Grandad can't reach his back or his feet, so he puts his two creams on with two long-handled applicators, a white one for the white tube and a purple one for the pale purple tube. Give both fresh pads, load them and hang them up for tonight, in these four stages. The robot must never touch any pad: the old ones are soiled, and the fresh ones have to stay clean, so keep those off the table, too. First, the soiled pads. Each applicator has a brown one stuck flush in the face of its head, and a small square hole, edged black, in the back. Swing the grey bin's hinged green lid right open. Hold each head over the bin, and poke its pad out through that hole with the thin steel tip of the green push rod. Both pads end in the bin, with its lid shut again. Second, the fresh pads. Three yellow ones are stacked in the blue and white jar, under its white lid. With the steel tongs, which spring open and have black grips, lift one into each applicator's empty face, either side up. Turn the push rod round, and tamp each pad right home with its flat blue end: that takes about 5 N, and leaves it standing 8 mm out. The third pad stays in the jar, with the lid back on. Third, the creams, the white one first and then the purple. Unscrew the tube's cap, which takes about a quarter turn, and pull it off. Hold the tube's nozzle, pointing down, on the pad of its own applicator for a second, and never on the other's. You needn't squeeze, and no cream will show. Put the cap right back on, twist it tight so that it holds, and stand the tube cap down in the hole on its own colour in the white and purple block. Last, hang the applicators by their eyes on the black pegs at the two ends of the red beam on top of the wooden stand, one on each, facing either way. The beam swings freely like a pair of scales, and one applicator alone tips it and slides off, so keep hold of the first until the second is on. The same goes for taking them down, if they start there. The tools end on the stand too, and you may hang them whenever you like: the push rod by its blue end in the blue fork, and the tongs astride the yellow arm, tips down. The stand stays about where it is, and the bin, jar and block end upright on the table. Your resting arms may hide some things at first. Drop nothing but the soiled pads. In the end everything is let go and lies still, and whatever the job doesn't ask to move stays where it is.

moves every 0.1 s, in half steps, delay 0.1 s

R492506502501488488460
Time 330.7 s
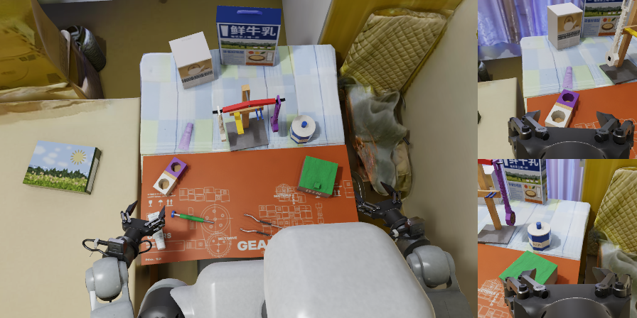C573 R598777318477559577596499530090e620709170 L429780305515561578598498482089e439732162

R484512501499476478460
R478516501497470476463
R480516501500470474482
R482514501500470472493
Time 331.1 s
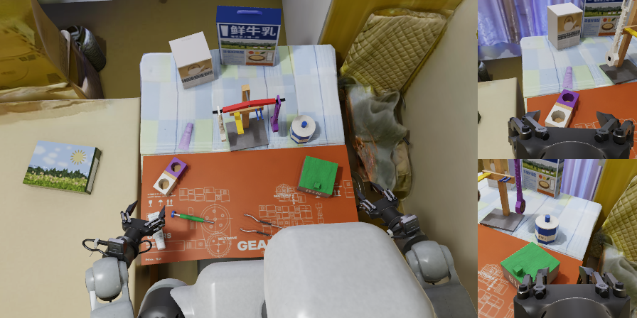C573 R596780318474563573587482546044e626706175 L429780305515561578598498482089e439732162

R478516499500470474500
R476514501500470474500
R476514501500470474500
R474516498498468474500
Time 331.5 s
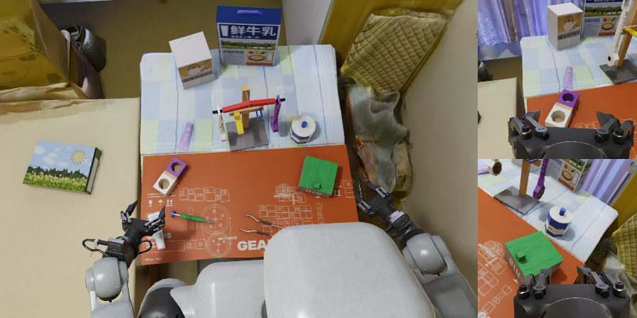C573 R592782319473568568571467562043e635701182 L429780305515561578598498482089e439732162

R476516499498470474500
R478514501500470474500
R476514501499470476500
R476514501500470474500
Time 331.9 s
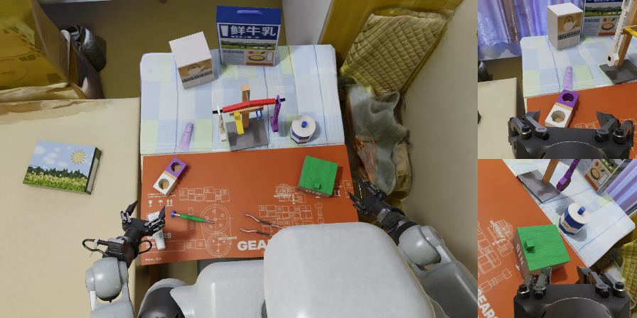C573 R588786319473574562549456575043e644698193 L429780305515561578598498482089e439732162

R476512501500468474500
R474514500498468474500
R478514503500470474500
R474512502500468474500
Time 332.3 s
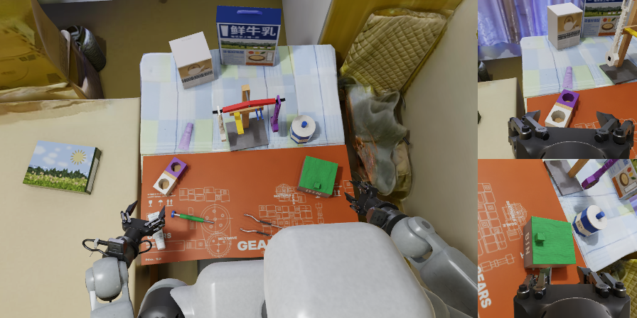C573 R585788319475579557526449582043e650694203 L429780305515561578598498482089e439732162

R476514499500470474500
R474512500500468474500
R474514498498468474500
R474512502500470474500
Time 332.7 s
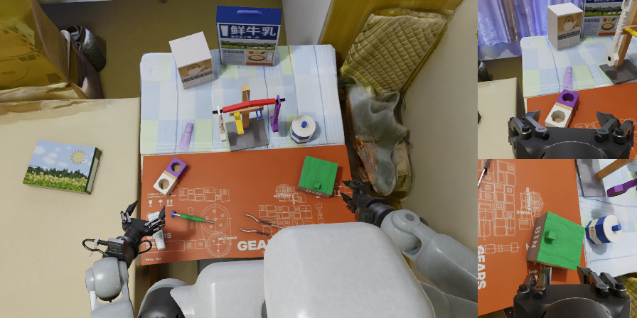C573 R582792320480584551495447585043e656691220 L429780305515561578598498482089e439732162

R474514500500470474500
R472514498499468476500
R472514498499468476500
R474514500500468474500
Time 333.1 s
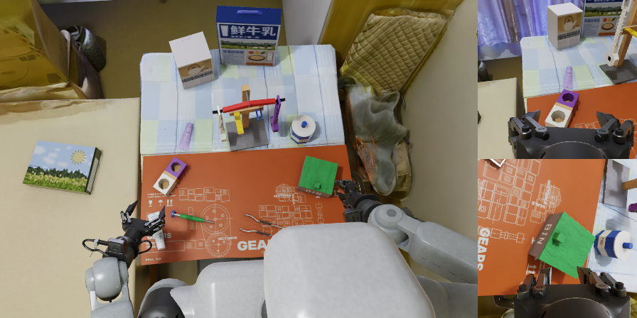C573 R578794320486587548471450582043e658690235 L429780305515561578598498482089e439732162

R472514500500468474500
R472514500500470474500
R474516498498470474500
R472516496498468474500
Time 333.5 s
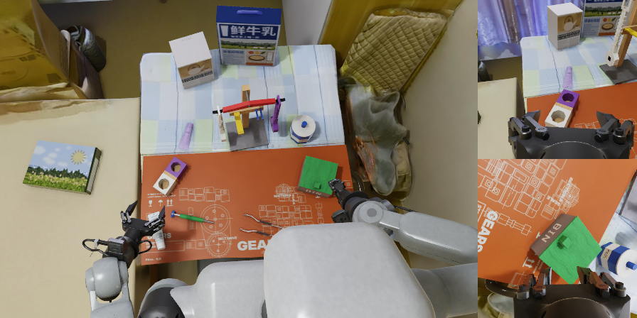C573 R574797320494589545443460572043e656689257 L429780305515561578598498482089e439732162

R476516501500468474500
R476516501500468474500
R478516503500468474500
R476516501499470476500
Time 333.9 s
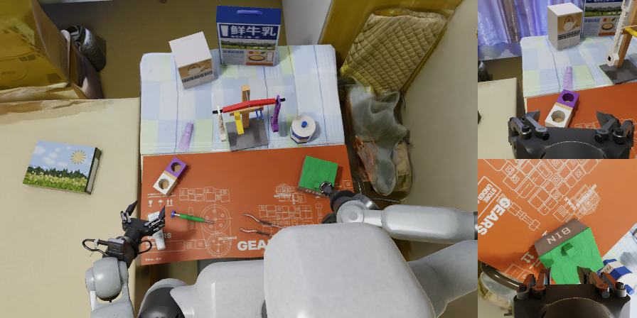C573 R571800321501589545425471560043e651689274 L429780305515561578598498482089e439732162

R476516501500470474500
R478516499497472476500
R476512501499474480500e465526550
R482510501501480484500e474530532
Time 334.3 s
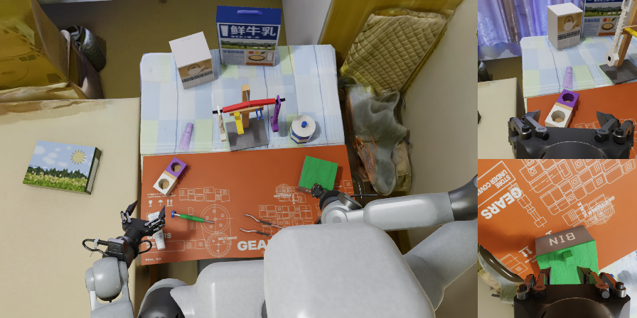C573 R568802321508589545411486543043e642691290 L429780305515561578598498482089e439732162

R484512495499484486500
R486510499499482486500
R486510501499482486500e472520530
R490508501499486486500e479522521
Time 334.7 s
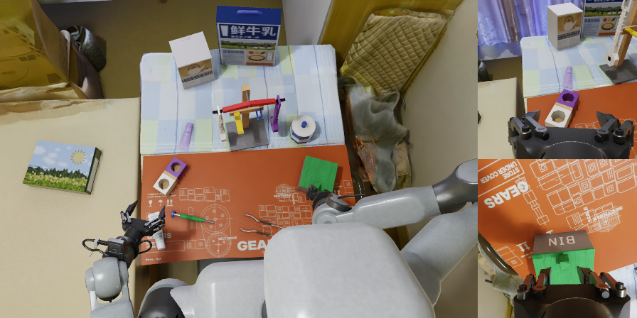C573 R565804321513587547405498530043e636695297 L429780305515561578598498482089e439732162

R490506499500494494500
R494504498
hold
hold
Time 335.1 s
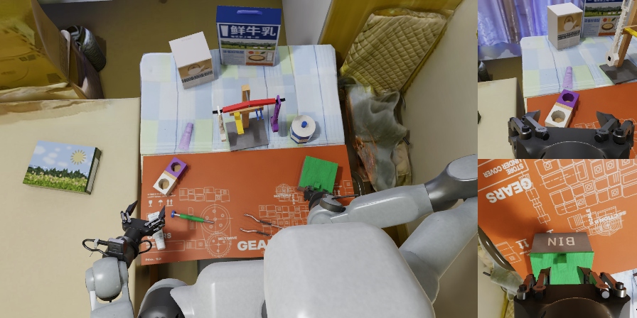C573 R564805321514587547404500528043e634697299 L429780305515561578598498482089e439732162

hold
R504514504
R505524508
R507526508
R506522506e509520485
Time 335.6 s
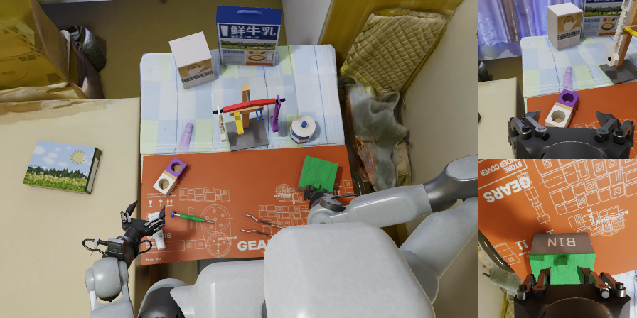C573 R565807322514587547404500528043e634698298 L429780305515561578598498482089e439732162

R504518506e511520483
R504514506
R502512508
R502510508
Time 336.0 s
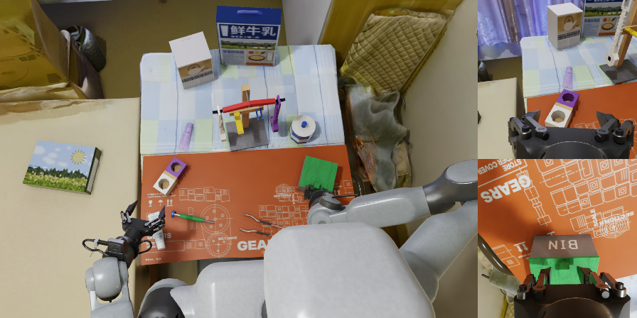C573 R566811324514587547404500528043e635702296 L429780305515561578598498482089e439732162

R502512506e509514487
R500510504e509516485
R504506502
hold
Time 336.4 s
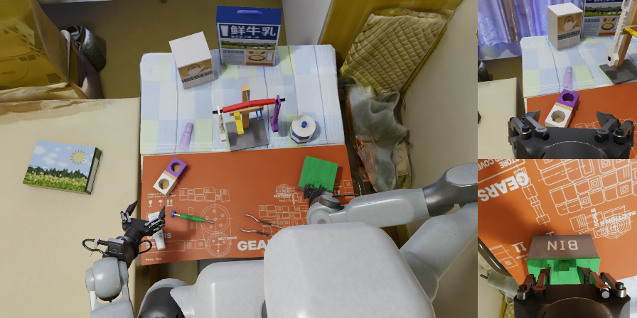C573 R566813324514587547404500528043e636704295 L429780305515561578598498482089e439732162

hold
hold
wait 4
R500500500500498500468
R500500500500498500468
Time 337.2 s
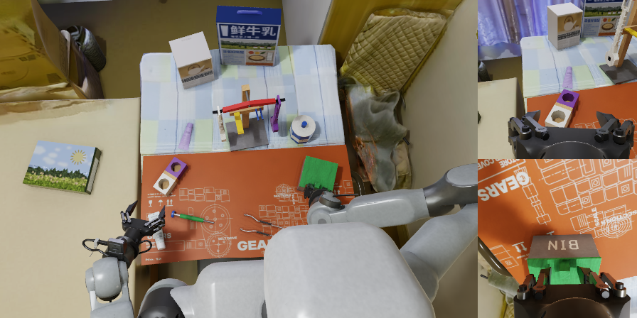C573 R566813325514587547404500527033e636704295 L429780305515561578598498482089e439732162

R500500498500500500478
R500500498500500500494
R500500498500500500495
R500500498500500500495
R500500498500500500495
R500476504492500503505
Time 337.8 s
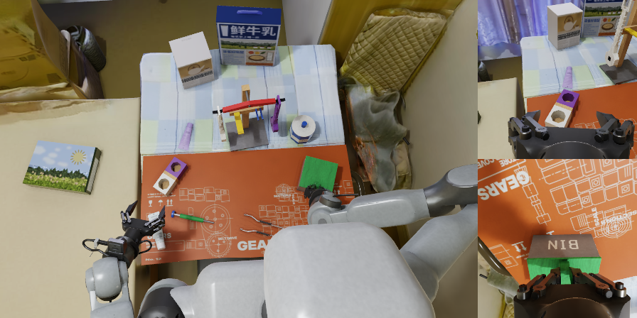C573 R566813325514587547404500527016e637703294 L429780305515561578598498482089e439732162

R502452508484500505500
R505436522482502507500
R506432538486502507500
R509434551488502505500
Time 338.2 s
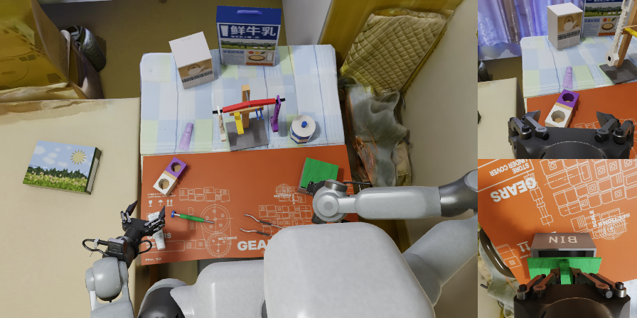C573 R566804325510594533403501526016e642696289 L429780305515561578598498482089e439732162

R511438553488502505500
R512444561488504505500e509456491
R514450565488504507500e502456498
R516456573488502505500
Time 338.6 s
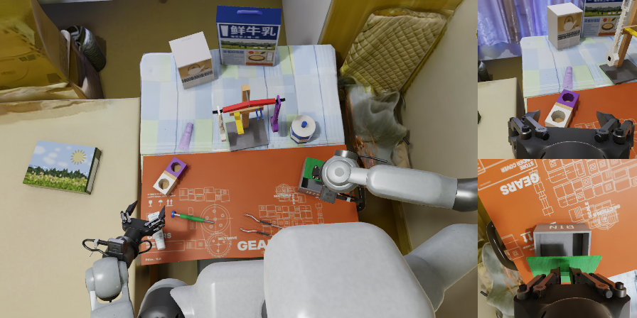C573 R568796331507597521404501526016e644690287 L429780305515561578598498482089e439732162

R518462573488502505500
R517470575488502505500
R517476575486502505500
R515486575486502505500
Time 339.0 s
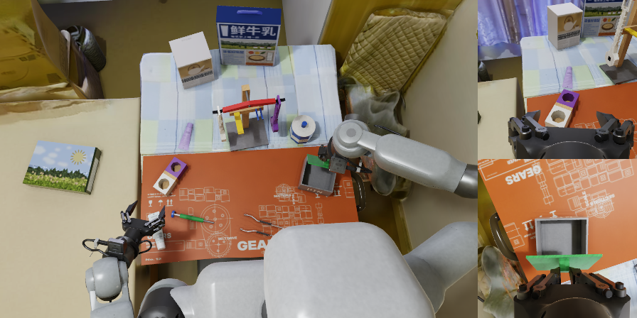C573 R571791342503600509403500526016e642685289 L429780305515561578598498482089e439732162

R517492577486504503500e465474544
R514502565486502503500e461476546
R513508555490500503500
R509510543490502501500
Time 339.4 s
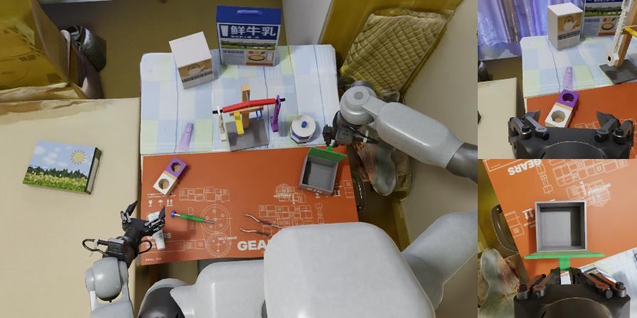C573 R575790356499600497404500526016e636682297 L429780305515561578598498482089e439732162

R505508524494502500500
R503510518496500500500
R503512514494500502500e481488519
R501512514494500502500e479486521
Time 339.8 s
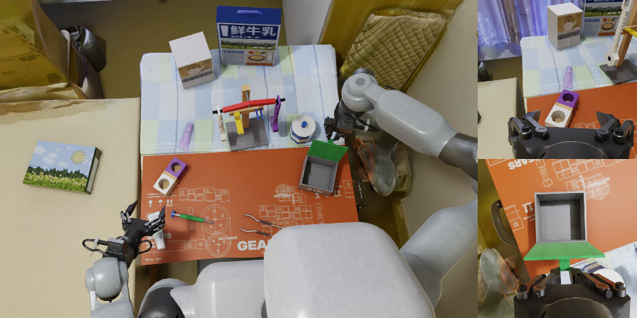C573 R576791361498600493404500528016e633682301 L429780305515561578598498482089e439732162

R501510510494500502500
R500510506
R502512508496500502500
R500512506494500502500
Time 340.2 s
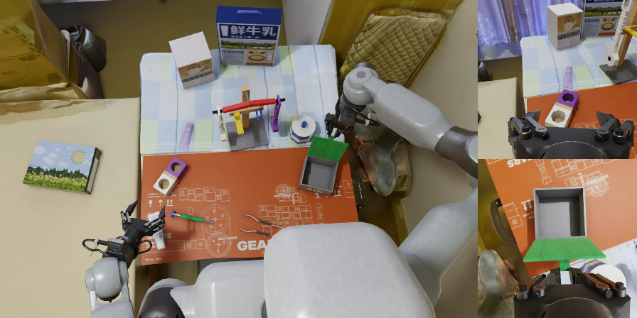C573 R577793363497599490404500527016e630681303 L429780305515561578598498482089e439732162

R500512506494500500500e481496517
R500508502e485494511
R498506496
R496504494
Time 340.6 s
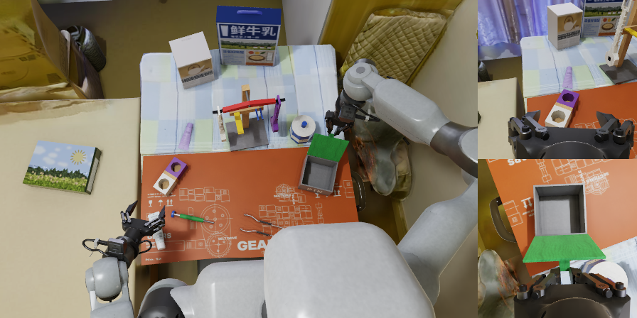C573 R577794365497599488404501528016e628680305 L429780305515561578598498482089e439732162

R496504494
R496504494
R497504492
R497504492
R496504494
R496504494498500502531 L500500500500500500460
R497504492498500502531 L500500500500500500460
R498502496498500500523 L500500500500500500467
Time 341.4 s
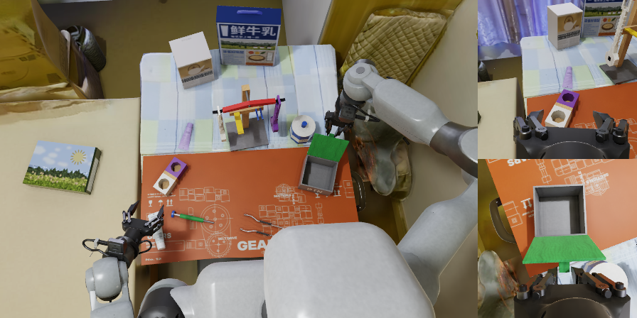C573 R577794364497599488404500528040e628680305 L429780305515561578598498482060e439732162

R498500496498500500506 L500500500500500500486
hold
hold
hold
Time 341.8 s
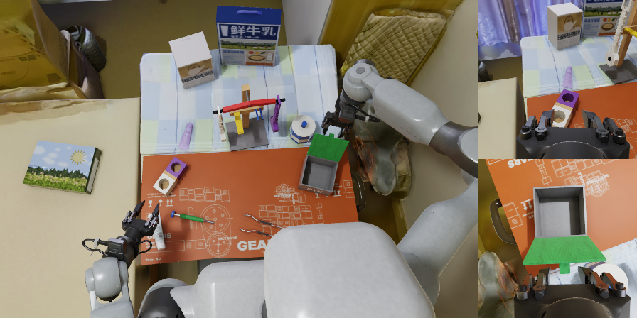C573 R577794364497599487404501528046e628680305 L429780305515561578598498482046e438732163

hold
R498470504504496502500 L511500517504508496500
R497440510506494502500 L522502531506516494500
R497448514506496502500 L512504525504510496500
R487468515515488509500 L514504525504512494500e453494519
R481482511523480513500 L524504536508518493500e436494528
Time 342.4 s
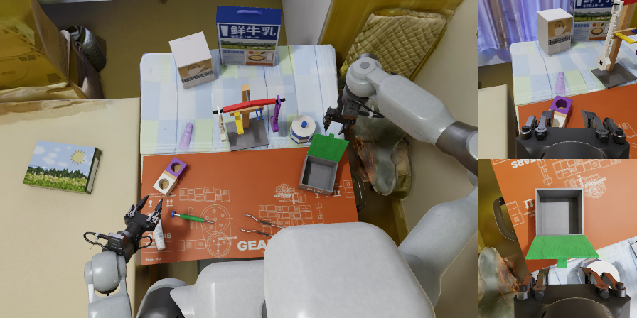C573 R576787366495600493402497521046e631677302 L434780311525557578596495472046e432734167

R477480509525478516500e543498457 L522508539508518493500
R477478509525476516500e539498456 L526508538507518490500
R482480507525476514500 L526506540508520493500
R484482505525476514500 L523506542508520493500e449510547
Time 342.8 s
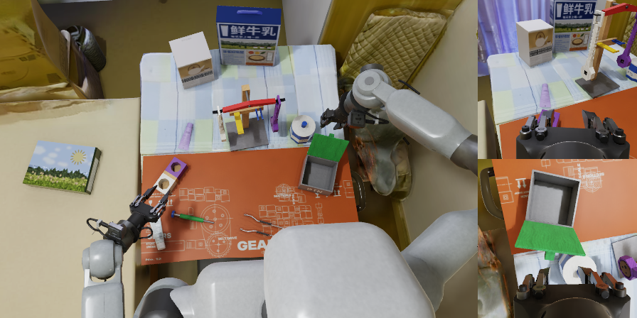C573 R571783368485598509401485502046e638678294 L439780319540550577591493458046e422736174

R480480507525476514500 L523506542506518492500e449510551
R480484505525476514500 L524506540508518493500
R478486505523476513500e524500461 L524506540509518491500
R478488503523476513500e520494467 L521508541507518490500
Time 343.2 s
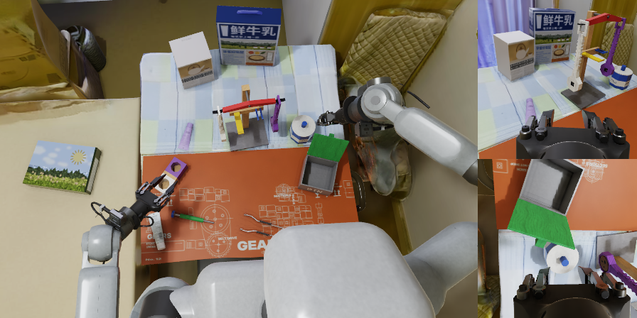C573 R566780370472593523405477480046e644681286 L445781327553542573583490446046e413739185

R481484509523474511500 L523506544508520493500
R479484509523472509500 L523506542508520493500
R479488511521472509500 L521506541508518493500
R475490508519472509500e502490492 L521506541508518493500
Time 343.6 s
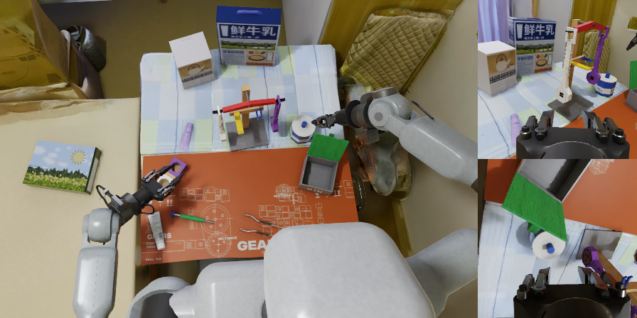C573 R561777372460586531414475456046e647681282 L451781335566534567574490433046e408743198

R477492513522472505500e498482502 L523506542506518492500
R477492515522470503500 L521506543506518492500
R473492514520468503500 L521504543508518493500
R475496514518468503500 L521506543508518493500
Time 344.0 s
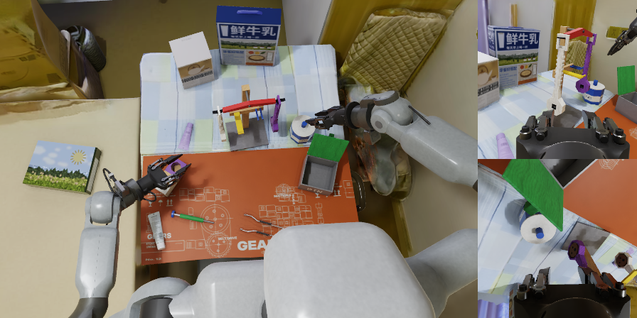C573 R556775374450580534425480437046e647680282 L456782342575527560564490424046e405747210

R475502510516468503500 L523506544508518493500
R475504510514466505500 L523508544509518491500
R475506510512466505500e476490537 L523506544509518491500
R477508513512466505500e471492540 L521508543506518492500
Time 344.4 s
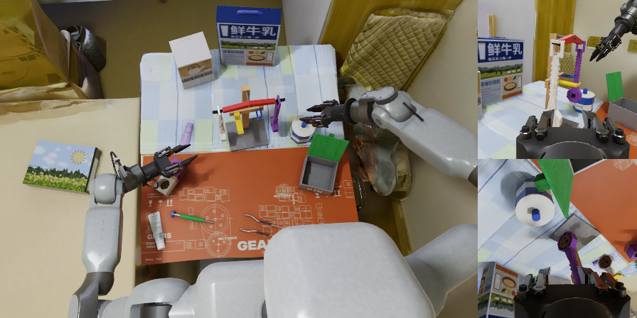C573 R550775376438573528446486417046e643679287 L462782351586518549550492414046e407753228

R477508513512464507500 L521506543506518492500
R479510513512466507500 L523506546508518493500
R481516511508466506500 L523506546508518493500
R477514509508464506500 L523506546506518492500
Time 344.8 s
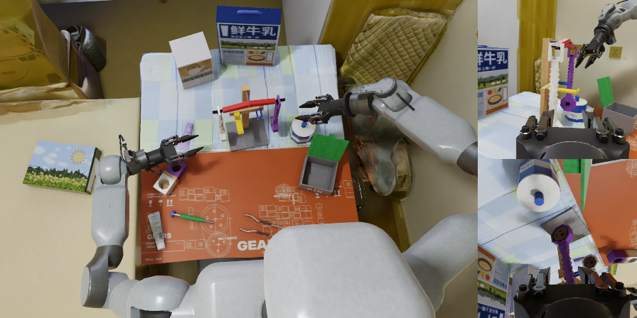C573 R545776378428567516471490405046e637680296 L468782359593510536537495407046e412755245

R477512513508464506500 L521506545506516492500e514486595
R477510511505468508500 L519506541506514492500e512478591
R485510511504480504500 L510510525502510496500
R487510509504484504500 L511506523502508496500
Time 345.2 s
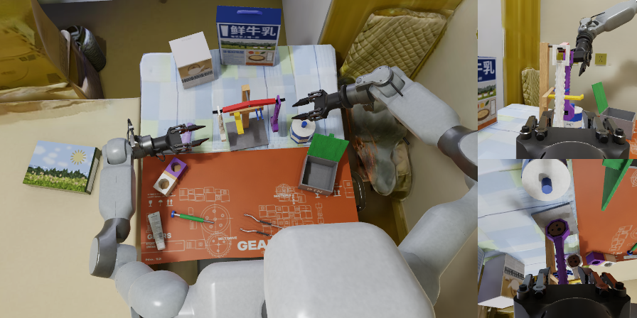C573 R542778380422563502492494401046e628684305 L472783366596504526526498404046e416753262

R486504505506482506500 L511504523504510496500
R486506505504484504500 L513502523504508496500e505472556
R488504505502486502500 L507502518502506496500e487462547
R490502505502490502500 L503510510
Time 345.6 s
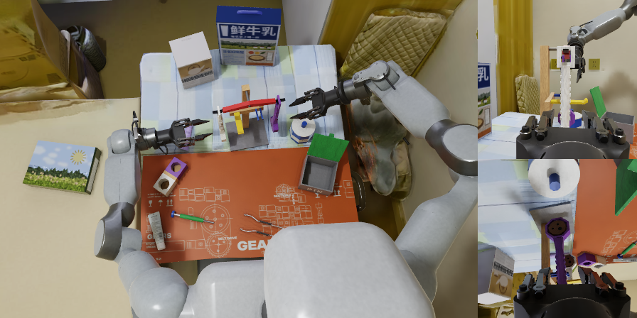C573 R541779380421561496502496400046e623688309 L475782370598499521521500402046e418750271

R488502505504488504500 L500510506
R488502503504484506500 L500504502e487482511
R486504507504484504500 Le485482509
R486506507504484504500 L496506496
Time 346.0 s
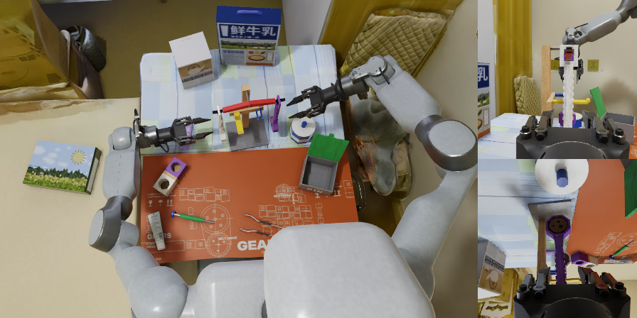C573 R539779381420559488514499401046e617692313 L475783371598500520520500402046e416746275

R486504505502488504500 L498502500
R490504503
R494500502
hold
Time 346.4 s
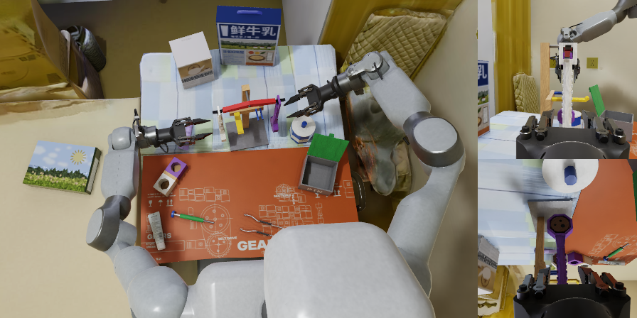C573 R537780382420558484519499402046e612695316 L475784370598500520520500402046e415746275

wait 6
R488510499 L516500503
R478518499 L528502506
R474520496 L534502504
R478518497 L528502502
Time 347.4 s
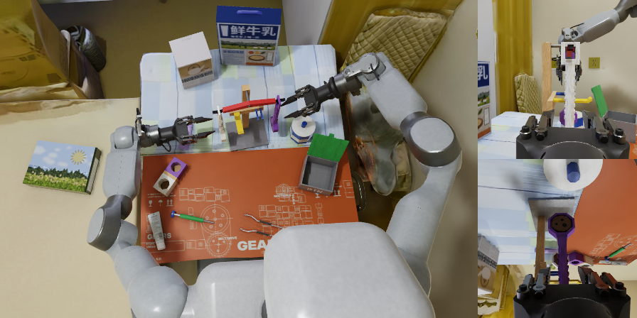C573 R534782382420557484519500402046e611696316 L478784372598500520520500402046e415746275

R484514495 L522500501
R488512495 L520500499e496490508
R490510495 L518500497e495488510
R490512495 L512502497
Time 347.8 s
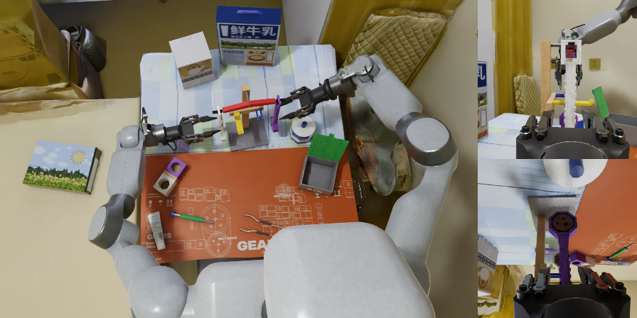C573 R531784381419557485519500402046e610697317 L482784372598500520520500402046e416746276

R492512494 L512498501
R492512494 L512498501
R494510496 L514498499
R496508496 L510498499
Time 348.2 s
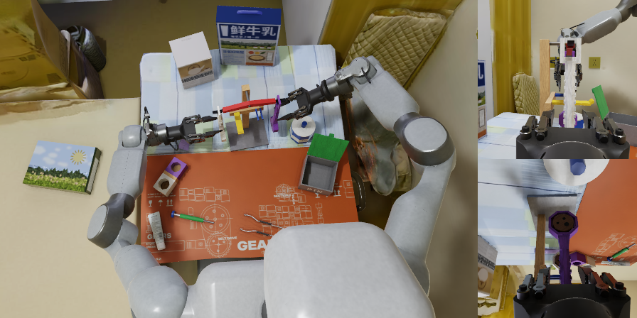C573 R529785381419557484519500402046e609697317 L483784373598500520520500402046e415745277

R500506496 L506500498e500494508
R502504498 L504500498e500494508
R502504498
R504504498
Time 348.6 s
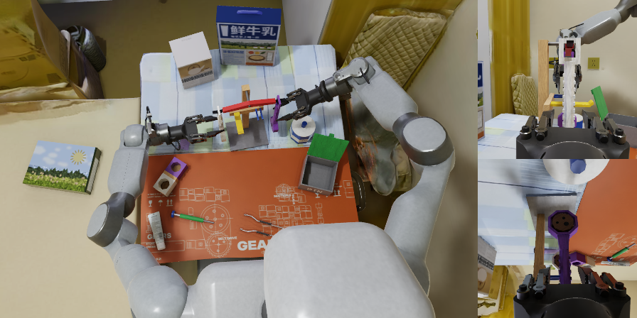C573 R529785381419557484519500402046e609698317 L485784373598500520520500402046e415745277

R504504498
R504504498
R504504498
R504504498
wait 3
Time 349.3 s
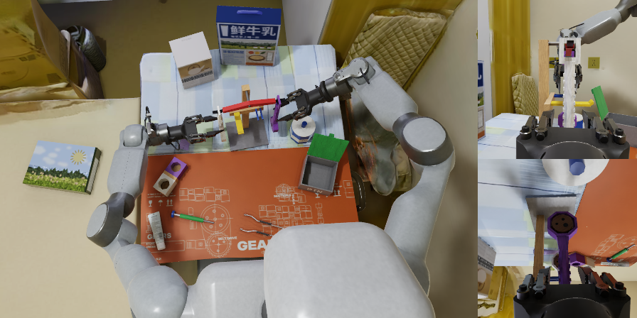C573 R529786381420557484519500402046e609698317 L484784373598500520520500402046e415744277

hold
R500500500500500500460 L500500500500502500460
R500500500500500500460 L500500500500502500460
R500500500500500500466 L502502502500500498465
R500500500500500500482 L502502500500500498482
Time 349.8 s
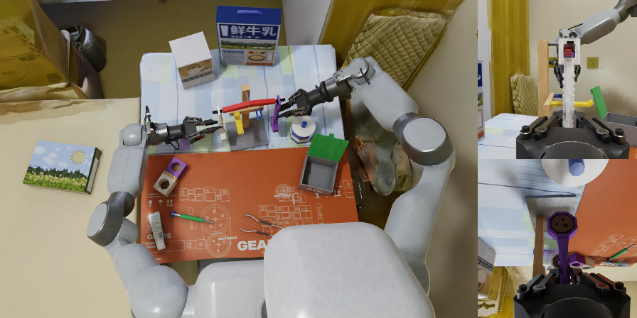C573 R529786381420557484519500402018e609698317 L484784373598500519519500402019e416744277

R500500500500500500482 L502502500500500500482
R500500500500500500482 L500502500500500500482
R500494500 L496494498
R500490500 L494486498
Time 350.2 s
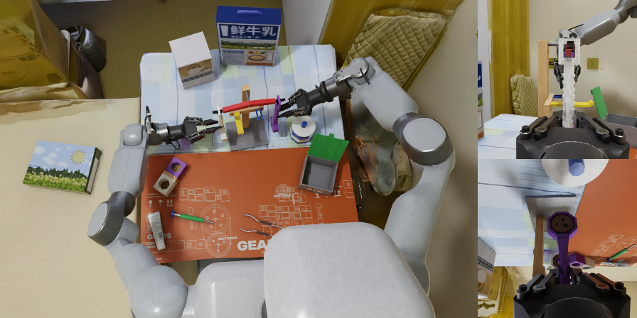C573 R529786380420558484519499402018e609697317 L484783373598500519519500402019e415744277

R506486504 L476488495
R512486507 L462494492
R520490507 L447500485
R525492510 L441502478
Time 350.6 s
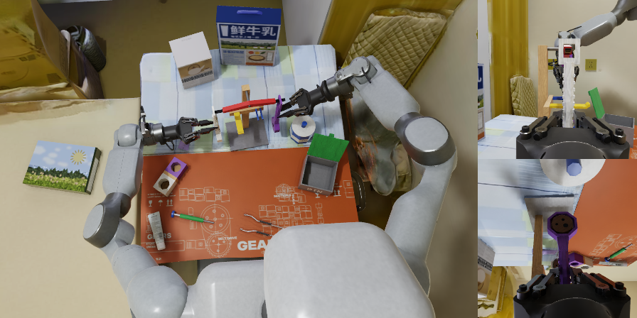C573 R531784380420558483520499402018e610697317 L478781371598500518518500402019e412743275

R527494512 L458514465503504512490
R527496512 L477526452506510524490e450470471
R525498510 L506526460510514531490e457464483
R525496510 L526530472510518535490
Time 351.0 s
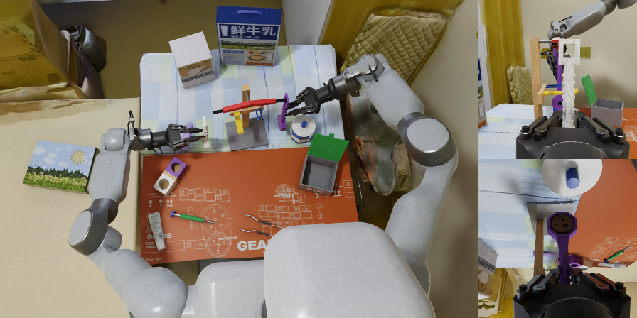C573 R536784381420558484520499402019e610697317 L471786364598511515515505401019e406739272

R516496507 L535522478512520533490
R504496504 L531522482512518533490
R498496502 L529526480510518535490
R498496502 L529526478510518535490
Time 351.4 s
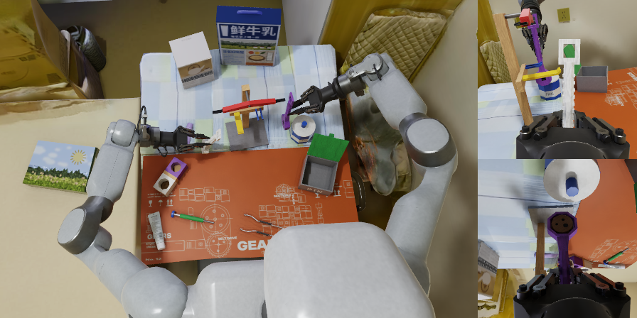C573 R539784382420558484519499402019e610698317 L476793359593536505500514401019e402734272

R498496502 L527524478510518533490
R498496502 L526524474510518533490
R498496502 L524524471510518533490
L522524469510518533490
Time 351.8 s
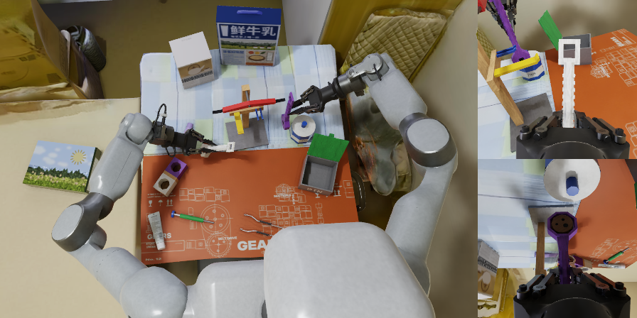C573 R539784382420558484519499402019e610698316 L481801354579562497482518403019e400730273

L520526469510518533490
L520526469510518533490
L520526467510518533490
L524524465510518533490
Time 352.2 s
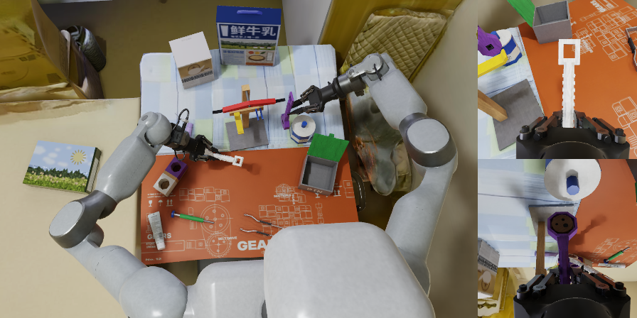C573 R539784382420558484519500402019e610698316 L482807349562578494468518407019e399727275

L526524466510518533490
L524526465510520533490
L522526465510520533490
L522526465510518535490
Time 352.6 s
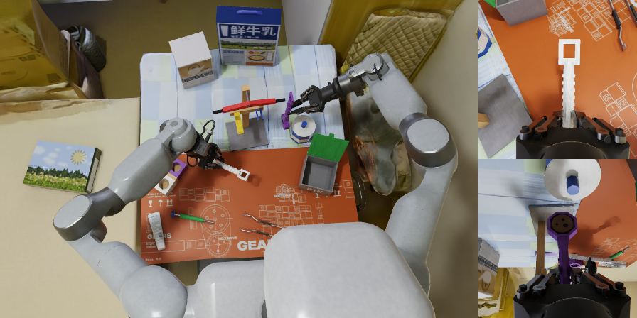C573 R539784382420558484519500402019e610698316 L485814342536593495451514414019e402727280

L524526465508518535490
L524528465508520533490
L520532467508518533490
L516532469508516529490
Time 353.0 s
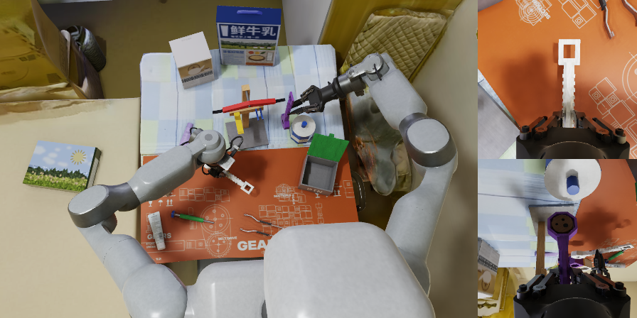C573 R539784382420558484519500402019e610698316 L487821336510599498439505421019e409727287

L515524477505512518490e532488538
L509522487501506510490e518484527
L502520500502502506490
L500522500
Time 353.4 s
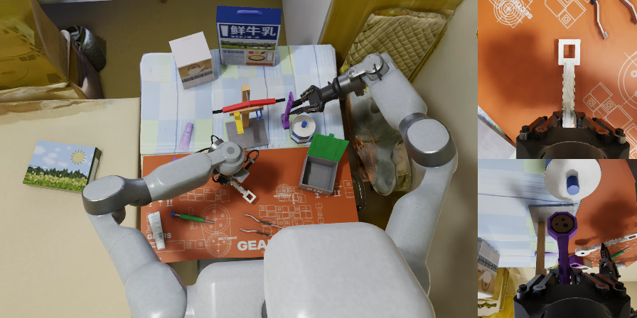C573 R539784382420558484519500402019e610698316 L489826333501600501434501425019e414727292

L500520498
L500518496500502502490
L500516496e507492512
L502514498e507490514
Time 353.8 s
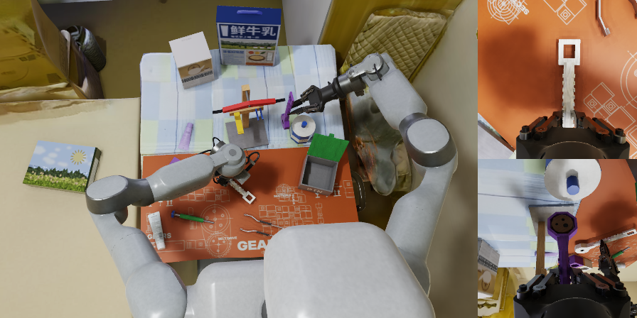C573 R539784382420558484519500402019e610698316 L490829332500600501434501425019e415727293

L498510502
L500510502
L502508500500500502490
L502506498
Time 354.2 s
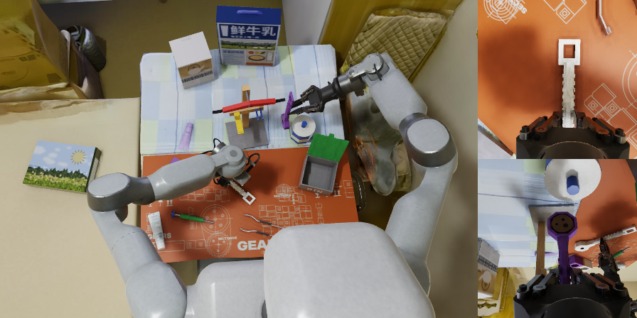C573 R539784382420558484519500402019e610698316 L489831333499600501434501425019e416727294

L502504498
hold
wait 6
L500500500500500500528
L500500500500500500528
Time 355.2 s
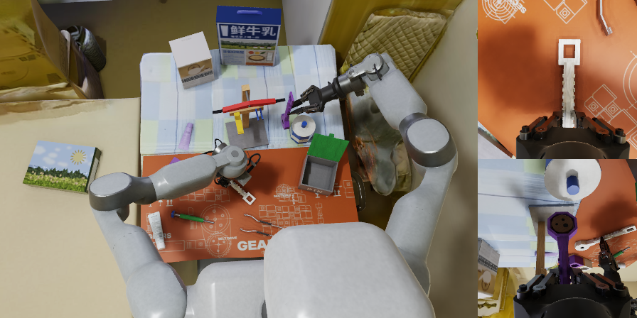C573 R539784382420558484519500402019e610698316 L490831332499600501434500425021e416727294

L500500500500500500524
L500500500500500500507
hold
hold
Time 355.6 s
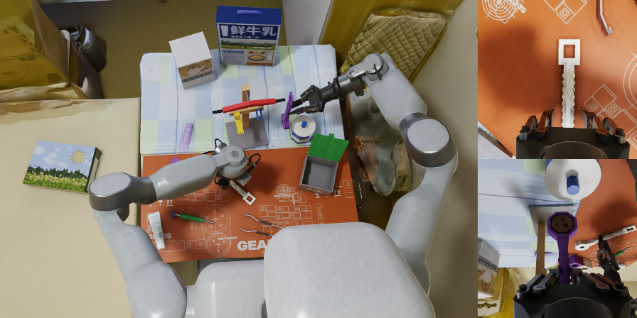C573 R539784382420558484519500402019e610698316 L490831332499600501434500425045e415726294

hold
L500468498
L502436498
L516428493515494491500
L527440480525488484500
L531458456525486482500
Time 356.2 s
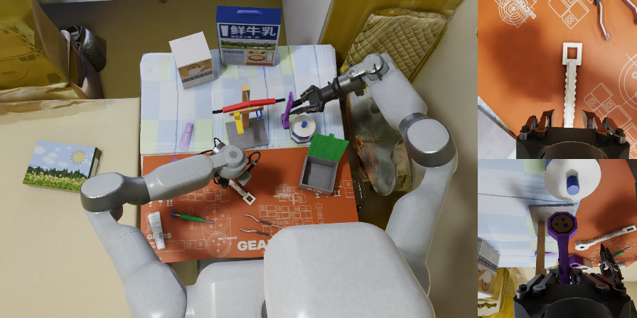C573 R539784382420558484519500402019e610698316 L490821332501600508437507423045e412724292

L533466454527486482500
L510472440521482483500
L490474429517478483500e462606339
L468488434505478488500e467584350
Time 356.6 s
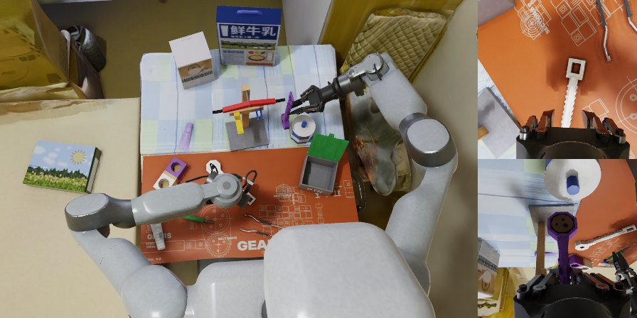C573 R539784382420558484519500402019e610698316 L492813323510595530451531418045e402730275

L454500437492480494500
L444498460494482498500
L440502462490484501500
L436508464486486505500
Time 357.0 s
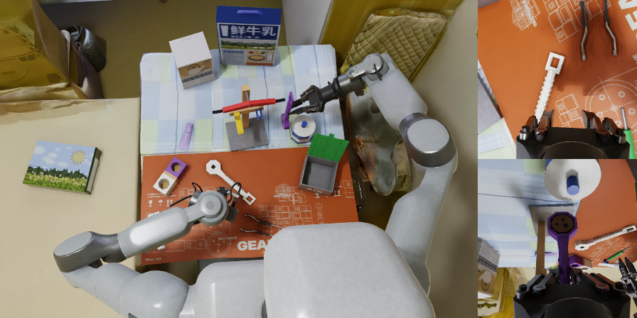C573 R539784382420558484519500402019e610698316 L481815311509597525463526411045e396737255

L436508472488488505500e481490459
L433510474486488507500e484490461
L433512474484488507500
L437512480486490507500
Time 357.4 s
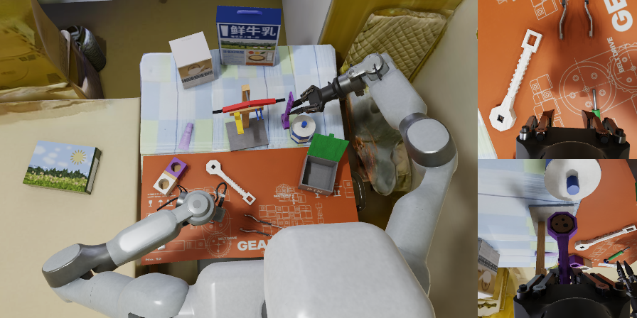C573 R539784382420558484519500402019e610698316 L468817305503599514470514406045e393735248

L457508487492494505500
L467506490494494504500
L465506488492494503500
L465506490492496505500
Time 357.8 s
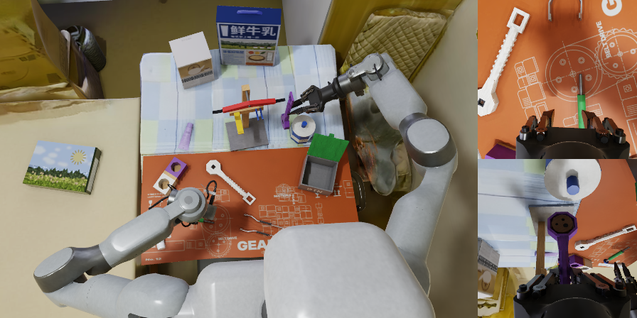C573 R539784382420558484519500402019e610698316 L460818302499600508474507404045e391732246

L472506492494496504500e498500492
L478504495496496504500e499500490
L478504495
L484502497496498502500
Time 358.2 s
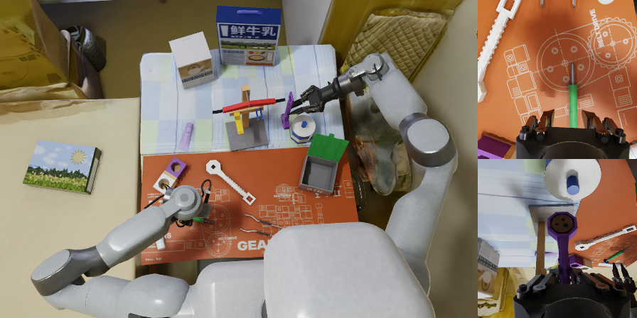C573 R539784382420558484519500402019e610698316 L456820301496600504476503403045e390731245

L486502497
L488500501498498502500
L486500499
L486500499498498502500
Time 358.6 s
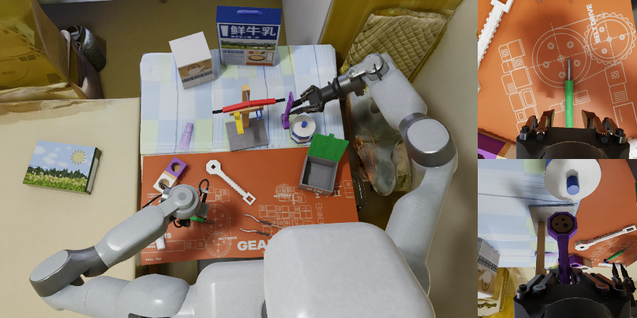C573 R539784382420558484519500402019e610698316 L454820300495600502477501403045e390731245

L490500499
L496500502
L498498504
L498498504
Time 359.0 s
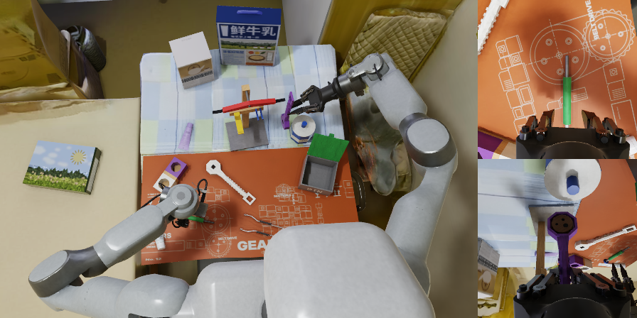C573 R539784382420558484519500402019e610698316 L453820299495600501478499402045e389730244

L498498504
L498498504
hold
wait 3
L498518500500500500489
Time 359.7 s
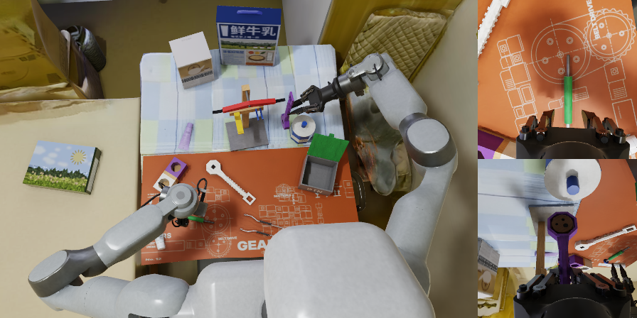C573 R539784382420558484519500402019e610698316 L453820300495600501478500402045e389731245

L498534500500498500489
L500538494498498500492
L500522494
L500518496
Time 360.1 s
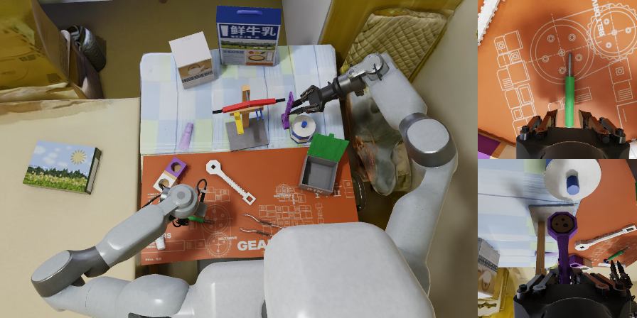C573 R539784382420558484519500402019e610698316 L452825300495600501479500402035e390732244

L502520496
L502520494
L502516494
L502516496
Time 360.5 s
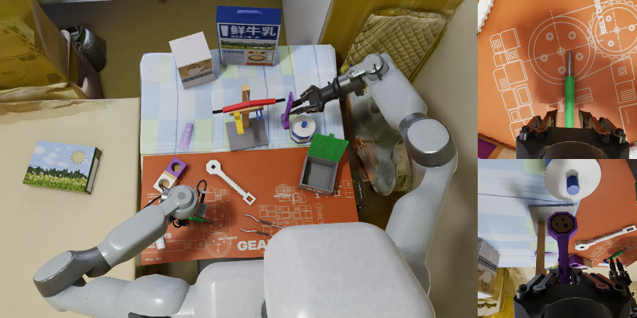C573 R539784382420558484519500402019e610698316 L452828300495600501479500402035e391733244

L502516496
L502514496
L502514496
L504510496
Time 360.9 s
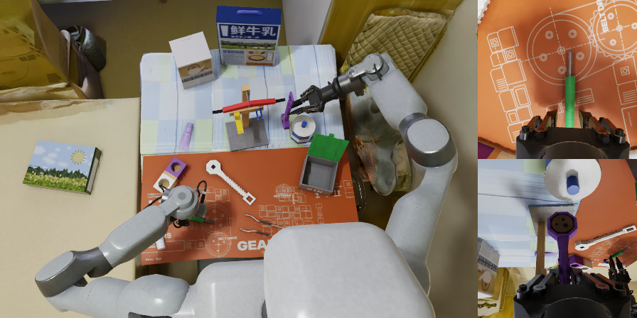C573 R539784382420558484519500402019e610698316 L451831300495600501479500402035e391734244

L504506494
L504502496e503508490
L502502496e503506490
L504502496
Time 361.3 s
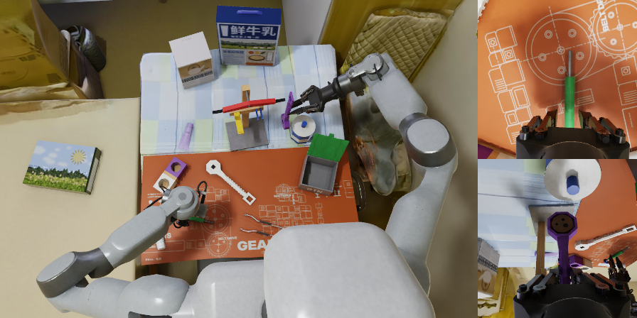C573 R539784382420558484519500402019e610698316 L451831300495600501479500402035e392735243

L504502496
L504502496
L504502496
hold
hold
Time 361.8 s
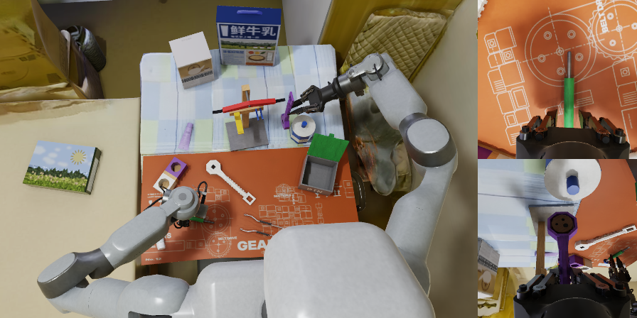C573 R539784382420558484519500402019e610698316 L452832300495600501479499402035e392735243

hold
L500500500500500498465
L500500500500500498465
L496498500500500500477
L498498500500500502486
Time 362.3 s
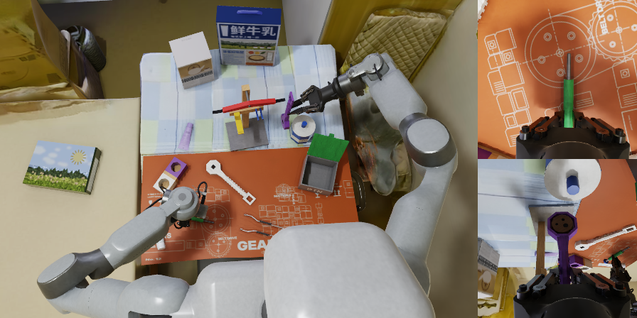C573 R539784382420558484519500402019e610698316 L452832300496600501479500402014e392735243

L498498500500500500486
L500500502500500500486
R505478476502514502490 L504472504502502500490
R511454453502528504490 L507444508
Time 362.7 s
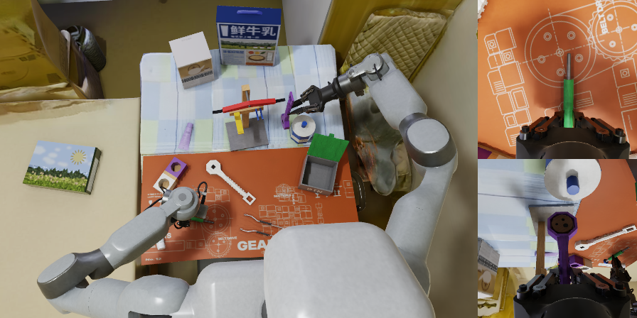C573 R538783382419557488515501401019e616695313 L452830299495600500479499402015e392735243

R526448435500528506490 L530448530508508497490
R528460442502526506490 L549466547514512495490
R522472443500522504490 L557478544512512493490
R520476443500522504490 L558482542512512493490
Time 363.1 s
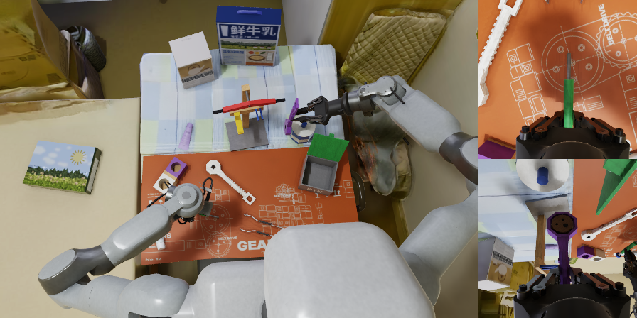C573 R542775371416555505495501400019e635686297 L460823306498600507473507404015e393736247

R519478447502522504490 L555484546514512495490
R520482443502522504490 L559484546514514495490
R514488463500514504490 L536488528508508497490
R512490463500512504490 L534488528508508497490
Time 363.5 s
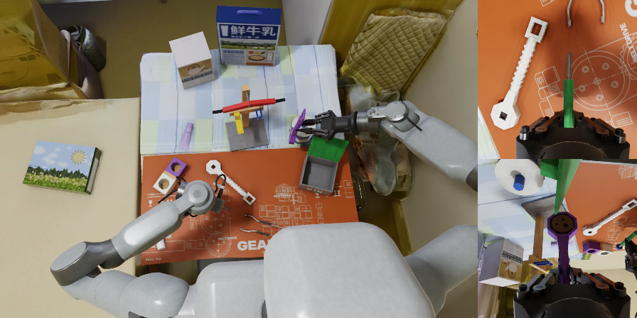C573 R545772362417553517481502402019e647684282 L471820314503599516466516407015e398741251

R515490459502518504490 L546486539512512495490
R520490443500522504490 L559484548514512493490e531530516
R514494461500514502490 L532492528508506497490e522522507
R514494467502514504490 L532494526506508496490
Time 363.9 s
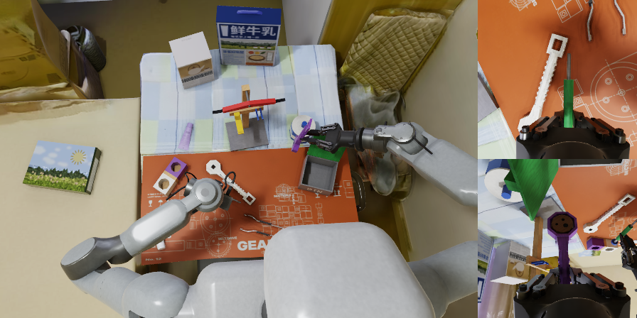C573 R548771354418551527469502405019e653686267 L480817321508597524460525412015e402744254

R518496463502520504490 L544490537510512497490
R523502447500524504490 L557484548514512495490
R514498467500514504490 L532492528508506497490
R516502473500514504490 L530492528508508497490
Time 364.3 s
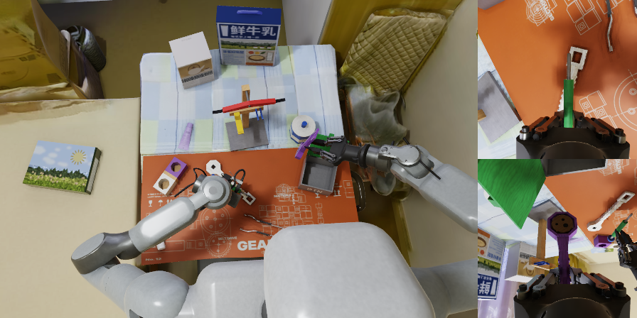C573 R551771347421549538457502410019e657688253 L489815328512595530455532416015e407748258

R524508473502520504490 L544490541512512497490
R527514460500524504490 L557486548514512495490e535524516
R518510471498516502490 L532492528508506497490e524518505
R517516479498514504490 L530492526506506496490
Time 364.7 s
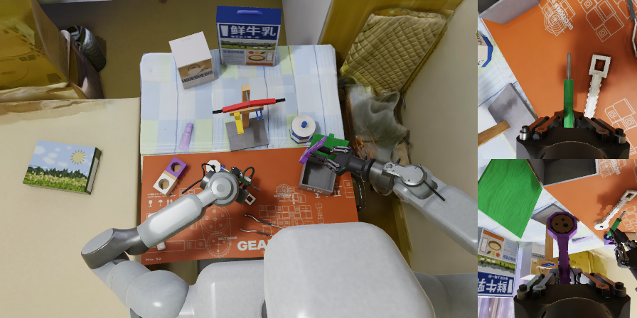C573 R556772343426547549445502416019e658690242 L498813335518592536451540423015e411751261

R527522488500520504490 L544490539510510495490
R533534478498524504490 L555486548514512495490
R519520483500514502490 L530494528508508498490
R519524485500512502490 L532492528508508497490
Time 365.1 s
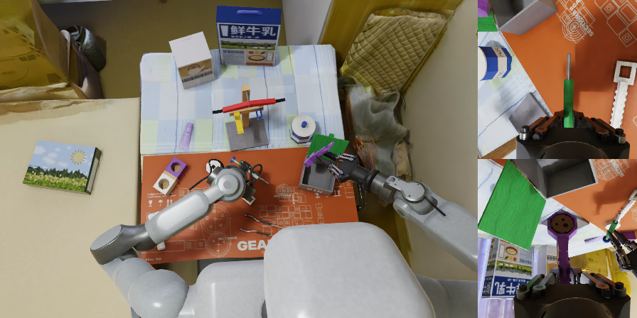C573 R562776341433545559435501424019e658691235 L507811341523588541447547429015e416753264

R527528492502518504490 L544488541512510495490
R533542484498522504490 L555486546514512495490
R519528485498514502490 L530492528508508498490
R507528488498506502490 L530492530508508498490
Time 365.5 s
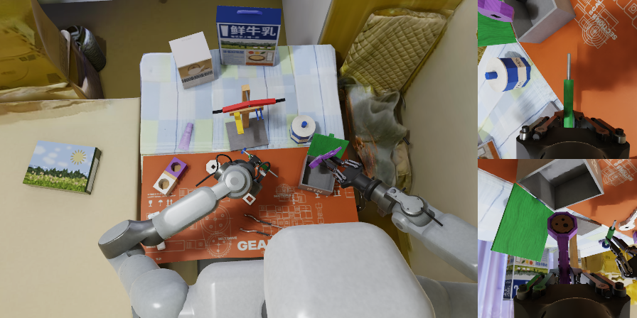C573 R567781340440543567425500434019e658690235 L516809348529584546444554437015e420754267

R502532494500504502490 L544488541512510497490e529512514
R506546492498504500490 L555486546512512495490e535512518
R500530492 L530494528506506496490
R497514492 L528494532508506497490
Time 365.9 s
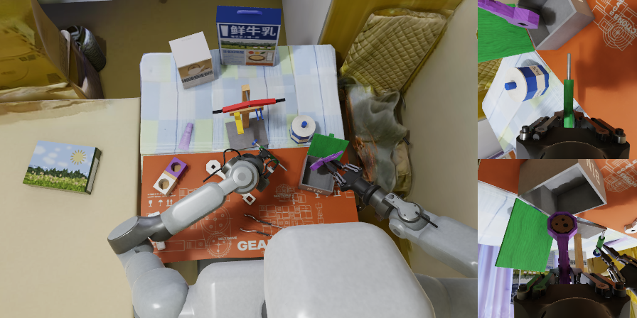C573 R568787340442542569423500436019e658690239 L525807355535579550442560445015e426756270

R498502498 L546488541512510497490
R498502498 L555486546514512495490
L530492530508508497490
L528498526506506498490
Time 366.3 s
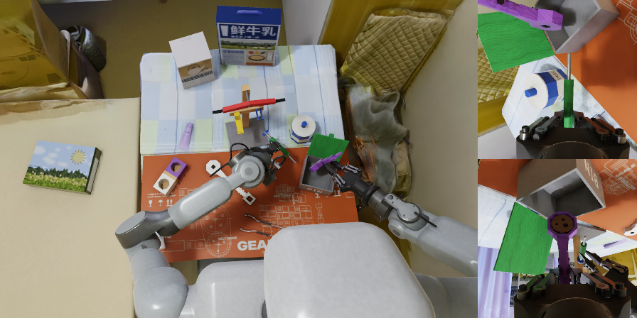C573 R568787340442542569423500436019e658690240 L534804361541574553441566454015e430756273

L544492533510508497490
L546490531510510497490
L523496521506506500490
L519498511504504500490
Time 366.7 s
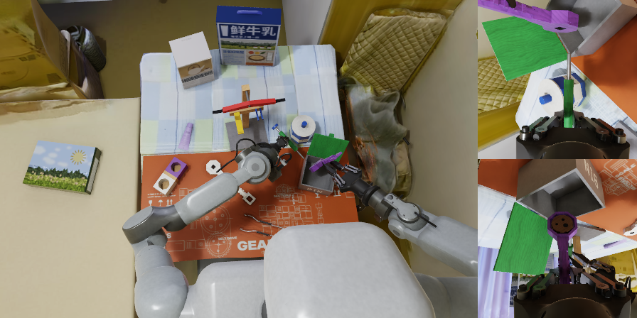C573 R568787340442542569423500436019e658690240 L542803367546570555440570462015e434757276

L526498504
L526500500504504498490
L518498501
L510504497
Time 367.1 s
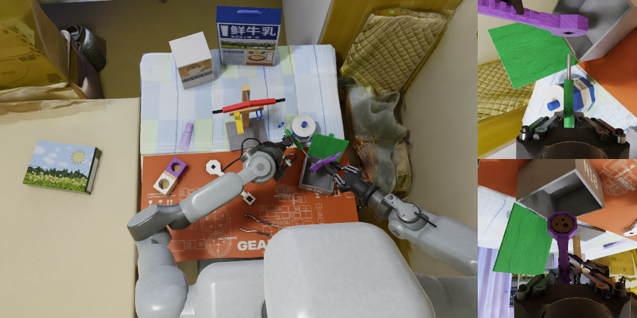C573 R568787339442543569423499436019e658690240 L547802367548568556440572465015e437757277

L508504493
L507506490
L507504490
L509502491
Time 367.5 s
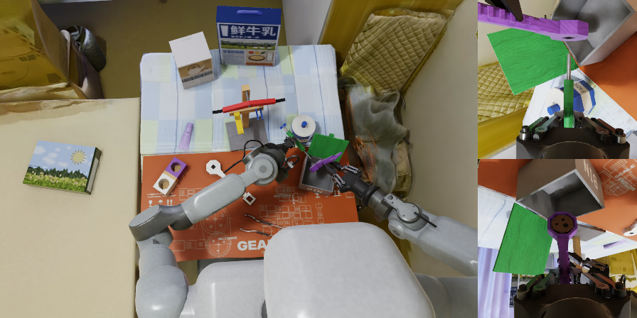C573 R568787339442543569423499436019e658690240 L549803366548568556440572465015e438758277

L509500491
L506500492
L502498496
Le496494508
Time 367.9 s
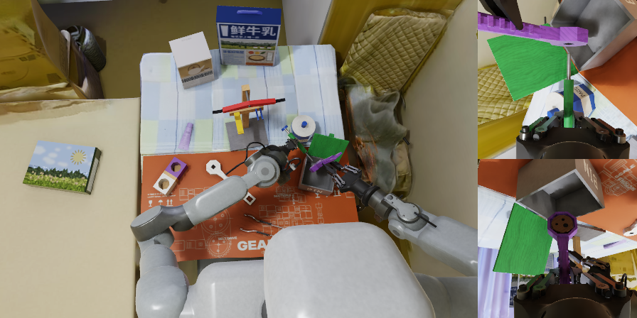C573 R568787339442543569423499436019e658690240 L550803364548568556440572465015e438758277

hold
L498498502
L498498502
L498498504
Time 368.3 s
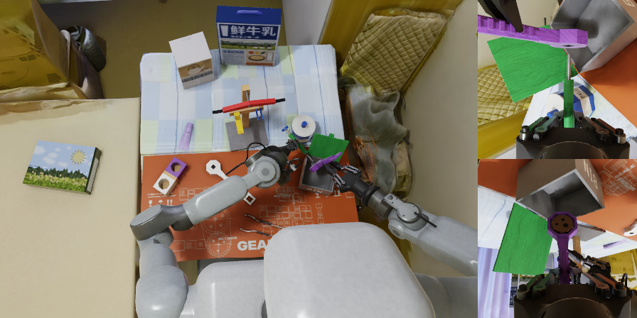C573 R568787339442543569423499436019e658690240 L550803364548568556440572465015e438757278

L498498504
L498498504
L498498504
L498498504
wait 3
L502502494
L507502488
L511500483
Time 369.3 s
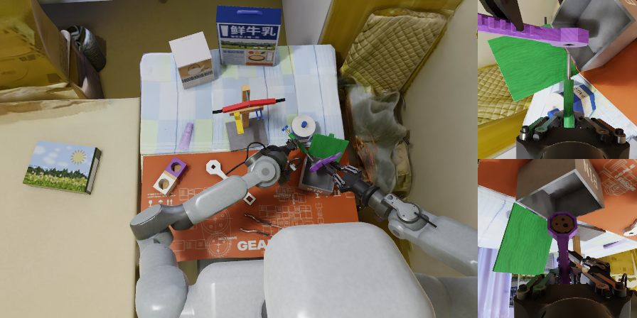C573 R568787339442543569423499436019e658690240 L550804364548568556439572465015e438757278

L515494481
L511498485
L503504488
L502510494
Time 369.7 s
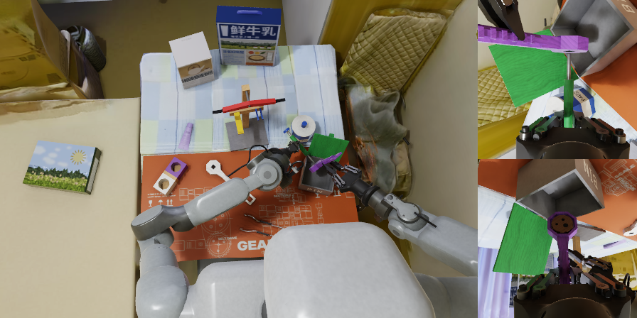C573 R568787339442543569423499436019e658690240 L551804362548568556439572465015e438758277

L504510500
L508504500e505494512
L512496499e505492514
L508488498
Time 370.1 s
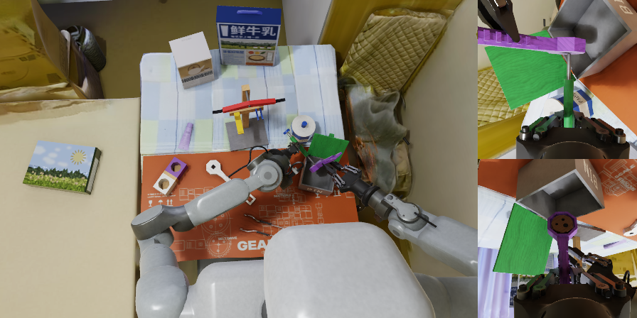C573 R568787339442543569423499436019e658690240 L552805362548568556440571465015e438757278

L502490492
L505498490
L507506488
L511508487
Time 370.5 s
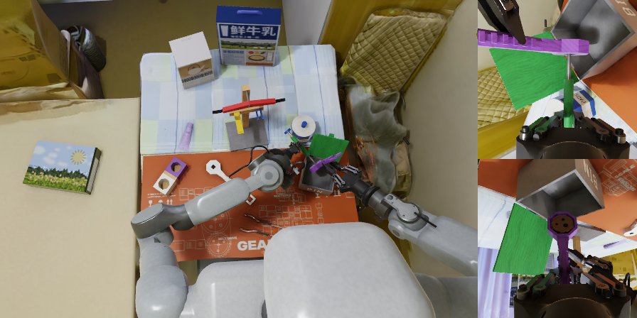C573 R568787339442543569423499436019e658690240 L552804361548568556439572465015e438757278

L513506485
L513502487
L513504483
L515504481e504498506
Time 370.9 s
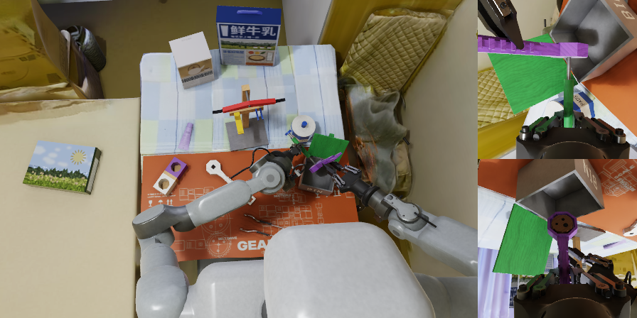C573 R568788339442543569423499436019e658690240 L553804360547568557440572465015e439757278

L517504479e504496506
L515502483
L509500491
L506498494
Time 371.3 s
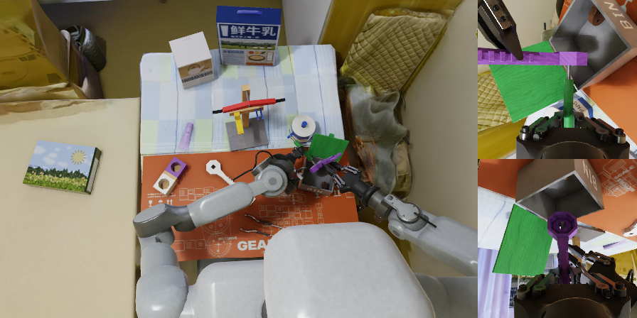C573 R568788339442543569423499436019e658690240 L555805358548568556440572465015e439757279

L504498496
L504498496
L504498496
L504498496
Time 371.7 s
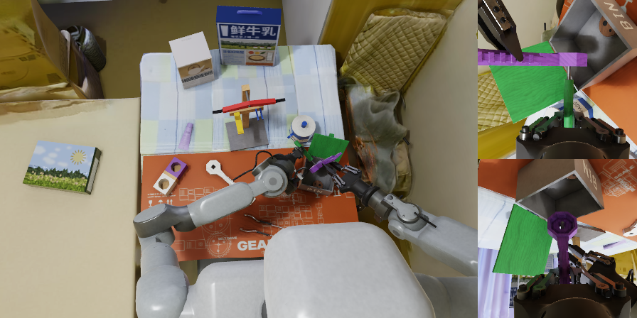C573 R568788339442543569423499436019e658690240 L555805358548568556440572465015e439757279

L504498496
L504500496
hold
hold
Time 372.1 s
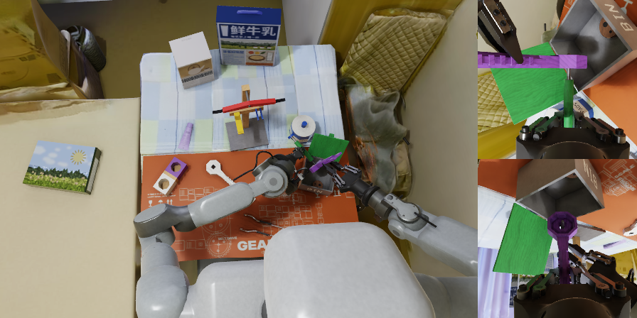C573 R568787339442543569423499436019e658690240 L555805357548568556439572465015e439757279

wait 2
L481494521
L461486544
L457484551
L456482529508498500490
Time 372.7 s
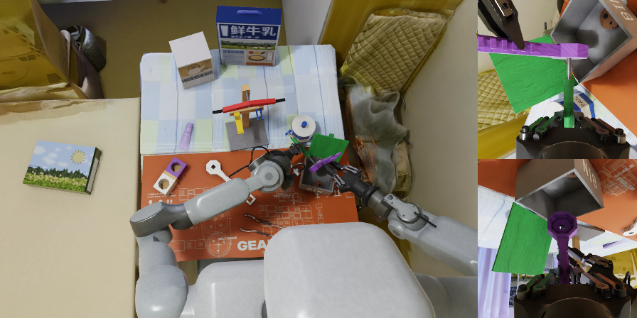C573 R568787339441542569424499435019e658690240 L551803363548568556440572465015e436755279

L458480505512500501490
L460482496510502501490
L476486495508502498490
R502498500 L478490493510502501490
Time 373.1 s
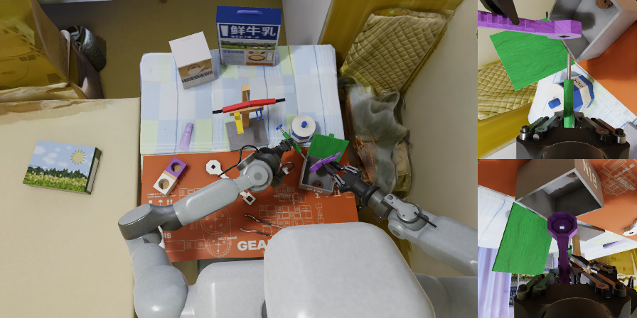C573 R568787339441542569424499436019e658690240 L543799364548563560439574471015e429754277

R500494500 L481496487512502501490
R500490500 L485498487512502499490
R498490500 L487500487510500499490
R500492500 L487498491508500500490
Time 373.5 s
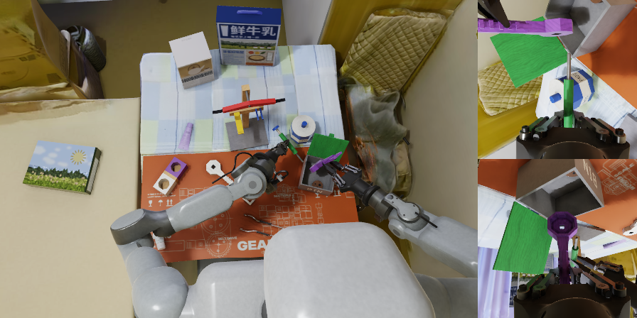C573 R568786339442543569423499436019e658690239 L540798362549558565439576478015e425754274

R498492500 L491500491506502500490
R500492500 L488498493506500500490
R498492500 L488500493506500500490
R500494500 L492498494506502500490
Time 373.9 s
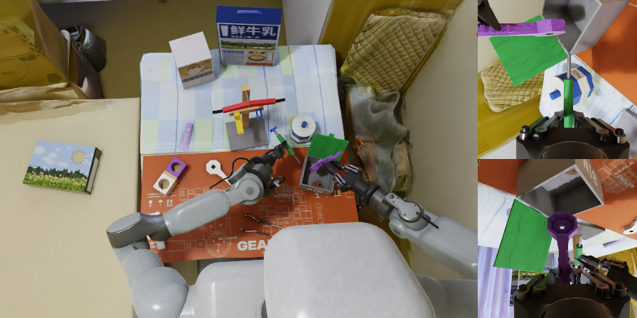C573 R568785340442543569423499436019e658690237 L538798361549555568439577482015e422753271

R498496498 L494500496
hold
hold
hold
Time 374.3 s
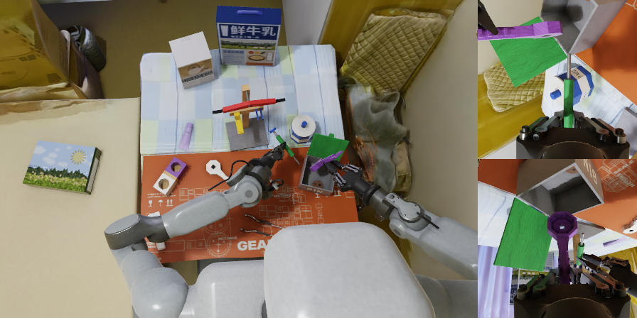C573 R568785339442543569423499436019e658690236 L538798360550554568439577484015e420753269

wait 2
R496486508489510509490 L477496489516500499490
R489472515479520519490 L457490475534502498490
R485462519480522525490 L448500461536506502490
R485466519481522523490 L452496465536508504490
R487476519479524523490 L450492473536508506490
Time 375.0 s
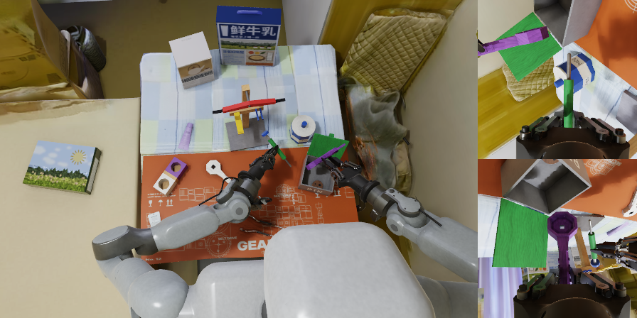C573 R566780342446546571416478450019e658690234 L528794355552533579439578508015e412751260

R485470519481524523490 L447496477536508508490e468494438
R483476517479520523490 L445498485533508510490e474498438
R481472519479520523490 L441502488533506510490
R483474519479522523490 L440496496535508512490
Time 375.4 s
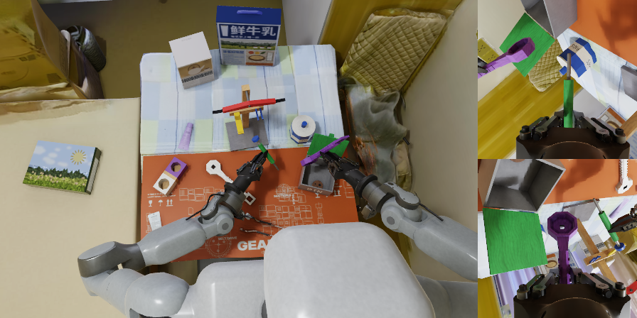C573 R564776346451549572414457471019e658691235 L519790351556513581436569533015e405749250

R479476515481522523490 L440502498533510516490
R479482513481520523490 L440500504531512518490e482490463
R475484512481520523490 L439498508531512520490e486494461
R475488512481522523490 L431498516529510520490
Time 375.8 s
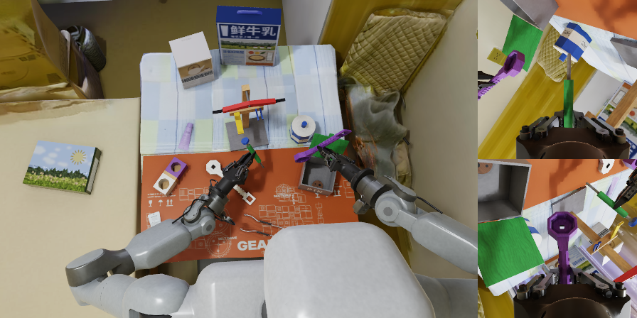C573 R562773348454552572419441491019e658691239 L510789350563502578434553553015e401745246

R471492508480520525490 L433496518529514520490
R472500504480520525490 L434492526529516524490
R472506502481520523490 L432490532528516526490e491490491
R468512498479520523490 L432488536526516526490e495496490
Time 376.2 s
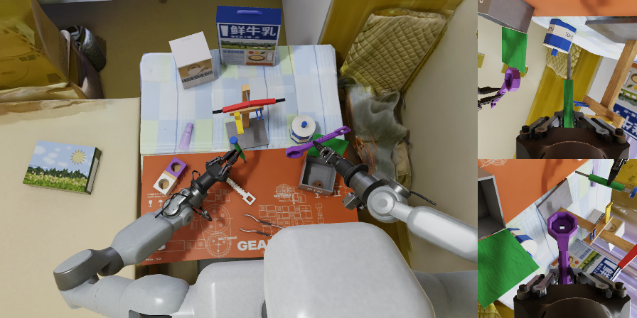C573 R557771351457555572434427516019e657689249 L497786353574495567436526573015e396741245

R464514496480520525490 L428496538522514525490
R462522492480520525490 L430494538522516525490
R463528490478518525490 L427488542524516526490
R461530490480518525490 L454494531513508517490e506506504
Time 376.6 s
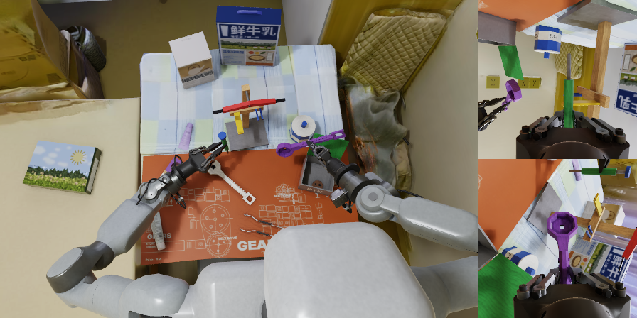C573 R551774351458557571454419537018e655687261 L485785358583499555445503583015e395739246

R464532492482520525490 L477498519504500506490e511518487
R463538486481520523490
R465540484481522523490 L498502504
R463540484480522525490 L498502504
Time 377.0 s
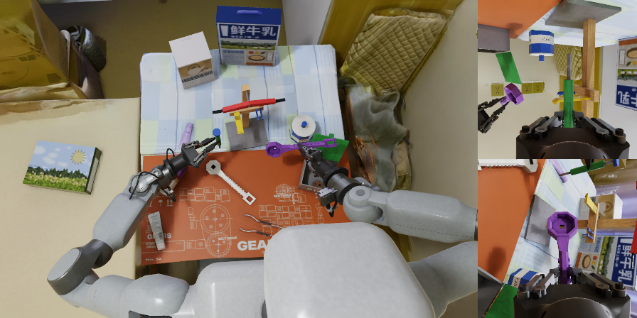C573 R545779350460558571477418553018e651690273 L482784360584500555445499584015e396741245

R465544482478522525490 L498502504e513518487
R469544482479522523490 L498502504e515522485
R469544480479522523490 L496500506
R471546480479524523490 L496502504
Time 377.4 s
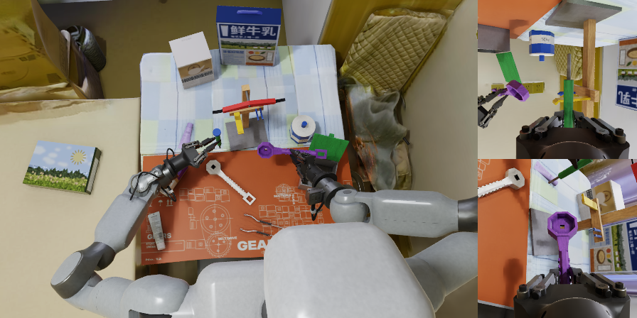C573 R539786348461561569502425566018e647697280 L482784360584500555445499584015e398743243

R473546478479524521490 L498502502
R473546476479524521490 L498504502e513518489
R473546476479524523490e472532532 L498502504e515520487
R476548474477524521490e472526532 L498500506
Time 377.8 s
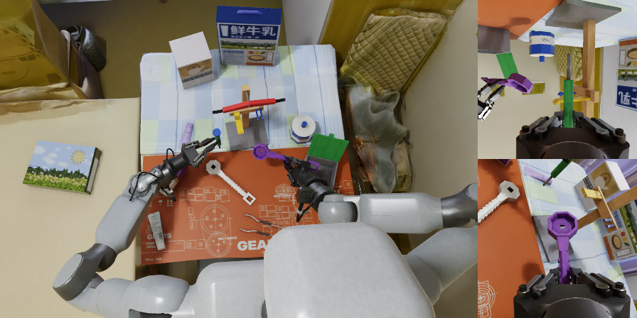C573 R535794344464565567528438574018e643705285 L482784360584500555445499584015e399744242

R479548477477522519490 L496502504
R479544477479524519490 L498502502
R486546475477526519490 Le513516491
R484546473475526518490e477524521 L498502504e517518489
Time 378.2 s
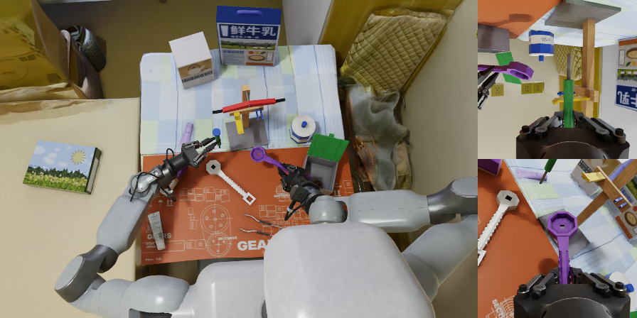C573 R531803340466570563549456576018e639711289 L482784360584501555445499584015e400745241

R487546477477526519490e477520521 L498500504
R485544477479524517490 L498500504
R490548473477524517490 L498502504
R488548473475526516490 L498502504e512514493
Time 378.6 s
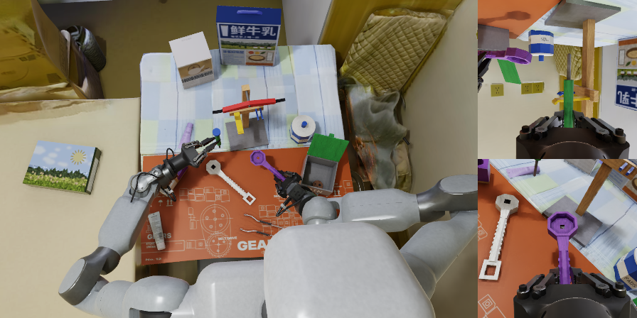C573 R529811336468576557568476570018e636716291 L482784360584500555445499584015e402747240

R490548473475526516490 Le515516491
R488548475479524517490 L498502504
R491548477481522515490 L496502502
R493542480483516511490 L498502502
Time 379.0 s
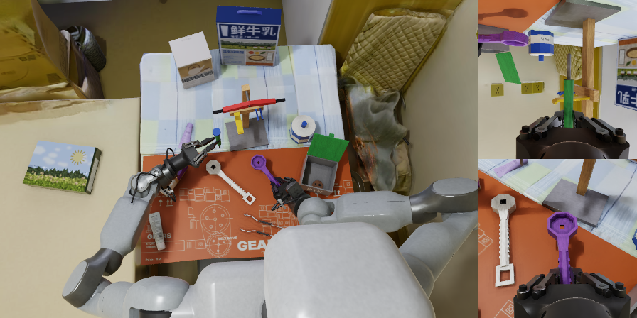C573 R528820331468580550581495558018e634721290 L482784360584500555445499584015e403749239

R495534488490508505490 L498502502
R496530494 L498502504e514514493
R498526494 L498502504e517516491
R498522494 L498500504
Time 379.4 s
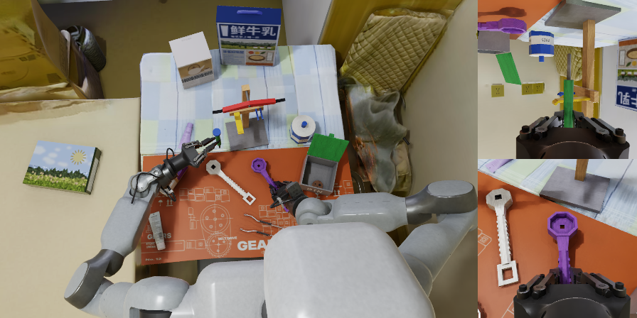C573 R527825331468581548583500555018e633723290 L482784360584500555445499584015e404750238

R498522492 L496502502
R498520492498500500490
R498518492
R500518494498502502490 Le512512493
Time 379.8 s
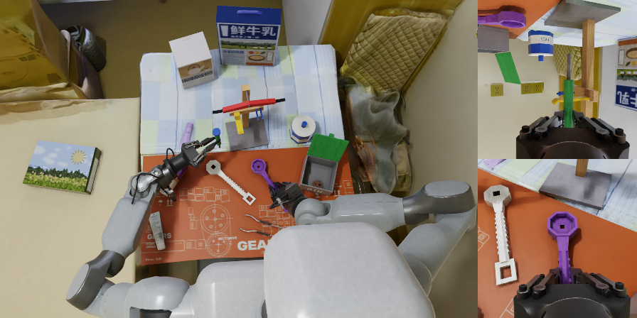C573 R527828331468581548583500555018e632725290 L482784360583500555445500583015e405751238

R498518492 Le514514493
R500514492
R498510492
R500506494
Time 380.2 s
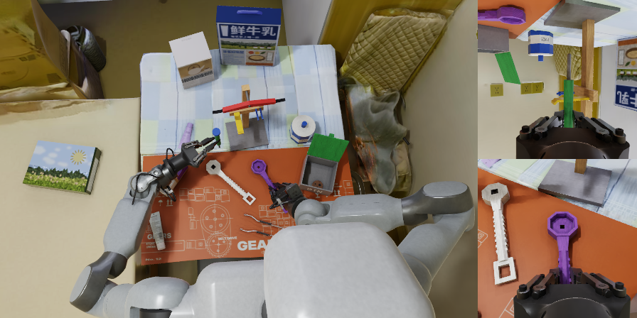C573 R527830330468581549584501554018e631726290 L482784360583500555445499583015e406752237

R500506494
R500506494
R500506494
R500506494
R500506494
R500504496
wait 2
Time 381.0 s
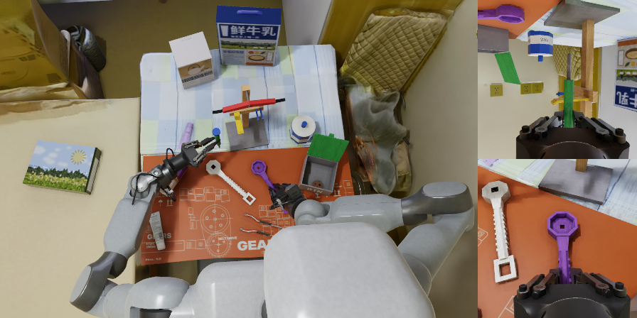C573 R527830330468582548584501554018e631726290 L482784360583500555445500583015e406752237

hold
R500500498500500500528
R500500498500500500528
R500500498498500500524
R500500498498500500508
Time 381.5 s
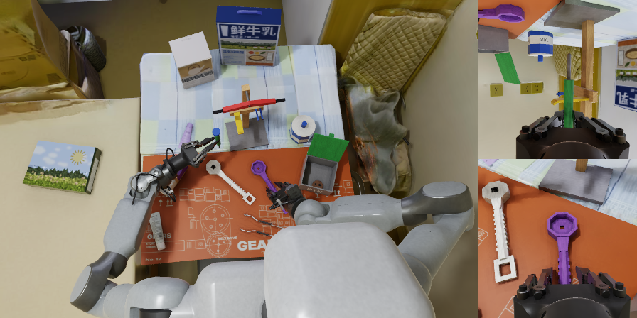C573 R527831330468582548584501554044e631726290 L482784360583500555445500583015e406752237

hold
hold
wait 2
R502470496
R507444488
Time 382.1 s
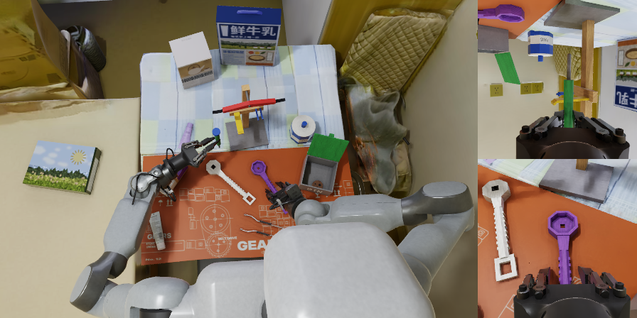C573 R527829329468582547584501555046e631725290 L482784360583500555445500583015e406752237

R476448497498494496500
R448468505495488492500
R439476510496488496500
R437484512496490496500
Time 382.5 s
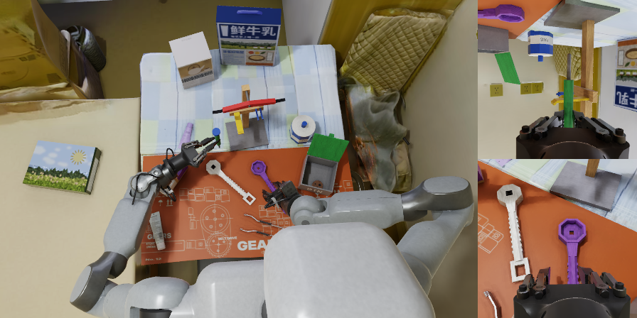C573 R521822328469585542580500560046e628724294 L482784360583500555445500583015e406752237

R433494512492488494500
R427492516494488496500
R427492518494488496500
R427494514492486494500e424486559
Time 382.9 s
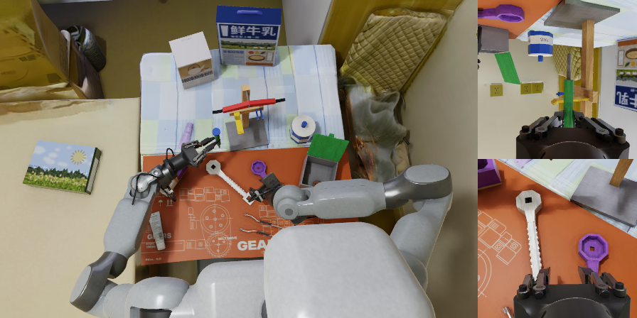C573 R509822329470589534575500566046e617725303 L482784360583500555445500583015e406752237

R431490516494488494500e424476561
R457492513498492496500
R465498508498494496500
R470502504496494496500
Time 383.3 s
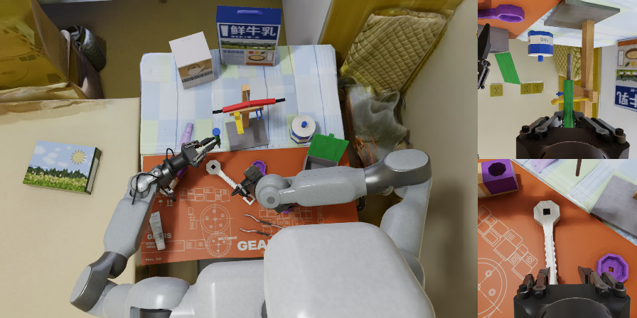C573 R499821331472592528571500570046e606722311 L482784360583500555445500583015e406752237

R466498506498494498500e454468535
R471496508498494498500e456458537
R481498509500494496500
R486500507
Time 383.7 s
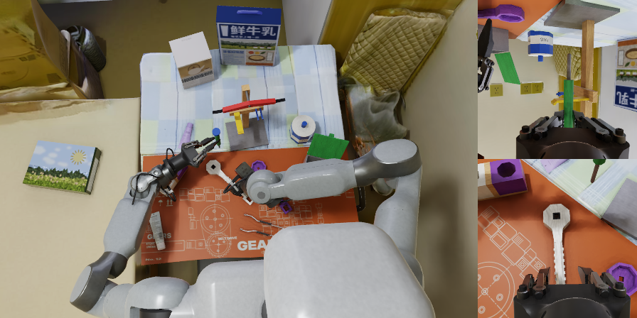C573 R493820332472592526569501573046e599717316 L482784360583500555445500583015e406752237

R488502501498498496500e471476518
R488502501e469466522
R483498509502496498500
R488500505500496498500
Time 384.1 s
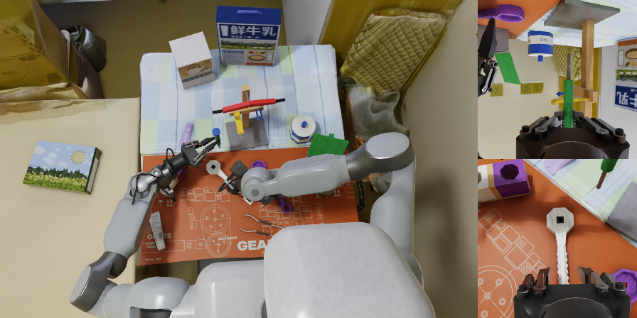C573 R491820332473593524568501574046e595714319 L482784360583500555445500583015e406752237

R494502502
Re487480509
Re489480509
R502500504
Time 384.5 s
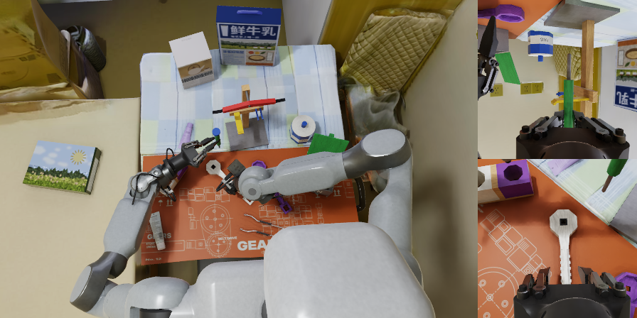C573 R490820331473593523567501574046e592712320 L482784360583500555445500583015e406752237

hold
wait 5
R498518504
R496532508
R498536504
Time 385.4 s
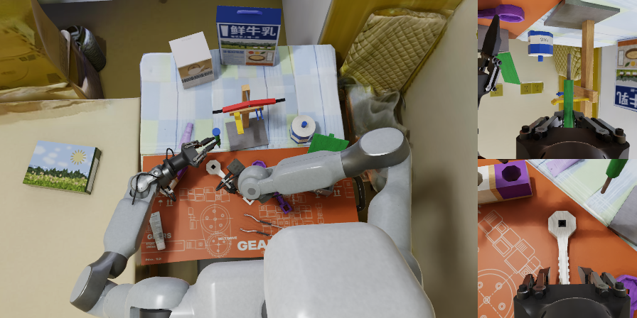C573 R489823333473593524567500574046e591711321 L482784360583500555445500583015e406752237

R500522498e486498503
R498518498e486494505
R498516504
R498516504
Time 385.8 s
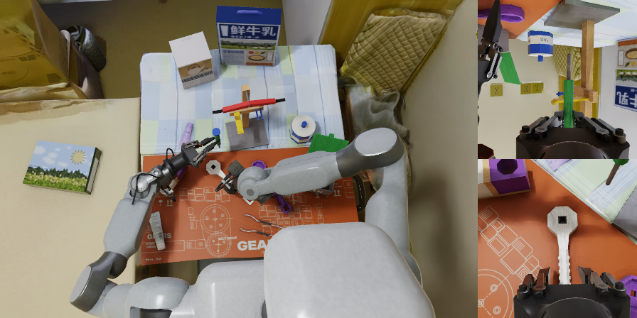C573 R489827333473593524567500574046e589712321 L482784360583500555445500583015e406752237

R498516500
R498516498
R498516498
R498516498
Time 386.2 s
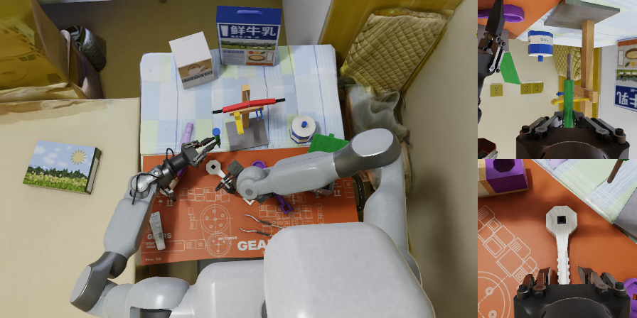C573 R489829334473593524567500574046e587713321 L482784360583500555445500583015e406752237

R498514498
R500508498
R500504498
R500504496
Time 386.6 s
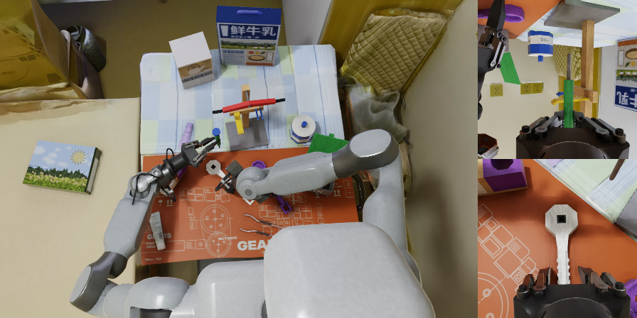C573 R488831334473593524567500574046e587714321 L482784360583500555445500583015e406752237

R500502496
R500502496
R500502496
R500502496
R500502496
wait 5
R500500500500498500460
R500500500500498500460
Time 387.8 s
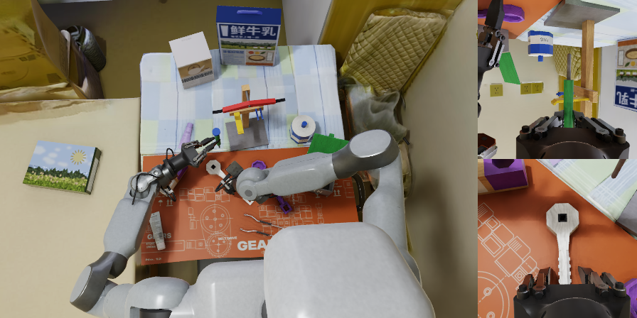C573 R488831334473593524567500575035e587714321 L482784360583500555445500583015e406752237

R502500500500500500466
R502500502500500500482
R502500502500500500482
R502500502500500500482
R506472500
R512444501502502500490
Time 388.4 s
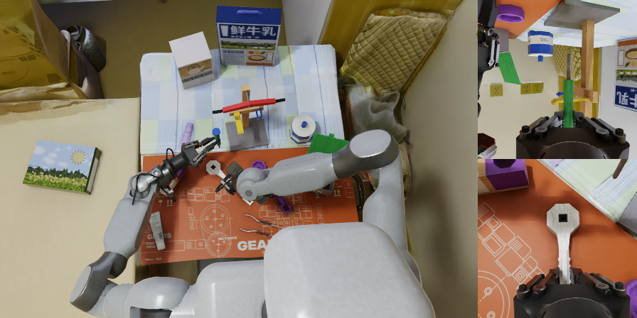C573 R489830333473593523566500575019e589713321 L482784360583500555445500583015e406752237

R530438500508506504490
R550450495509510509490
R563466488508510506490
R569472490510512507490 Le512512495
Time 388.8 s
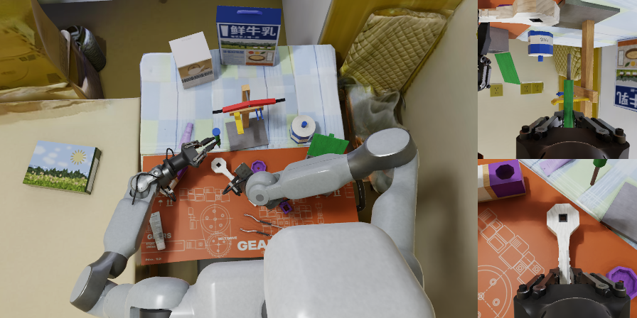C573 R497820332471591530570499571019e599710319 L482784360583500555445500583015e407753236

R569470488509512509490 Le514512493
R573474484510512507490
R575476487508512506490
R575478483506512506490
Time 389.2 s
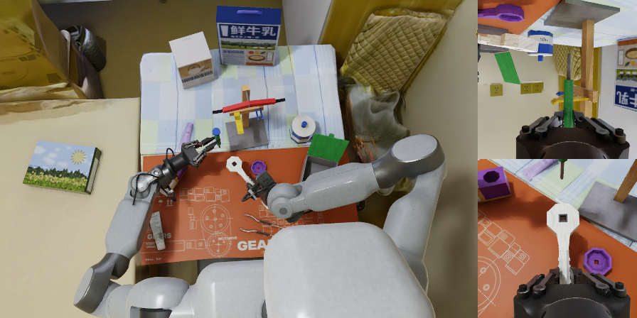C573 R508815330469587539575498566019e611708314 L482784360583500555445500583015e408754236

R577478485506512504490
R547486491502508502490
R547488493500508502490 L529498492500504500490
R559482494502508504490 L559494484500508500490e520516497
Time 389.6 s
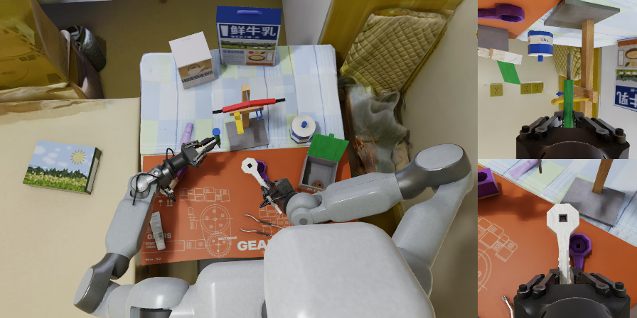C573 R520811327468585543580499561019e623706307 L482784360583501555445500583015e409754236

R573482486502510504490 L578488477500510498490e524518497
R551488493502508502490 L547488485502506498490
R551492493500508500490 L545490487502506500490
R559488492498510502490 L561490482500508500490
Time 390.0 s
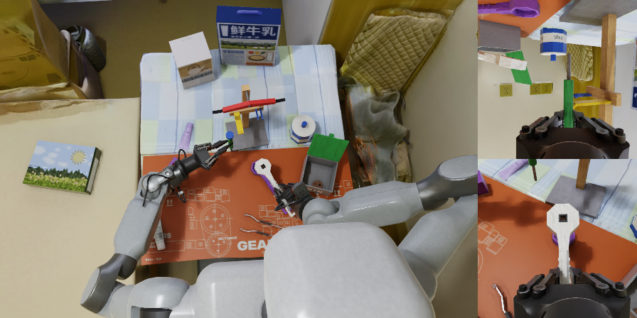C573 R531809324469584545582500557019e633702298 L493784357586501551449500586015e412757236

R573488488498512502490 L578486477500512498490
R550490495500508500490 L549488487502508498490
R553494493496510498490 L547488489502506498490
R561494490494510498490 L559488484502508500490
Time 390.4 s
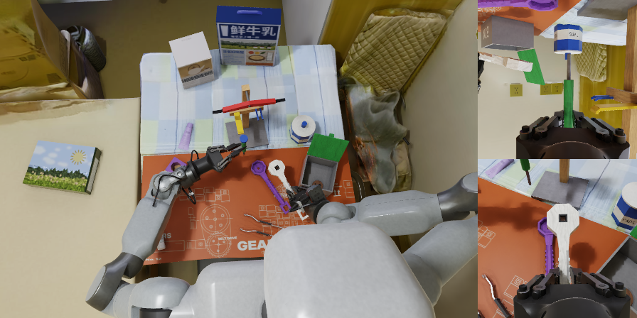C573 R542807322471584546586502551019e642698288 L505783353589501546454500589015e414759237

R575494489494512498490 L575484479500510498490
R550494495496508498490 L547486489500506498490
R550496495494510498490 L547488487502506500490e497498518
R559500490490510495490 L559488484502508500490e499498524
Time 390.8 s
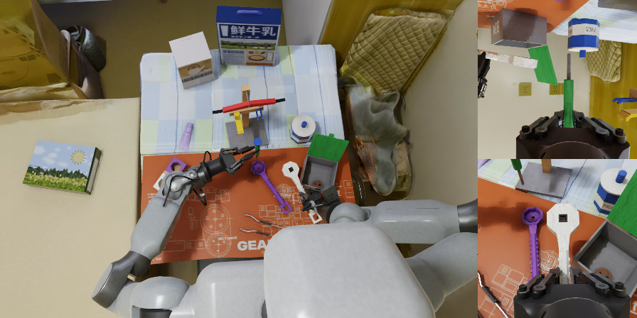C573 R554807319475587543589503546019e650694276 L517782350591501542458501591015e417761238

R575500489490514493490 L576486477502512500490
R548498495494510496490 L549490487502508500490
R549500493492510496490 L547486487502506498490
R559502488490510495490 L559488484500508500490
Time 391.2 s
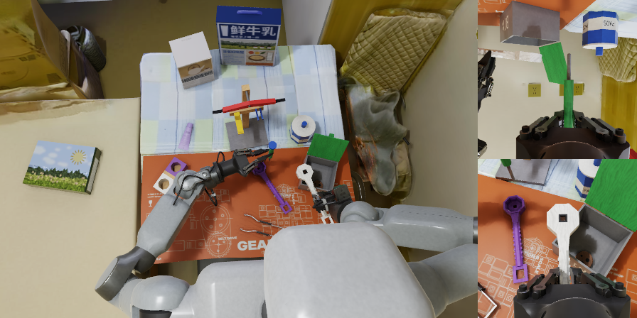C573 R565808316482591538592502540019e654691266 L528781347593501536464500593015e419761242

R573502490488514493490 L576486477500510498490e510502533
R550502497492510496490 L545486489502506498490e496494530
R530510506498506496490 L545490485502508500490
R526524502498506496490 L557490484502508500490
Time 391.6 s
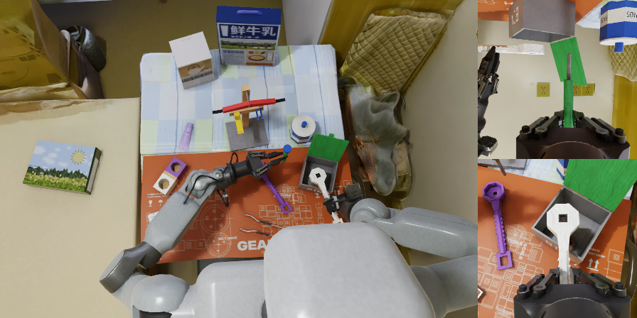C573 R575809314487593534594501534019e656690259 L539780343595501531469500595015e421762247

R530534496494506496490 L573488479500510498490
R520524493 L547490487500506500490e504496530
R508510498 L545492489502506500490e500492536
L557492482502510500490
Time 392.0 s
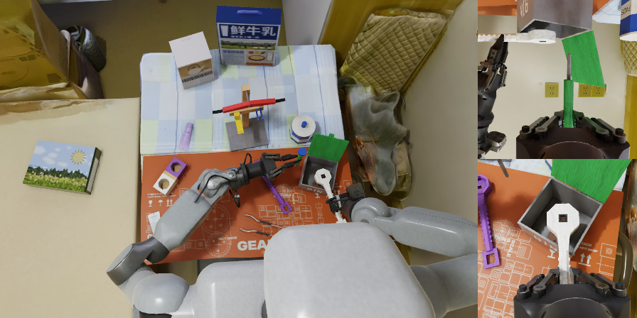C573 R579813314490594532595500531019e656690260 L550778340596501526474500596015e425763251

L571490478500510500490
L543494489500506500490
L543494489502506500490e510494533
L553500487502508500490e513494541
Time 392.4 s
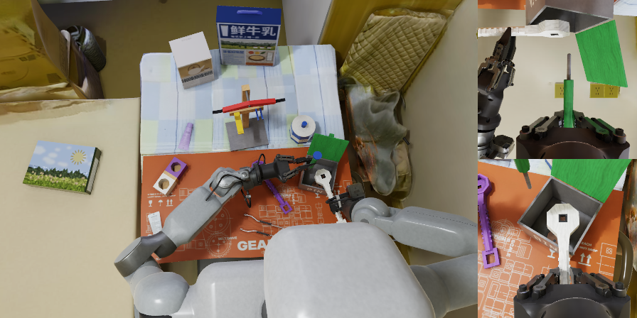C573 R579813314490594532595500531019e656690260 L561778337598501521479501598015e429764256

L559496482502510498490
L537500490
L524508494500502500490
L522514495500502500490e504492528
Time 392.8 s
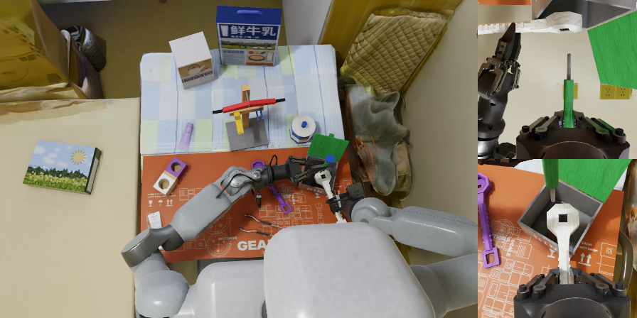C573 R579813314490594532595500531019e656690260 L570778334599500517483500599015e432763261

L522514493e502488532
L516512495502504502490
L508512498
L502510502
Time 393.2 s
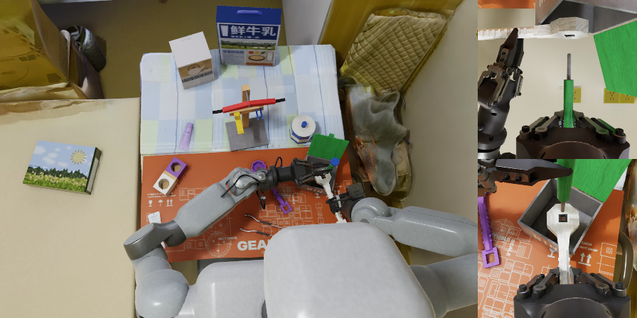C573 R579813314490594532595500531019e656690260 L574780333599500515485500599015e433762265

L500512502
L500512500e493490516
L500510498e493488520
L498512500
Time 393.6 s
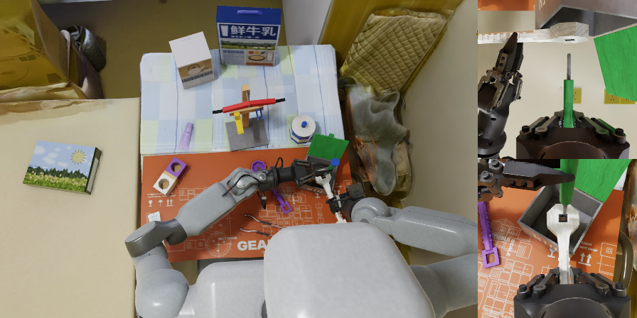C573 R579813314490594532595500531019e656690260 L574783333599500515485500599015e434762266

L498510502
L498504504
hold
hold
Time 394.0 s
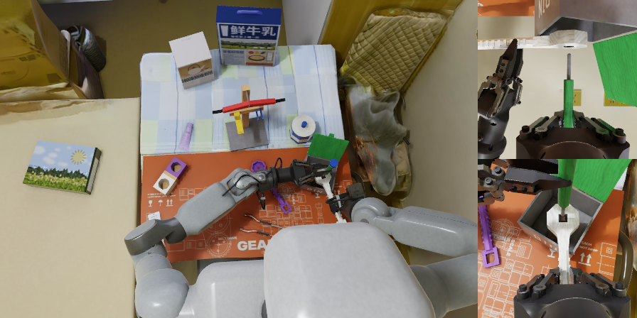C573 R579813314490594532595500531019e656690260 L574784333599500515485500599015e433761267

L500496500
L500496500
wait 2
L502504500
L502512500
L502518496
L502518492
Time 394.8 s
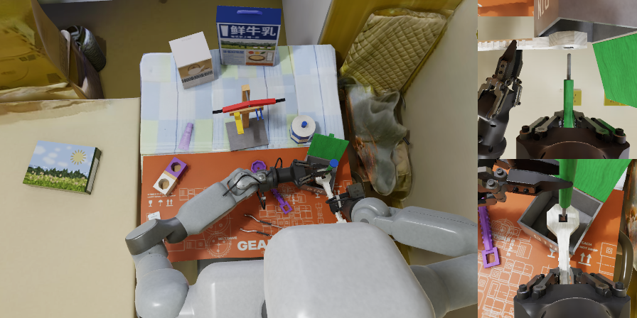C573 R579813314490594532595500531019e656690260 L574786333599500515485500599015e434761268

L498514494e494494508
L492508500e489490511
L493506510
L499504514
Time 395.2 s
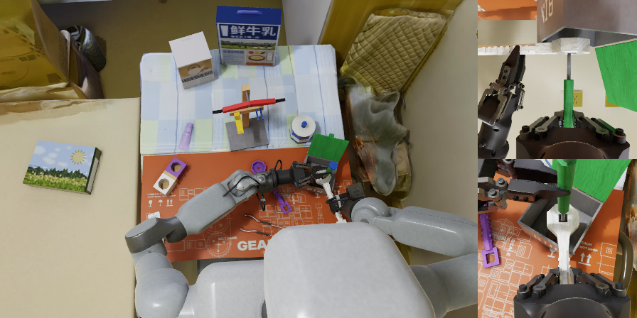C573 R579813314490594532595500531019e656690260 L574787333599500515485500599015e434761269

L508502506
L510502499
L504502492
L499504488
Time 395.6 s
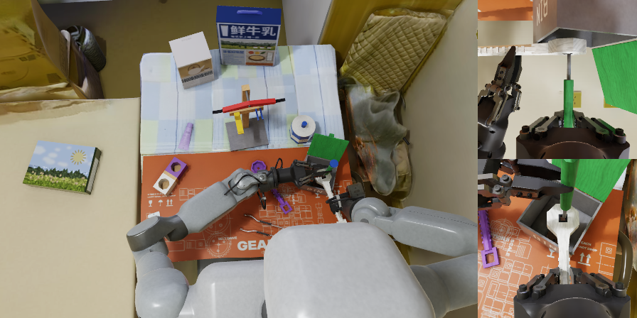C573 R579813314490594532595499531019e656690260 L575787333599500515485500599015e434761269

L497508492
L496514502
L496518504e502496508
L498518502e502496508
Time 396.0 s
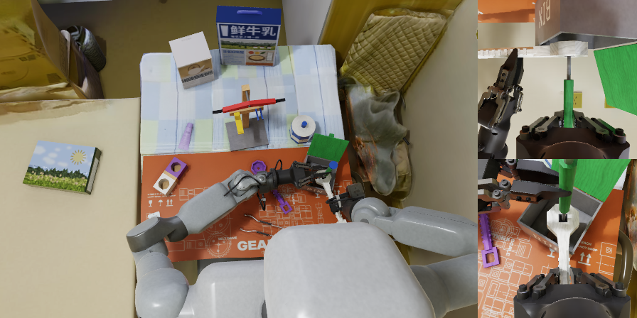C573 R579813313490594532595500531019e656690260 L574789333599500515485500599015e434761269

L500518500
L500520502
L500518500
L500516500
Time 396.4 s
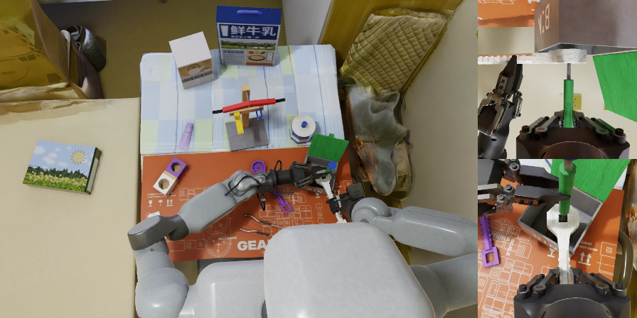C573 R579813313490594532595500531019e656690260 L574791333599500515485500599015e435761270

L500512500
L500510500
L500506498
L500504498
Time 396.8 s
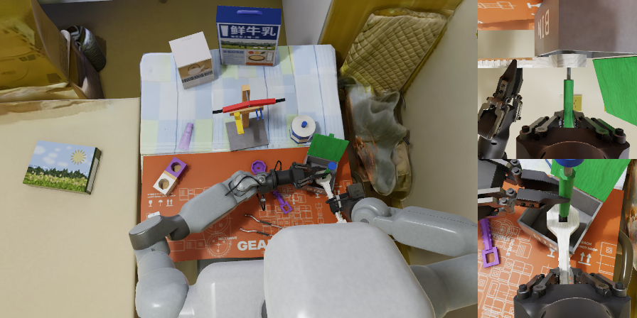C573 R579813313490594532595500531019e656690260 L574793333599500515485500599015e435761270

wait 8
L498470500
L498440500
L498442500
L476452506502496498490
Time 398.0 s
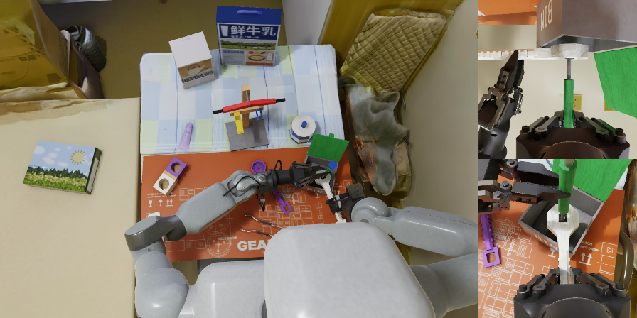C573 R579813313490594532595500531019e656690260 L574787332599501515485500599015e432760269

L449462513500490500490
R498486502500500504490 L440478528500478498490
R496472504499500510490 L446500535500472498490
R498472506500502508490 L461510522500480500490
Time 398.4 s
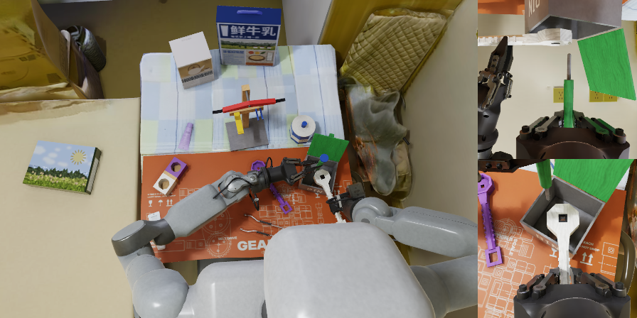C573 R577811313486594531595504532019e656690256 L563783338596501529471500596015e424758265

R495480512499506516490 L458508529500480500490
R483482511494504528490 L449508539500474498490
R499488514497506522490 L458510529500478498490
R503488518497508520490 L458510527500478500490e485496485
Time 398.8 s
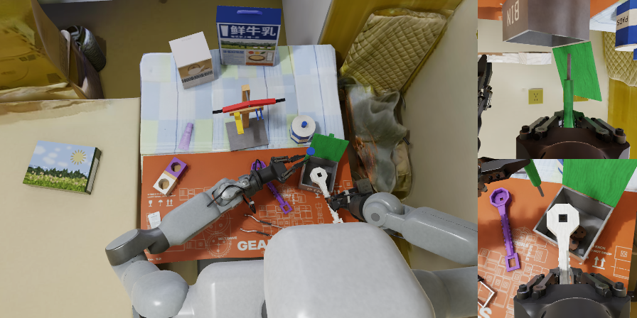C573 R574807315473592529594518530019e658689248 L555786344590501544456501590015e421758259

R491488513494506528490 L450508537500474500490e485496485
R497490516497504522490 L458510527500480500490
R501492514497504520490 L460510528500480498490
R489488513494504528490 L447512539500472498490
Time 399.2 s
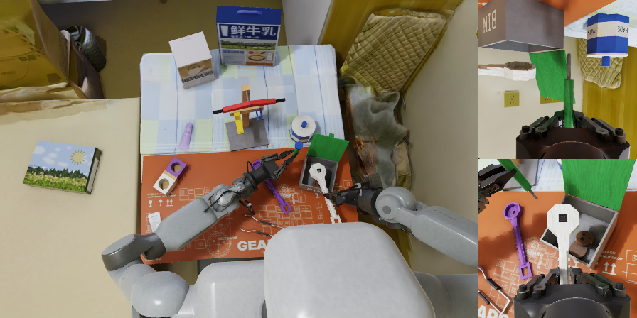C573 R572805316459587527590534528019e658689243 L547788350582501557443501582015e419758256

R497492512495506520490 L456514531500478500490
R499494512495506520490 L456514529500478500490e496498496
R485488511494504528490 L443514543500472500490e498500496
R497494512497504522490 L456516531500480502490
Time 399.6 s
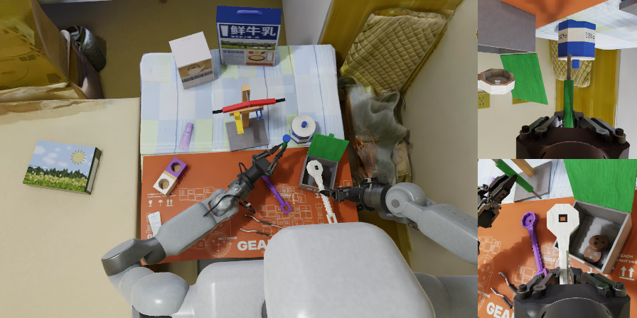C573 R568802319444579525583551524019e658689241 L537790358571501571429501571015e420759253

R496496508495504522490 L458514531500480500490
R490496505493504524490 L454514533500476500490
R494498506493504520490 L458514531500478500490
R498502500495502510490 L477508517500488500490
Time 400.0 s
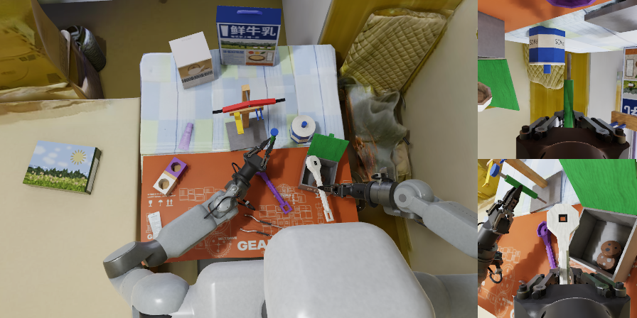C573 R566800321432569524573565521019e658689243 L528793364558501581419501558015e420760252

R498502500497502510490 L481506515502490500490e499496514
R492500500497502512490 L477506519502490500490e499494516
R496504500495502510490 L479506519500492500490
R496502498495500510490 L479504517500490500490
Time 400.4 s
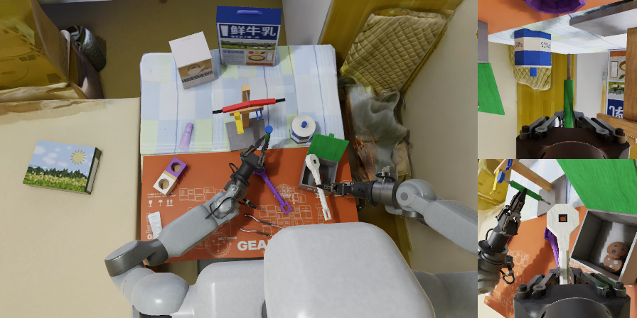C573 R564799322426563524568571519019e658689246 L523795368551501586414500551015e421761252

R498502498498502508490 L485502513500492500490
R500504498498502506490 L490504507500494500490
R498502496496500506490 L487504509e497494514
R500502498 L489504509500496500490e497494516
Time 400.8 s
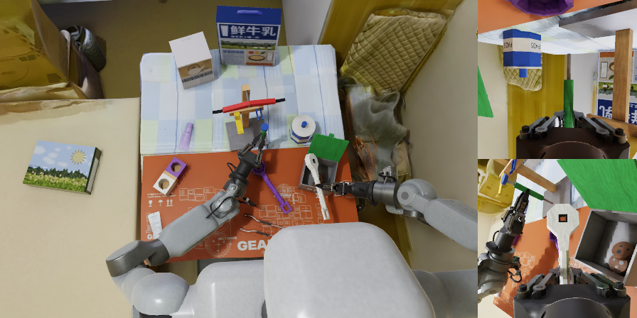C573 R564799323424560524564574518019e658689247 L521796369547501588412501547015e422761253

R498502498498502504490 L489500511502494500490
R496500498498502506490 L489502509
R500504496 L496500506
R502504496 L496500504
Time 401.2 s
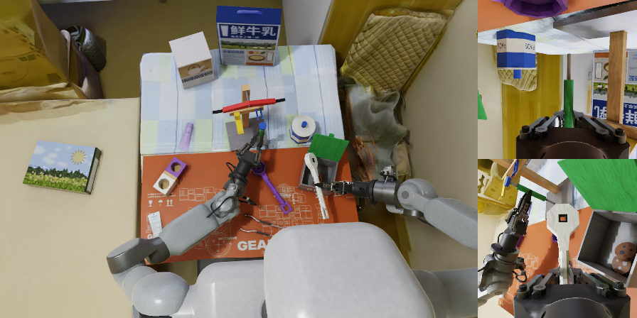C573 R563798323422558524562576518019e658689249 L519796371545501589411500545015e422761254

R500504496 L498498504
R500504496 L498498504
R500504496 L498498502
R500504496 L498498502
R502502496 L498498504e496494508
L498498504e496494508
L496498504
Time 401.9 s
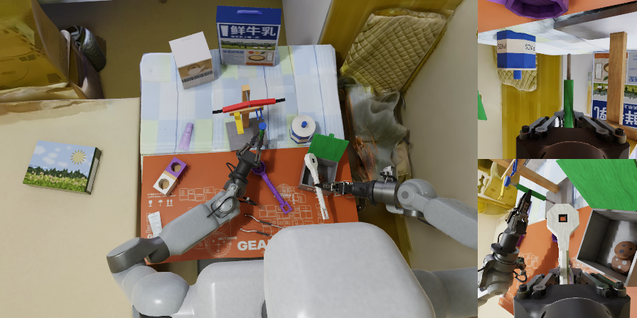C573 R563799323422558524562577517019e658689249 L519796371545500589411501545015e422760255

L494498504
L496498504
L496498504
L498498504
L498498504
L498498504
L498498504
L498498504
hold
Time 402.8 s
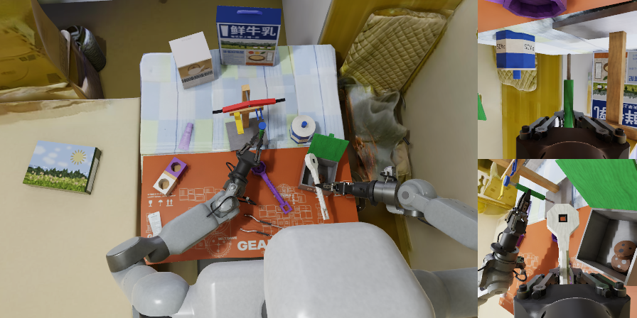C573 R563799323422558524562577517019e658689249 L519796371545500589411500545015e422760255

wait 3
L497498516498498502490
L494496530
L494492540
L492498538
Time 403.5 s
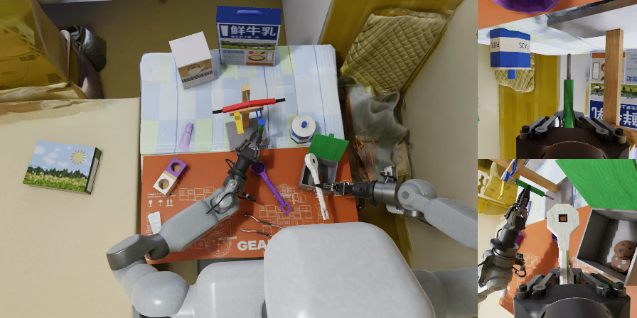C573 R563799323422558524562577517019e658689249 L518796376544501590410500544015e422760257

L495502524
L497502520
L497502520
L495498522
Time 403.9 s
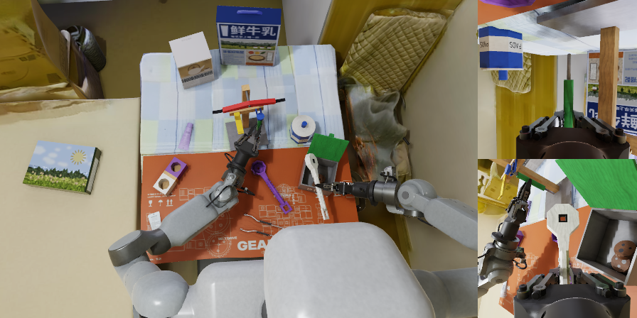C573 R563799323422558524562577517019e658689249 L517796381544502590410500544015e423759260

L497500516
L499498510
L500504506
L500508504
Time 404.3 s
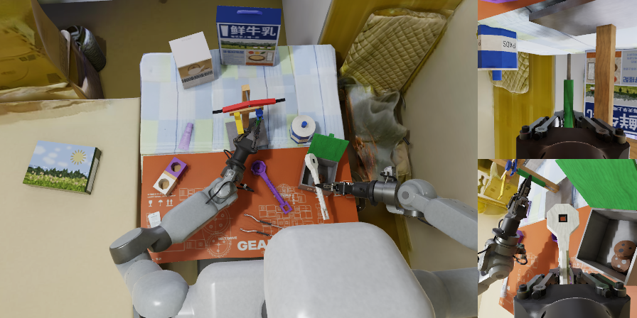C573 R563799323422558524562577517019e658689249 L516796383544502590410500544015e424759261

L500510504
L500510504
L500506504
hold
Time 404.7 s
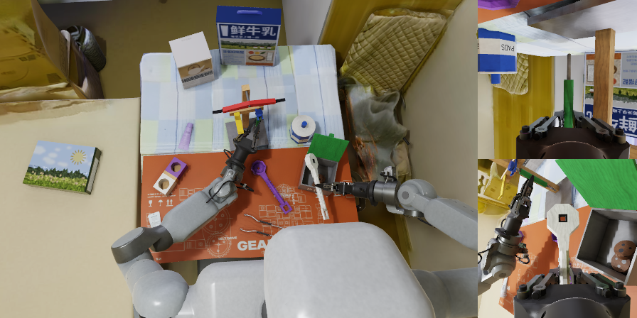C573 R563799323422558524562577517019e658689249 L516798383544502590410500544015e425760261

hold
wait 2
L500500500500500500532
L500500500500500500532
L500500500500500500527
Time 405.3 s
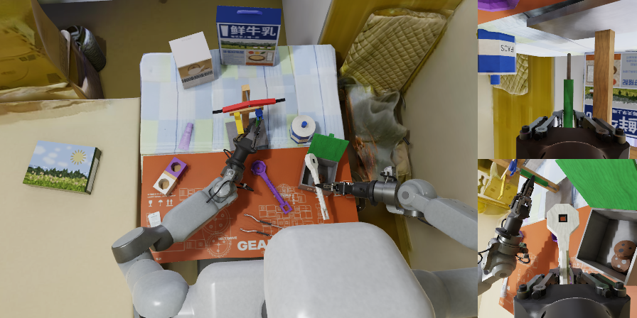C573 R563799323422558524562577517019e658689249 L516798384544502590410500544037e425760261

L500500500500500500509
hold
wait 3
R488496503498500508490 L488500473
R476490505497502516490 L475500444
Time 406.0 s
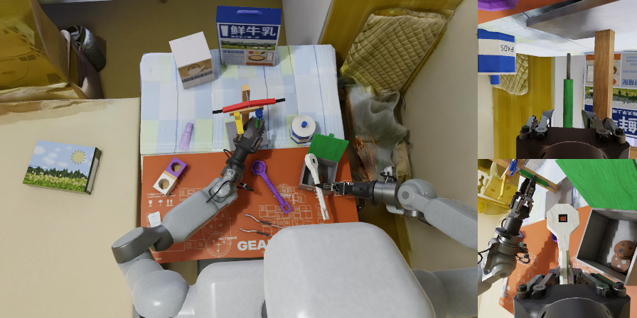C573 R563798323421556524560578516019e657689250 L515798382544501590410500544045e424759260

R480496503497500512490 L477502448
R478498499495500514490 L495496446489506489500
R472492504497502518490 L500486436479510481500
R468492504497500520490 L504484434473510478500
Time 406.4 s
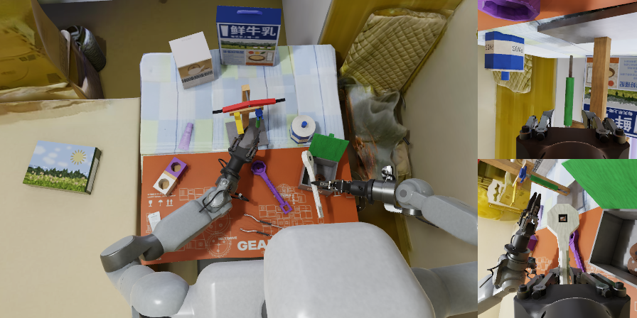C573 R559795324416548524552584514019e657690255 L512798373546504589411507545045e418758254

R466492502495500520490 L512478441471510476500e463482458
R466494504495500520490 L518476443471512476500e466484460
R466494502495500520490 L513480445471512476500
R466494502495500520490 L511478447471512476500
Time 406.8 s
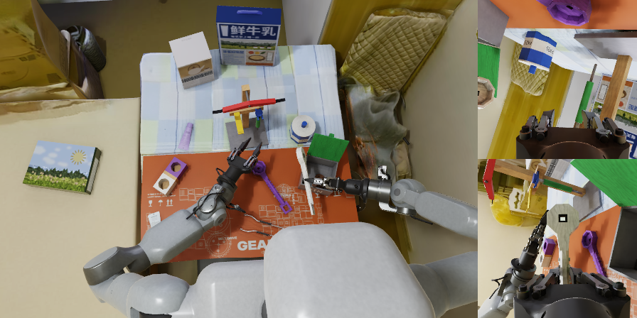C573 R551792326409533524536593510019e654692264 L514795360555515582419535548045e408753246

R466494500495502520490 L511478445471510476500
R466494500495502520490 L513478445471510476500
R464494500495500520490 L516480443471512476500
R464492504497500520490 L511480445473512476500
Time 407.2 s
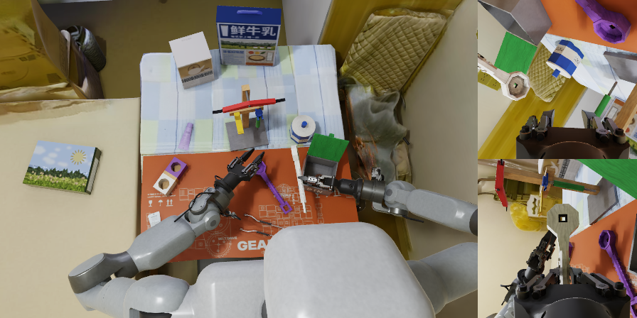C573 R545789327405520525522597506019e651696272 L516791349564522573431558543045e402747242

R462490504497500522490 L509482444471512476500
R462490504495500522490 L511484445471512476500
R462492504495500520490 L511482447473510478500
R464490504497500520490 L511484445471510478500
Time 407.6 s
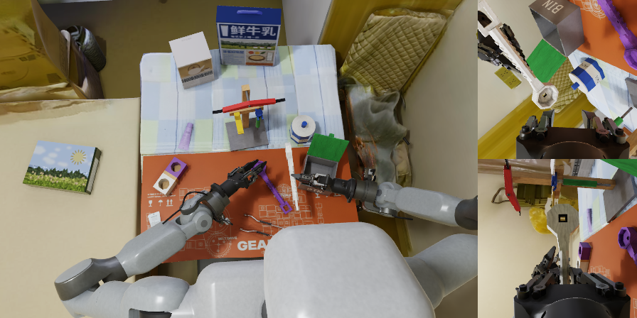C573 R539786329404506526507600503019e647702279 L518788338574524563446577533045e397742239

R464490502497502522490 L511480445471512476500
R462490504497502522490 L511482445471512476500
R460490502495500522490 L509484446471510478500
R464490504497500520490 L509484448473510480500
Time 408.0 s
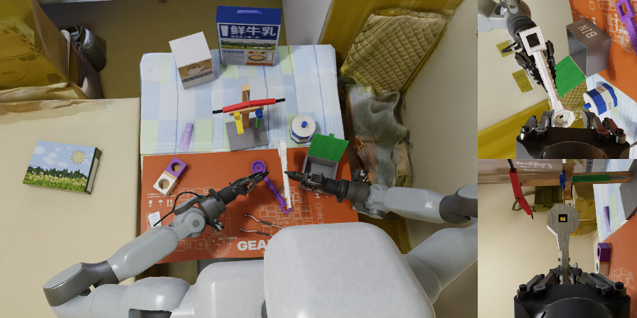C573 R533783330405491528491600501019e642709285 L521784328582523552463591518045e394738236

R468494500497500516490 L509486456477510483500e493490482
R474496500497500514490 L506490464483508485500e497496484
R484496499500500508490 L503494480491504491500
R490500499e503514488 L501498482492504496500
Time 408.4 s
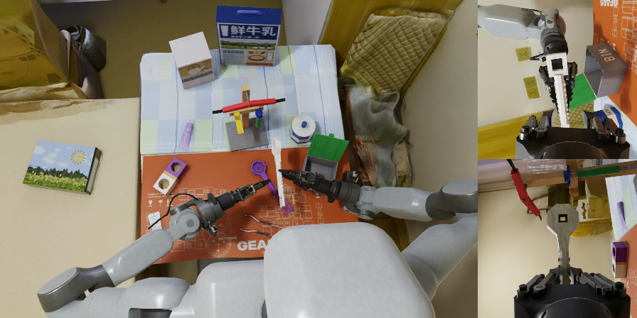C573 R528782331406483529482598499019e639714287 L522782321587520545474596509045e392736234

R494500500e507510484 L503496480490504493500
L503496480490504493500
L503496482492504494500
L503496484492502496500
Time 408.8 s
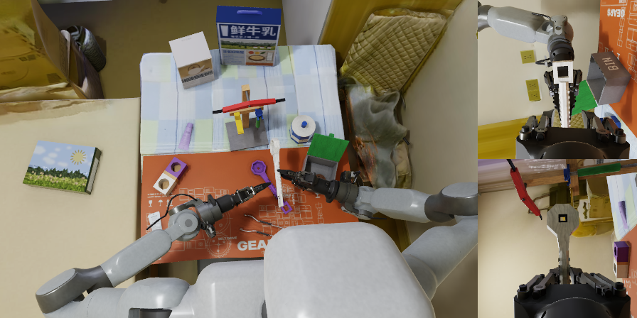C573 R528782331406483529482598499019e639715286 L522781319589518543478597504045e392735233

L503498484492502496500
L503496482494504496500
Re507504486 L501498484494504496500
Re507504486 L501500490
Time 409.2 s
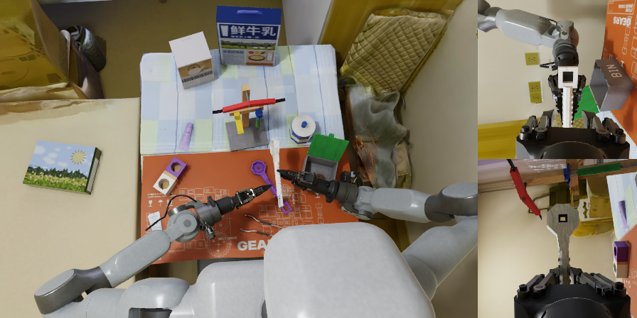C573 R528782331406483529482598499019e639715286 L523780316590517540481598500045e391735233

L500502494
L500502494
L500502496
L500502496
L500502496
L500502496
L500502496
L500502496
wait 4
L514502505
L525504510
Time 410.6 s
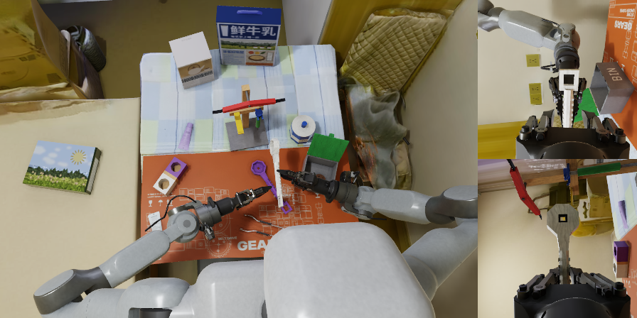C573 R528782331406483529482598500019e640716285 L523781315590517540482598499045e391735233

L527502514
L513504511
L509504511
L511504511
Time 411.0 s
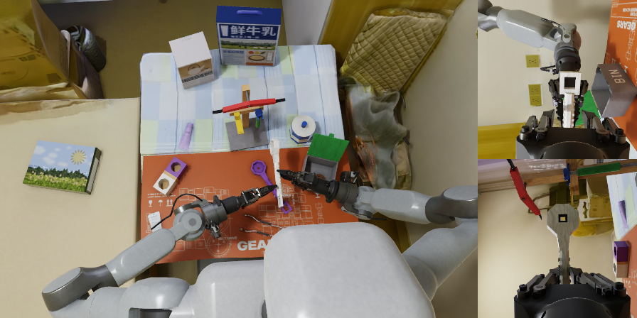C573 R528782331406483529482598500019e640716285 L527781317590517539482598498045e394739234

L513502511
L511502509
L509502509
L509502509
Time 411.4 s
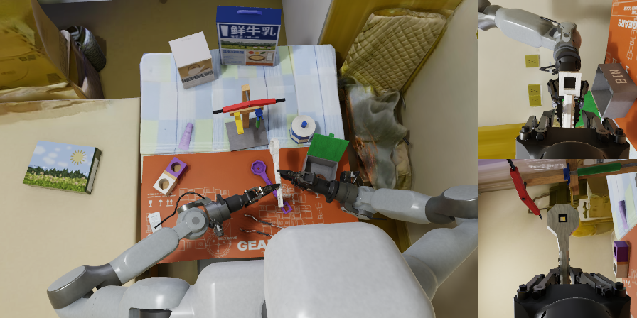C573 R528782331406483529482598500019e640716285 L530782318590517539482598498045e396741235

L509502511
L507502508
L502502506
L500500506
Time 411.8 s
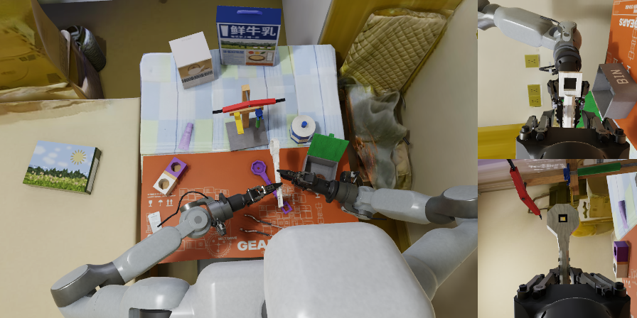C573 R528782331406483529482598500019e640716285 L532782318590517539482598498045e397742236

L500500506
L500500506
L500500504
L500500504
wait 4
L500500502502498500460
L500500502500498500460
L500500498498500500466
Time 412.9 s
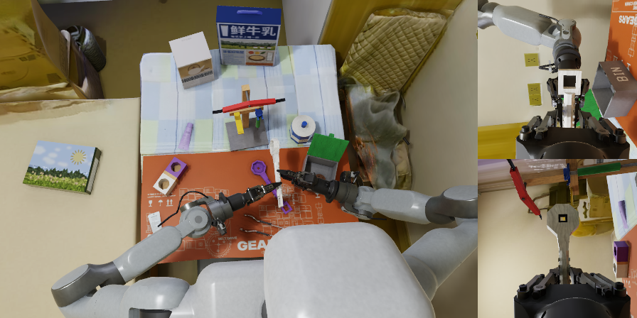C573 R528782331406483529482598499019e640716285 L531782319590517540482598499019e397743236

L500500498500500500482
L502500498500500500482
L502500498500500500482
L500500498
L500498498
L500498498
L500500498
hold
R500500500500500500528
R500500500500500500528
R500500500500500500524
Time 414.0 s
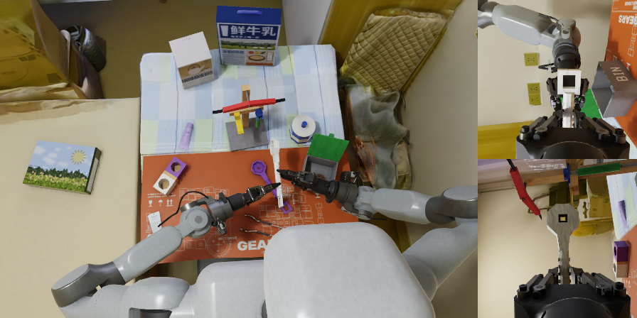C573 R528782331406483529482598499038e640716284 L531782319590517540482598499019e397743236

R500500500500500500508
hold
hold
hold
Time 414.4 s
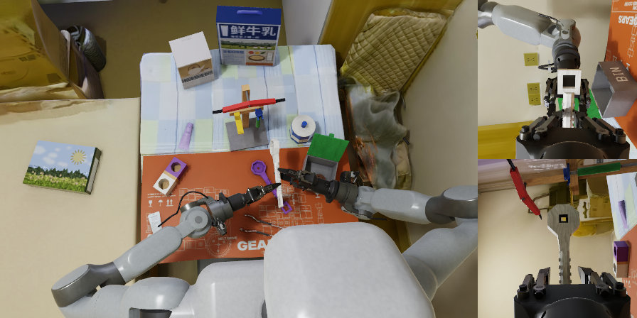C573 R528782331406483529482598499046e640716284 L531782319590517540482598499019e397743236

hold
R529504492 L494498496
R559508486498500498500 L486500493
R557514487 L488500495500500502490
R546496505495502480500 L478512499499500514490
R541476517494502466500 L466524498498500526490
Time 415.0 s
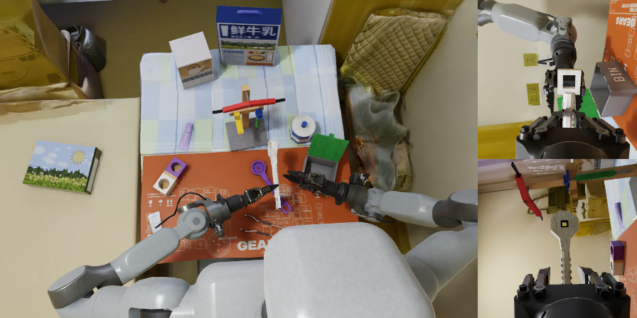C573 R536785328405490528488599496046e645710278 L528784318589521540477597498019e395740235

R548450533496504464500 L462526502498500530490
R544448537496504464500 L466524502500502530490
R538448536498504464500 L466524504500502530490
R536446540498504464500 L466526502498500530490
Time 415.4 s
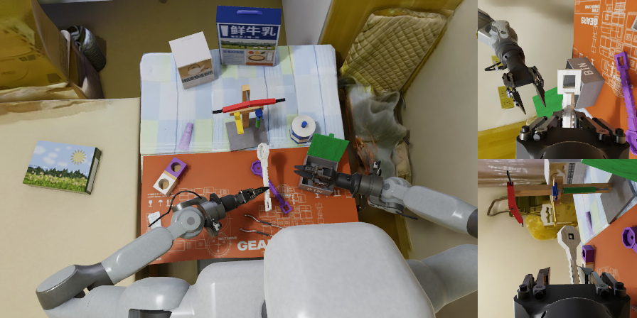C573 R544779333406519529517598491046e654696265 L520791318582542539456590497019e391735236

R534450540498504466500 L468526500500500530490
R534452540500502466500 L468526500500502530490
R532460536498502464500 L468526500498500530490
R530462538498502464500 L468526500498500530490
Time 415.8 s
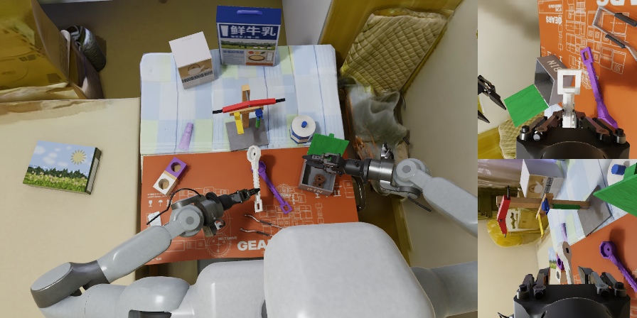C573 R552774340416546529544589486046e657690253 L512798318570560539436577495019e390733238

R526470536498502466500 L468528500498502530490
R526476536498502466500 L470528502500502530490
R524484532496500464500 L470526500500502528490e512518507
R520488531496498464500 L472526498498502528490e516522507
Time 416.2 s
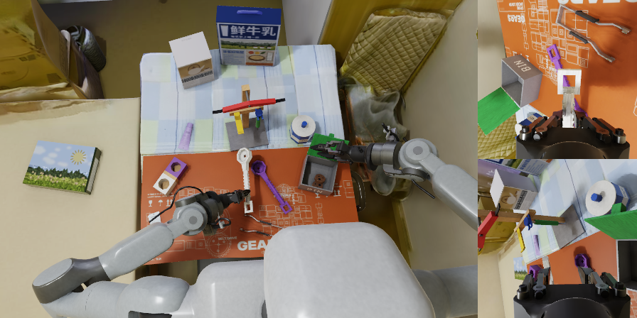C573 R559772345430566528564575482046e657689252 L505804318556573538422562495019e391734240

R518492533496498464500 L468528500498500530490
R520498533496498464500 L470528500498500530490
R520506535496498464500 L470528500498502530490
R522512535494500462500 L470530502498502530490
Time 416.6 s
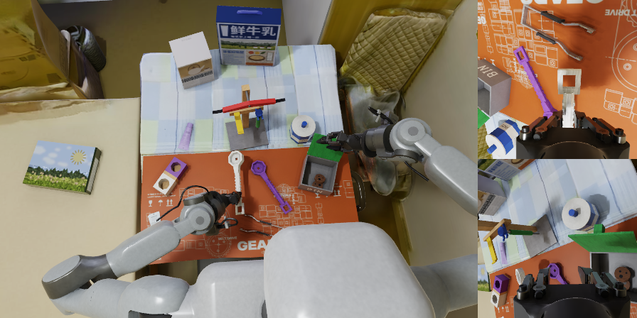C573 R566774352455586524583550478046e654687264 L497811317536586537409540494019e395739243

R520518533494500462500 L468532502498500530490
R520520533496498464500 L466532502498500530490
R518524527494498466500 L470530502498502528490
R517524523494500470500 L474526502499500524490
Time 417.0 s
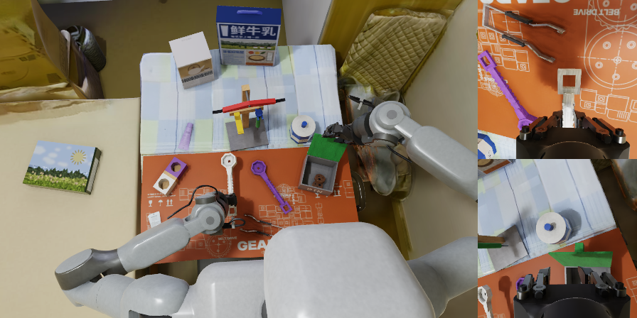C573 R573779358480596521594525475046e649685278 L489817317516592536402520494019e399743247

R509520519495498478500 L480522501499500518490
R503512510497498488500 L490512501499502510490
R503510508499500488500 L490510503499500510490
R509512509499500488500e485510523 L488510505499500512490
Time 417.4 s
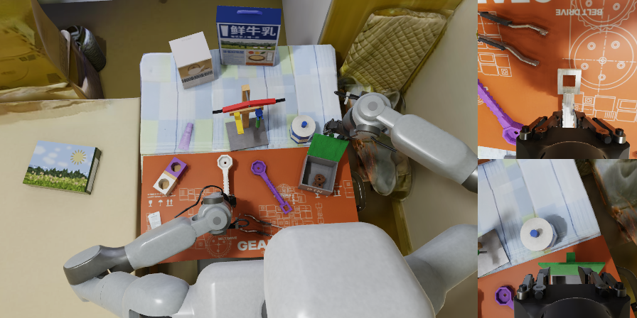C573 R575781361492598519596513474046e644684287 L486820317507593535401510493019e402746249

R506512506497498488500e485514523 L490512501499500510490
R506510506497500490500 L490510503500500508490
R502508506498500492500 L492510502500500506490
R504508506498500492500 L492508503500500506490
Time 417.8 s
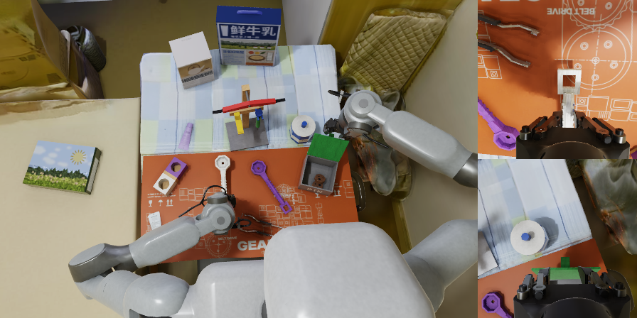C573 R577783362499598517596505474046e641685291 L484822317502594535400504493019e403747250

R504508504498498492500 L490508501500500508490
R506510504498500492500 L492508503500502508490
R504508502 L496504502
R500504500 L498502504
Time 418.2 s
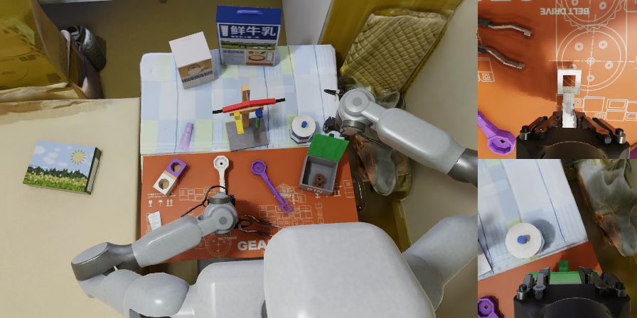C573 R577784363504599517597501474046e639685293 L483823317498594534400500494019e404748251

hold
hold
hold
hold
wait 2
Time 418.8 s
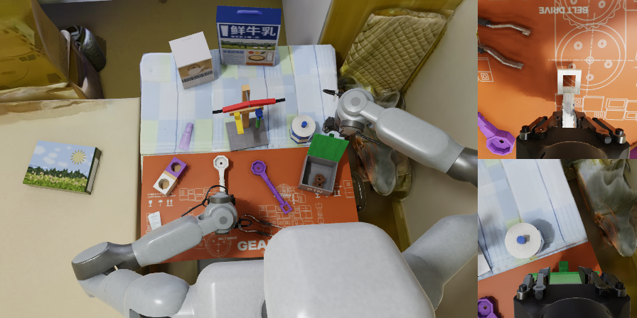C573 R578784363504599517597500474046e639685294 L483824318498594534400500494019e405748251

hold
R502516500494498502500 L500512500
R502526502492498502500 L500522500
R500528502492500502500 L500526496
R496516500 L500516496
R498514502496500502500 L500512496
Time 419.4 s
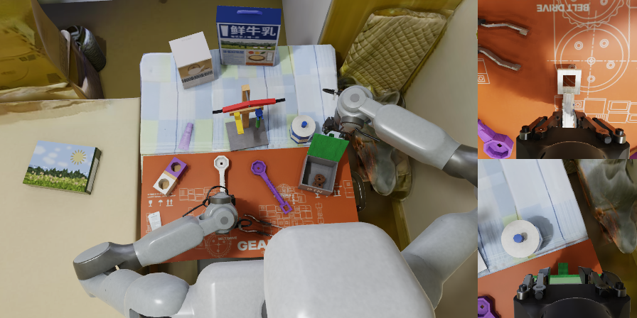C573 R578789364504599512597500474046e637686296 L483827318497594535400499494019e405749251

R498514502494498502500 L500512498
R500514500 L500514496
R498512500496500502500e498518502 L500514496500498498490
R498512500e498520502 L500514496
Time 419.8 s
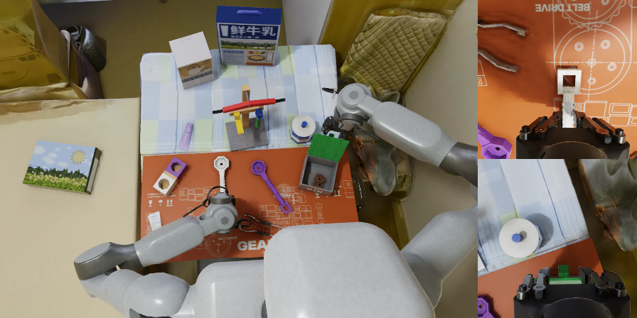C573 R578791364503600509597499475046e636687297 L483829318498594535400500494019e405749251

R498512504496500502500 L498514496
R498510504 L498512496
R496504502 L500508496
R496500500 L500504496
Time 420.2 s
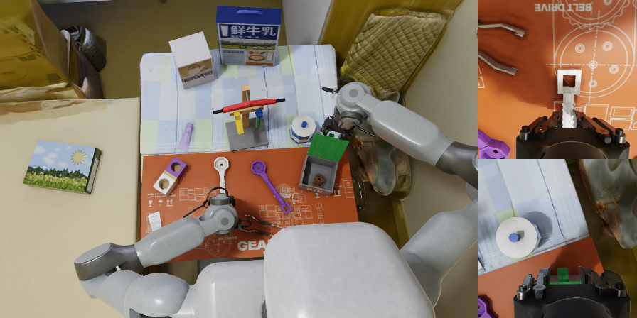C573 R578794364503600507597499474046e635690298 L483831318498594535400500494019e405749250

hold
hold
hold
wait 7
R500500500498500502466 L500500500500500500528
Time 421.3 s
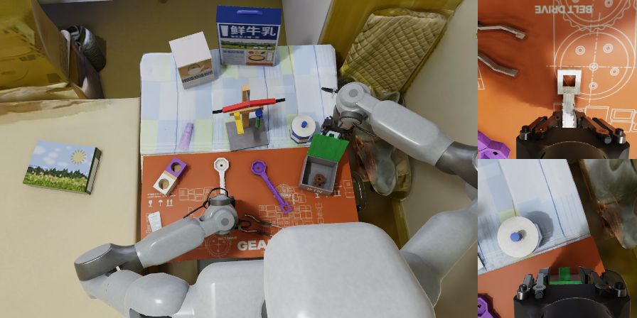C573 R578794364502600507597500475046e635690298 L483831318498594535400500494019e405749250

R500500500498500502466 L500500500500500500528
R502500502500502500475 L500500500500500500524
R500500500500502500492 L500500500500500500507
hold
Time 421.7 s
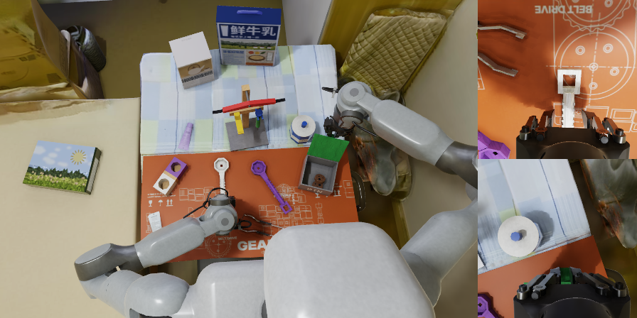C573 R578793364501600506597500475016e636690297 L483831318498594535400500494045e405749250

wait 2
R495492480506500498506 L500480496
R489482457512500497500 L500460492
R484482439514498497500 L504448492
R484486437514498497500 L506448496
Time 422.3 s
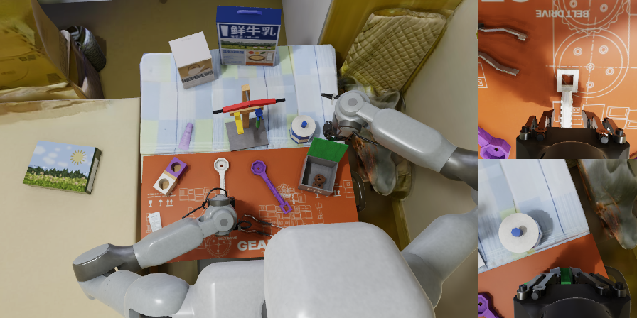C573 R576791358504599514597500474016e639689294 L482826316497594534400500493045e404748250

R484496433514498497500 L504468500
R484504433512498497500 L504486502
R482516431512498497500
R484524431512498497500
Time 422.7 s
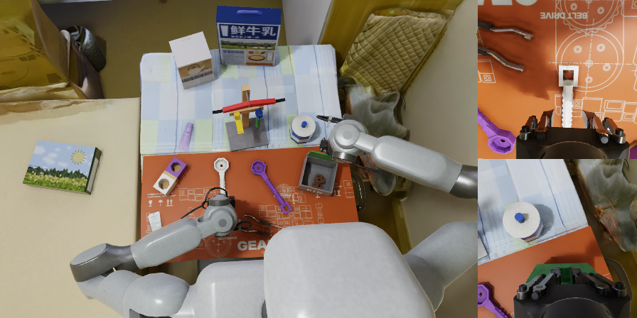C573 R574790349506597525596501474016e643690288 L483822316498594535400500493045e404748250

R482536427508498497500
R484542431508498497500
R486550435510496497500 Le493490510
R486554439510496495500 Le493490512
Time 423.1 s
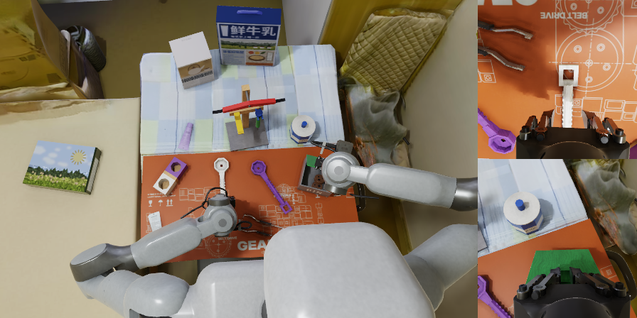C573 R571795339509593536596501474016e644693287 L483822316498594535400500493045e404747250

R489556445508498495500
R493550455506498496500
R494544466504498496500e480512525
R497528476e485500521
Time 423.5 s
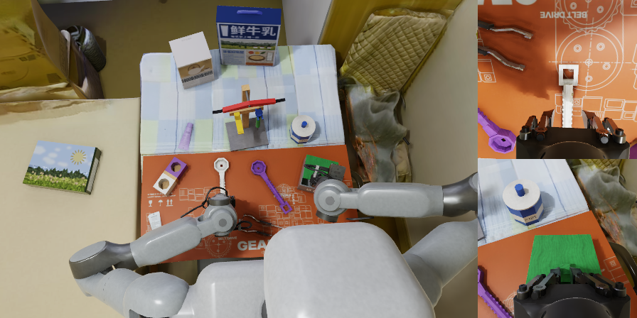C573 R569804331511589544596501474016e641698290 L483821316498594535400500494045e403747252

R499522486500498498500
R500520494504500498500
R500522492
R501520490502498498500 Le493490510
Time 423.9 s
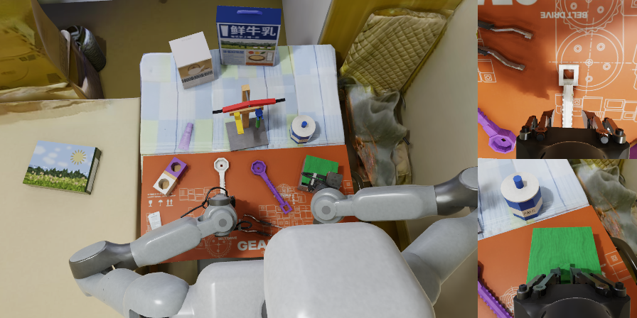C573 R568808329511588546597501474016e639699293 L483821316498594535400500494045e403746252

R500518492 Le493490512
R500518492502500498500e487504515
R500516492e487504515
R500516494502498496500
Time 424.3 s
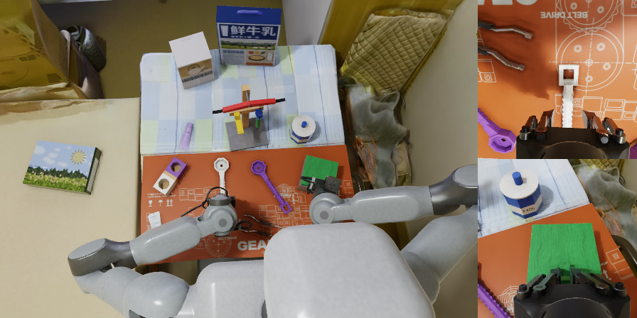C573 R568810328512587547597501474016e638701294 L483821316498594535400500494045e403745253

R502512496
R502508496
R502506496
R502504496
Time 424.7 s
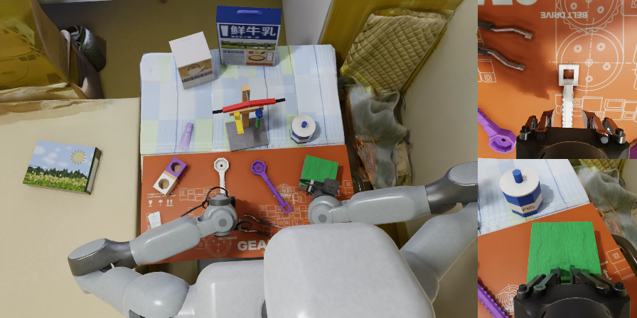C573 R568811328512586549597500475016e636701295 L483821316498594535400500494045e403745253

R502504496
R502504496
R502504496
R502504496
R502504498
R502504498
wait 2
R500502498500500500540
R500500498500500500540
R500498502500500500540
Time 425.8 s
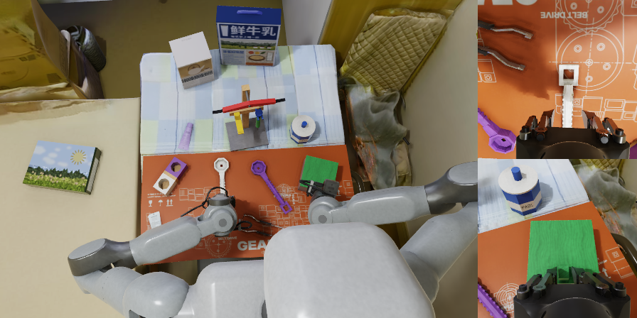C573 R568812327513587548597500475044e636702296 L483821316498594535400500494046e403745253

R498496504500500500521
R498496504502500500510
R498496508
R496496506
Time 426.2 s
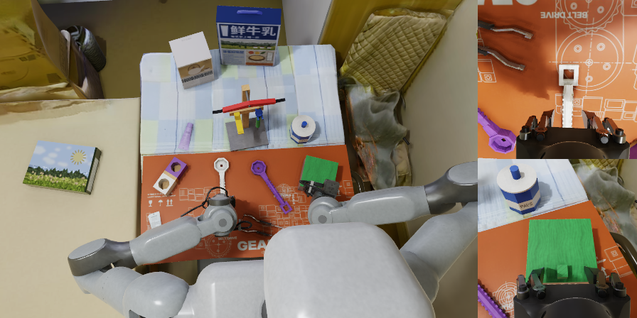C573 R569812327513587548597500475066e636702296 L483821316498594535400500494046e403745254

R498496504
R498496504
R491472491502496502500 L523494519504508498500
R481448479502492502500 L546490539508514497500
R485454487502494502500 L534494532506510498500
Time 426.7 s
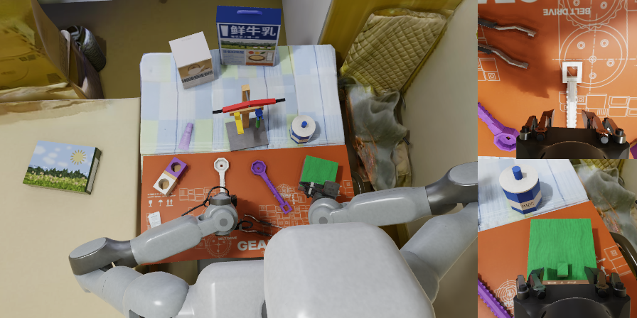C573 R567808324512587548597500477066e637701295 L488820320501593538400502499046e404746255

R476474505506482504500 L532494532506510500500
R467486514508470504500 L545492543508514498500
R479492509504480502500 L536494532504510498500
R479490511506480502500 L530494532504510500500
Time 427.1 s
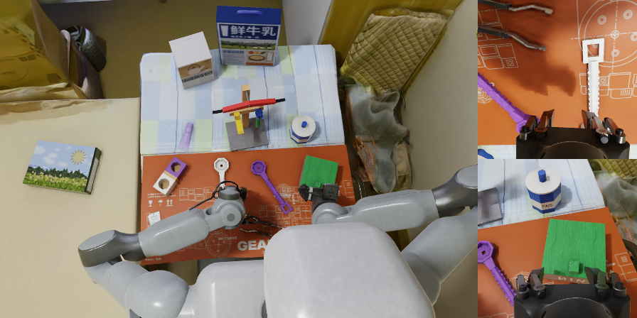C573 R563806324503586551599502490066e639698293 L494819325505591541400503506046e408748260

R467488514508470502500 L544490541508514498500
R480492507504478502500 L534492532506508498500
R480492507506478502500 L532496532506508498500
R469492508508470504500 L546494541508514498500
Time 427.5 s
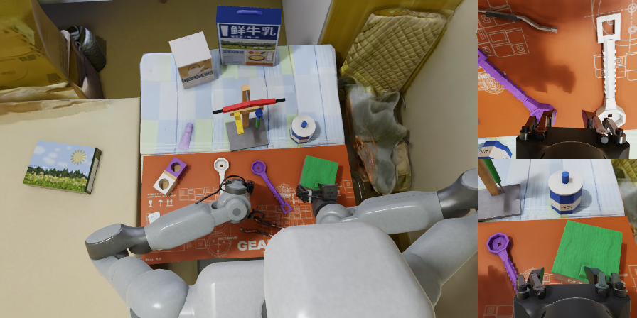C573 R557805325491584554599504510066e641696291 L503816333510589545401504514046e412749265

R480494503504480502500 L532494532506510500500
R484494503506480502500 L532494532506510500500
R468496500508470502500 L546492541506514498500e519492541
R484498499506480500500 L534494532504510498500e514488537
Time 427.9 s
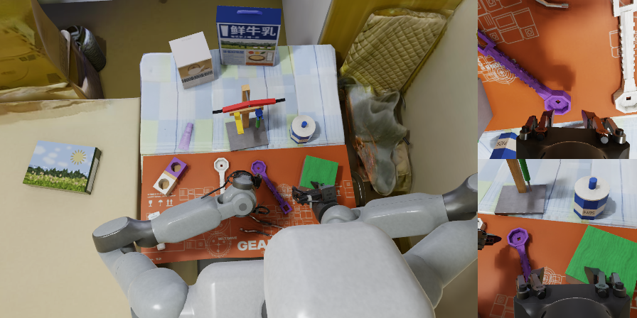C573 R551805325481582553596505527066e642695289 L510815339515587547403505522046e415749269

R482500497506480502500 L530494536506510500500
R473502490506470504500 L544494541508514498500
R484502493504480502500 L532492532506510498500
R486504493506480500500 L530496532506508500500
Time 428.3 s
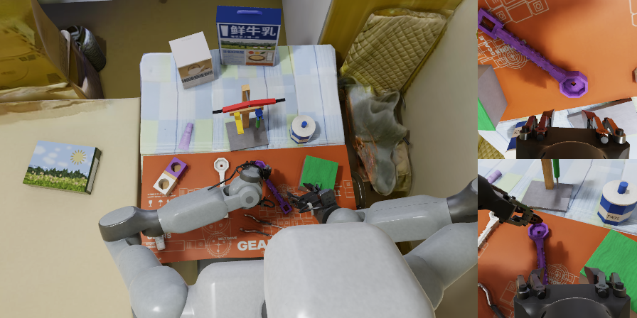C573 R546806322469580551589506544066e644693287 L519813347521584550405505531046e419747277

R471506482508470502500 L546492541508514500500e523482546
R483506487506480502500 L534494532506510500500e515478543
R483508483506480502500 L528492538506508500500
R472512472506470502500 L546494541506514498500
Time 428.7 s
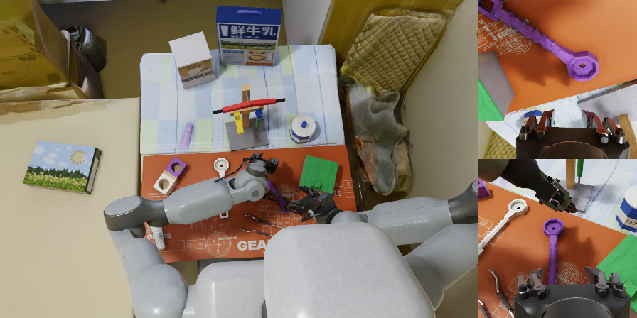C573 R541807318458577548580505560066e644693286 L527811353526581552408505539046e423745284

R483512477502478500500 L534492534506510498500
R482514475504478502500 L528496534506508500500
R470516466508470504500 L544494541508512498500e525476542
R482516471504478500500 L534492532506510500500e518472539
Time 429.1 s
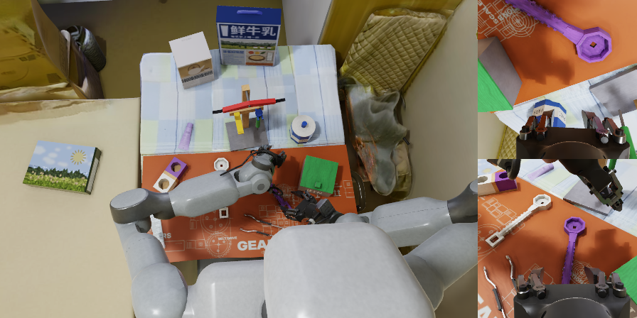C573 R537810312450575542569505573066e644694287 L534809360531579553411505546046e426743288

R480518465504478500500 L528494536506510500500
R469520452508468504500 L546494541508514498500
R478520461504478502500 L530494534506508500500
R484520463502480500500 L526496532506508500500
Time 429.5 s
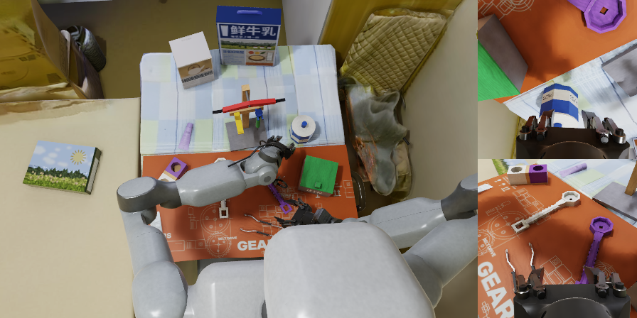C573 R532814304442573535554503584066e641696290 L542807367537575554415503553046e431739295

R475516458504476502500 L534496534506510500500e524476530
R479520459504476502500 L532494536506508500500e526474532
R486512475502486502500 L515496523504504500500
R489508481502490502500e496512504 L511500517502504500500
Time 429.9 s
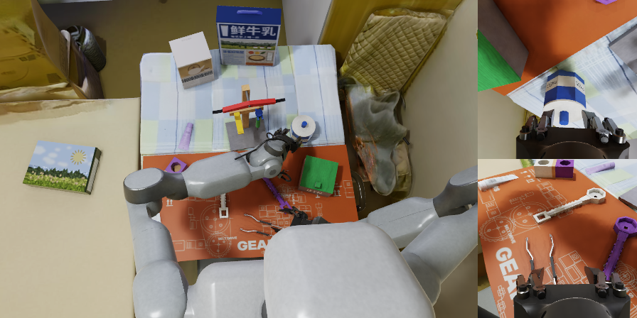C573 R529818296436572527541502591066e638698294 L549806373541573555419502559046e436735300

R485506481504488502500 L517498517502506500500
R485508483504488502500 L517494519504504500500
R487506487502490502500 L513498515504504500500
R489504487502492502500 L511500511
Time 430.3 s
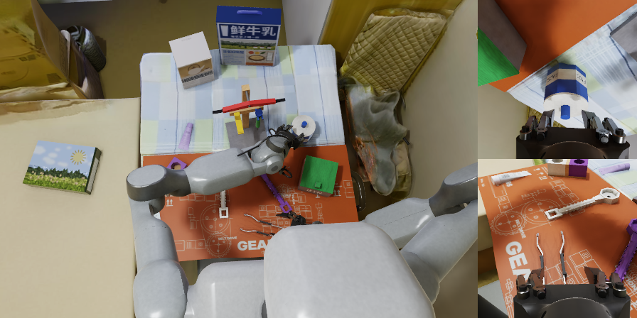C573 R527820292434571523534501594066e637700295 L552805375544572554421501562046e438734302

R491502489502492502500 L507500512
R493502492502494500500 L509498511502502500500
R492502494502494500500 L509498511e507488510
R491502491502494502500 L507498510502502500500e507486510
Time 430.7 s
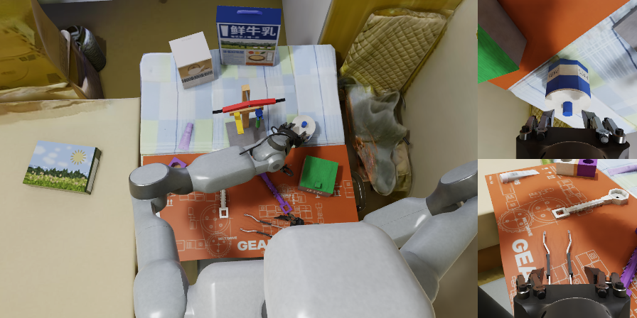C573 R526821290433571521531500595066e636701296 L554805377544571554422501563046e439733303

R492502494502494502500 L507498508
R494500496 L504502506
R496498500
R496496502
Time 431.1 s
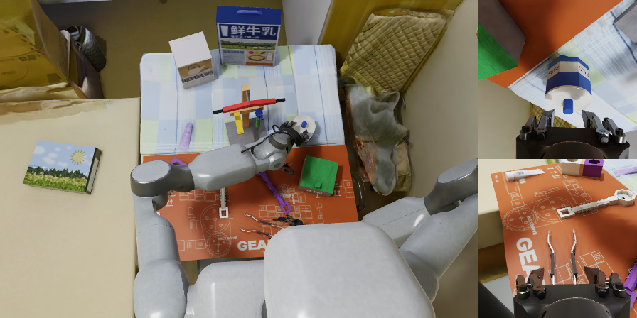C573 R525822288432570520528500596066e635702297 L555804378545571554423500563046e440732304

R496496504
R496496504
R496496504
R496496504
R498496504
R498496504
R498498504
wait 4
R496512504 L507510508500502500500
R492524503 L513520515
R492528500 L509522517
R494516498 L501514510
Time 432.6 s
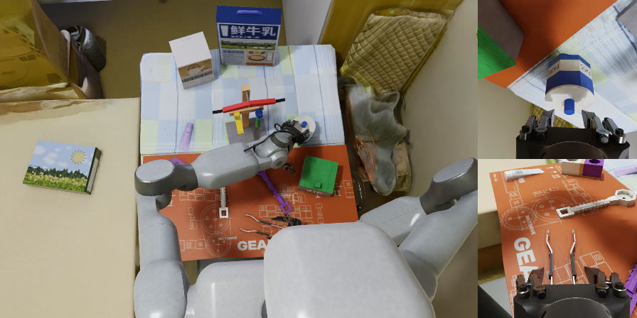C573 R523825290431570520528499596066e633704298 L557807381545571554423500564046e443732305

R496514498 L504514506
R496516500 L506514506
R496516498 L506516504
R496512498 L504514504
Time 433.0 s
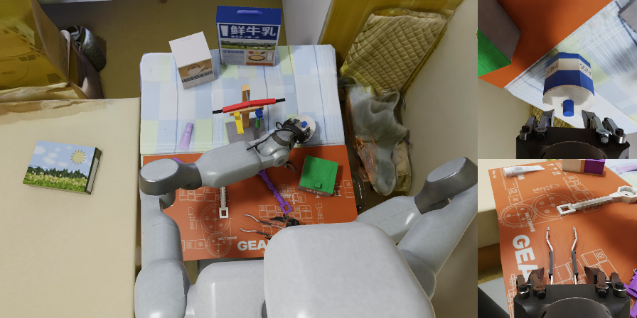C573 R522827290431570520527499596066e631707300 L558809382545571554423500564046e445732305

R498512498 L504514504
R498512500 L504512504
R498512500 L504512504
R498508498 L504510502
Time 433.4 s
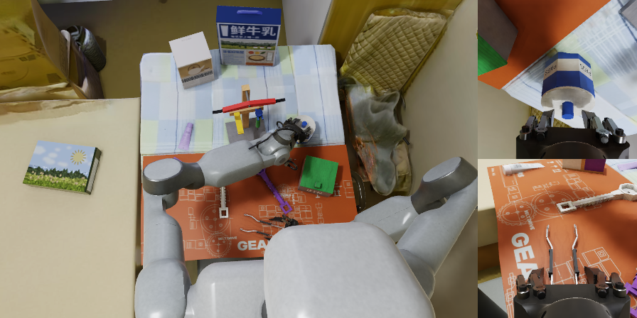C573 R522829290431570520527499596066e630708300 L559810384545571554423500564046e447733305

R500506498 L502508500
L498506498
L500504496
L500504496
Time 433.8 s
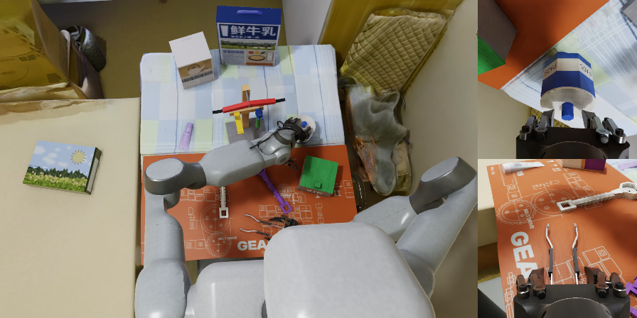C573 R522830290431570520528500596066e629709301 L559811384545571554423500564046e448733306

L500504496
L500504496
L500504496
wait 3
R500500500500500500476 L500500500500500500464
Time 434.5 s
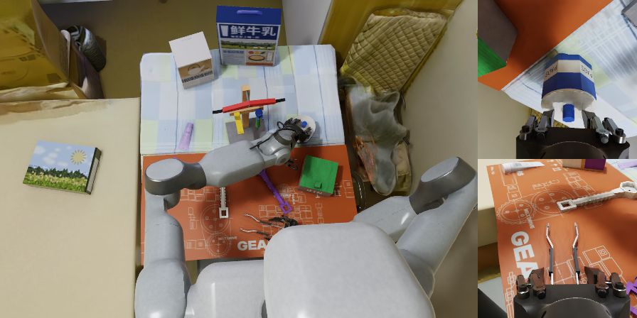C573 R522830290431570520528500596066e629709300 L559811384545571554423500564046e448733305

R500500500500500500476 L500500500500500500464
R500500500500500500483 L500500500500500500475
R500500500500500500495 L500500500500500500493
L500500500500500500493
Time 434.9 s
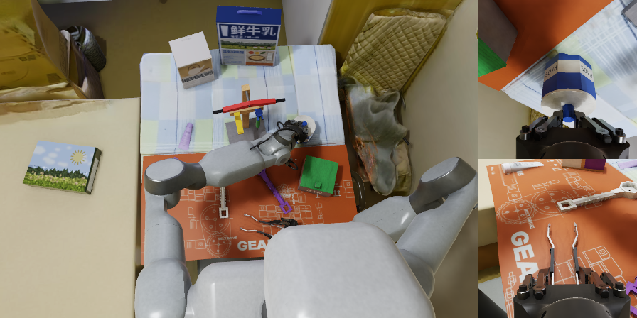C573 R522830290431570520528500596046e630708300 L559811384545571554423500564018e448733305

L500500500500500500493
hold
R502470504502498498507 L500482500
R503440508504494498500 L500464500
R508442529514484495500 L489456491
R519462549525478488500 L477460481
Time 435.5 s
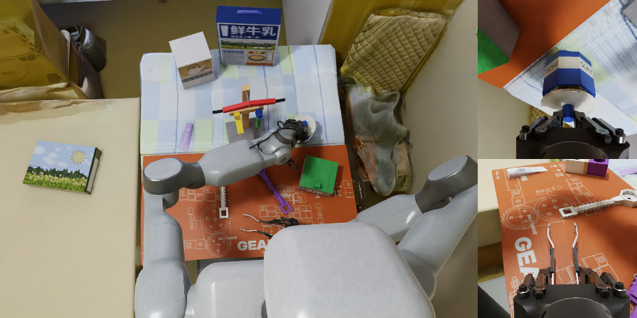C573 R522823291432571518522495598046e632702300 L559807383545571554423500564018e445732305

R521474555527474486500 L464478466
R517476551525474488500 L459486455
R519478553527474488500e502454502 L453496451
R519478549527472488500e502456500 L455498447
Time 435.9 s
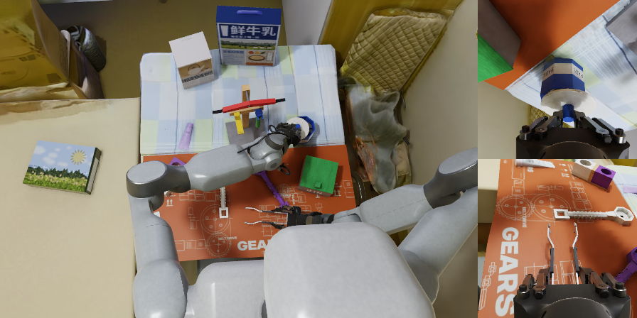C573 R526818301435574519501476597046e632692301 L549804375544571554423500563018e434731302

R521480551527474488500 L457496449
R521480553527474486500 L455496449
R521480551525472486500 L453498451
R519478553527472486500 L453498451
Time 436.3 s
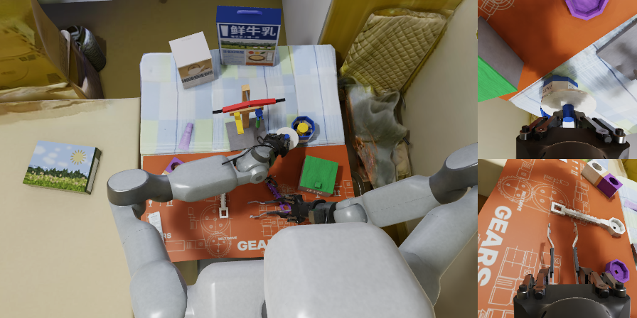C573 R529815309438576519480460589046e631684302 L539804366545571554423500564018e423730296

R521480555527474486500 L451498455
R521480551527474486500 L449498455
R523482554527472486500 L444498460
R521482553525472486500 L444498462
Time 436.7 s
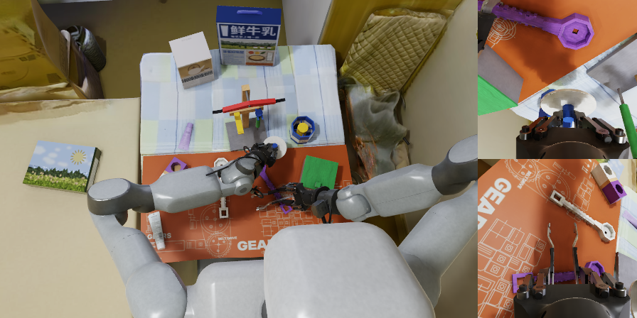C573 R533811319441578522459448575046e628675304 L528804358545571554423500564018e412728289

R521480553527474486500e490462499 L442498466
R521478551527472486500e492466498 L442498468e449486451
R521480551525474486500 L439498474e449486449
R521480555527474486500 L437498480
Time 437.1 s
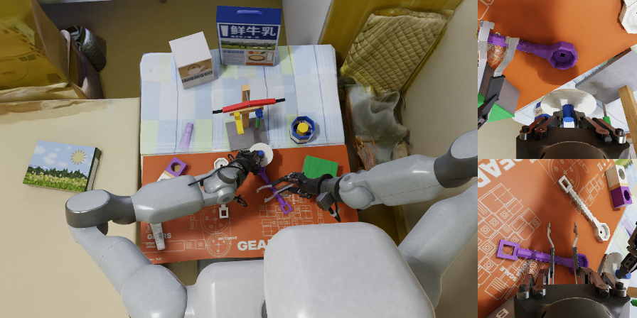C573 R536807329444579525441441554046e625668305 L515804352545571554423500564018e402724281

R521480551527472486500 L435498488
R523480552527474486500 L434498490
R521478553527474488500 L434496498
R521478551525472486500 L434494504
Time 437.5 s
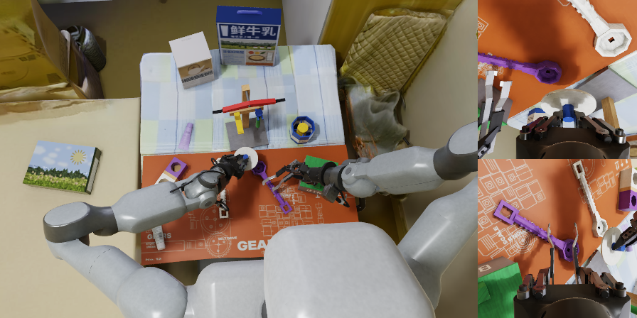C573 R540804338446579529427439530046e621661306 L502805349545571554423500564018e393719272

R523478552525472486500 L431496510
R521476553527474486500e484472499 L431498514
R523476552527474486500 L428498524
R521474551527474486500 L428498528
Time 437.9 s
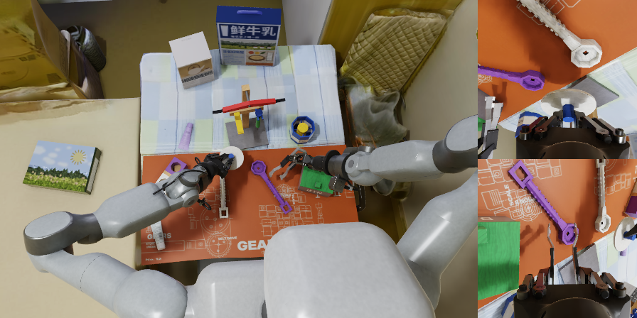C573 R543800347448579532417444503046e617655306 L489804351546571553424501565018e388714265

R523472554527474486500 L430498532e484488471
R521470553525472488500 L432498534e488490473
R523470554525474486500 L432500538
R523470554527474486500e498482492 L431500540
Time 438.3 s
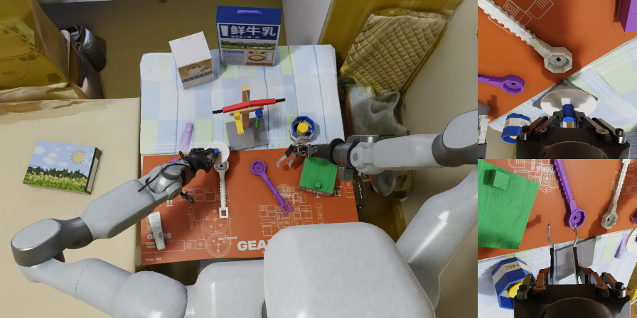C573 R547794357448578536414454477046e613651306 L476805356546571553424501565018e385711261

R521468551527472486500e505486488 L431496546
R523466556527476488500 L433496546
R523464556527476488500 L433496546
R521468549527474486500 L433496546
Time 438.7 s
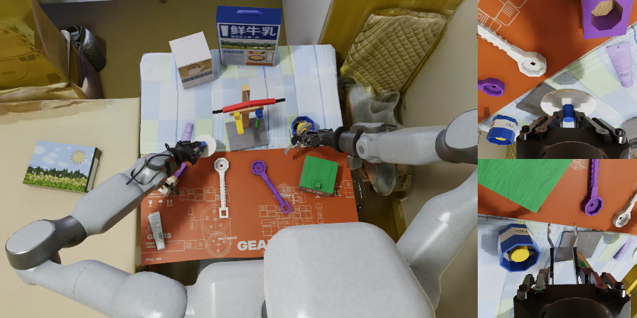C573 R550789366448576540418468453046e612648305 L465805364546571553424501565018e384709260

R521468551527472486500e502490492 L431496546
R519470547523474487500e511496491 L435496542
R514476535514488495500 L456496529
R512480533516486495500 L479494517
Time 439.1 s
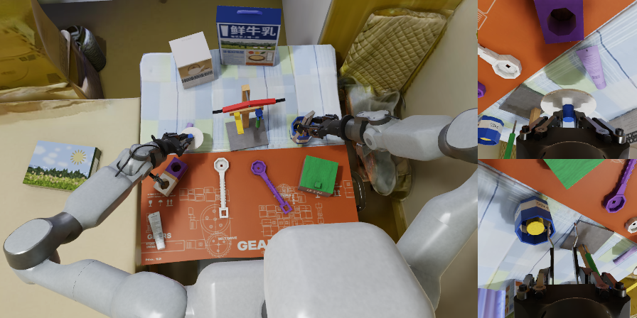C573 R554784374447574542425483436046e612646305 L454805370545571554423500564018e384708260

R512482533519482491500 L496494508e500508494
R518486533517484491500e512504495 L498494506e500508494
R511502521510488495500e518516497
R509512517506496498500
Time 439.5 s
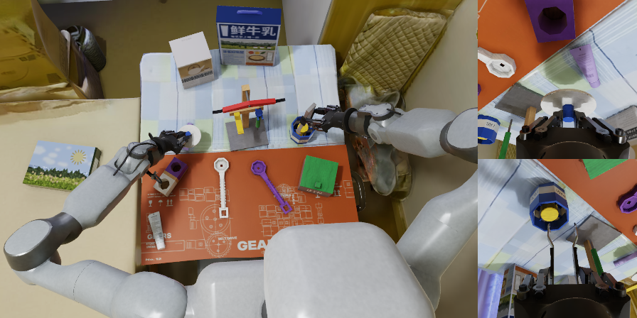C573 R556782380446572544432494427046e612647305 L453804371545571554423500564018e384709260

R505516508504496498500
R502512506504496498500
R502510506504496498500e514516501
R500510506504496498500e516518499
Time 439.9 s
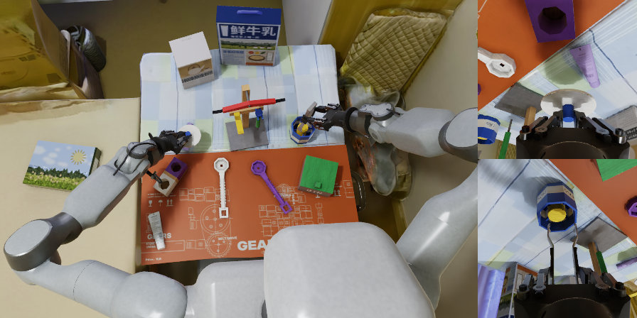C573 R556785381446572544435497424046e613650306 L453804371545571554423500564018e384709260

R503510508504498500500
R504510506504498498500
R504508504
hold
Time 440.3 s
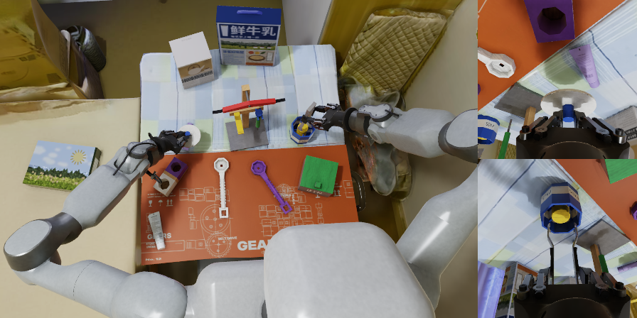C573 R557787382446571545435499424046e615652306 L453804371545571554423500564018e384709260

hold
hold
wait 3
R500514500500498500500
R498524498500496500500
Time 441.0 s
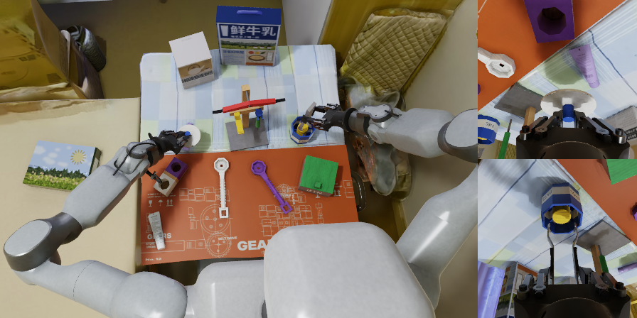C573 R557787383446571545436500424046e614653307 L453804371545571554423500564018e384709260

R500528496
R500524496
R498520498e512522503
R498516498e512520501
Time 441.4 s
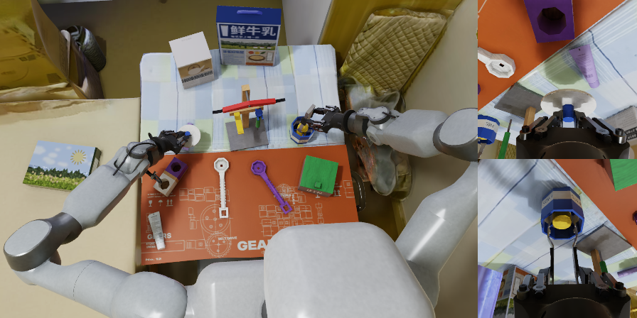C573 R557792382445571544437500422046e614657309 L453804371545571554423500564018e384709260

R502514500
R504514498
R502514498
R502512500
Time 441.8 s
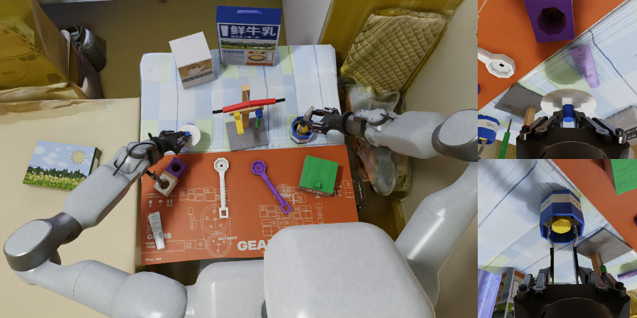C573 R557794382445571544437500422046e615659309 L453804371545571554423500564018e384709260

R502508500
hold
hold
hold
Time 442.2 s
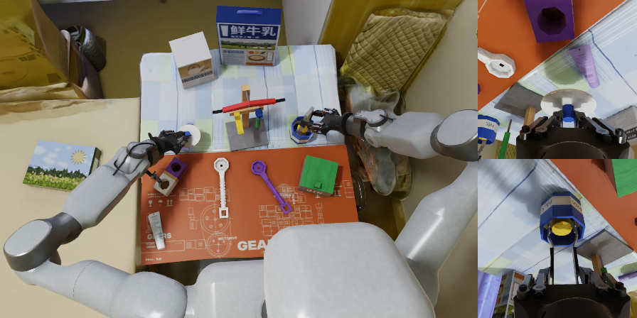C573 R557795382445571544437500423046e615660309 L453804371545571554423500564018e384709260

R500500500502500502490
hold
R504502498500500500490
R502502498498500500492
R502500498498500500492
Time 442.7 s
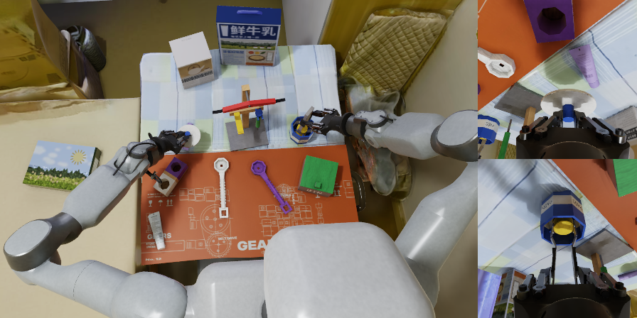C573 R557795383445570545437500422043e615660309 L453804371545571554423500564018e384709260

R500500498500500500492
R500470500
R500440498
R500422502
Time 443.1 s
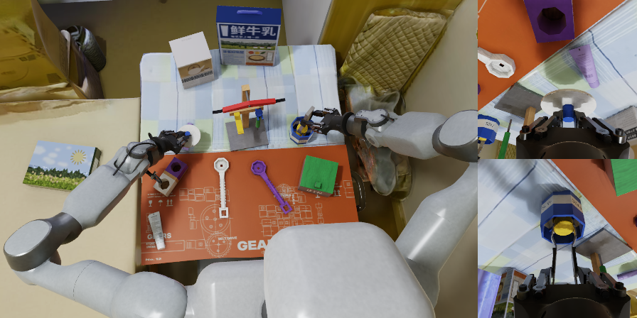C573 R557792382445571544437500422042e616658308 L453804371545571554423500564018e384709260

R504420504
R481454483
R458488463
R453508453
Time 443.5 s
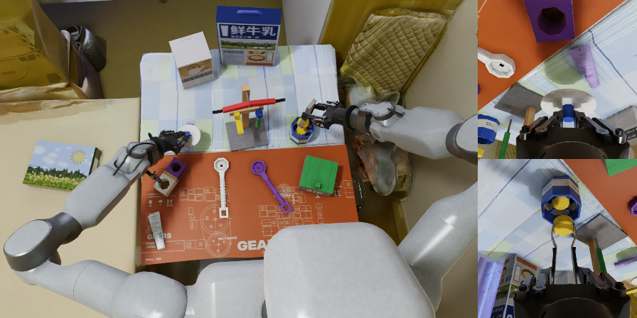C573 R555781381445570545437501423042e617650303 L453804371545571554423500564018e384709260

R451512457e498502504
R447516457e494506508
R441524446
R459520457
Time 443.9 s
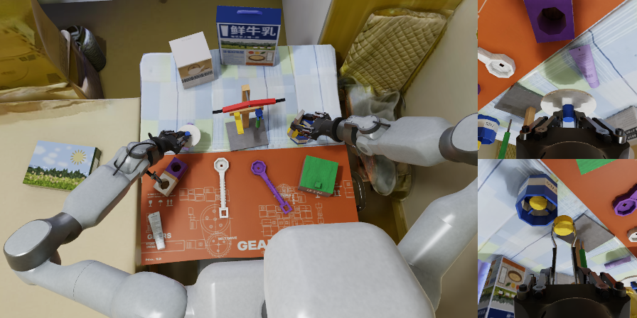C573 R544785372445570546436501423042e615650305 L453804371545571554423500564018e384709260

R456520459
R451524457
R441528444
R459522457
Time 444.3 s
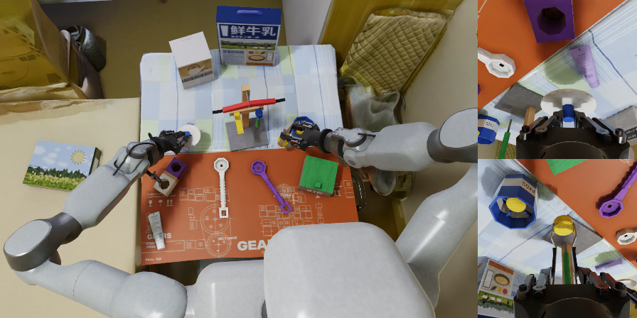C573 R536788366445570546436501423042e612652308 L453804371545571554423500564018e384709260

R459520457
R451522455
R441526444e487532521
R457522455e497528514
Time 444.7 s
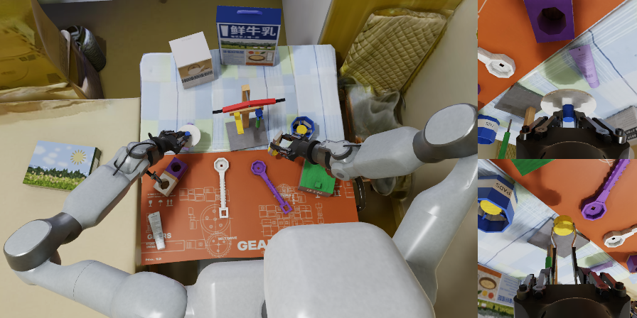C573 R526793357445570546437501423042e607656312 L453804371545571554423500564018e384709260

R466518464
R472516470
R470514468
R474512472
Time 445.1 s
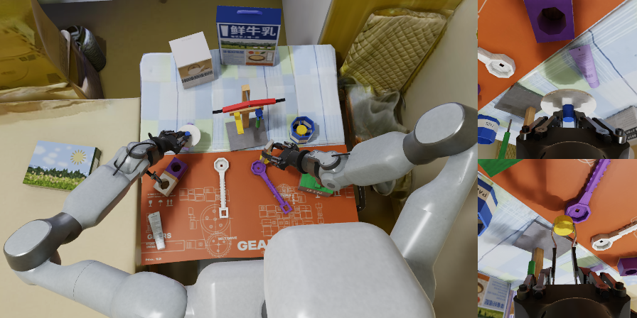C573 R521795352445570545437500423042e606660315 L453804371545571554423500564018e384709260

R479510479e506520504
R483508483e510520503
R489506485
R491506485
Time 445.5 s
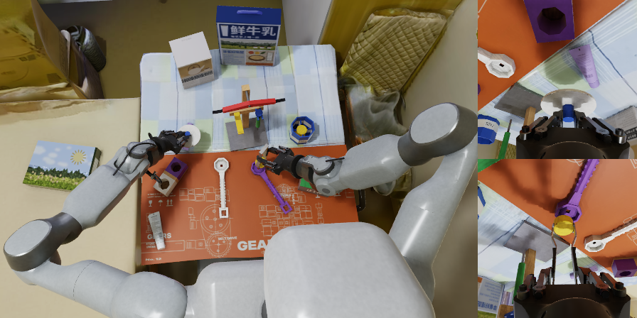C573 R517797349445570545437500422042e605663316 L453804371545571554423500564018e384709260

R489506485
R489506487
R489504487e506514500
R493502490e510512499
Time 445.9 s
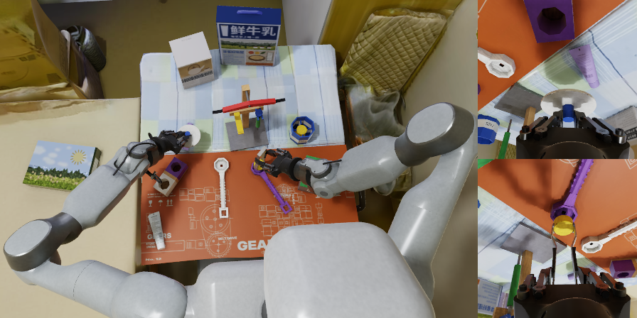C573 R515798347445570545437500422042e604665317 L453804371545571554423500564018e384709260

R498502494
R500502496
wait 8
R502508502500500498490
R502514502502500496490
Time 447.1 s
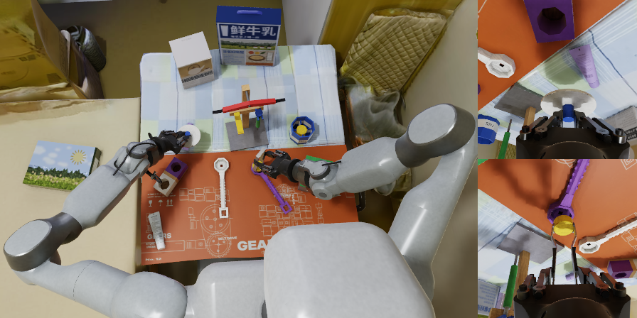C573 R515799346445570545437500422042e605666317 L453804371545571554423500564018e384709260

R502516504502500494490
R498508502
R498508502
R498510502
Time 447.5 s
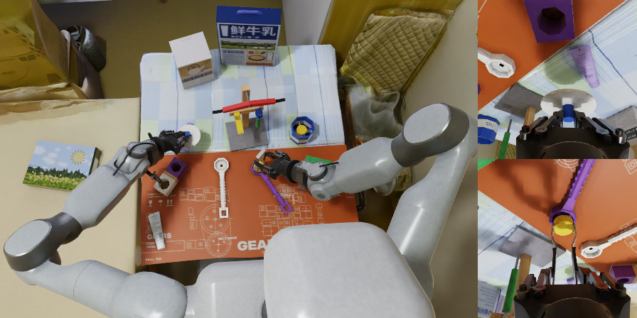C573 R515801347447571545437502422042e604667318 L453804371545571554423500564018e384709260

R498514502e506520502
R498510504e508520500
R502506504
R502502504
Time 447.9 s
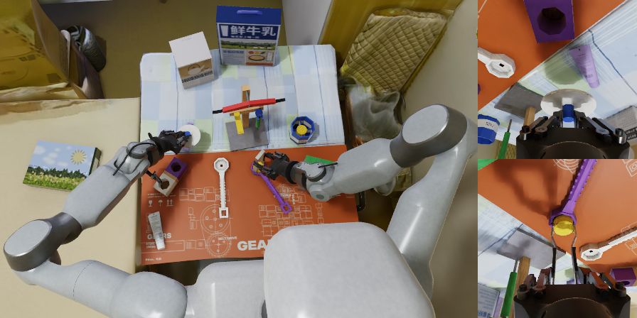C573 R515803346447572545437502422042e604670318 L453804371545571554423500564018e384709260

hold
hold
hold
hold
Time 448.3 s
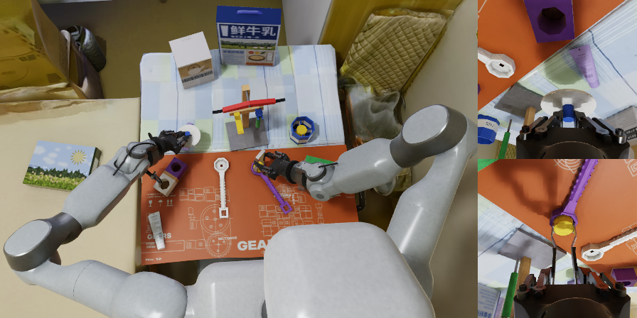C573 R515803347447571545437502422042e604670318 L453804371545571554423500564018e384709260

hold
R500500500500500500509
hold
hold
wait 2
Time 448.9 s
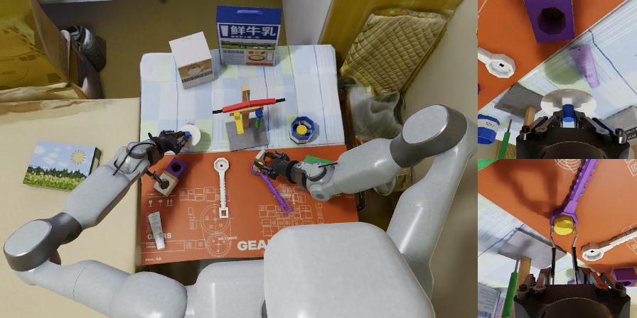C573 R515803347447571545437502422043e604670318 L453804371545571554423500564018e384709260

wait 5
R500500500500500500509
hold
hold
hold
hold
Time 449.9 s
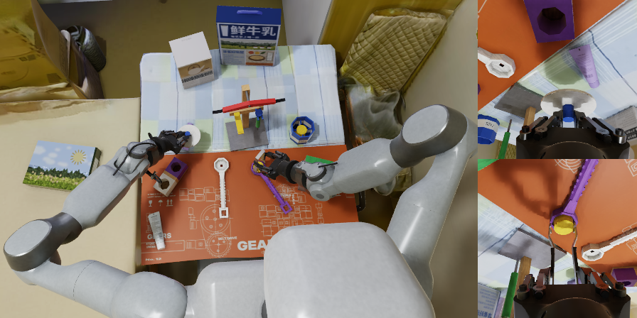C573 R515803347447571545437502422045e605668317 L453804371545571554423500564018e384709260

hold
R504472504
R510444507
R536428536
R565434558
R574448567
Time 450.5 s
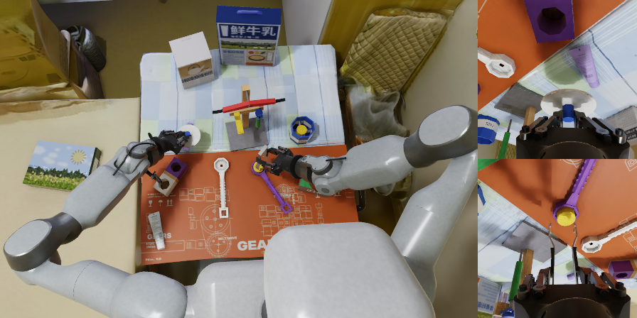C573 R519794349446572543438501421045e610662313 L453804371545571554423500564018e384709260

R566458562
R559464554
R538476536
R540484539
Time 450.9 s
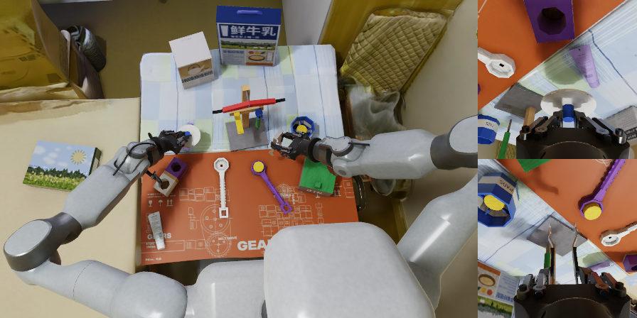C573 R530786359446572545437502422045e618655305 L453804371545571554423500564018e384709260

R550486541
R565482556
R542488537
R542496537
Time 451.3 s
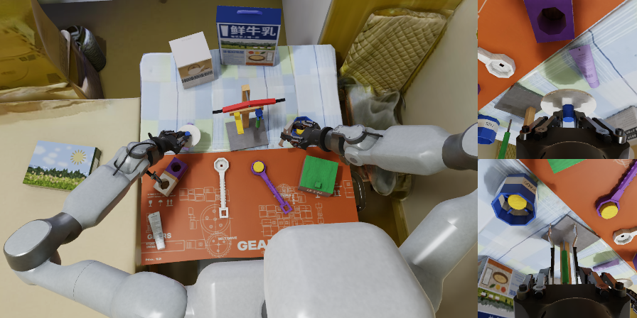C573 R540783368447571545437502422045e622653302 L453804371545571554423500564018e384709260

R548502541
R561502552
R542504533
R535508524
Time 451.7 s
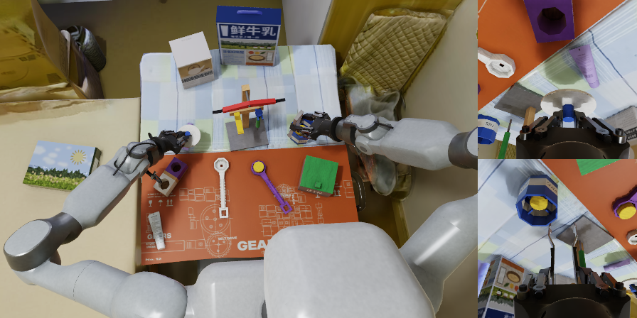C573 R547783375446571545437502422045e623654301 L453804371545571554423500564018e384709260

R531510520
R533510524
R525510518
R521508515
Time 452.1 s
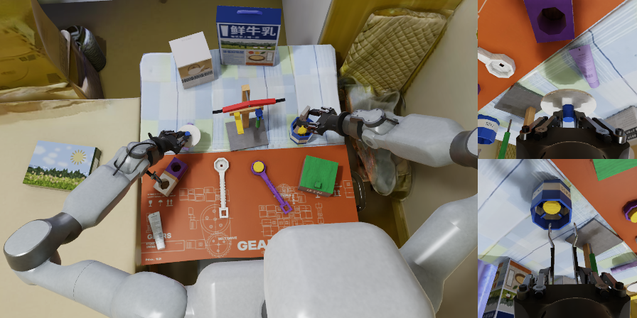C573 R553785379447571545437502422045e624656301 L453804371545571554423500564018e384709260

R517506511
R515504509
R511504509
R511504509
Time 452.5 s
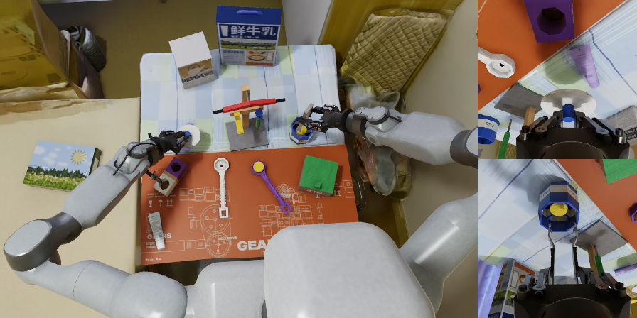C573 R555786381447571545437502422045e624657301 L453804371545571554423500564018e384709260

R511504509e508510498
R510502507e508510497
R506502504
hold
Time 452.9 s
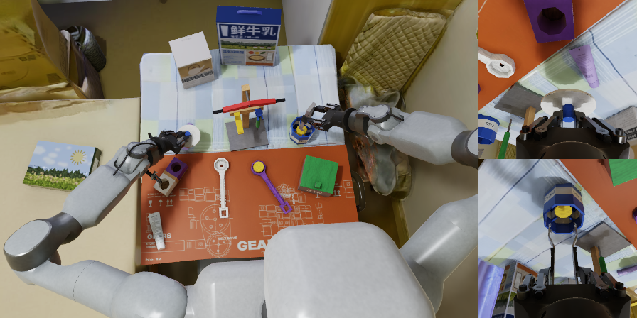C573 R557786382447571545437502422045e625658301 L453804371545571554423500564018e384709260

hold
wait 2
R500498500500500500509
hold
hold
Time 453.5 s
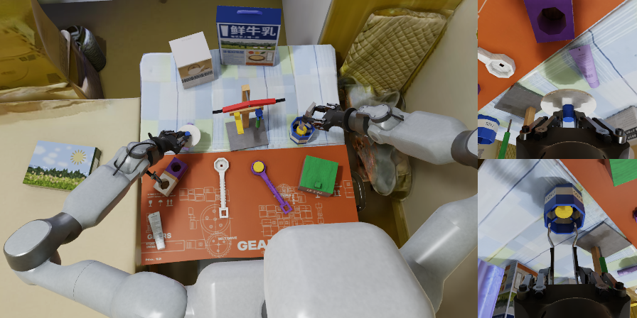C573 R557786382447571545437502422046e625658301 L453804371545571554423500564018e384709260

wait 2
R498516500500500504500
R496534498498500506500
R500548494
R500542498
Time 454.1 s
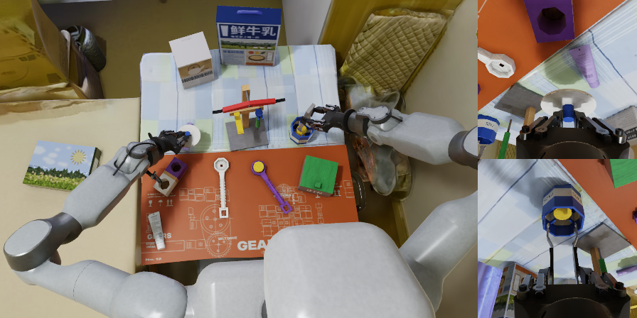C573 R557791382445571545437500422047e625662303 L453804371545571554423500564018e384709260

R498534500
R498520500
R498516500
R498516502
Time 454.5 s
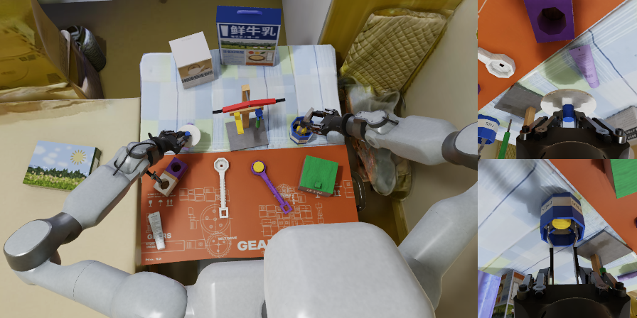C573 R557796382445571545437500422047e624665305 L453804371545571554423500564018e384709260

R498518502
R498516500
R498514500
R498514500
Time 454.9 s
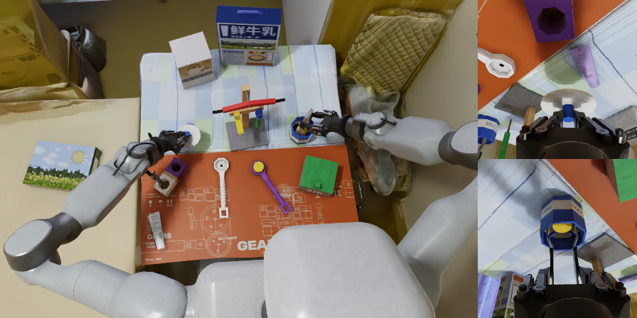C573 R557799382445571545437500422047e624667306 L453804371545571554423500564018e384709260

R498514502
R498508502
R498504502
hold
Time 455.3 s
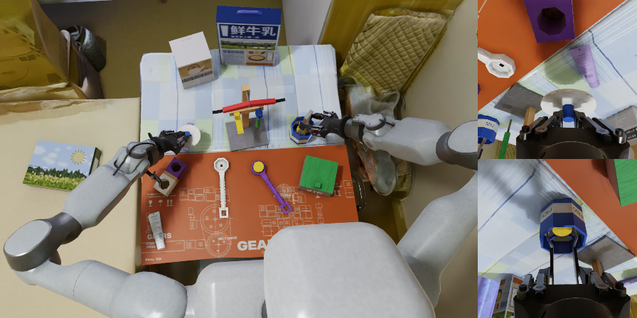C573 R557800382445571544437500422047e623668307 L453804371545571554423500564018e384709260

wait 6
R498500500500500500490
hold
R500500500500500500489
R500500498500500500492
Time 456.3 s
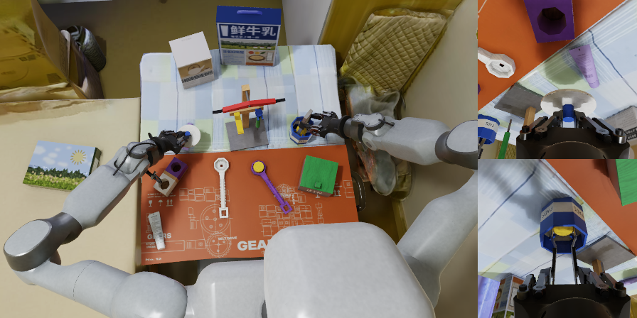C573 R557801382445571545437500422042e623668307 L453804371545571554423500564018e384709260

R500500498500500500492
R500500498500500500492
R500472498
R500444498
R500426504
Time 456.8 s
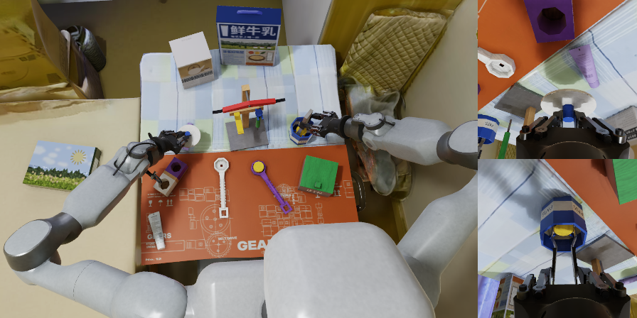C573 R557798382445571544437500422042e624666305 L453804371545571554423500564018e384709260

R502424504
R504426502
R504426502
R481456481
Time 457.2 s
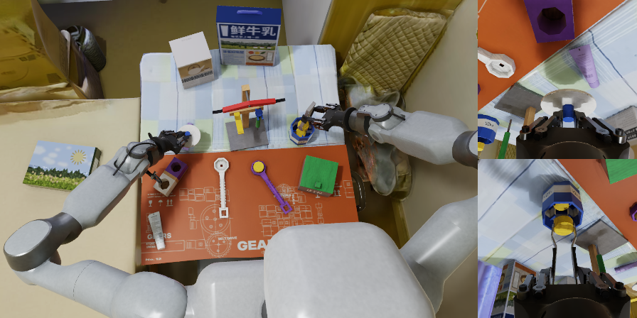C573 R556782382445571544437500422042e626657300 L453804371545571554423500564018e384709260

R458486461
R451506447
R449508449
R445508450
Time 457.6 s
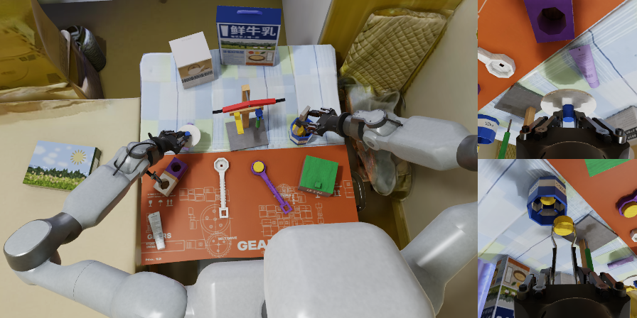C573 R549781374446571545436501423042e626654298 L453804371545571554423500564018e384709260

R439510446
R462510462
R460512463
R452512463
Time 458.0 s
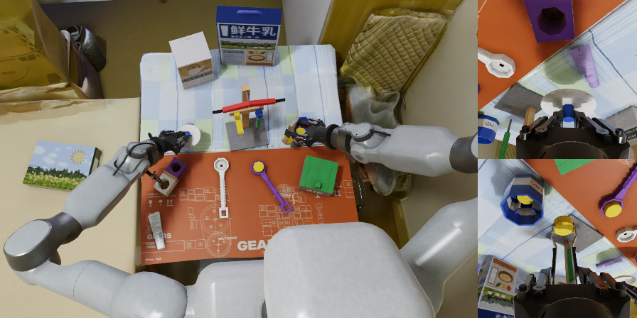C573 R540783367446570546436501423042e624654300 L453804371545571554423500564018e384709260

R435516446
R460510463
R458512467
R448514469
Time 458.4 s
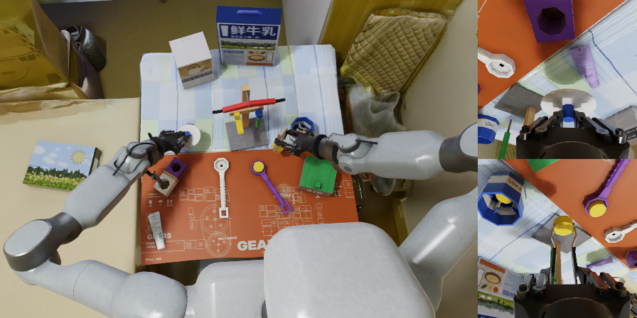C573 R532785361446570545436501423042e621655303 L453804371545571554423500564018e384709260

R431518452
R456512465
R454512471
R443516476
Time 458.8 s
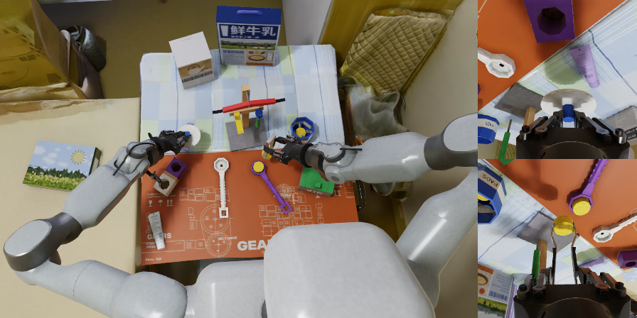C573 R522787355446570546436501423042e615659309 L453804371545571554423500564018e384709260

R426520463e460532536
R454514473e477522521
R453514477
R441516484
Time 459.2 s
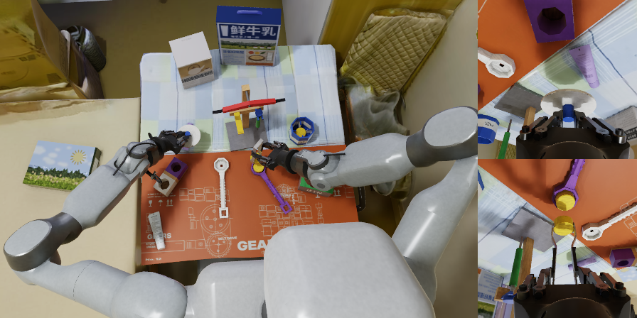C573 R511790351446571546436501423042e608663314 L453804371545571554423500564018e384709260

R423518479
R451512485
R450514491
R440516500
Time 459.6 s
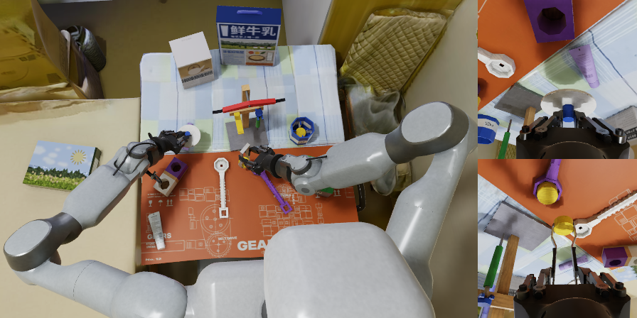C573 R501793349445571545437500423042e600667319 L453804371545571554423500564018e384709260

R428516496
R450512495
R462512496
R466512500
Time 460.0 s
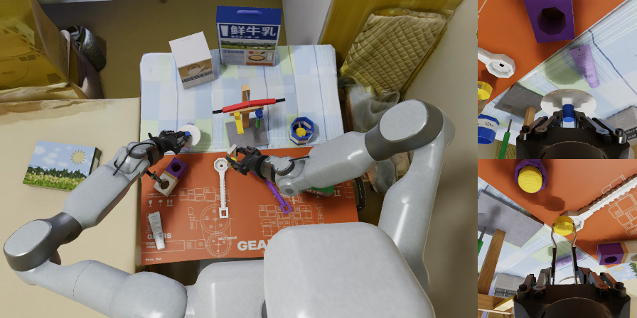C573 R490795349445570545437500423042e592672323 L453804371545571554423500564018e384709260

R464510500e485528509
R470508500e494528506
R476506501
R482506501
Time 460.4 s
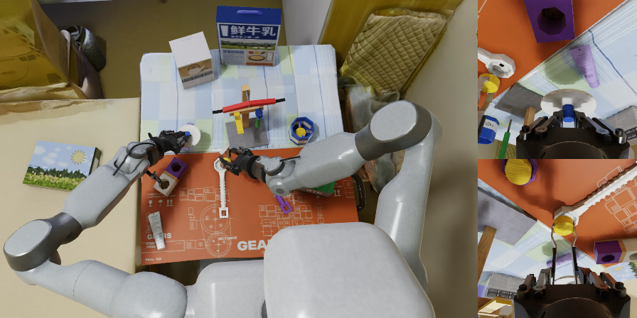C573 R484797349445571545437500423042e589675324 L453804371545571554423500564018e384709260

R484504499
R486504499
R486504499e506522500
R488504499e510526501
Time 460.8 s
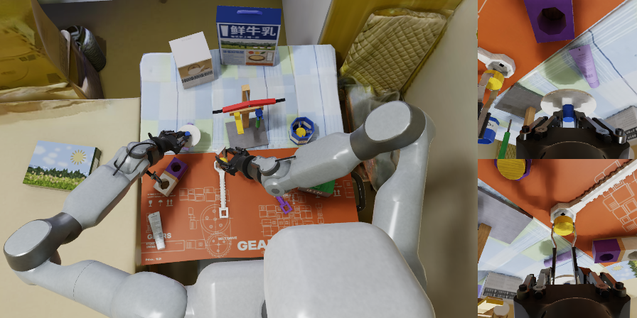C573 R481798349445571545437501422042e587678325 L453804371545571554423500564018e384709260

R490504501
R496502504
hold
hold
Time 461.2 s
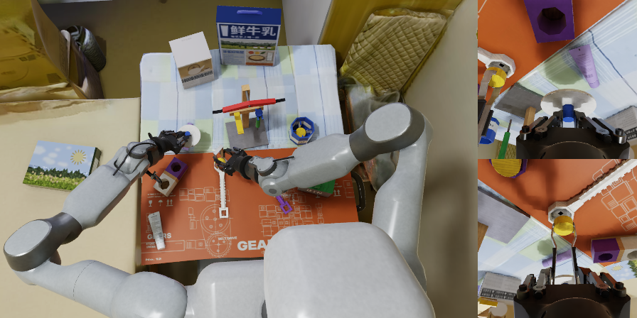C573 R480798349445570545437500423042e588680325 L453804371545571554423500564018e384709260

hold
R500508500502500498490
R500514502
R500516500502498498490
R502512500
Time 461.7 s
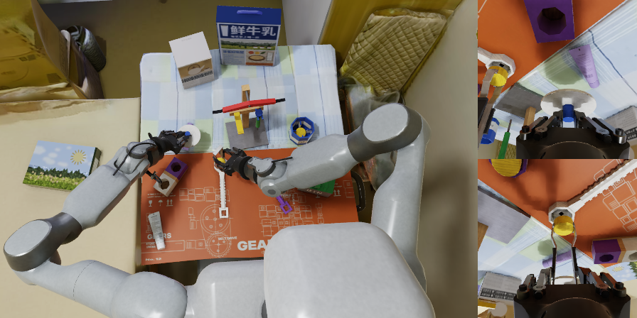C573 R479799349446570546437501422042e587681325 L453804371545571554423500564018e384709260

R502512498e512524499
R502514500e516530499
R504514502
R504512502
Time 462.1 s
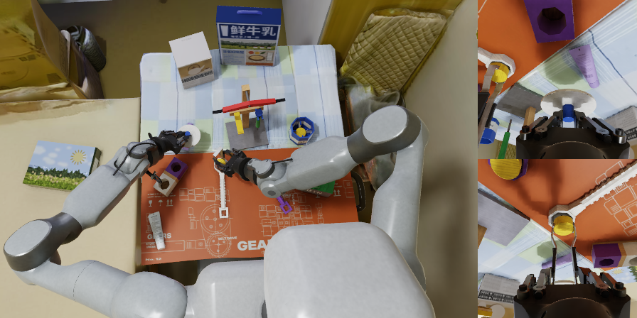C573 R479802349446571545438502422042e588685325 L453804371545571554423500564018e384709260

R502506502
hold
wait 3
R502500500500500500509
hold
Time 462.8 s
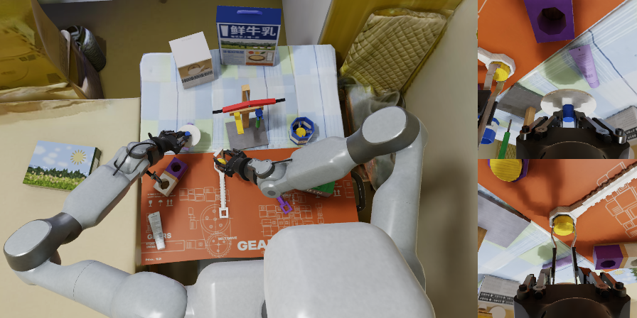C573 R479803349446571546437502422042e588686325 L453804371545571554423500564018e384709260

hold
hold
hold
hold
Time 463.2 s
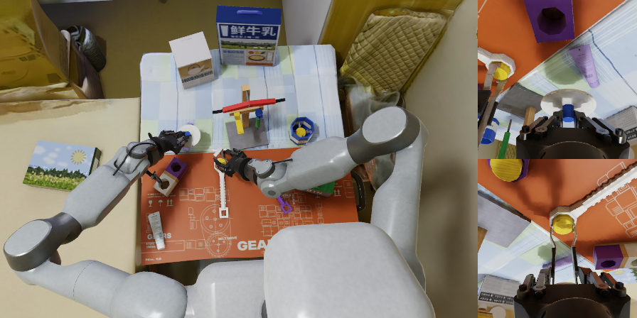C573 R480803349446571546437502422043e588686325 L453804371545571554423500564018e384709260

hold
hold
hold
R498500500500500500509
R500500500
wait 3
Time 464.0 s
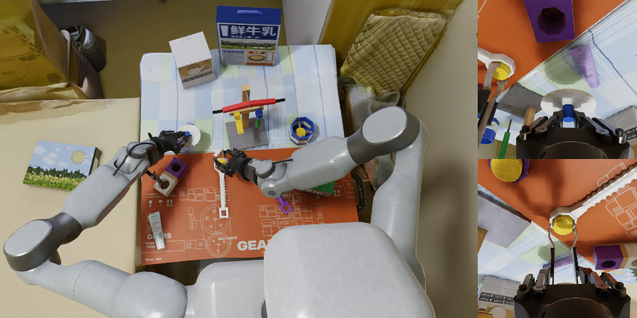C573 R480803349446571546437502422045e589685325 L453804371545571554423500564018e384709260

hold
R502476500500504500500
R506452502
R521454511500516500500
R541472523502530500500
R545488515500534500500
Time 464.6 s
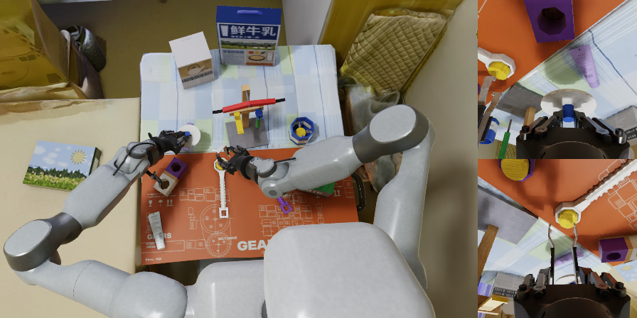C573 R484796351451571551430503428045e591682324 L453804371545571554423500564018e384709260

R544494509498532500500
R538494508498530502500e514524497
R532494508498526502500e512522497
R526498504498520502500
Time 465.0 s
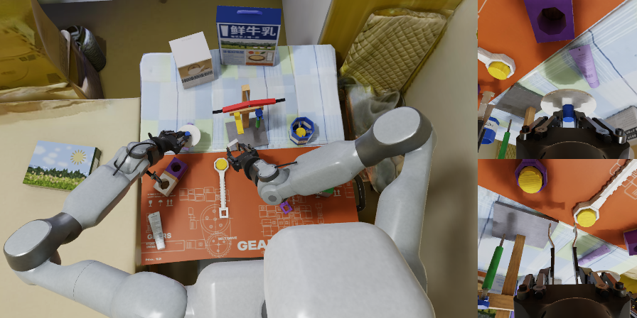C573 R493795355464571561416503446045e593685324 L453804371545571554423500564018e384709260

R512498501500510500500
R512500501498508500500
R512498503498510500500
R512498503500512500500
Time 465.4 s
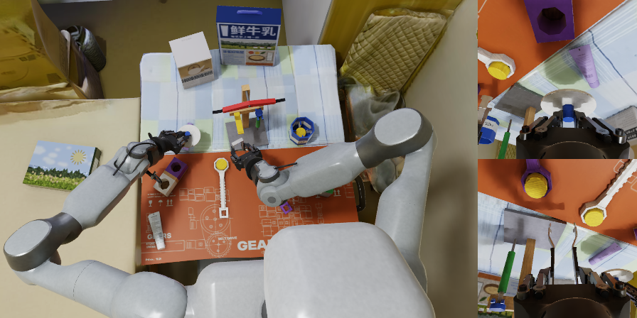C573 R497794356469571564411503454045e594686324 L453804371545571554423500564018e384709260

R510498501500510502500
R506500498498508502500
R510500501498508500500
R510498503500508500500
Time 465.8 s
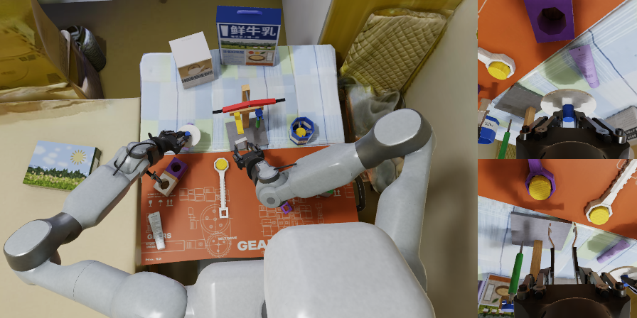C573 R499794356474571566408503460045e594687324 L453804371545571554423500564018e384709260

R506498502
hold
hold
hold
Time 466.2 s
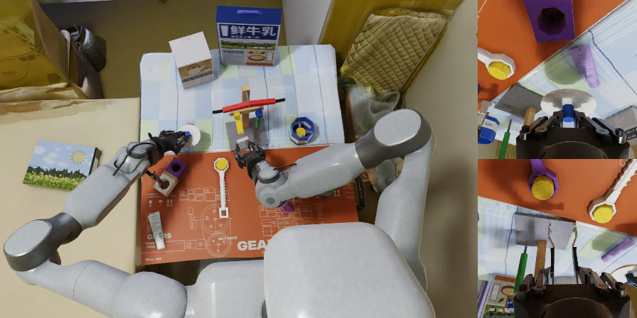C573 R501793357475571566407502463045e594688324 L453804371545571554423500564018e384709260

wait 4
R495502518500500502500
R492500538502500506500
R495498552
R497500548
R496498534
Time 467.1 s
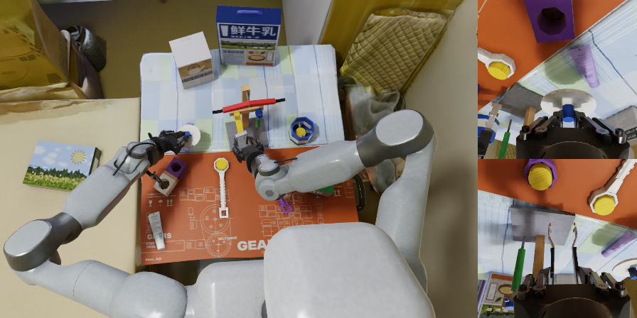C573 R499794364473570566407500463045e595688323 L453804371545571554423500564018e384709260

R496500528
R495504524
R495504524
R495504518
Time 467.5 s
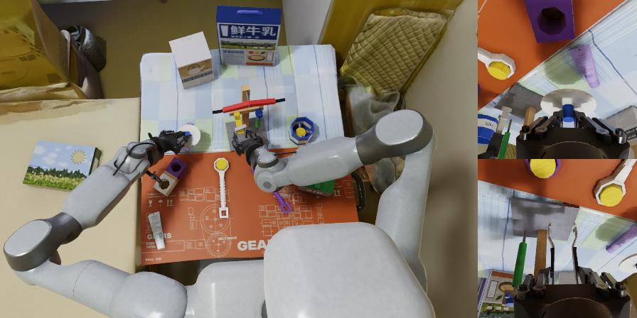C573 R498794369474570567407500463045e594688324 L453804371545571554423500564018e384709260

R495506510
R496512504
R496514500
R498514502
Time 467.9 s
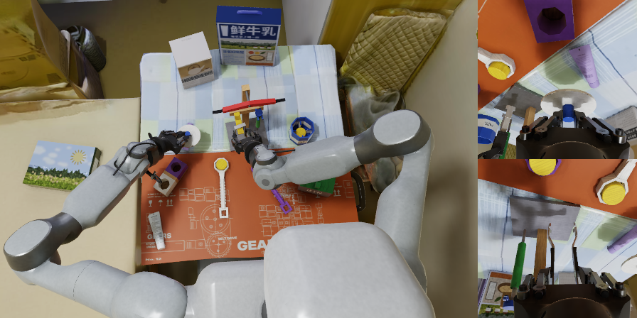C573 R498796370474570567407500463045e594689324 L453804371545571554423500564018e384709260

R500512502
R500506502
hold
hold
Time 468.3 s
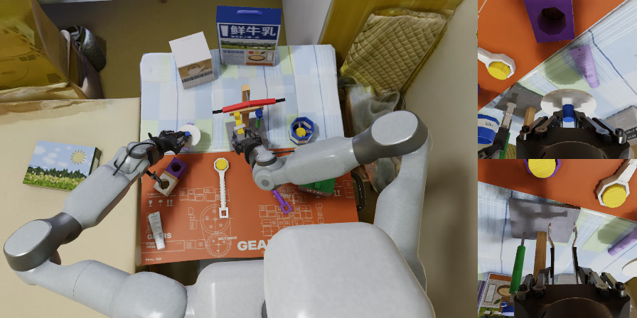C573 R498797370474570567407500463045e593690324 L453804371545571554423500564018e384709260

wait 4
R500500500500500500521
R500500500500500500521
R500500500500500500514
hold
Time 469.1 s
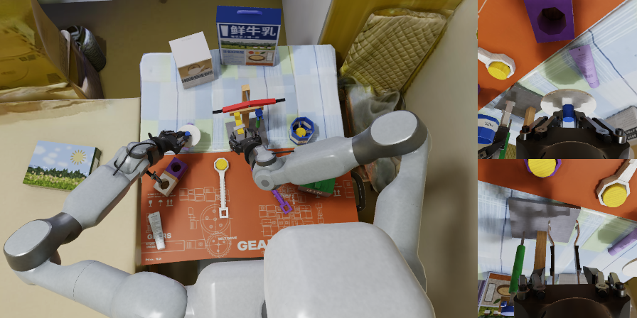C573 R498797370474570567407500463063e593690324 L453804371545571554423500564018e384709260

hold
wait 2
R509480481
R517458459
R514462467
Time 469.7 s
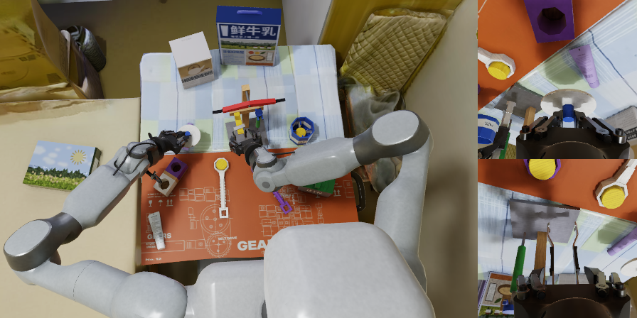C573 R499794366474570567407500463065e595689323 L453804371545571554423500564018e384709260

R518474475489506509500
R526482476481512519500
R529486484476514525500
R531496490474516524500
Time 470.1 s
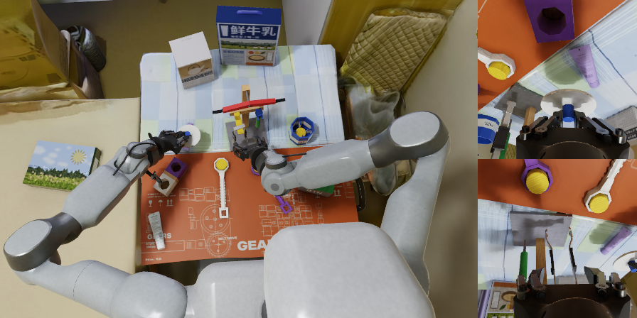C573 R502791360469574560406486469065e605687320 L453804371545571554423500564018e384709260

R530500494474518524500
R529504490474516526500
R529504490474516526500
R531506492474518524500
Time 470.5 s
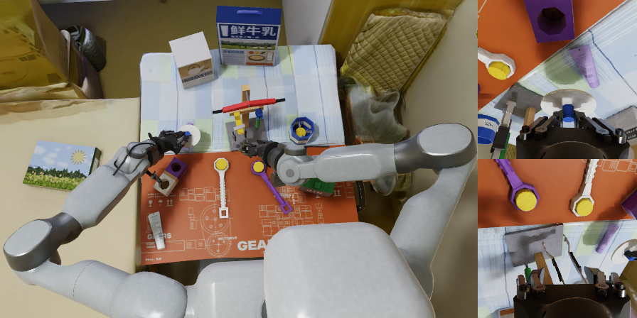C573 R507792358461578549408464483065e618690313 L453804371545571554423500564018e384709260

R528504494474518524500
R530504494474518524500
R530504494474518524500 L525500484
R530504494476518525500 L550500469
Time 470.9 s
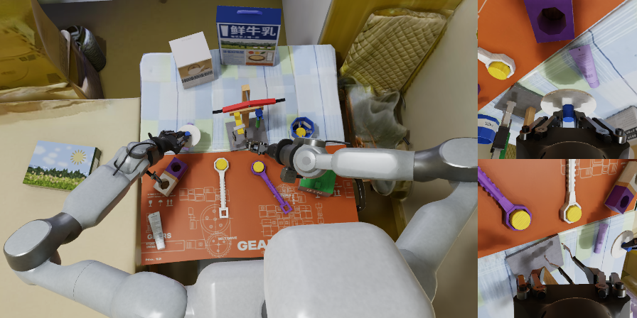C573 R510792355451578539416446502065e628693305 L453804371544571555422499563018e384709259

R530504494476520525500 L571500454
R531506492476520525500 L569500454
R530506494476520527500 L567500454
R533508492476520525500 L567500454
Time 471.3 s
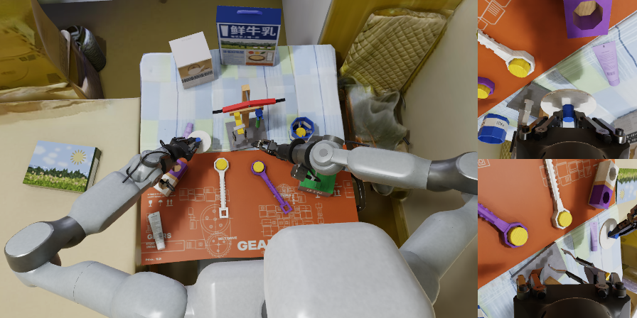C573 R514793353443575534427435519065e635695297 L464804364544571555423499563018e384710259

R533508492478522525500 L571500456
R529506492478522525500 L575500457
R531508490478522525500 L575500461
R529506492478522525500 L575500461e512530507
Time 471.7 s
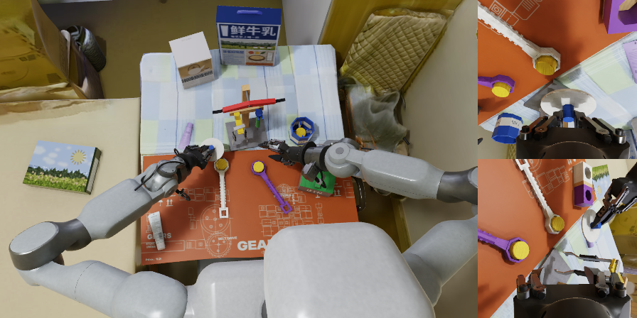C573 R519794351433567531446427542065e642698289 L478804356544571555422499563018e385713260

R529508490479522523500 L576500467e515536509
R529506492481524523500 L576498471
R527506490480524525500 L577496479
R529508490478524525500 L577496481
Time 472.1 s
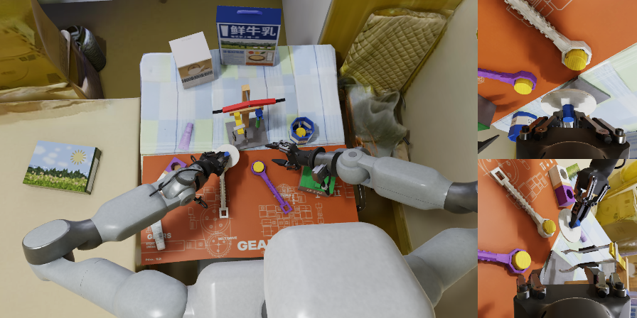C573 R524794349426559533468427560065e646700282 L492804351544571555423499563018e389719264

R529508490479524523500 L579496487
R529506490481524523500 L577496491
R527506488481526523500 L576496499
R529510488481526521500 L576498505
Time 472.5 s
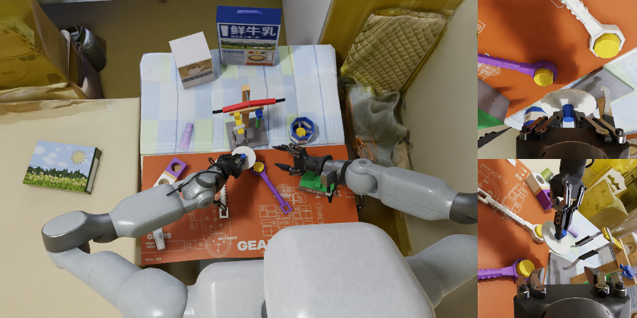C573 R529795348423551539492433574065e648702277 L507803350545571554423500564018e396726270

R525508484481524521500 L571500512e548542533
R525508484481526523500 L567500518e548540533
R525508482481526523500 L567500524
R525512480479526521500 L564500528
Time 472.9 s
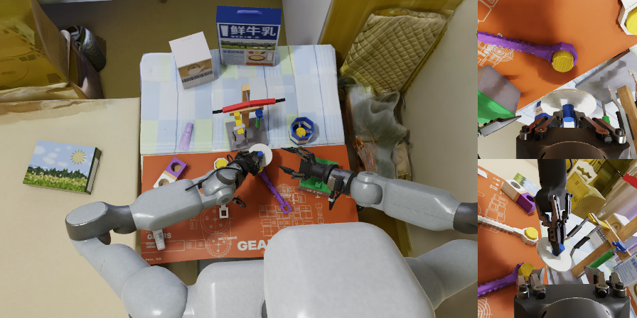C573 R534796346424544547517444581065e650702272 L521803353545571554423500564018e406734278

R525510482479528519500 L560500534
R523508481481528519500 L560498540
R523506479481528521500 L557498544
R525508482481528519500 L555498546e553498549
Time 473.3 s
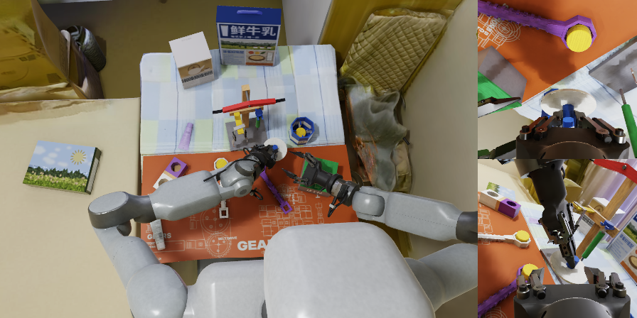C573 R538797345428541556538457582065e651703269 L532803359545571554423500564018e416737285

R525508482481528519500 L551498549e553490551
R521506481481528519500 L551498551
R523508481481528517500 L549500551
R521506481483528519500 L549500549
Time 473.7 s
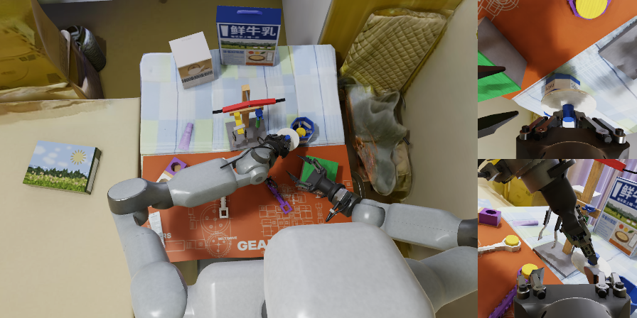C573 R543798342435540565560474576065e652704267 L544803368545571554423500564018e427737294

R521506483483528517500 L545498549
R517508483485522513500 L537498542e546482535
R511502487489518511500 L530500534e536478532
R509502491494510508500 L515498521
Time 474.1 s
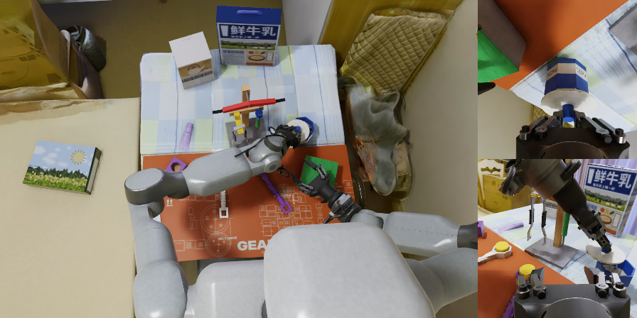C573 R548800340444540573576489564065e652705265 L553803377545571554423500564018e437736300

R505500490494508506500 L515500515
R508502495494510506500 L517500515
R506500494494508506500 L519498515
R504500494494508506500 L513498515e515484515
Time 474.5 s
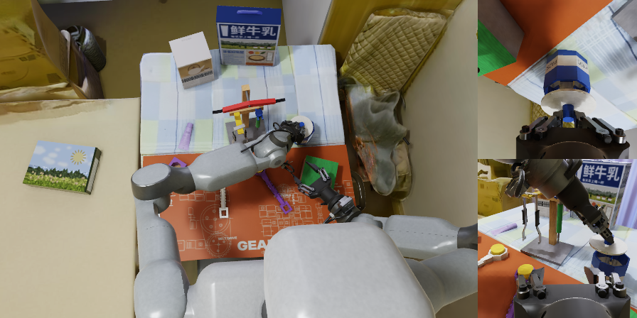C573 R549800339447541574580495560065e652705265 L556803380545571554423500564018e441734303

R504498496496506506500 L511498513e513482515
R504498496498506504500 L511496511
R504500496498506504500 L512500507
R502500494496504504500 L511498509
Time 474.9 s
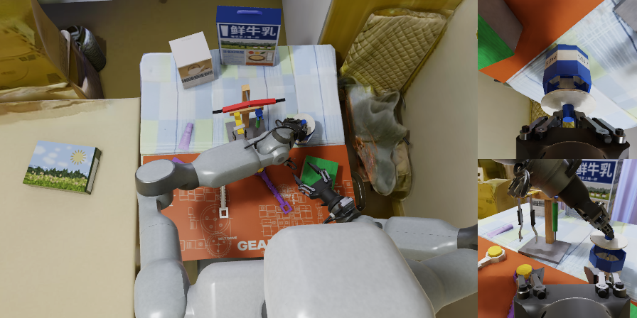C573 R551800339449541576582498557065e652705265 L558803382545571554423500564018e443732305

R502500494496504504500 L509498509
L508498506
L504498502
L504498500e502490506
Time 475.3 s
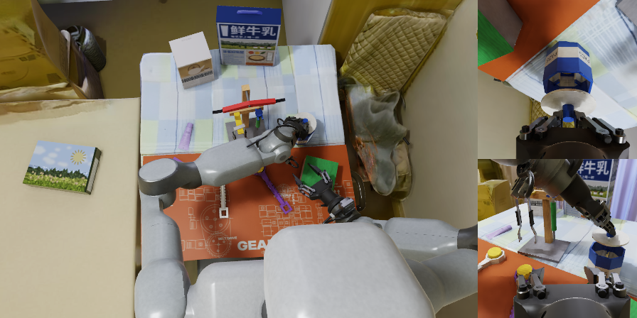C573 R551800338450542575583500556065e653705265 L559803383545571554423500564018e445732305

L504498500e502490506
L502496502
L502498500
L502498500
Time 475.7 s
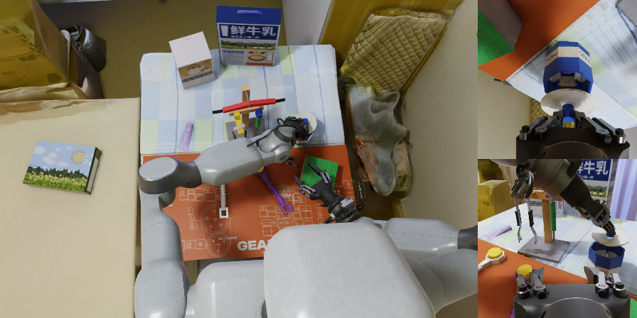C573 R551800338450542576583500555065e653705265 L559803383545571554423500564018e445731306

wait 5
L502510498
L500520496
L498528496
L498526496
L498520496
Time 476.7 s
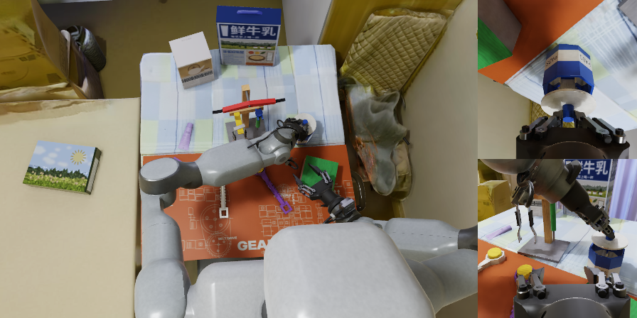C573 R551800338450542576583500555065e653705264 L559806383545571554423500564018e445732306

L500514496
L500514498
L500514498
L498516498
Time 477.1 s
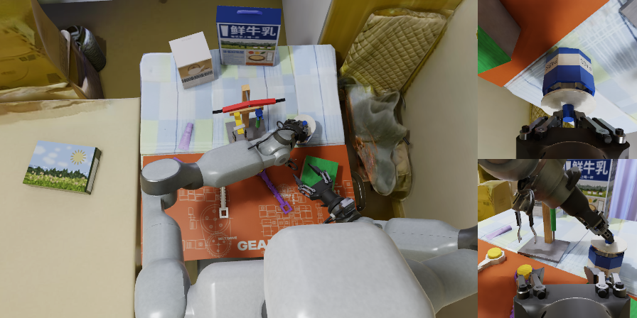C573 R551800338450542576583500555065e653705264 L559808383545571554423500564018e446733305

L500516498
L500514498
L500510498
L500506498
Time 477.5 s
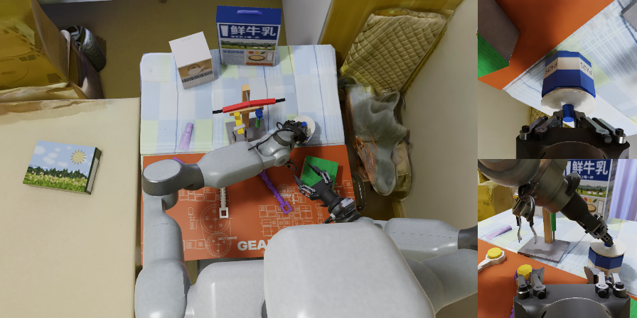C573 R551800338450542576583500555065e653705264 L559810383545571554423500564018e446733305

L502504498
L500504498
L500504498
L500504498
L500504498
L500504498
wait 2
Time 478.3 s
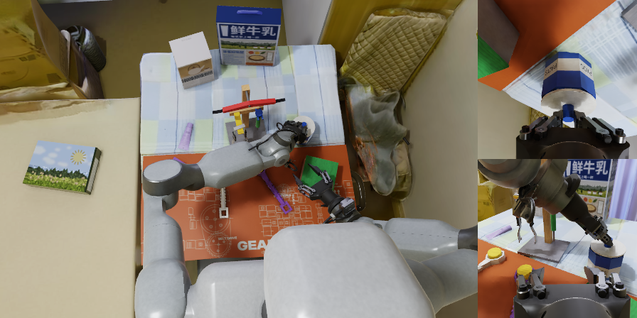C573 R551800338450542576583500555065e653705264 L559811383545571554423500564018e447734305

hold
R500500500500500500471 L500502498498500500529
R500500500500500500471 L500500500498500500529
R500500500500500500479 L498500500500500502522
R500500500500500500494 L498498502500498502505
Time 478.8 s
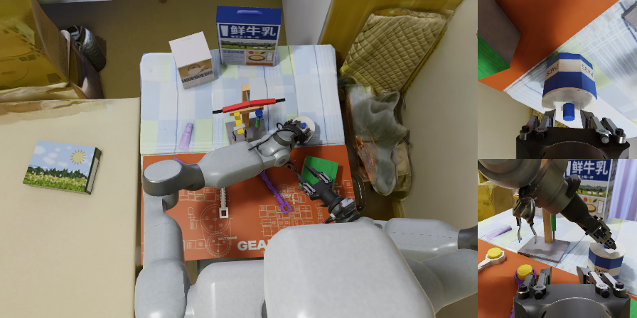C573 R551800338450542576583500555037e653705264 L559811382545571554423500564046e447734305

hold
hold
hold
hold
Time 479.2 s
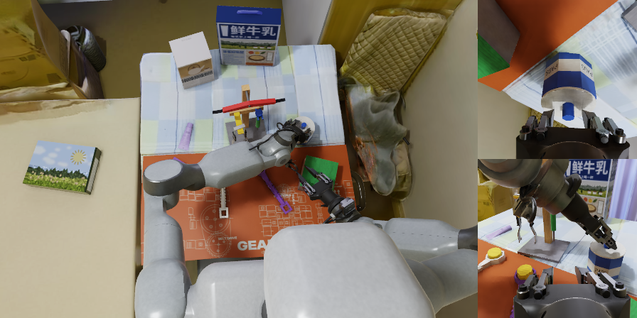C573 R551800338450542576583500555036e652706265 L559811382544572554423500563046e446733305

R485502517504504502500 L487474489
R470506534510506505500 L473450476
R464504530510504505500 L477450481
R466504526508502504500 L472462474
R468504530508504504500 L454470467
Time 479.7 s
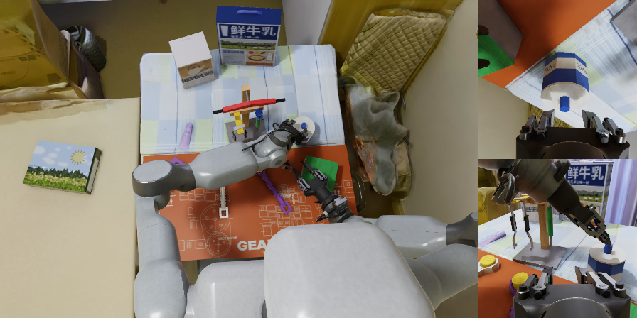C573 R547801343452537580586500551036e648712271 L553803378544572554422500563046e438731303

R466504534510504505500 L442470464
R471500520508502504500 L467476476
R473502520506502504500 L467478476
R472502528508504504500 L452474469
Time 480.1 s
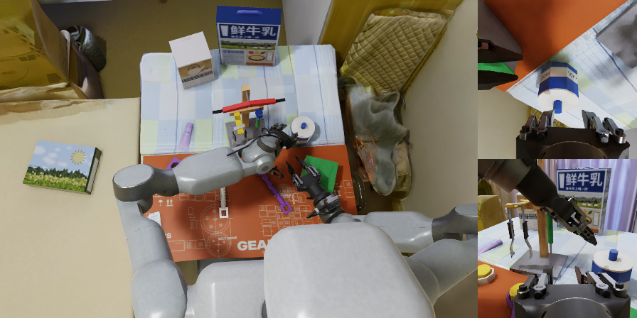C573 R542802348454531583588500548036e644719275 L544799372544572554423500563046e427729300

R468502534510504505500 L438472466e433468478
R473502520506502502500e482534503 L466476474e457470489
R475502522506502502500e482536501 L465478476
R474502528508504504500 L452478469
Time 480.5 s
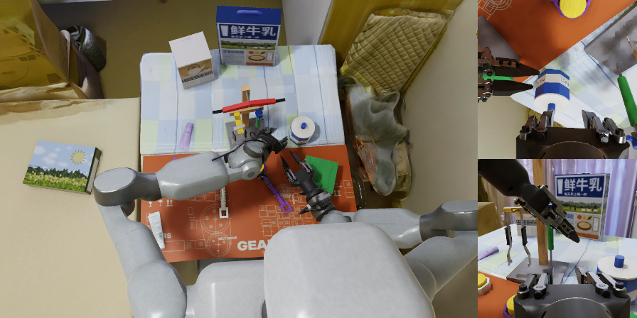C573 R538802353456527586589499546036e640724278 L535795367544572554422500563046e418725297

R468502532510506505500 L438478468
R473500520508504502500 L463482476
R473502520508502504500 L461484478
R474502528508504504500 L445484475
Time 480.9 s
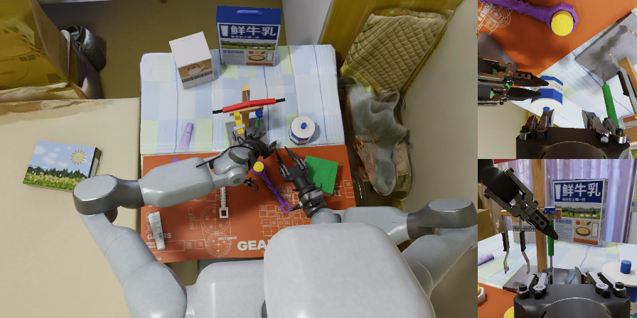C573 R534803358459521589591499542036e635731280 L524791362544572554423500563046e408721290

R468502534510506505500e466544500 L431484474
R473498522508502504500e476536493 L459486479
R477506521506504502500 L459490481
R476504527508506502500 L445490481
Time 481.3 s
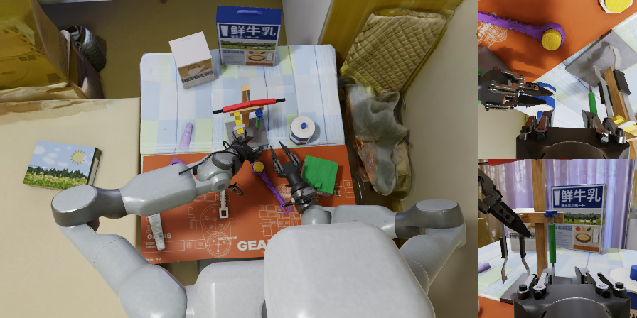C573 R530804363461515591592499539036e629738281 L513789357544572554423500564046e399716282

R466500532510504505500 L429492480
R475500522506502504500 L457492485
R477502523506504502500e473534490 L455496487
R474502528508506504500e465542488 L443498486
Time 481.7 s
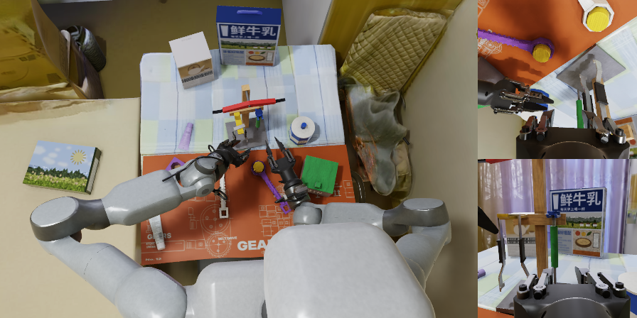C573 R525804368464510593593499537036e623743282 L502788354545572554423500564046e391712274

R468506530508506504500 L425502487
R477502521506504502500 L455500489
R477500523508504504500 L452502493
R474502528510504505500e458536491 L442504492
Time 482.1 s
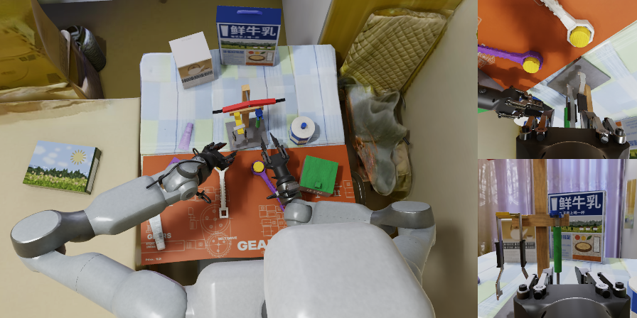C573 R522805372467505594594500533036e617749281 L491789352544572554423500563046e386707266

R468502532510506505500e451540489 L422510495
R479502521504506504500 L448508499
R487500509 L448512503
R496500504 L440516502
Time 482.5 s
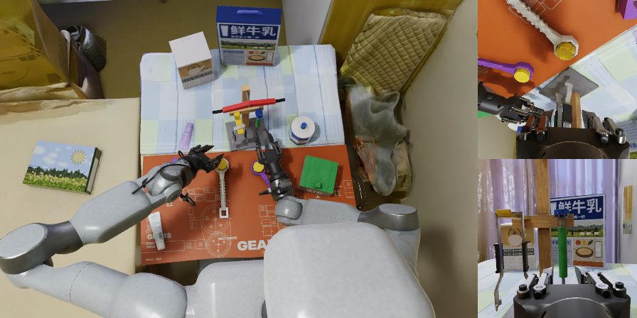C573 R517806377469500595595501531036e611754279 L480790351545571553423501564046e382703257

Re499512480 L420522505
Re499514476 L446516503
L446518505e494500474
L440522504e494500472
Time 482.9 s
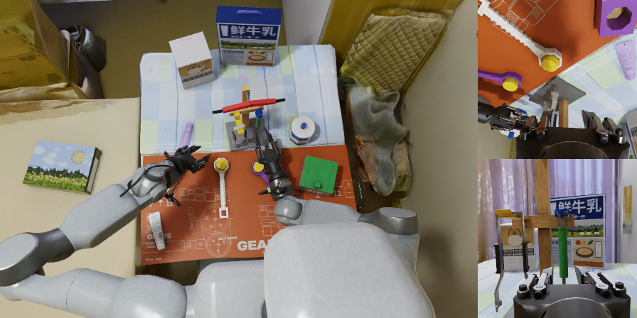C573 R517806377470500595595502530036e610756277 L469793351545571553424500564046e380701251

R498498504 L425528509
R498498504 L447520507
Re499510480 L456516505
Re499512476 L460516502
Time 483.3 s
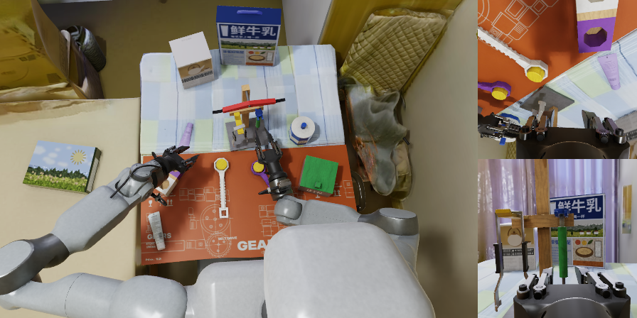C573 R517805377469500595595501531036e610756276 L458797352545571554423500564046e379701248

L458518503
L466514502
L472510500
L476510501
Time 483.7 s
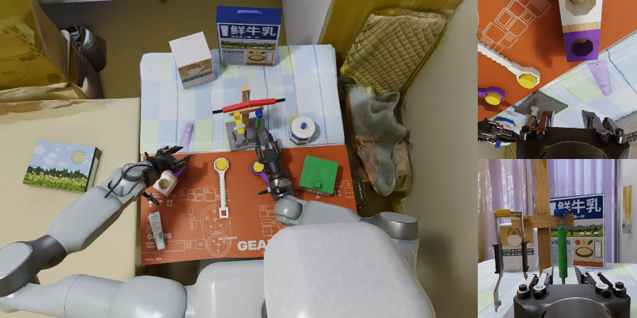C573 R517806377470500595595501530036e610758273 L452799353545571554423500564046e379700247

Re499508482 L480510499
Re499510480 L482508499
R504502498 L484506499
L484506499
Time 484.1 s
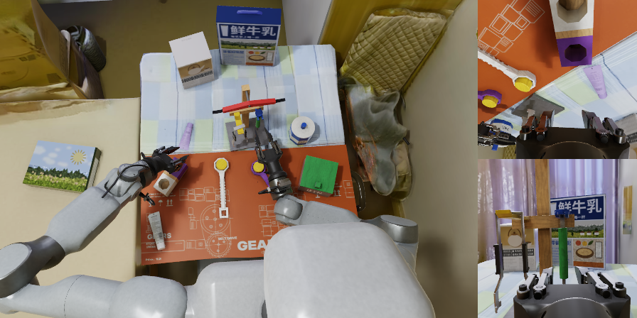C573 R517806377470500595595501530036e610759272 L449801353544572554423500564046e379700246

L484506499
L488506499
Re499506486 L492504500
Re499506486 L496504498
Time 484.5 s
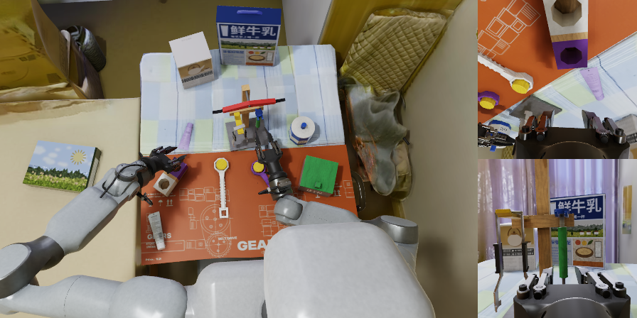C573 R517806377469500595595501531036e610759271 L447801354544572554423500563046e379700246

L496502498
L496502498
L496502498
L496502498
L496502498
hold
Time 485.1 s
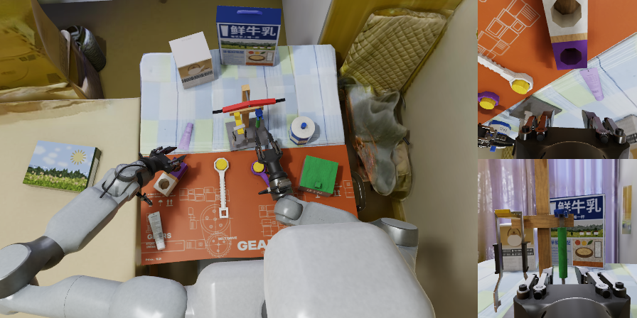C573 R517806377470500595595501530036e610760270 L447801353544572554423500563046e379700246

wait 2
R495500516500498498500
R490500527500496498500
R494498536
R496496532
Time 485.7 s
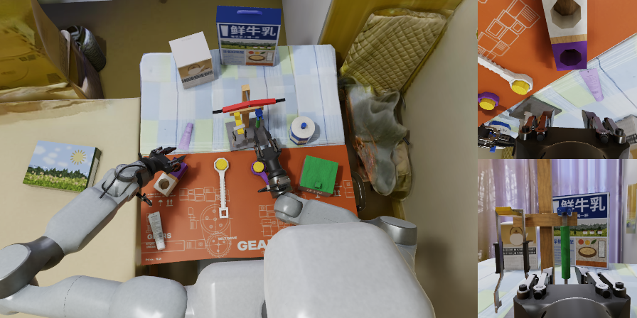C573 R515806380468501595595500532036e609760271 L447801353544572554423500563046e379700246

R497496524
R497498520e488508495
R499500518e489510491
R501502514
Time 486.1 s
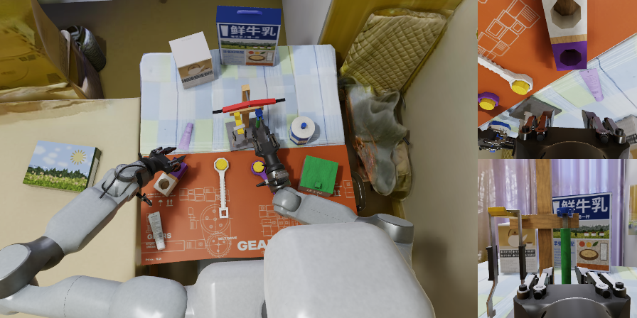C573 R514805384468500595595500532036e607760272 L447801353544572554423500563046e379700246

R499504512
R499502514
R499500512
R502498508
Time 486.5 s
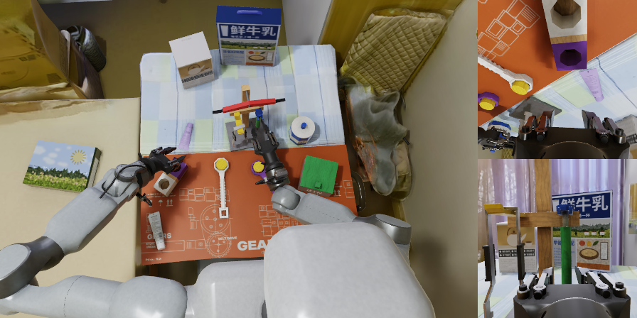C573 R514806386468500595595501532036e605761272 L447801353544572554423500563046e379700246

R502498506e496504494
R504498506e498504494
R504502502
R502504498
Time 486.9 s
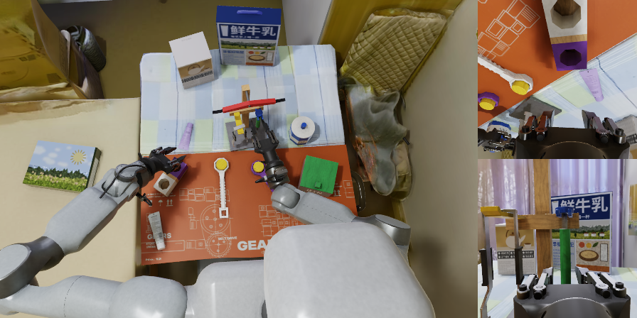C573 R514805387468500595595501532036e605761272 L447801353544572554423500563046e379700246

hold
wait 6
R502502502500500500464
R502502500500500500464
R500500500502500500476
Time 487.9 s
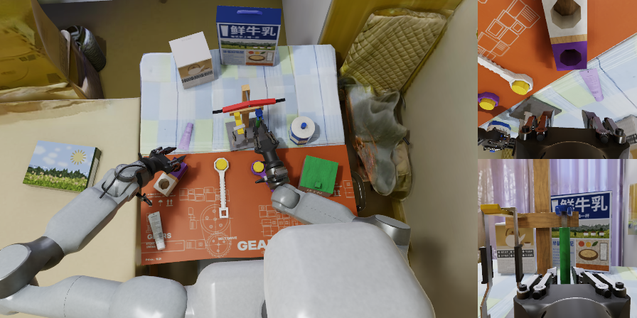C573 R514806387468500595595500532014e605762271 L447801353544572554423500563046e379700246

R500498500502500502486
R498500500500500502486
R496498500500498500486
R498488492
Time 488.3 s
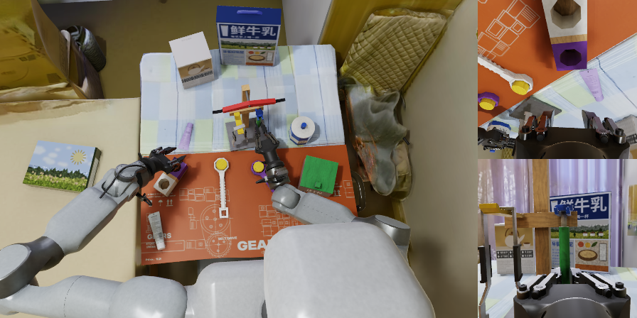C573 R514806387468499595595500532014e605761271 L447801353544572554423500563046e379700246

R503478484
R506482470
R506494462
R504502462
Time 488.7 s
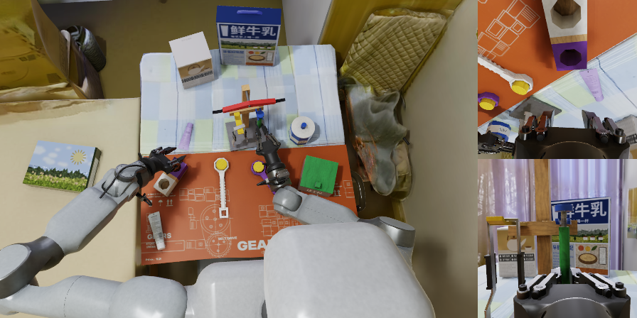C573 R515803383468499595595500532014e608761270 L447801353544572554423500563046e379700246

R502502468
R501500476
R502490474507500484490
R502480470514498469490e517496487
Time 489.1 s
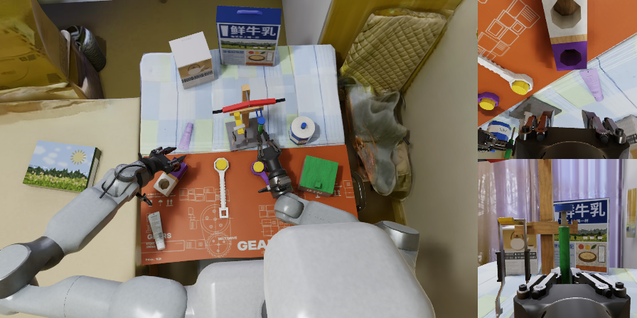C573 R516802377468499595595495532014e611760267 L447801353544572554423500563046e379700246

R499486478509498481490
R502498492
R500498500
hold
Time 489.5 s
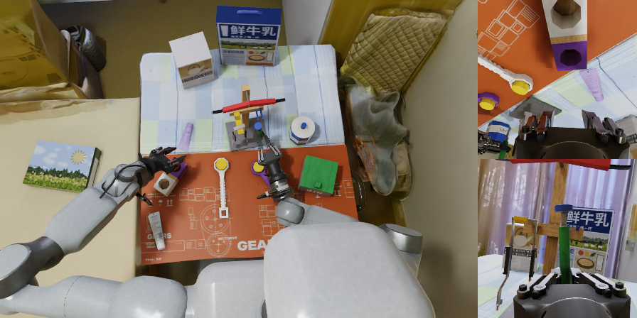C573 R516800374467498594594485532014e612760266 L447801353544572554423500563046e379700246

hold
R498488498507498486490
R498478492514498471490
R499472490518498467490
R497470490518496467490
R497472490516496465490
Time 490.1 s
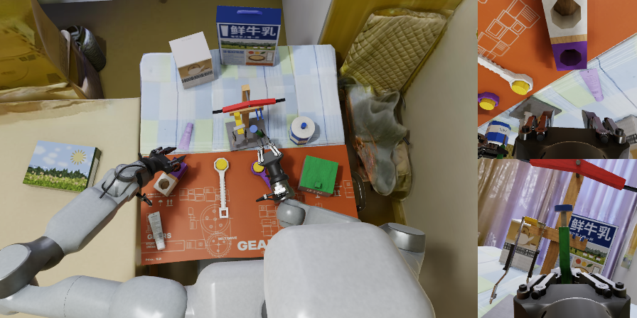C573 R515796372465495594587460530015e614758266 L447801353544572554423500563046e379700246

R501472490518498465490
R499472490518498467490
R497476490516496467490
R499474490518496465490
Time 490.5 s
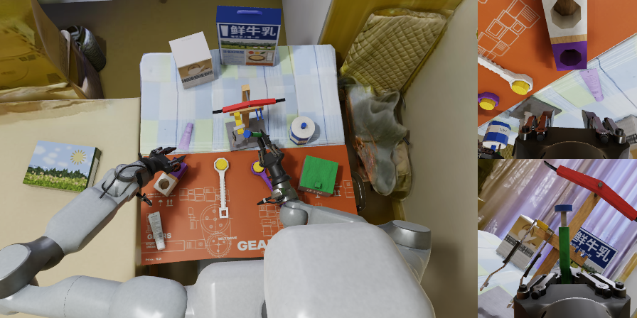C573 R515791370462493592573436525015e618755268 L447801353544572554423500563046e379700246

R501476490518496465490
R499478488518498465490
R497480488518498465490e516476525
R497482488516496467490e516474525
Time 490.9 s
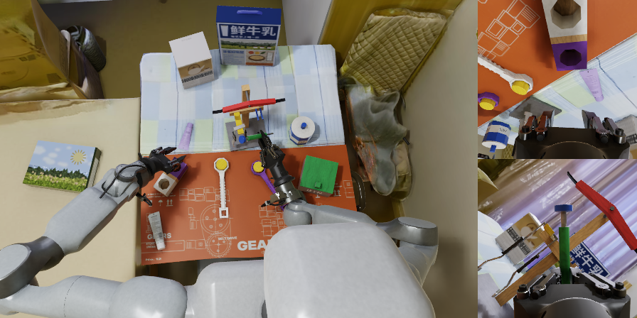C573 R515788368460492591556419517015e621752270 L447801353544572554423500563046e379700246

R497480490518496465490
R501482490518496465490
R497486490516496465490
R499488490516498465490
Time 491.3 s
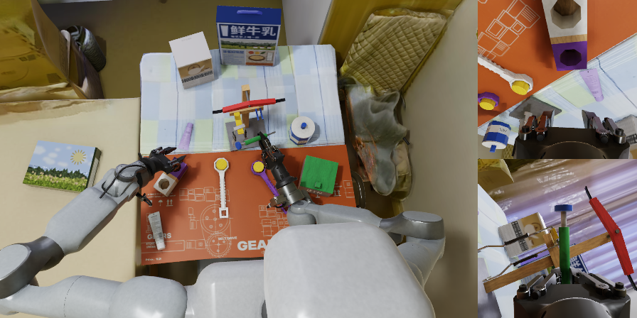C573 R515785365455491589529404505015e624747274 L447801353544572554423500563046e379700246

R499488490518498467490
R499492488518496467490
R499494490516496465490
R499494490516498465490
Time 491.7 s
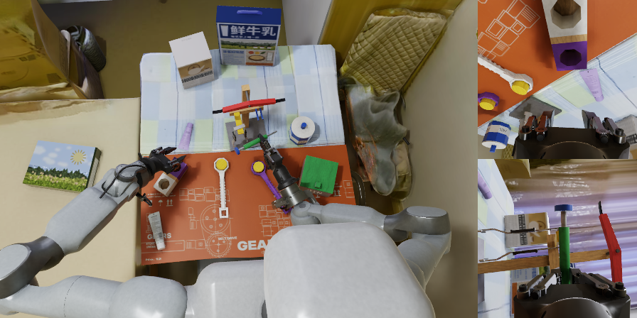C573 R514784362452492587504400493015e626745275 L447801353544572554423500563046e379700246

R499492490518498465490
R505500490516500467490
R513508491514502467490
R511508489514500467490
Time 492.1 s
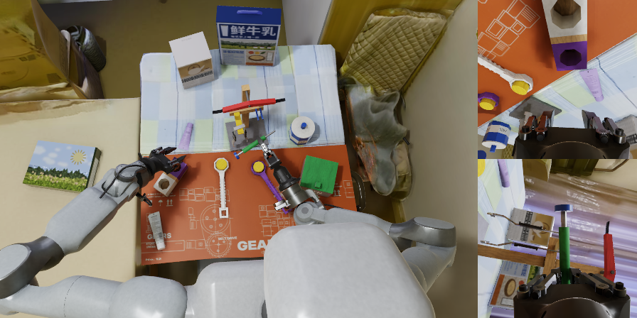C573 R513782360448493585481404480015e629747268 L447801353544572554423500563046e379700246

R509504491514500467490
R507506490516500465490e506508462
R505504488516500467490e506506470
R503510488514500467490
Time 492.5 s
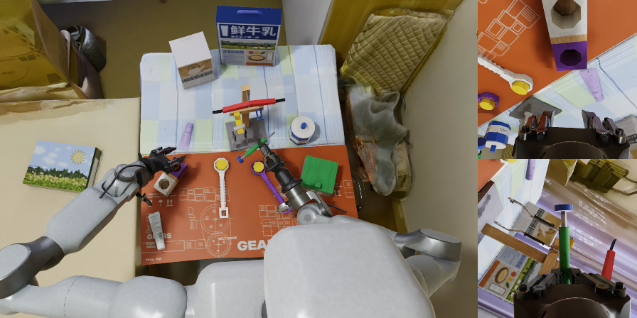C573 R514784358446497584455417468015e631748260 L447801353544572554423500563046e379700246

R501508488516498467490
R499508488518496465490e507496490
R501510490518498465490e505500484
R503514490516500467490
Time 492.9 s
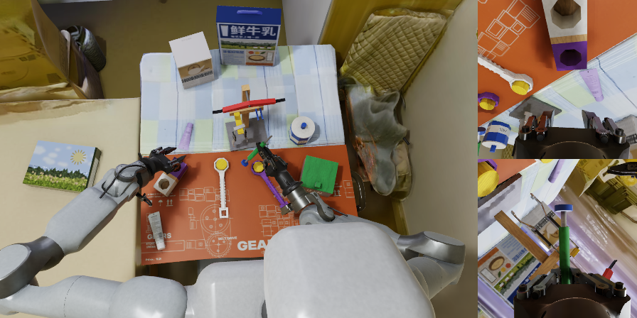C573 R513786356444500583436436457014e632747259 L447801353544572554423500563046e379700246

R501516488514498467490
R499516486516498465490
R499512490518498465490e499506476
R497514488516498465490e498510472
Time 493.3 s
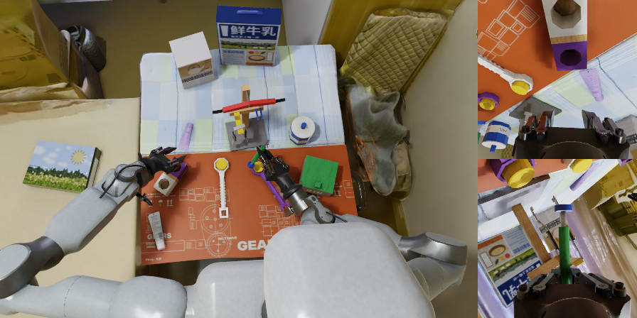C573 R513789353443504582423461449014e633747257 L447801353544572554423500563046e379700246

R503516490514500467490
R499514488516498467490
R499514488516498467490
R499518490509498477490
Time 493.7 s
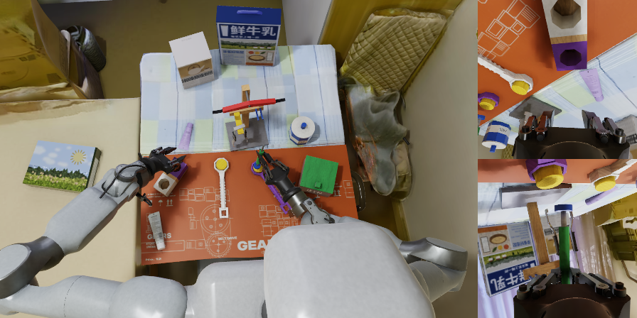C573 R514793351445509583417488446014e632748255 L447801353544572554423500563046e379700246

R498514494507498488490
R500514498504500492490
R500514500502500494490
R496514498502500494490
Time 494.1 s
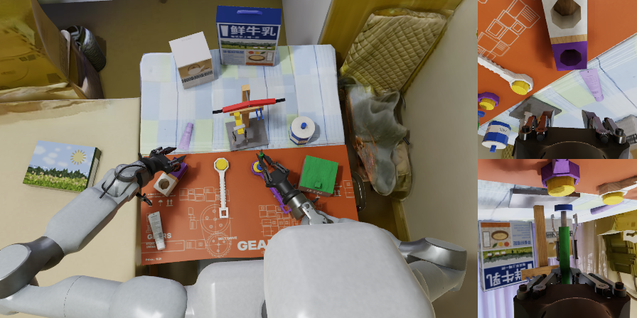C573 R514796350445509583417495445014e632748255 L447801353544572554423500563046e379700246

R498514498502500492490
R496512496502500494490
R498506498
R498504498
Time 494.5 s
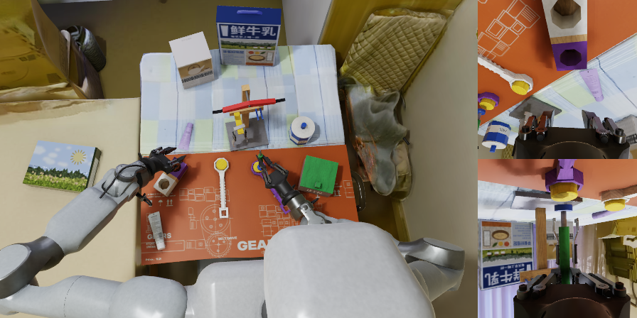C573 R513797350445510583417500445014e632748255 L447801353544572554423500563046e379700246

hold
hold
R498510500
R498518500
R498512500
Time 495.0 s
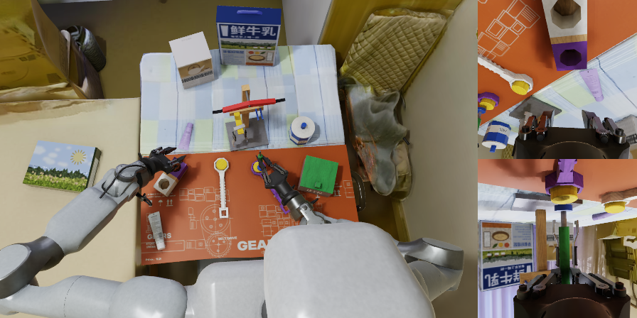C573 R513799350445510583416500445014e631749255 L447801353544572554423500563046e379700246

R498512498
R498514496
R500518496
R500520496
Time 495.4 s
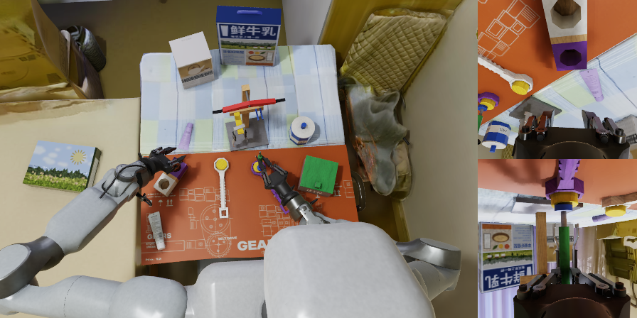C573 R513800350445509583416500445014e630750255 L447801353544572554423500563046e379700246

R502524494
R502528494
R504534492494500498490
R504532492494500498490
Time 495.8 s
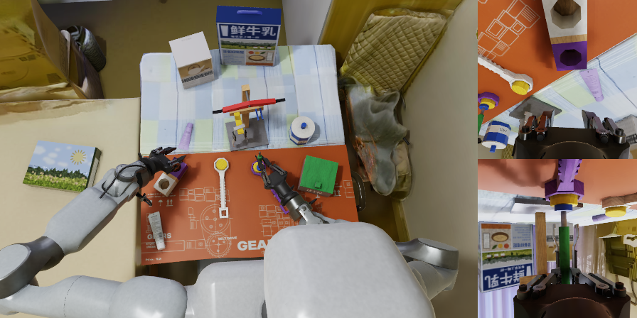C573 R513802350445508583416499445014e629751255 L447801353544572554423500563046e379700246

R502526492
R502526492
R502524492496498496490
R502524492496498496490
R502526492494500496490
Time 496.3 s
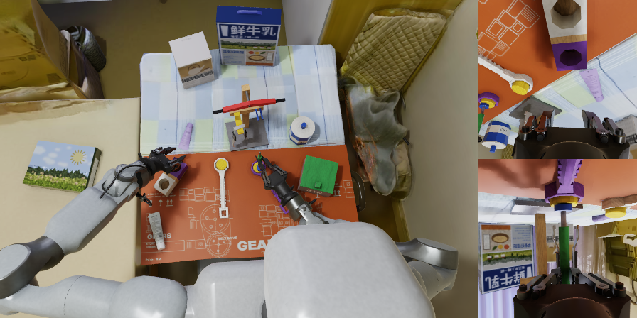C573 R513802350445508583417499445014e629751255 L447801353544572554423500563046e379700246

R504526492494500496490
R504524492494500496490
R504524492496500496490
R502498494496500496490
R502470496494500496490
R474462500498496500490
R445458509504492504490
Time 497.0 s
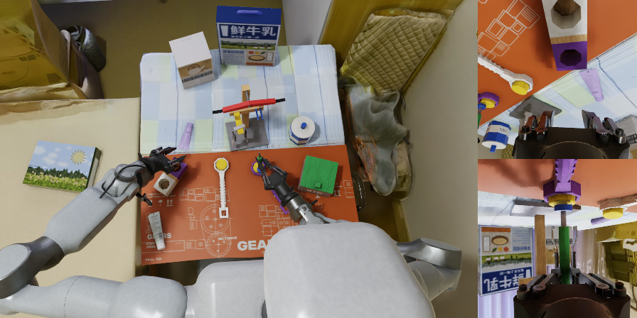C573 R512799349444511582417499444014e630750256 L447801353544572554423500563046e379700246

R449472509504492502490e482508531
R443482507504492502490e476510537
R433490508504492502490
R423490509504490504490
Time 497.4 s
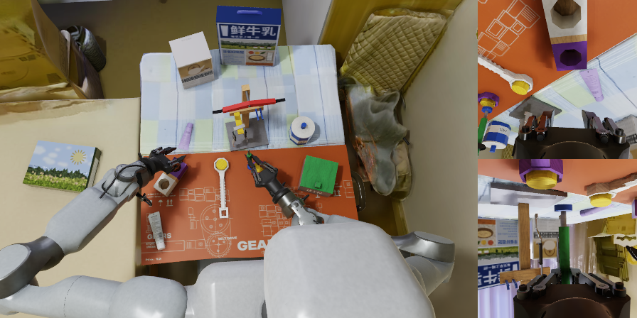C573 R500796351440508579420499440014e626752261 L447801353544572554423500563046e379700246

R423492507504490504490
R431494508504492502490e461514542
R440492504504492502490e467508542
R451490507504492502490
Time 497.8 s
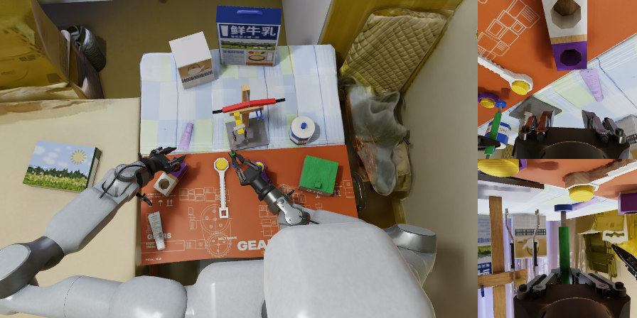C573 R487795351435505576424499435014e618756266 L447801353544572554423500563046e379700246

R470494506
R478500505502498502490
R478506503
R480506503500496502490
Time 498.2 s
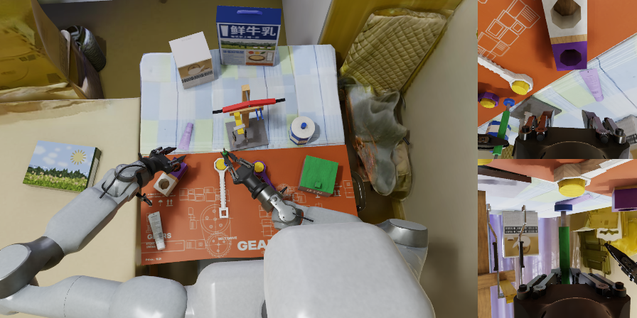C573 R482795352433504574426499433014e615757269 L447801353544572554423500563046e379700246

R482502503e489498519
R488504505e491496521
R486502503502498500490
R486502503
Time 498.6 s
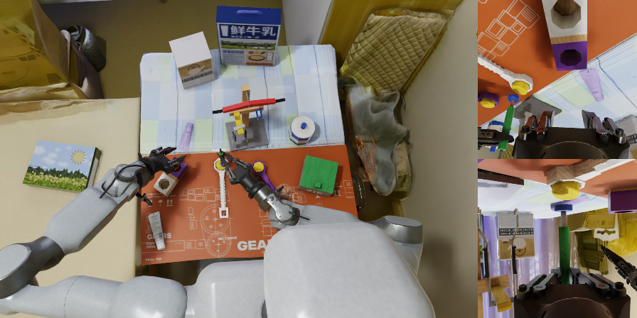C573 R479797352432504573427499432014e612757272 L447801353544572554423500563046e379700246

R488504503
R490500501
R496498502
R498496502
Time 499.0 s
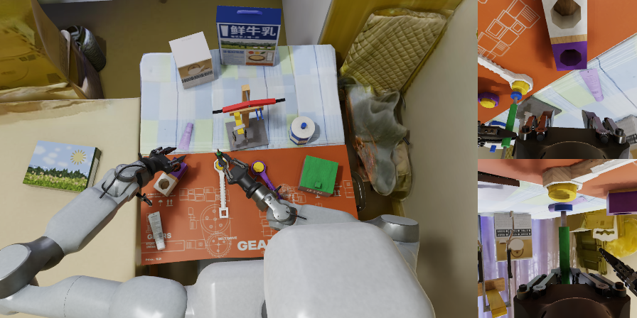C573 R477797352432503573427499432014e611758272 L447801353544572554423500563046e379700246

hold
hold
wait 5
R500508500502498502490
R500516498
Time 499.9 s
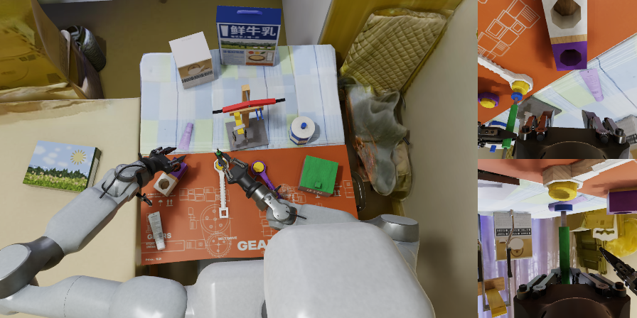C573 R477797352431502572428499431014e610758273 L447801353544572554423500563046e379700246

R504520500
R502518498
R502520496
R500518494
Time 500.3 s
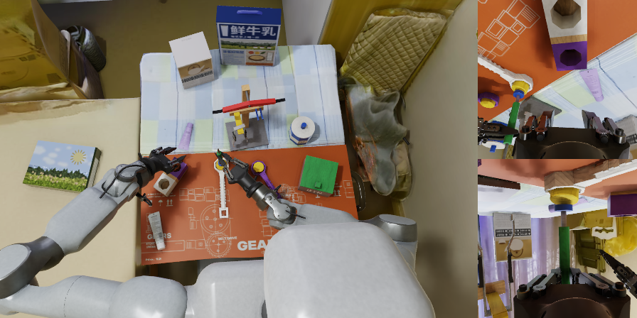C573 R477799353431501572428499431014e609759273 L447801353544572554423500563046e379700246

R500516494
R502520494
R502524494
R504528494
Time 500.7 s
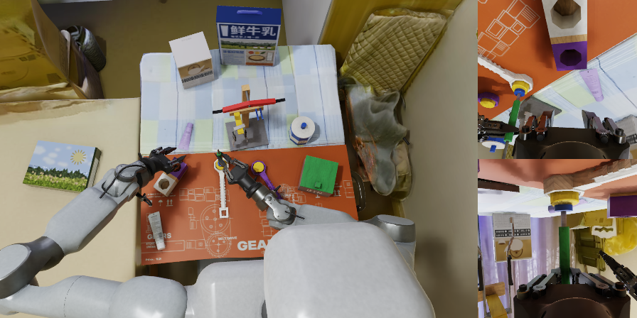C573 R477800353431500572428499431014e609759272 L447801353544572554423500563046e379700246

R506532492
R506534492
R504526492
R504526492
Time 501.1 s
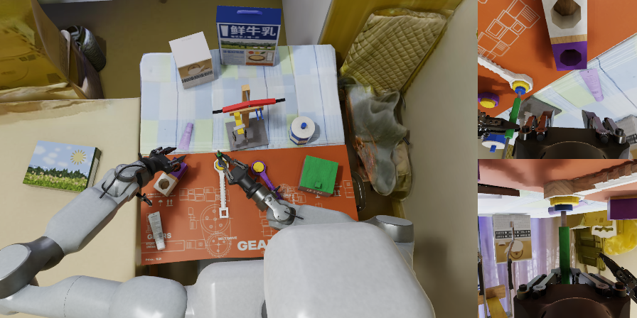C573 R477802353431499572428499431014e608760272 L447801353544572554423500563046e379700246

R504526492
R504526492
R504526492
R504526492
R504526492
R506526492
R506526492
R504502494 L495496488494496500512
R502482494 L491492477490492501512
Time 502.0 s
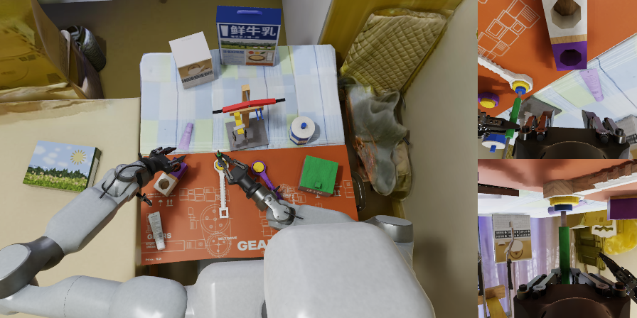C573 R477802353431500572428499431014e608760272 L446802353544572553422501563047e379699245

R504470498 L497486482490492501509
R510470497488502503490 L501484480490494501500
R517482491480502507490 L497486478490492501500
R515484487480500507490 L497486480490492501500
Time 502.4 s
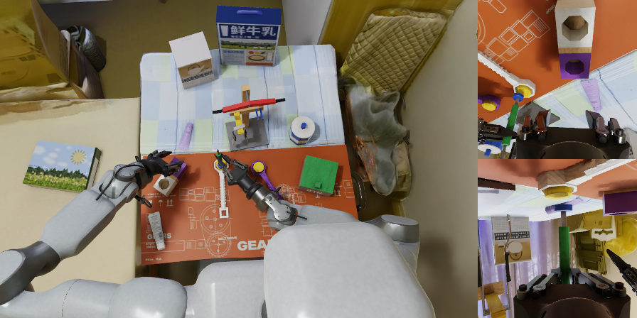C573 R477797351431505572428492431014e612757272 L444800347539578549418505556058e378697242

R512496493488500503490 L505490488494496502500
R510498495490500503490 L502490494496498500500
R512504493488502503490 L501492490496498500500
R513502491488502503490 L499492490496496502500
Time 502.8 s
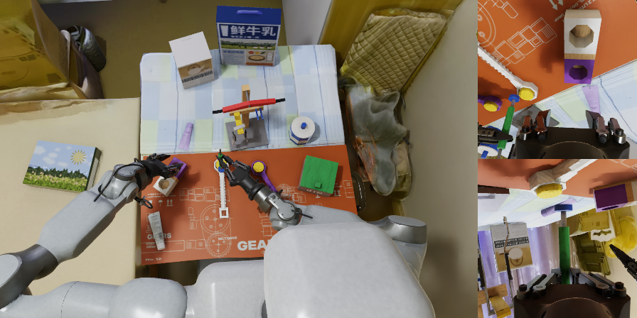C573 R479796349430510571428484432014e615756271 L443799345537580547416507554058e378696240

R510504493488502503490 L503492490496496502500
R510504493488500503490 L502492492496498500500
R510504493488500503490 L500492492496498500500
R510504495492500502490 L500494492496498500500
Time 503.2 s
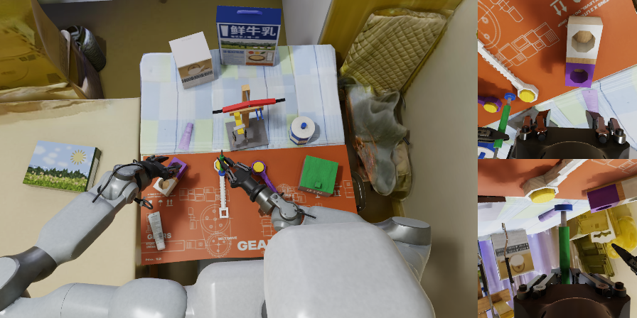C573 R480796347430514570429476434014e617755270 L442798343535582545414508551058e378695239

R506502496 L502494496
R506502500 L502496500
R506502500 L504496500
R504504500 L504496500
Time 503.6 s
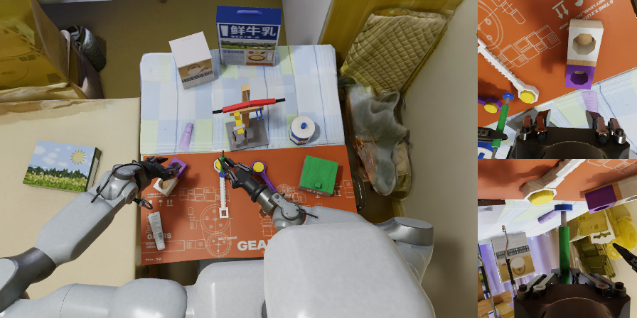C573 R481796347430515570429475434014e619754270 L443798342535583544414509551058e377695238

R504504500 L504496500
R504504500 L504498500
R504504500 L504498500
R504504500
R504504500
R511504491484502505490 L497494486492494502500
R517506479467502508490 L492490471486488503500
R520500471463500512490 L490486469484488503500
R522498473465500512490 L492488467484488503500
R523500477465500512490 L490490469484486503500
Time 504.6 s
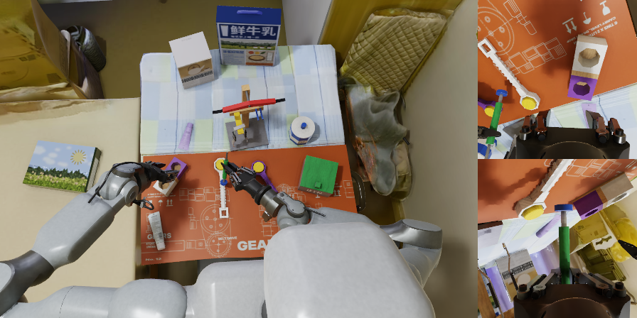C573 R484798342429527565431454444014e623751268 L440796336528588537410512541058e377693236

R521500477465500514490 L490492465484488503500
R523500481465502514490e530472500 L488494467484488503500
R523502481465502516490e530472502 L490498467484488503500
R521500485469500516490 L490500467484488503500
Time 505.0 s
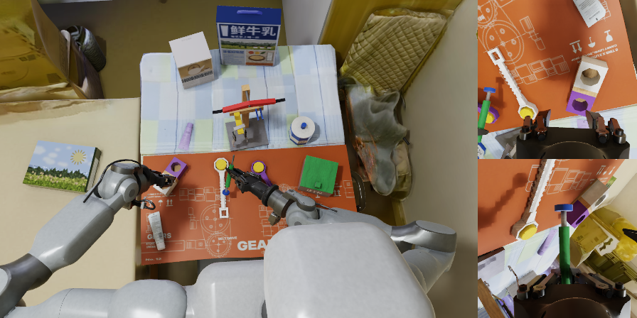C573 R488799336425535557438433460014e629747266 L438795328523593528406515530058e377692235

R523502489469502516490 L488502465484488503500
R522500495469504518490 L488504467484488505500
R522502493469504520490 L488508465482488505500
R522504497471504522490 L490508465482488503500
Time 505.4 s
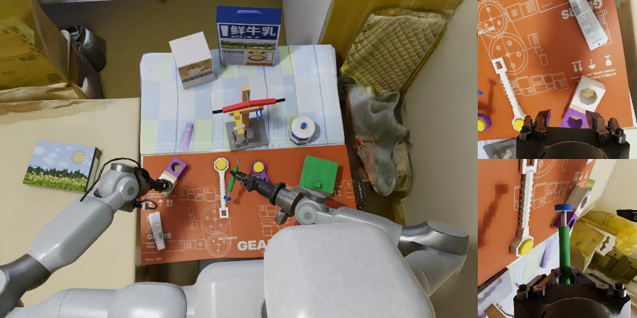C573 R491798334422537550447419476014e633743265 L436796322519596520403515520058e377690235

R524508499471506522490 L484510463480486505500
R524510503471506522490 L482516465482488505500
R522508503471506522490e510490497 L482516469484488505500
R523510509473508522490e508492497 L482520467482486505500
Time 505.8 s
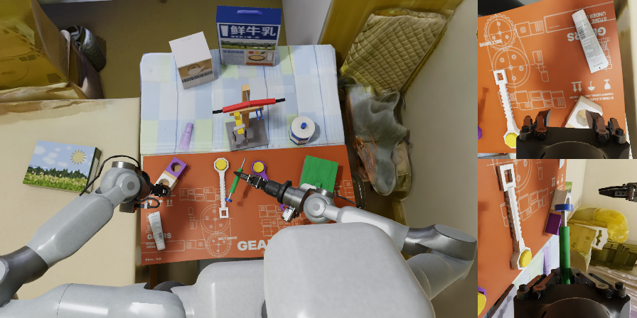C573 R495799334416532544464407500014e636742262 L433799313516599506401515507058e377685240

R520508507474508524490 L484520467482486505500
R519510509474508524490 L482524467484486505500
R519510511472508526490 L484528465482488505500
R517508515474510526490 L484530463482488503500
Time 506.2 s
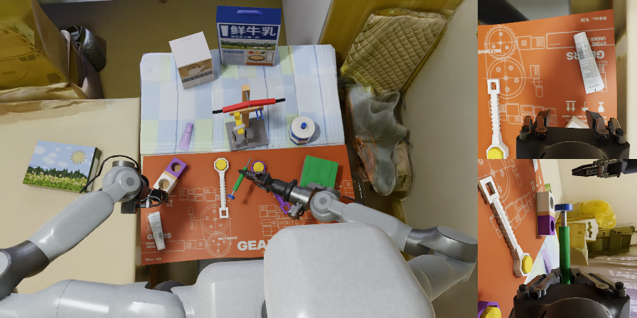C573 R498799336413524543483404520014e636742260 L431803306513599495401513496058e378684244

R515508515474512526490 L482532467482486505500
R515508515474512526490 L482534463482484505500e507480543
R515508519476512527490 L482534465482486505500e509478547
R515506521478514529490 L478534465482488505500
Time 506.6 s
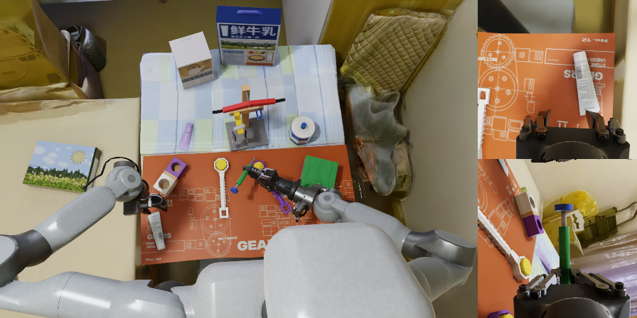C573 R502799339413515547505408538014e634744258 L429809298512598483402510484058e379682251

R513508521478514529490e486516499 L480536467484488505500
R511510523476516527490e484516501 L480540463482486505500
R511508523476516527490 L480538463482486505500e515494551
R508502525478516529490 L480538465482486507500e517496553
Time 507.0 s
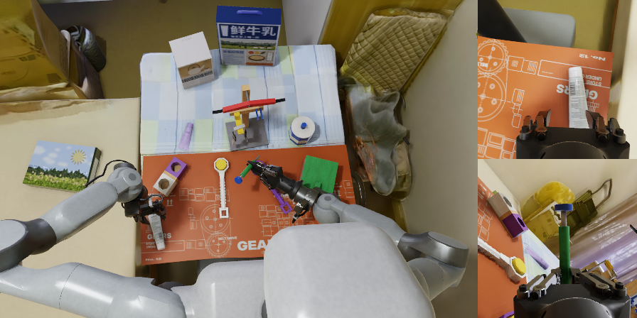C573 R505800345417505555529419551014e631748257 L426816291512595472404505474058e381681259

R510508527480516527490 L480538463482486507500
R510506531480518527490 L485524479490492503500
R510506531480520527490 L488510493
R508504531480520527490 L496502500e509488519
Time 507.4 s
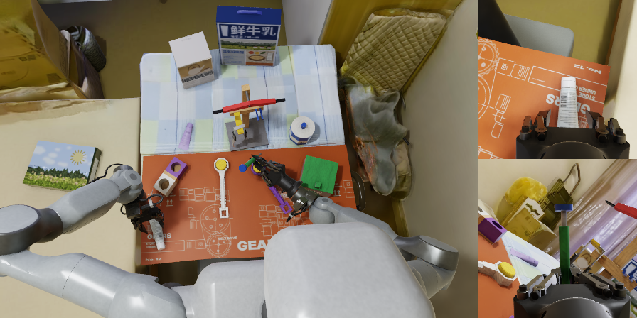C573 R508801351425498566550434556014e627753255 L424821287512593465405500468058e383681265

R508504531480520527490 L496502500e511486523
R508502533480522527490 L494500502
R506504532480522527490 L496502502
R506502534482522527490
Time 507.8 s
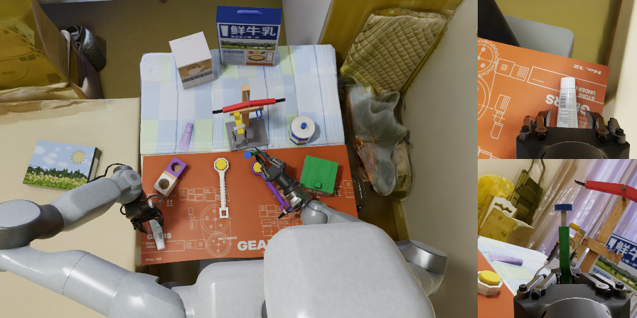C573 R511801357435495576568451555014e622757253 L424821286512593465405500468058e384679267

R508502537482524527490e466522502 Le509488519
R506502534482524527490e468522502 Le511486521
R500502532482520527490 L494500502
R502500534484518525490 L496500502
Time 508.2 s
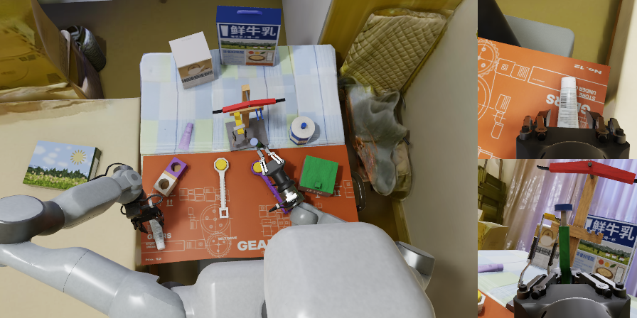C573 R514803365450495587584473547014e616761252 L424821286512593465405500468058e386677270

R506498530487518521490
R505500522489514517490 Le511488519
R497500510493508510490 Le515484523
R499498510496506508490 L494502502
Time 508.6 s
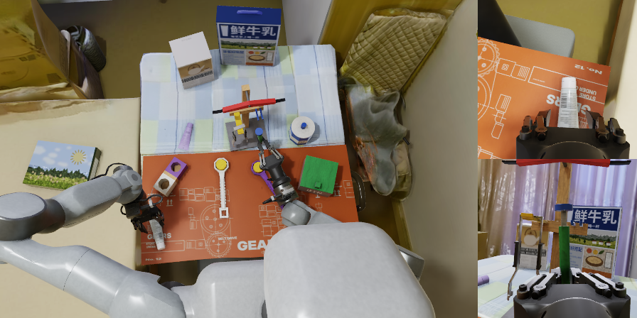C573 R515803371461497592592489538014e610765252 L424821287512593465405501468058e386676271

R501500512494506508490 L496502500
R501500512494506508490 L496502502
R499498512496506508490 Le511488519
R499498512495506510490 Le515486523
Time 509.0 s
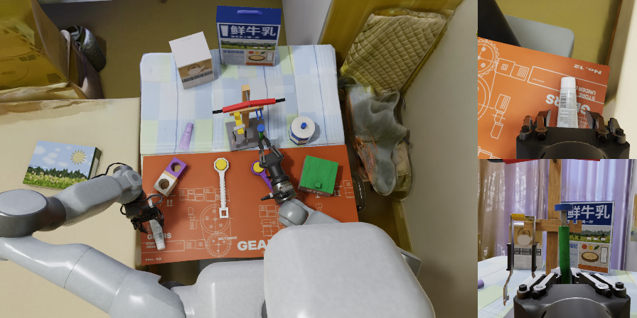C573 R516803373465499594594496535014e608766251 L424821286513593465405501468058e388675273

R499500512496506508490 L494500502
R499498510496506506490 L496500502
R500498506498504504490
R498496502 Le507496510
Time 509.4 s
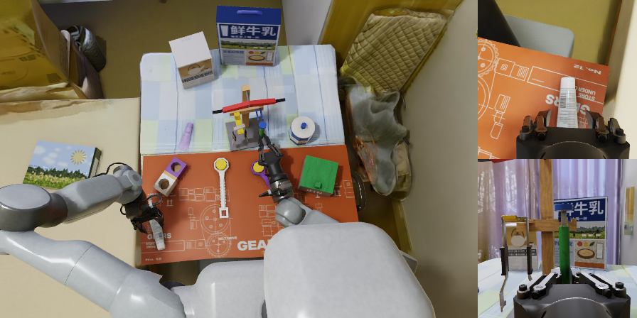C573 R517803375469501595595500531014e607766251 L424821286512593465405500468058e389673275

Le507496510
L496500502
hold
hold
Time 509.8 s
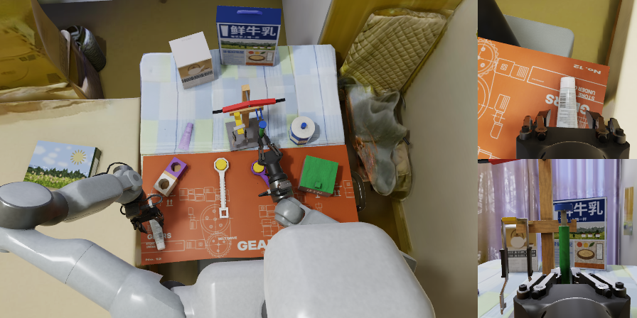C573 R517803375469500595595501531014e606767252 L424821286512593465405500468058e390673276

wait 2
R497500516 L500512500
R492502530 L502520498
R491496542 L500526492
R491494542 L500526494e514512527
R494496528 L500518496e516504527
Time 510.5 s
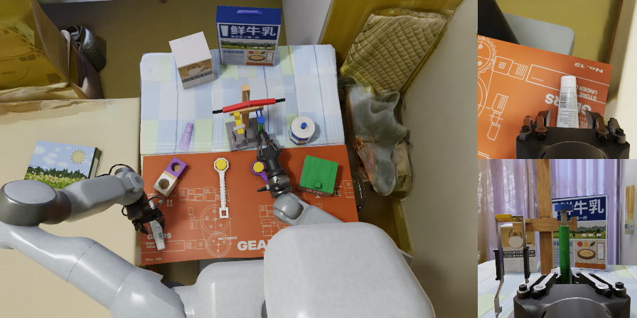C573 R516804380469501595595501531014e604767254 L424824286512593465405501468058e390675278

R495498522 L496514496
R495500522 L496516494
R495498524 L498516494
R495496520 L500512498
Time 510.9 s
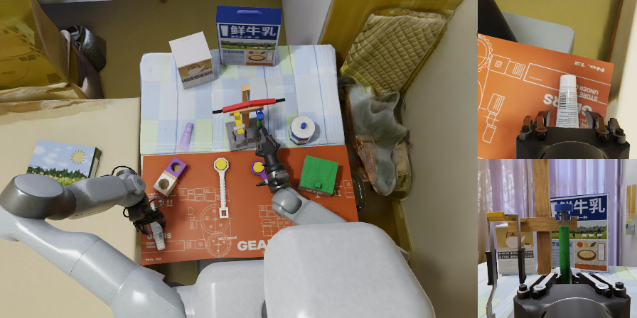C573 R515804384469501595595501531014e602768257 L424827285512593465405500468058e392676281

R497500512 L500512498e513504519
R498504508 L500512498e515502521
R498506506 L498512494
R498506506 L498512494
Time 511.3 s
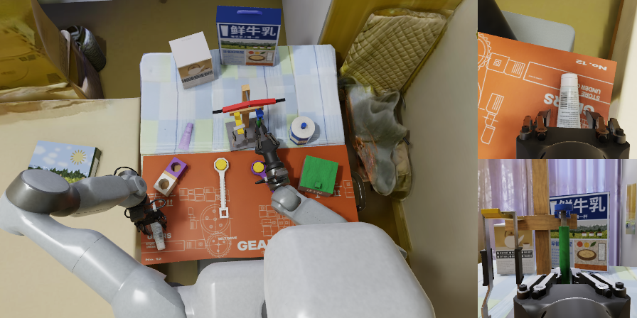C573 R514805386469501595595501531014e600768258 L425830285512593465405500468058e394677284

R498506506 L498512496
R498502504 L500508500
R498498504
hold
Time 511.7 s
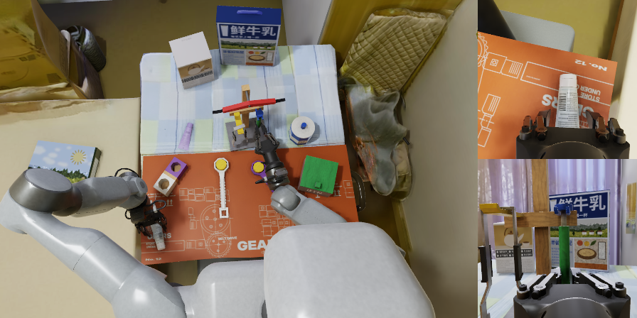C573 R514806386469500595595501531014e599768258 L424831284512593465405500468058e395678285

hold
hold
hold
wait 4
R500500498500500500538 L500500500500500502460
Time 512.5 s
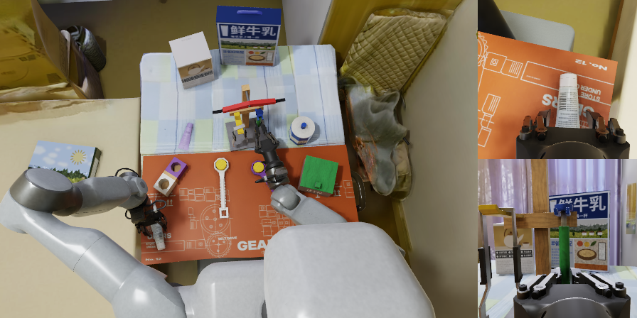C573 R514806387469500595595501531014e599768259 L425831285512593465405500468058e395678285

R500500498500500500538 L500500500500500502460
R500500498500500500532 L502500498498500500460
R500500498500500500513 L502500496498500498466
L502498496500500498466
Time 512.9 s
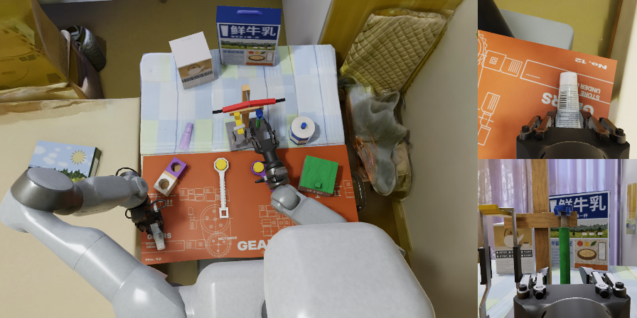C573 R514806387469500595595501531050e599768259 L424831285511593465405499468035e395678285

L502498496500500500466
hold
hold
R507502476 L506470502500500498490
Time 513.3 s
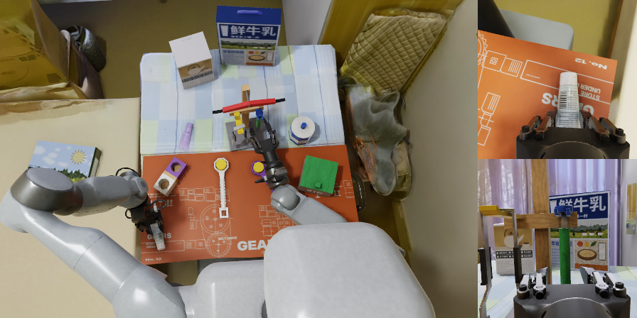C573 R514806387469500595595501531051e600768258 L424831285511593465405499468035e395677285

R515502453 L510440507502498496490
R512506463 L507456508
R506500466498496498500 L521468519506496492490
R502488464496494496500 L532464536513492489490
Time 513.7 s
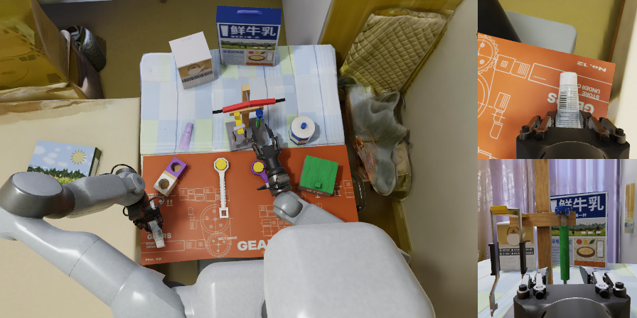C573 R516806380468501595595501532051e604767254 L426823288514594468406503467035e392671280

R501488454496494496500 L539458551515490487490
R502492470 L526474532509494491490e497480486
R494492470496492496500 L526474534511494491490
R488482461493488492500 L532468540515492489490
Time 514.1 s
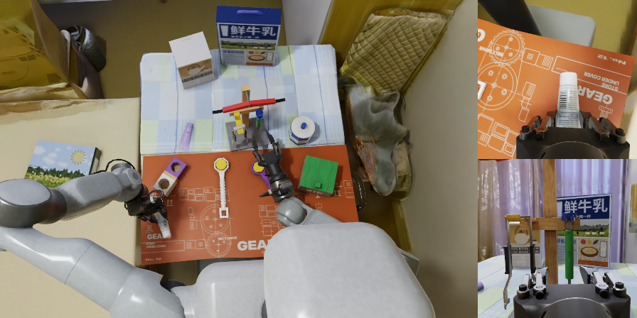C573 R516804373465504594594499535051e609765251 L431817295522595476408512463035e390668276

R487476453493486492500 L539462553517490485490
R492482467496490496500 L528474536511492489490
R492484467496490496500e534478506 L528472538511492489490
R486480461494488494500e540474506 L535466544515492487490e493490480
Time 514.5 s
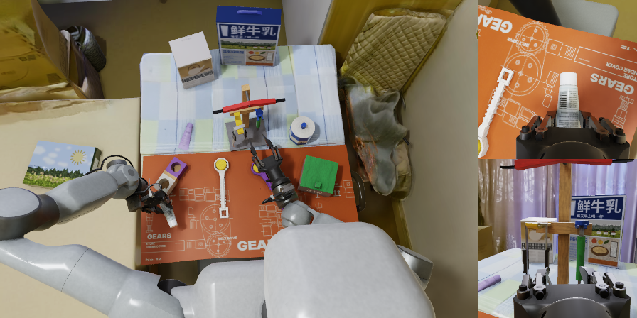C573 R513800365458511590590496543051e617761250 L438811304532594487412524458035e388666270

R483472457497486492500 L541460555519490487490e491492477
R490476473498490496500 L528474534511492491490
R488478473498490496500 L530474534511494489490
R484476467498488494500 L535466548515492487490
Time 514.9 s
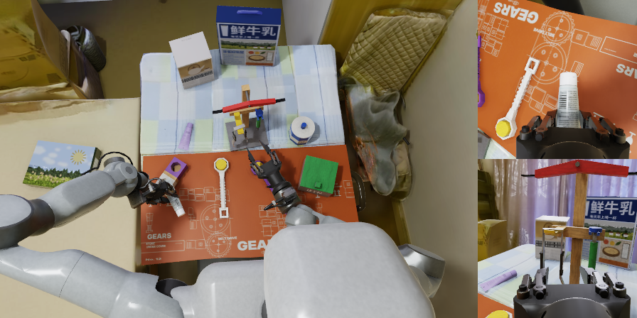C573 R510796359452514586587494549051e622757250 L444806312538592498416534456035e387665267

R478468461500484494500 L541460555517490485490
R486478473502490496500 L528472536511494489490
R485476479506490496500 L528472536511494491490
R479472477508488497500 L533466548515490487490
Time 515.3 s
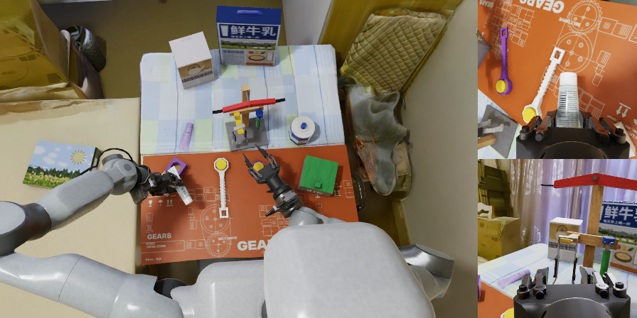C573 R506791352444515582581490557051e627754251 L450799322546588510423545455035e385666263

R475466476508486497500 L541458555519490485490
R483474487506490498500e513486517 L526472536513492491490
R486476495508490500500e509488519 L526470536511494489490e491516483
R484474497512488503500 L529464548515492485490e489520481
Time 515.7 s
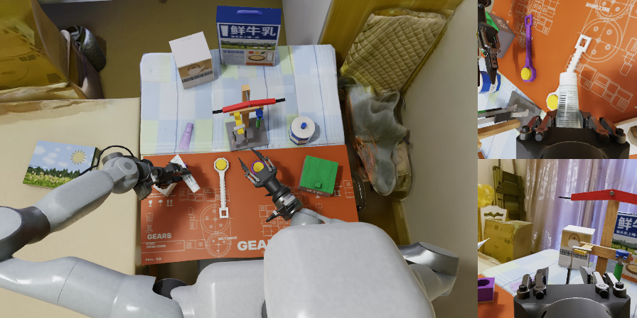C573 R502785348438512577576486563051e629752252 L456792331552583521430556456035e384668261

R482472499514488503500 L533460556517488485490
R490486501508492502500 L520474537513492491490
R492486503510492503500 L522472535513494489490
R488482505514490505500 L523466546515490487490
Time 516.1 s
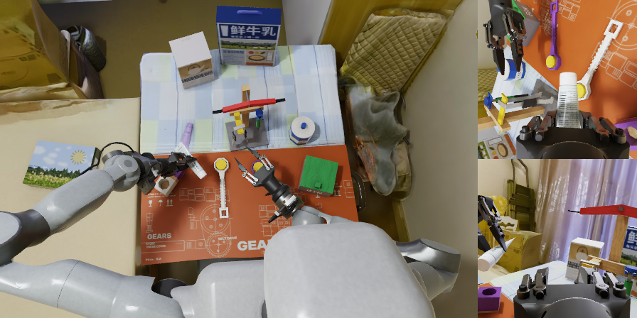C573 R498781347432504573572483567051e629751254 L461786341557575534438566459035e383670259

R486480507514488505500 L525458556517488485490
R492488507508492502500 L516474533511494489490e494516494
R491488509510494505500 L516476533511494491490e496518496
R488484507512490507500 L519468549515490487490
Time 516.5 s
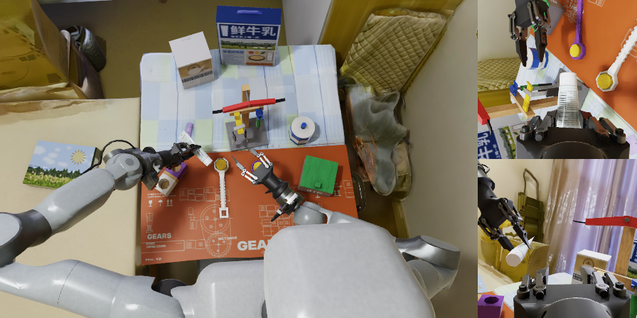C573 R496778348427496569568480571051e629751256 L466780350561566544446575462035e382673259

R485484509512490505500 L523460554517490485490
R491486509510494503500 L512476535511494491490
R492488507508494504500 L521486521506496494490
R490490505508494504500 L527490518504496496490
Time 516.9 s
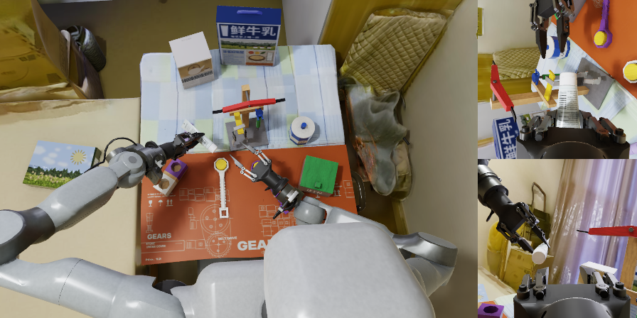C573 R494775348424489564564478573051e627751258 L469774358563557553454582466035e383674262

R492492505508494502500 L531490512504498496490
R492492503506496502500 L528492508
R496492506504496502500 L524494505502500496490
R494492504 L520492505e500512504
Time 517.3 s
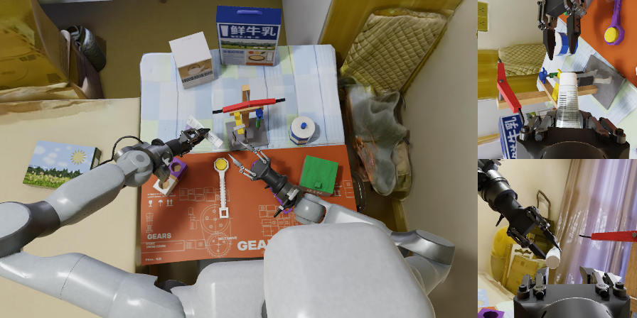C573 R493774349422485560562476575051e626752260 L474772361563554555456584468035e384675265

R498494506504498502500 L514496503e498512500
R496494504 L512494505502498498490
R496496504 L512496505
R496494502504498502500 L514494503
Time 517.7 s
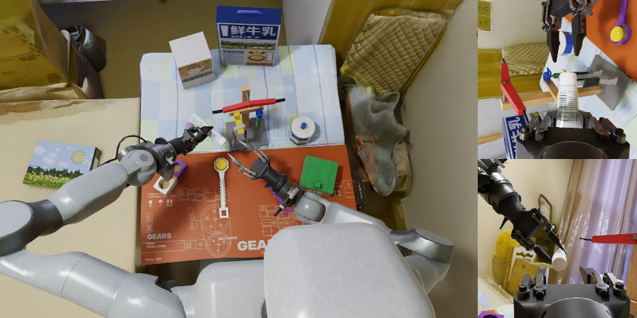C573 R493773349421484560562476575051e626752260 L476772362563554556457584468035e384676266

R496494502 L514494503502500498490
R496498504 L508496500
R496498502 L506498498
L502498498
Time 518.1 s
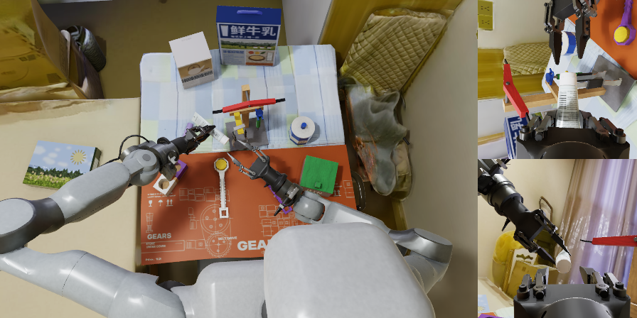C573 R492773349421482559562475575051e625753261 L478771362563553557457585468035e385676267

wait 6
R489498509502498500500
R481496517
R479494519
R487498511
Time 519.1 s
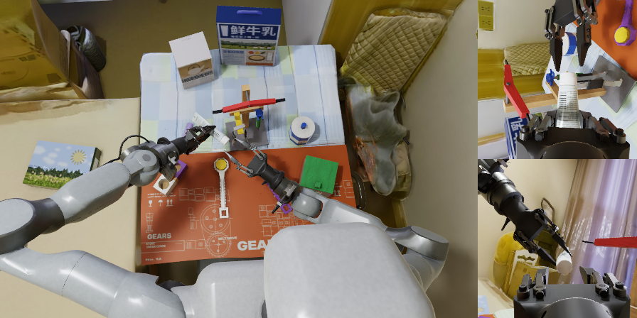C573 R489772352420482558561474575051e623754263 L478771362563553557458585468035e385676267

R489498509
R489500509
R489498509
R489500509
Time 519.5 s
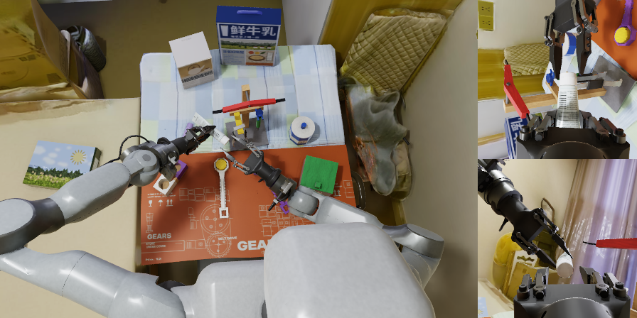C573 R487771353421481558561474575051e621755264 L478771362563553557458585468035e385676267

R489500509
R489498509
R494498508
R498500504
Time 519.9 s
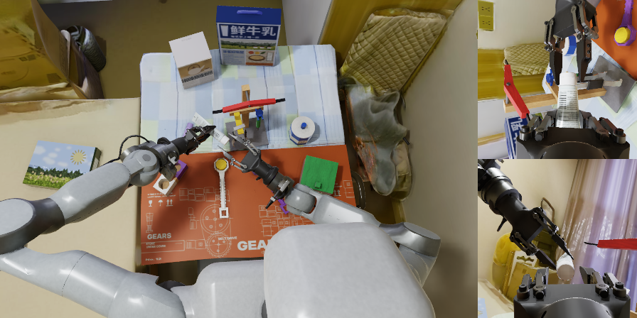C573 R485771354421481558561474575051e620755265 L478771362563553557458585468035e385676267

hold
hold
hold
R500502502500500500460
R500502502500500500460
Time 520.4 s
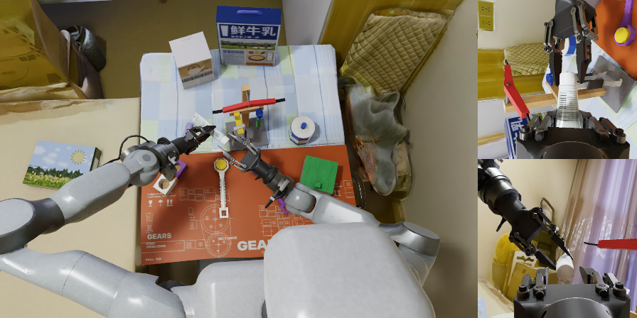C573 R485771355421482558561474575041e619755265 L478771362563553557458585468035e385676267

R500500500500500500460
R500498498500500500474
R500498498500500500474
R500498498500500500474
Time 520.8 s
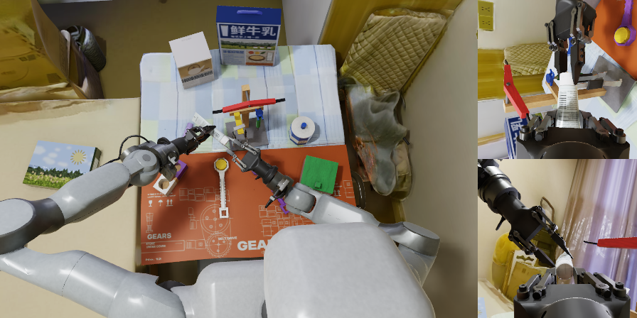C573 R485771355421482558561474575027e620755265 L478771362563553557458585468035e385676267

R506498494
R513498489
R511500491538508474490
R506500494575516447490 L496500506
R502502496588518437490 L494502508
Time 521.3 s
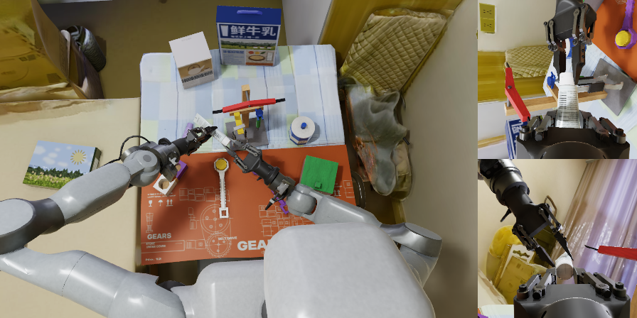C573 R486771354421482558557443560027e620755265 L479771361564552556458585469035e385676267

R500502496588518437490 L492502507
R500502496586520437490 L492502507
R500502496586520437490e512476537 L492502507
R500500496586518437490e513470543 L494500508
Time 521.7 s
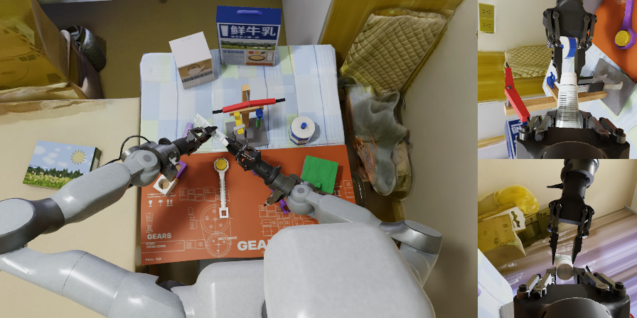C573 R486771353421481559523403499027e621753268 L479771361564553556458585469035e385676267

R500500496586516435490 L494500506
R505500490548508463490
R513502485511500491490
R509502487
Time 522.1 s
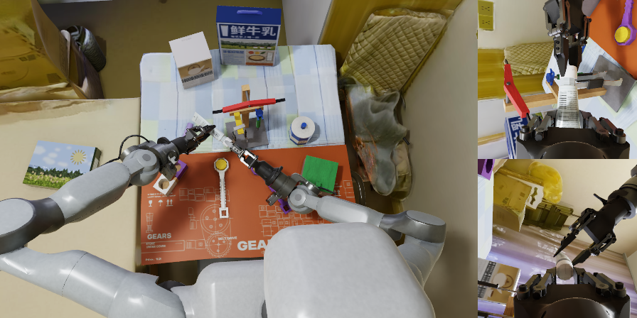C573 R487772353421483558493407463027e623749273 L478771363563553557458585469035e385676267

R509502487
R511502487
R513504489
R508504493
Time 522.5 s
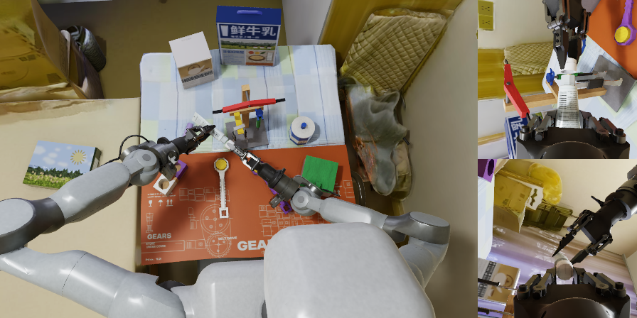C573 R489772351420482558493408462027e625748272 L478771363563553557458585469035e385676267

R508504493
R511504491
R513506489
R511506491
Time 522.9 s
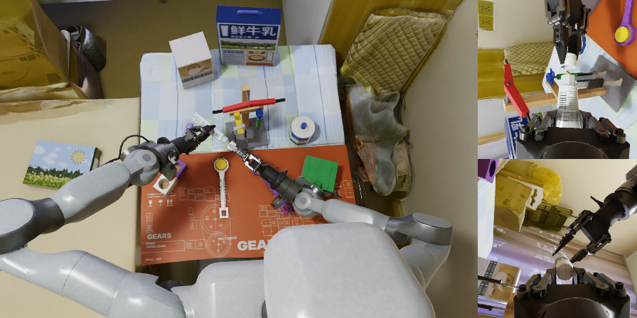C573 R491772350420482558493408462027e626747271 L478771362563553557458585469035e385676267

R506504492
R502502496
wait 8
L498512498511504511490
L496526498523508521490
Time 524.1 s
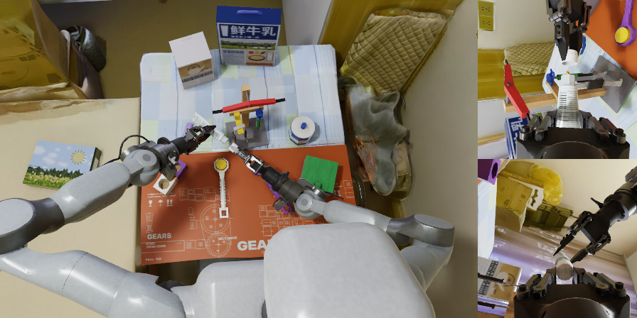C573 R492773349420483558493408462027e627747270 L478771363563552558456585471035e385676268

L499538490524508526490
L501538488526508526490
L505536484526510526490
L505538482524510526490
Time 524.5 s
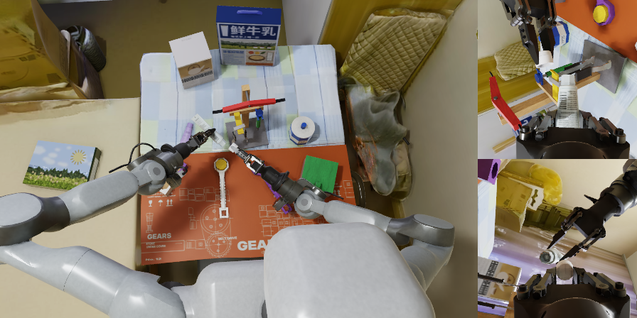C573 R492773349420483558493408462027e627747270 L477777362556551566437578493035e387678272

L507540480524508526490e510524527
L509542481524508528490e512532527
L511540481524508526490
L513536483524510526490
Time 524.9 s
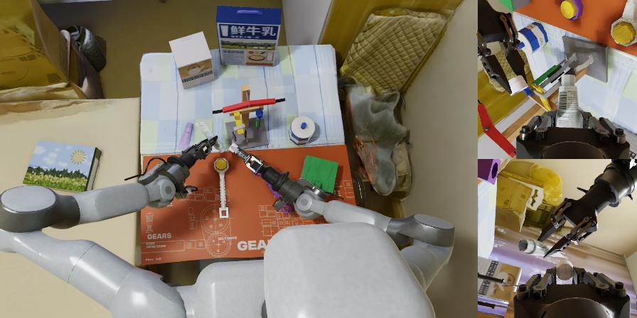C573 R492773349420483558493408462027e627747270 L478784360550547573423563512035e389683278

L509542479524510526490
L505540482526508526490e500564502
L503542482524508528490e484588469
L501538488524506526490
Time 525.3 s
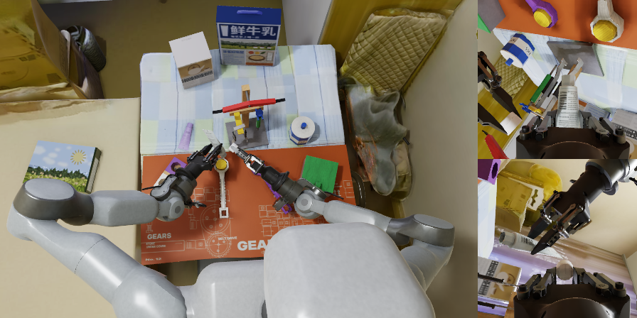C573 R492773349420483558493408462027e627747270 L480791356547542578414542529035e392692281

L503538488527506524490
L505540486527506524490e503574482
L501542486524506526490
L501540488524506526490
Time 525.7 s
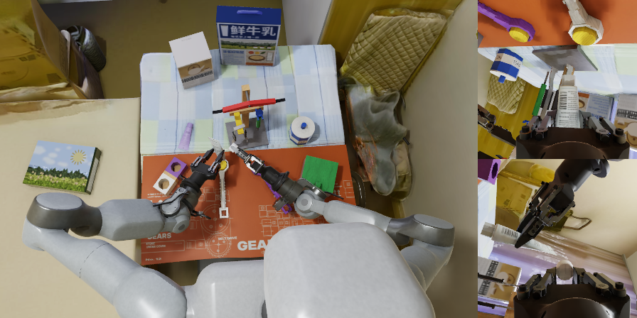C573 R492773349420483558493408462027e627747270 L481797354544534583410518540035e392706278

L505544488523508521490e515562491
L503550488517506519490e511562481
L496542494511502515490
L500530498506500504490
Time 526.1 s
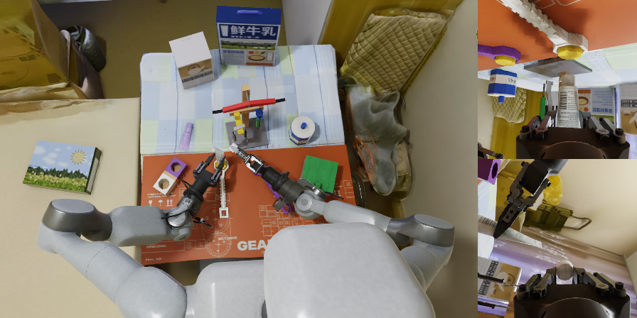C573 R492773349420483558493408462027e627747270 L482805352543528585411500545035e394716276

L500526500e501534476
L500524498e496534466
L494522500
L496516500
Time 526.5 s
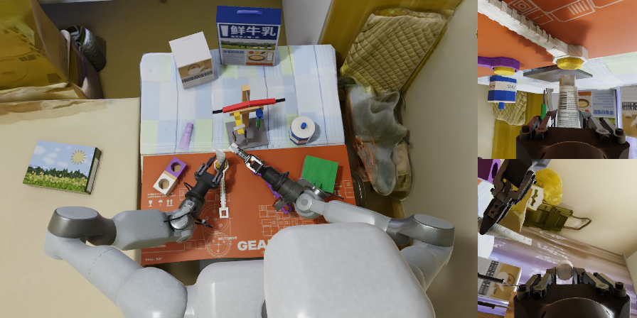C573 R492773349420483558493408462027e627747270 L482808352543528586411500545035e394721273

L500512498e498520474
L502512498e496524468
L494516500
L498516500
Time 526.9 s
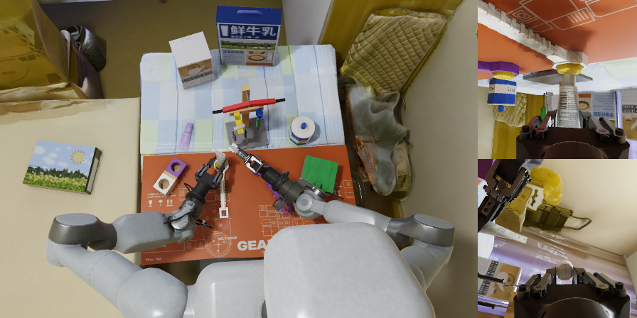C573 R492773349420483558493408462027e627747270 L482811352543528586411500545035e394725269

L502512498
L502506498e497514478
L500506496e495514476
L496506498
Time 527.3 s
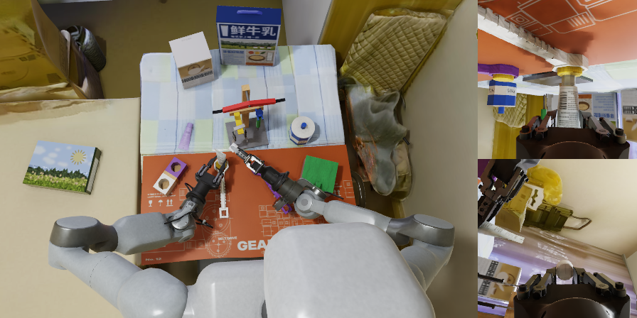C573 R492773349420483558493408462027e627747270 L483811352544527586411500545035e394727267

L498506498
L498506496
L498506496
L498506496
L498506496
L498506496
L498506498
L498506498
L498506498
L498506498
L498506498
L498506498
L498506498
L498506498
L498506498
L498474500494498498490
L496442502490498493490
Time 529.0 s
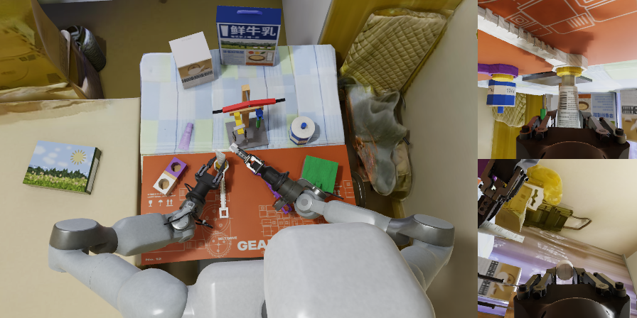C573 R492773349420483558493408462027e627747270 L482811351543529586410501544035e393725265

L500432508485496483490
L505442514480492475490e476476464
L505450516478492475490e478484463
L501452514476490474490
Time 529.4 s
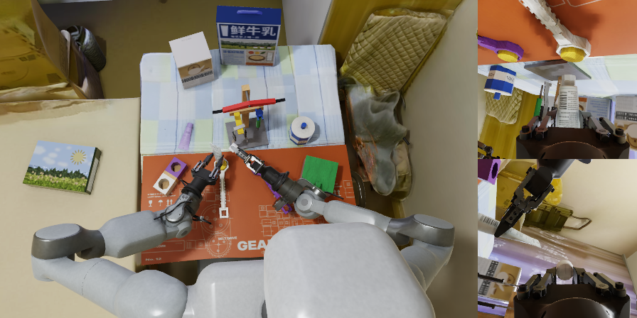C573 R492773349420483558493408462027e627747270 L480802353543537583410520538035e388719260

L501452514478490475490
L503450516478492475490
L503452516478492475490
L501450518480492475490
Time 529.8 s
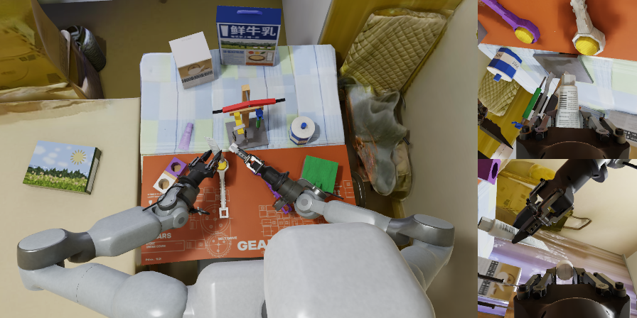C573 R492773349420483558493408462027e627747270 L479796355544545578413542524035e385714256

L503452516478492475490
L499452518478492475490
L499450518478492475490e491486481
L495452520477492477490e493488484
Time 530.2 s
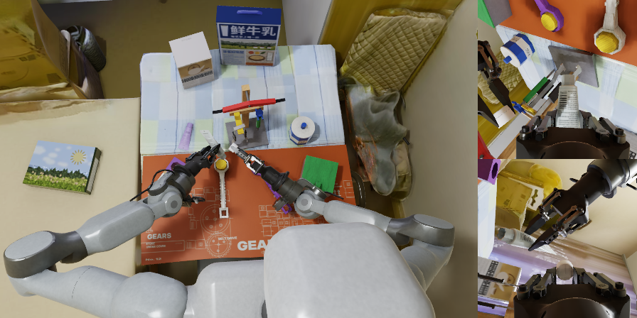C573 R492773349420483558493408462027e627747270 L478789357548552571421561509035e382709254

L495452522478492475490
L491454523478490475490
L484454531479490477490
L480456533479490479490
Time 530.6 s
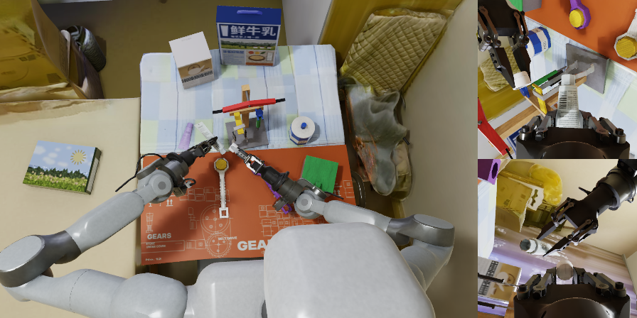C573 R492773349420483558493408462027e627747270 L477782360554555564434575491035e381707251

L476456535477490479490
L474456534477490477490
L478456533477490477490
L484458525477490479490
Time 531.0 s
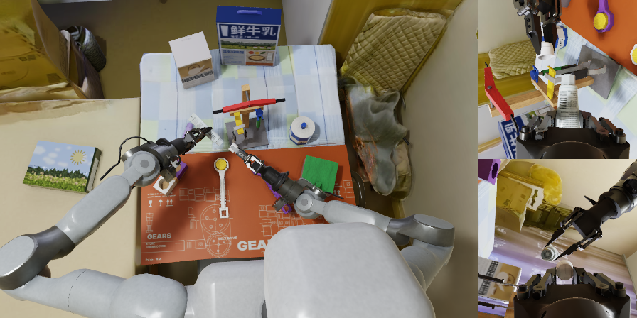C573 R492773349420483558493408462027e627747270 L473775365559557556449581471035e381705252

L503470510489494487490
L518486495
L527494484
L525496484
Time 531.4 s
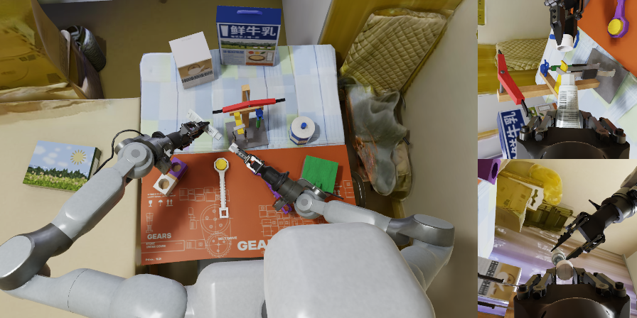C573 R492773349420483558493408462027e627747270 L474772365561557555455582465035e381704252

L519496489
L515496491
L515496491500500498490
L513496491
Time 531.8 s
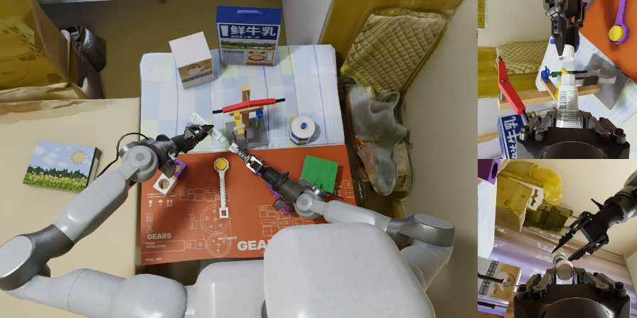C573 R492773349420483558493408462027e627747270 L476772363561557555455582465035e381704252

L513496491
L512496493
L510496497
L506496498
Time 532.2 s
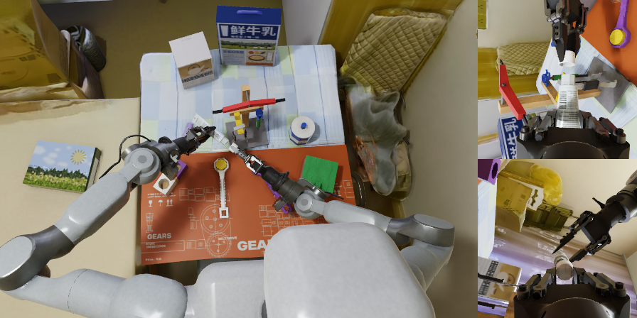C573 R492773349420483558493408462027e627747270 L478772361561557555455582465035e381704252

L504496498
L504496500
L504496500
L504496500
L504496500
L504496500
L504496500
L504496500
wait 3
R494500504492496507490
R487500509481494513490
R483496517481496513490
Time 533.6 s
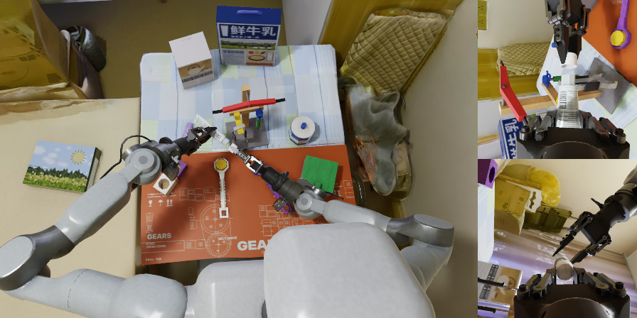C573 R491774349419483557498405469027e626748270 L479772361561557555455582465035e381704252

R479492519485496511490
R479492521487498511490
R477490519487498511490
R475490516487496511490
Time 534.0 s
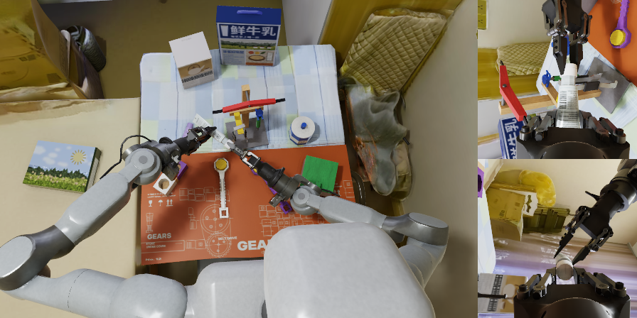C573 R487773352420483557506402479027e623749272 L478772361561557555455582465035e381704252

R475492514487496509490
R483492509494498506490
R488494503460490530490 L504500496
R492494502424482555490 L506500494
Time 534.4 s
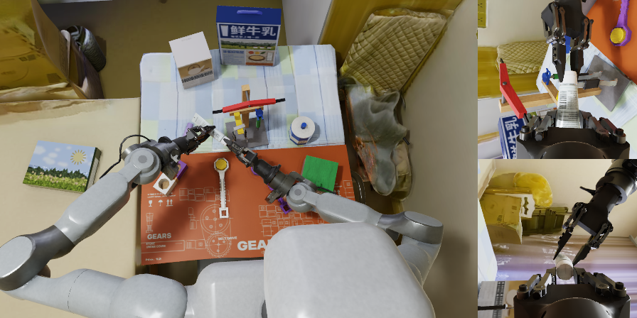C573 R485772354419483557518402497027e621751272 L478771362560557556455582465035e381704252

R494494500414482563490 L506500494
R496496500414482563490e498502498 L506502494
R500498494445488541490e502496504 L506502494
R504498492479494517490 L506502494
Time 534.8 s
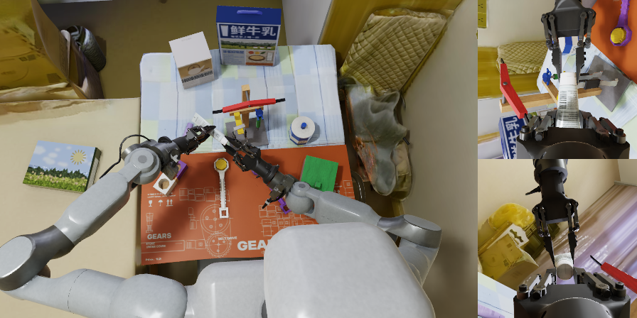C573 R485772355420482557550428548027e621752270 L478771362561556556455582465035e381704252

R507500490487496511490 L504502496
R507502490487498509490
R504502492471494522490
R500500496452488535490 L496500502
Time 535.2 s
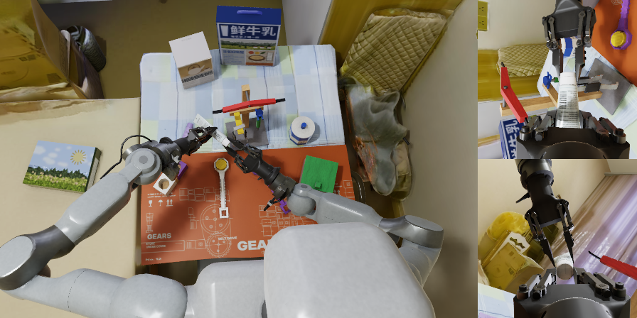C573 R486772354420481558556441558027e622752270 L479771361562556555455583465035e381704252

R498500498447486539490 L494500504
R500500498447488539490 L494500504
R504500494471494522490 L494500504
R507502490492500505490 L494500504
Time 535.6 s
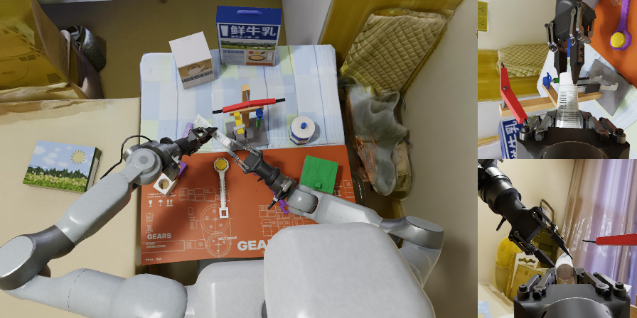C573 R487772354420481558561480577026e622752269 L480771361562556555455582465035e381704252

R506504492 L492500505
R504504494 L490502507
R502504496 L488500507
R500504496 L488500507
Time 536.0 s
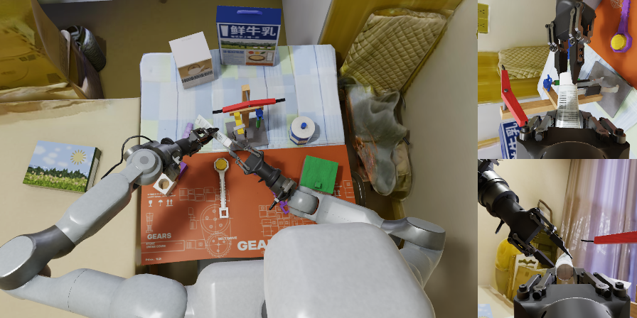C573 R488772353421481558561483577026e623752268 L480771360562556554456583465035e381704252

R500504496 L487500509
R500504496 L487500509
R500504496 L487500509
R500504496 L487500509
R500504496 L487500509
R500504496500498500524 L487500509
R500504496500498500524 L487500509
R500504498500500500521 L488500507
R502504500500500500507 L496500500
hold
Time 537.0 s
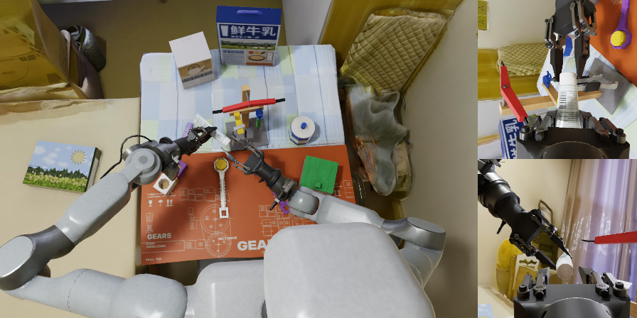C573 R488772353421481558561482577049e623752268 L479771361561556555455582465035e381704252

hold
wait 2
R515504487 L488502503500498504490
R530504474 L478502505500496508490
R521488457 L466512494505492518490
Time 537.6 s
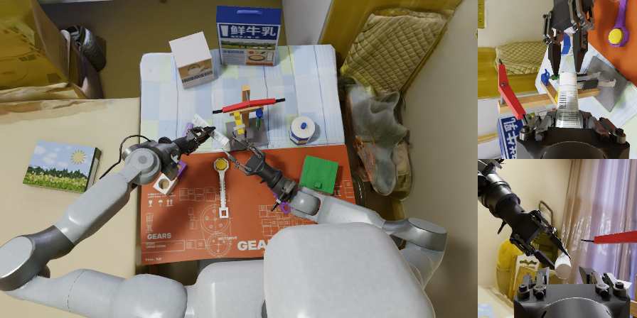C573 R490772350421481558561482578050e625751267 L476772362558559556454581464035e380704251

R505468450 L463520480508488529490
R491454445 L468528464506486530490
R489454447 L474528460506488530490
R494472466 L472530462506488530490
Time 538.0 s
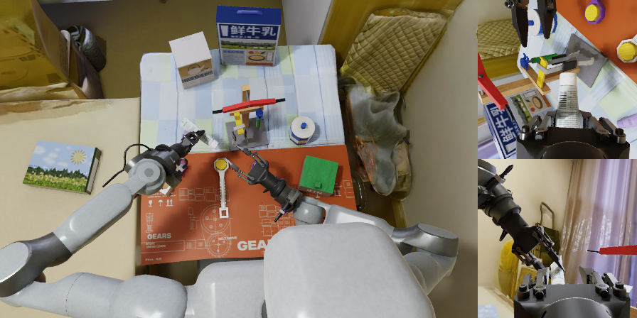C573 R490765341421481558561482577050e629748263 L466776359537565566440571463035e380703248

R499490486 L472530462506488530490
L470530462506488530490
L474530462506488530490
L474532462504486530490
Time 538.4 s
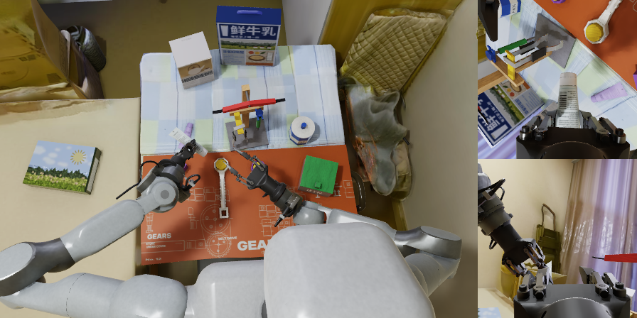C573 R490764339420481558560483578050e630747262 L458781354516567573429559461035e380704248

L474534462504486530490e513540515
L474534464506488530490e515548513
L472534464506488530490
L470534464504486530490
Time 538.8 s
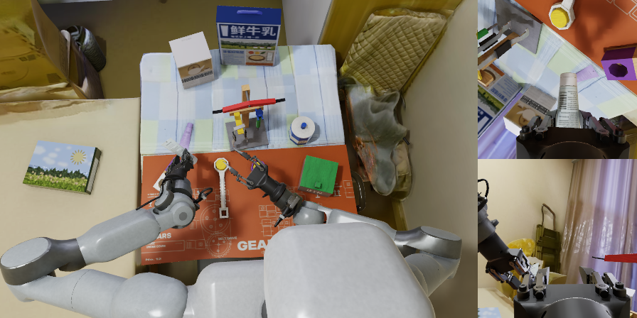C573 R490764339420481558560483578050e630748262 L450786348491563577421543456035e383711252

Re499506490 L468536464504486530490
Re499506488 L466536466506486532490e528566502
L462538466504486532490e531576490
R498496502 L460540465504484530490
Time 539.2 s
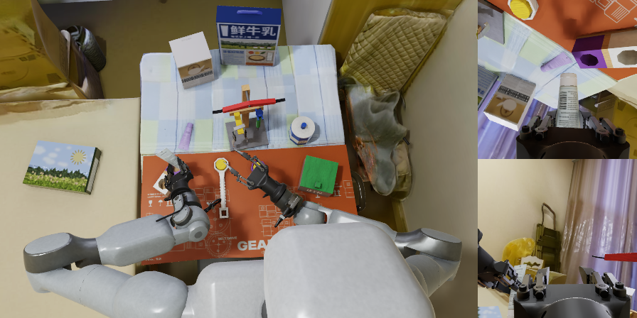C573 R490764339420481558560482578050e630748261 L442791342469554578418527449035e388723254

R498496502 L460536467506484532490
R498496502 L466536470504486530490e560626369
L456540461502482526490e562604374
L462536468501484520490
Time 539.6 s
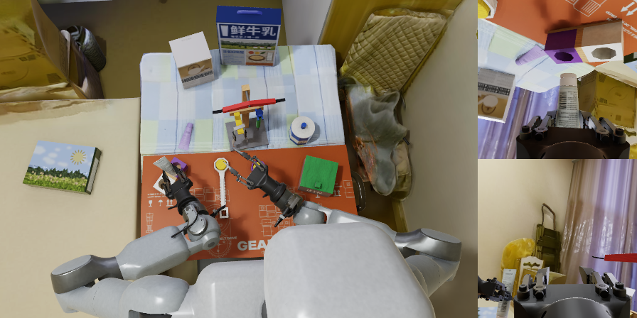C573 R490764339420481558560482578050e630748261 L434796336449538577420510441035e397742240

L481520483499492510490
L485514487500496508490
L485510489501496512490e529528458
L487516485499494510490e537532454
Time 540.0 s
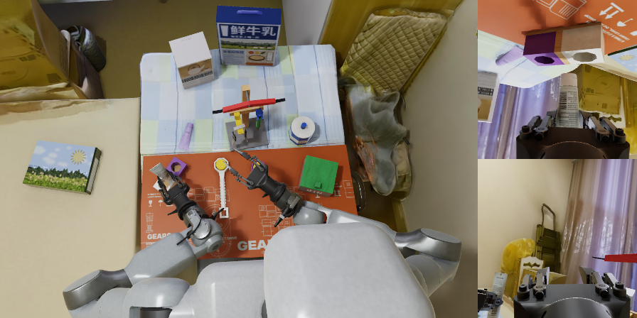C573 R490764339420481558560482578050e630748261 L431798334443533575421506438035e402748232

L489518485500494508490
L491512491500496508490
L491512489500496506490e528520466
L493510490500496506490e535524456
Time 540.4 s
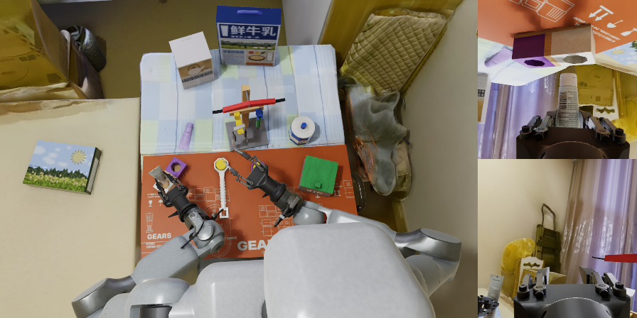C573 R490764339420481558560482578050e630748261 L429800333439529574423502436035e407753226

Re499506490 L489514485500494506490
Re499506488 L494510494
L498508496e517510477
L500504496e515508477
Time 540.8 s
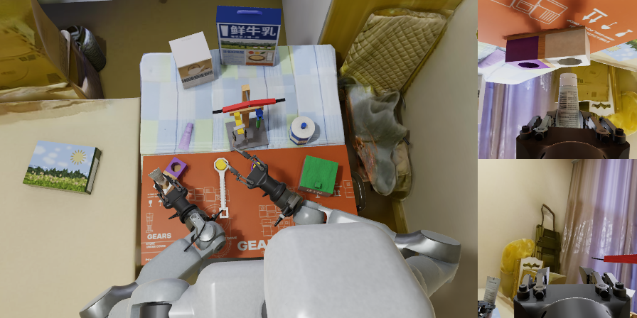C573 R490763339421481558561483578050e630749260 L427801332436526573425500434035e411756221

L498506494
hold
L502502498
L502502498
L502504498
L502504498
L502502498
L502502498
L502502498
L502504498
L502504498
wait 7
L500516498500498502490
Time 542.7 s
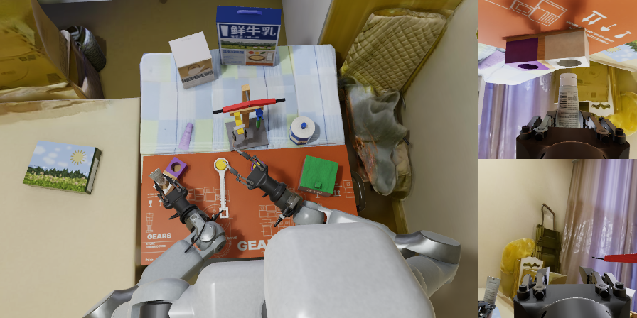C573 R490764339421481558560482578050e630749259 L427801331436526572425500434035e415757218

L500534498502496502490
L500542500e548526477
L498536502e546522471
L492534494
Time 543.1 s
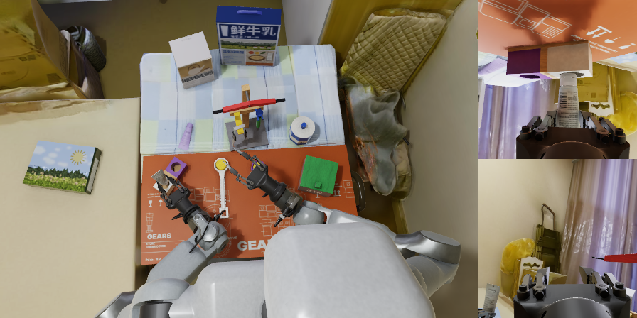C573 R490764339421481558560483578050e630749259 L428808331435525572426499433035e419760217

L494518498
L498512500
L500512502e525510486
L500514502e527510484
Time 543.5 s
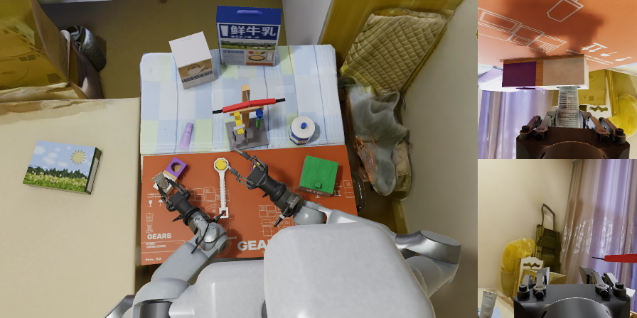C573 R490764339421481558560482578050e630749259 L428811331435525572426499433035e422761215

L496516496
L496512498
L498510500
L500510502
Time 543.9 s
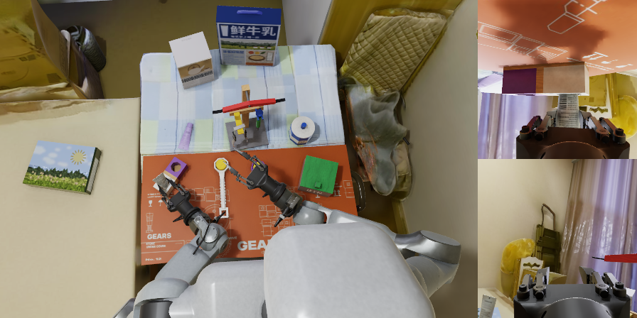C573 R490764339421481558560482578050e630749259 L427814331435526571426499433035e425763213

L500506502e512506495
Le510504495
hold
hold
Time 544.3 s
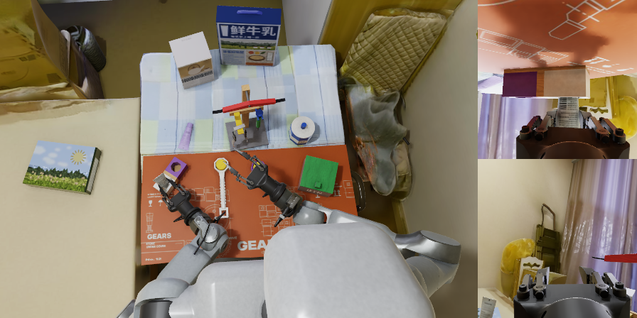C573 R490764339421481558560482578050e630749259 L428815331435525571426499433035e427763212

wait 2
L500500500500500500526
L500500500500500500526
L500500500500500500523
L500500500500500500507
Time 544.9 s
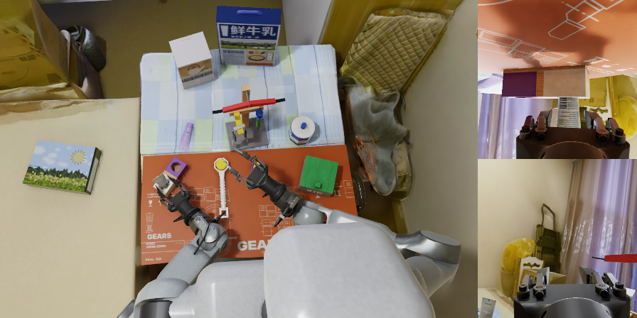C573 R490764339421481558560482578050e630749259 L427815331435525571426499433056e427763212

hold
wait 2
L521492481
L544484465498502498500
L550488467496504496500
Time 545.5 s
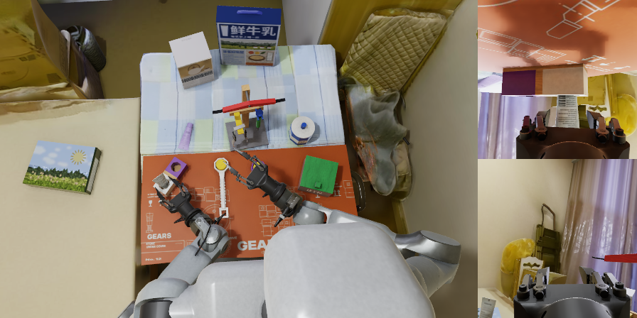C573 R490764339421481558560482578050e630749259 L431814328435526571426499433060e427763211

L555484483490510495500
L566480494484516495500
L574476499484518493500e507498482
L544484501492510496500e509500487
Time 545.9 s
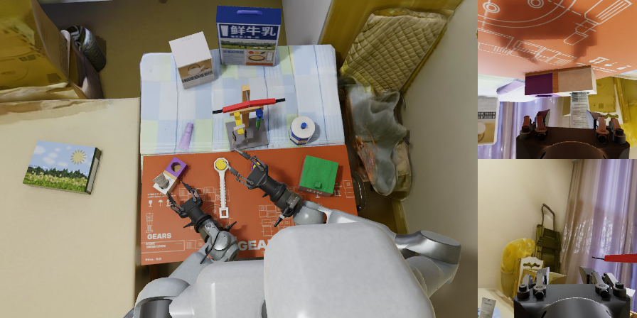C573 R490764339421481558560482578050e630749259 L443811325443535574420494441060e427762208

L539488516486514493500
L548488537476524495500
L546476559476526493500
L536482568477526491500
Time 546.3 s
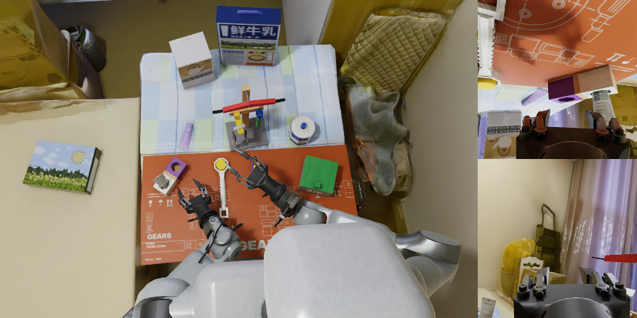C573 R490764339421481558560482578050e630749259 L453811331455549575412489454060e426762210

L519482575479526491500
L511484577478526493500
L505484552488514497500
L501488554488514497500
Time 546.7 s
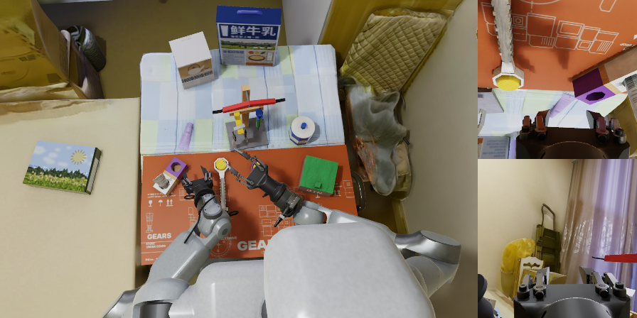C573 R490764339421481558560482578050e630749259 L455809344470562572405487471060e421762220

L508502563478522493500
L492490558488514497500
L491496556488514497500
L498512562478520495500e452468591
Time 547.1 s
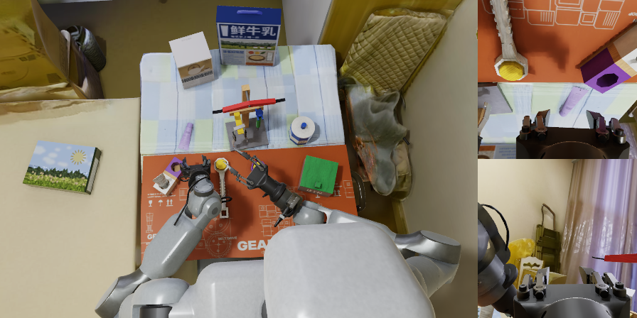C573 R490764339421481558560482578050e630749259 L458810353481572567402489484060e419761230

L484498561486514497500e446460589
L482500561488516499500
L490518560480520497500
L478510563484514499500e460446588
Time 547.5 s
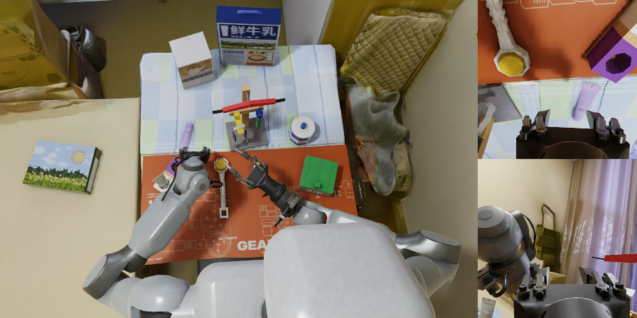C573 R490764339421481558560482578050e630749259 L458813364493581558400492500060e411755245

L474512561484514499500e448422597
L472520562482518497500
L464518564484516499500
L469512540490508501500e480436563
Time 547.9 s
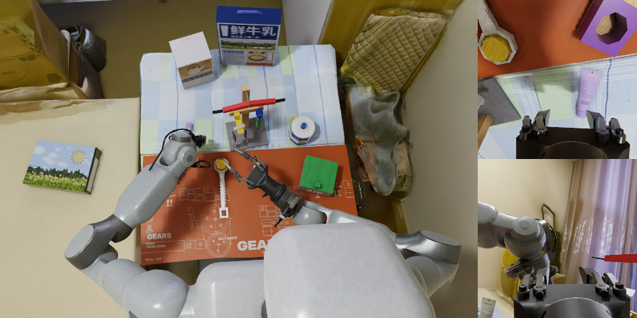C573 R490764339421481558560482578050e630749259 L455816376503588548401496513060e403742263

L476510531492506502500
L484512529492508500500
L482508533492508500500
L484508527494506502500e499456544
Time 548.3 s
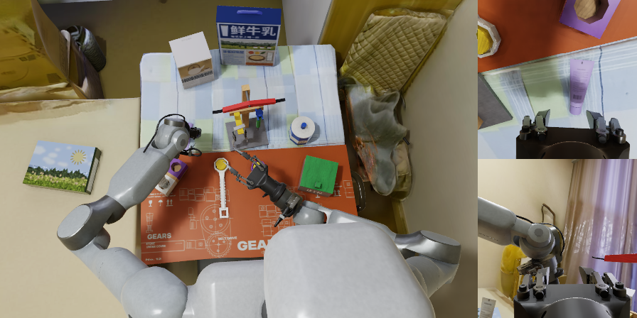C573 R490764339421481558560482578050e630749259 L452818382507591542402499519060e401732274

L487506523496504502500
L493506518496504500500
L493504514
L491502511496502500500e500466526
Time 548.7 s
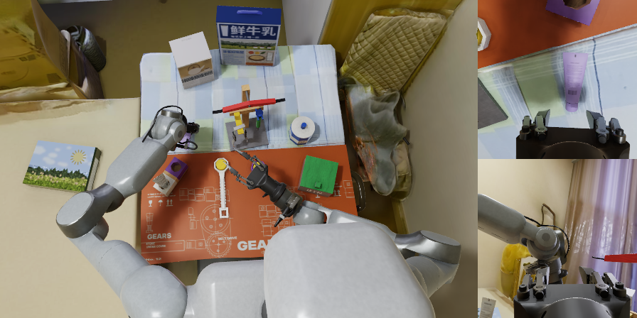C573 R490764339421481558560482578050e630749259 L450820386508592538403499523060e402726280

L495502512e500458532
L489498517498504502500
L493504512
L496502508
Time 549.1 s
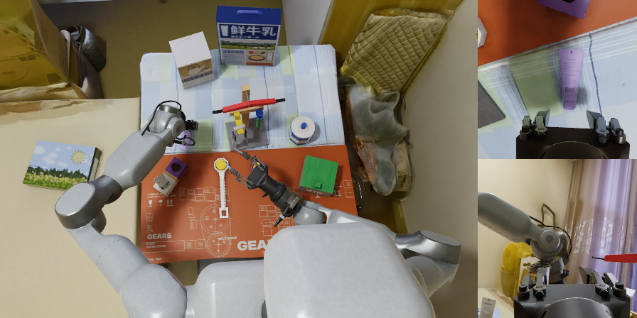C573 R490764339421481558560482578050e630749259 L449821388510593536403501525060e403721285

Le499484510
Le500484508
L498496504
hold
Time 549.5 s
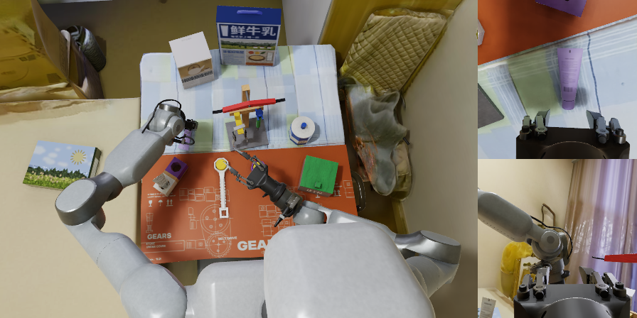C573 R490764339421481558560482578050e630749259 L449821388510593535403500525060e403719286

hold
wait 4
L500518504500502500490
L502532506500502500490
L500536504498502500493
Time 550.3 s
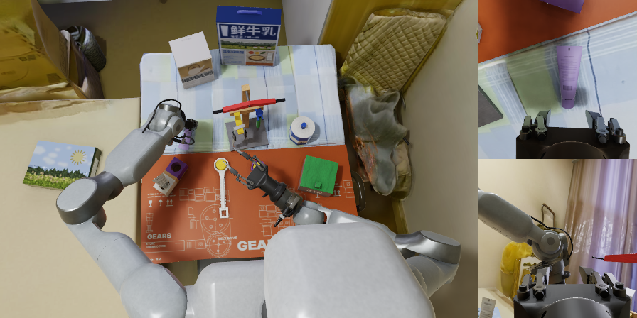C573 R490764339421481558560482578050e630749259 L449823390510593536403500526052e404719287

L500522498e509480519
L496518500e507474520
L496516506
L500518502
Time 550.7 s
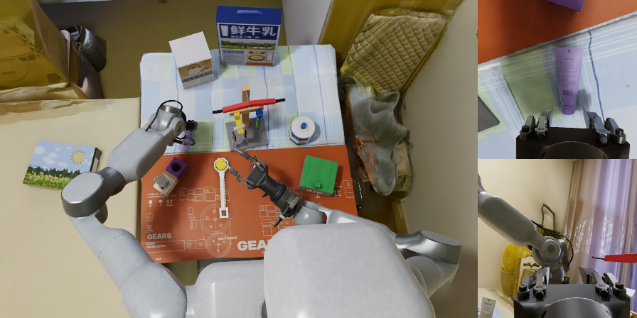C573 R490764339421481558560482578050e630749259 L449827390510593535404501527050e406717291

L500516502
L500516500e507488514
L500516498e509484517
L498512502
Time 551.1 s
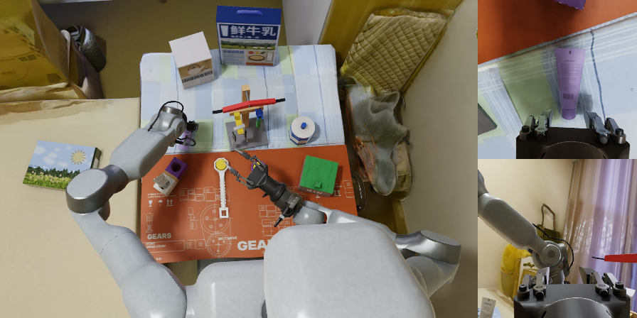C573 R490764339421481558560482578050e630749259 L449830390511593535404501526050e407717292

L500512502
L502508500
L500506498
L500504498e502490506
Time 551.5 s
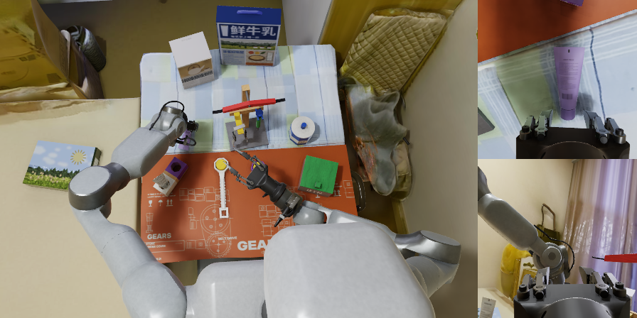C573 R490764339421481558560482578050e630749259 L449831391510593535404501527050e408716294

L500504498e502490506
hold
hold
hold
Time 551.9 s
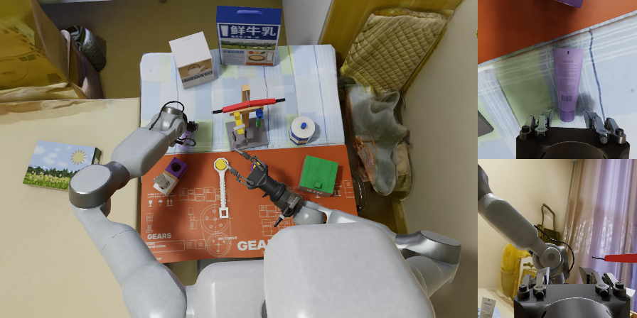C573 R490764339421481558560482578050e630749259 L449832391510593535404501527050e409715294

hold
R500500500500500500508 L502500500500500500460
R500500500500500500508 L502500500500500500460
R500500500500500500506 L500500500500500500461
L500500500500500500478
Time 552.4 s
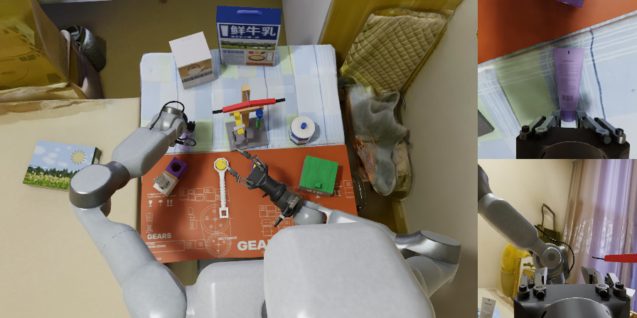C573 R490764339421481558560482578057e630749259 L449832391510593535404501527023e409715294

L500500500500500500478
L500500500500500500478
hold
R506502502490502501500 L502470496500496498490
R510504505482506503500 L506440494498494496490
R508500500488504501500 L508452498
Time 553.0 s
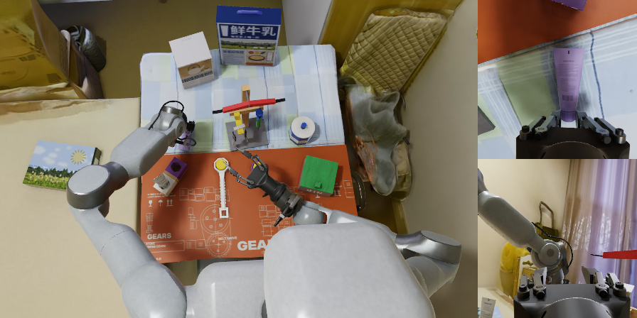C573 R491764340421483560562487578058e630749259 L449828390510593535403501524023e407714294

R510500501486502503500 L519470491497488488490
R514504505480504505500 L522478473489474481490e486480495
R516502503480506505500 L526474472487470479490e486478495
R516502503478506503500 L526472476489472479490
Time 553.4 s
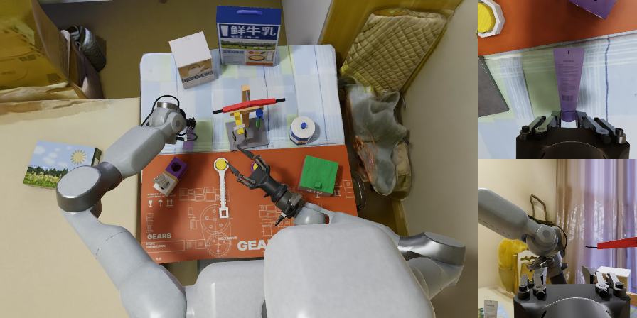C573 R492765340424489564564498577058e632747258 L453821387515594532401512510023e404710292

R516502505478506503500 L526476476489472479490
R516500505480506505500 L526478476489470479490
R516502505478506505500 L530478474489470477490
R516502505478506505500 L526478472489472477490e483492483
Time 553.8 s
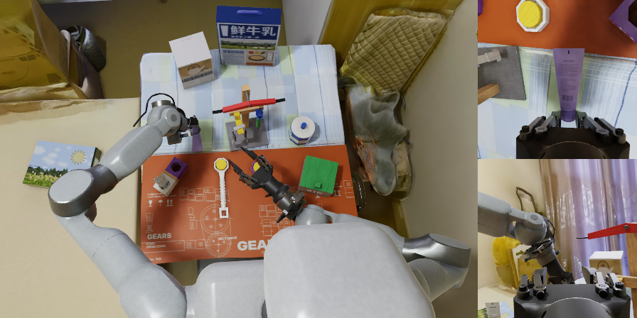C573 R496767341427500568568514572058e634745257 L459815382524593528406530484023e401709289

R516500505480506505500 L524478471489472479490e483490483
R514502505478506505500 L524474473489472479490
R514502505478506505500 L528472474489472477490
R516500505480506505500e512484507 L528478472487470479490
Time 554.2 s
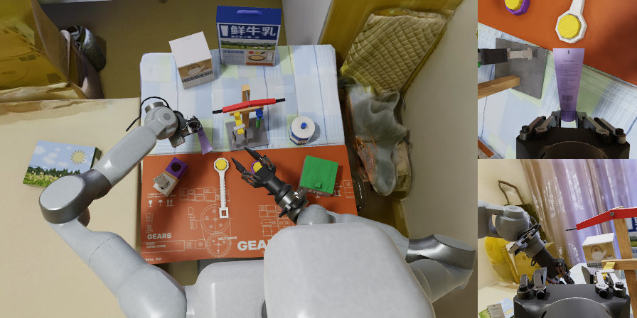C573 R498768343430509571570528566058e636744257 L463810377533590527418542461023e397709285

R516502505480506503500e511482509 L528480472487470479490
R514500505480504503500 L528476472489472477490
R514498505478504505500 L524476471489472479490
R515496509480506505500 L526478472489472479490
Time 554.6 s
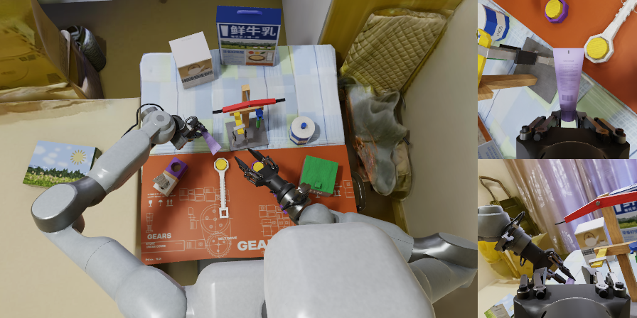C573 R501771343432519571571541557058e637742257 L468806373541587528437549440023e394709280

R510492507490504501500 L530476472489472477490
R504492504 L528478470487470477490
R502494502 L528476472489470477490e486516465
R502496502 L528476470489472479490e486518465
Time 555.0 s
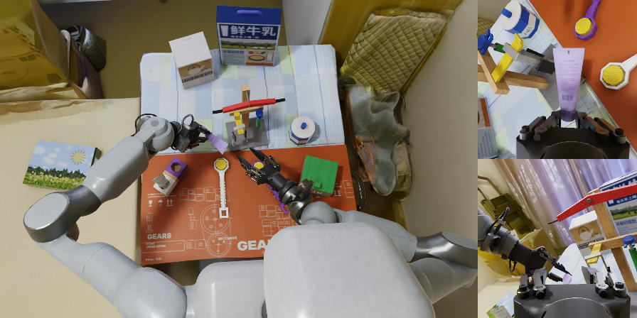C573 R502770344433522571572544554058e638741258 L474801368548582531461552424023e391710274

R502496502 L528476470489472477490
R502498502 L530474472489472477490
R502498502 L528478470487472479490
L530476470489472477490
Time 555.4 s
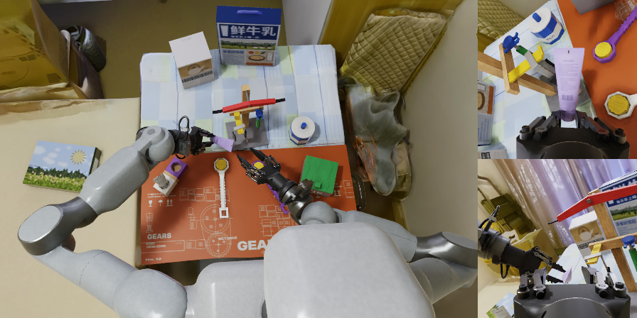C573 R502770344433522571572544554058e638741258 L479796363553577536487549414023e388712268

L528476472489472477490
L526476470489472479490
L528474472489472479490
L530476468489472477490
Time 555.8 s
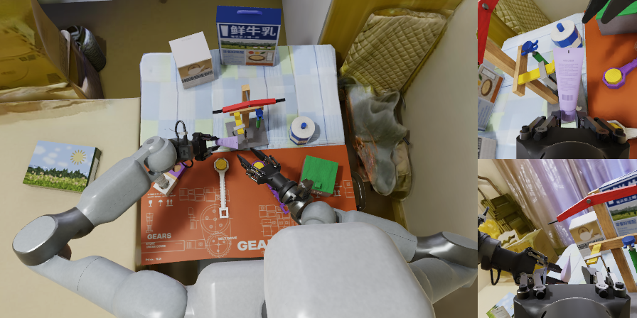C573 R502770344433522571572544554058e638741258 L483791359556572541511543410023e387713263

L528478472489474479490
L524482473491478483490
L517482481495482486490e497514478
L511492485497492492490e499510484
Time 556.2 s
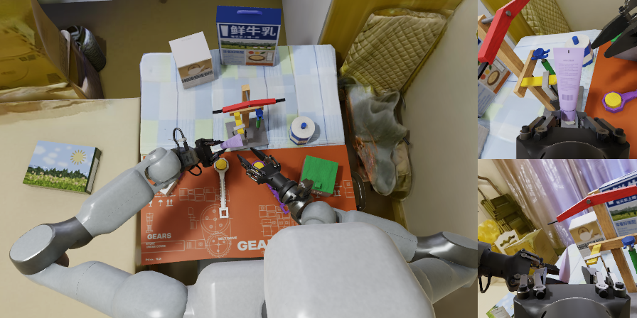C573 R502770344433522571572544554058e638740258 L487787355557567548534534412023e385714259

L509492489496494494490
L509490491496490494490
L509492489496492494490
L509492489496494494490
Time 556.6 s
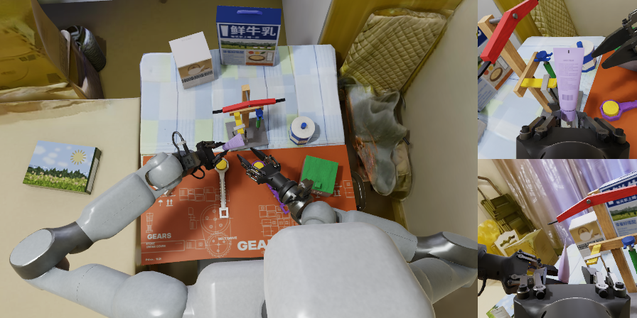C573 R502770344433522571572544554058e638740258 L489786353557566549541529414023e385716256

L506492492496492494490
L509492491496492494490
L509494489498492494490
L504496492
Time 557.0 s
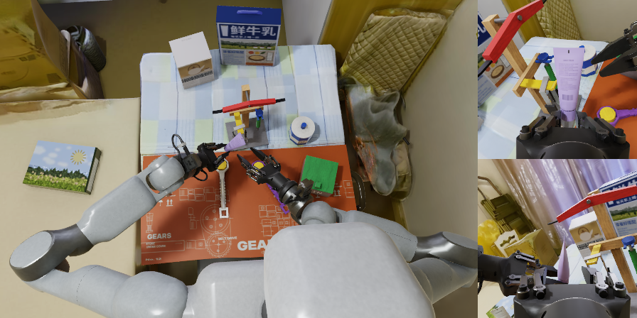C573 R502770344433522571572544554058e638740258 L490784352557564551548525416023e385716255

L502498494
hold
hold
hold
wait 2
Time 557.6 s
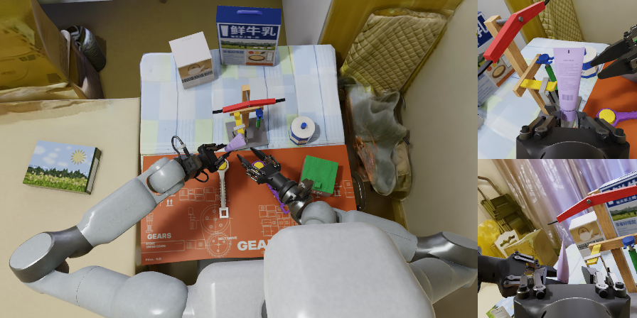C573 R502770344433522571572544554058e637741258 L491784351557564552549525416023e385716254

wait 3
R487500513498504498500
R476500525498506496500
R468496524498504498500
R479498515
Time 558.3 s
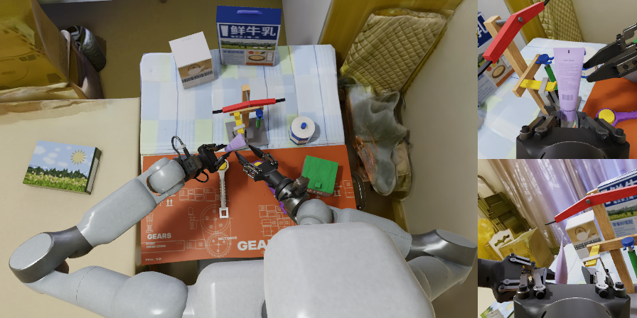C573 R499770347436525573575542551058e634744260 L491784351557564552549525416023e385716254

R483500511
R487506513
R487506513
R487504511
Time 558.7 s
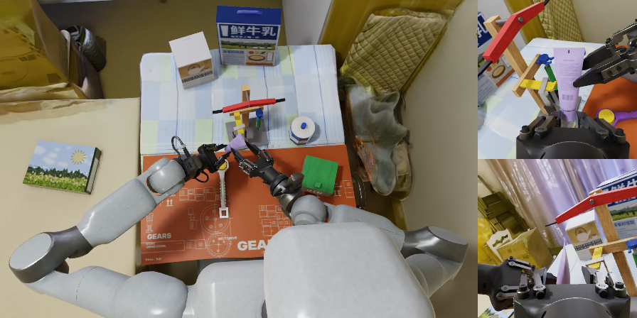C573 R497770350436525573575542551058e631747262 L491784351557564552549525416023e385716254

R487504509
R489506509
R489506509
R490504507
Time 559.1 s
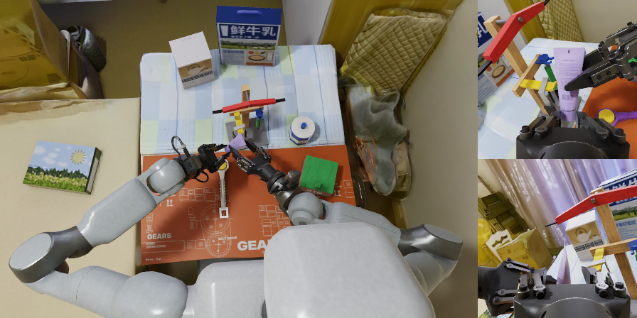C573 R495771352436525573575542551058e629748263 L491784351557564552549525416023e385716254

R492502503
R494502500
R496504500
R498504500
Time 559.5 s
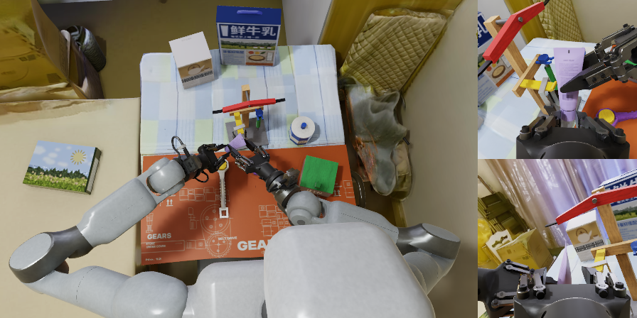C573 R495771353436524573575543551058e628749264 L491784351557564552549525416023e385716254

R498504498
R498502498
hold
R498504498
R498504498
R498502498
R498502498
R498504498
R498502498
R498502498
R498504498
R498504498
R498502498
R498502498
R498504498
R498504498
R498502498
R498502498
R498504498
R498504498
R498502498
R498502498500500500460
R498504498500500500460
R498504498500500500460
R498502498500500500472
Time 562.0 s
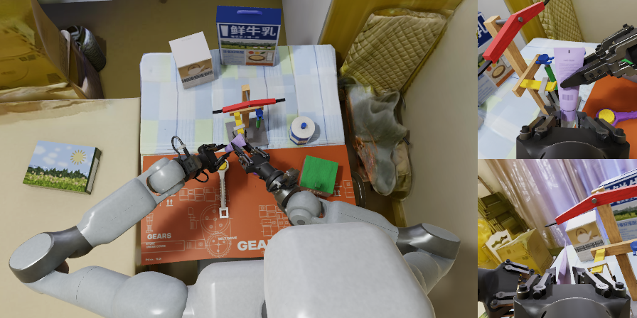C573 R495771353436524573575542551016e628749264 L491784351557564552549525416023e385716254

R498504498500500500484
R498504498500500500485
R498504498500500500485
R498504498 L498508500
R498504498 L494516500
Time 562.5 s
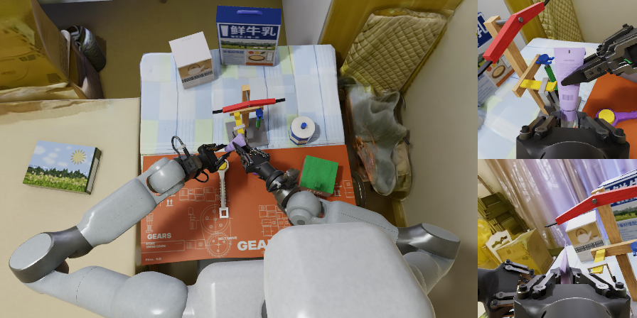C573 R495771353437524573575542551016e629748264 L491784351557563552549525416023e385716255

R496502496506486500490 L496514498492514500490
R496498496514472501490 L496510496484528501490
R502492502520466501490 L498504504484532499490
R504494504520466501490 L500504506484530499490
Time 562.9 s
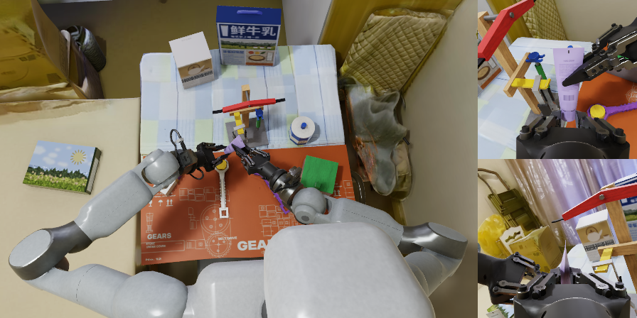C573 R494772351425519563565539565016e632744265 L491785350565567536534517407023e386715259

R504494504520468501490 L498504504482530501490
R504492504520468501490 L498502506482532501490
R502494506520468499490 L498502508482532499490
R502494508520470499490 L498504508484530499490
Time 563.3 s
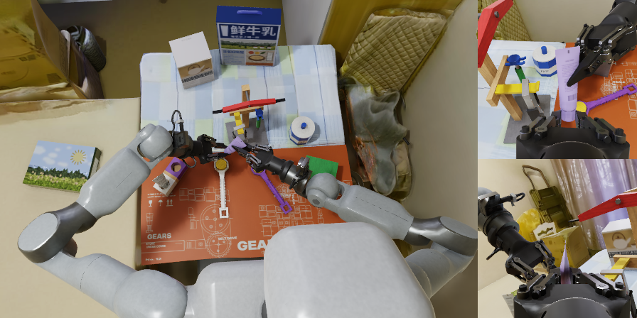C573 R493772350411511545546529584016e635739268 L491786349571570510510503401023e390716269

R502494508520470501490 L498504508484530499490
R502496506520468501490 L498504508482530501490
R502496508520468501490e483492545 L496504508482530501490
R499494510520470501490 L495502510484530499490
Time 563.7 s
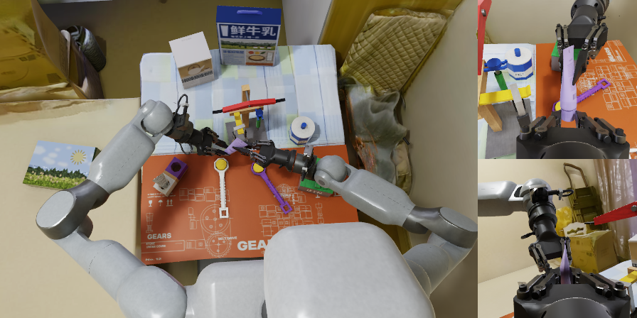C573 R493771349403505523524517596016e634738273 L491786348571569483486490401023e398716281

R499496512512484501490 L491512511492516502490
R499498512 L487520511
L486522501
L490520499
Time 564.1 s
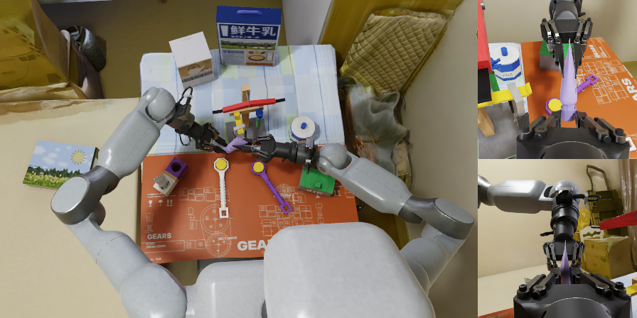C573 R493771351401503517517512598016e632737278 L490788349569568476479487403023e403716288

L492516500e498488506
L496510500e498482508
L492508503
L490510505
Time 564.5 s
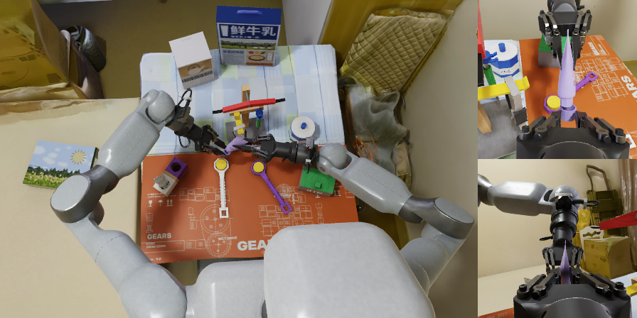C573 R493771351401503517517512598016e632737278 L489790348569568475479487403023e403715288

L490512503
L492512502
L494510500e500486506
L496506502e500484506
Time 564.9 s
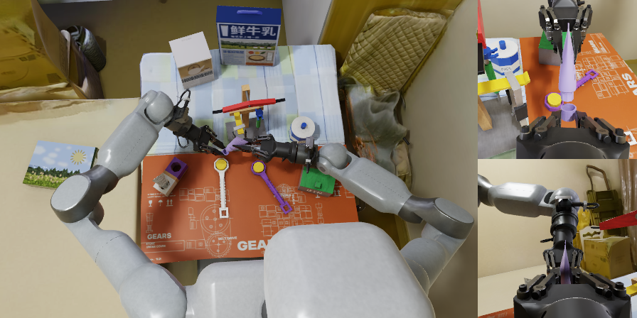C573 R493771351401503517517512598016e632737278 L488792348569568475479487403023e403715288

L494502504
L498500506
L498500504
L498500504
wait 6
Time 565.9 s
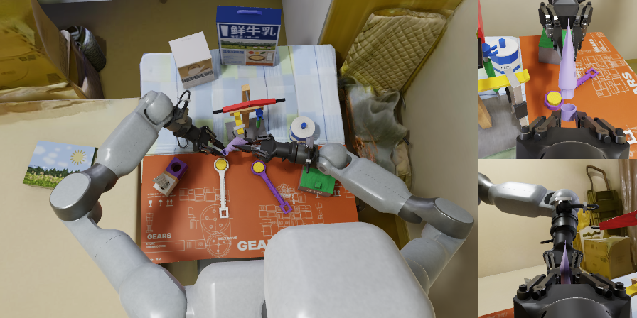C573 R493771351401503517517512598016e632737278 L487793348569568476479487403023e403713289

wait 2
R520522497501498486490
R542542495500496474490
R550542497502498474490
R544546497503500476490
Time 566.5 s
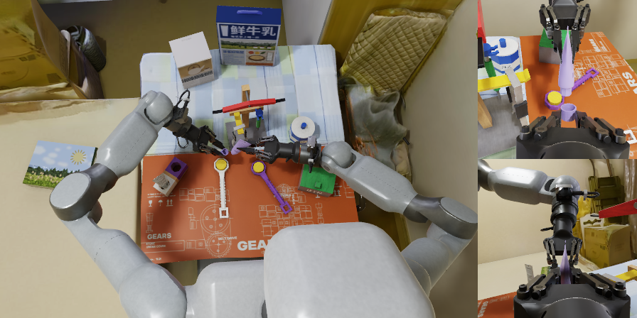C573 R499777350402516515516510598016e635733277 L487793349569568476479487403023e403713289

R541560492502500474490
R539564492502500472490
R538562494502500472490
R537562492502498474490
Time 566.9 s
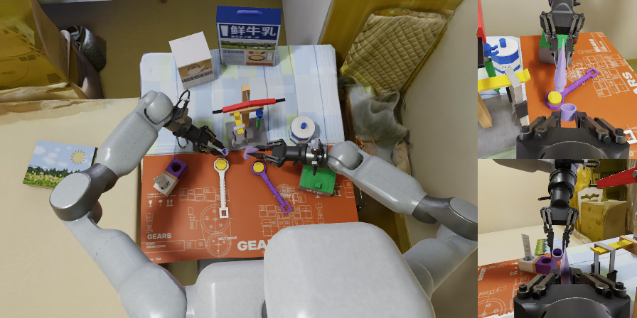C573 R506790349407534515518506598016e638730277 L487793349569568476479487403023e403713289

R536562494504500474490
R530560496503500478490
R522550493501500484490e502490508
R518544497501500488490e499492510
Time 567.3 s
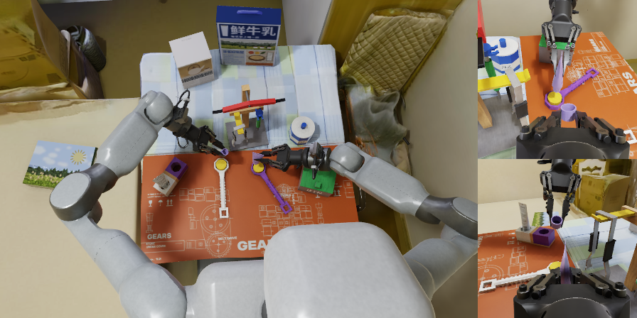C573 R512801347413547515518501598016e639728277 L487793349569568476479487403023e403713289

R514534499501500490490
R510528503
R502524500
R502522500
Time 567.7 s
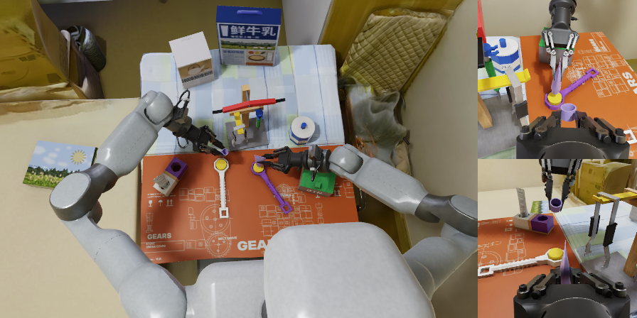C573 R513807348415550515518500598016e638728278 L487793349569568476479487403023e403713289

R500522496
R500516496
R500516496
R502516498
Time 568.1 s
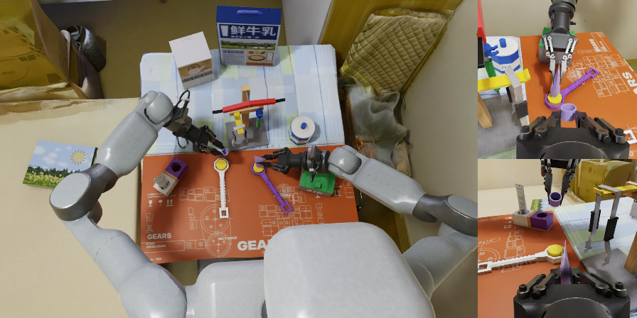C573 R513809348415550515518500598016e637729278 L487793349569568476479487403023e403713289

R502518498
R502518496
R500512496
R500508496
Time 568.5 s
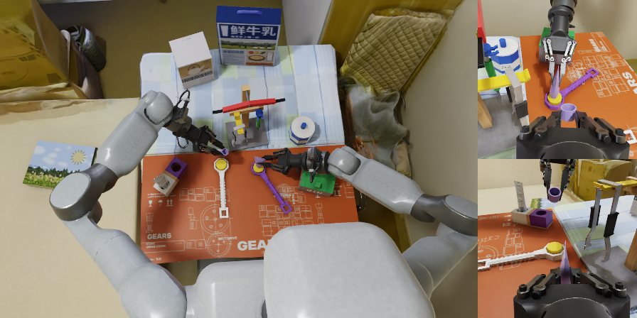C573 R513811348415550515518500598016e637730278 L487793349569568476479487403023e403713289

R500506498
R502506498
R502504496
R502504496
R502506496
R502506496
R502506498
R502504496
R502504496
R502506496
R502506496
R502506498
R502506496
R502504496
R502504496
R502506496
R502506496
R504506498
R504506496
R502504496
R502504496
R502506496
R504506498
R504506498
R502506496
R502504496
R502504496
R502506498
R504506498
R504506496
R502504496
R502504496
R504506496
R504510498
R504514498
R502512496
R504512494
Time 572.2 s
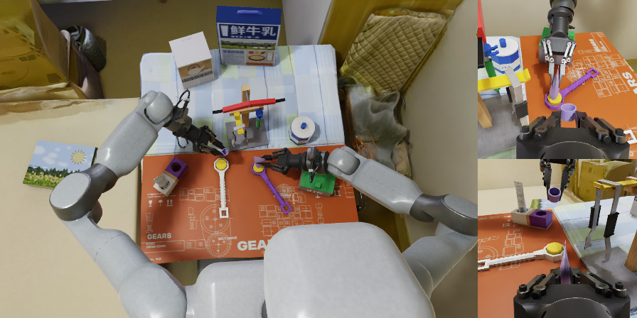C573 R513811348414549516518500598016e637730278 L487793349569568476479487403022e403713289

R504512494
R504512494
R504512494
R504512494
R504512494
R504512494
R504512494
R504512494
R504512494
R504512494
R504512494
R504512494
R504512494
R504512494
R504512494
R504512494
R502478494498500500490
R498444494498500504490
R480410505499498520490
R465396516500498532490
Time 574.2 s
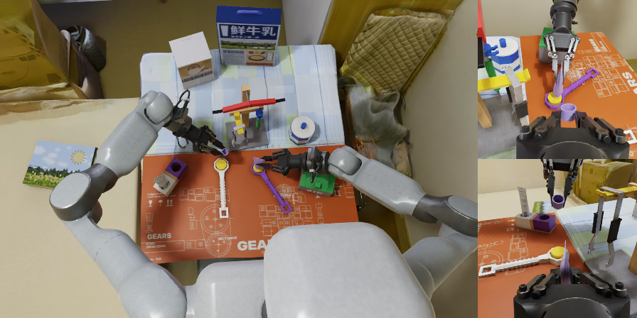C573 R511802346412545514517503599016e637729278 L487793349569568476479487403023e403713289

R457400517498500534490
R453404515498500536490
R451402511500498538490
R453406511498500536490e481512517
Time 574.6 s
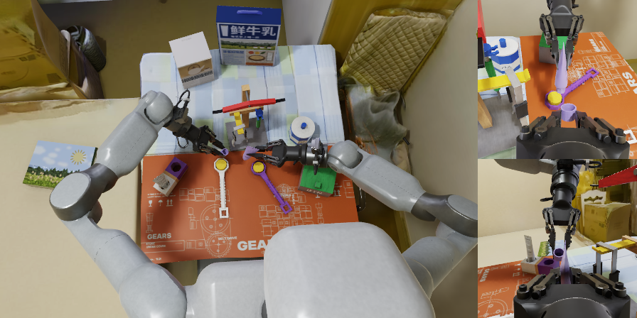C573 R502782349403521512514509599016e636730279 L487793349569568476479487403022e403713289

R451428511498500532490e475518520
R449454507500498526490
R468480502499500514490
R486494499
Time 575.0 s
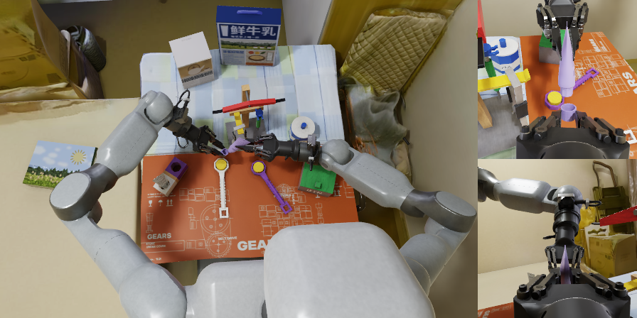C573 R494772350401504512512512599016e632734282 L487793349569568476479487403023e403713289

R500496502
R500494502
R500494502
R500494502
R500494502
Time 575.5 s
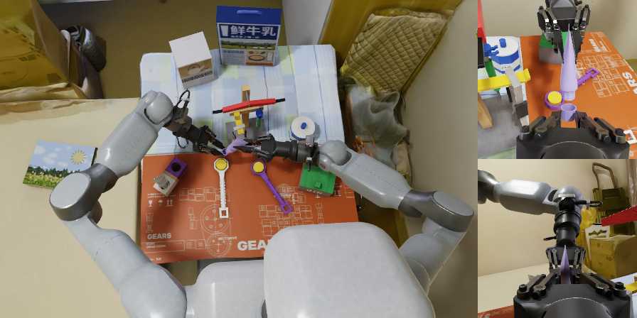C573 R493772350401503512513512598016e631735282 L487793349569568476479487403023e403713289

hold
hold
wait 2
R500500500498504500490 L506494500500496498490
R502502502494510500490 L510490499502490496490
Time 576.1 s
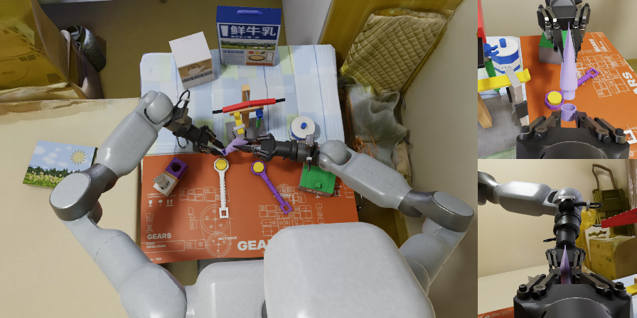C573 R493771351401503513513512598016e631735281 L487792349569568476480487403023e402713289

R502502498494510500490 L510484497504490498490
R502502496496508500490 L510480493504494500490
R500500498496506500490 L516476495504494498490
R500500498496506500490 L514474499504492498490
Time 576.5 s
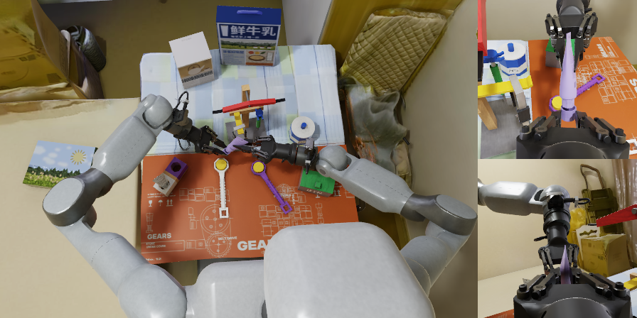C573 R493772351402504520520516597016e633734279 L490789349571568484487490401023e399712285

R500498498496508500490 L512474499504492500490
R500500498496508500490 L512476499504494500490
L508482497
R502502498492514500490 L506490498508486498490
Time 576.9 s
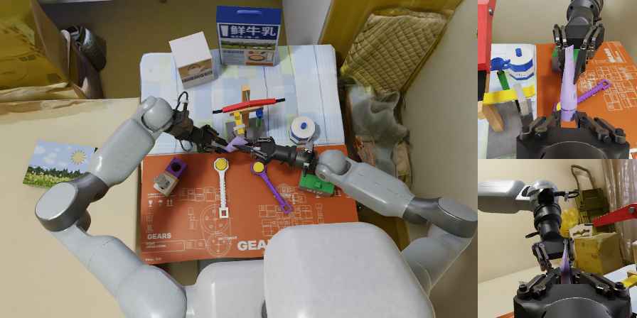C573 R493771351403504525525518595016e634734277 L491786349572569489492492401023e395711281

R502504500484528499490 L508492500516474499490
R501508490480530499490 L507494488516472501490
R501506490480530499490 L507496488516472501490
R500506492482530499490 L507494490518470499490
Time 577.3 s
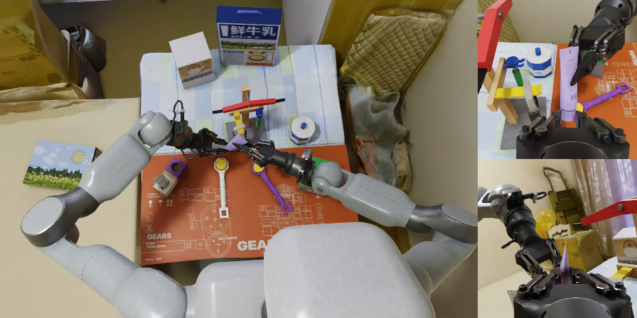C573 R494771353411509545546529584016e636735273 L491785351571569513514505401023e390711272

R501506490482530499490 L505494490518470499490
R499506490482524499490 L501502488514476501490
R498506492486518499490 L499506490510482501490
R498504496490514499490 L496508494508484500490
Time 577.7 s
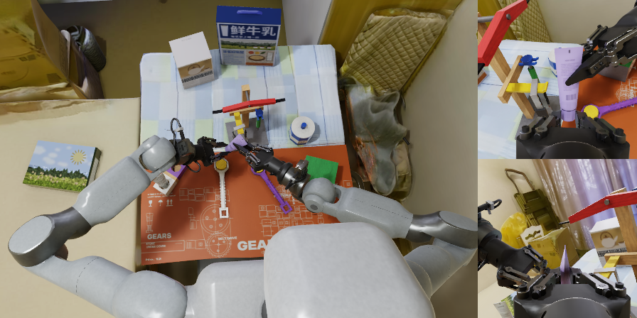C573 R495772352421515560561537570016e636737270 L491785351566567534532516407023e386711263

R496502496492514500490 L492510496506486500490
R496500498496508500490 L492508496504492500490
R496498498494510502490e492506507 L492504498506488500490
R500496502490518501490e486512507 L494502500510482503490
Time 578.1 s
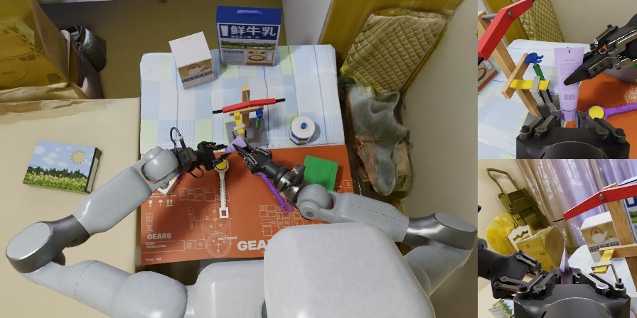C573 R495773352427519566567540563016e634740270 L491786351563564543540520411023e385712259

R498498500488520499490 L494504498510478503490
R498498500490520499490 L494504496510478501490
R496498498494512502490 L490508493504488502490
R494496498 L488512495
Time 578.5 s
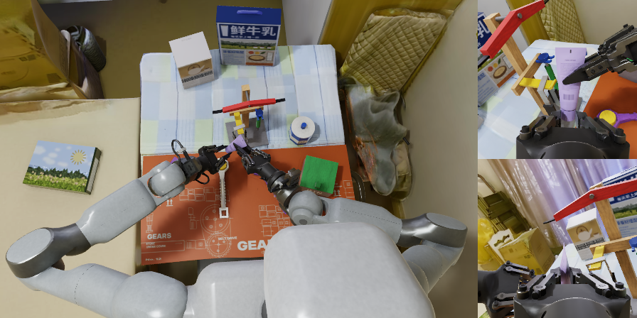C573 R495773352436525573574544551016e631743271 L491786351557562555551526418023e384713256

R498494502 L490512499
R498494502 L490510499
R498492502 L490510499
R498492502 L490508499
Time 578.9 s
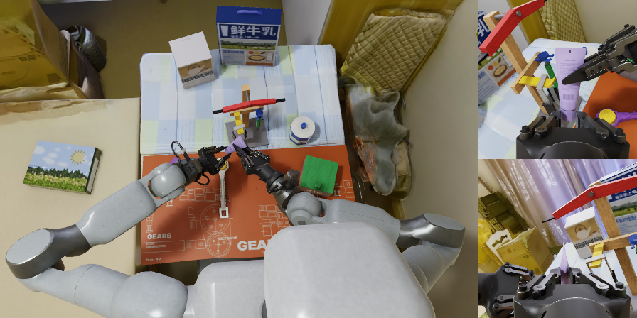C573 R495773352436525573574544550016e630743270 L491787351557561555551526418023e384713256

R498492502 L490508499
R498492502 L490508499
R498492502 L490508499
R498492502 L490508499
R498494502 L490508499
R498494502 L490508499500498502528
R500494502 L490508499500498502528
R500496502 L492508498498500502524
R500504500 L500502498500500500507
R500506498
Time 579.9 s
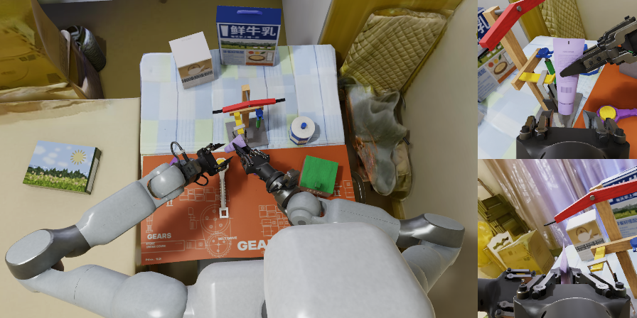C573 R495772352436523573574545550016e630744271 L489788351556562555551526418049e384713256

R500506498
R500506498
R500506498 L485482479500504500500
R500506500 L468466462
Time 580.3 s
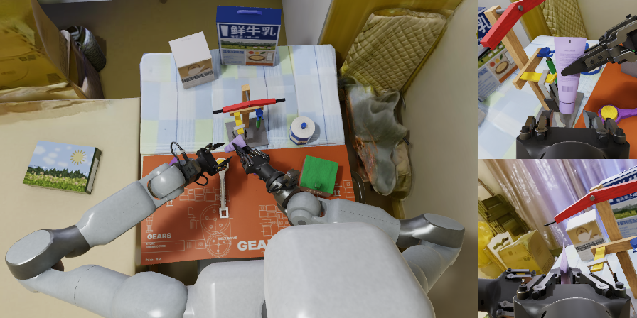C573 R495772352436523573574545550016e630744271 L488787349556562554551526418049e383711254

R500506500 L474468472502502502500
R502512502500498498490 L488486463503516510500
R504518506 L487500447505528518500
R478530505503488490490 L484508443507528522500
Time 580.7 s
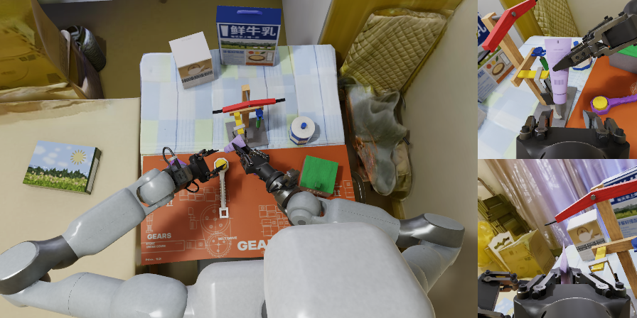C573 R494773353435523573573544551016e629744272 L483785341557566550539531414049e380705247

R450538499505478484490 L489510445507528522500
R436536498507476484490 L491512447505528520500
R434534496509476487490 L487514453505528518500
R454524497505484490490 L492510471503518512500
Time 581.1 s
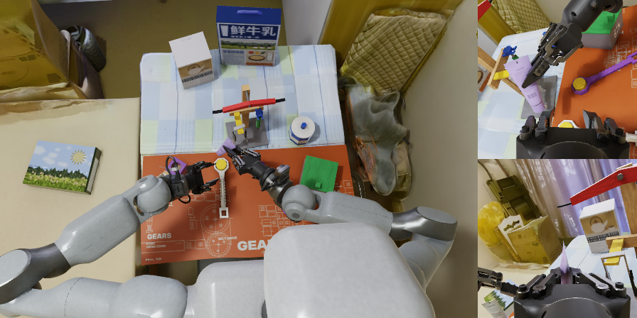C573 R485779352428527564569536563016e626745276 L480788331555572542518539410049e379701244

R456524497505484490490 L488512473505518512500
R442528492507478486490 L484518465507524518500
R458524495505484488490 L488514473503516512500
R454520497505484490490 L492512475503518512500
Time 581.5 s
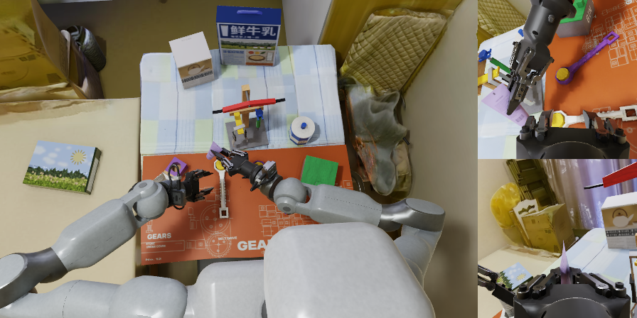C573 R475783351422530555563528573016e620746282 L477792325552577537501543410049e378699241

R442532494507478486490 L480520469505524518500
R456522497505484490490e469492540 L488514475503516512500
R456520497505484490490e467490542 L487516477503518512500
R444530495507478486490 L482524471505526518500
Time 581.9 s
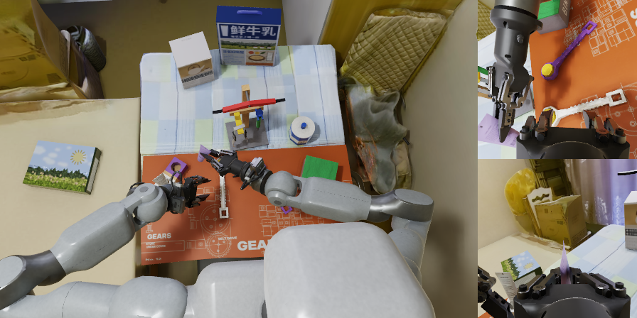C573 R465788349418534546555521581016e614745289 L474795319549581532483545412049e378698240

R456522497505486488490 L485516479503516512500
R454522497505486488490 L485516479503516512500
R442530492507478486490 L478526473505524518500
R456522497505484490490 L485520479501518512500
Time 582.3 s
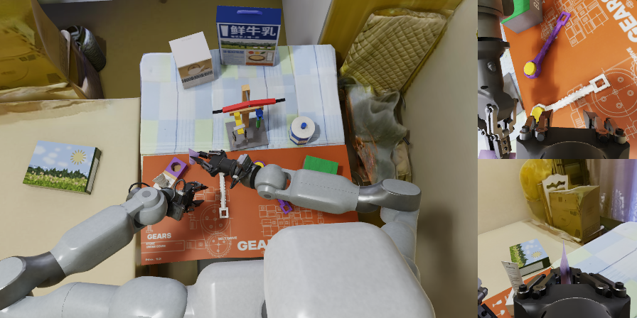C573 R454793348416540535543512589016e605744296 L469801314542586527462545419049e378698240

R458520499505486490490 L487518479501516510500
R456528495505482488490 L481522481505518514500e500508492
R454524497505482490490 L481522477503516514500e500508492
R476512501504492494490 L495510486500510506500
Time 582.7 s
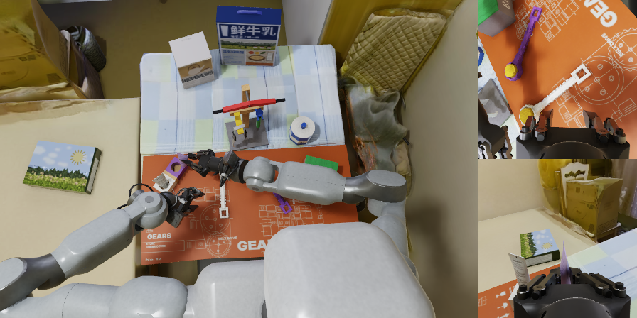C573 R445797347414544527533507594016e597743302 L465805310537589525449542425049e378699239

R482514501502494494490 L497506490500508504500
R480518497502492492490 L493510492502508506500
R478514501502492492490 L491512487502508506500
R480512499502492494490 L495510488502508506500
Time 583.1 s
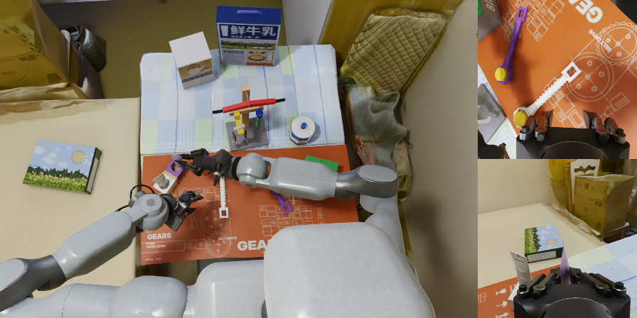C573 R441799346415547524530505595016e593742304 L464807308536590523444541428049e378699239

R486512499502494496490 L495506490502506504500
R490512499 L498504492500506502500
R492510500500496496490 L498504494500504502500
R492508500502496496490e487490511 L496506496500504504500
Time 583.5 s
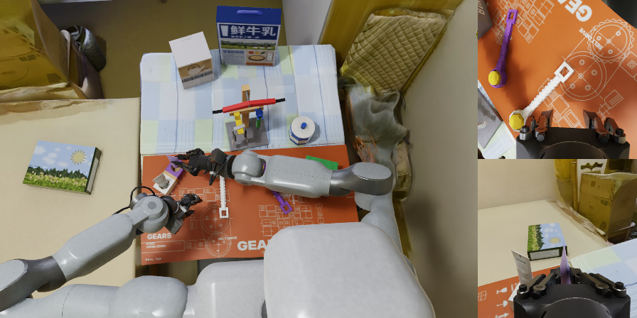C573 R438800346415548521526503597016e589741306 L463808307534591523439540431049e378699238

R492508502502496496490 L496506494500504504500
R492510500 L498504494500504502500
R498508502 L500502496
R502506500
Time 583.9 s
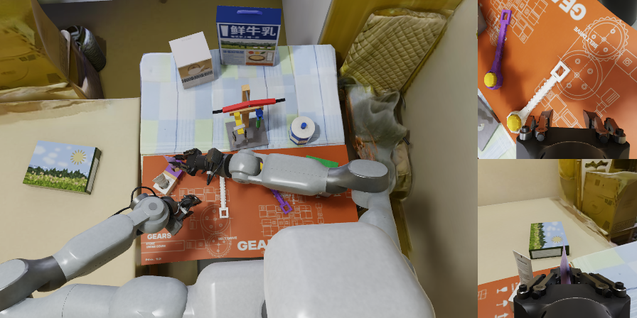C573 R436801346415549520524502597016e587740307 L462809306533592522437539433049e378699238

R502506502
R502504502
R502504502
R502504500
R502504500
R502504500
R502504500
R504504500
R502504500
R502504500
R502504502
R502504502
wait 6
R500516500500502498490
R500534502498506496490
R500544498498504496490
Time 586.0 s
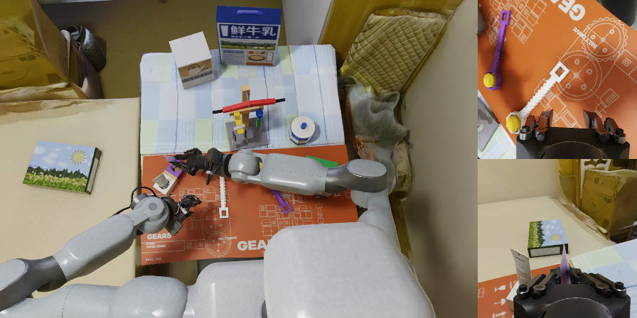C573 R436804347416550522526501597016e586740307 L462809306533592522437538433049e378699238

R500542494
R500534496
R500522496
R500518494
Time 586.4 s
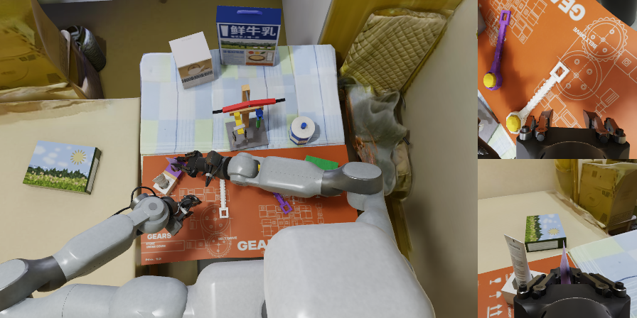C573 R436810347417551522526502596016e584742306 L462809306533592522437538433049e378699238

R500518496
R500520496
R500518496
R498516496
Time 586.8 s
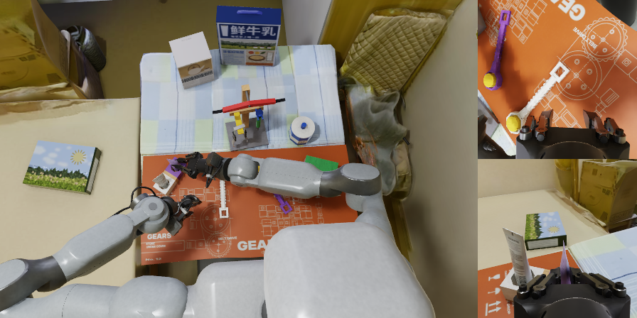C573 R436812347417551522526502596016e583743306 L462809306533592522437538433049e378699238

R500516496
R500516496
R500510496
R500506496
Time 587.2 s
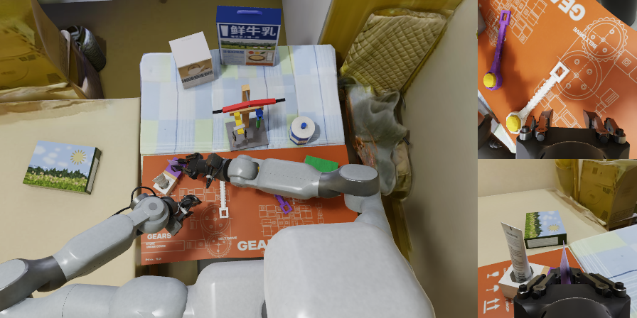C573 R436815347417551522526502596016e583744305 L462809306533592522437538433049e378699238

R500504496
R500504496
R500504496
hold
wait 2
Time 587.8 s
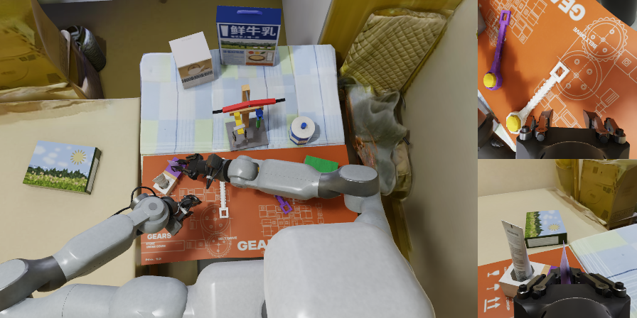C573 R436815346417551522526502596016e583744305 L462809306533592522437538433049e378699238

hold
R500500500500500500531
R500500500500500500531
R500500500500500500524
R500500500500500500508
hold
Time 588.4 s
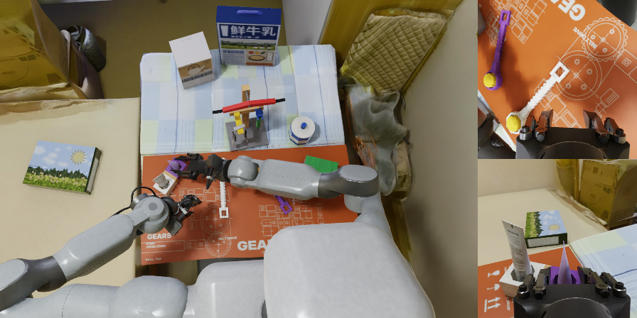C573 R436815346417551522526502596045e583744305 L462809306533592522437538433049e378699238

hold
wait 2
R524484494
R551470487
R546476497
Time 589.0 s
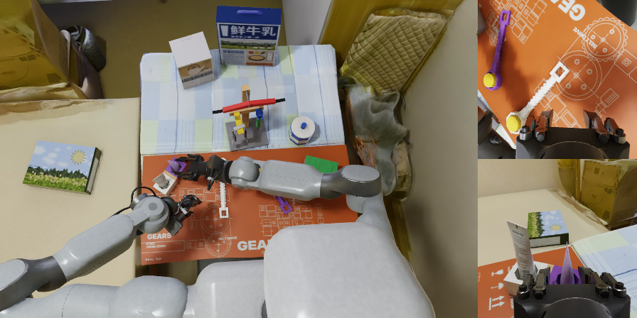C573 R439814344417551521526502597046e585744305 L462809306533592522437538433049e378699238

R554484503498508496500
R564488494496512494500
R565490490496512496500
R569502488494514494500 L508504506502508506500
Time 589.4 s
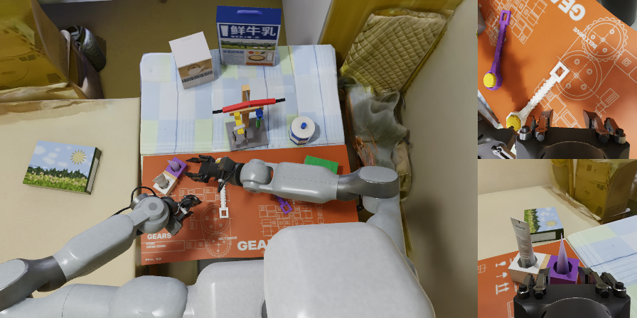C573 R451811343420554525532502595046e597742302 L462809306533592522437538433049e378700240

R573506486493516490500 L515508513503514512500
R575508485493516490500 L523508519505516512500
R545502491494510496500 L513506513504510506500
R547506489494510494500 L511506511502510506500
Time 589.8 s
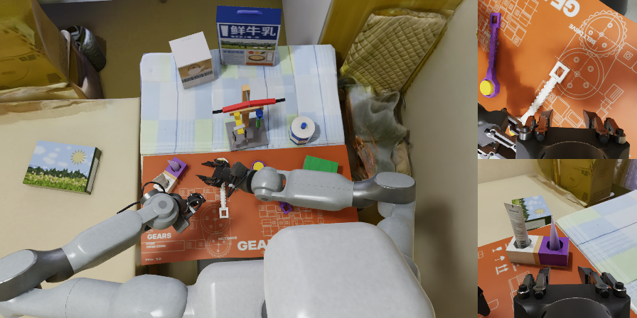C573 R462812340426560530540504591046e606741299 L465811308528594521428535440049e379704244

R563506490495516492500 L511510515503514512500
R575508485493518492500 L521508517505516512500
R549506489494510494500e528482496 L513506509502508506500
R547504491496510494500e526478500 L511506511502510506500
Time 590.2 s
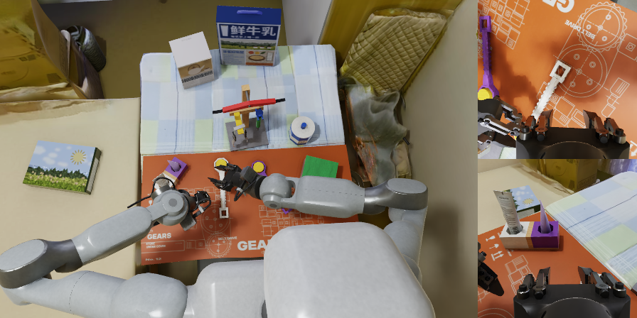C573 R474814338432565534549505587046e612741295 L468812310523595521421531448049e382708251

R563502492497514492500 L511510515503514512500
R575508485493516490500 L521510517503516512500
R549508487494510494500 L513506509502510506500
R545504489496510494500 L509506511503510508500
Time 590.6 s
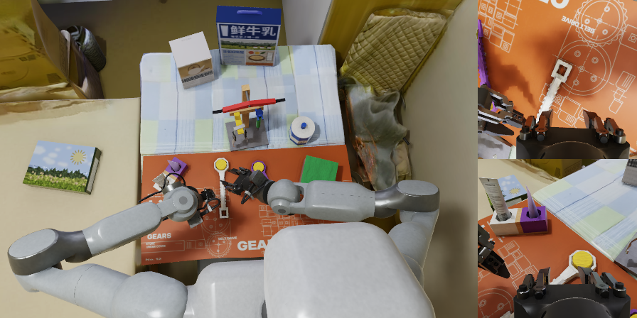C573 R485815335439570538557505582046e618738293 L471814313519596520414526456049e384713257

R563506488495514492500e528476496 L513508515503514512500
R575508483493516490500e534470494 L523510517503518512500
R548504495497510492500 L509506511503510508500
R545502493496510494500 L509506509502510508500
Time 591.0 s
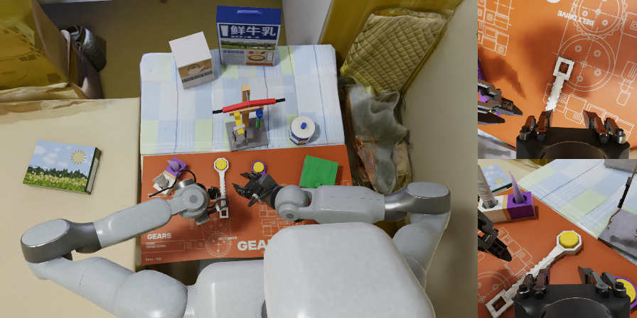C573 R497817333448575540565505576046e624735290 L474816316513597521408520466049e388717264

R563504488495514492500 L515508513503514510500
R577508483493516490500 L521510519503516512500e526528530
R547506491494510494500e518478499 L509508509502510508500e515520515
R547504491494510494500e516476503 L511508509502510506500
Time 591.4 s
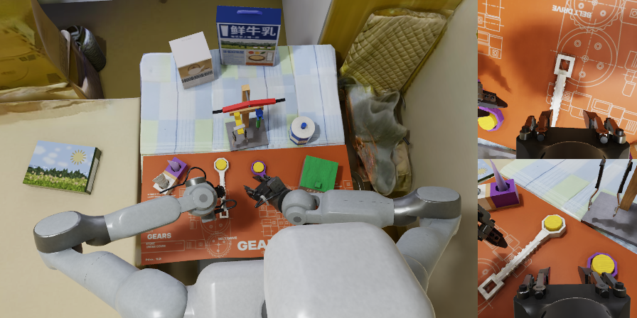C573 R508819330455579541572504569046e628732287 L477817319508597522404513475049e392720269

R563504492497514490500 L513510513503514510500
R569506488495516490500 L519510515503516512500
R545506487494510494500 L511506511502510508500
R537502490496508496500 L507504508502508506500
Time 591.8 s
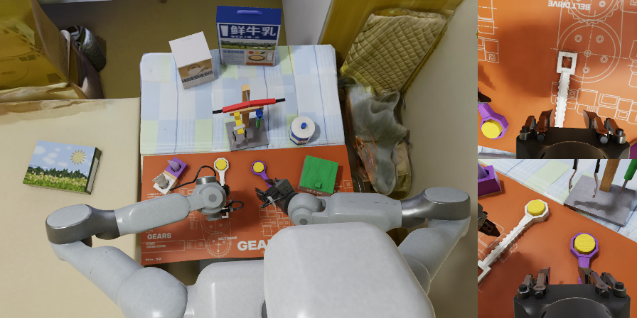C573 R518820328463583542578502563046e631730286 L479819321504597523402508483049e396723274

R539502492496510496500 L505506508502508506500
R537502492496510496500e512482499 L509506509502508506500
R530502496498508496500e508482504 L505504508502506506500
R524500497 L504502506502504504500
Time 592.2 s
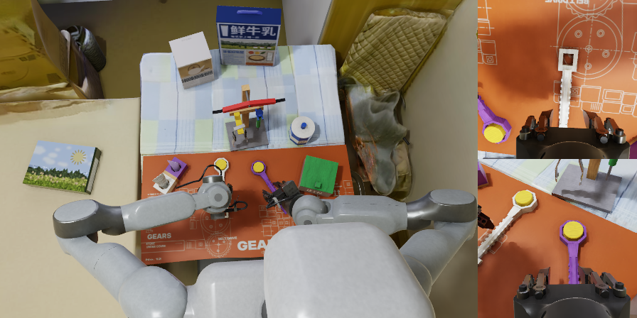C573 R525821326469585543582501558046e634728285 L481820323500597524401503489049e399725277

R520500497498504498500 L502502504502504504500
R518498499 L502502502
R514498501500504498500 L504502502500504502500e505490516
R514498501 L502502504e505488516
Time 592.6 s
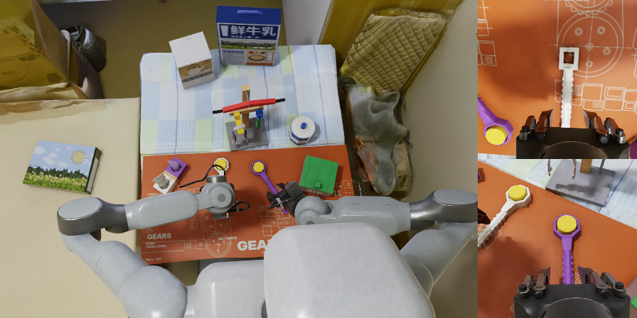C573 R528821326471586543583500556046e635726284 L482820323499597525400501492049e400725279

R510498497498502498500 L502502506502502502500
R514500497 L502502502
R508500500498502498500 L502502502500502502500
R506498502 L500500502
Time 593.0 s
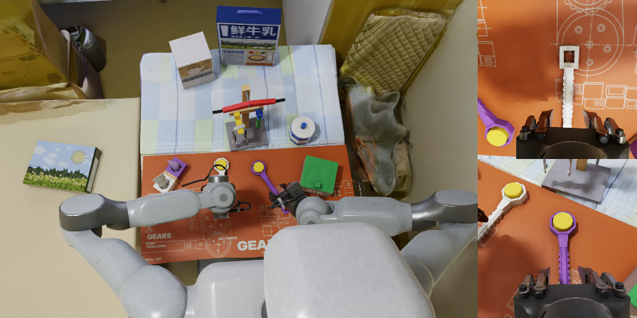C573 R530821325473587542584500555046e636726284 L483821324498597525400500493049e401724281

R500496502
R500496504
R500496502
R500496502
R500496502
R500496502
R500496502
R500498504
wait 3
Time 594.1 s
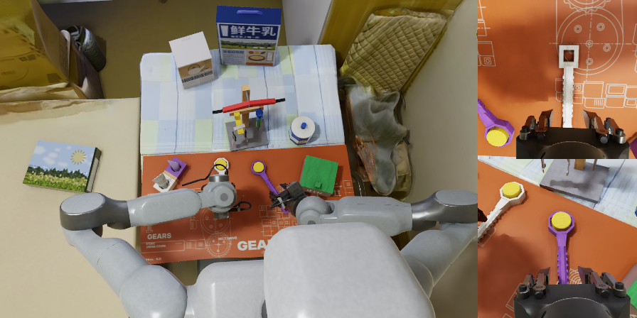C573 R530821325473587542584500555046e635726284 L482821324498597525400500494049e402724281

hold
R498516504 L500518502
R496530508 L498532502
R494534504 L498538500
R496522496 L500522500
R496518496 L500518502
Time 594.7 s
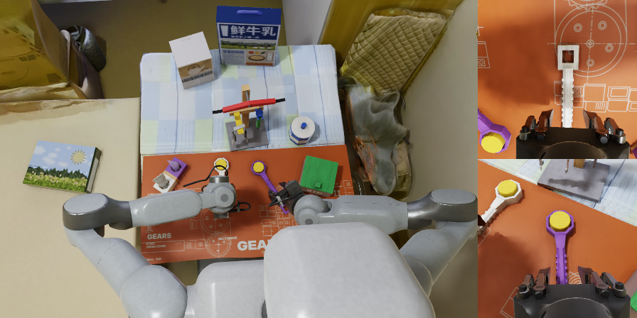C573 R530825327473587542584499554046e634727285 L482825324498597525400499494049e402725281

R498520500 L502518502
R498522498 L500520500
R498518498 L502516502
R496516496 L500516502
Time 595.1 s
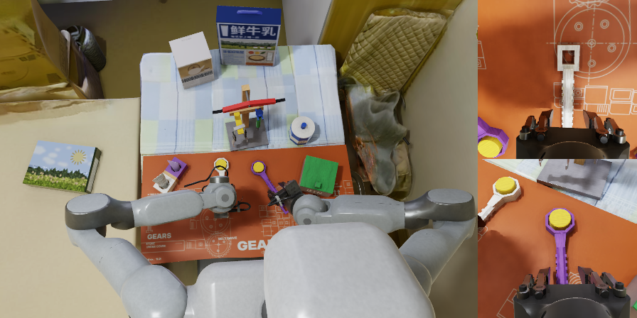C573 R529828328473587542584499554046e633729285 L482828325498597525400499494049e403726281

R498514496 L502514500
R498516496 L500514500
R498516496 L502514500
R498510496 L500510500
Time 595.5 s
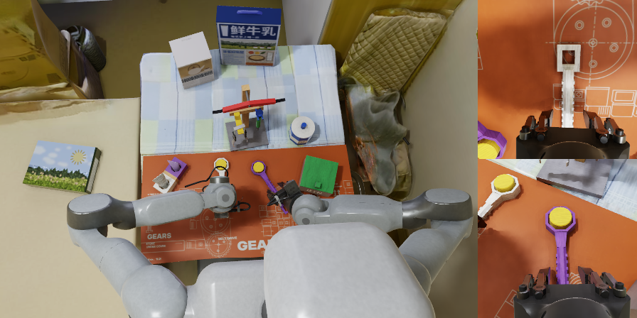C573 R529830328473587542584499554046e632729286 L482831325498597525400499494049e404727281

R498506494 L502506500
R498504494
R500504494
R500504494
R500504494
R500504494
R500504494
R500504496
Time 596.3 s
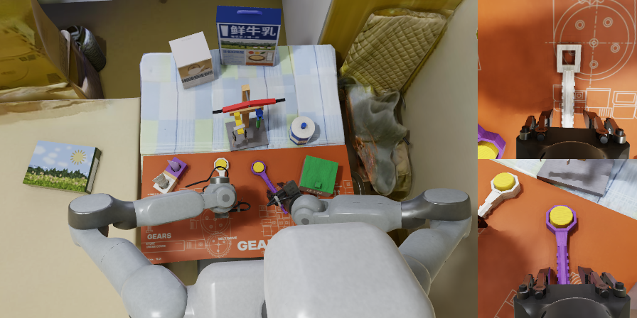C573 R529831328473587542584499554046e632730286 L482832325498597525400500494049e404728281

hold
hold
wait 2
R500500500502500500460 L500500500500500500460
R500500500502500500460 L500500500500500500460
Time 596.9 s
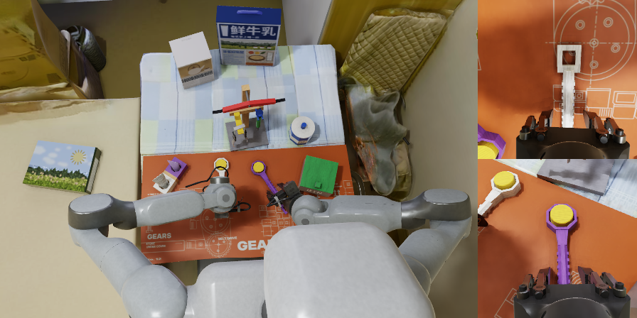C573 R529831328473587542584499555040e632730286 L482832325498597525400500494044e404728281

R500500498500500500466 L500500500500500500461
R500500500500500500482 L500500500500500500481
R500500500500500500482 L500500500500500500482
R500500500500500500482 L500500500500500500482
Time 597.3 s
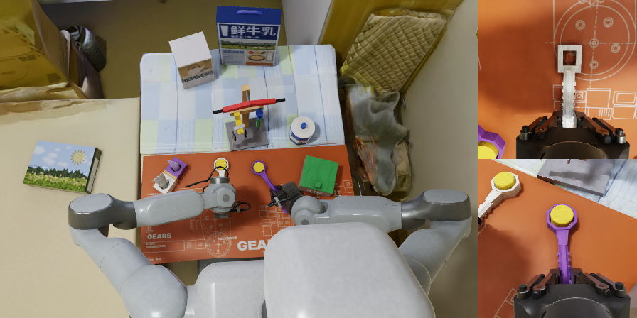C573 R529831328473586543584499555018e632729285 L482832325498597525400500494019e404727281

L500500500500500500482
R500468500502498498490 L500482500
R502436502504494498490 L500464500
R499428512516486495490 L502452506498496494490
R505438524527478488490 L499452512495492490490
R503464510519480489490 L497468516495492492490
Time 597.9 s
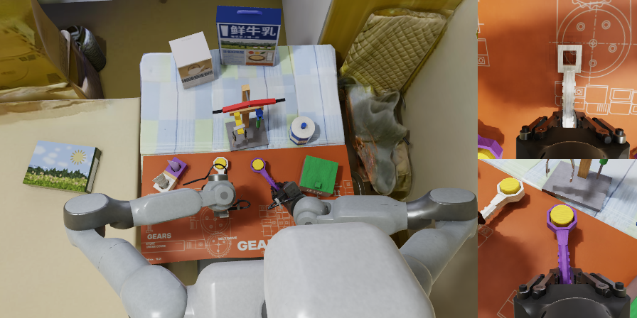C573 R529820329473583549577489562018e634726286 L482825325500598522401503490019e402725281

R502476508512488495490 L499482514496494494490
R503484508510492497490e501480514 L498492506496496496490
R502486504508492497490e499480518 L493492510498496496490
R503484508508492495490 L495492510498496496490
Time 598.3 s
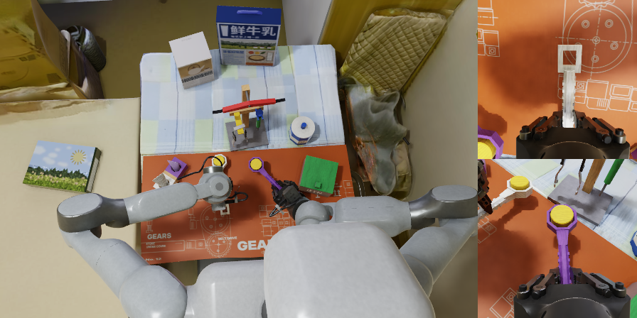C573 R529817330472580552572482567018e634724287 L482822327504598520401507487019e400723280

R501482510510492495490 L493492510498496498490
R502486508508494497490 L496492508498496498490
R502492502 L496496506
R502494502 L496498504
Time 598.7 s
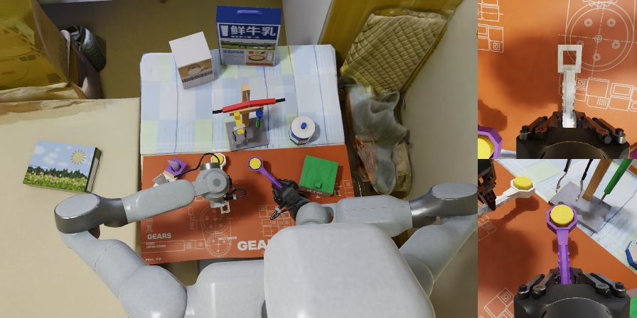C573 R529815331472579555569477569018e634722288 L482821328505598518402508484019e400723280

R502496504e498492508 L496498502
R502496504 L498498502
R500494504 L498498502
R500496504 L498498502
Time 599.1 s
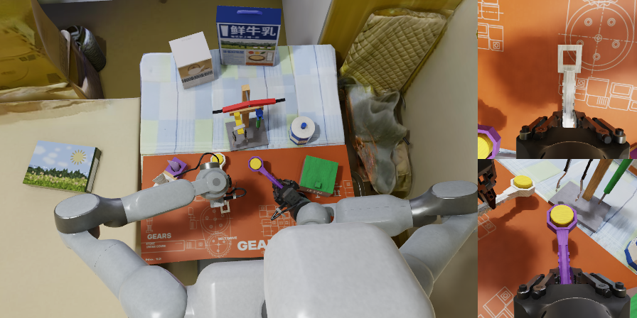C573 R529815331472579555569477569018e634721289 L482821328505598518402508484019e400723280

R498496504 L498498502
R498496502
R500496504
R500496504
R500496504
R500496504
R500496504
R500496504
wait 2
R502482506510490495490 L500492506494494494490
R501466512523478489490 L497486514491488487490
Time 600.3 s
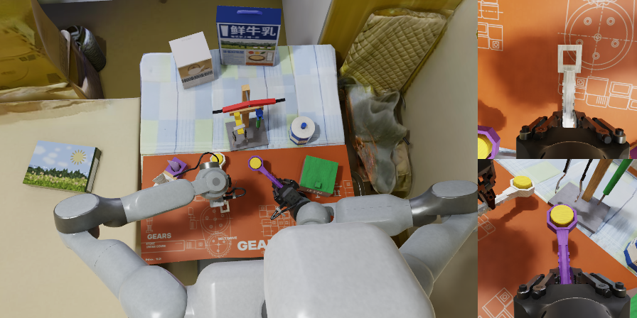C573 R529813332471577557567474570018e635720289 L482821327507598516402510483019e399722279

R505464510527474486490 L492482528491486485490
R507468508525474486490 L493484524489486485490
R505466508525474486490e503462516 L493484524491484485490
R507466512527476486490e501458520 L493484522491484487490
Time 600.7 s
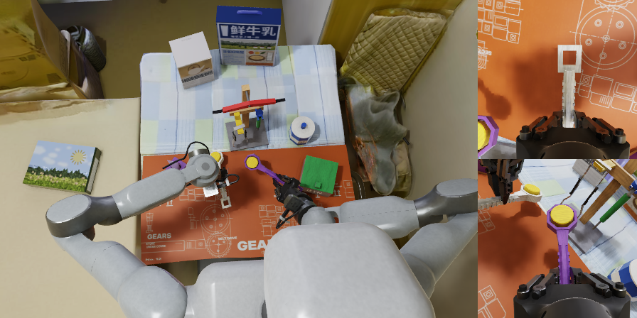C573 R529807334467569564552456574018e636717290 L482818331516598510405518473019e397720278

R505464516527474486490 L493484520489486487490
R505464514527474486490 L495482524489486485490
R511464519527474486490 L490484525491484485490
R511468519527474484490e505454510 L491486523491484487490
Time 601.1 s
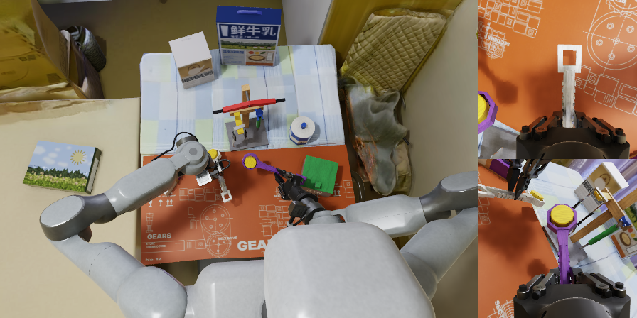C573 R529799337460559570532437571018e637709292 L481814334525597504411525462019e395718277

R513468523527476484490e501450514 L493486522489486487490
R508466525527474486490 L493484522489486485490
R510466529527474486490 L491484523491484485490
R516468533529476484490 L491484523491484487490
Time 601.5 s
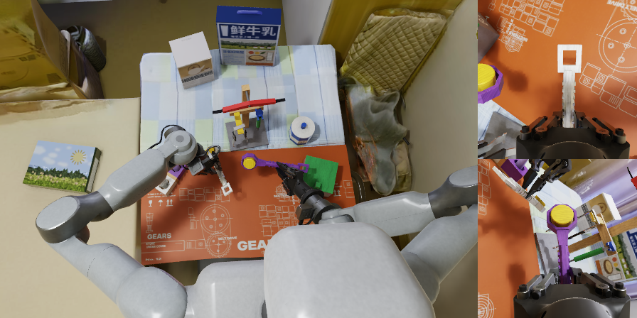C573 R529790341450548572510420560019e639699293 L480810338537593499420531449019e394717276

R514468533529476486490 L495484522489486487490
R514470533527476486490 L493484522489486485490
R516470537527478484490e500452504 L493486522489484485490
R516468539529476486490e498452506 L491486521489484487490
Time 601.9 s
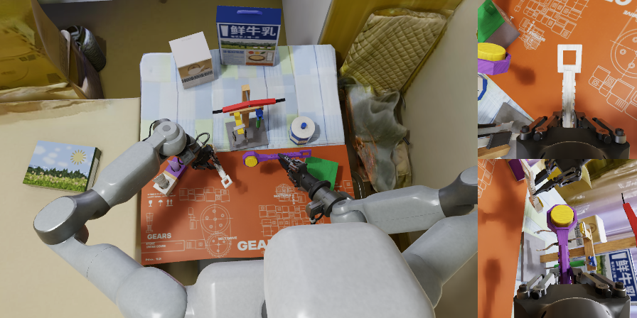C573 R531784347442539571492410543019e640691293 L480806342547588495429535438019e394717275

R510468537529474486490 L491486519489486487490
R514472539529476484490 L493486522489486485490e502512494
R511470541529474484490 L493486522489484485490e502514494
R511472541527474484490 L495490518489484485490
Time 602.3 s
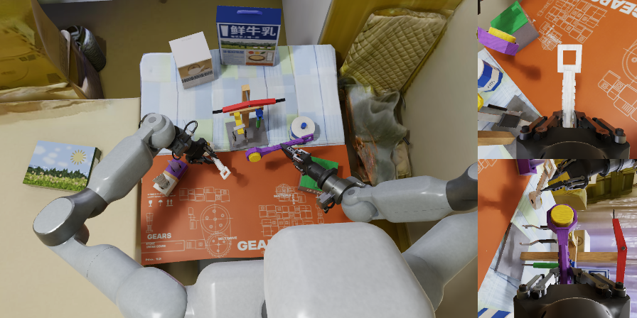C573 R532778352433532567478405524019e639683293 L479803346556583494439536430019e394718275

R513474543529476486490 L495488516489486487490
R511474543529476486490 L495488518487486487490
R512480539527474484490 L495488518487486485490
R510478539529474484490 L493488520489486485490
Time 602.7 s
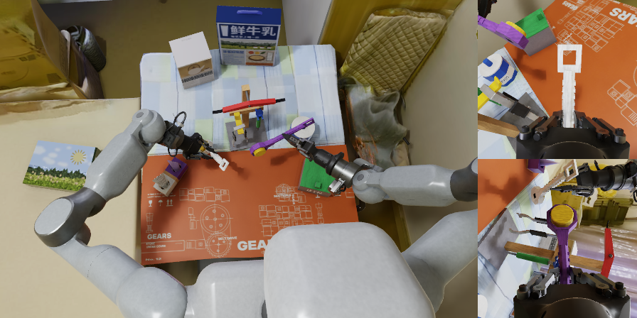C573 R533773359424527559467406500019e637677295 L478799349565576493450535421019e394719275

R512482539529476486490 L491490517489484487490
R510486537529474486490 L493490516489484485490
R510492535529474484490 L493490516487486485490
R508494533529474484490e481496519 L489490517487486487490
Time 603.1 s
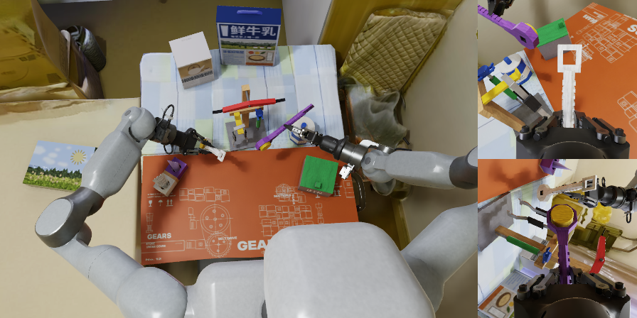C573 R535769367415523548460414470019e633674299 L477795353574567495464533412019e395720275

R506496528527474486490e481500519 L491488519489486485490
R506496530527476486490 L491488517489486485490
R506504526527474486490 L489490515487486487490
R505504524529474486490 L491488517487486485490
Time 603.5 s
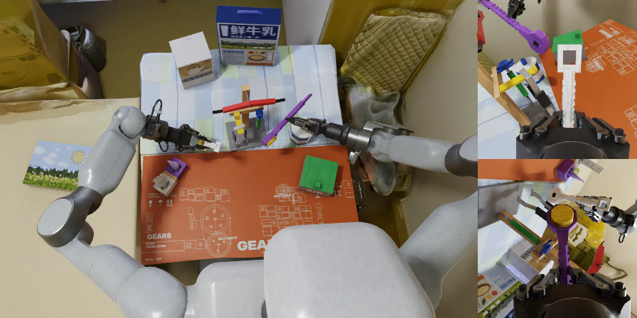C573 R536768371409524535460426446019e629673303 L475791357582558497477529407019e395721275

R505510524529474484490 L489490517487484485490
R503510522527474486490 L487492515489484487490
R503514520527474486490 L487490515489486487490
R501518518527474486490 L485488515487486485490
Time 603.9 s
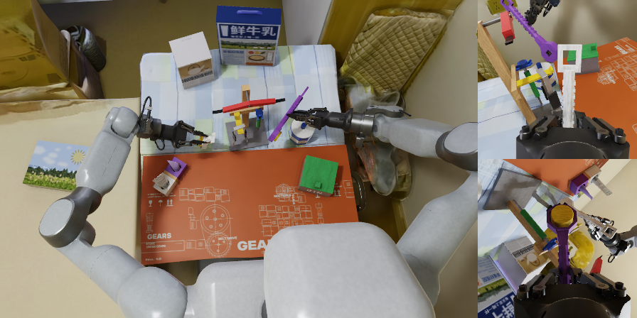C573 R537769375407527524464440428019e623674308 L473788360587550502488524404019e396722275

R501520516527474486490 L485490517487484485490
R501520516529474486490 L487492515487486485490
R501522514529474486490 L487490515487486485490
R499522514527474486490 L489490517487484487490
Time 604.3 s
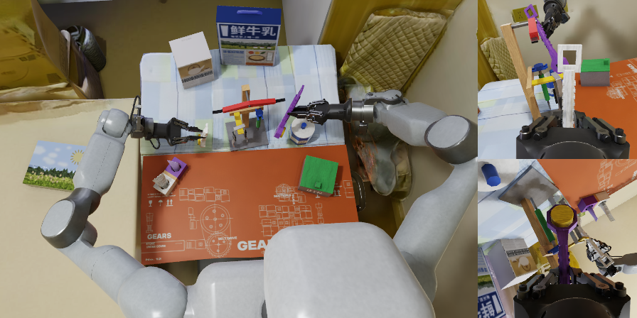C573 R538773378406533511476463410019e616678313 L470784364592539508502515401019e397723274

R499522514527474486490 L489490515487486487490
R499522514527474486490 L491488515487486485490
R499524512527474486490e481524513 L495490518487486485490
R499524512527474486490e485526509 L501490516487486485490
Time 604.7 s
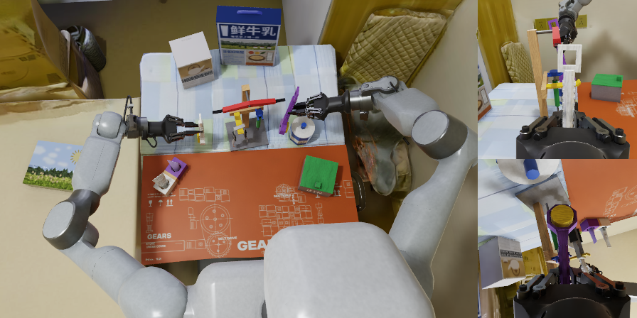C573 R539777380409542500492483402018e610681317 L468781368594530514513505401019e397725274

R499514514521482491490 L511496511493492492490
R499510510514488495490 L518502503496496496490
R500510504510490495490 L522502499
R500510502506492496490 L522502497
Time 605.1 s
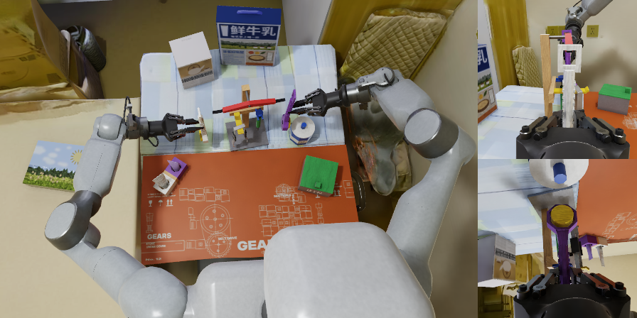C573 R539779382412547496501495400018e609684318 L470780370595526518518501402019e398726274

R500508502504494496490e512516495 L520500499
R500508502506496496490e516516493 L518502497e500494506
R500500508506498500490 L516502497498500498490e498492504
R502504502504496498490 L514500499
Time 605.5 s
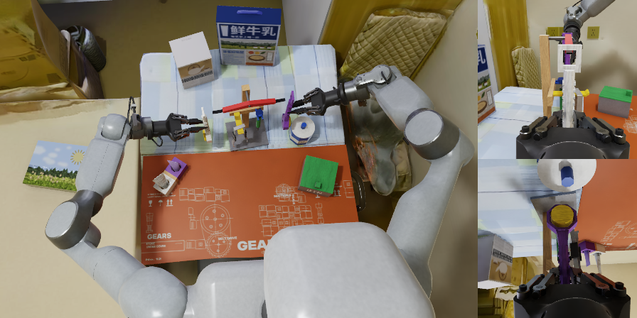C573 R539780382413549495505498400018e609685318 L473779370595525518519501402019e398726274

R500506502 L510500499
R498504502e508512497 L508500498
Re510512495 L506502498
L504502498
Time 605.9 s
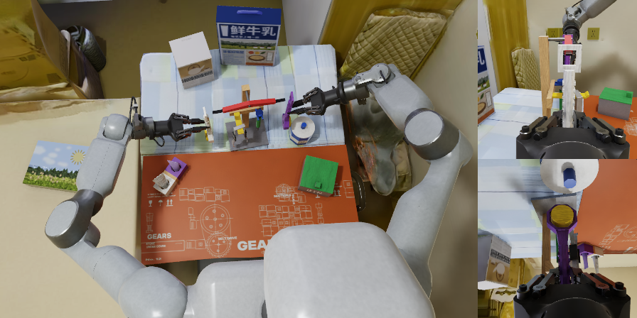C573 R539781382414550493507499400018e609686318 L473779370595525518519501402019e398725274

R504502502 L504502498
R504502500 L504502498
R504502500 L504502498
L504502498
hold
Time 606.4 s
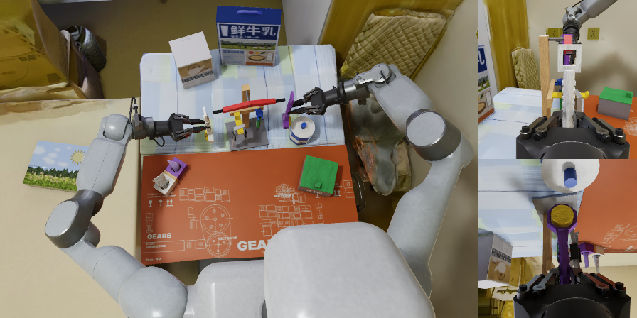C573 R539780383414550494507499400018e610687317 L474779370595525518519501402019e398725274

hold
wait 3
R490502499 L510500503
R480502497 L520500503
R470502492 L528498504
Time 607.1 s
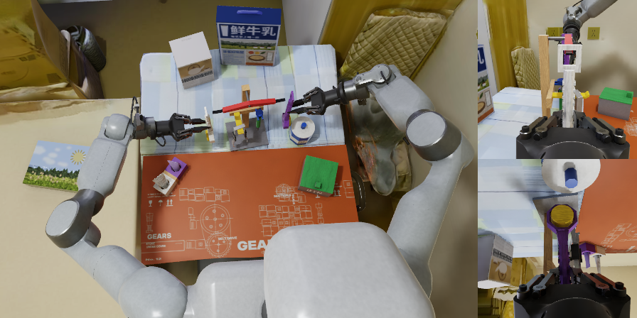C573 R538781383413550495506499400018e610687317 L476780371595525518519500402019e398726275

R466498492 L528498506
R480498495e506504496 L518498503
R482498497e508508495 L516498503
R482496501 L516500505
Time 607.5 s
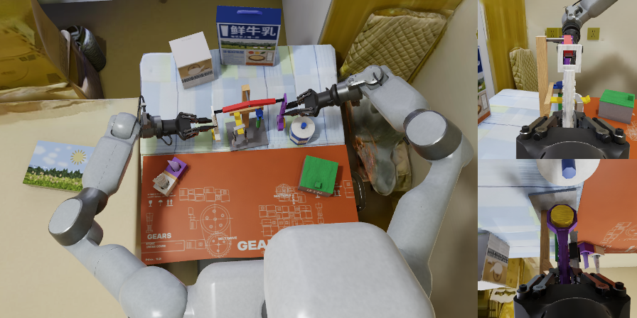C573 R533781381414550494507499400018e610686318 L480780371595525518519500402019e399726276

R480500495 L520500503
R488502495 L512500501
R488502497 L506502500
R488504499e506512496 L506504502
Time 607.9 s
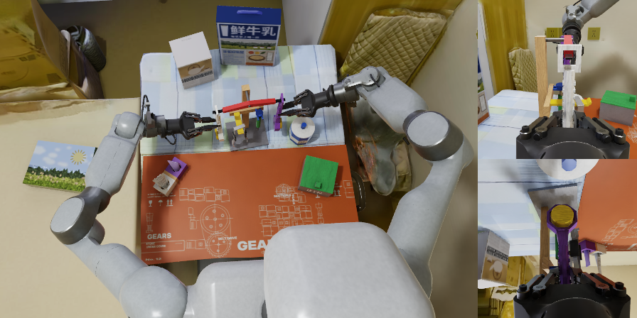C573 R531781381413550495506499400018e610687317 L483780372595525518518500402019e400727277

R488506497e508516497 L508506502
R492506498 L504510502
R500510498 L498514502
R500508498 L496510500
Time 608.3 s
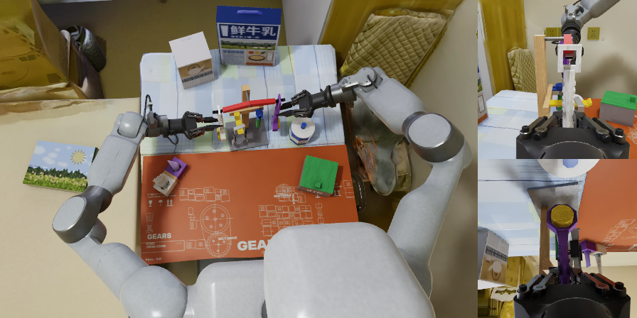C573 R529783381414550494506499400018e611689317 L484781372595525518518501402019e401727277

L496506500
L496504500
L496504500
L496504500
L496504500
L496504500
hold
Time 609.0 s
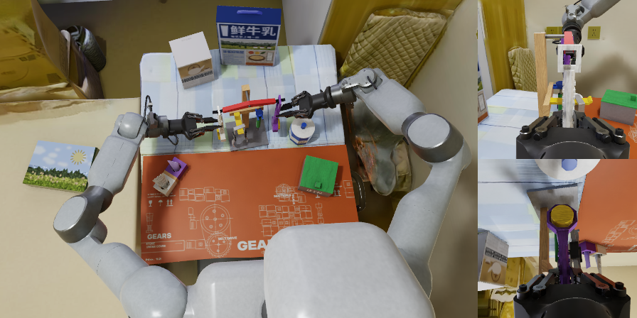C573 R529783381414550494506499400018e611689317 L484782372595525518518500402019e401728277

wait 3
R500500500500498500528 L500500500498498500528
R500500500500498500528 L500500500498498500528
R500500502500500500524 L500498498500500500524
R500500500500500500508 L500498500500500500507
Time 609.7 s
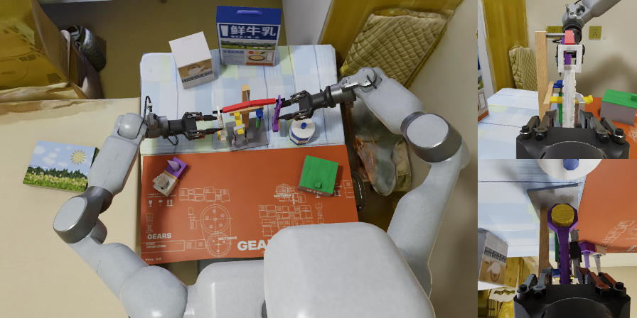C573 R529783381414550494507500400044e611689317 L484782372595525518519500402045e401728277

hold
hold
hold
hold
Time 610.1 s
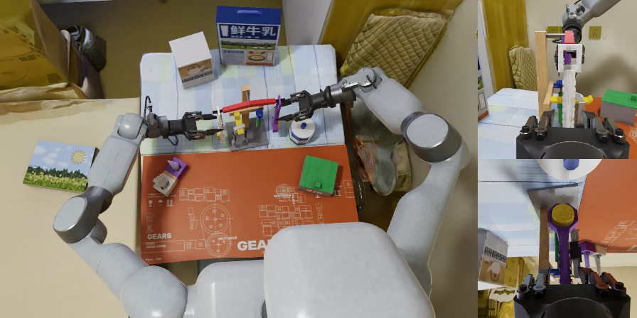C573 R529783381414550494507500400046e611689317 L484782372595525518519500402045e400727277

R522488499 L476492493
R542476497 L453486485
R551472479 L448486465
R545478461 L465490446
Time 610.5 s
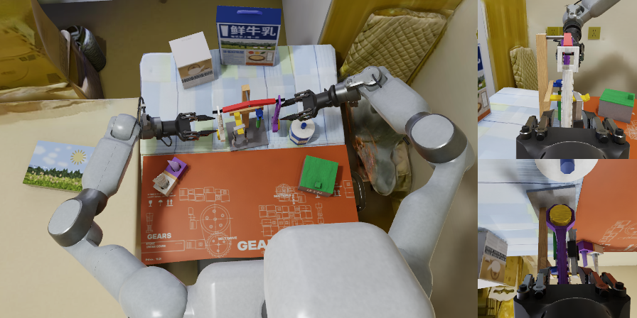C573 R533780380414550493508500400046e614688315 L478780370595526519519500402045e398726274

R537482454 L480494443
R529484460e553486461 L489492453
R522488467e548494465 L494494462
R516486475 L496496470
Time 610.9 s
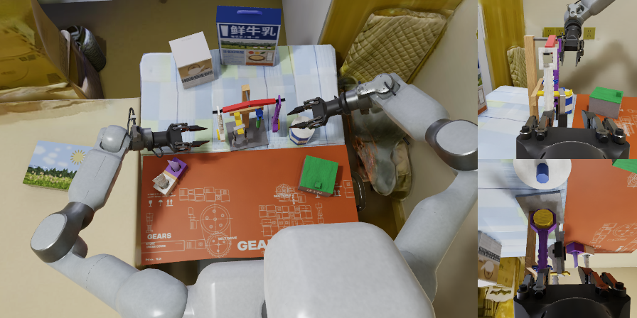C573 R540778370414550493508499400046e623683309 L472779359595526519519500402045e391722265

R513490479 L496496474
R511494483 L495496480
R511498487 L497498484e495504484
R509498489e521506481 L499498488e497506486
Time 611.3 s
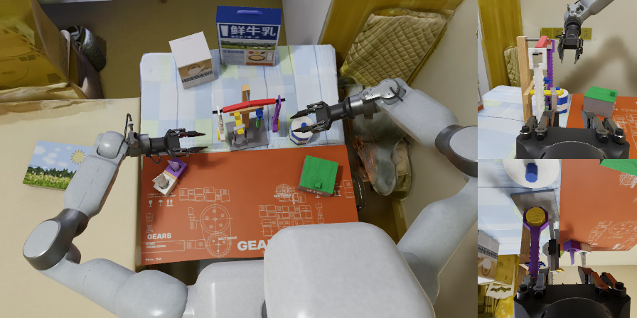C573 R541776367413550493507500400046e628682305 L471778355595525519519500402045e389721261

R509498489e523508481 L497498488
R507496490 L497498488
R507500488 L497498488
R505498490 L499498490
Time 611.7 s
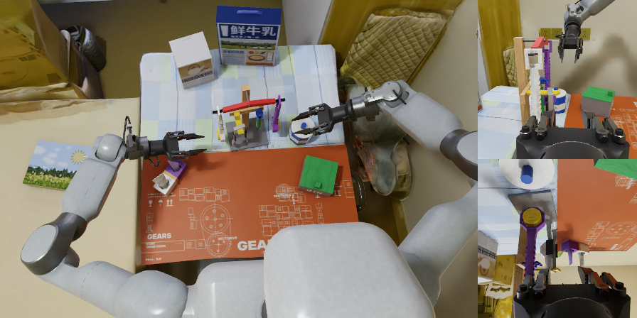C573 R542776365414550493507500400046e630682303 L471778353595526518519500402045e388721259

R504498494 L498500494
R504500498e508504493
R504502498e508506493
hold
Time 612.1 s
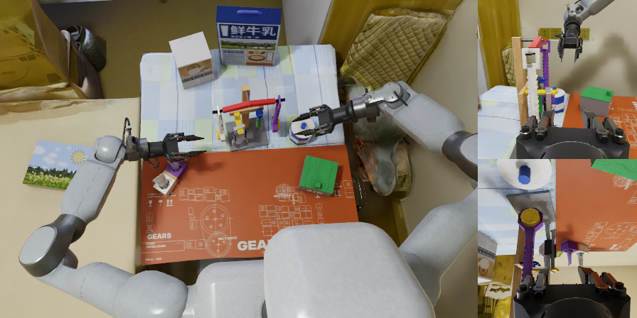C573 R543775365414550494507500400046e631682302 L471778352595526518519500402045e388721258

R502502496
R502502496
R502502496
hold
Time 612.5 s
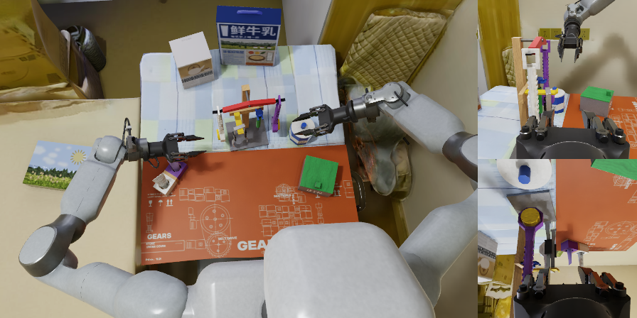C573 R543775364414550494507500400046e632683302 L471778352595525518519500402045e388721258

hold
hold
hold
hold
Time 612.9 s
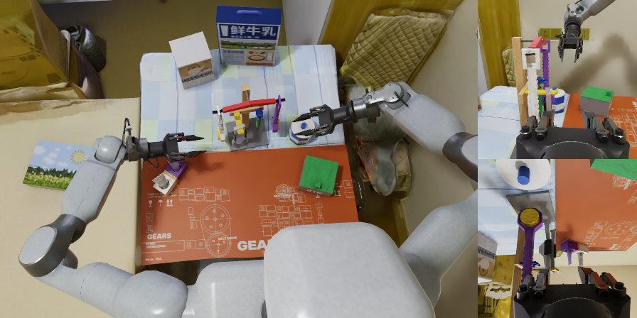C573 R543775364414550494507500400046e632683302 L471778352595525518519500402045e388721258

hold
hold
hold
hold
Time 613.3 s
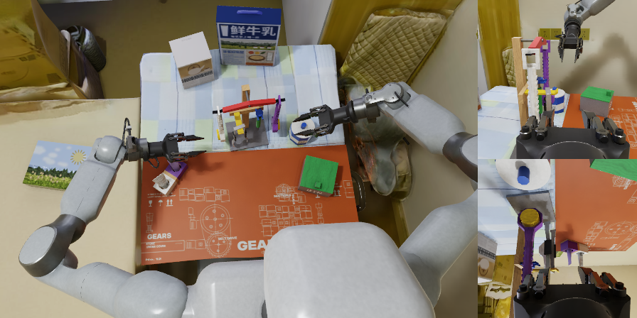C573 R543775364414550494507500400046e632683302 L471778352595525518519500402045e388721258

hold
hold
hold
hold
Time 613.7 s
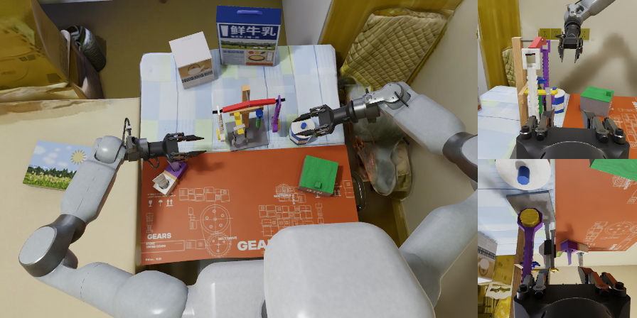C573 R543775364414550494507500400046e632683302 L471778352595525518519500402045e388721258

done
